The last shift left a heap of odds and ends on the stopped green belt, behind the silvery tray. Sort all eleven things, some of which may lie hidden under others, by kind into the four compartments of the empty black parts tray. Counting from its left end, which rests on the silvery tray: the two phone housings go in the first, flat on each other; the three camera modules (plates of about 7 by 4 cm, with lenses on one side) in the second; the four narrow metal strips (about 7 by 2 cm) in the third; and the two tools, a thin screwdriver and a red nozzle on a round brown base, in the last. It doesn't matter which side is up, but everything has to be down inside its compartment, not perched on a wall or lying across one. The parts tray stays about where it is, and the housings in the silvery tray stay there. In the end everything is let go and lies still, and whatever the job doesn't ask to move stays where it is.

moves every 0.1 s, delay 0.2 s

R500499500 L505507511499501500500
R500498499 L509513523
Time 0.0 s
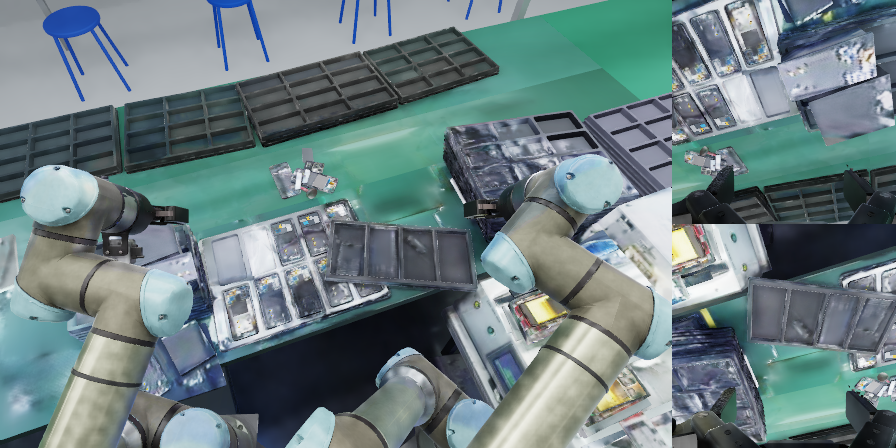C557 R578671369498587548400500496087 L411670362496587549400498495088

R499494499 L517524541497502500500
R498491498 L521530551496502500500
R497487498 L525536559494503500500
R497487497 L525535560495503500500
R496483496 L525535561495503500500
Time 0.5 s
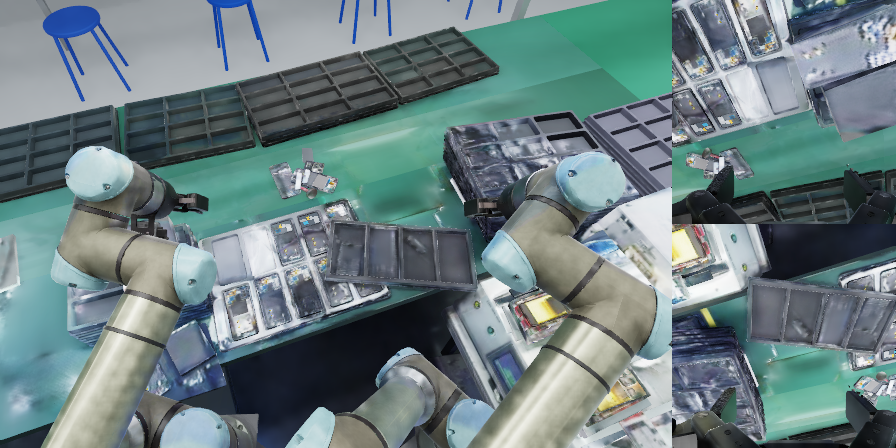C557 R578669368498588548400500496087 L419680379497589545400498498088

R496482495 L526535561495503500500
R495480494 L526535562495503499500
R495479494 L526536561495503499500
R494478493 L525536561495502500500
R494477493 L525536561495502500500
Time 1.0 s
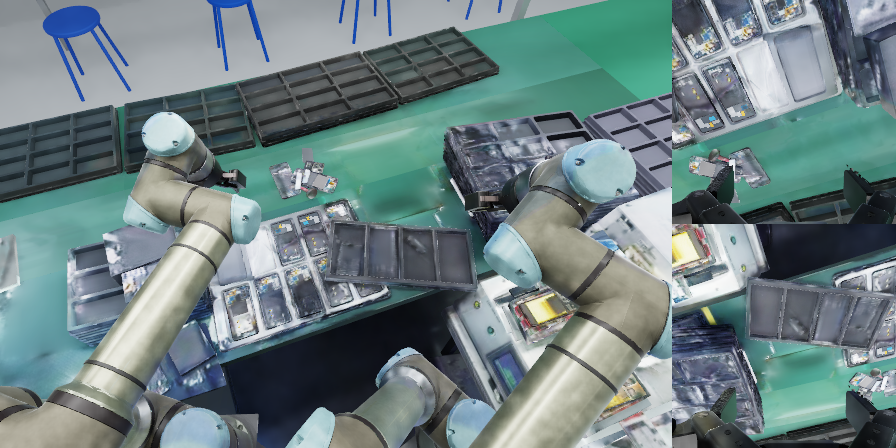C557 R576661366498588548400500496087 L432696407499592538400498503088

R493477492 L526535562495503500500
R493476491 L525536561495503500500
R492477491 L525536561495503500500
R492477490 L526536561496503500500
R491478490 L526536561496503500500
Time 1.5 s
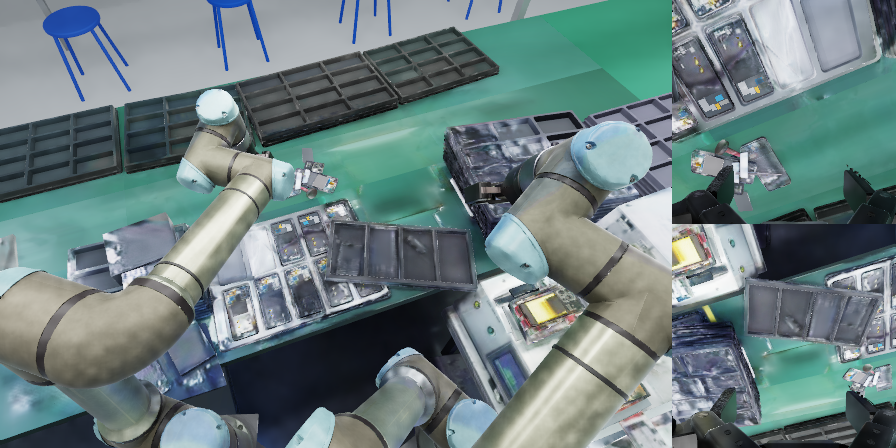C557 R572651362498588548400500496087 L444712434500595531400498507088

R491479490 L526537561495503500500
R491480490 L525537561494503500500
R491480490 L526537561495503499500
R491482490 L525537560495503500500
R492483491 L526537560495503500500
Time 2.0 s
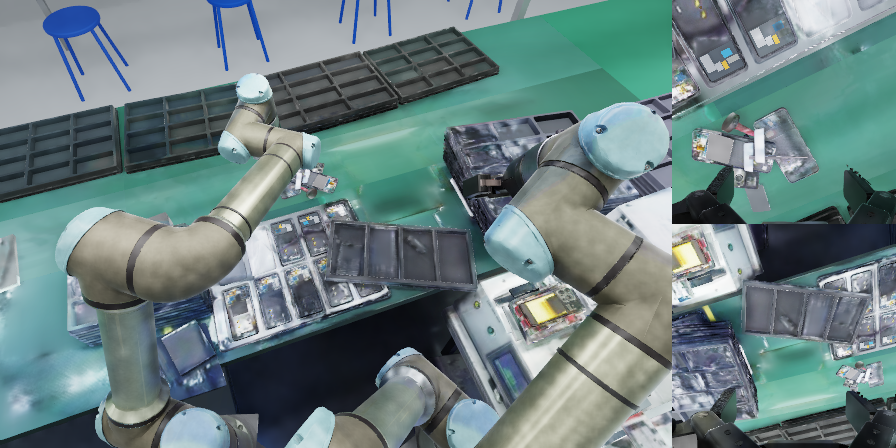C557 R568642358498588548400500496087 L456728462501597524401499511088

R492485492 L525536559495503500500
R493486492 L525536558495503500500
R494489493 L520531548496502500500
R496491494 L517525539496502500500
R496493496 L511517525
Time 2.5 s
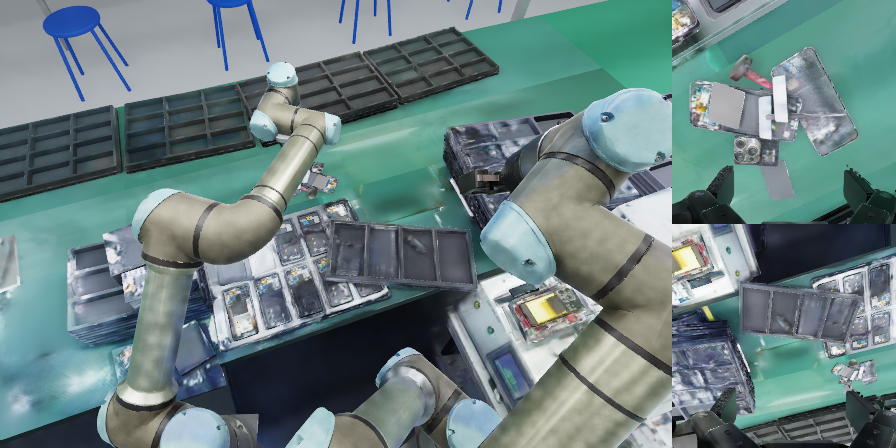C557 R565636354498588548400500496087 L467742486502598517401499515088

R497495498 L509513520
R499498499 L504508508
L502505504
L500503499
hold
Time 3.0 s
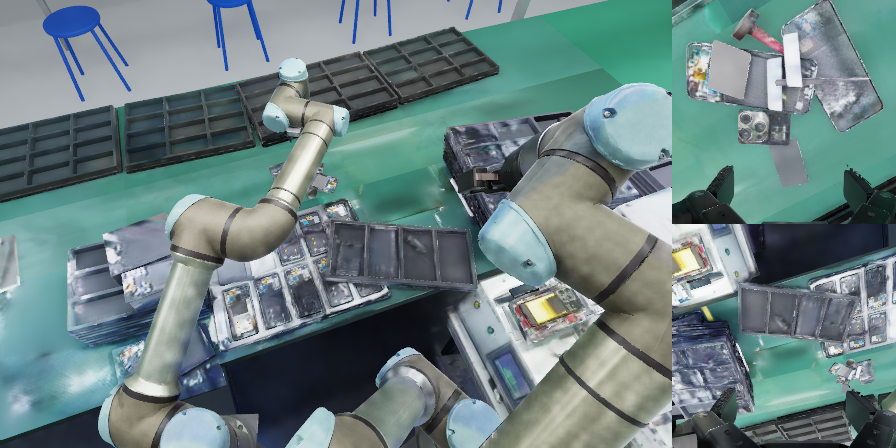C557 R564634353498588548400500496087 L472749495502599514401500517088

hold
hold
hold
L498503489500499500460
L496506478500498500460
L493509463500496500460
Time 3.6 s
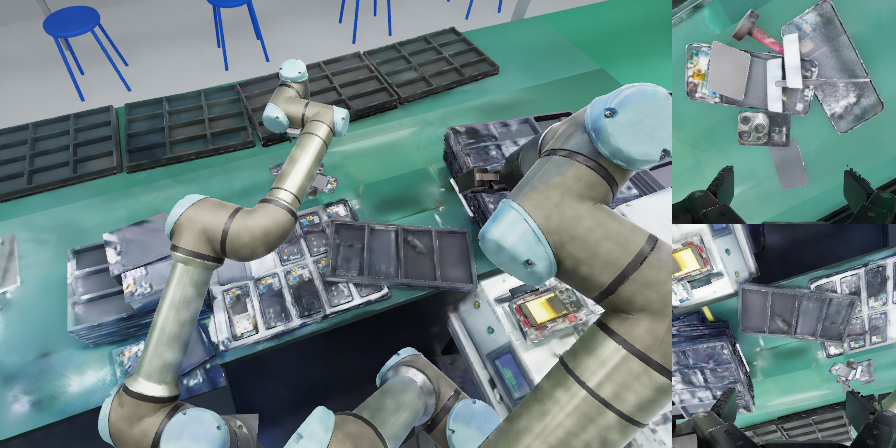C557 R564633353498587548400500496087 L472749495502599514401500517087

L492509458501495500460
L492510460501495500472
L493507468501496500483
L495504478501497500500
L496502483
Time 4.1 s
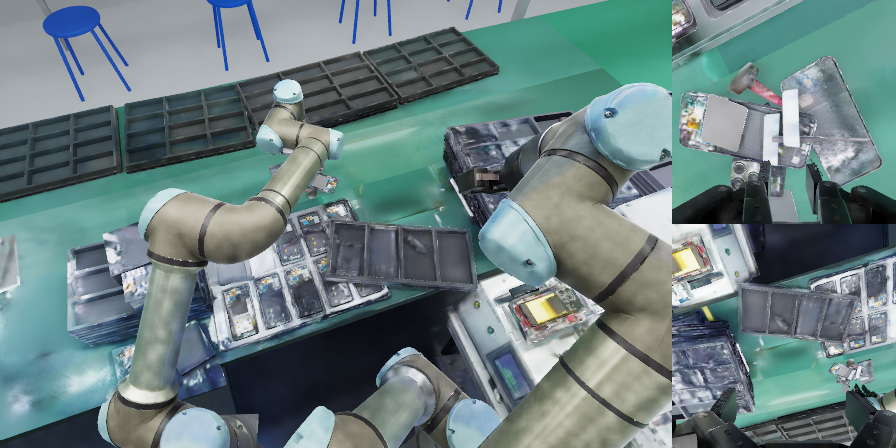C557 R564633353498587548400500496087 L468754478501599515400500510028

L499500492
L500499497
L500498500
L500498500
L500498500
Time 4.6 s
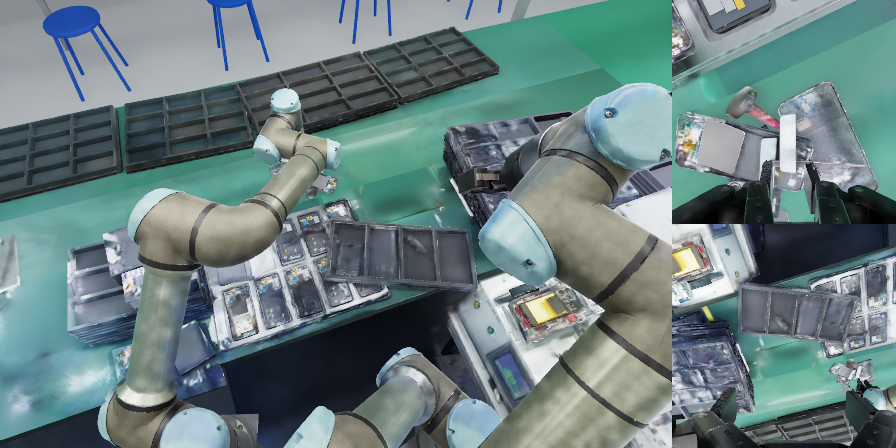C557 R564633353498587548400500496087 L467755474501599515400500508028

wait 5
L500506499
L500513498
L499520499
L499525500499499500500
L499524501
L499520501
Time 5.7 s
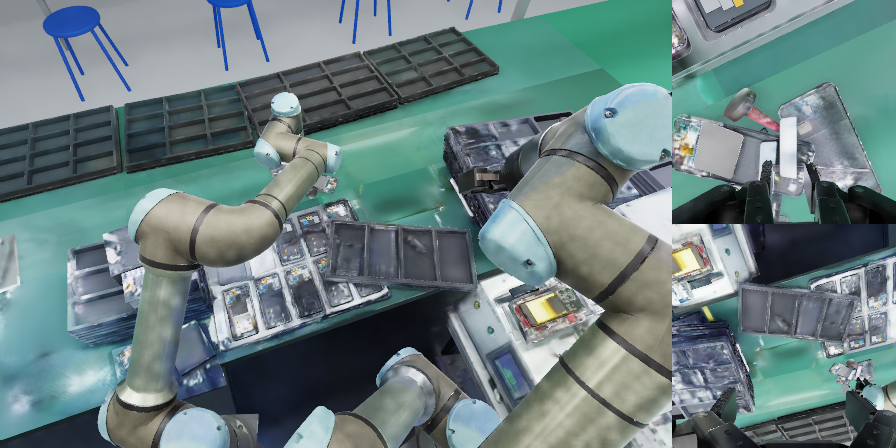C557 R564633353498587548400500496087 L467760474501599516400500508028

L499514500
L499512500
L499508500
L499506500
L500503500
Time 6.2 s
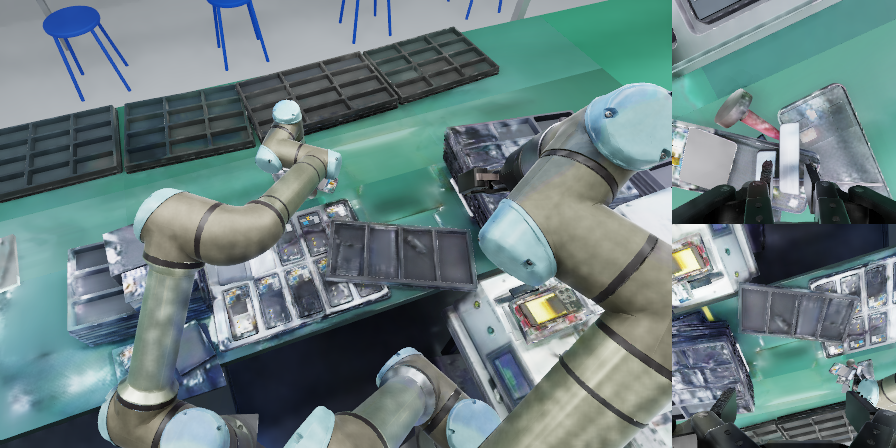C557 R564633353498587548400500496087 L467765474501599515400500508028

L500503500
L500503500
L500503500
L500502500
hold
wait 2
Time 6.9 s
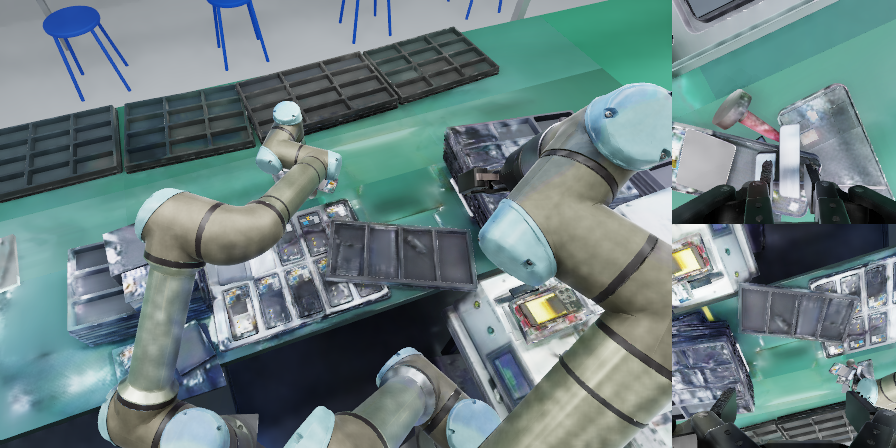C557 R564633353498587548400500496087 L467766474501599515400500508028

L499501500
L499502500
L500503500
L500503500
L500503500
L500503500
L500504500
L500504500
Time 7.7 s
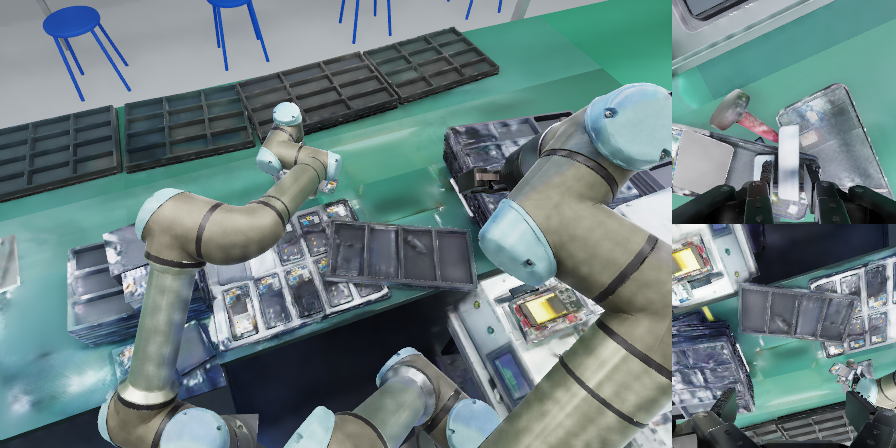C557 R564633353498587548400500496087 L467767474501599515400500507028

L500503500
L500503500
L500503500
L500503500
hold
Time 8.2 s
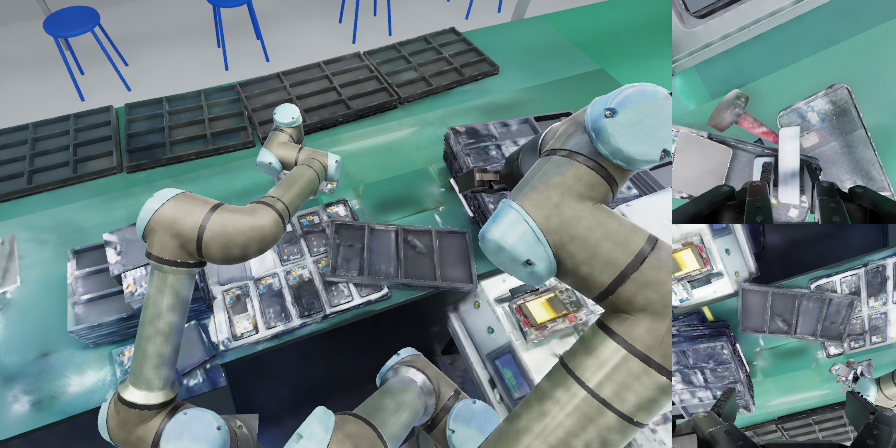C557 R564633353498587548400500496087 L467768474501599515400500507028

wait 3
L500499500
hold
L500499500500500500471
L500499500500500500471
L500499500500500500473
L499499499500500500483
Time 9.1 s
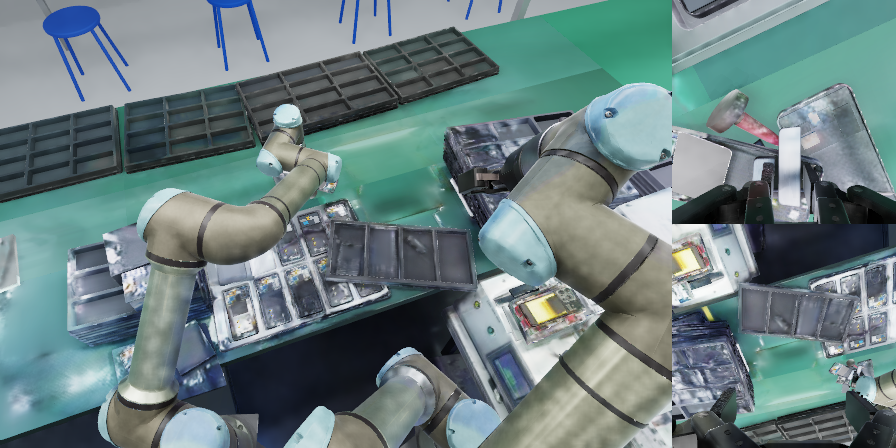C557 R564633353498587548400500496087 L467769474501599515400500508018

L499498500500500500482
L499498500500500500483
L499494501
L500491502501500500490
L500479500
L500470497
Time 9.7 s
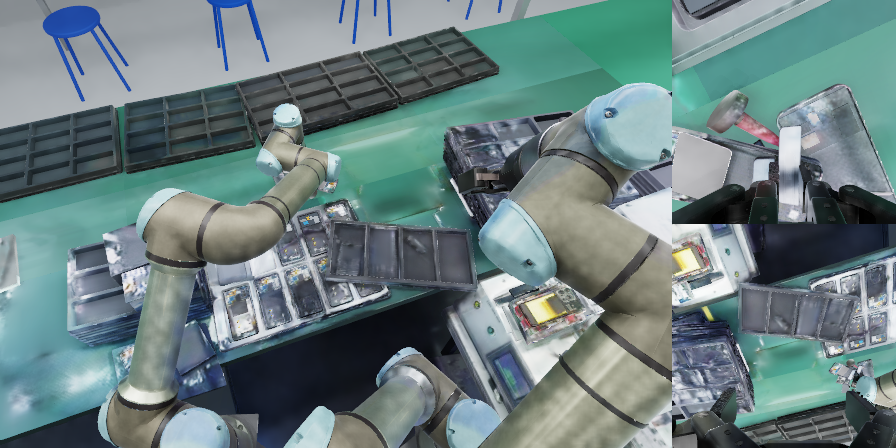C557 R564633353498587548400500496087 L466768474501599515400500508017

L500460496
L500456497
L501468499
L501483500
L501496501
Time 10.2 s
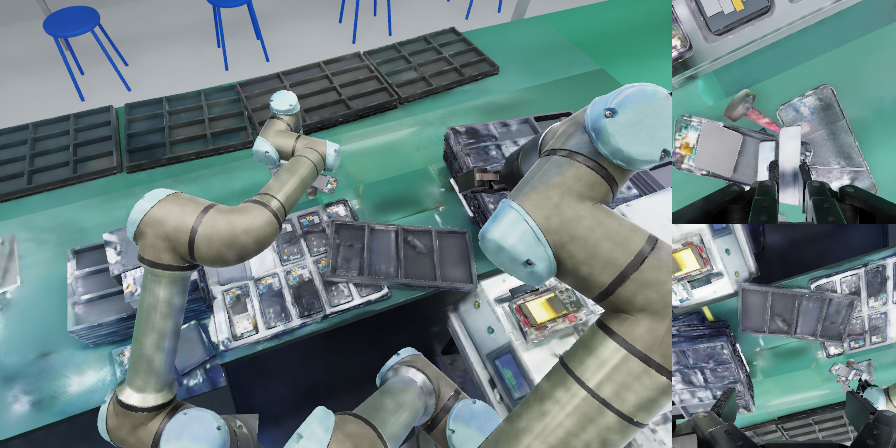C557 R564633353498587548400500496087 L466753473501599515400500508017

L501497501
L501497500
L501497500
L500498500
hold
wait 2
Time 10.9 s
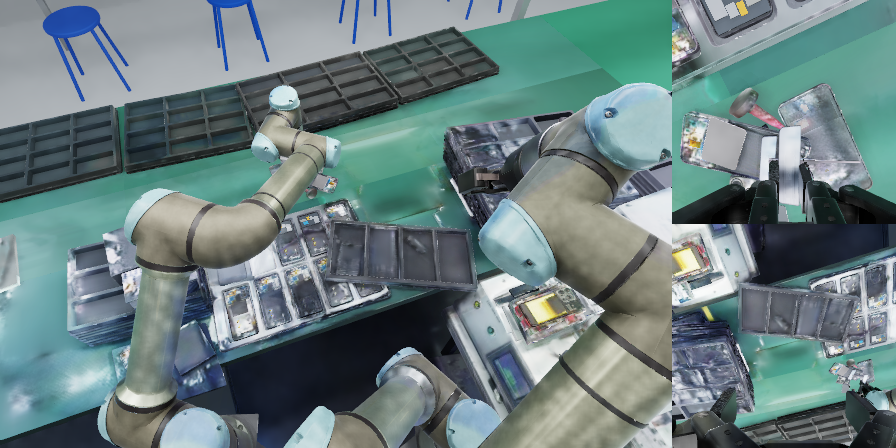C557 R564633353498587548400500496087 L466752473501599516400500508017

L512499494
L524499487
L543499477498508501490
L552499472497516503490
L560499467495526504490
L561499466495530505490
L561498465495533505490
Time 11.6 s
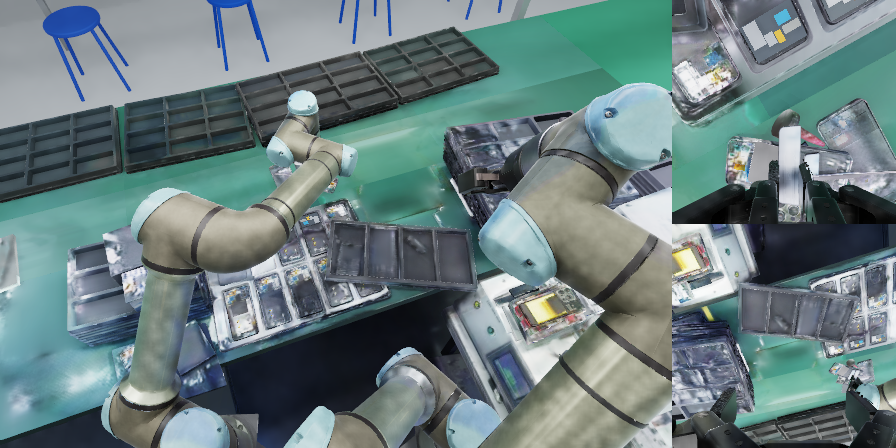C557 R564633353498587548400500496087 L482752464501599513402498520017

L562498465495533505490
L561498465495533505490
L562499466494533506490
L561499466495532506490
L562499467495532506490
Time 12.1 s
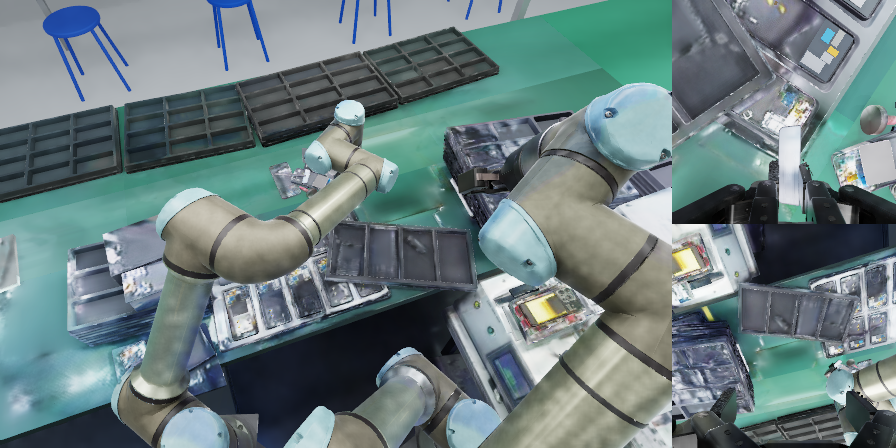C557 R564633353498587548400500496087 L512751446497600505429494570017

L561501466494532505490
L562501467494533505490
L560501467494532505490
L560501467495532506490
L550501472495527505490
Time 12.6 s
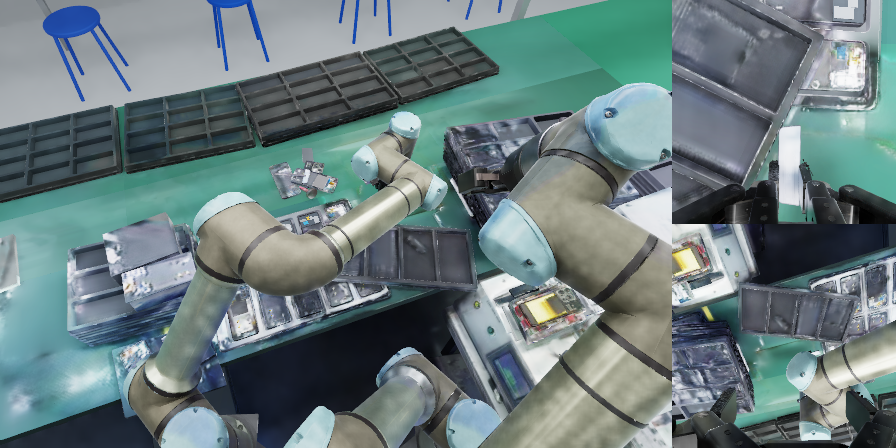C557 R564633353498587548400500496087 L540749430490599501473497596017

L542502477496522504490
L528502485498512502490
L521502488499506501490
L510503494
L504503497
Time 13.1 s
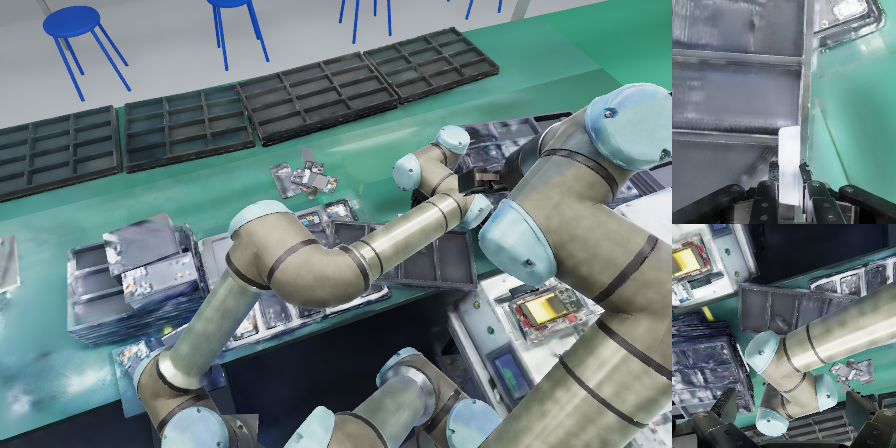C557 R564633353498587548400500496087 L556749420484599500502500600017

L500503499
L500502499
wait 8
L505506497
L509511494
L515521490
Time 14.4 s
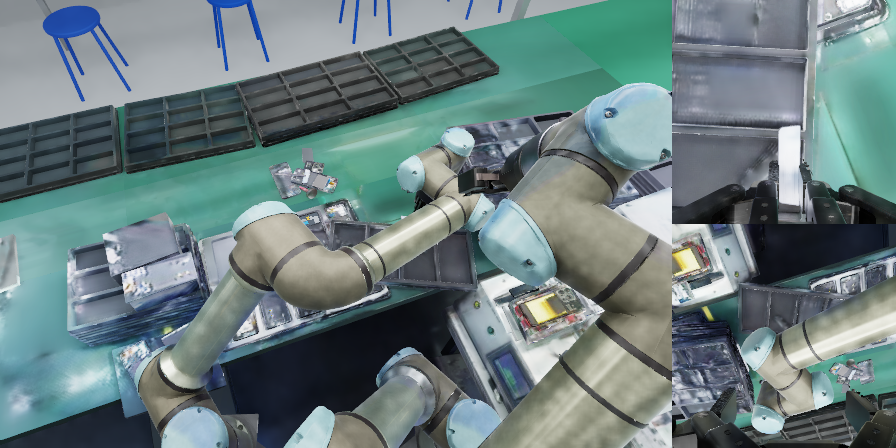C557 R564633353498587548400500496087 L558750418484599500503501600017

L516527489500501500490
L514533490
L511534492500502501490
L506530495
L504525497
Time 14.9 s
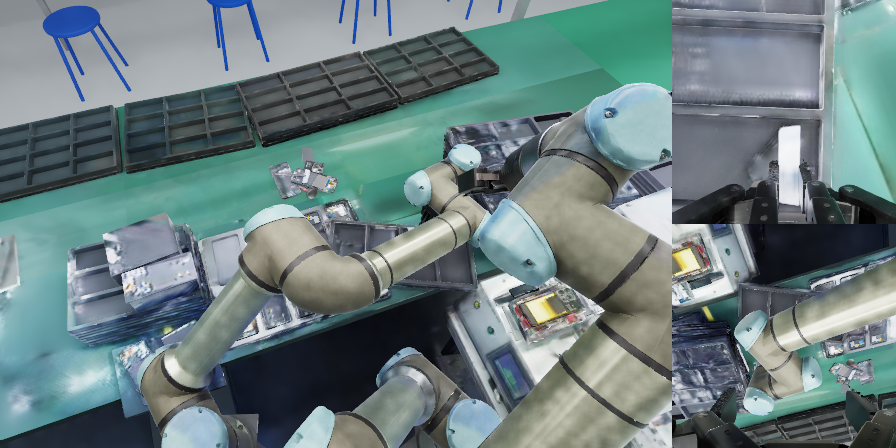C557 R564633353498587548400500496087 L564762414484599500504501600017

L501517499
L501513499
L500509500
L499508500
L499504500500500500514
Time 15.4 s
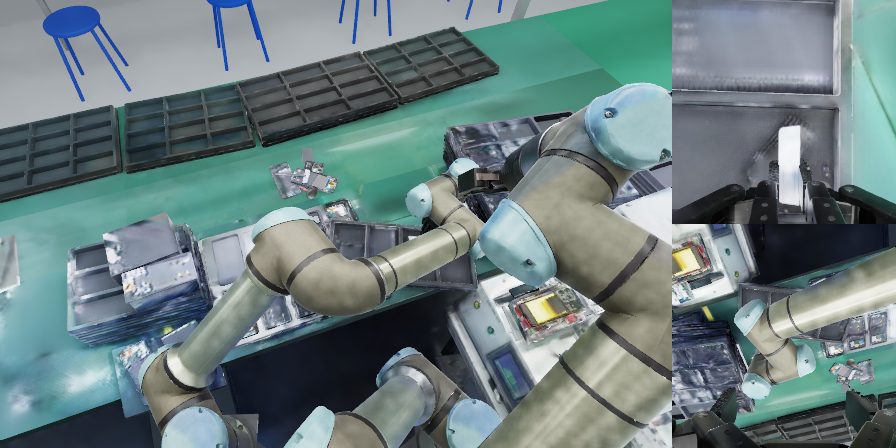C557 R564633353498587548400500496087 L566769413483599500505501600017

L499502500500500500511
L499500501500500500511
L499500501
hold
hold
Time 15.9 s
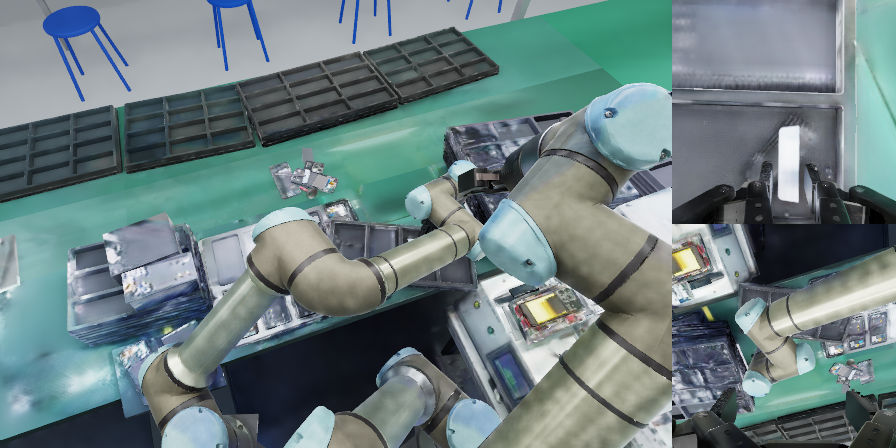C557 R564633353498587548400500496087 L566771413483599500505501600029

hold
L499487500
L499474501
L486459509
L473453517500501498500
L454467528500501497500
L445482533500501496500
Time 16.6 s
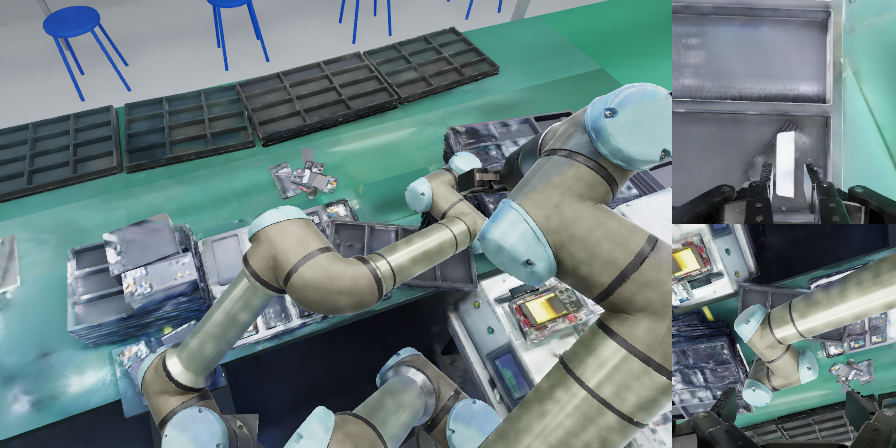C557 R564633353498587548400500496087 L561760416483599500505501600028

L439496537500501496489
L439496536501501496489
L439497536501501497490
L439497536501501497500
L439497537500501497500
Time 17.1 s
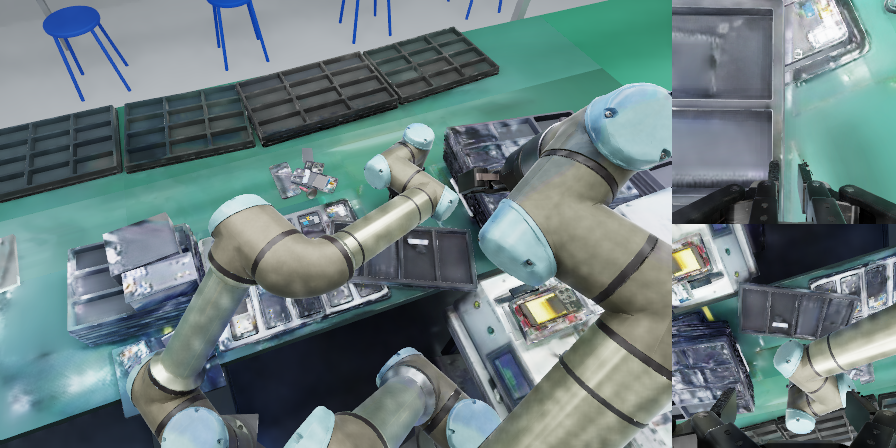C557 R564633353498587548400500496087 L535756432489599500507501600017

L439498536500501496500
L439498536500501496500
L439500536500501497500
L439500537500501497500
L439499537500501497500
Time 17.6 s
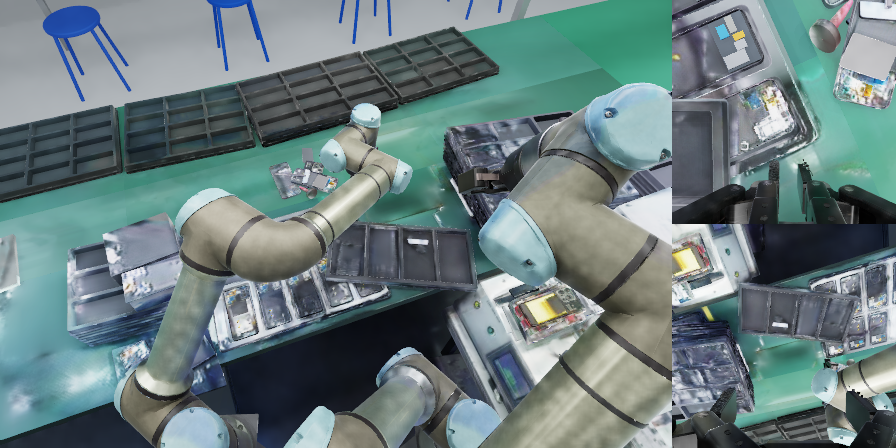C557 R564633353498587548400500496087 L510755448494600500508501600017

L438500537500501497500
L439500536500501497500
L441502535500501497500
L443502533500501497500
L454502527
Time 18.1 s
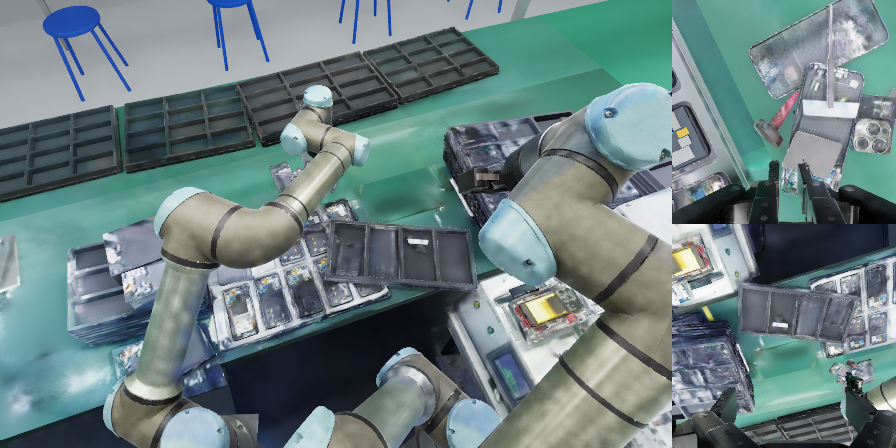C557 R564633353498587548400500496087 L483755466498600500510500600017

L465501521500501498500
L478501513
L483500510
L492500505
L496500502
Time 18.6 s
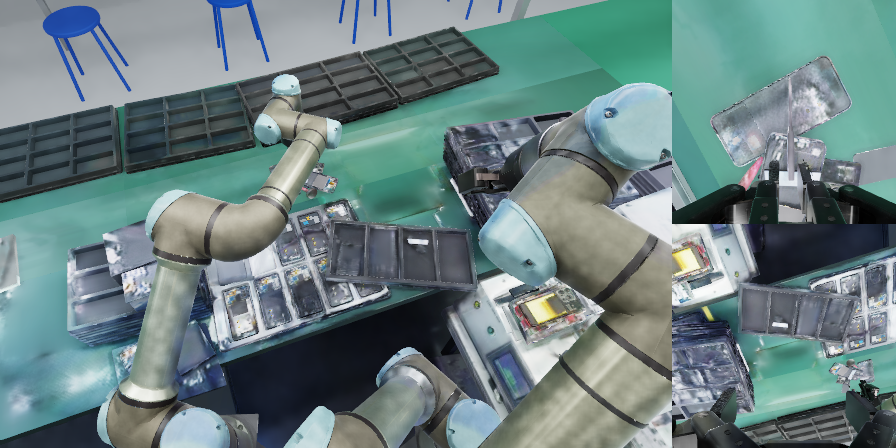C557 R564633353498587548400500496087 L465756478501600500511500599017

hold
hold
L501498501
L501498501
hold
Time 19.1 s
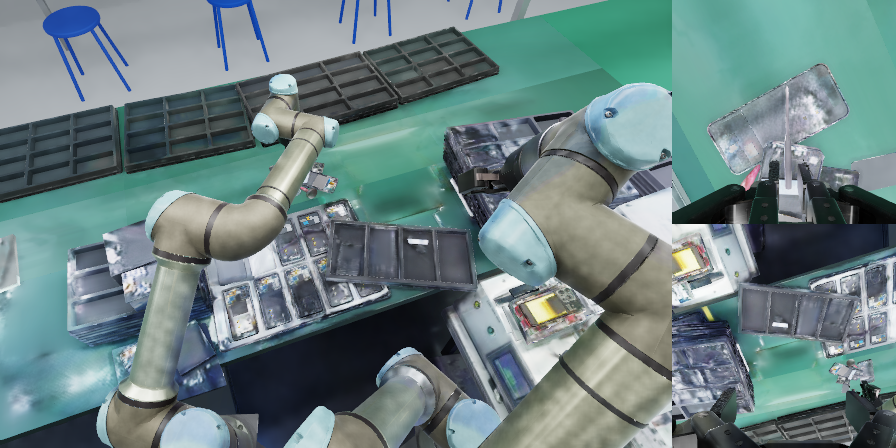C557 R564633353498587548400500496087 L464757478501600500511500599017

hold
hold
L500507499500499501500
L501513499
L501520500500499503500
L501522501500499503500
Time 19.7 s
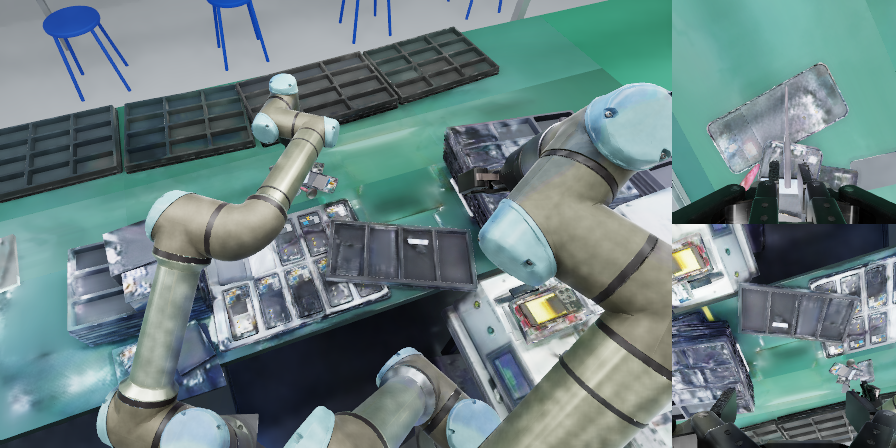C557 R564633353498587548400500496087 L464758478501600500510500599017

L500521500
L499517500
L499512500
L500510500
L500506500
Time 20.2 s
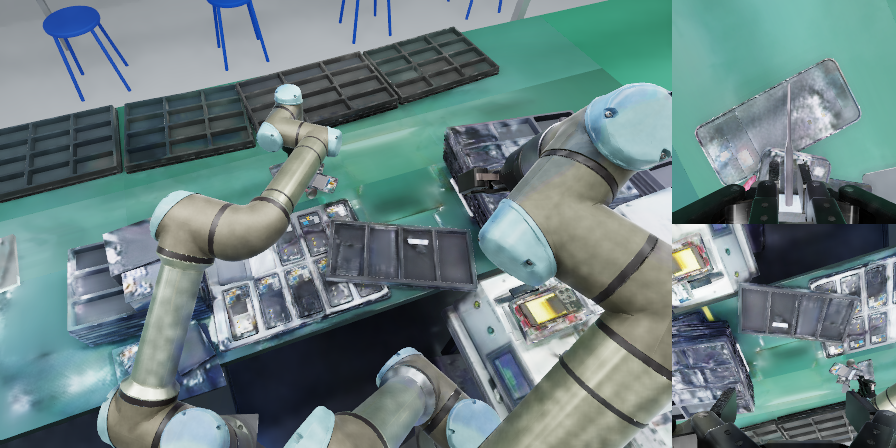C557 R564633353498587548400500496087 L464765478498600500509500600017

L500503500
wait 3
L500502501
L500502501
L500503500
L499502500
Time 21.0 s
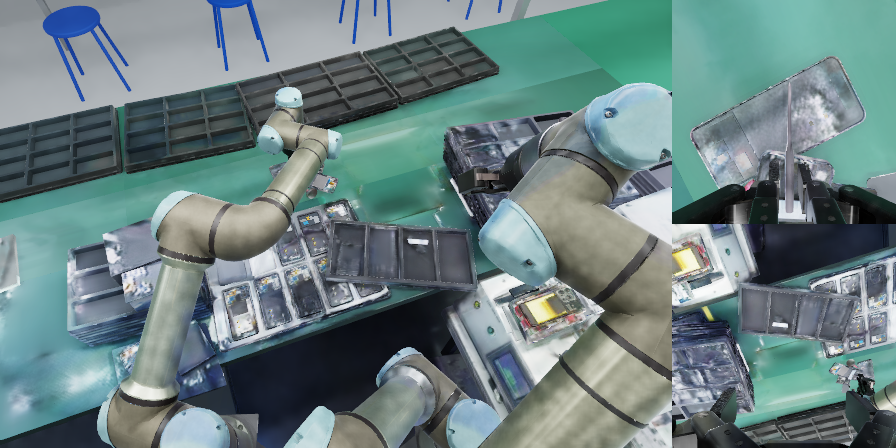C557 R564633353498587548400500496087 L464767478498600500509500600017

L499503500
L499503501
L500504500
L499503500
L499503500
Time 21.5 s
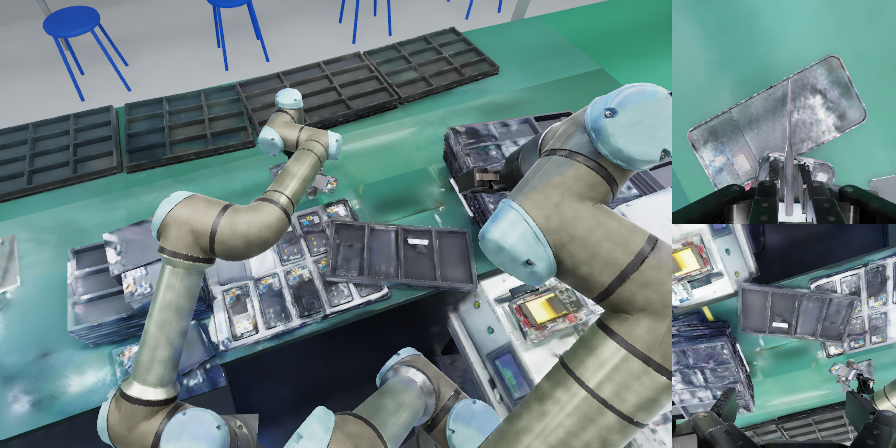C557 R564633353498587548400500496087 L464769478498600500509500600017

L499502500
L499503500
L499504500
L499504500
L499503500
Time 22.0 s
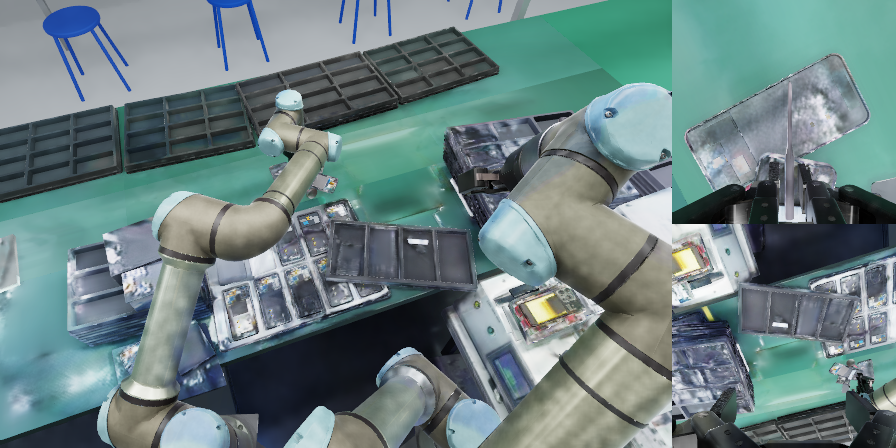C557 R564633353498587548400500496087 L464770478498600500509500600017

L499503500
L500500500
hold
hold
hold
hold
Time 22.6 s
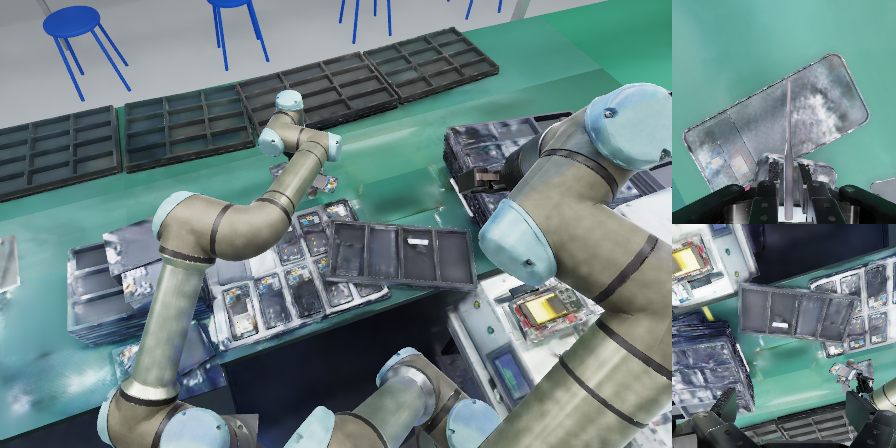C557 R564633353498587548400500496087 L464770478498600500509500600018

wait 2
L500500500500500500482
L500500500500500500482
L500500500500500500483
L500500500500500500494
L500499500500500500494
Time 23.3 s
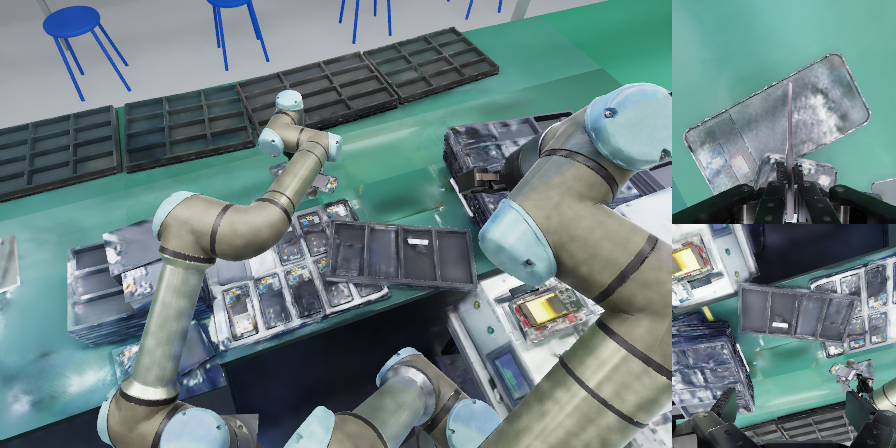C557 R564633353498587548400500496087 L464770478498600500509500600006

L500498500501500500494
L500495501
L500491502
L500479501
L500471499
L500460499
L501454500
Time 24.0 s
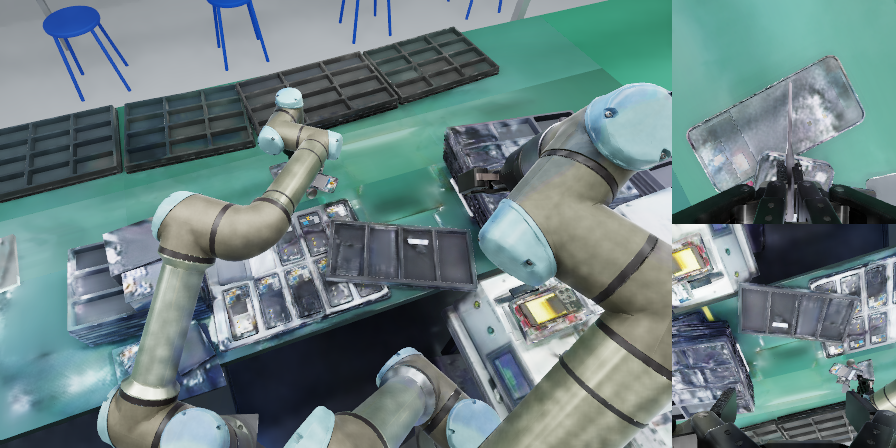C557 R564633353498587548400500496087 L464765478498600500509500600006

L501467501
L501483500
L500496500
L500496500
L500496500
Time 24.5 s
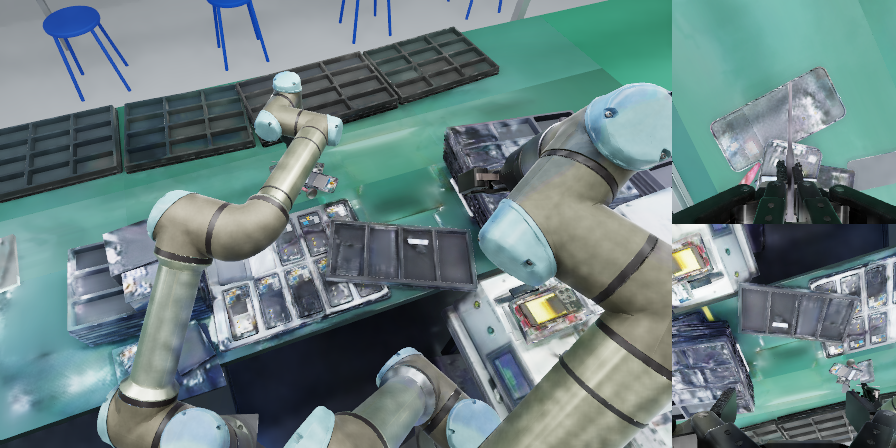C557 R564633353498587548400500496087 L464754478498600500509500600006

L500496500
L500497500
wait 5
L512500493
L523501486
L543501474500493500494
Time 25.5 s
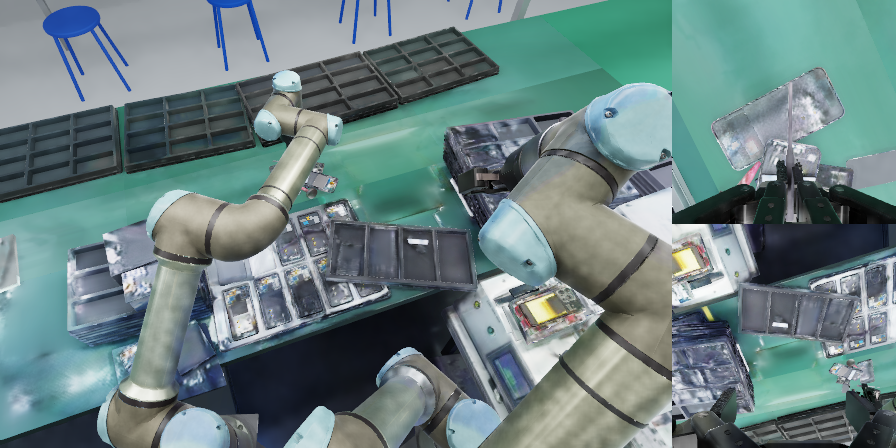C557 R564633353498587548400500496087 L465753478498600501509499600006

L552500468499487499494
L561500462499479499494
L562500462499477498494
L564501461499474499494
L563500462499475499494
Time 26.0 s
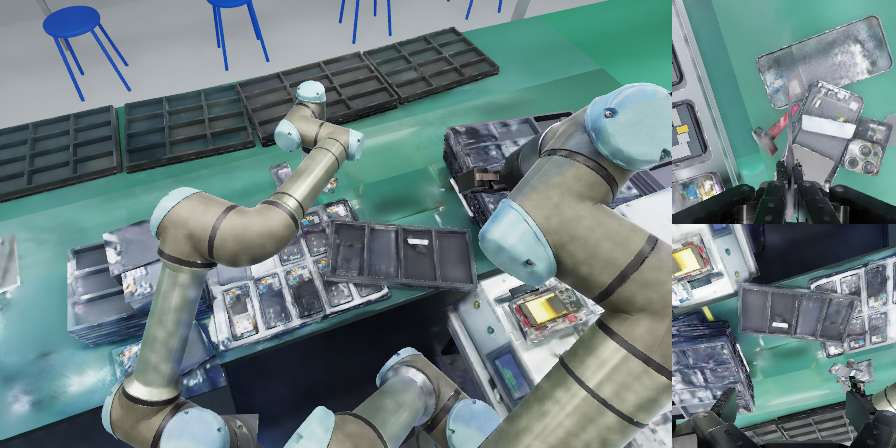C557 R564633353498587548400500496087 L488754463499600500487500599006

L563500461498474499494
L563500461499475498494
L563500461499474498494
L563500461499475499494
L563500462498474499494
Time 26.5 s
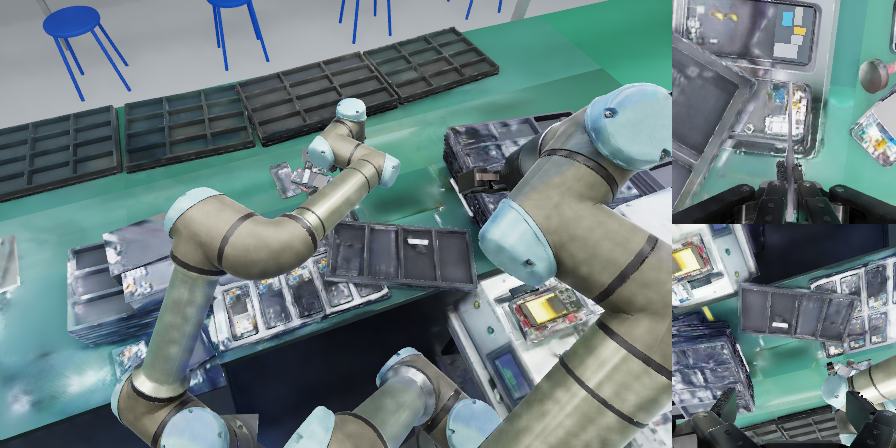C557 R564633353498587548400500496087 L515754444502600498449502586006

L564501461498475499494
L563501461499475498494
L563500461499475499494
L563500462499474499494
L563500462498474499494
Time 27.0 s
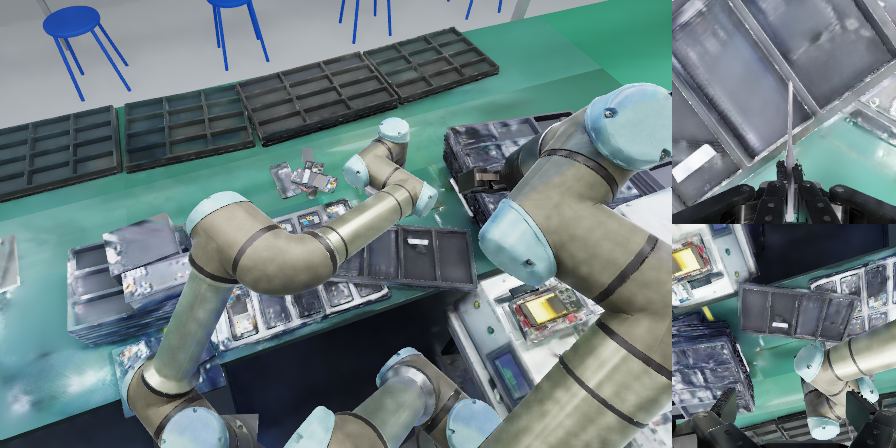C557 R564633353498587548400500496087 L543753426505600498420505559006

L563502461498475498494
L563503461498475498494
L562509462499475499494
L560516463499474499494
L542529474499483500494
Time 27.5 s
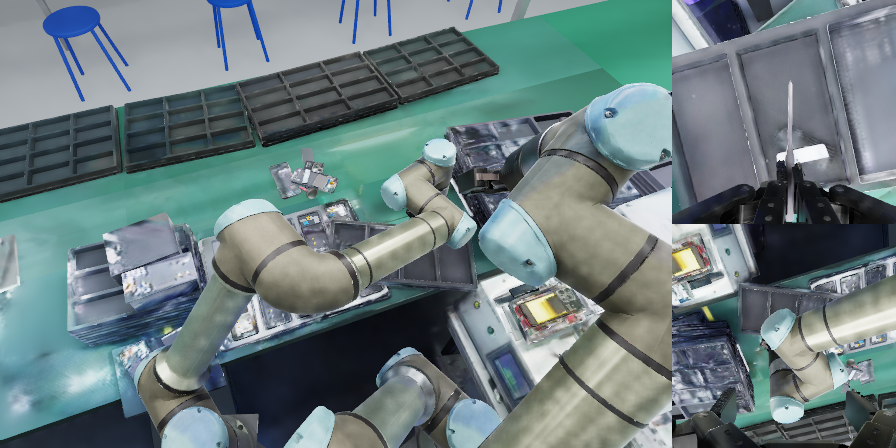C557 R564633353498587548400500496087 L571753407508600498403508522006

L526538484499491500494
L509537495
L504531496
L500521499
L499517499
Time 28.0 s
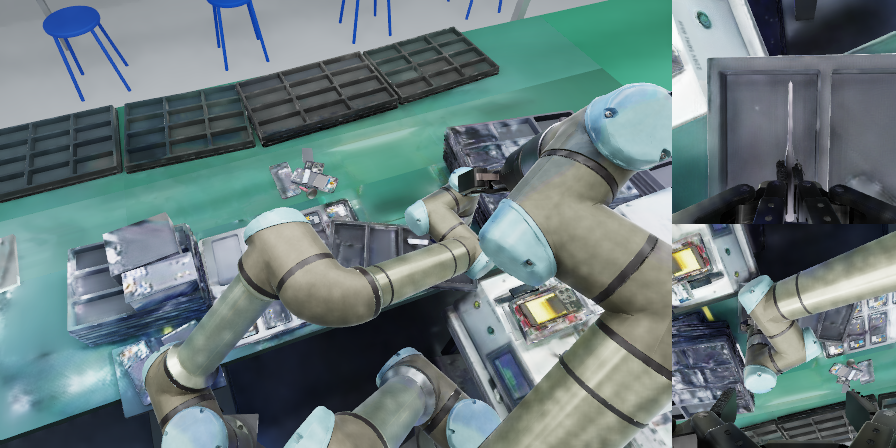C557 R564633353498587548400500496087 L583765400509600498401509507006

L500512499
L499511499
L500507499500500500514
L499505499500500500509
L499504499500500501509
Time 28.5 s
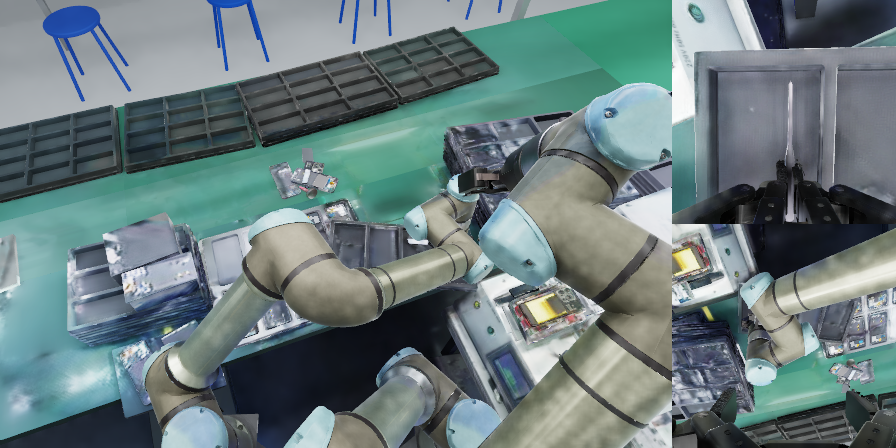C557 R564633353498587548400500496087 L583770399509600498401509507006

L500503500
L500502500
L500503499
L499502499
hold
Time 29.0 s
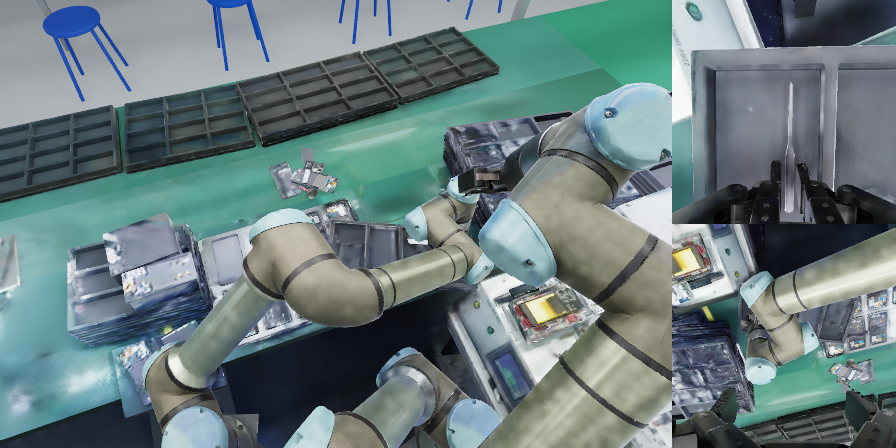C557 R564633353498587548400500496087 L583770399508600499401509507014

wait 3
L500486500
L499473501
L486458510
L473453519
L454466531500501500500
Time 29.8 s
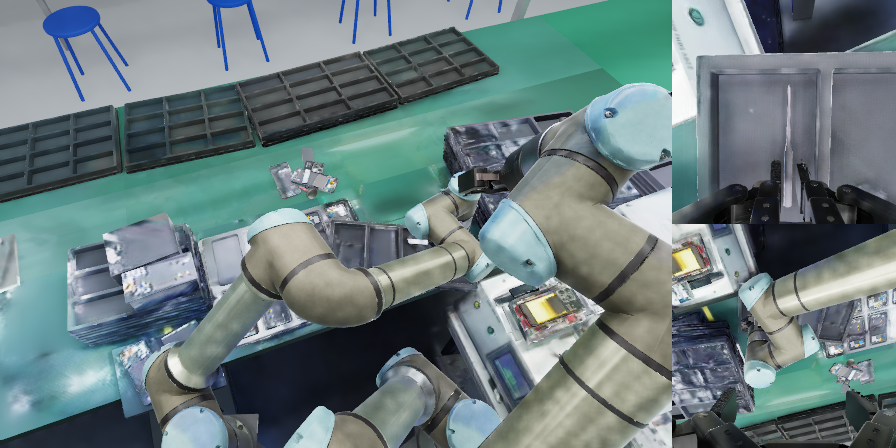C557 R564633353498587548400500496087 L582766399508600498401508507014

L446482537500502501500
L439496541500502501514
L439497540500501501514
L439498540500501501513
L439497540500502501500
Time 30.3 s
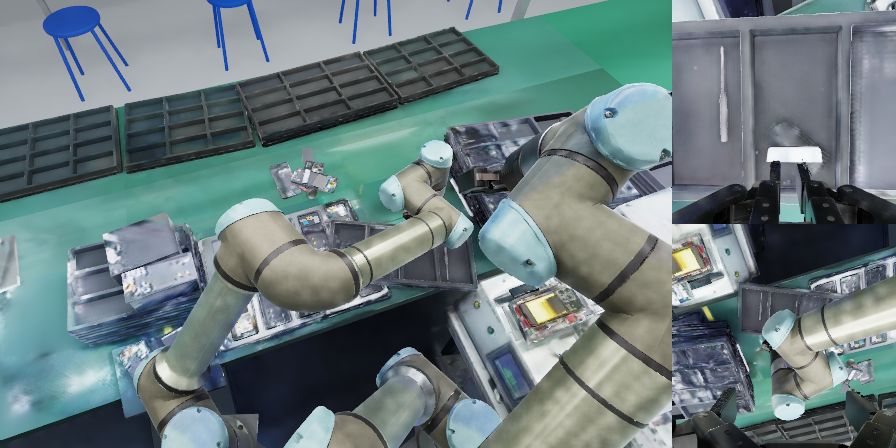C557 R564633353498587548400500496087 L561756415507600498401507508021

L439498541500502502500
L439499540
L439500541499501502500
L439500540
L439500541500502501500
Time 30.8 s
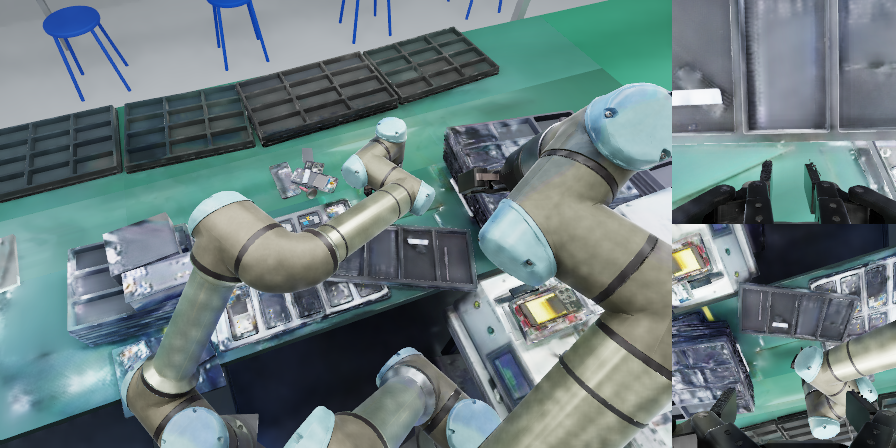C557 R564633353498587548400500496087 L531755436504600497401504511029

L439500540500502501500
L439500540
L439500540499501502500
L439501540
L439502541500501502500
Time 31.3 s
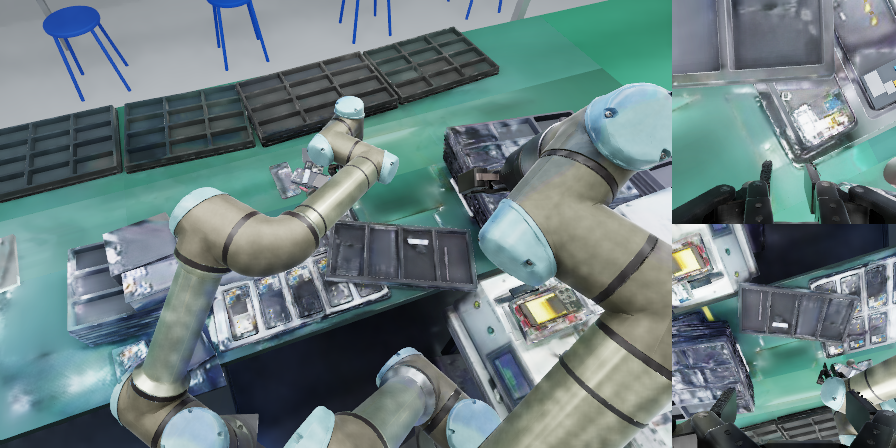C557 R564633353498587548400500496087 L505755455502600496401503513029

L441504539500502501500
L443505537
L454504529
L464503523500500501500
L477502515
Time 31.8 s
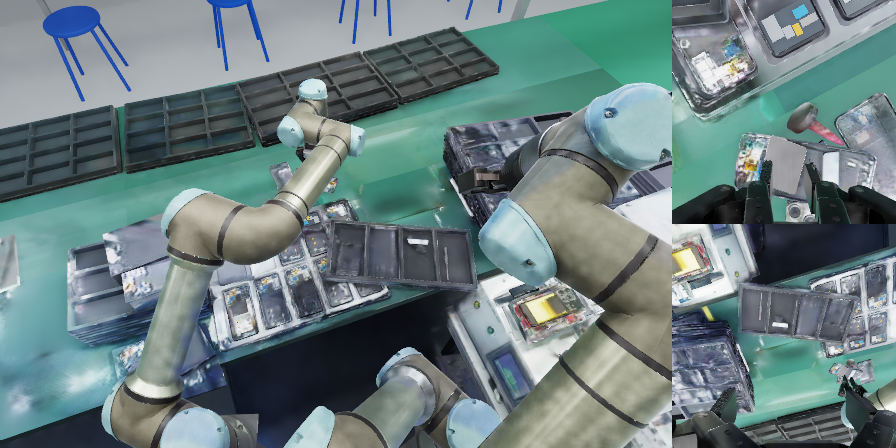C557 R564633353498587548400500496087 L482757472501600496401501515029

L482502512
L490501506
L495501503
hold
hold
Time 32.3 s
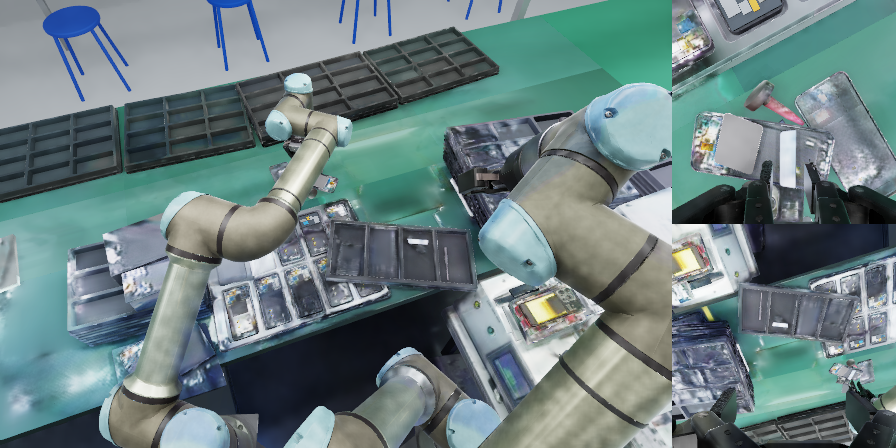C557 R564633353498587548400500496087 L473757478500600496401500515029

L499507499501500500500
L499513499503500500500
L499519498505500500500
L500517500506500500500
L500516500504500500500
L500512501
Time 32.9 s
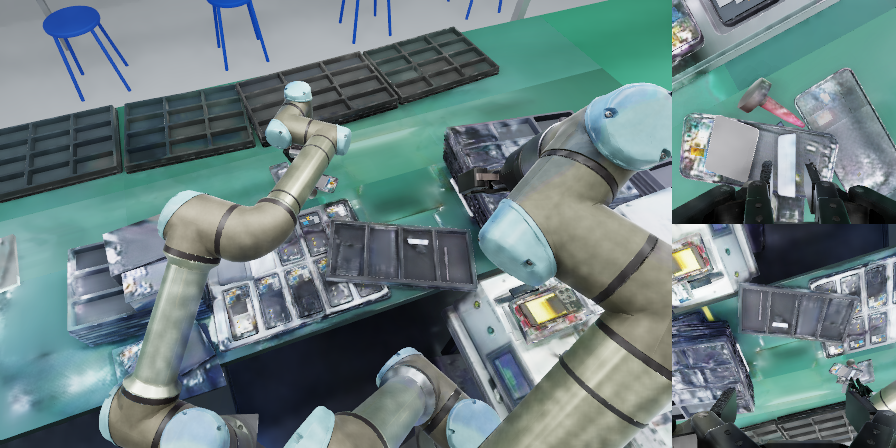C557 R564633353498587548400500496087 L472764478500600501401500515029

L500507501
L500507500
L500506499
L500503499
hold
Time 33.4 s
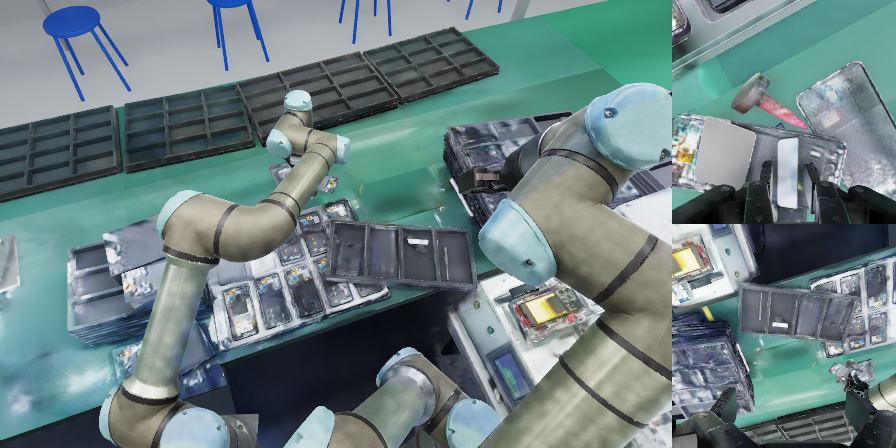C557 R564633353498587548400500496087 L472768478500600502401500515029

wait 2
L500501500
L500502500
L500503501
L500503500
L500503500
L500502500
L501502501
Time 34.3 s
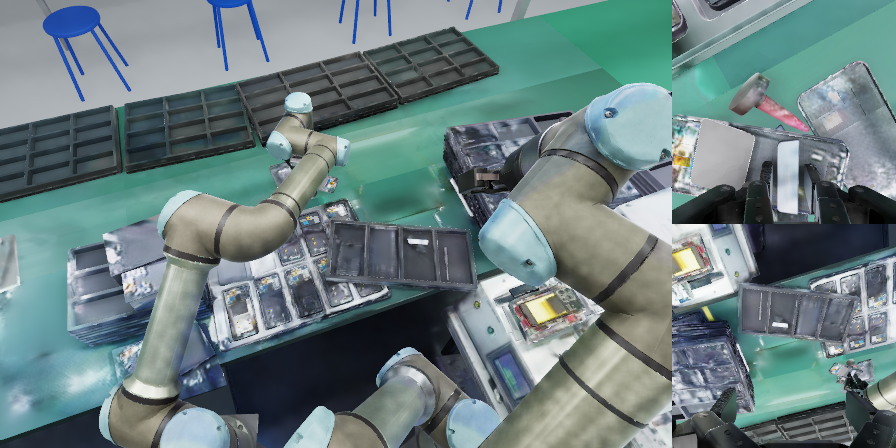C557 R564633353498587548400500496087 L472770478500600502401500515029

L501503500
L500504500
L500504500
L500500500
hold
hold
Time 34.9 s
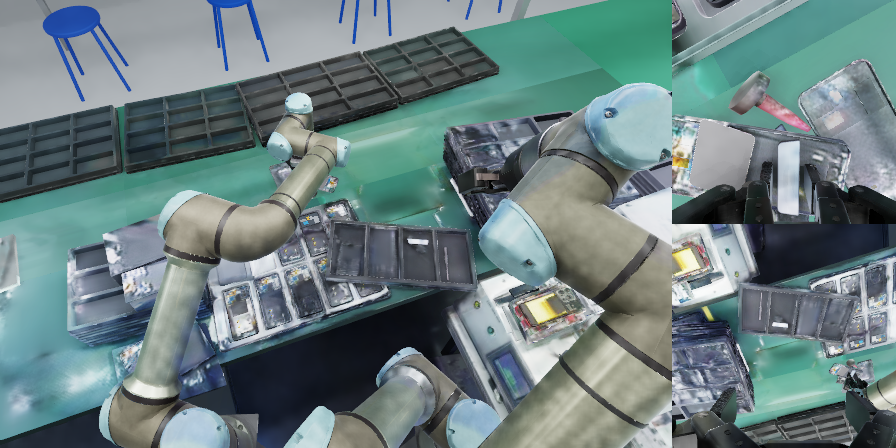C557 R564633353498587548400500496087 L473770478500600503401500515029

hold
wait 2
L500499500
L500499500500500500471
L500500500500500500471
L500500500500500500473
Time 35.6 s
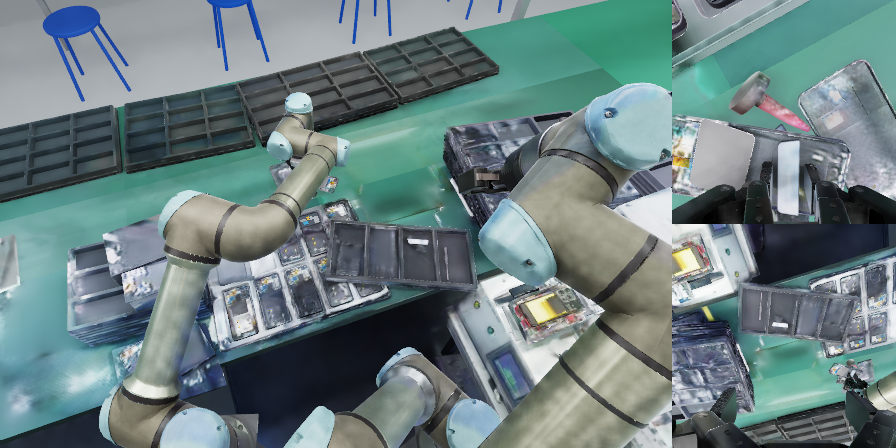C557 R564633353498587548400500496087 L473770478500600502401500515027

L500500500500500500483
L500499500500500500483
L500498500501500500483
L500495501
L501491501
L500480501
L500471499
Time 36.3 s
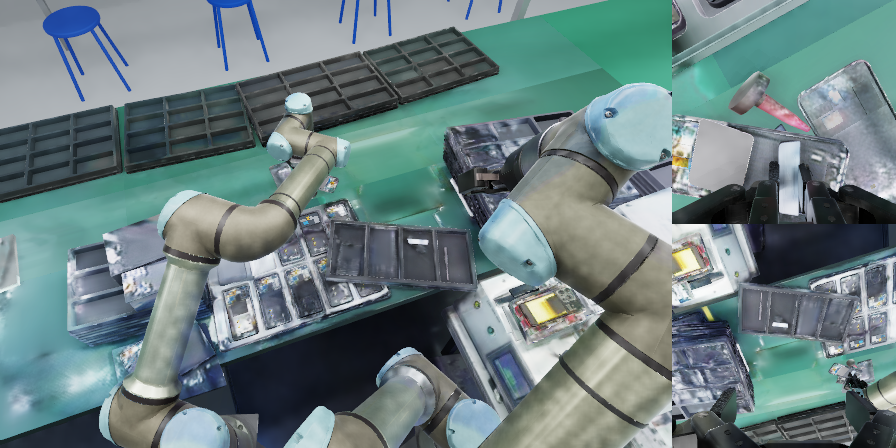C557 R564633353498587548400500496087 L473769478500600503401500515017

L499458500
L500453500
L500466501
L500484501
L500497500
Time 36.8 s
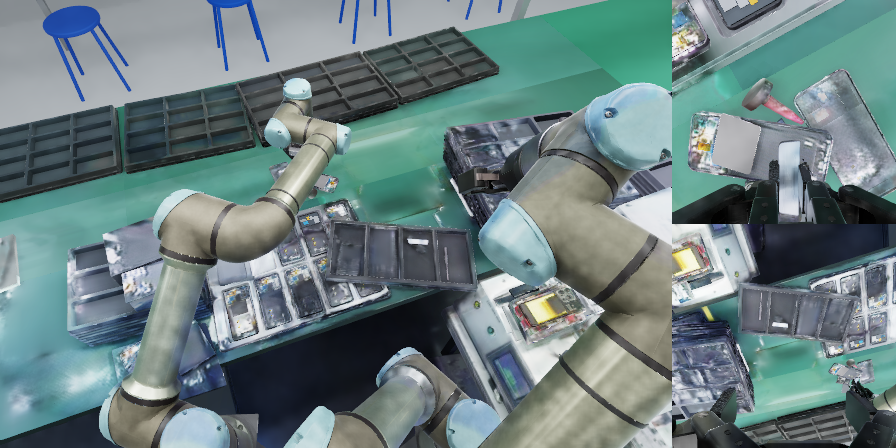C557 R564633353498587548400500496087 L473754478500600503401500515017

L500497501
L500497501
L500496501
L500498500
hold
hold
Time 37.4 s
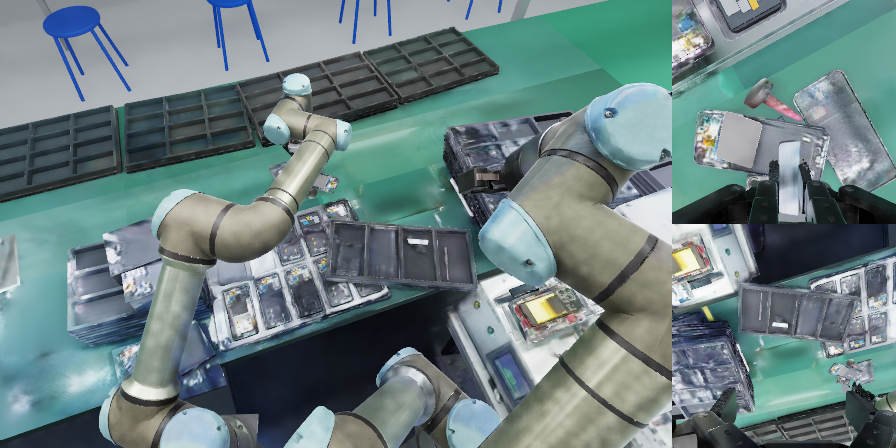C557 R564633353498587548400500496087 L473754478500600503401499515017

hold
L510500492
L521500484
L539500470500508500490
L548500463499515500490
L556500457499524500490
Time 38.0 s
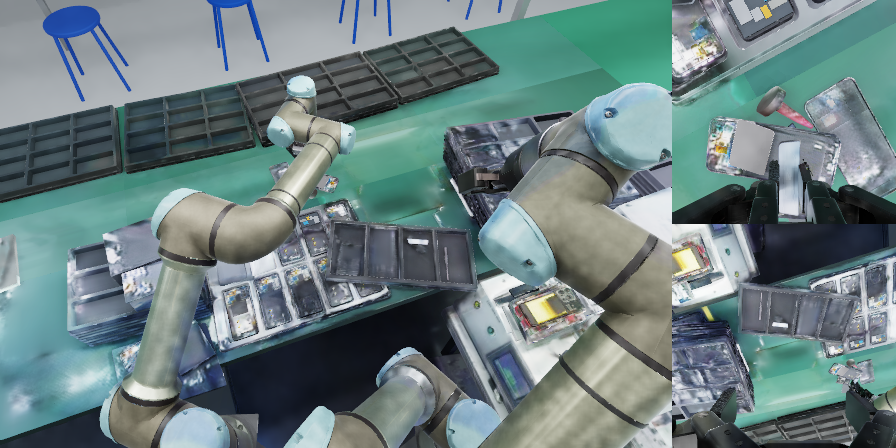C557 R564633353498587548400500496087 L479754473500600503401499516017

L557500457499527500490
L558500456499530501490
L558500456499530501490
L557500456499530501490
L557500456499530500490
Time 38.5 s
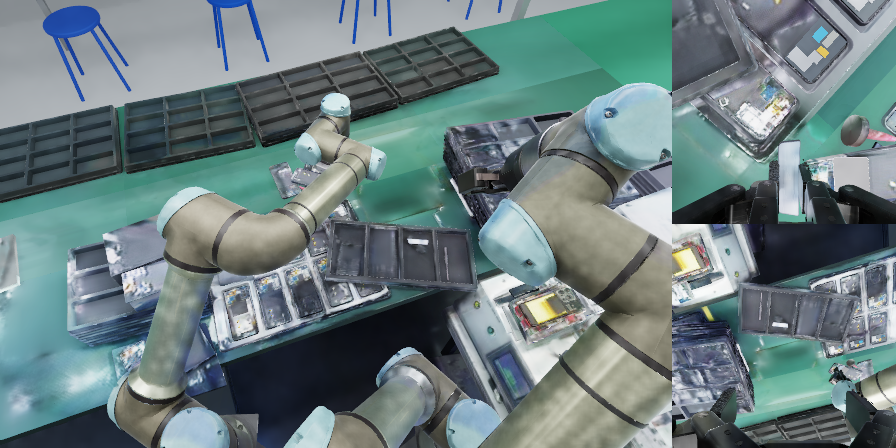C557 R564633353498587548400500496087 L502754454500600502414499552017

L557500456499529500490
L558500456499529500490
L558500455500530500490
L558500455499530500490
L557501455499530501490
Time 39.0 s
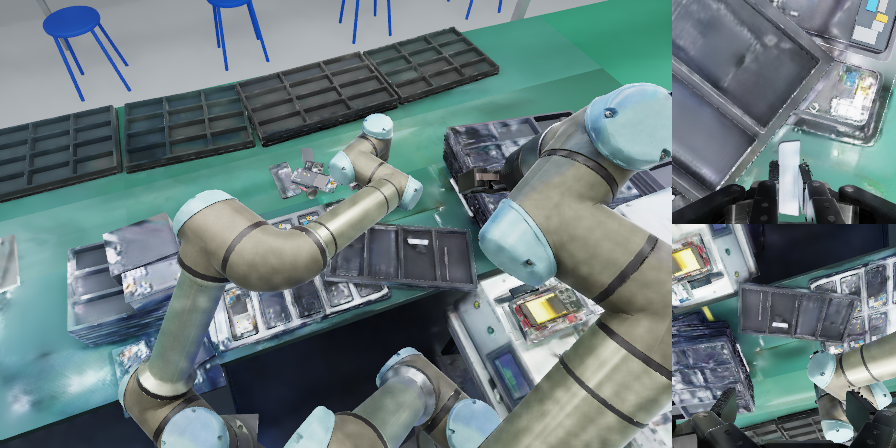C557 R564633353498587548400500496087 L530754431500600500451499587017

L557501456499529501490
L556505457499530501490
L555511457499529500490
L540525469499520500490
L526537480500510500490
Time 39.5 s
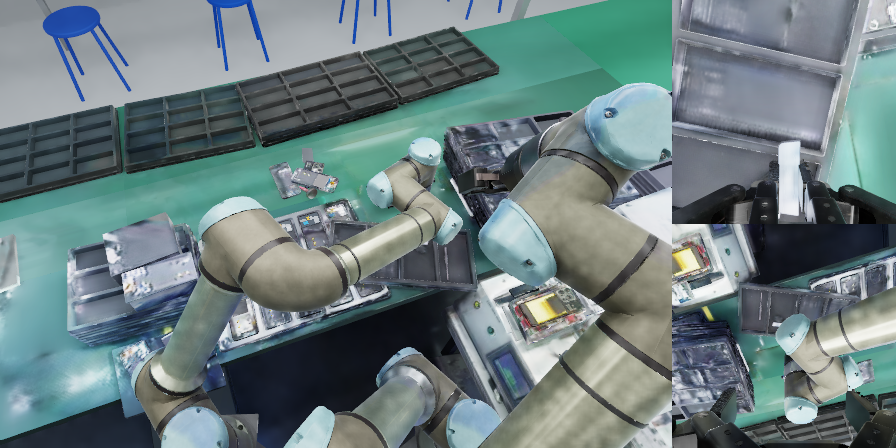C557 R564633353498587548400500496087 L553754412499600500492500600017

L509537492
L505530495
L500520499
L500516499
L499511500
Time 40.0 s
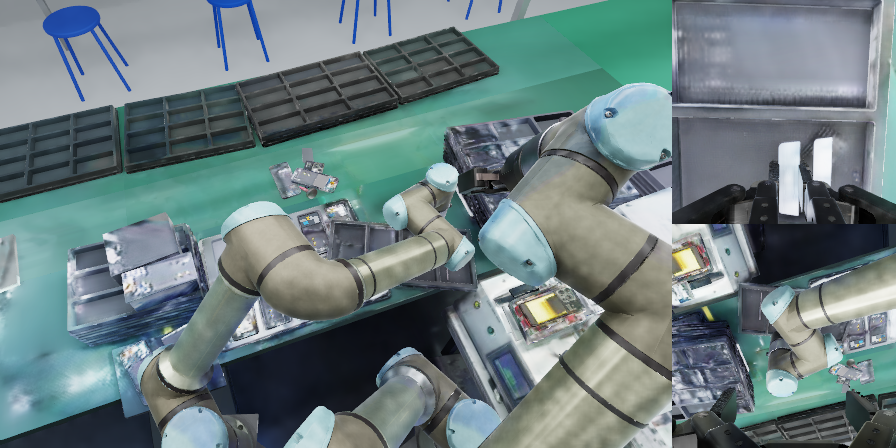C557 R564633353498587548400500496087 L562766404499600500505500600017

L499511500
L499507500499500501514
L499505499499500501511
L499503500499500500511
L499503500
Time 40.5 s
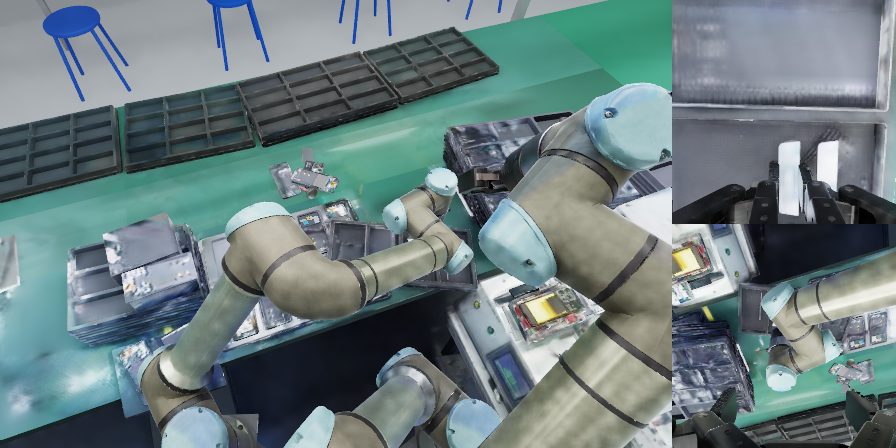C557 R564633353498587548400500496087 L562769404498600500505501600024

L499503500
L499503500
L499502500
hold
hold
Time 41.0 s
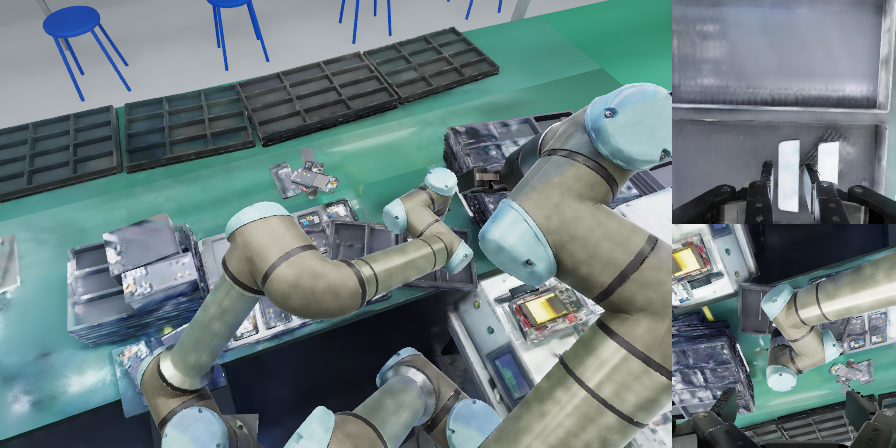C557 R564633353498587548400500496087 L562770404499600499505501600028

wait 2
L500488500
L499475500
L488459510500494500500
L478453520500489499500
L462466533499481499500
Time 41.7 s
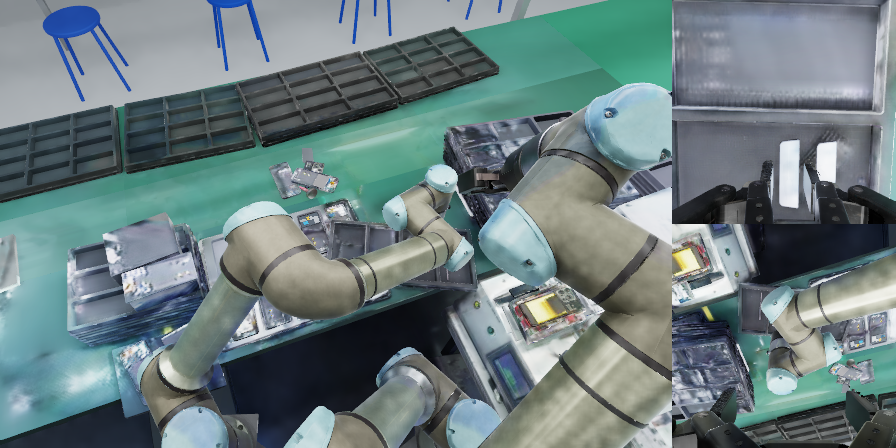C557 R564633353498587548400500496087 L561764405498600499504501600028

L454482539499478499500
L447495544498474500526
L447499544498475500526
L447500544498475499525
L447500544499475499513
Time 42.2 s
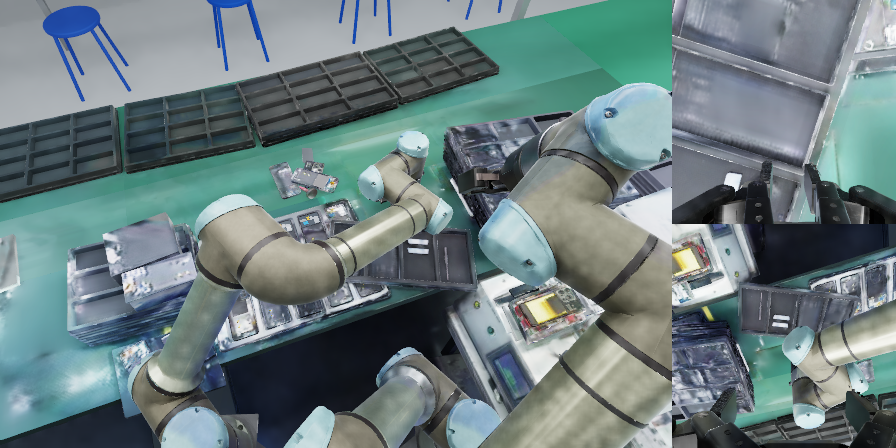C557 R564633353498587548400500496087 L543755421500600497474503596035

L448499544499475500500
L448500545498475500500
L448500545498475499500
L447500545498475499500
L447501544498475500500
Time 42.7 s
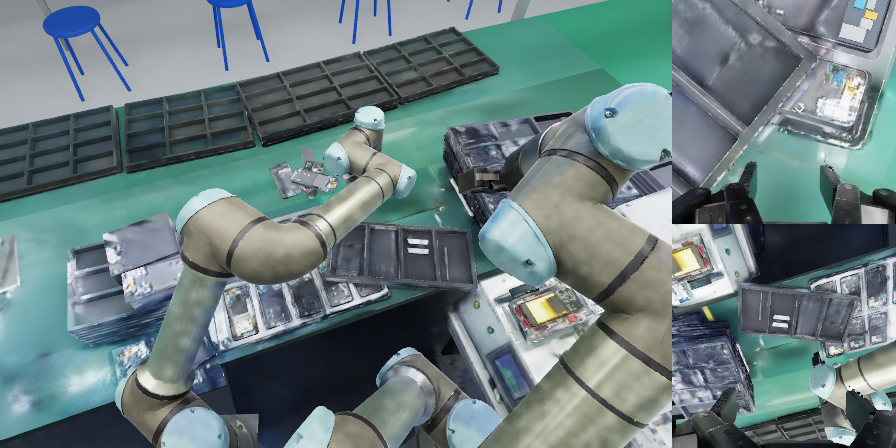C557 R564633353498587548400500496087 L517755445503600494435506576054

L447502544498475500500
L450503542499476500500
L452504540499477499500
L462504531499483499500
L470503524499489499500
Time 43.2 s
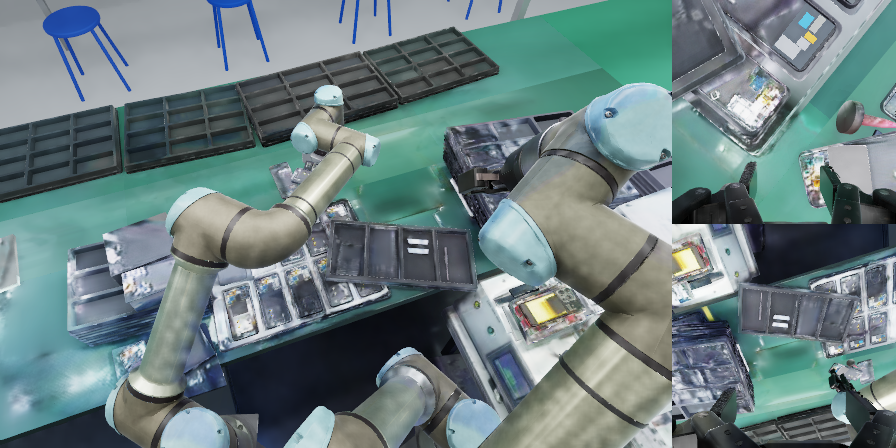C557 R564633353498587548400500496087 L494756465505600494412508546054

L482502515499496500500
L486501513
L493501506
L497500503
hold
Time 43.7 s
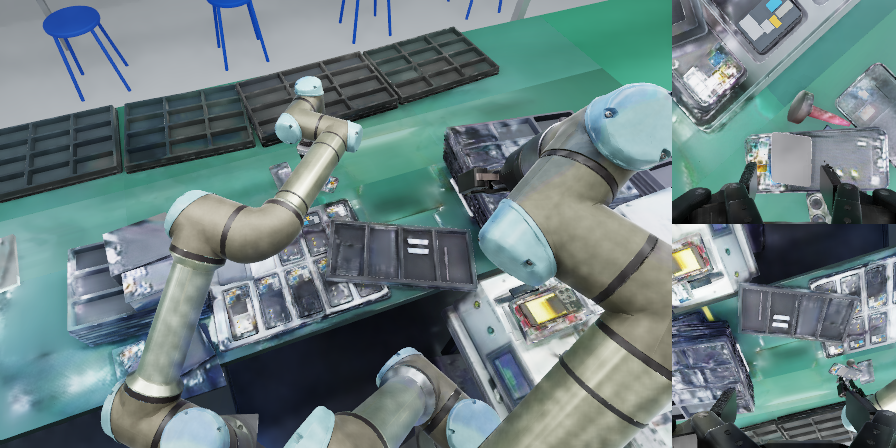C557 R564633353498587548400500496087 L485757473507600493408509537054

hold
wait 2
L501506499501500501500
L502513499
L502519498501500503500
L501518499502500503500
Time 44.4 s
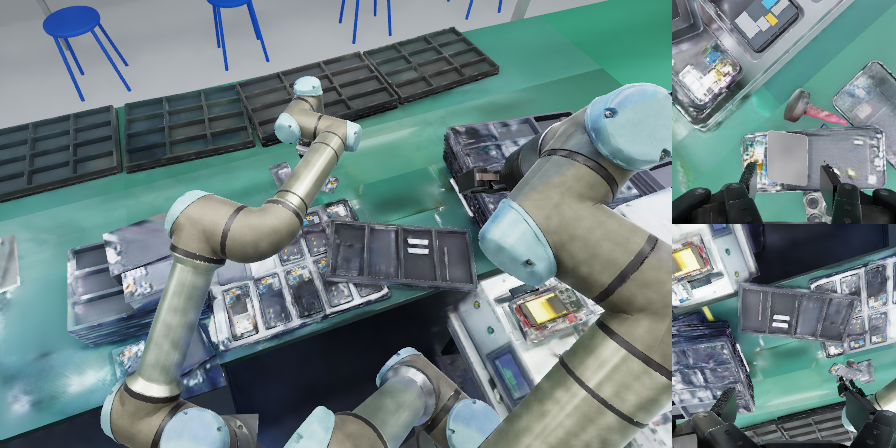C557 R564633353498587548400500496087 L485760473506600493408508537054

L501519498501500503500
L500517499
L501508501
L500509500
L500505499
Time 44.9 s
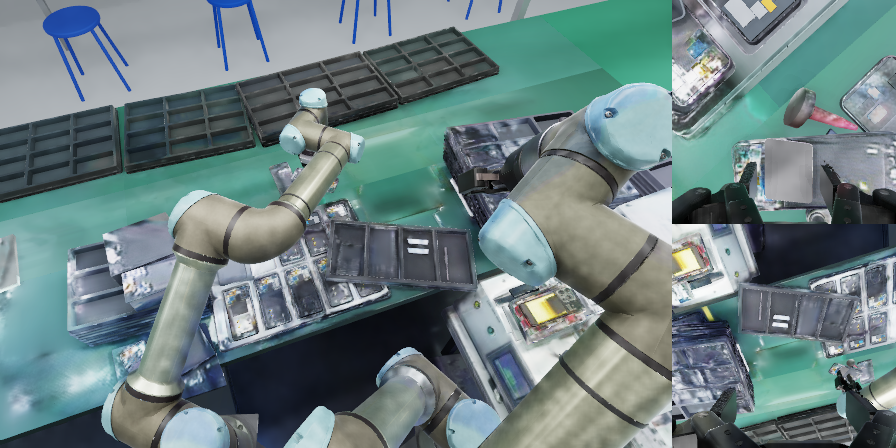C557 R564633353498587548400500496087 L486767472503600495407505538054

L500503499
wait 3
L500501500
L500502500
L500503500
L500503500
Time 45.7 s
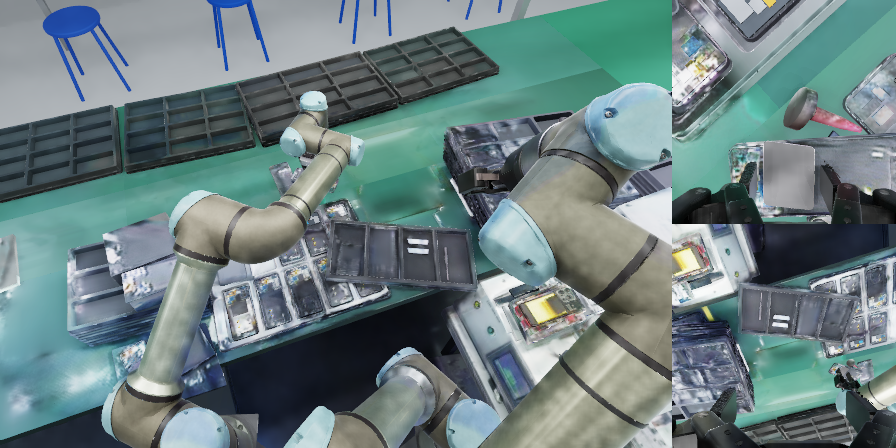C557 R564633353498587548400500496087 L486769472503600495407505538054

L500503500
L500504500
L500504500
L500504500
L500503500
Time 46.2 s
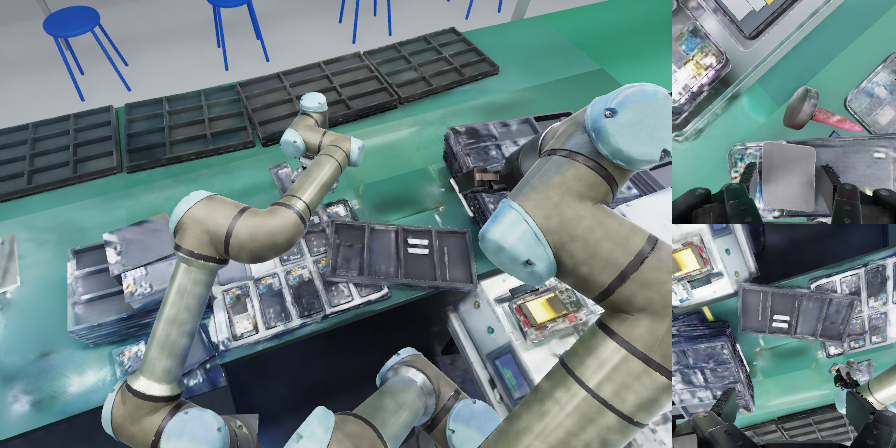C557 R564633353498587548400500496087 L486770472503600495407505538054

L500504500
L500503499
L500503499
L500503499
L500500500
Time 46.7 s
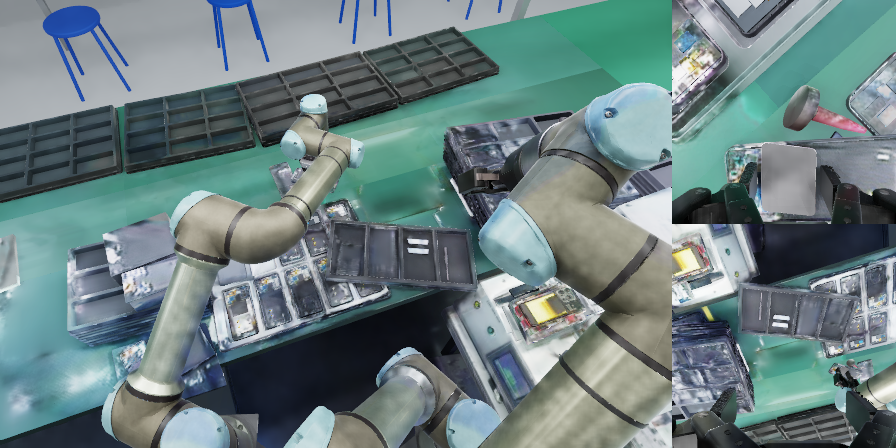C557 R564633353498587548400500496087 L486771472503600495407505538054

hold
L500499500
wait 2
L500499500
L500497500
L500498500500500500460
L500498500500500500460
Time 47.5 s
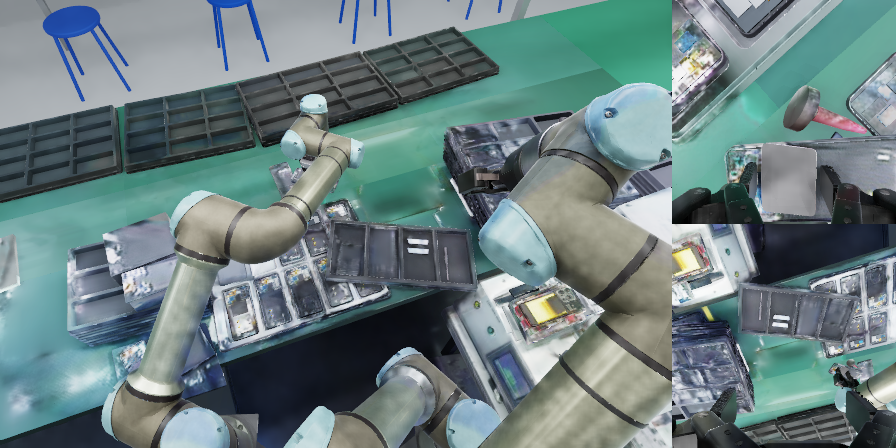C557 R564633353498587548400500496087 L486771472503600495407505537054

L500499500500500500460
L500499500500500500460
L500498500500500500460
L500497500501500500460
L501494501
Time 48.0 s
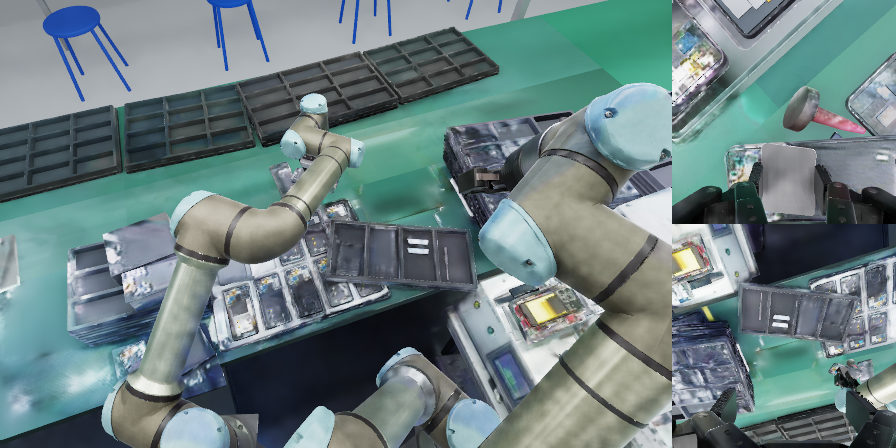C557 R564633353498587548400500496087 L486771472503600494407505537043

L501490502
L500479502
L499472500
L498461500
L498456501
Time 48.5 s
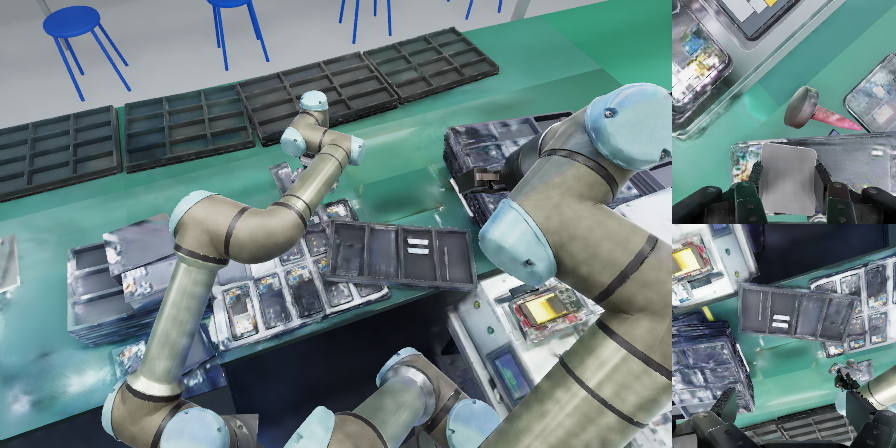C557 R564633353498587548400500496087 L486765472503600495407505538043

L499468502
L499484501
L499497501
hold
L499498501
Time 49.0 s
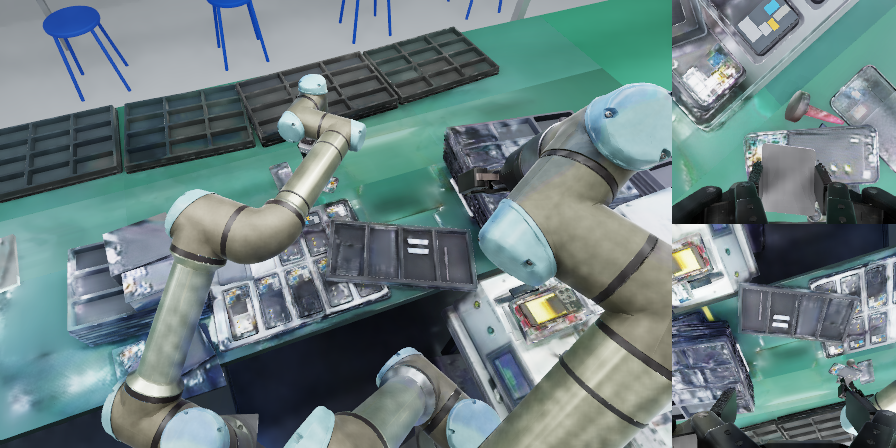C557 R564633353498587548400500496087 L486755472503600495407505537043

hold
hold
hold
hold
L509499491
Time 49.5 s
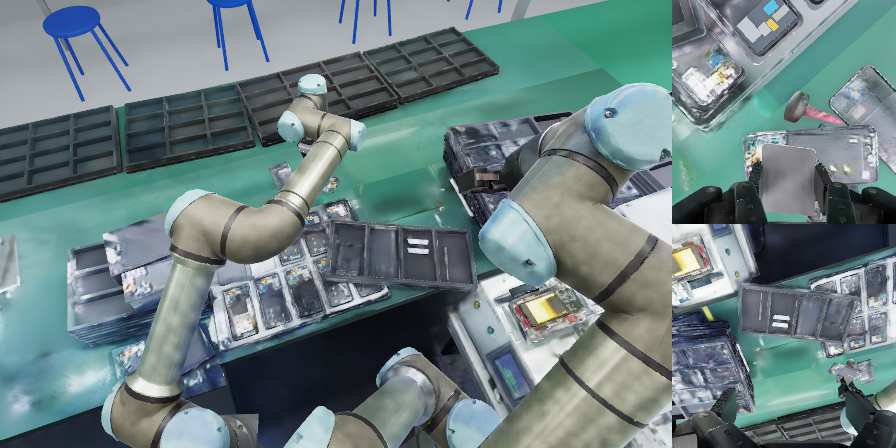C557 R564633353498587548400500496087 L485754473503600495407505537043

L519499481
L532499466500508500490
L538499460501517500490
L542500455501527500490
L543500455501531500490
L543500455501533500490
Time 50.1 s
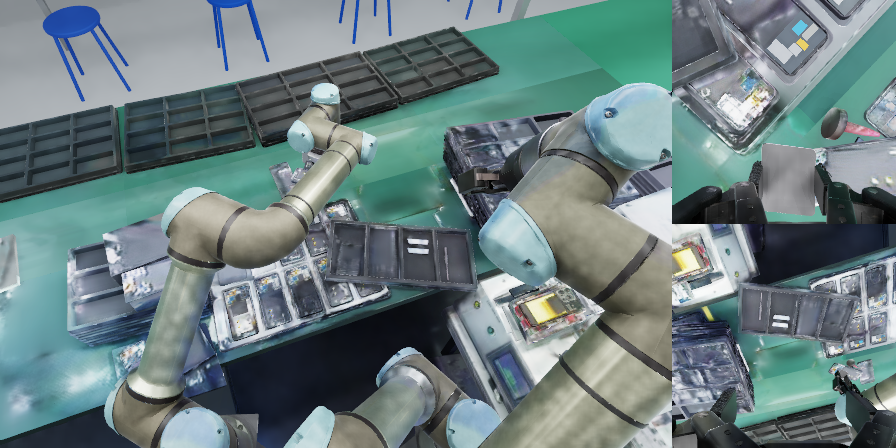C557 R564633353498587548400500496087 L498754458502600496415504553043

L543500455501533500490
L542500455502533500490
L542500455501533500490
L542500455501533500490
L543500455501533500490
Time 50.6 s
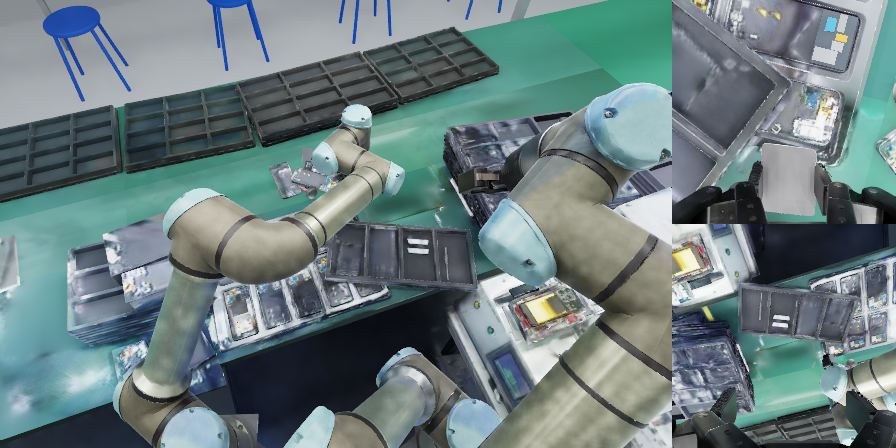C557 R564633353498587548400500496087 L517754437500600497454503589043

L542505455502533500490
L541509456502533500490
L531522467501523500490
L522532476500512500490
L510534489
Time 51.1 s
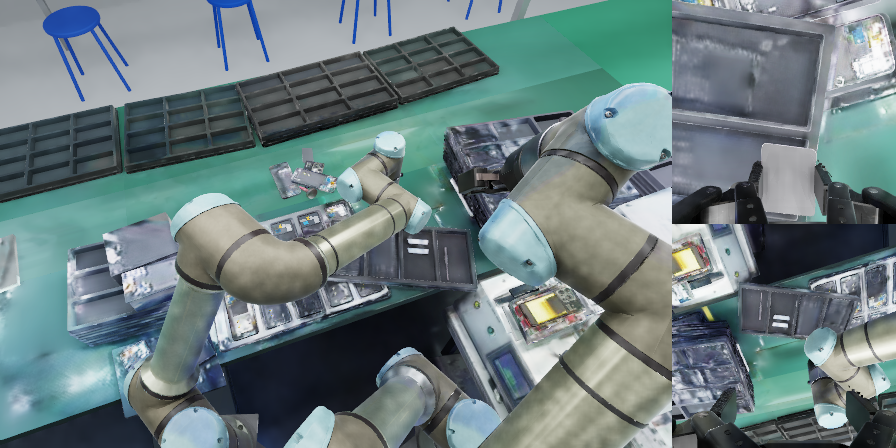C557 R564633353498587548400500496087 L534757417500600500502500600043

L505530493
L501520498
L500516498
L500511499
L500510499
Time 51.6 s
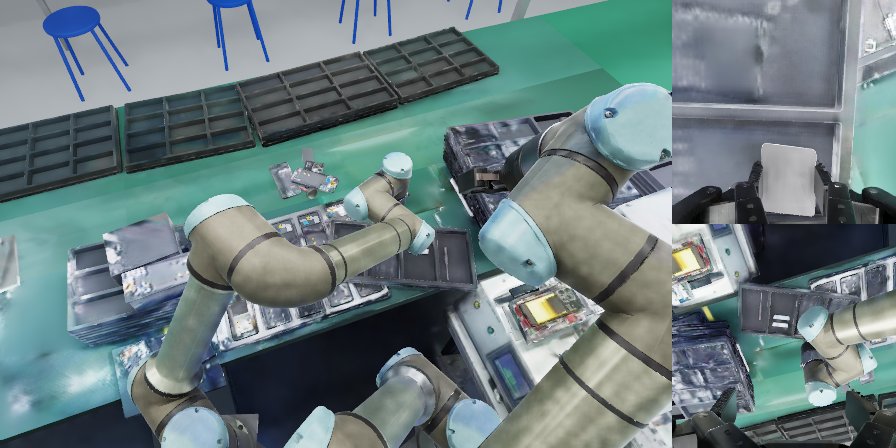C557 R564633353498587548400500496087 L537767414500600500504500600043

L500507499500500500514
L500505498500500500509
L500503498499500500509
L500502499
hold
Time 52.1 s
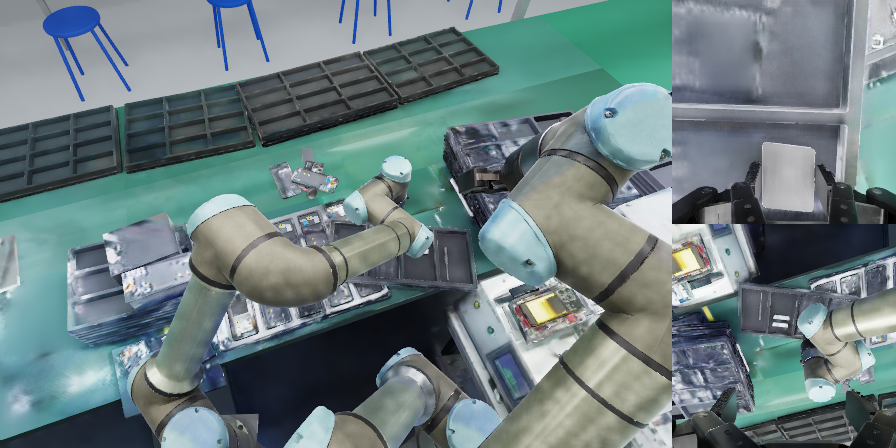C557 R564633353498587548400500496087 L537770414500600500504500600053

L500503500
hold
hold
hold
hold
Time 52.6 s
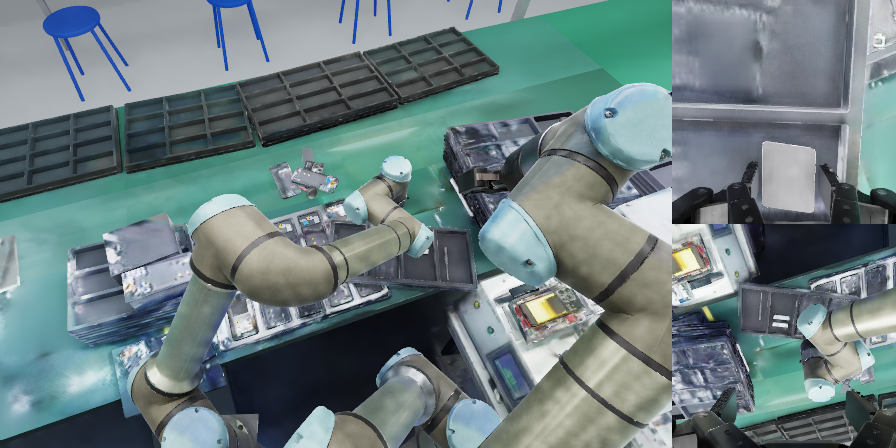C557 R564633353498587548400500496087 L537770414500600499504501600052

L499488500
L499476501
L491461511500502500500
L483455522
L469467537500505500500
L462482545500506501500
L457496552499507501536
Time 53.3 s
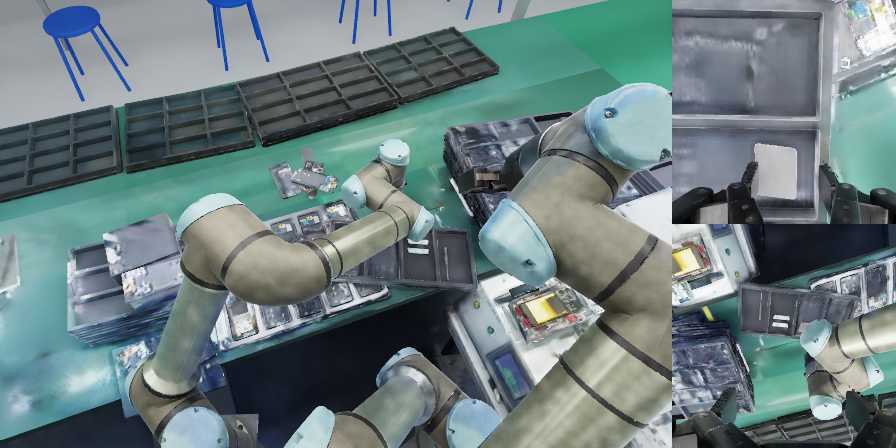C557 R564633353498587548400500496087 L532756421499600498507502600052

L457499551499507502536
L456501552499507501534
L456501551499507501522
L456504552499506501510
L457506551499507502500
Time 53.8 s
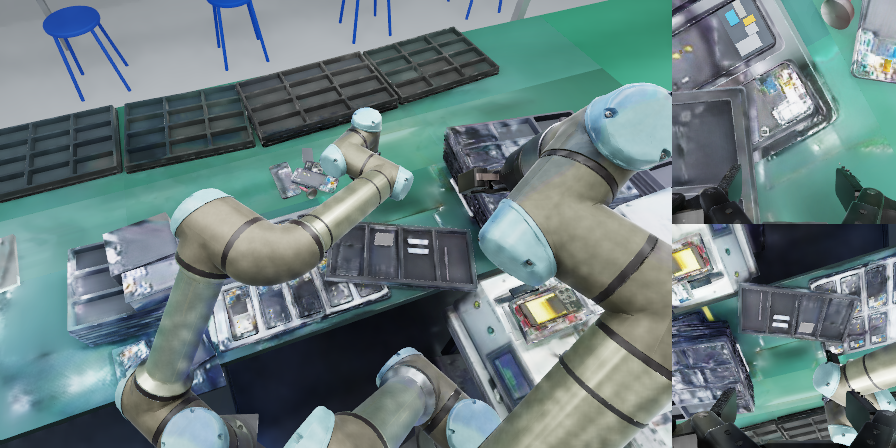C557 R564633353498587548400500496087 L513755445498600497518503598088

L459510548499507502500
L462511545499506501500
L470511535499504501500
L476509527
L485506517
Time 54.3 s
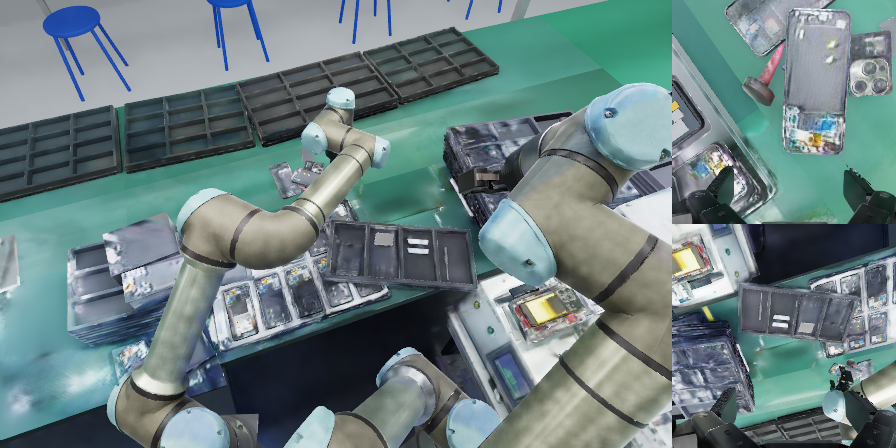C557 R564633353498587548400500496087 L497758465495600496527505596087

L488504514
L494502507
L496501503
hold
hold
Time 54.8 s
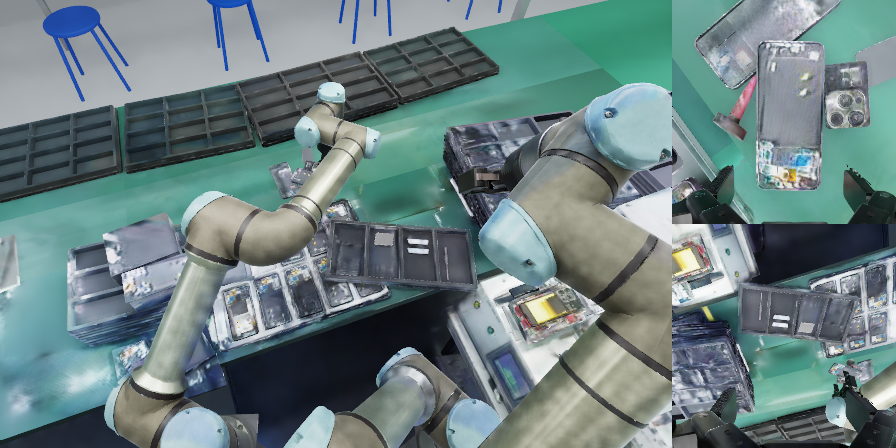C557 R564633353498587548400500496087 L492761472495600496528506596087

hold
L500507501
L500514502
L499524501
L498530500499501501500
L498527499
L498522499
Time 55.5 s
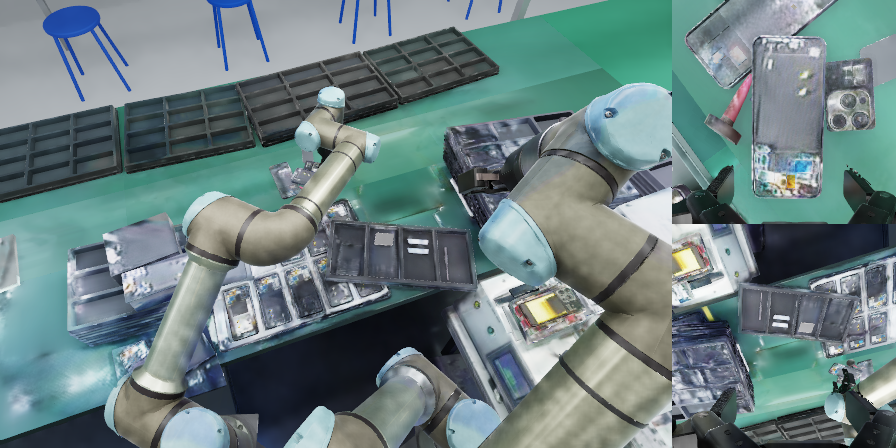C557 R564633353498587548400500496087 L492766473495600496528505596087

L499514499
L499512499
L500507500
L500505499
L500502500
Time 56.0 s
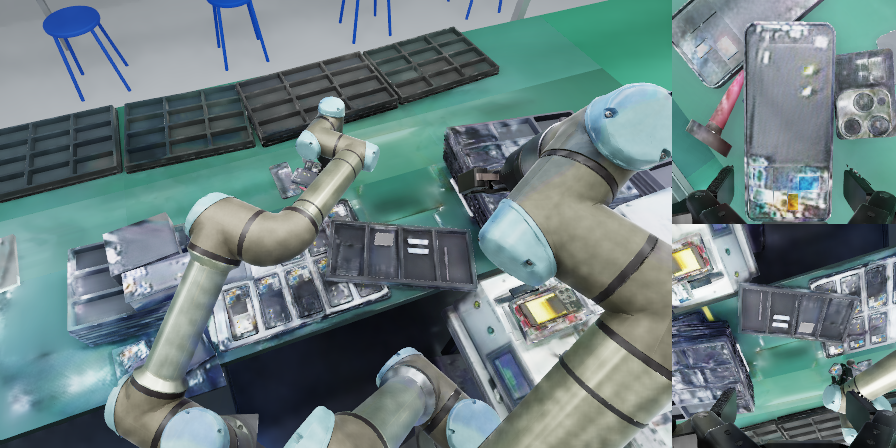C557 R564633353498587548400500496087 L491774472494600495529506596087

hold
hold
hold
hold
hold
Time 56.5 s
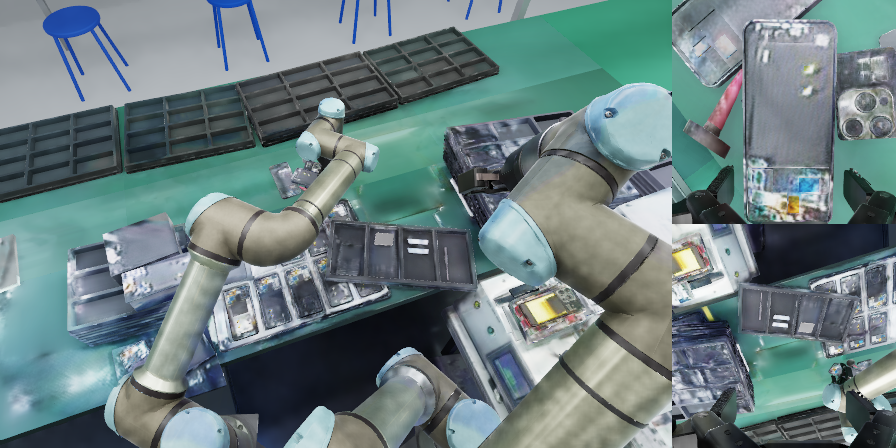C557 R564633353498587548400500496087 L491775472494600495529506595087

L500501500
L500502500
L500503500
L500504500
L499504499
L499503499
L499503499
L500502500
L499503500
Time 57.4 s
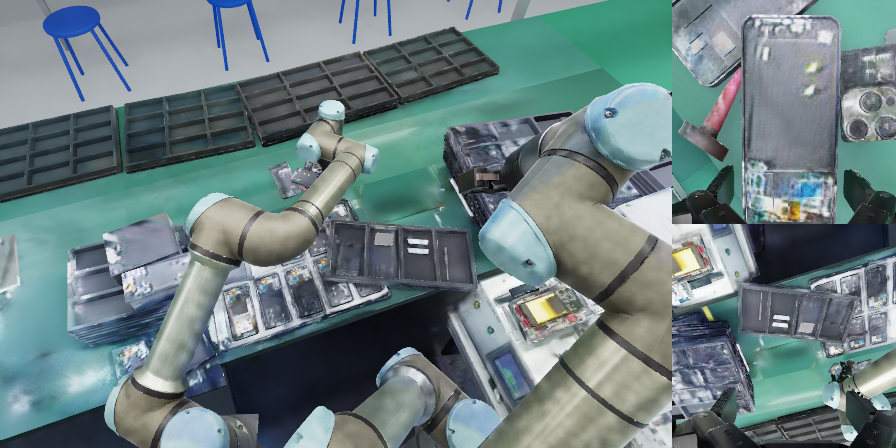C557 R564633353498587548400500496087 L491776472494600495529506595087

L500500500
hold
hold
hold
hold
L500497500
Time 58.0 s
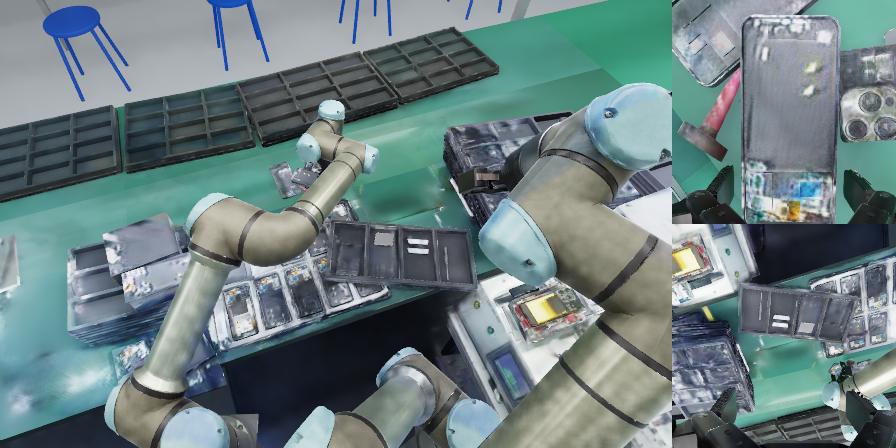C557 R564633353498587548400500496087 L491776472494600495529506595087

L500493500
L500493501500500500460
L500495501501500500460
L501496501501500500460
L500498500500500500460
L501495499500500500460
L501495500500500500460
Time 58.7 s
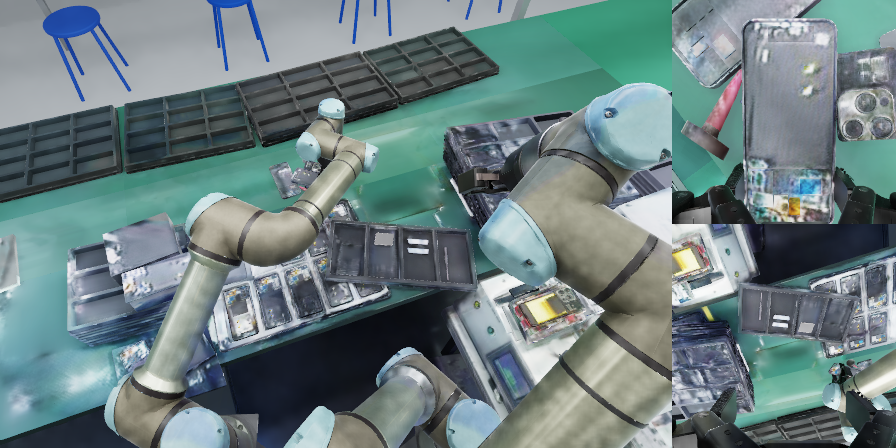C557 R564633353498587548400500496087 L491775472494600496529506596070

L501496500500500500460
L501495501
L501494501501500499490
L501491502
L501479501
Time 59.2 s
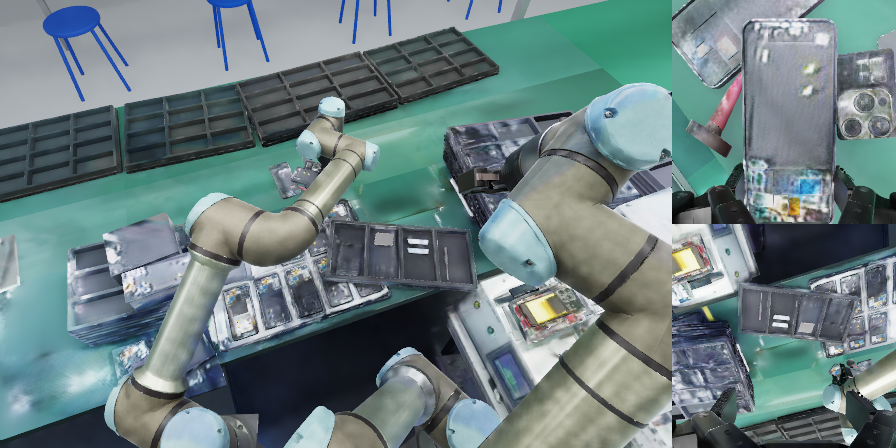C557 R564633353498587548400500496087 L491774472493600495529507595070

L501469501
L501459500
L502454502
L502467501
L502484501
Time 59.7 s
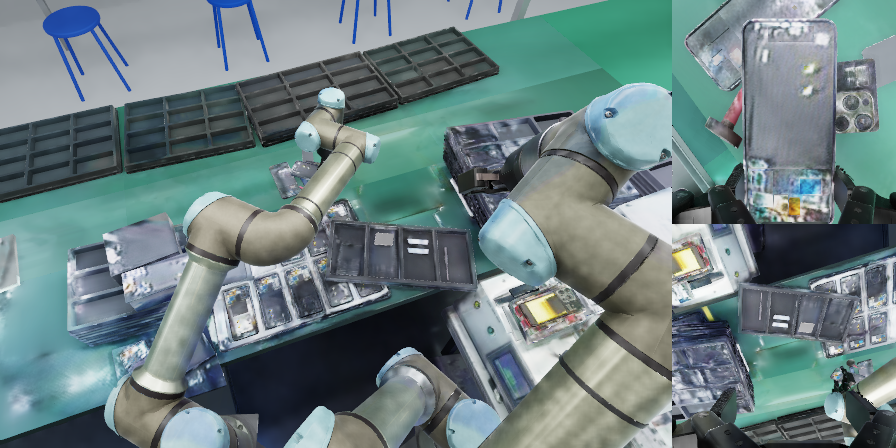C557 R564633353498587548400500496087 L491761472494600495529506596070

L501496500
L501496501
L501496501
L501497500
L501498500
hold
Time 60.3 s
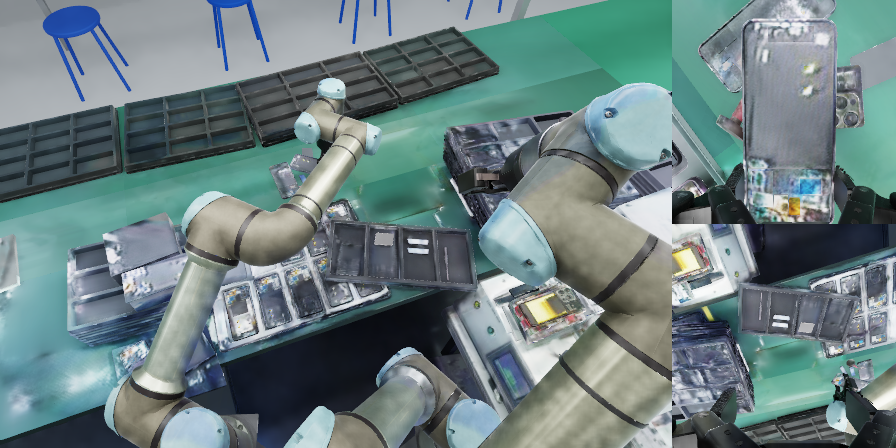C557 R564633353498587548400500496087 L491758473494600496529506596070

hold
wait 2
L504497488
L508495476
L512493466500492500490
L513494465501485500490
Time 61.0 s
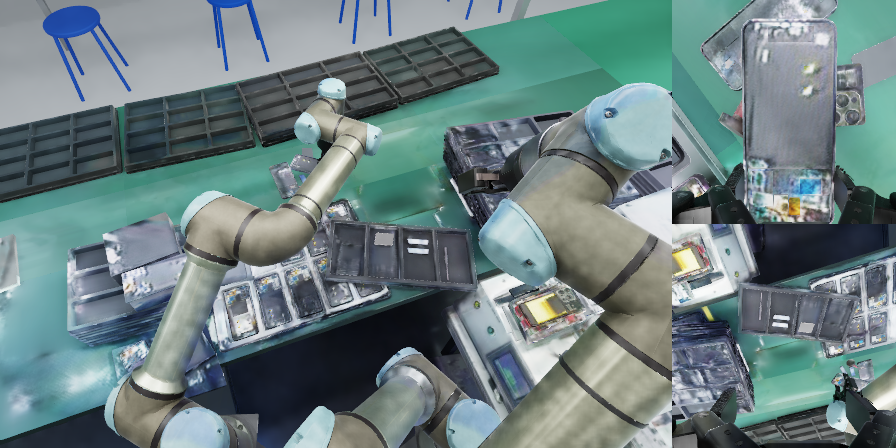C557 R564633353498587548400500496087 L493757469494600496529506596070

L512496467501475501490
L511497470502471501490
L510497473502468501490
L510498472502468501490
L510499472502468501490
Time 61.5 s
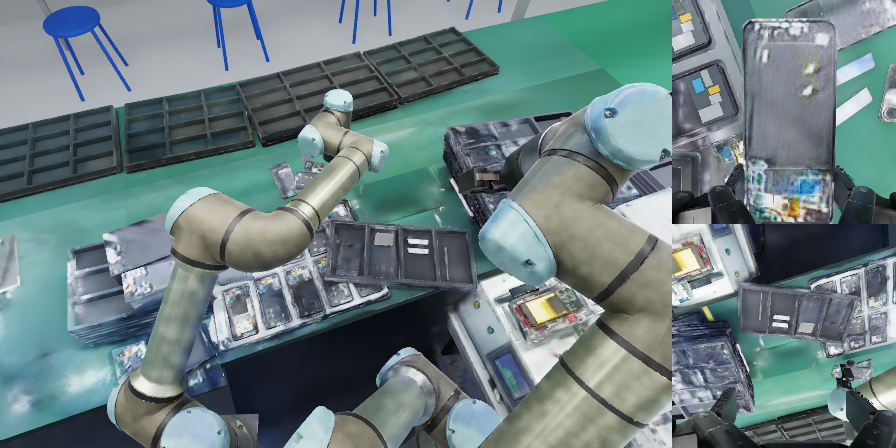C557 R564633353498587548400500496087 L497755454495600496493504600070

L510500472502468500490
L510500473502468500490
L510499473502468500490
L510500473502468501490
L510500472502468501490
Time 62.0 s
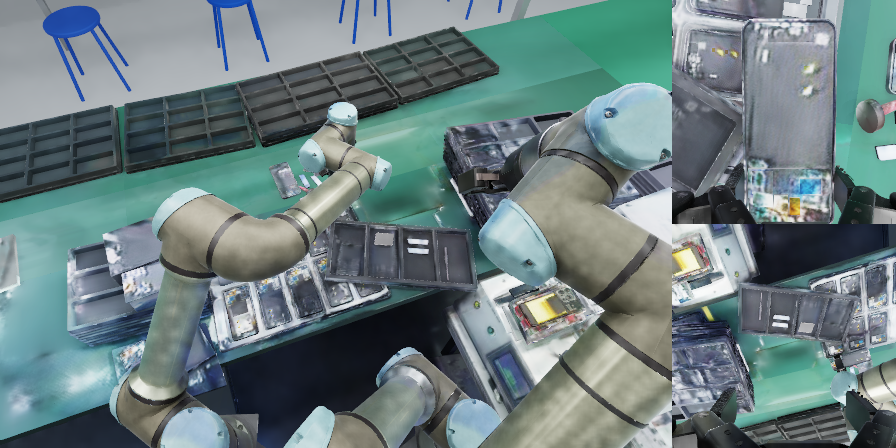C557 R564633353498587548400500496087 L501754443496600497449501586070

L510500472501468501490
L509500472502468501490
L509500473502468500490
L510501472502468501490
L510503473502468501490
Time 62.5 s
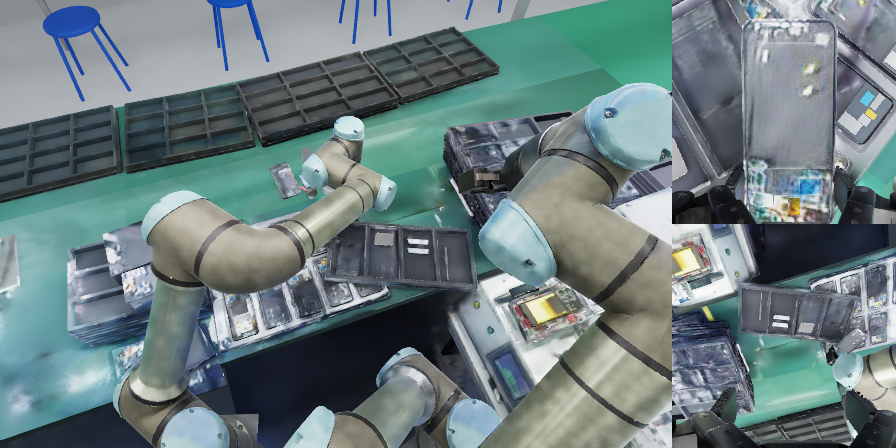C557 R564633353498587548400500496087 L505754429496600498411498545070

L510507473502468501490
L508517476501479500490
L507526477500489500490
L505528485
L502525492
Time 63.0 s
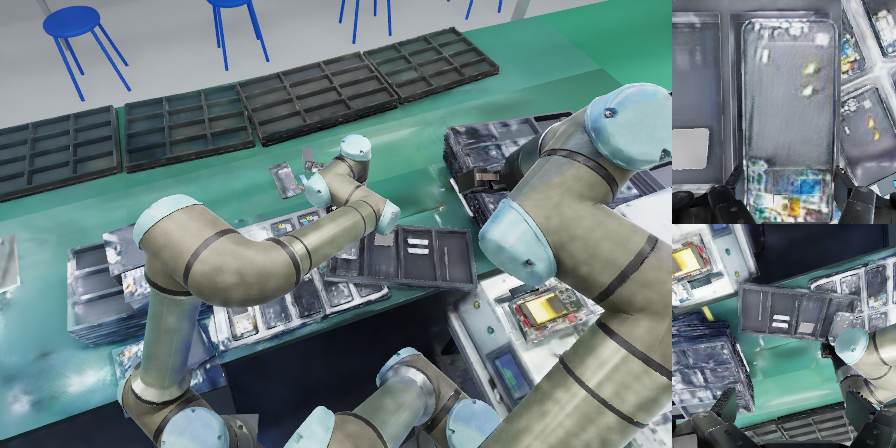C557 R564633353498587548400500496087 L509759417497600498400497508070

L500519498
L499516498
L500511499
L500509500
L499506499500500500514
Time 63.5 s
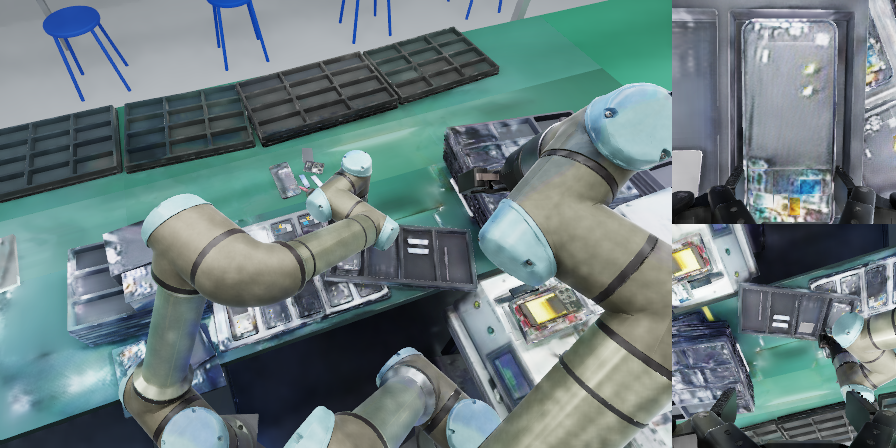C557 R564633353498587548400500496087 L510767415497600498400497507070

L499504499500500500507
L499503499500500500507
hold
hold
hold
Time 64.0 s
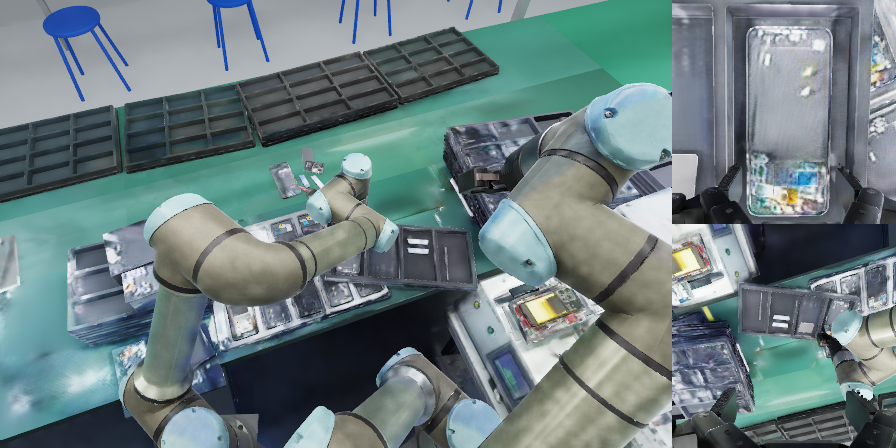C557 R564633353498587548400500496087 L510768415497600499400497507077

hold
L499487501
L498474502
L488462517500492500500
L478461530501485500500
L466474546501475499500
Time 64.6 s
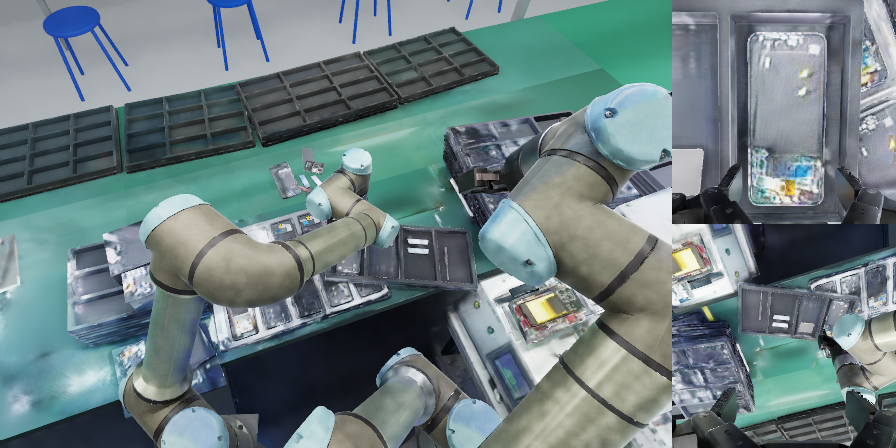C557 R564633353498587548400500496087 L509763416497600498400497506077

L461489550501471499500
L457500555501467499475
L458501554501467500475
L459503553501468500476
L461503552501470499491
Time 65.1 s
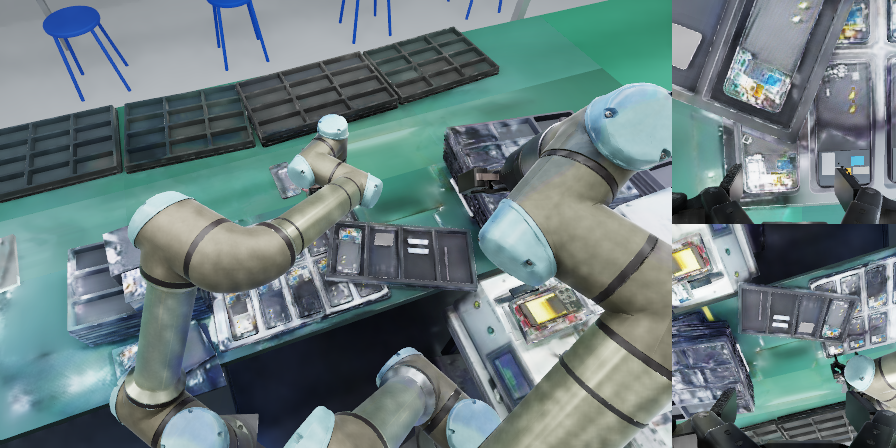C557 R564633353498587548400500496087 L494754437499600499406498465068

L468503542501478499500
L475502533500485500500
L483502521500493500500
L486501516500497500500
L493502507
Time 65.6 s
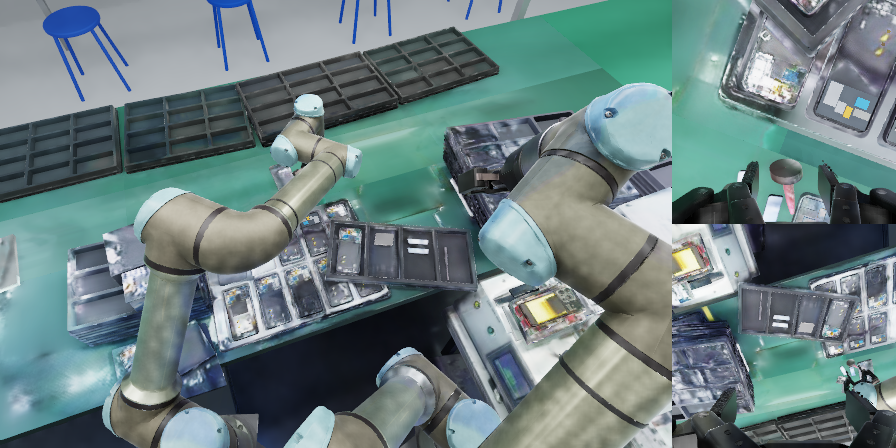C557 R564633353498587548400500496087 L480755457500600500425500434051

L497501504
hold
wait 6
L500509500
L500517500
L500529499
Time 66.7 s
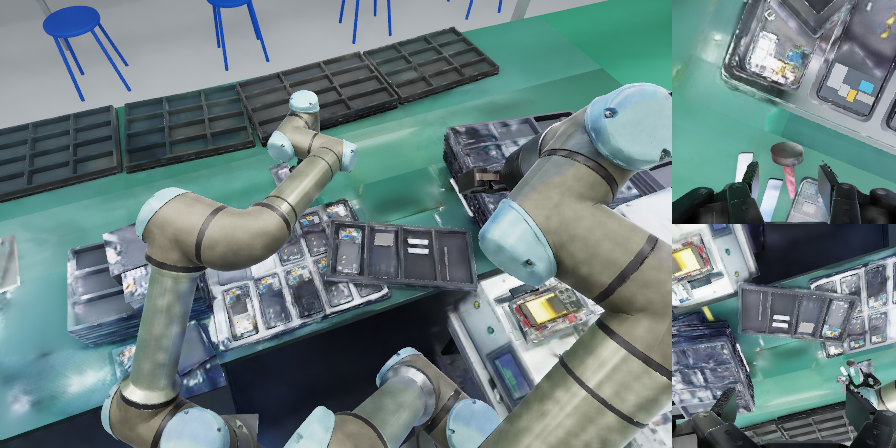C557 R564633353498587548400500496087 L478756460500600500426500433051

L500535499
L500533499
L500527500
L500517499
L500514499
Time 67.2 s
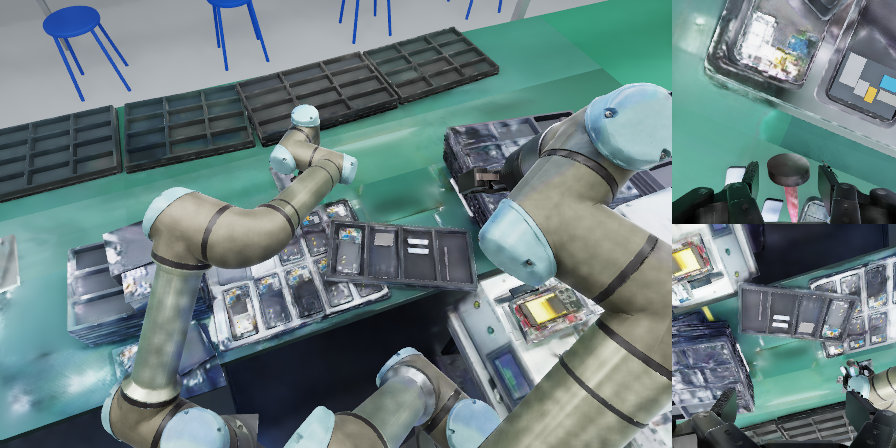C557 R564633353498587548400500496087 L478769460500600500426500433051

L500508499
L500507500
L500503500
hold
hold
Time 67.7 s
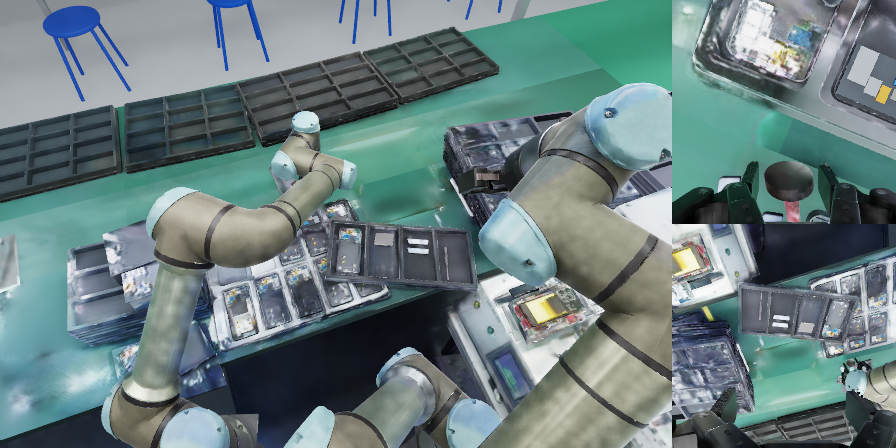C557 R564633353498587548400500496087 L478773460500600500426500433051

hold
L500500500500500500460
L500500500500500500460
L500500500500500500460
L500500500500500500461
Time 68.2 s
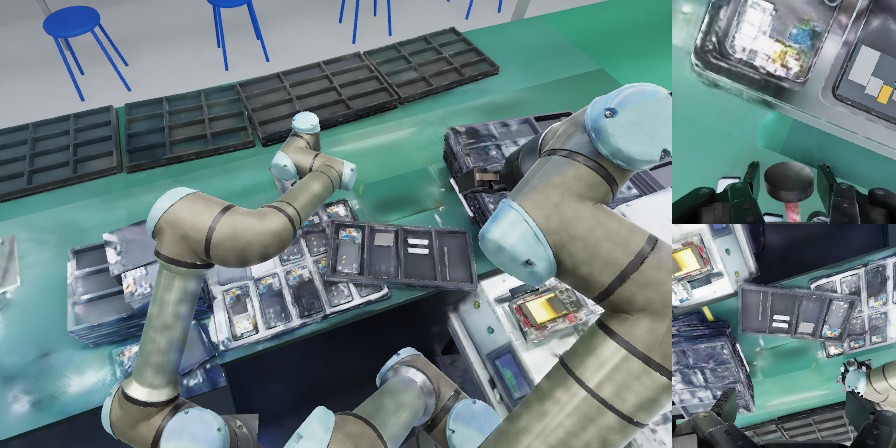C557 R564633353498587548400500496087 L478773460500600500426500433039

L500500500500500500461
L500500500500500500461
hold
L500499500
L500495501
L501491502501500500490
L501480501
L500471500500500500490
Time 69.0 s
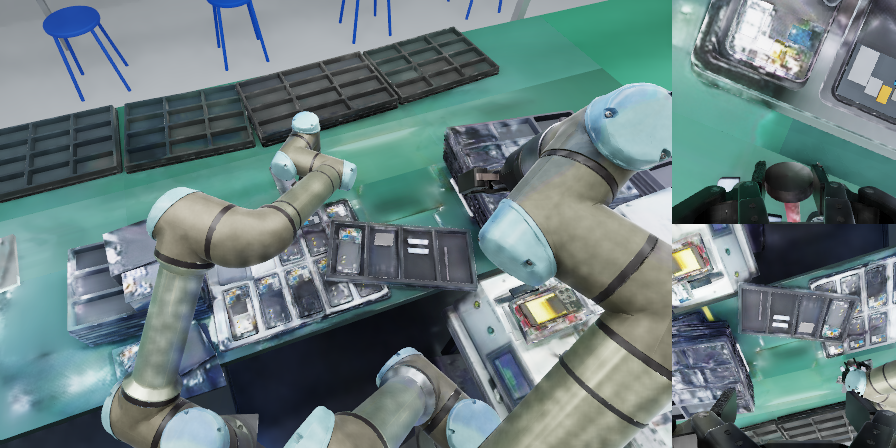C557 R564633353498587548400500496087 L478772460500600500426500433039

L500460499
L500454500
L500467501
L500484501
L501497501
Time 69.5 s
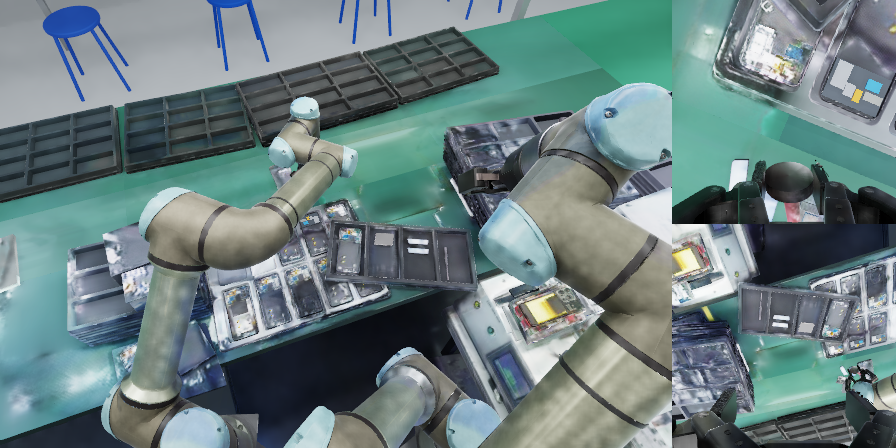C557 R564633353498587548400500496087 L478757460500600500426499433039

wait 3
L512497493
L524496485
L543494473500504500490
L553493467500508499490
L562494461501512499490
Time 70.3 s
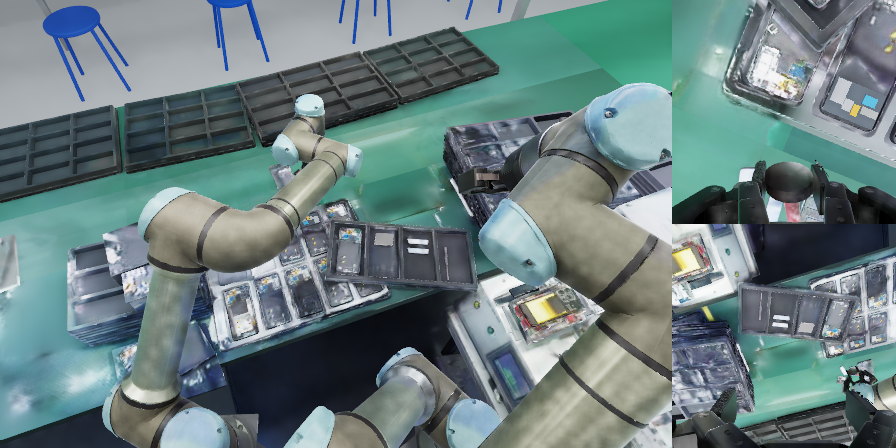C557 R564633353498587548400500496087 L483756456500600500426500433039

L563497460501513498490
L564499460501514499490
L564499460500514498490
L564499460500514498490
L564499460500514498490
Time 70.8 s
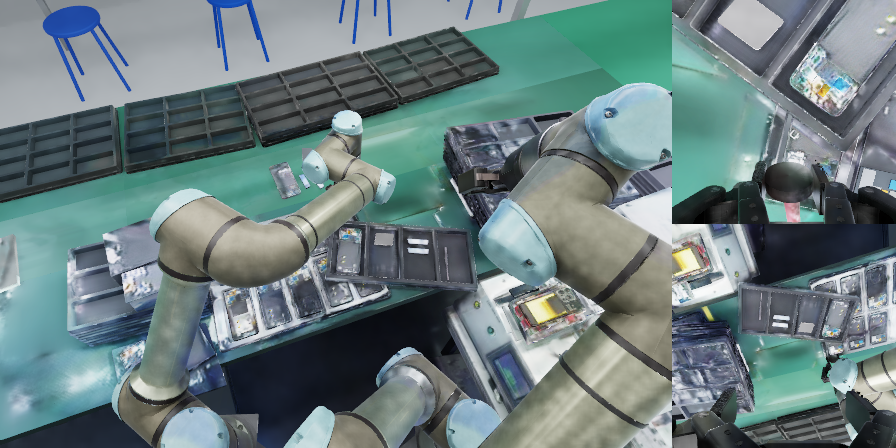C557 R564633353498587548400500496087 L513755436502600500413501450039

L564499460501514499490
L564499460501514499490
L564499460501514498490
L564499460501514498490
L564499460501514498490
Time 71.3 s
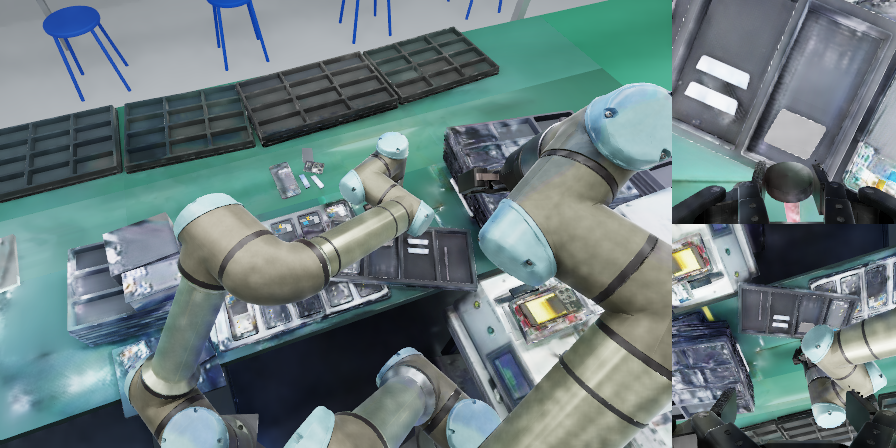C557 R564633353498587548400500496087 L541755417504600500405504470039

L563500460500514499490
L564501461500515498490
L564502460500515499490
L564504460501514498490
L563506460501514499490
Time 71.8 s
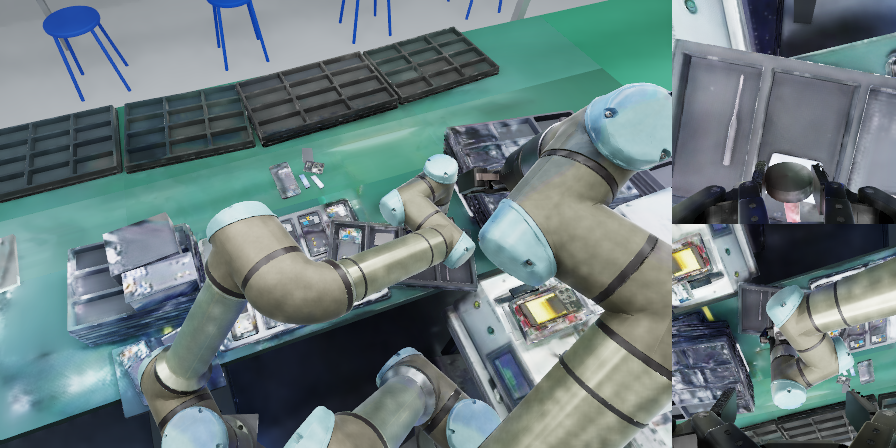C557 R564633353498587548400500496087 L570754398507600499400507493039

L549519468500510499490
L536530477500506500490
L517533489
L509528495
L501520499
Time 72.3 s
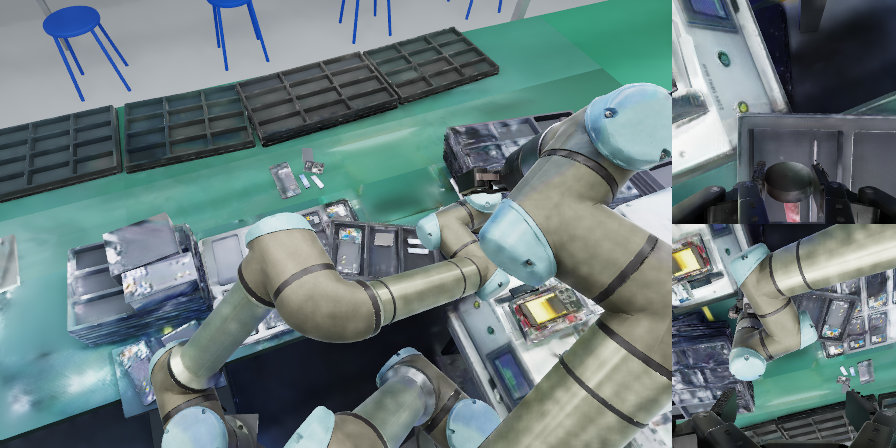C557 R564633353498587548400500496087 L590763384508600499401508507039

L500516499
L500510499
L499509500
L499506500500500500514
L499504500500500500509
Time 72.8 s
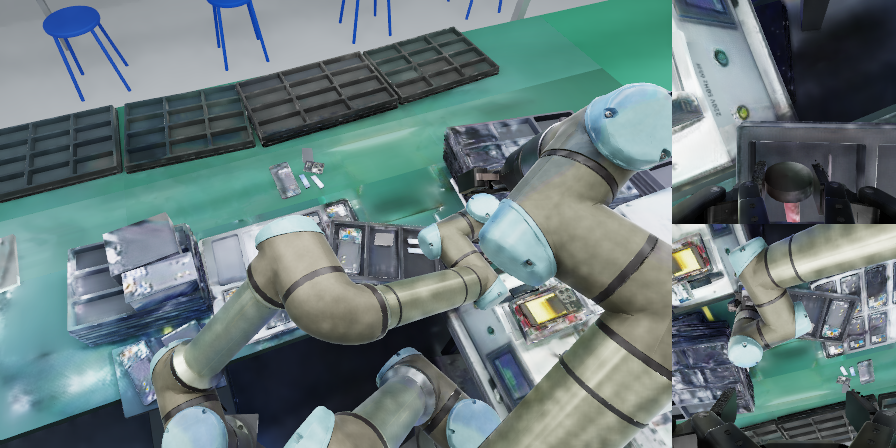C557 R564633353498587548400500496087 L591769384508600499401508507039

L500502500500500500509
hold
L500502500
hold
hold
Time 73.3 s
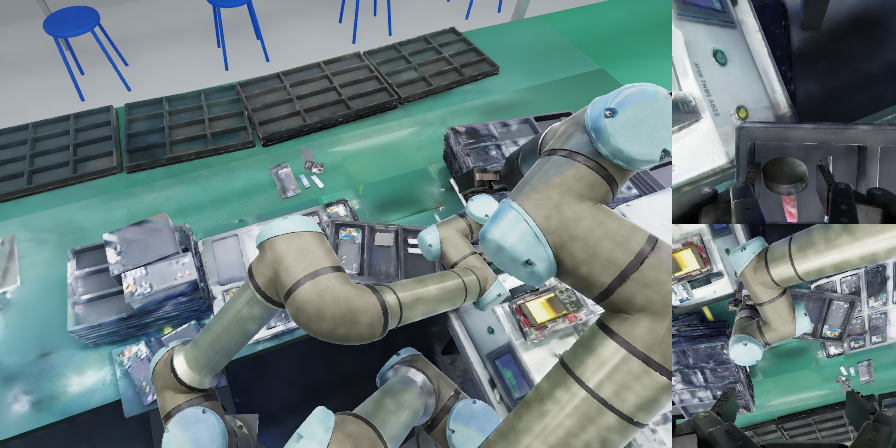C557 R564633353498587548400500496087 L591769384508600499401508507048

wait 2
L499486500
L498472501
L483458513500497500500
L470455525500494500500
L452470538500491501500
L446485543500490501500
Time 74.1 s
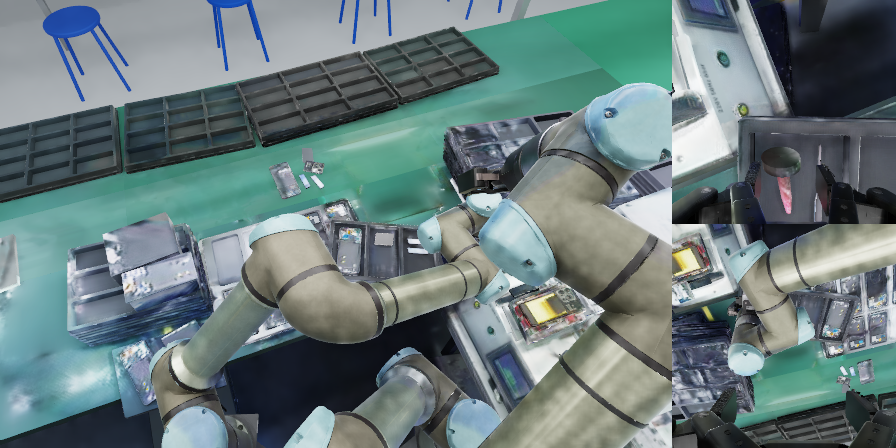C557 R564633353498587548400500496087 L585759388508600499400508504048

L440496547500489501481
L441497547500489501481
L441497546500489501482
L441498546500489502500
L440497546500489501500
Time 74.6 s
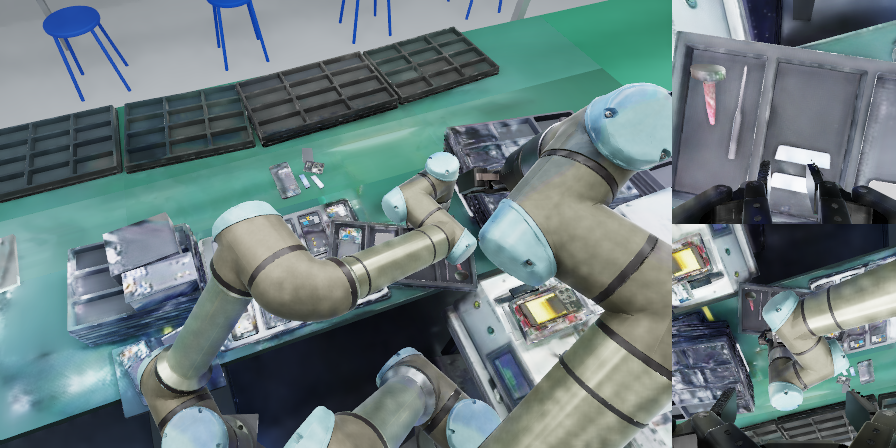C557 R564633353498587548400500496087 L561756409506600500401506487029

L441497547500489501500
L440499546499489501500
L441499546499490502500
L441499547500490502500
L441500547500490502500
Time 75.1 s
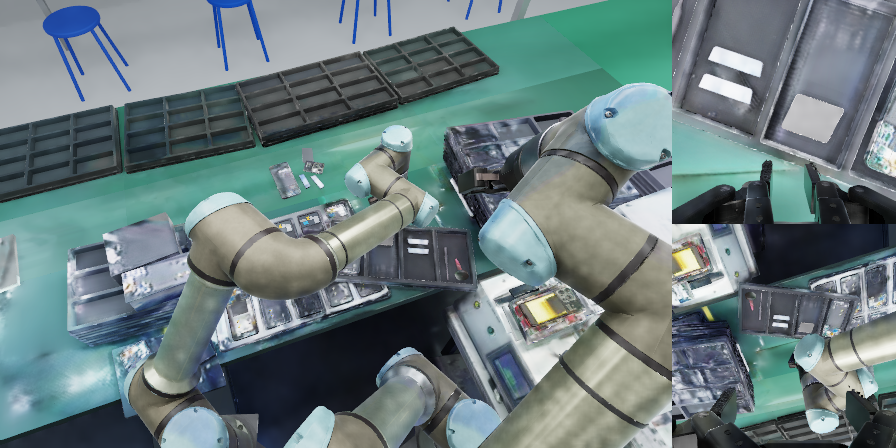C557 R564633353498587548400500496087 L534755431504600500405504470029

L441500547500489501500
L441500546500489501500
L441501546500489501500
L441503546499489502500
L442505545499489502500
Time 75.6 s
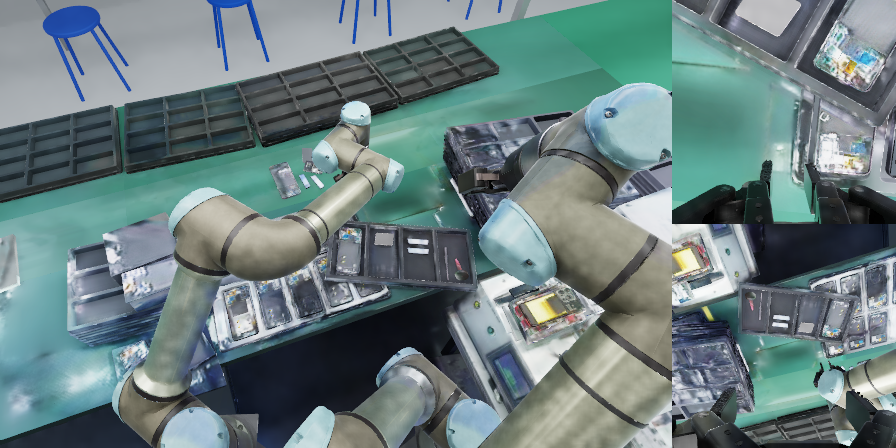C557 R564633353498587548400500496087 L511755451502600500410502456029

L444507543500490502500
L454507535500492501500
L464506527500495500500
L477504518
L483503513
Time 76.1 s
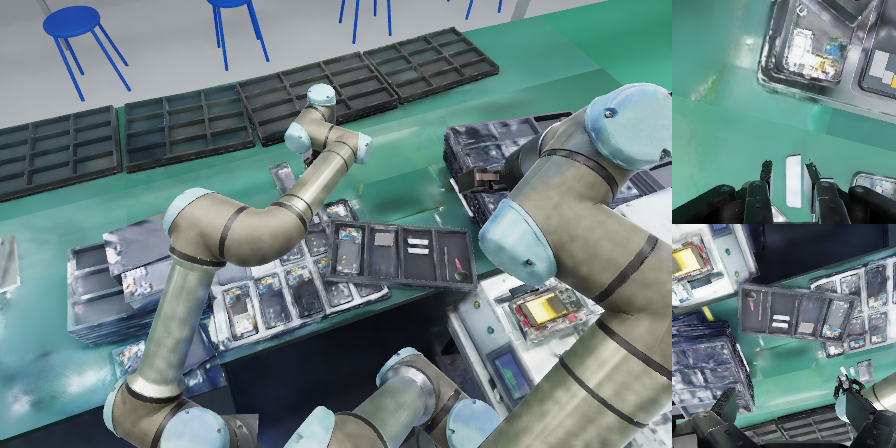C557 R564633353498587548400500496087 L487757470500600500418500443029

L492502506
L497501502
hold
hold
hold
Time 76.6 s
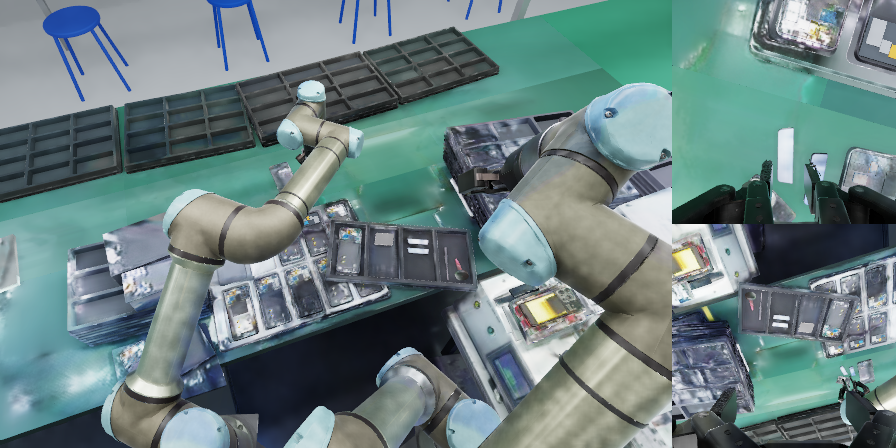C557 R564633353498587548400500496087 L482759475500600500418500442029

hold
L501507500
L500515501
L500525501
L500529500
L500526499
L499521499
L500514500
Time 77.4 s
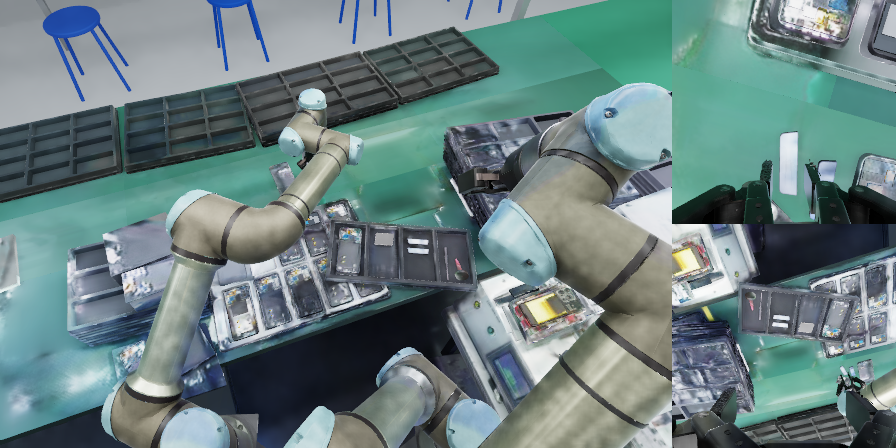C557 R564633353498587548400500496087 L482768475500600500418500442029

L500512500
L500508500
L500506500
L499504499
L499503499
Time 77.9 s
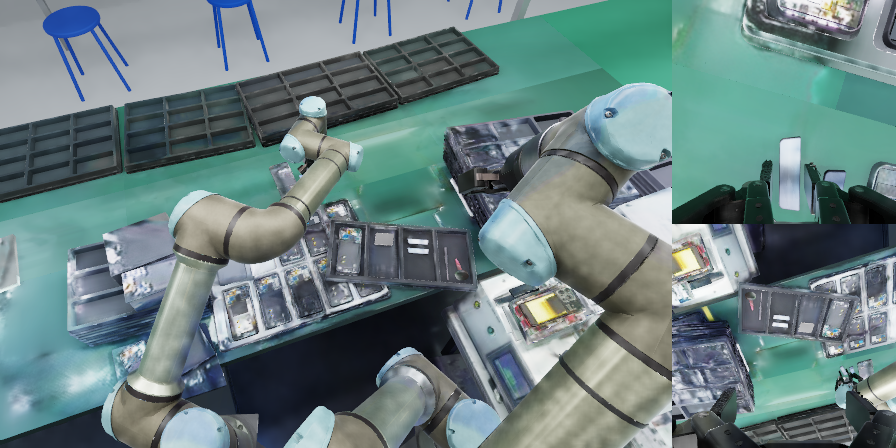C557 R564633353498587548400500496087 L482772475500600500418500442029

hold
hold
hold
L500500500500500501471
L500500500500500501471
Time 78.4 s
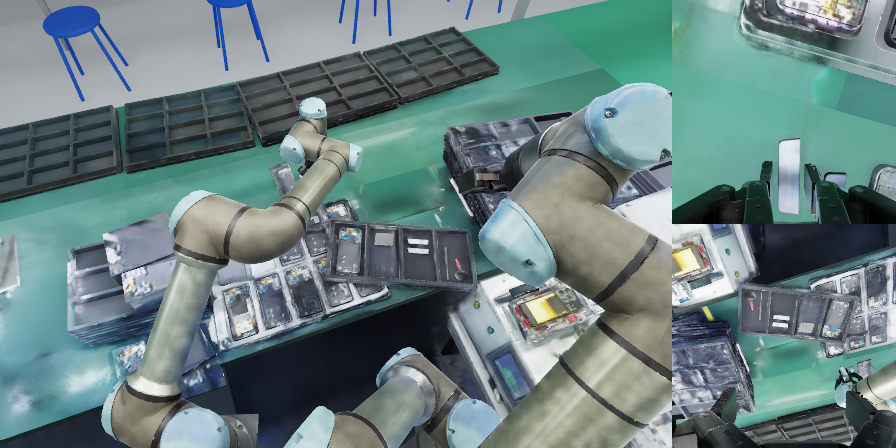C557 R564633353498587548400500496087 L482773475500600500418500442029

L500500500500500500473
L500500500500500500483
L500500500500500500483
L499499500500500500483
L501495501
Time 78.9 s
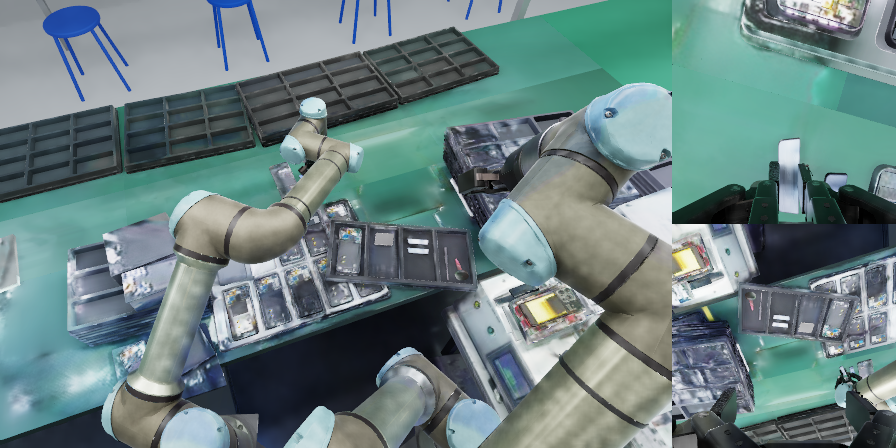C557 R564633353498587548400500496087 L482773475500600500418500442017

L501491501501500500490
L500480501
L499472499500500500490
L500460500
L501455500
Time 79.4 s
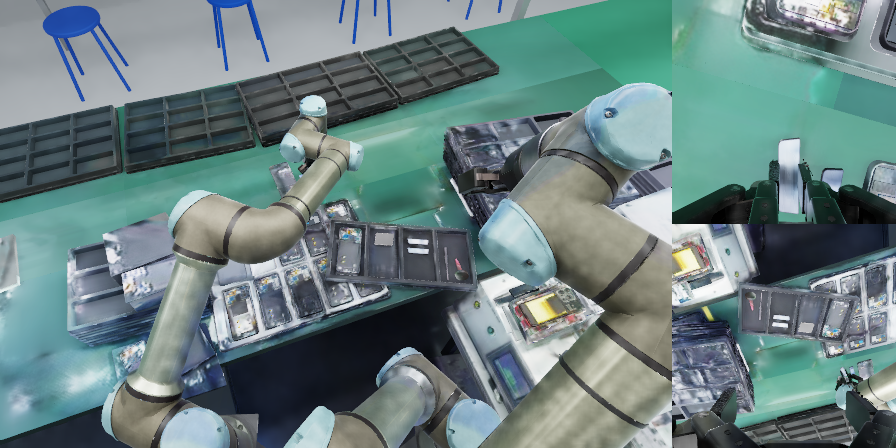C557 R564633353498587548400500496087 L482768475499600500418500442017

L500467501
L500484500
L500497500
L500498500
L500497501
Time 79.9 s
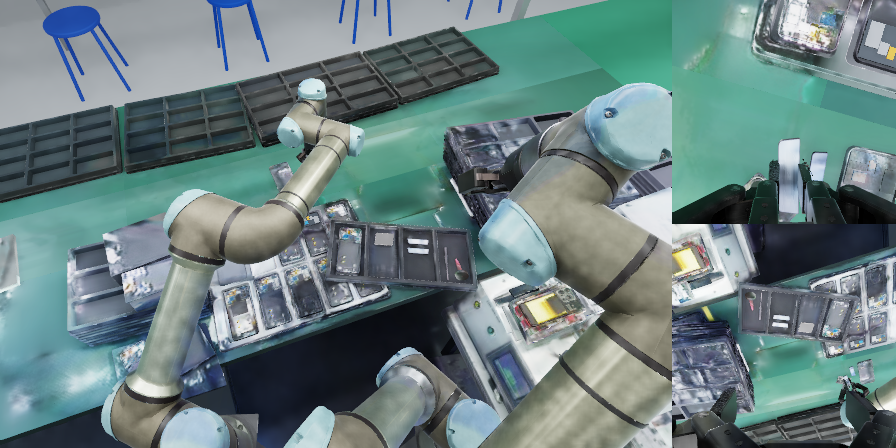C557 R564633353498587548400500496087 L482757475500600500418500442017

L500497501
L500497501
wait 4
L510498491
L519497482
L535496468500496501490
L543495461500491501490
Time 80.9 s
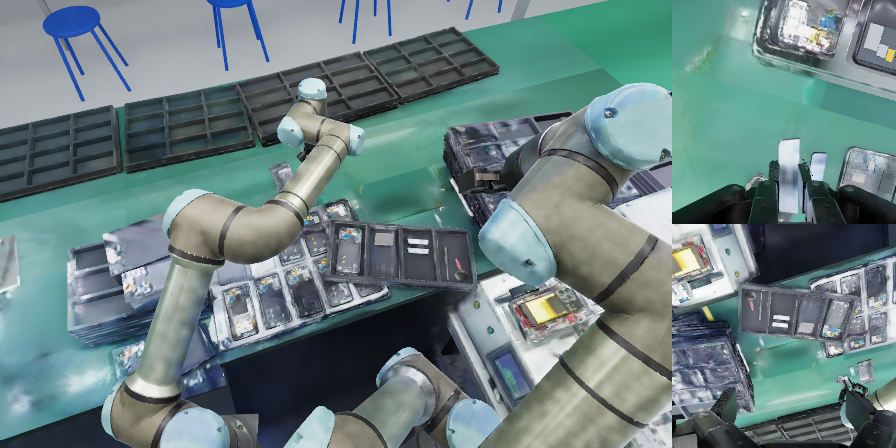C557 R564633353498587548400500496087 L485756472500600500418500442017

L550496454500486501490
L551498453500483501490
L552500452500482501490
L552501452501482501490
L551501452501482501490
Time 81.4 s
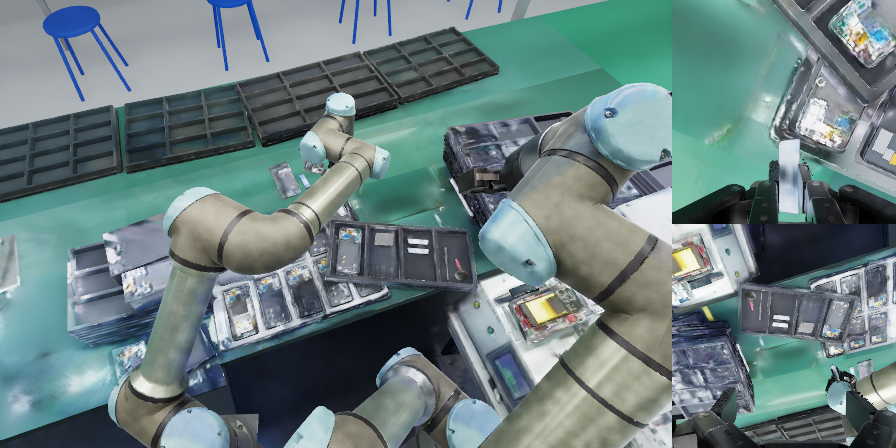C557 R564633353498587548400500496087 L506755452499600500432499426017

L551501451501482501490
L552500452500481501490
L552501451500482501490
L552501452500482501490
L551501451500482501490
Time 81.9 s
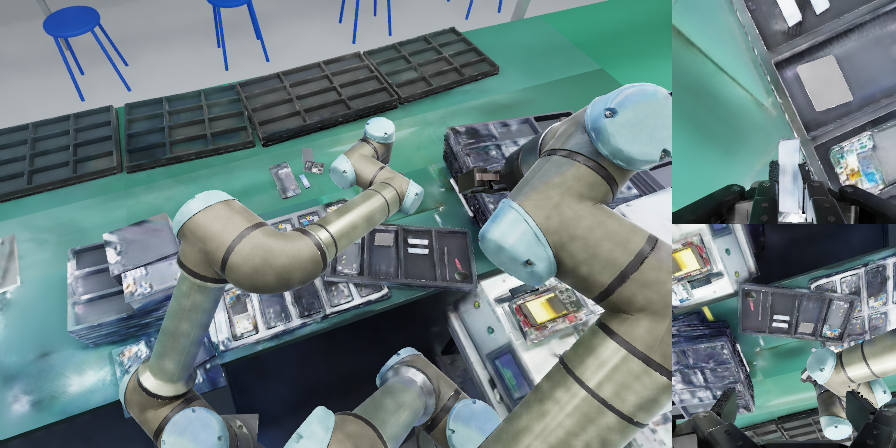C557 R564633353498587548400500496087 L526754431498600500453499411017

L551501452501481501490
L552501452501481501490
L551506453501482501490
L550511454500482500490
L535523465500489500490
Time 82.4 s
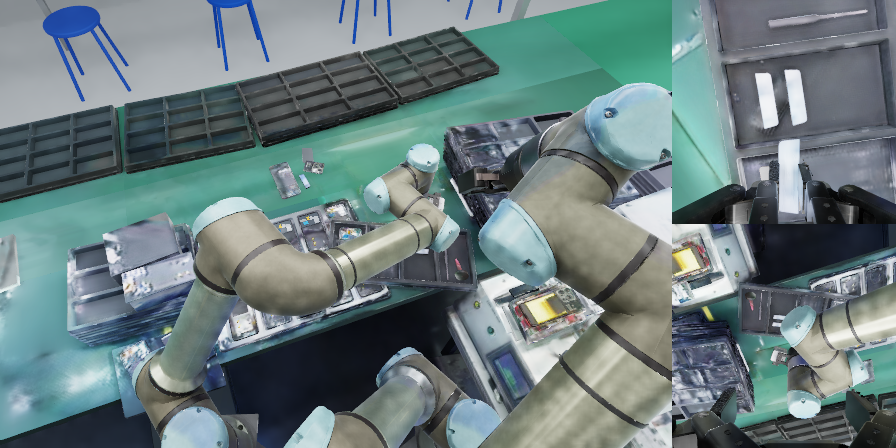C557 R564633353498587548400500496087 L551755406496600500484499401017

L523533477500495500490
L509535490
L505529495
L500520499
L499516499
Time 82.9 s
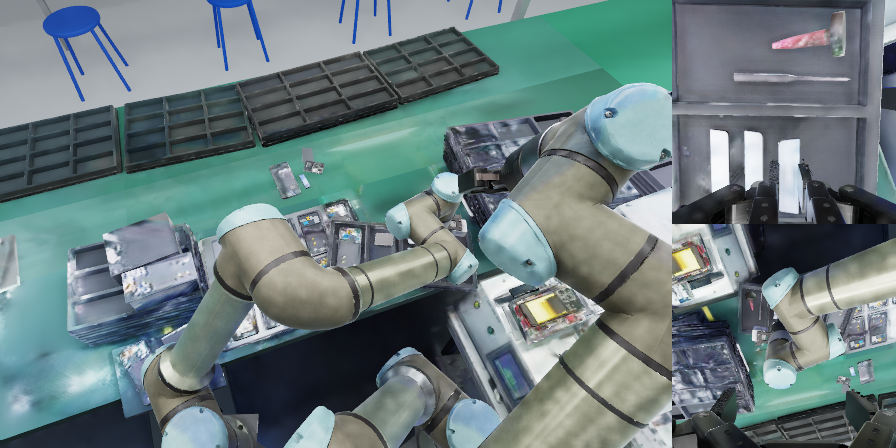C557 R564633353498587548400500496087 L561765396497600500494500400017

L499512499
L499510499
L500507500500500501514
L500505500500500501511
L500504500499500501511
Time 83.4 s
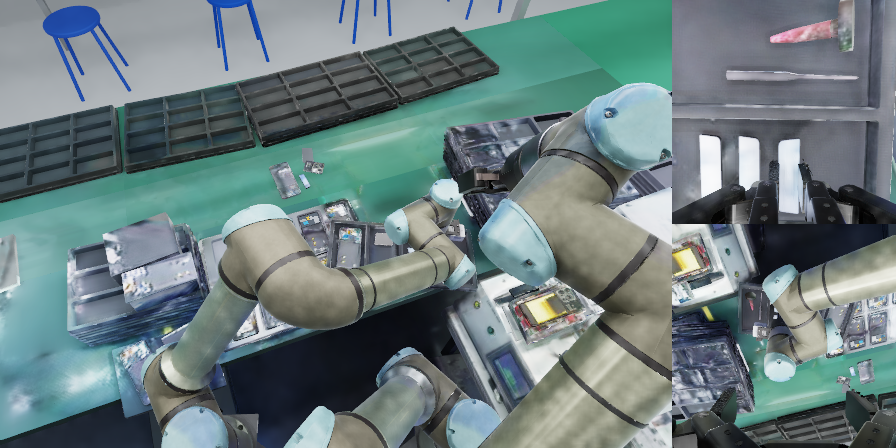C557 R564633353498587548400500496087 L561769395497600500494500400017

L499503499
L500503499
L499503500
hold
hold
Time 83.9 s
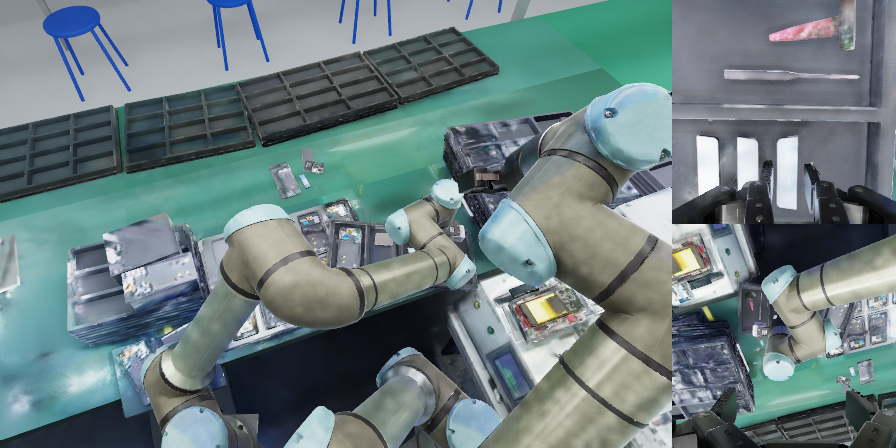C557 R564633353498587548400500496087 L561770395496600499494499400028

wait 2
L499486500
L499472501
L488457513
L477453526501501499500
L462468541502502499500
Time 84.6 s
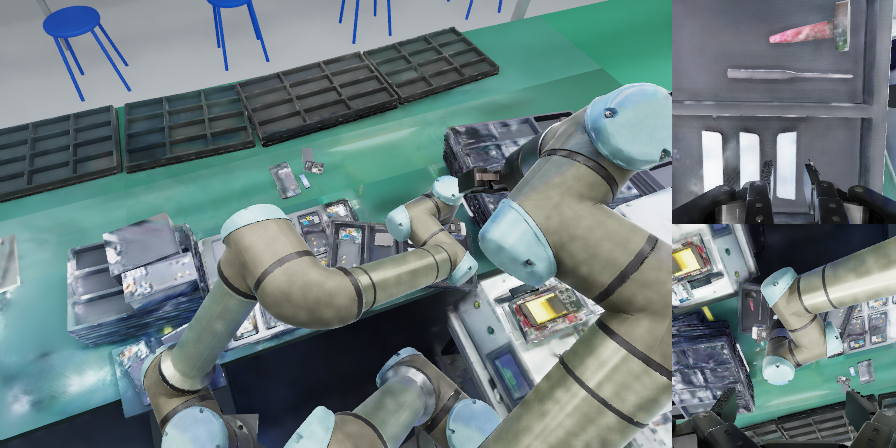C557 R564633353498587548400500496087 L560763396495600499494498400028

L455484549503503498500
L450497554503503499530
L450498554502503499530
L450499553502503499528
L450500553501502499516
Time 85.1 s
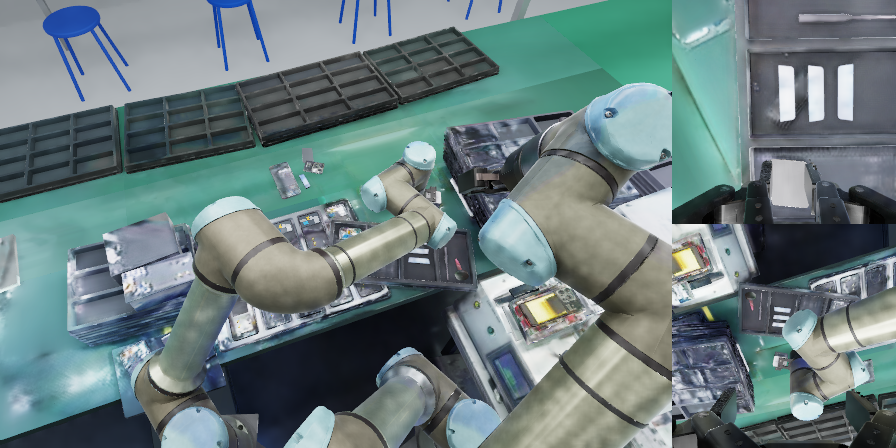C557 R564633353498587548400500496087 L541755419497600502490502401041

L450500554502502499500
L450500554502502499500
L450500553502503499500
L451500554502503498500
L450500553501503499500
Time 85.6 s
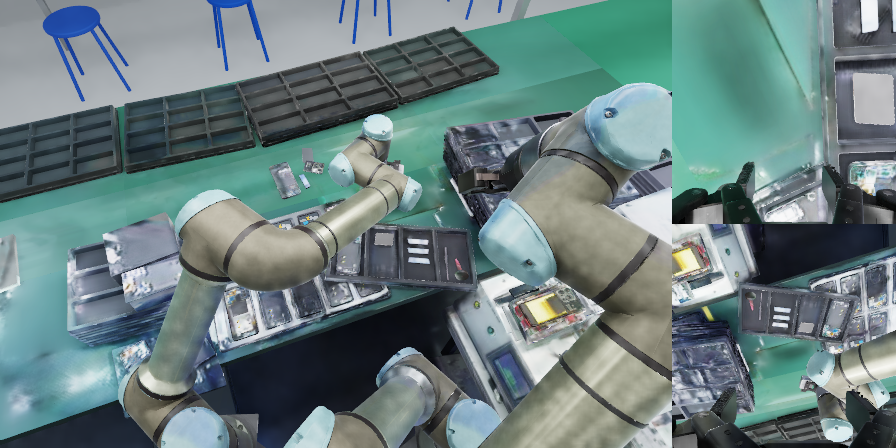C557 R564633353498587548400500496087 L519755444499600505486505401057

L450501553502503499500
L450502553502503499500
L450504553502502499500
L452507551501502499500
L454509549501502499500
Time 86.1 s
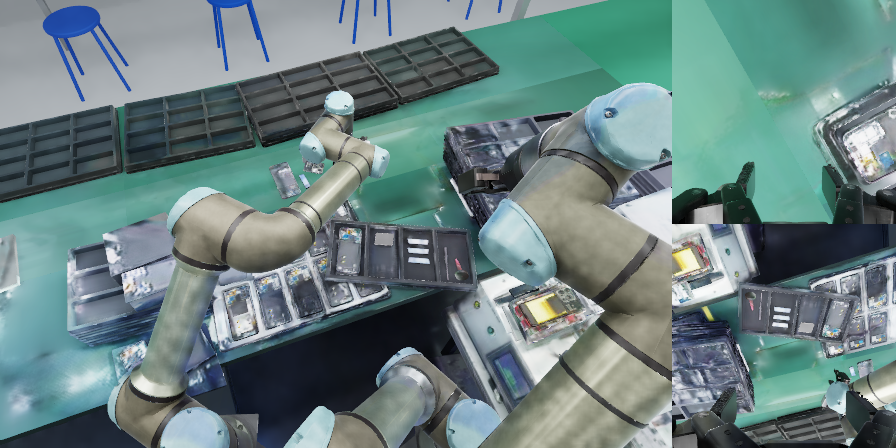C557 R564633353498587548400500496087 L497755470501600508482509402057

L463509539
L471508531501501499500
L482506520
L486504515
L494502506
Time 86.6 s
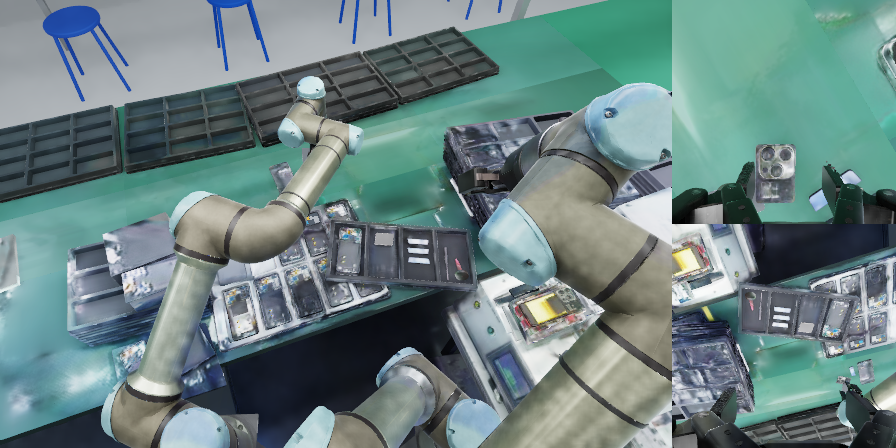C557 R564633353498587548400500496087 L482758487503599510480510403057

L498501502
hold
hold
hold
L502507501
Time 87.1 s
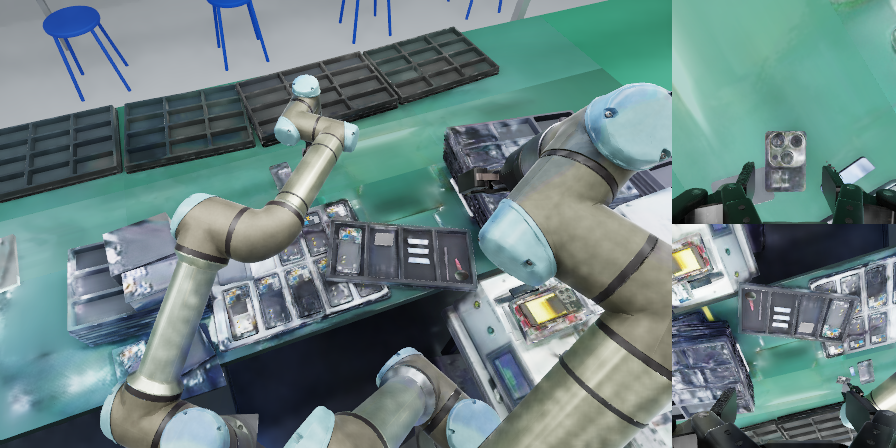C557 R564633353498587548400500496087 L480759489503599510480510403057

L502514502499500501500
L502524503
L501529503498500502500
L501526502
L501521502
L500514501
L500512501
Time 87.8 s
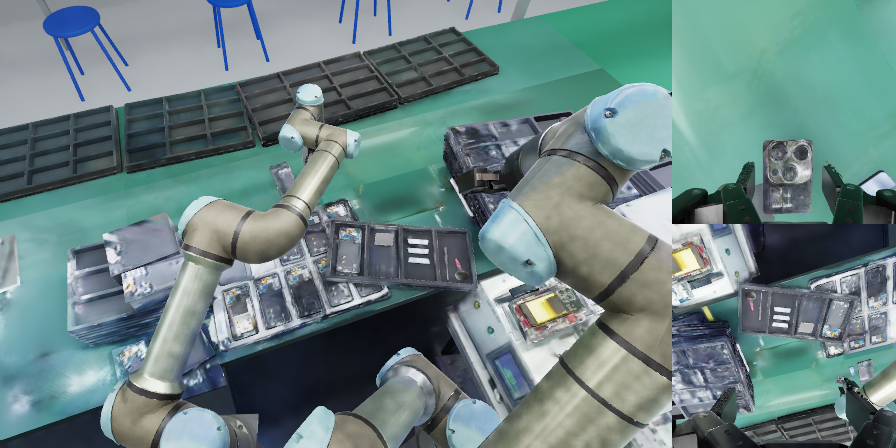C557 R564633353498587548400500496087 L480770491501600508480508402057

L500506500
L499504500
L499502499
hold
hold
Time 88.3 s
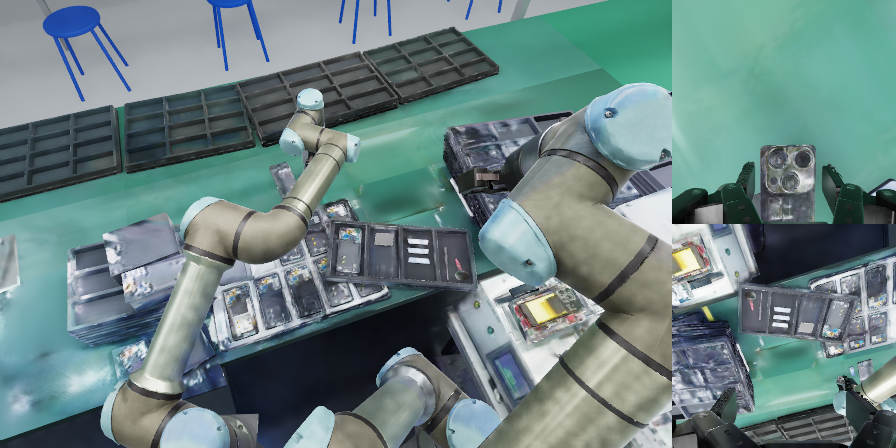C557 R564633353498587548400500496087 L481773491501600508480508402057

hold
L500500501500499501500
hold
L500502501
L500506499
L500506499
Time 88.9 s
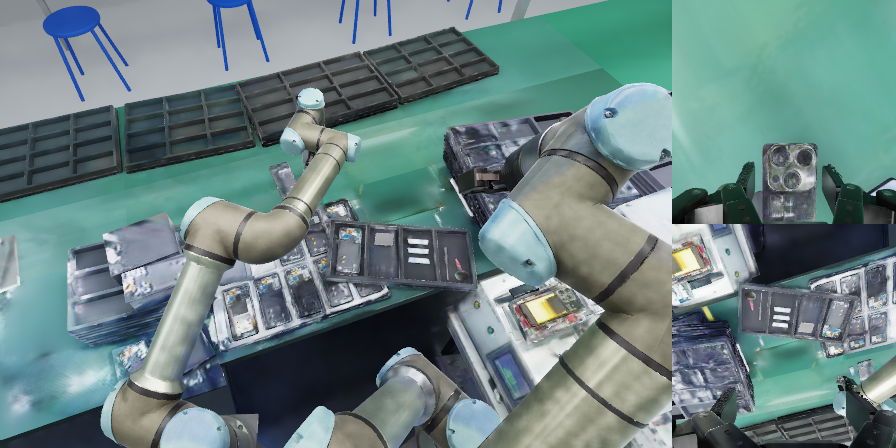C557 R564633353498587548400500496087 L480772491500600508480508402057

L500505499
L500506499
L500506499
L500506500
L500506499
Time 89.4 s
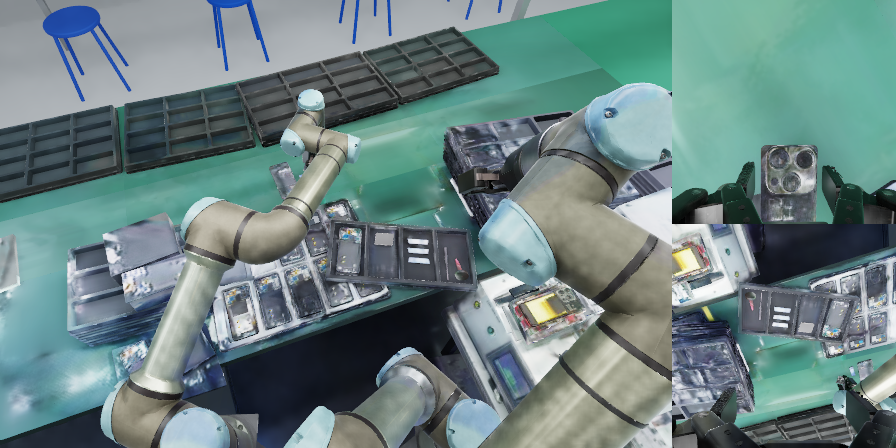C557 R564633353498587548400500496087 L480774491500600508480508402057

L500505499
L500505499
L500500500
hold
hold
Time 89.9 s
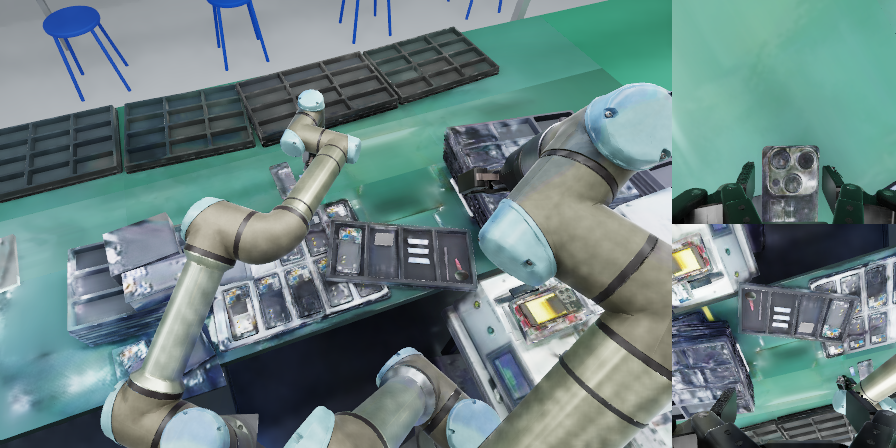C557 R564633353498587548400500496087 L480774491500600509480508402058

L500503499
L500503499
L500502499
L500501499
L500499500
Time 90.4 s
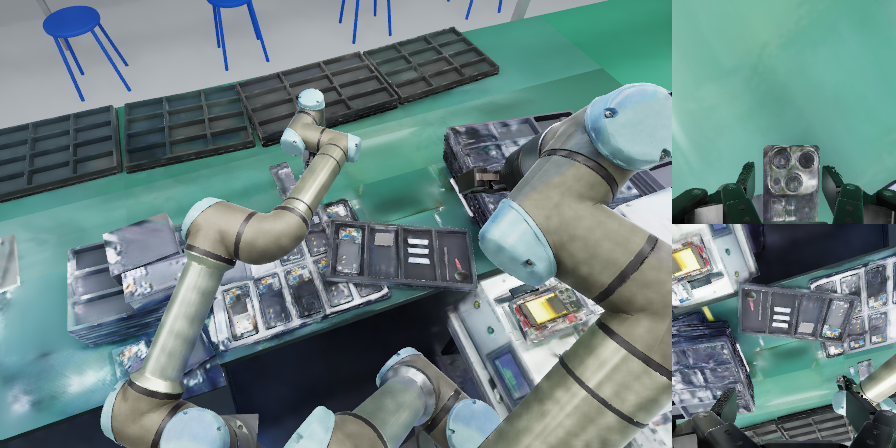C557 R564633353498587548400500496087 L480773491500600508480508402057

L500498500501500500460
L500498500501500500460
L500499500501500500460
L500497499500500500460
L501496500500500500460
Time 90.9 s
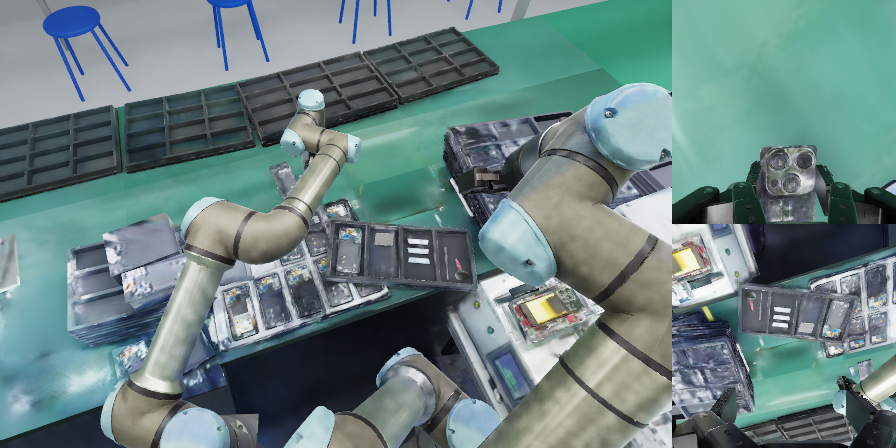C557 R564633353498587548400500496087 L480773491500600508480508402046

L500495499500500500460
L501491502
L501491502502500499490
L501477501501500499490
L500472497
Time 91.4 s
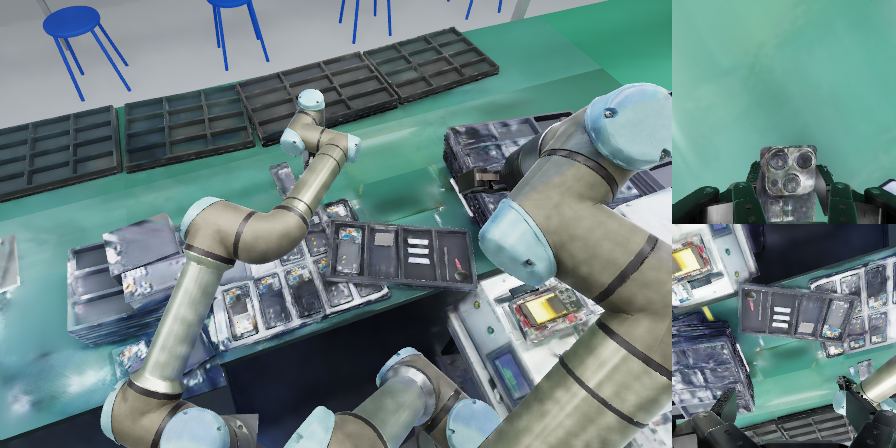C557 R564633353498587548400500496087 L480772491500600509480509402046

L500458498
L499454498
L500466500
L500483500
L500495501
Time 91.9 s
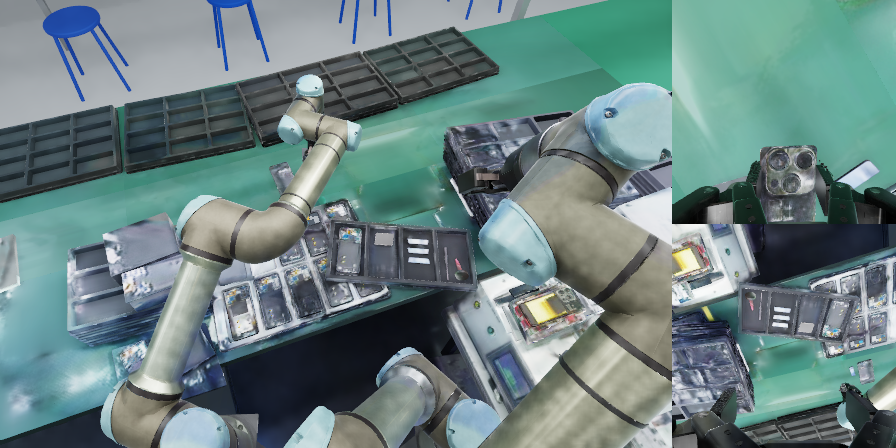C557 R564633353498587548400500496087 L480757490500600508480508402046

L500497501
L500497501
L500497501
hold
hold
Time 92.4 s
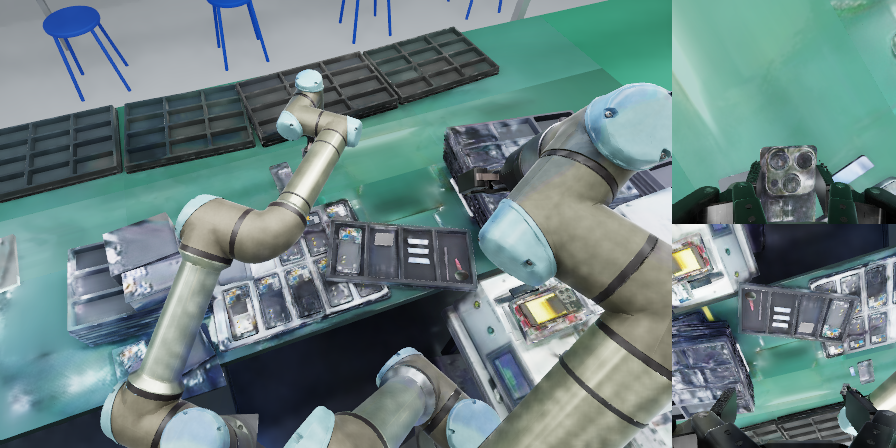C557 R564633353498587548400500496087 L480756490501600509480509402046

L508498488
L515497477
L528495459500499501490
L535493451
L541495442499498501490
L542496441498498501490
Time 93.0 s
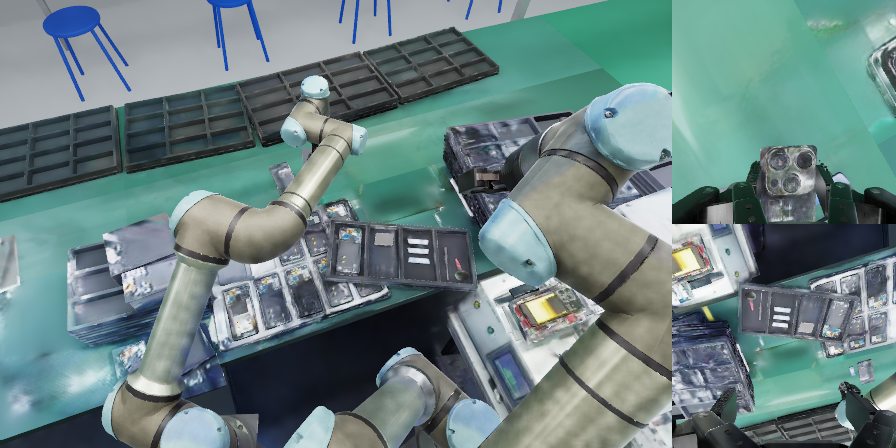C557 R564633353498587548400500496087 L488756478500600508481508402046

L543498440498497502490
L542498440498497502490
L542498440499497502490
L542498440498497501490
L542498440499497501490
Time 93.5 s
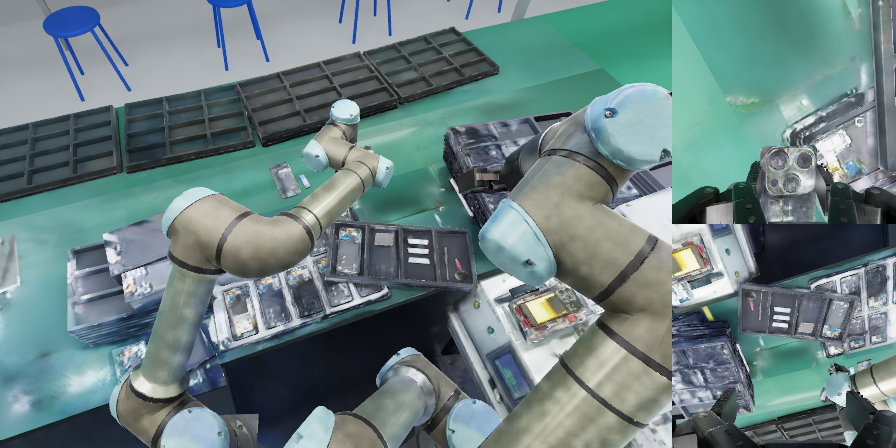C557 R564633353498587548400500496087 L506755449497600505485504401046

L542498440498497501490
L543498440498498502490
L543498440498498502490
L542501440498497502490
L541503440499497501490
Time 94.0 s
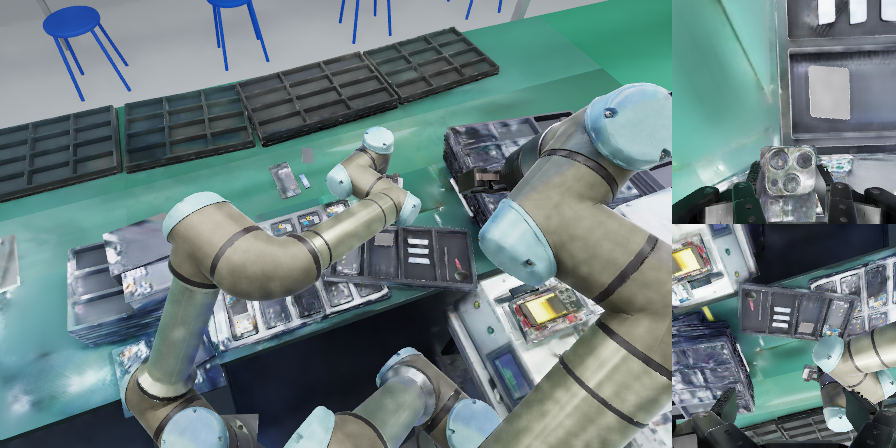C557 R564633353498587548400500496087 L522755424495600502489501401046

L533515454
L524526466
L512529484
L506527490
L502519498
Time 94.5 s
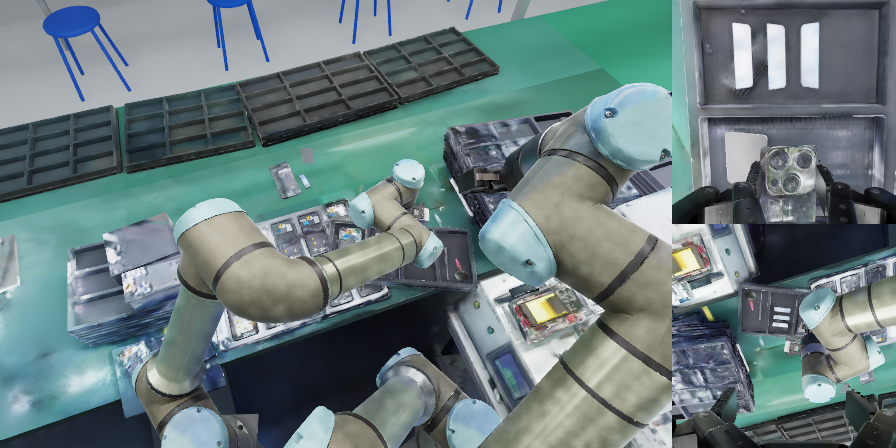C557 R564633353498587548400500496087 L537763401493600501491500400046

L501515498
L501509500
L500508499
L501505500499500501514
L501503499499500501509
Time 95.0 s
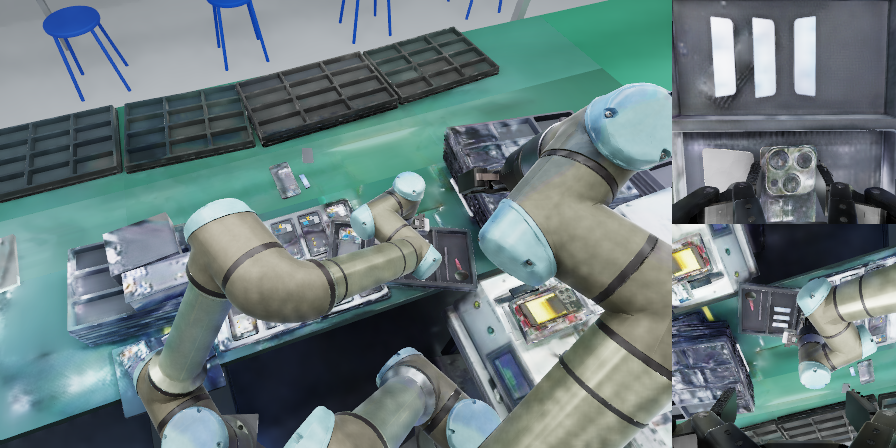C557 R564633353498587548400500496087 L537768401493600500491500400046

L501501500499500500509
hold
hold
hold
hold
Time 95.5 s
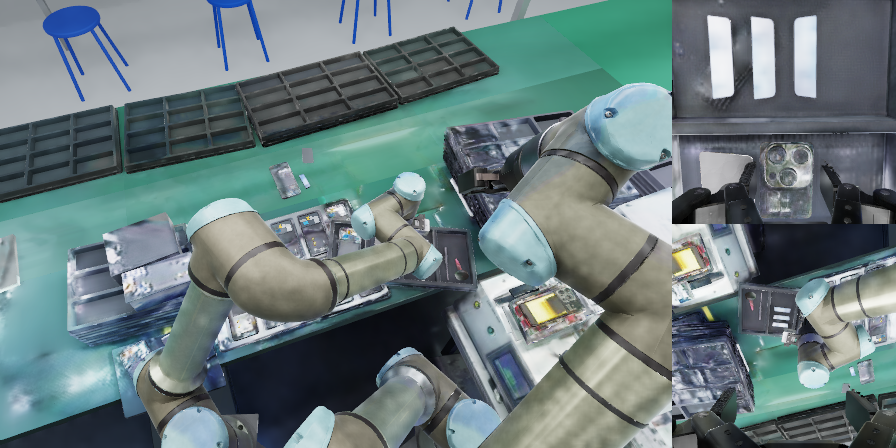C557 R564633353498587548400500496087 L537769401493600499491499400055

L499488500
L498475501
L487461511500504500500
L475457523500509499500
L459470536500515499500
L452484542500518498500
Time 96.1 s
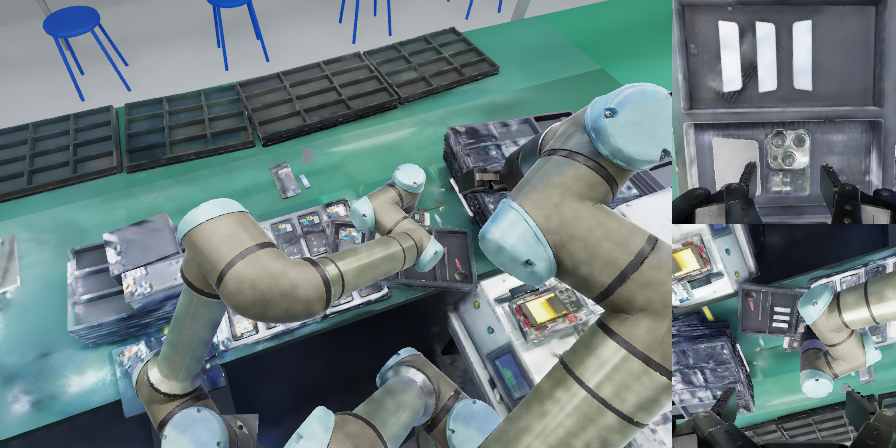C557 R564633353498587548400500496087 L535761403493600499489498401055

L448497546500519499533
L448499546500519499533
L448500546500519499531
L447500546499519499519
L448500546499519499508
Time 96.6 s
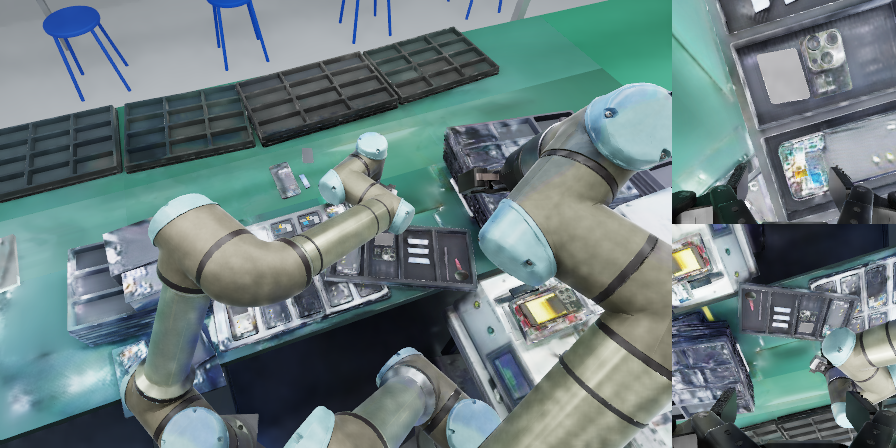C557 R564633353498587548400500496087 L513755423495600501461499408074

L448500545499519499500
L447500545500520499500
L447500546499519498500
L447501546499519499500
L448501546499519499500
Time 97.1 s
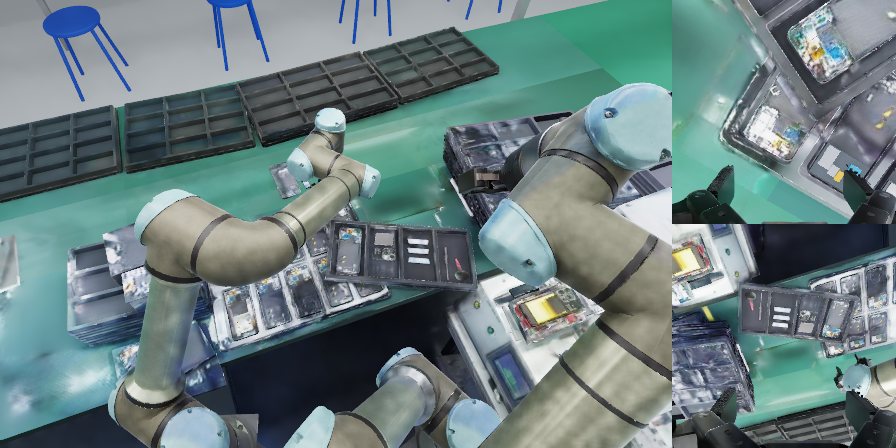C557 R564633353498587548400500496087 L490754445496600501435499424087

L447505545500520499500
L447507545500519499500
L450512542499518499500
L453514540499517499500
L463514532499513499500
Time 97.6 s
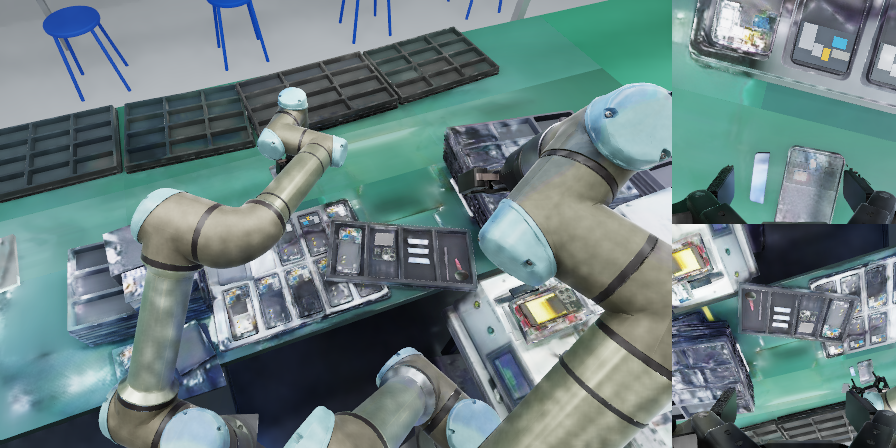C557 R564633353498587548400500496087 L464757469498600501414499449087

L471511525500509499500
L482507516500504499500
L486505512
L493503506
L497502502
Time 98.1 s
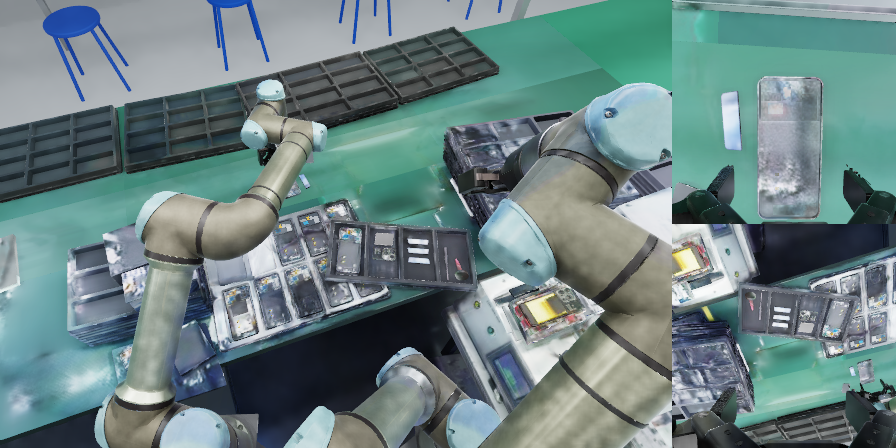C557 R564633353498587548400500496087 L452761480500600501408500461087

hold
hold
hold
hold
L500506501
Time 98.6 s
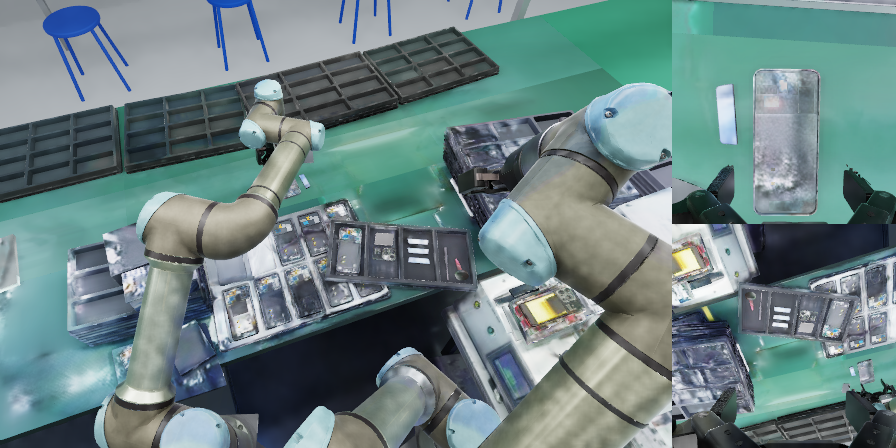C557 R564633353498587548400500496087 L452762480500600501408500461087

L500513501
L500522501
L500527500
L500525500
L500520499499499500500
L500514499
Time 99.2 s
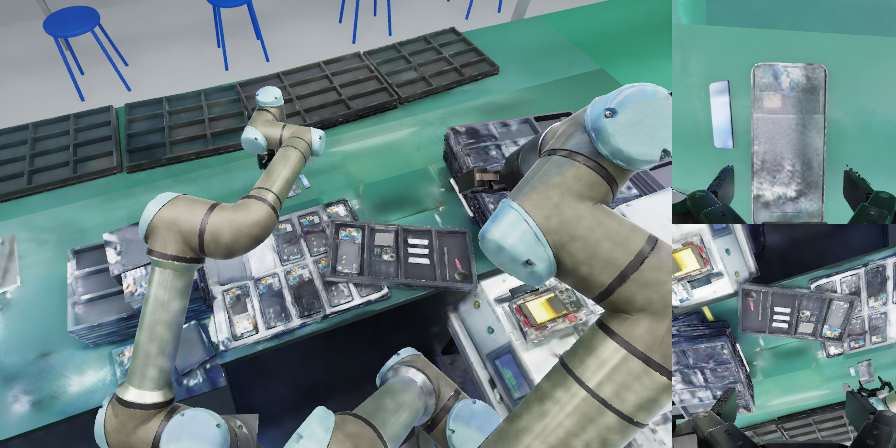C557 R564633353498587548400500496087 L452770481500600501408500461087

L500511499
L499508500
L499507500
L499505500
L500503500
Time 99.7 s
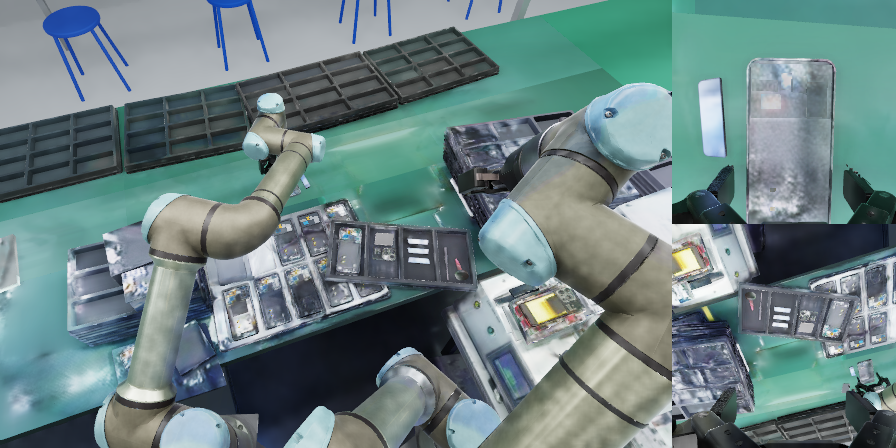C557 R564633353498587548400500496087 L452774481500600500408500460087

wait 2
L500502500
L500503500
L500503500500500500460
L500502500500500500460
L500501499500500500460
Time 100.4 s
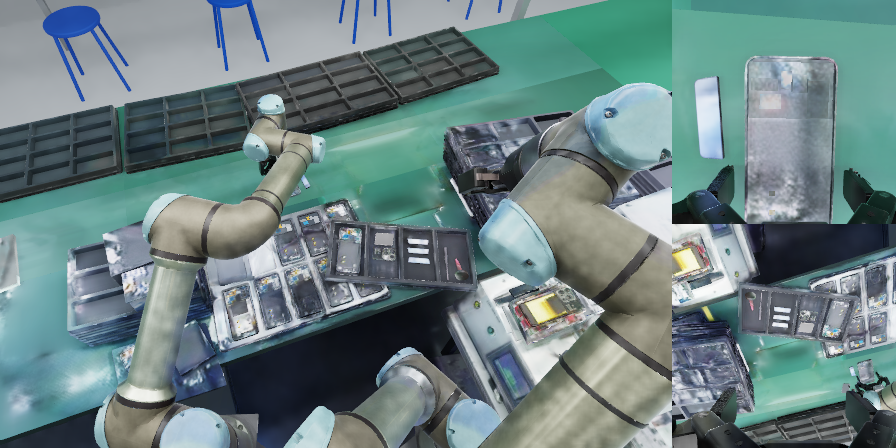C557 R564633353498587548400500496087 L452775481500600500408500460086

L500501499500500500460
L500500499500500500460
L500500499500500500460
L500500499500500500460
L500499500
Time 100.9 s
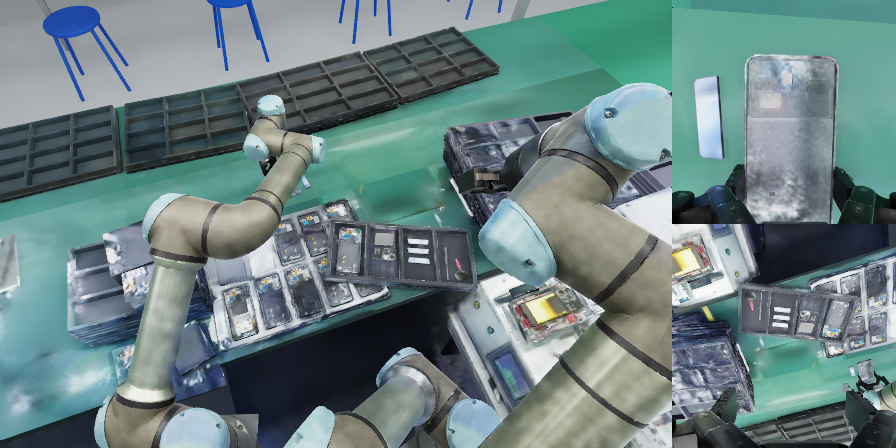C557 R564633353498587548400500496087 L452775481500600501408500460070

L500495500
L500491501
L500481500
L500471500
L500459499
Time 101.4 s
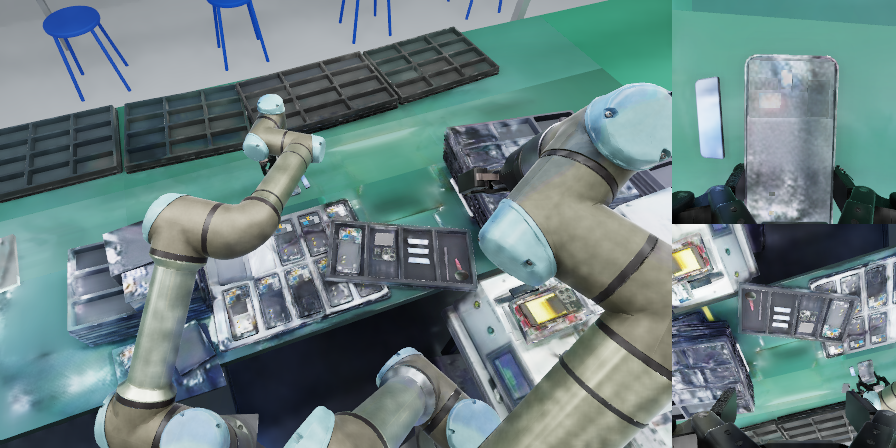C557 R564633353498587548400500496087 L452773481500600500408500460070

L500453500
L500466501
L500483501
L500497501
L500498500
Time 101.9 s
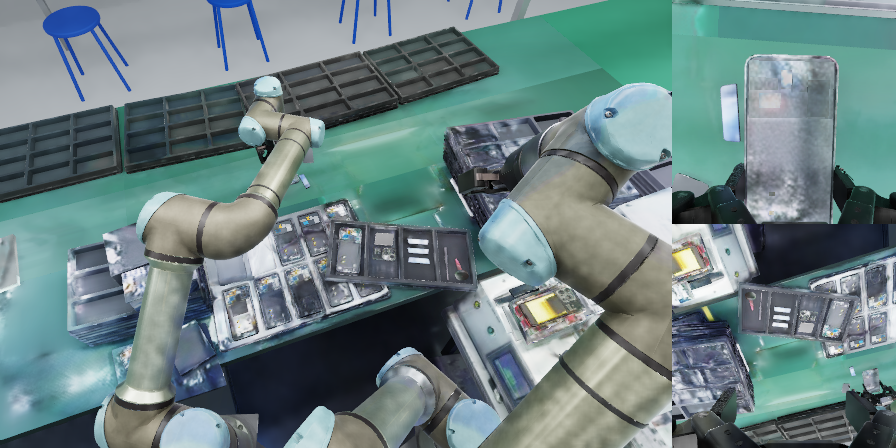C557 R564633353498587548400500496087 L452759481500600500408500460070

L500498500
L500498500
hold
hold
hold
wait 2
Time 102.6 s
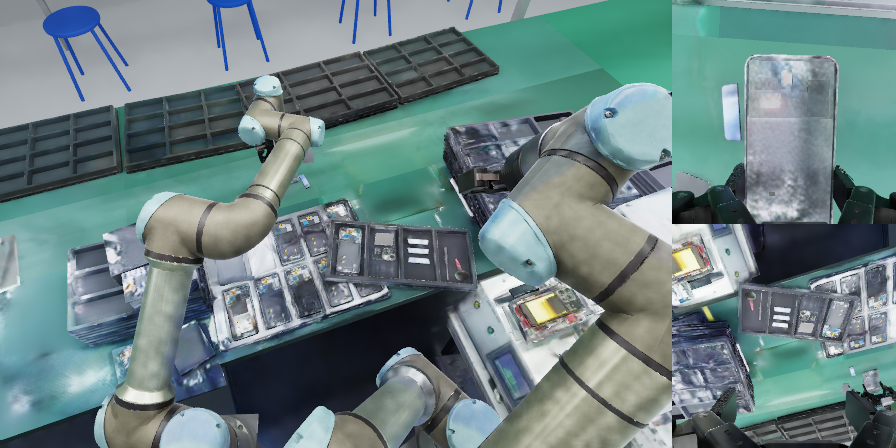C557 R564633353498587548400500496087 L452759481500600500408500460070

L508497490
L517494480
L531490464500503501490
L539489456500506501490
L546492447500510501490
L547495446500512501490
L548498445499513501490
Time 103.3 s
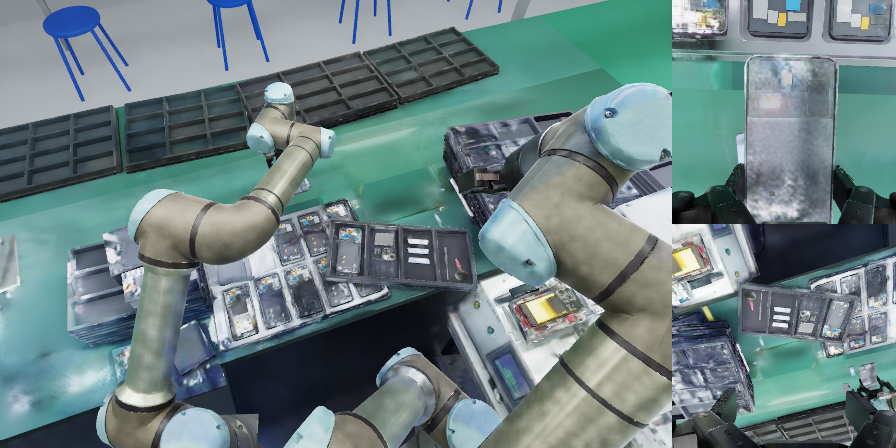C557 R564633353498587548400500496087 L464755464499600500406500466070

L547499445499513501490
L548500445499512501490
L548500445500513501490
L548500445500513501490
L547500445500513501490
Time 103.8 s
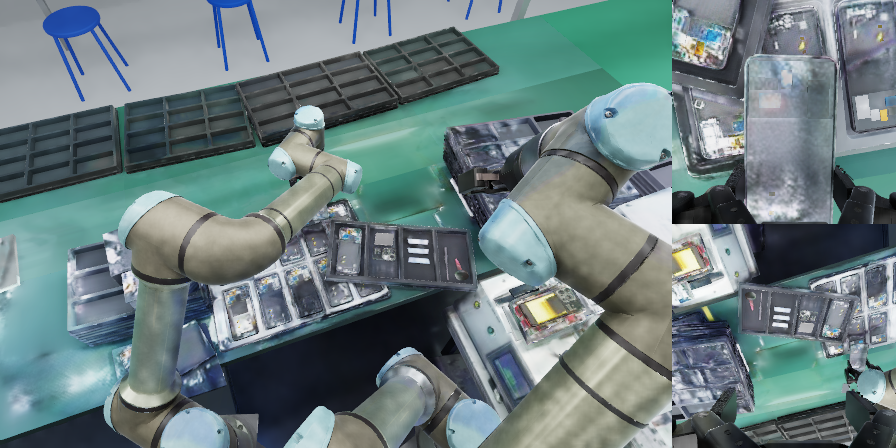C557 R564633353498587548400500496087 L483755441498600500401498484070

L547502445500512501490
L547504445500512501490
L537515456500509501490
L528525468500505500490
L514529484
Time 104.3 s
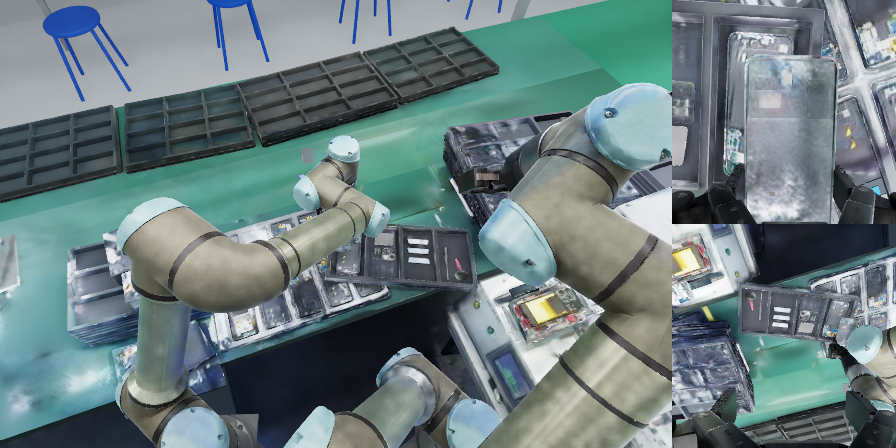C557 R564633353498587548400500496087 L505756413497600500400497505070

L508527490
L502519497
L501515498
L500511499
L500510499
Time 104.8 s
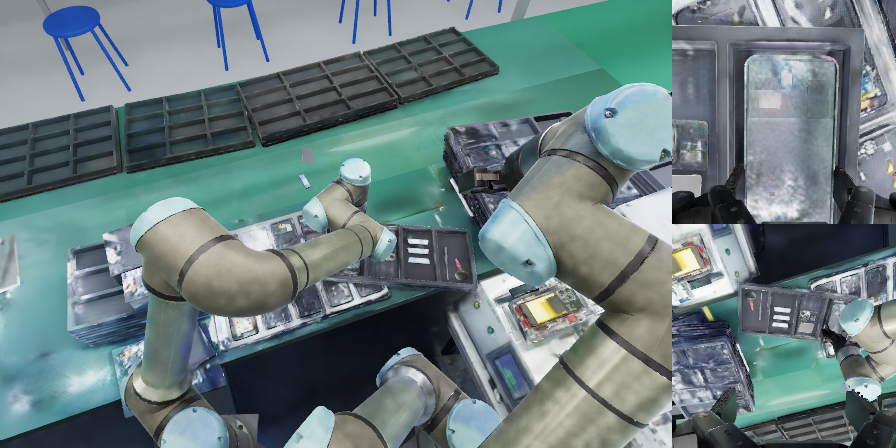C557 R564633353498587548400500496087 L509766409497600501400497506070

L500507499499500501514
L501504499499500501507
L500502499499500501507
hold
L500502500
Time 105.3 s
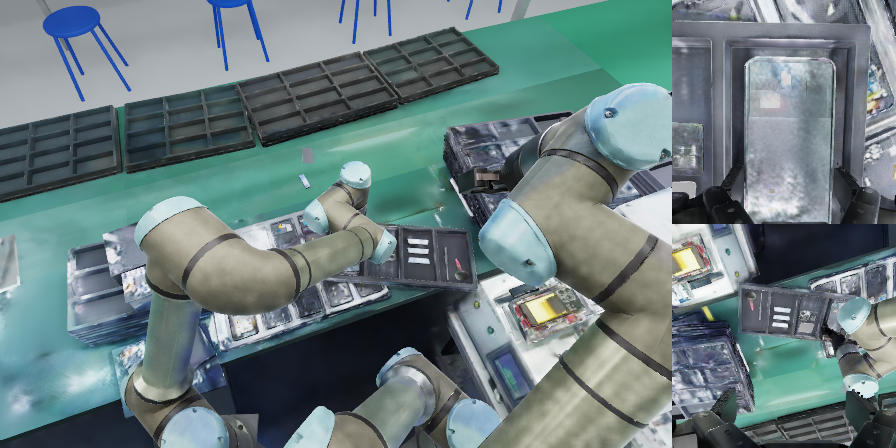C557 R564633353498587548400500496087 L509768409496600500400496506076

L500502500
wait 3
L499487502
L499473504
L491462522502499499500
L483462539503498499500
L474475558504496498500
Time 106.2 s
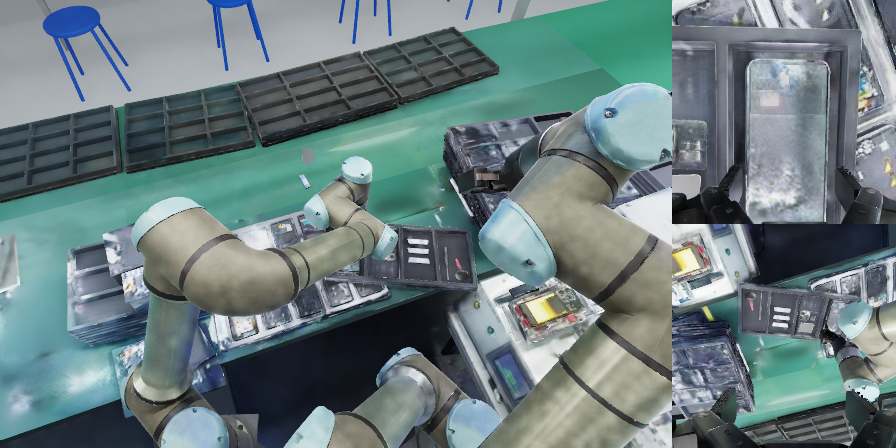C557 R564633353498587548400500496087 L508763410496600500400496506076

L472490564504496499500
L470500568504496499475
L470500567504496499475
L470500567504496498476
L470500567504496498491
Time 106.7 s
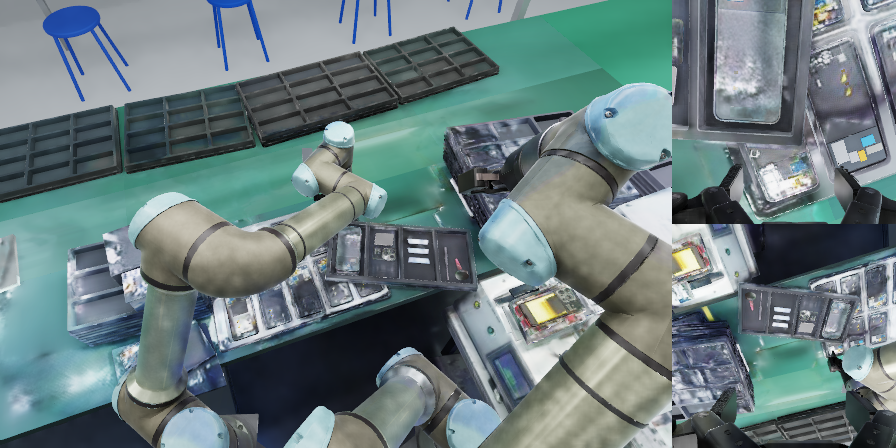C557 R564633353498587548400500496087 L498755436498600505400498500068

L470500567504496498500
L470500567504495499500
L470502567504495499500
L470504567504496499500
L470508565504496498500
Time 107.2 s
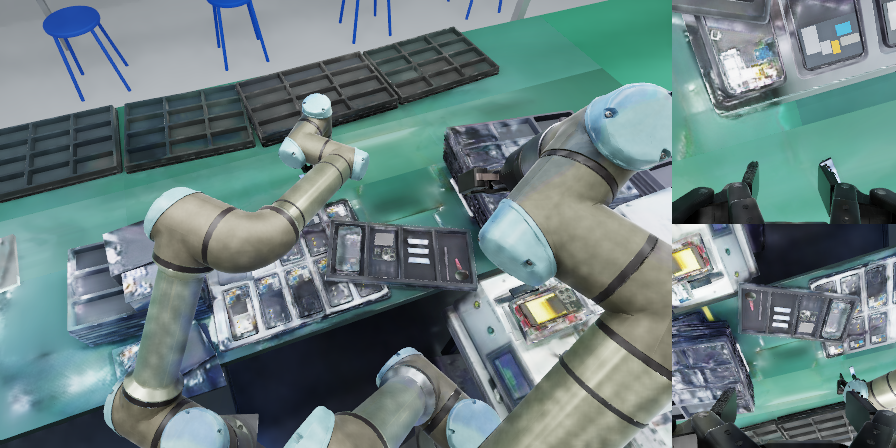C557 R564633353498587548400500496087 L485755471500599512400501492051

L472510563504496498500
L478509550503497499500
L482507539
L488505525
L490504519
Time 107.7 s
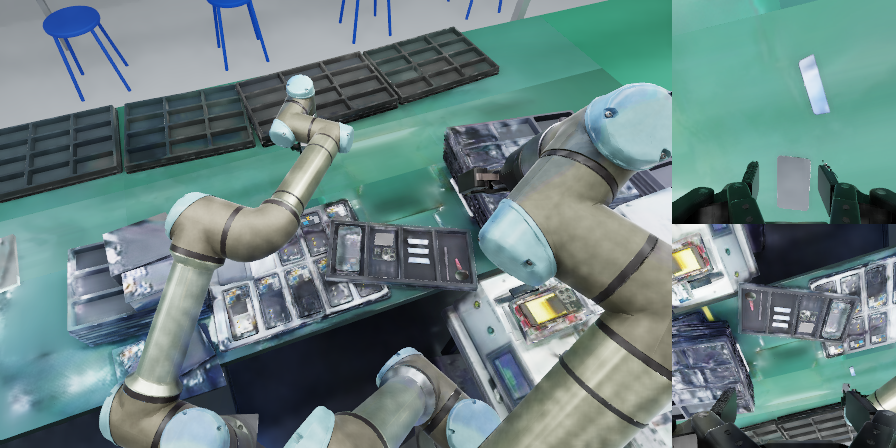C557 R564633353498587548400500496087 L474758496501598518401503488051

L496503509
L498501504
hold
hold
hold
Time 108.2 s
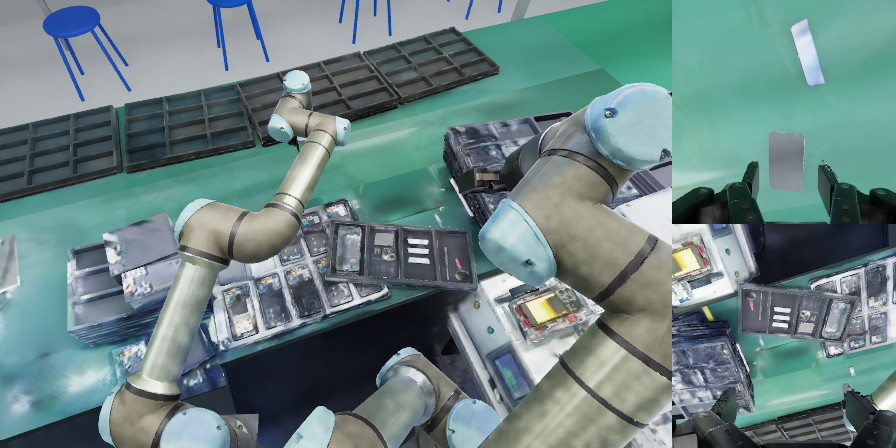C557 R564633353498587548400500496087 L472759501501598518401503487051

hold
L500508501
L500515502501500501500
L501523504
L500527504501499502500
L501523505
L500519503
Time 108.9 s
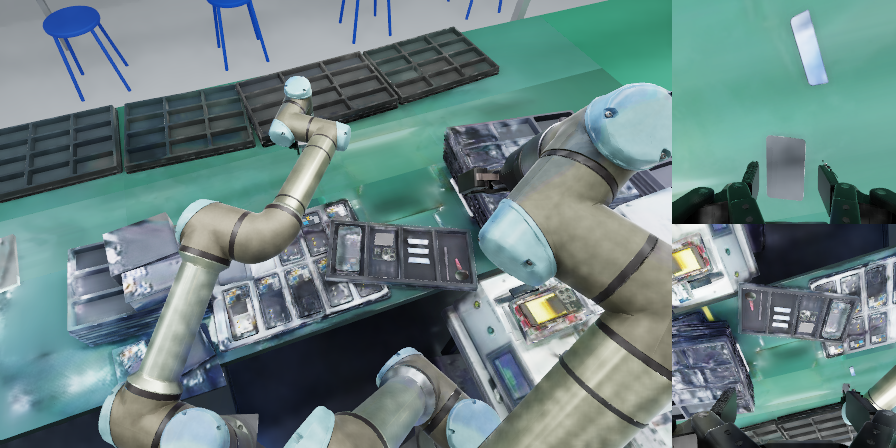C557 R564633353498587548400500496087 L472766503500598518401502487051

L501513503
L501509502
L500507502
L500505501
L500503501
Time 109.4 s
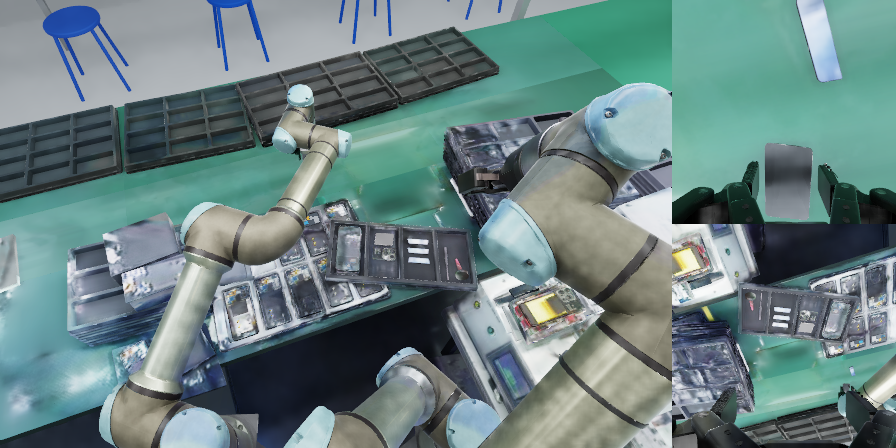C557 R564633353498587548400500496087 L472772504499598519401502487051

hold
hold
hold
hold
L500500500500500500460
L500500500500500500460
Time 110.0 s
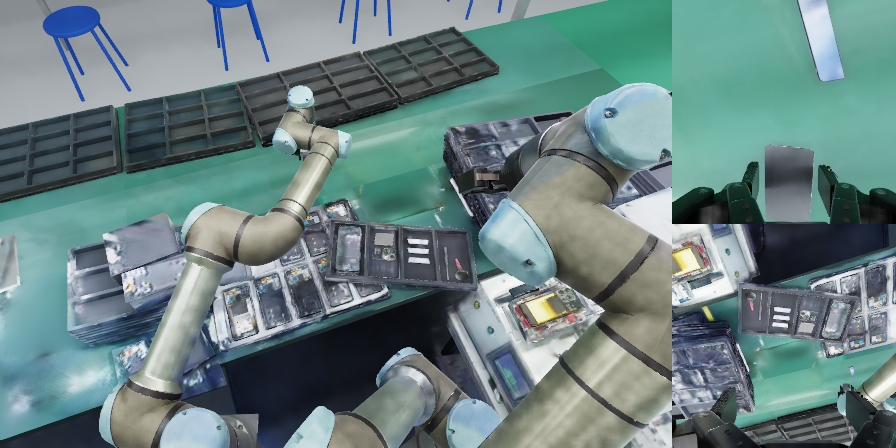C557 R564633353498587548400500496087 L472773504499598519401502487051

L500500500500500500460
L500500500500500500461
L500500500501500500461
L500499500501500500461
L500495500
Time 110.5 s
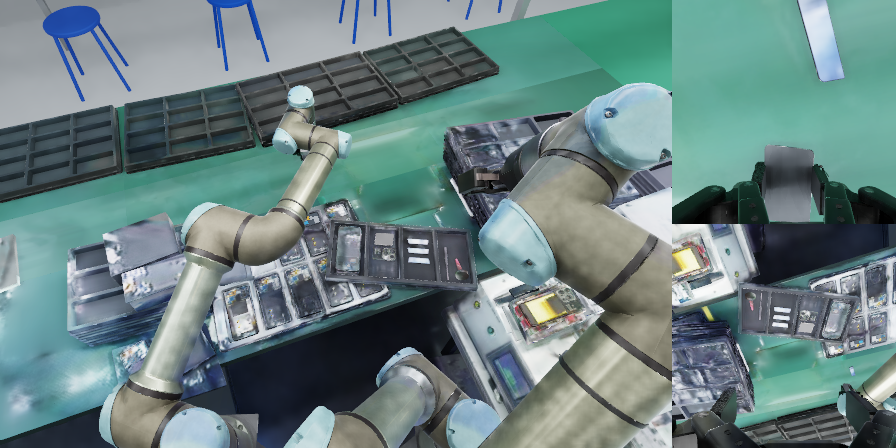C557 R564633353498587548400500496087 L472773504499598519401502487039

L500491501
L500480499
L500473496
L500463494
L501455495
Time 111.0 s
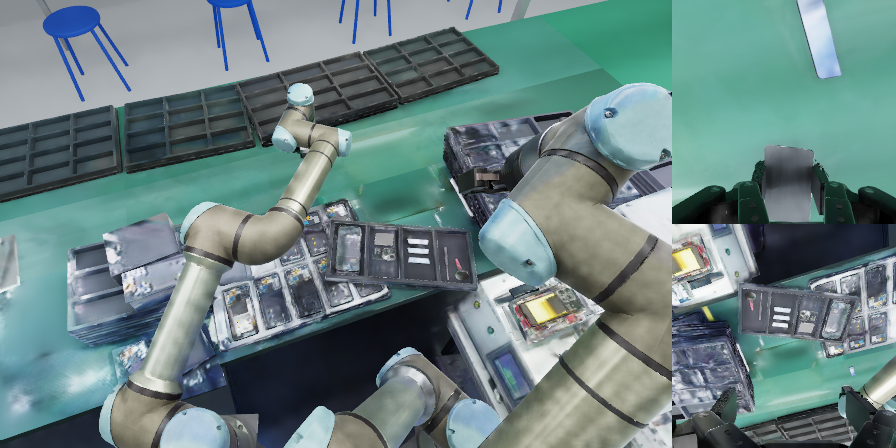C557 R564633353498587548400500496087 L472768503499598519401502487039

L501468498
L501483499
L501496500
hold
L501497500
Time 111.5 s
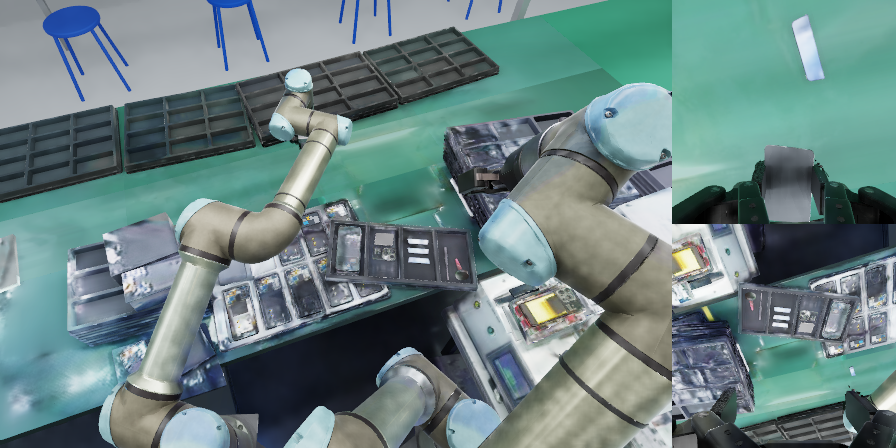C557 R564633353498587548400500496087 L472758502499598519401502487039

L501496501
L501497501
hold
L500502499
L500502499
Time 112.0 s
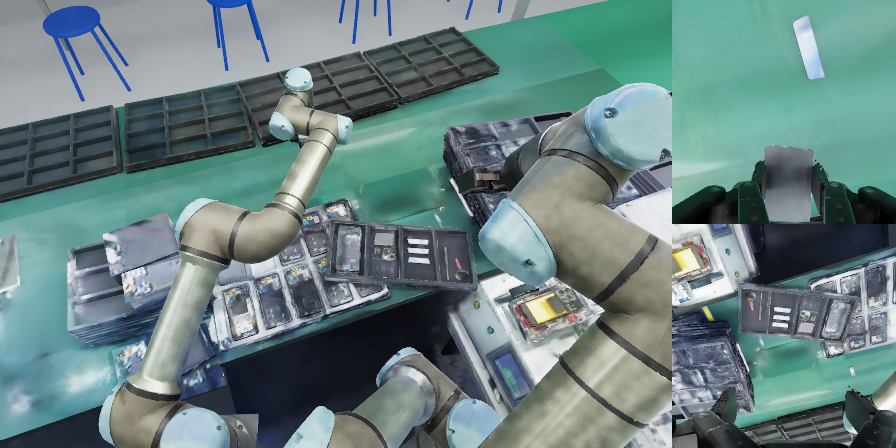C557 R564633353498587548400500496087 L472756502499598520401502487039

hold
hold
hold
L507497489
L514496478
L525494459500494500490
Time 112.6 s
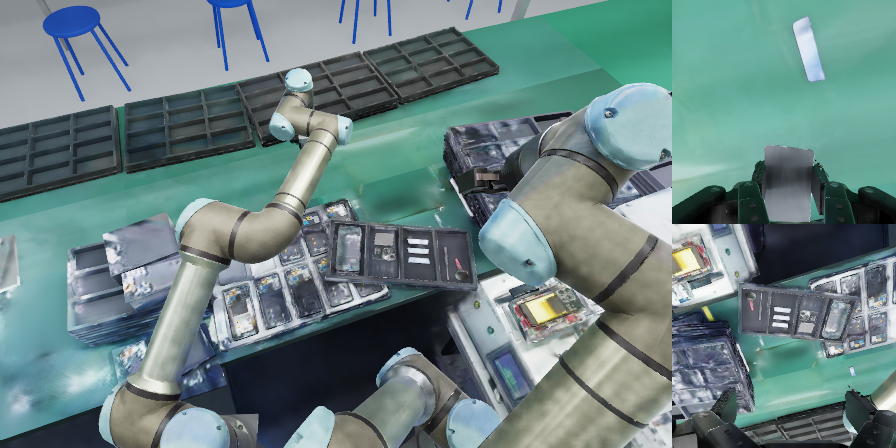C557 R564633353498587548400500496087 L473757502499598519401502487039

L531492450500488500490
L536494440500480500490
L537496440500477501490
L537499439500475501490
L537499439500476501490
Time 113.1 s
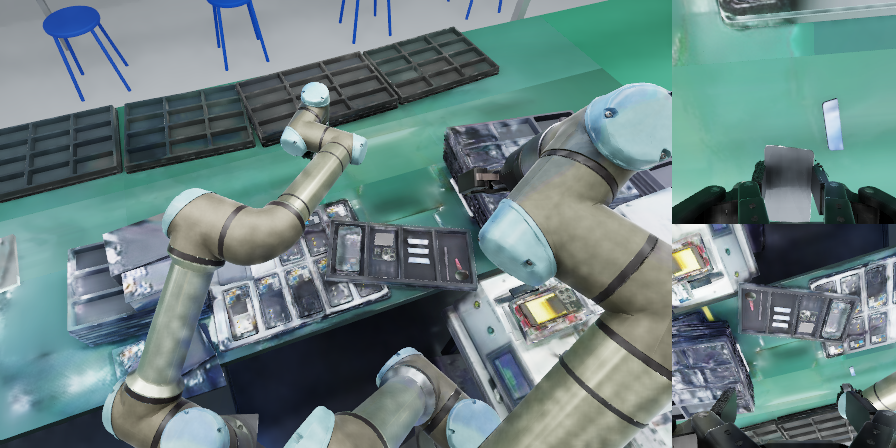C557 R564633353498587548400500496087 L486755478495598519406502466039

L537499439500476500490
L538498439500475500490
L538499439500475500490
L537499438499475501490
L537500438499476501490
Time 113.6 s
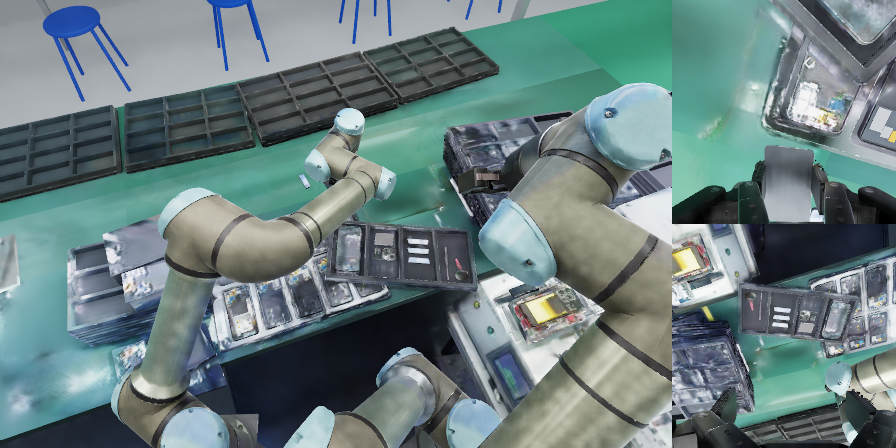C557 R564633353498587548400500496087 L502755450487598515426501433039

L537499439500476501490
L537500438500476500490
L537499438500475500490
L537500438499475500490
L538500438499475501490
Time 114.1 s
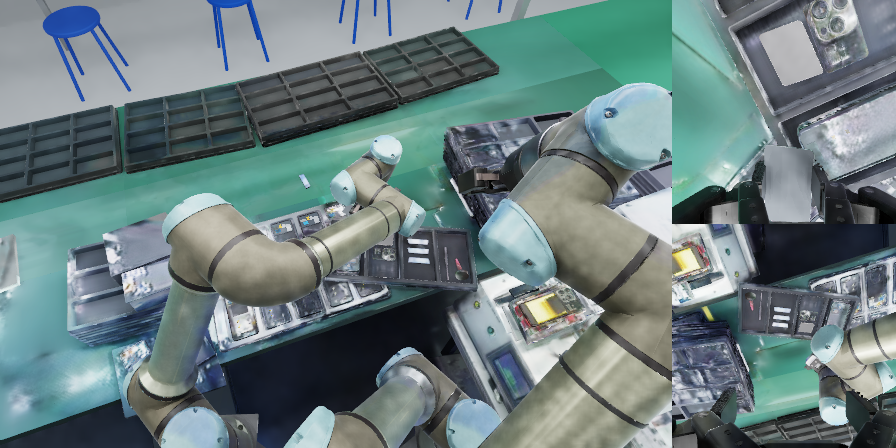C557 R564633353498587548400500496087 L518755421482598509457500410039

L537503438499476501490
L537505439500476501490
L528516453500484500490
L520525466500492500490
L509528483
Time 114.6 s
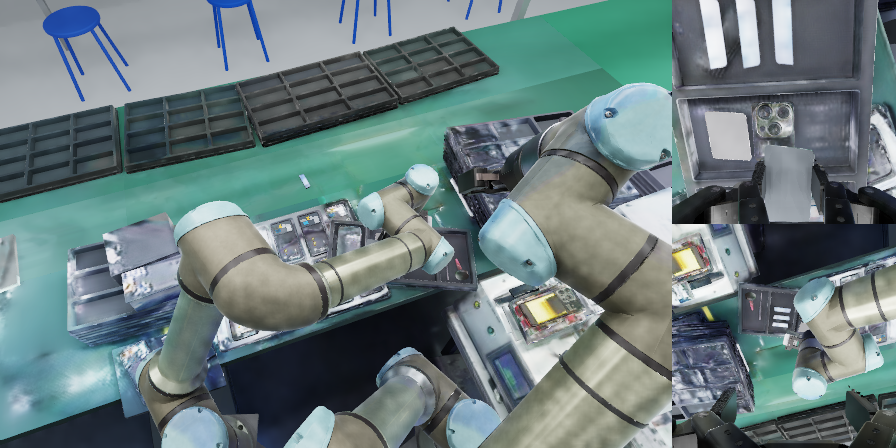C557 R564633353498587548400500496087 L534757394479598501493500400039

L505525490
L501518497
L500515498
L499511499
L499509499
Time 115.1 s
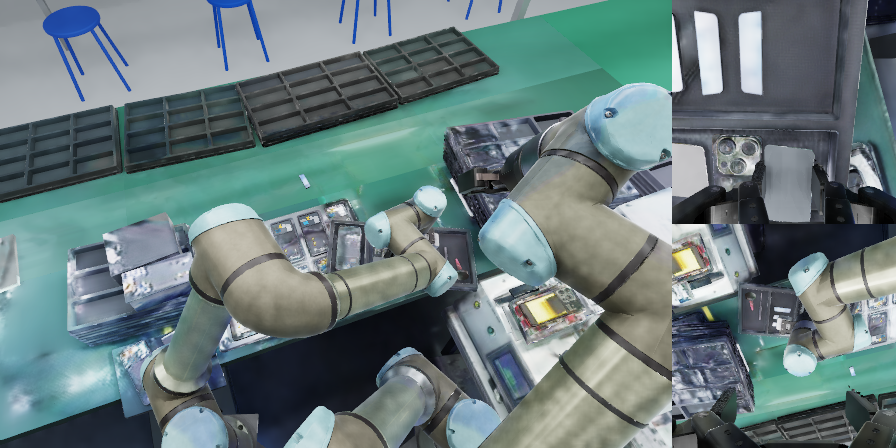C557 R564633353498587548400500496087 L537766389479598501494500400039

L499505499499500500514
L499503499499500500509
L499502499500500500509
L499502500
L499502500
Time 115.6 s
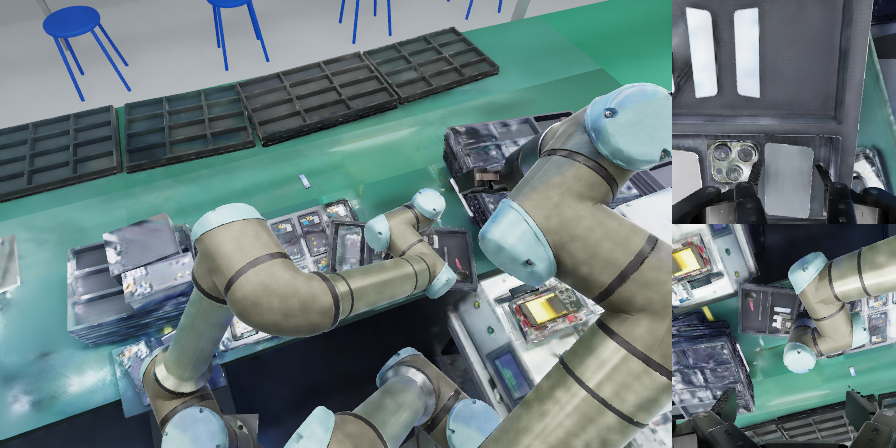C557 R564633353498587548400500496087 L537768389480598501494499400049

hold
hold
L499487501
L498474502
L487462517500505499500
L476461530499510498500
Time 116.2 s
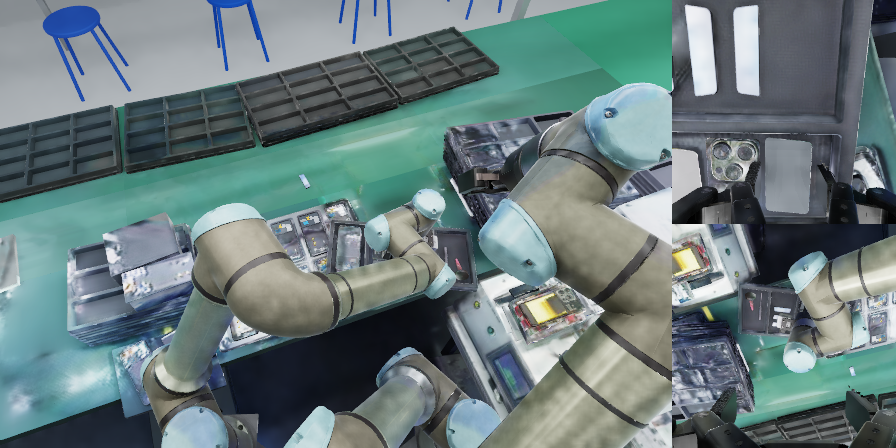C557 R564633353498587548400500496087 L536765389479598501494499400048

L463474546498516497500
L458487551498519496500
L455498556498521496481
L455500555498521496481
L456501555498520496481
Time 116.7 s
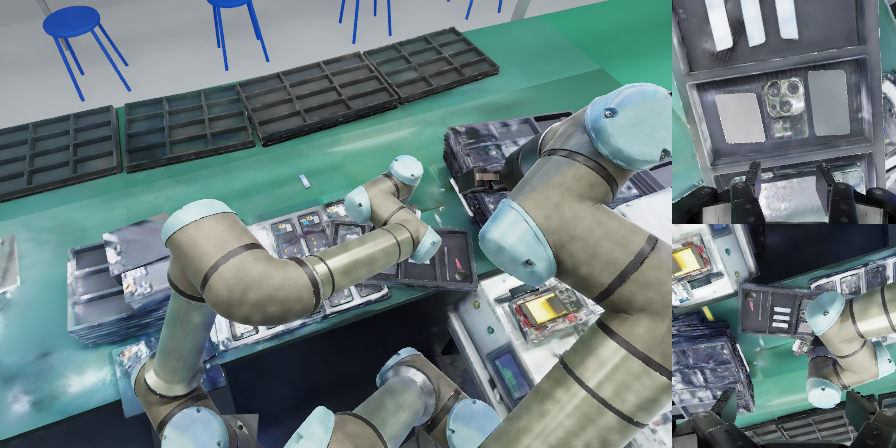C557 R564633353498587548400500496087 L521755409484599502470497405047

L455501555498520496500
L455501556498521496500
L455500556498521496500
L455500555498521496500
L455500554498520497500
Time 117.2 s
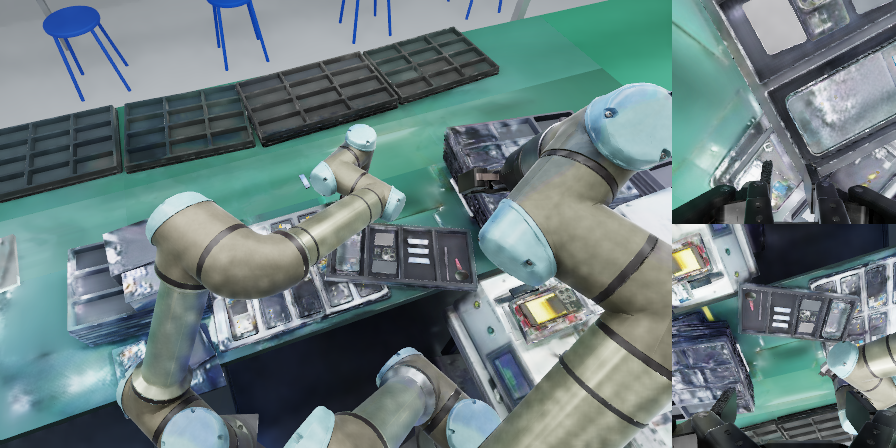C557 R564633353498587548400500496087 L502755435491600503441497420028

L455503554498521497500
L455504555498521496500
L456507553498520496500
L458508550498519496500
L467509539498514498500
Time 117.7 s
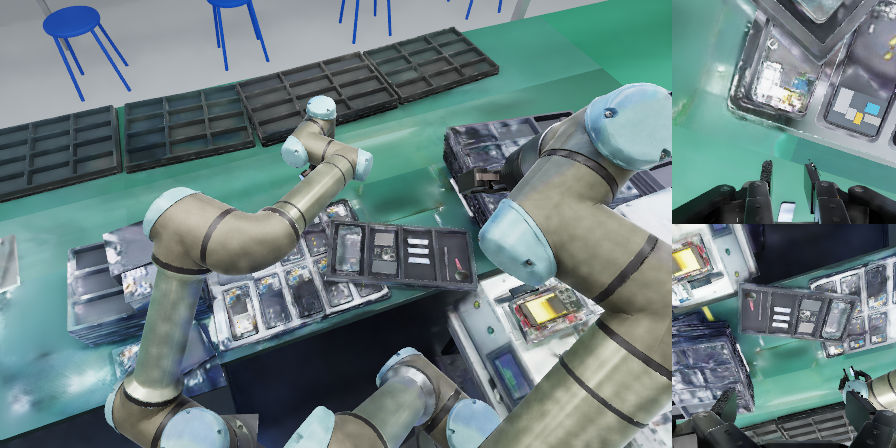C557 R564633353498587548400500496087 L482756461498600502418499443028

L474507531499509499500
L483505520500503500500
L487504515
L494502507
L497501503
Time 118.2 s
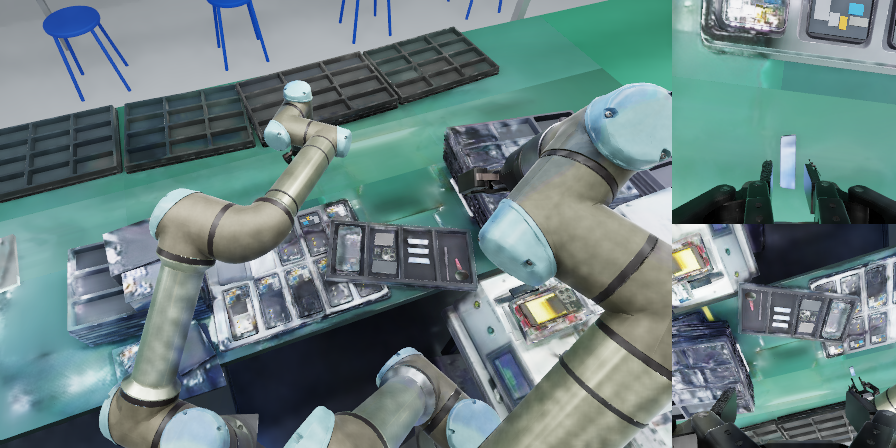C557 R564633353498587548400500496087 L472758474499600500411500455028

hold
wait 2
L500508500
L500516500
L500525500
L500529500
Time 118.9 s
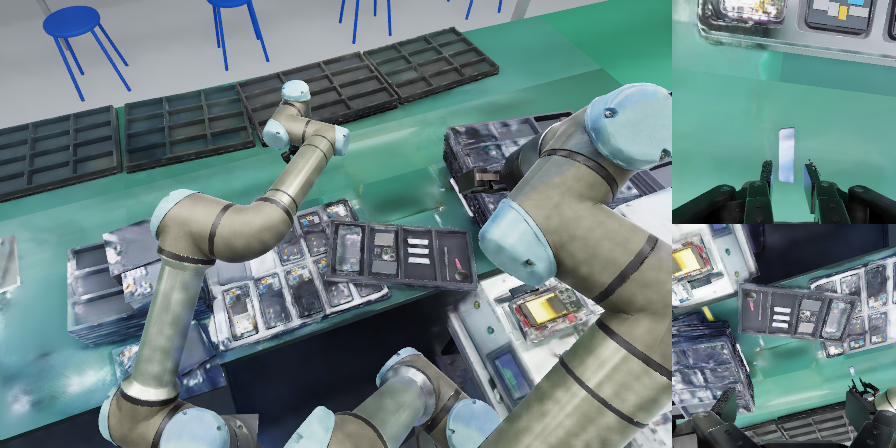C557 R564633353498587548400500496087 L471761476500600500411500455028

L500527500
L500522500499501500500
L500515500
L500511500
L500507500
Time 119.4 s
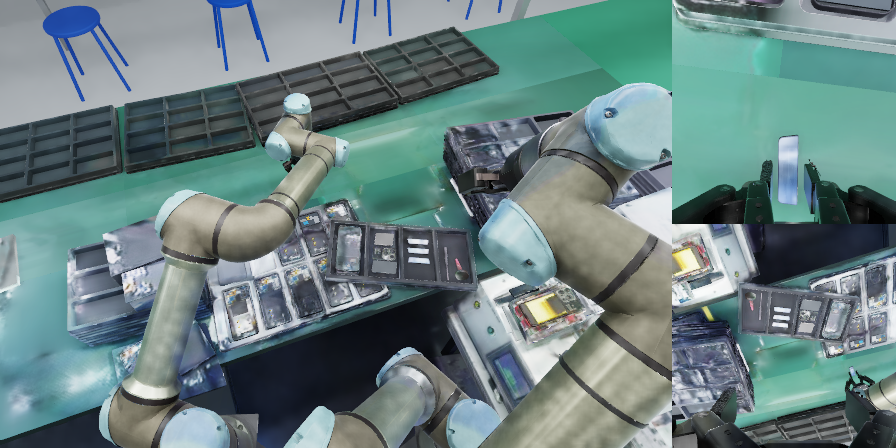C557 R564633353498587548400500496087 L471771476499600500411499455028

L500506500
L500504500
L500502500
hold
hold
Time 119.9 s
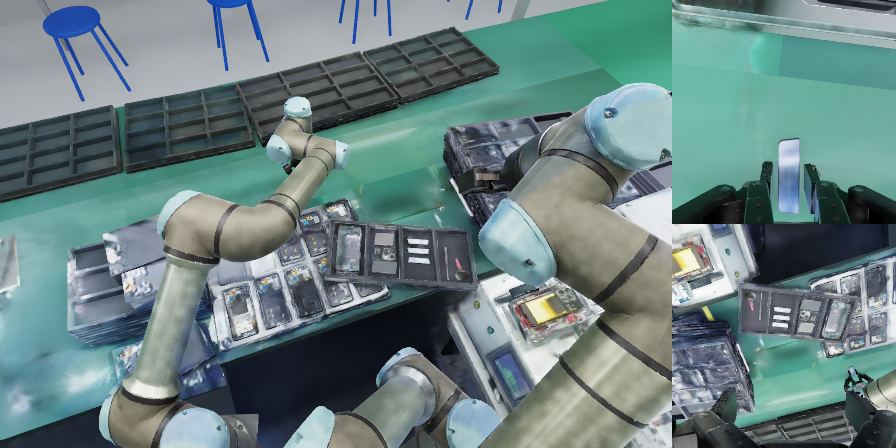C557 R564633353498587548400500496087 L471773476499600500410499456028

L500501500500500500472
L500501500500500500472
L500500500500500500473
L500500499500500500483
L500500500500500500483
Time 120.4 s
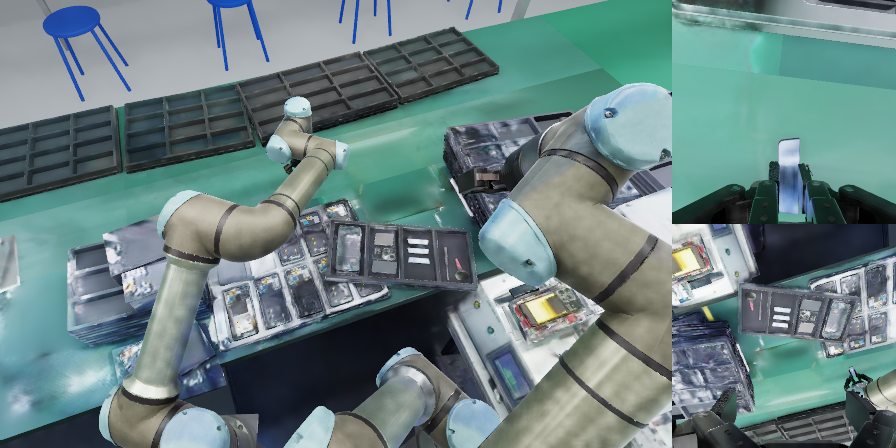C557 R564633353498587548400500496087 L471773476499600500410499456017

L500499500500500500483
L500495501501500499490
L500491501
L500480501
L500470500500500500490
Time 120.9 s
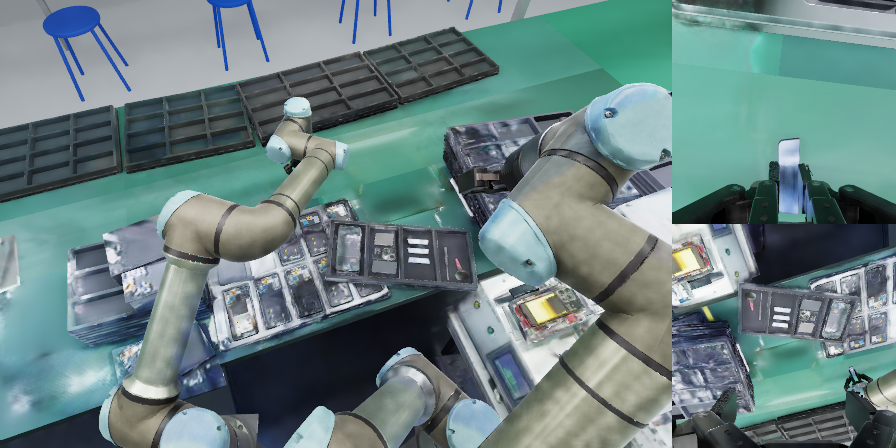C557 R564633353498587548400500496087 L471773476500600500410500456017

L500458500
L500454501
L500466501
L500483501
L500496501
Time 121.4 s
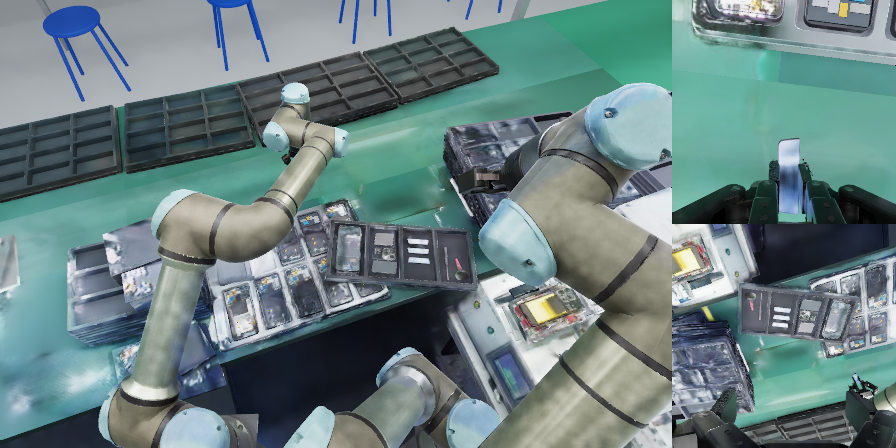C557 R564633353498587548400500496087 L471760476500600500410500456017

L500497501
L500497501
hold
L500498501
hold
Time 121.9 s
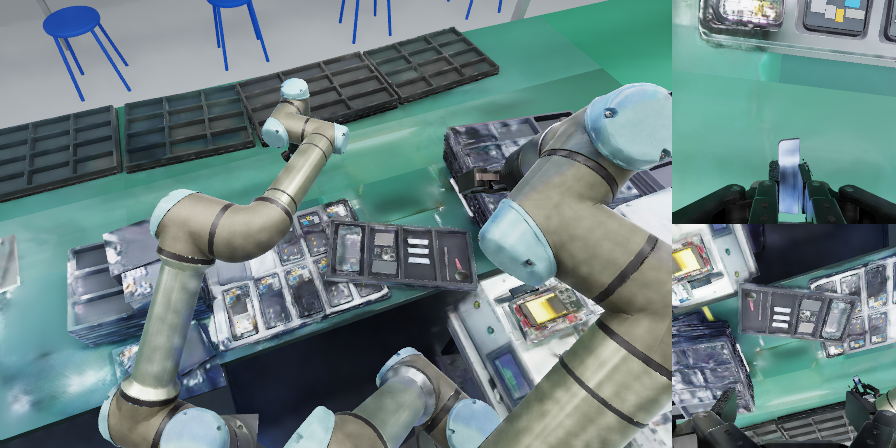C557 R564633353498587548400500496087 L471758476500600500410500456017

hold
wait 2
L510498491
L519496482
L535494467500495500490
L544493461500491500490
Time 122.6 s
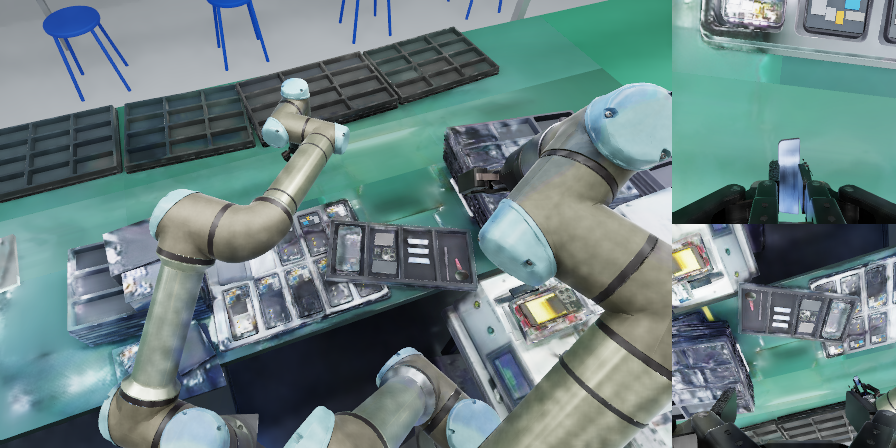C557 R564633353498587548400500496087 L474757473500600500410500456017

L551495454500485501490
L552497453500483501490
L553499452500481501490
L554499452500481501490
L553500452501481501490
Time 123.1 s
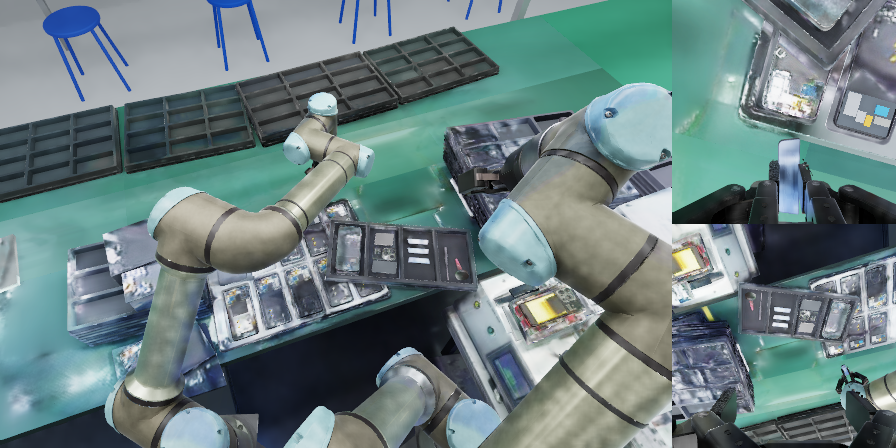C557 R564633353498587548400500496087 L494755452499600500422499437017

L553500452501482501490
L553500452501482500490
L553500452500482501490
L553501452500481501490
L553500452500481501490
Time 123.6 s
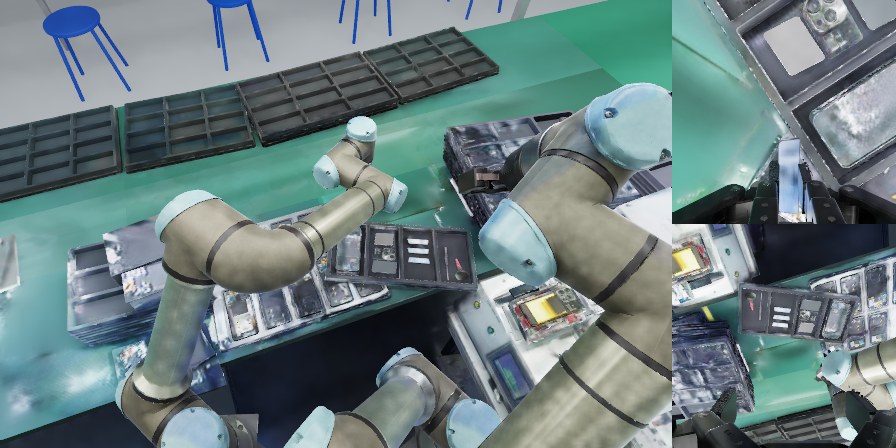C557 R564633353498587548400500496087 L518755429498600500444499417017

L553500452500481500490
L553500451500481501490
L553501451500481501490
L553501451500481501490
L551505453501482501490
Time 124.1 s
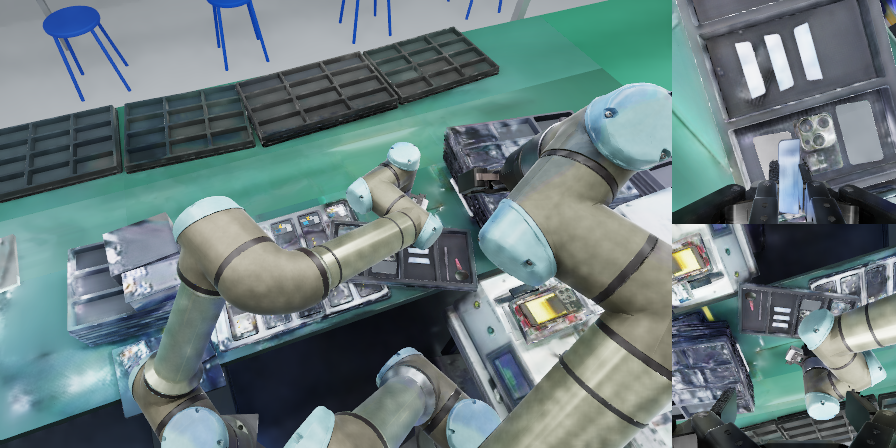C557 R564633353498587548400500496087 L541755406497600500471499404017

L551510454500482501490
L537523466500488501490
L524534477500494500490
L510534490
L505527495
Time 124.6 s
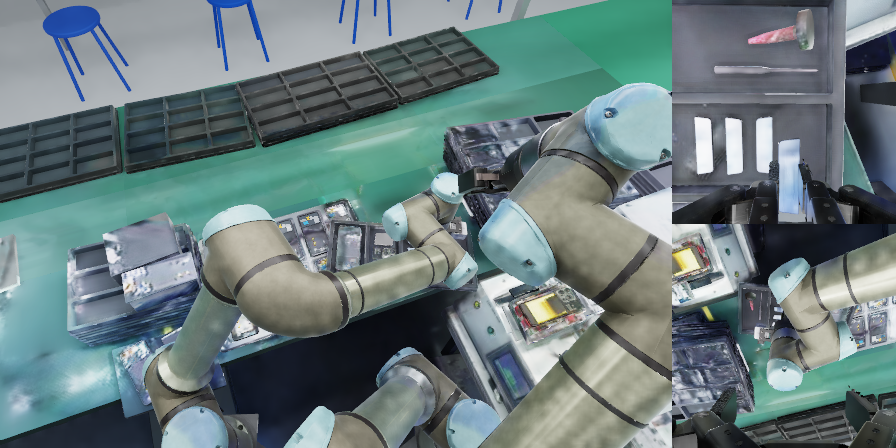C557 R564633353498587548400500496087 L560761388496600499493499400017

L501519499
L500515499
L500511499
L500510499
L500507499500500501514
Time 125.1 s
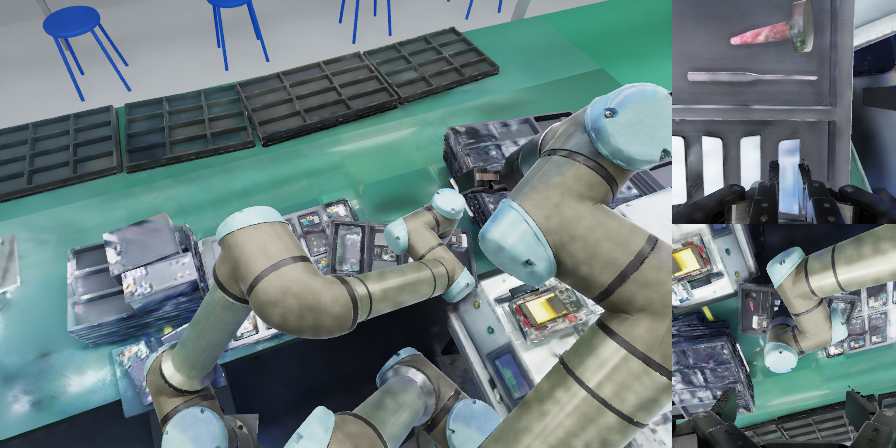C557 R564633353498587548400500496087 L561768387497600500493499400017

L500505499500500501511
L500503499500500500511
L500502499
L500502499
hold
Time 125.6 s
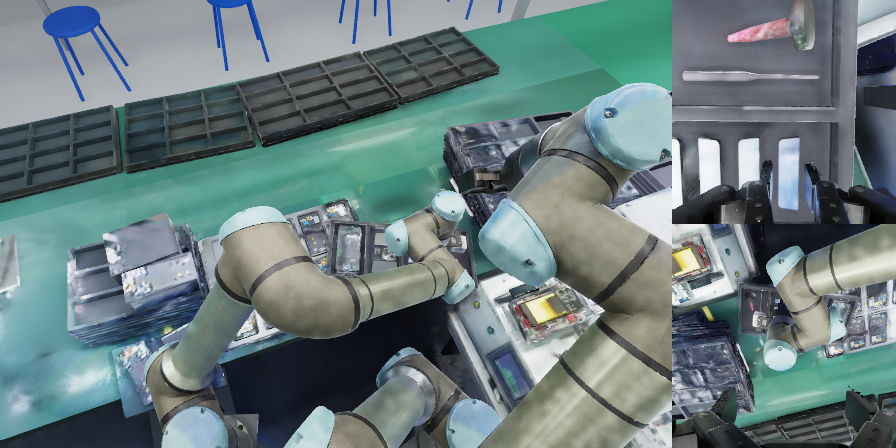C557 R564633353498587548400500496087 L561770387496600500493500400028

hold
L500489500
L500478500
L500458501
L501446501
L501438501
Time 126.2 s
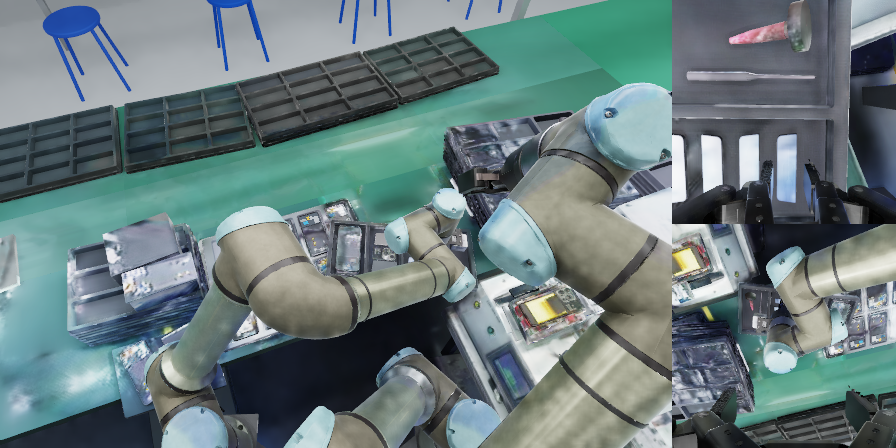C557 R564633353498587548400500496087 L561764387496600500493499400028

L500439500
L500450500
L500461500
L500480500
L500490500
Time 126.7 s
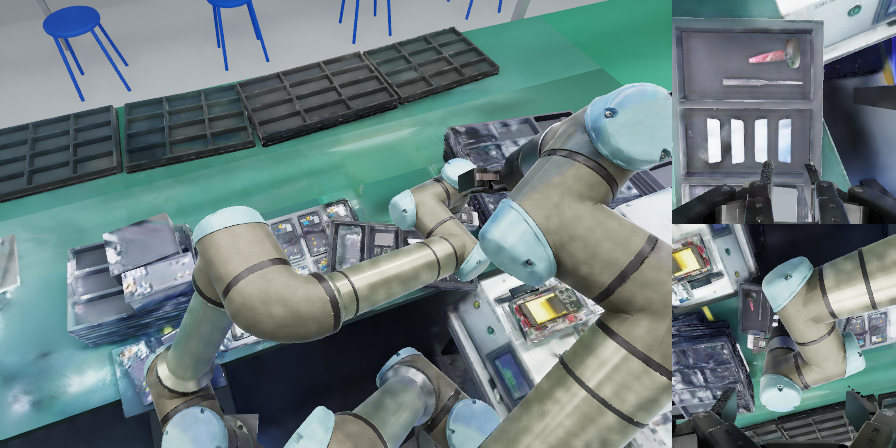C557 R564633353498587548400500496087 L561740387496600500493499400028

hold
hold
hold
hold
hold
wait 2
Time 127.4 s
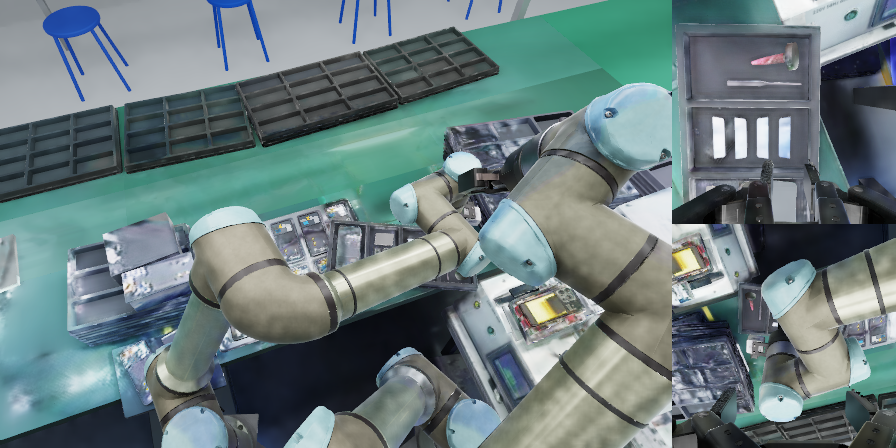C557 R564633353498587548400500496087 L561738387496600500493499400028

hold
hold
hold
hold
hold
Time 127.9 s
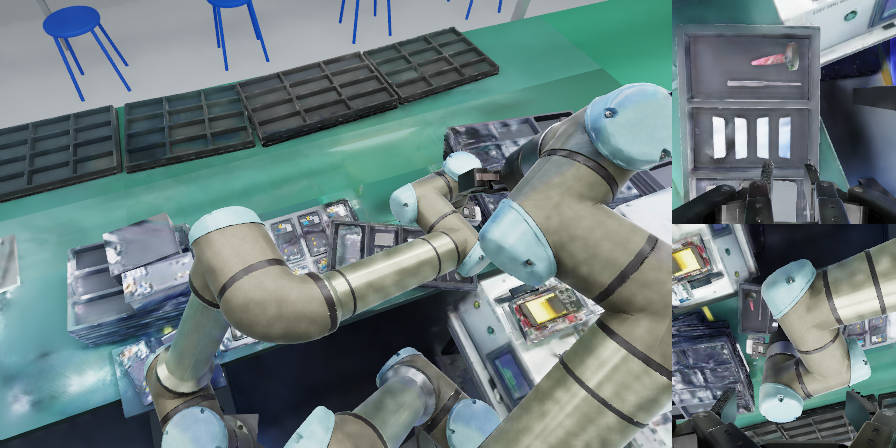C557 R564633353498587548400500496087 L561738387496600500493500400028

hold
hold
hold
hold
hold
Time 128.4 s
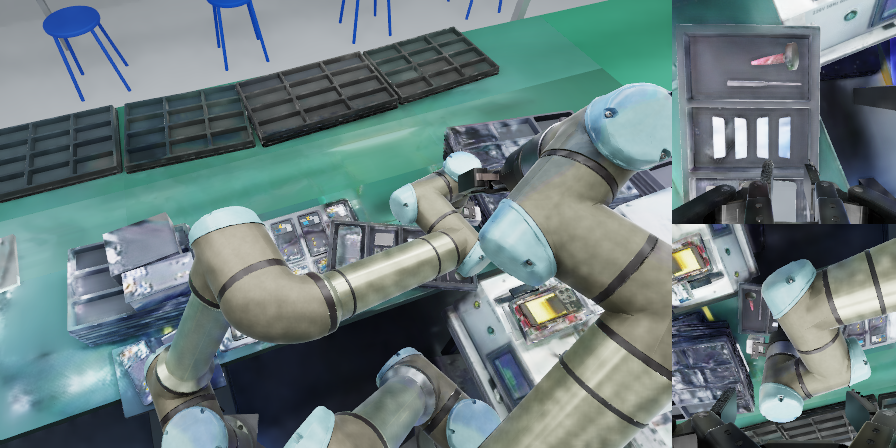C557 R564633353498587548400500496087 L561738387496600500493499400028

hold
hold
hold
hold
hold
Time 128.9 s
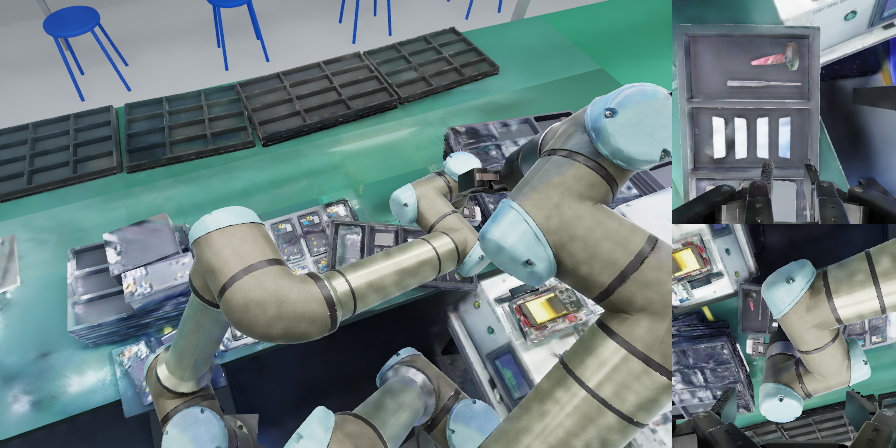C557 R564633353498587548400500496087 L561738387496600500493499400028

done
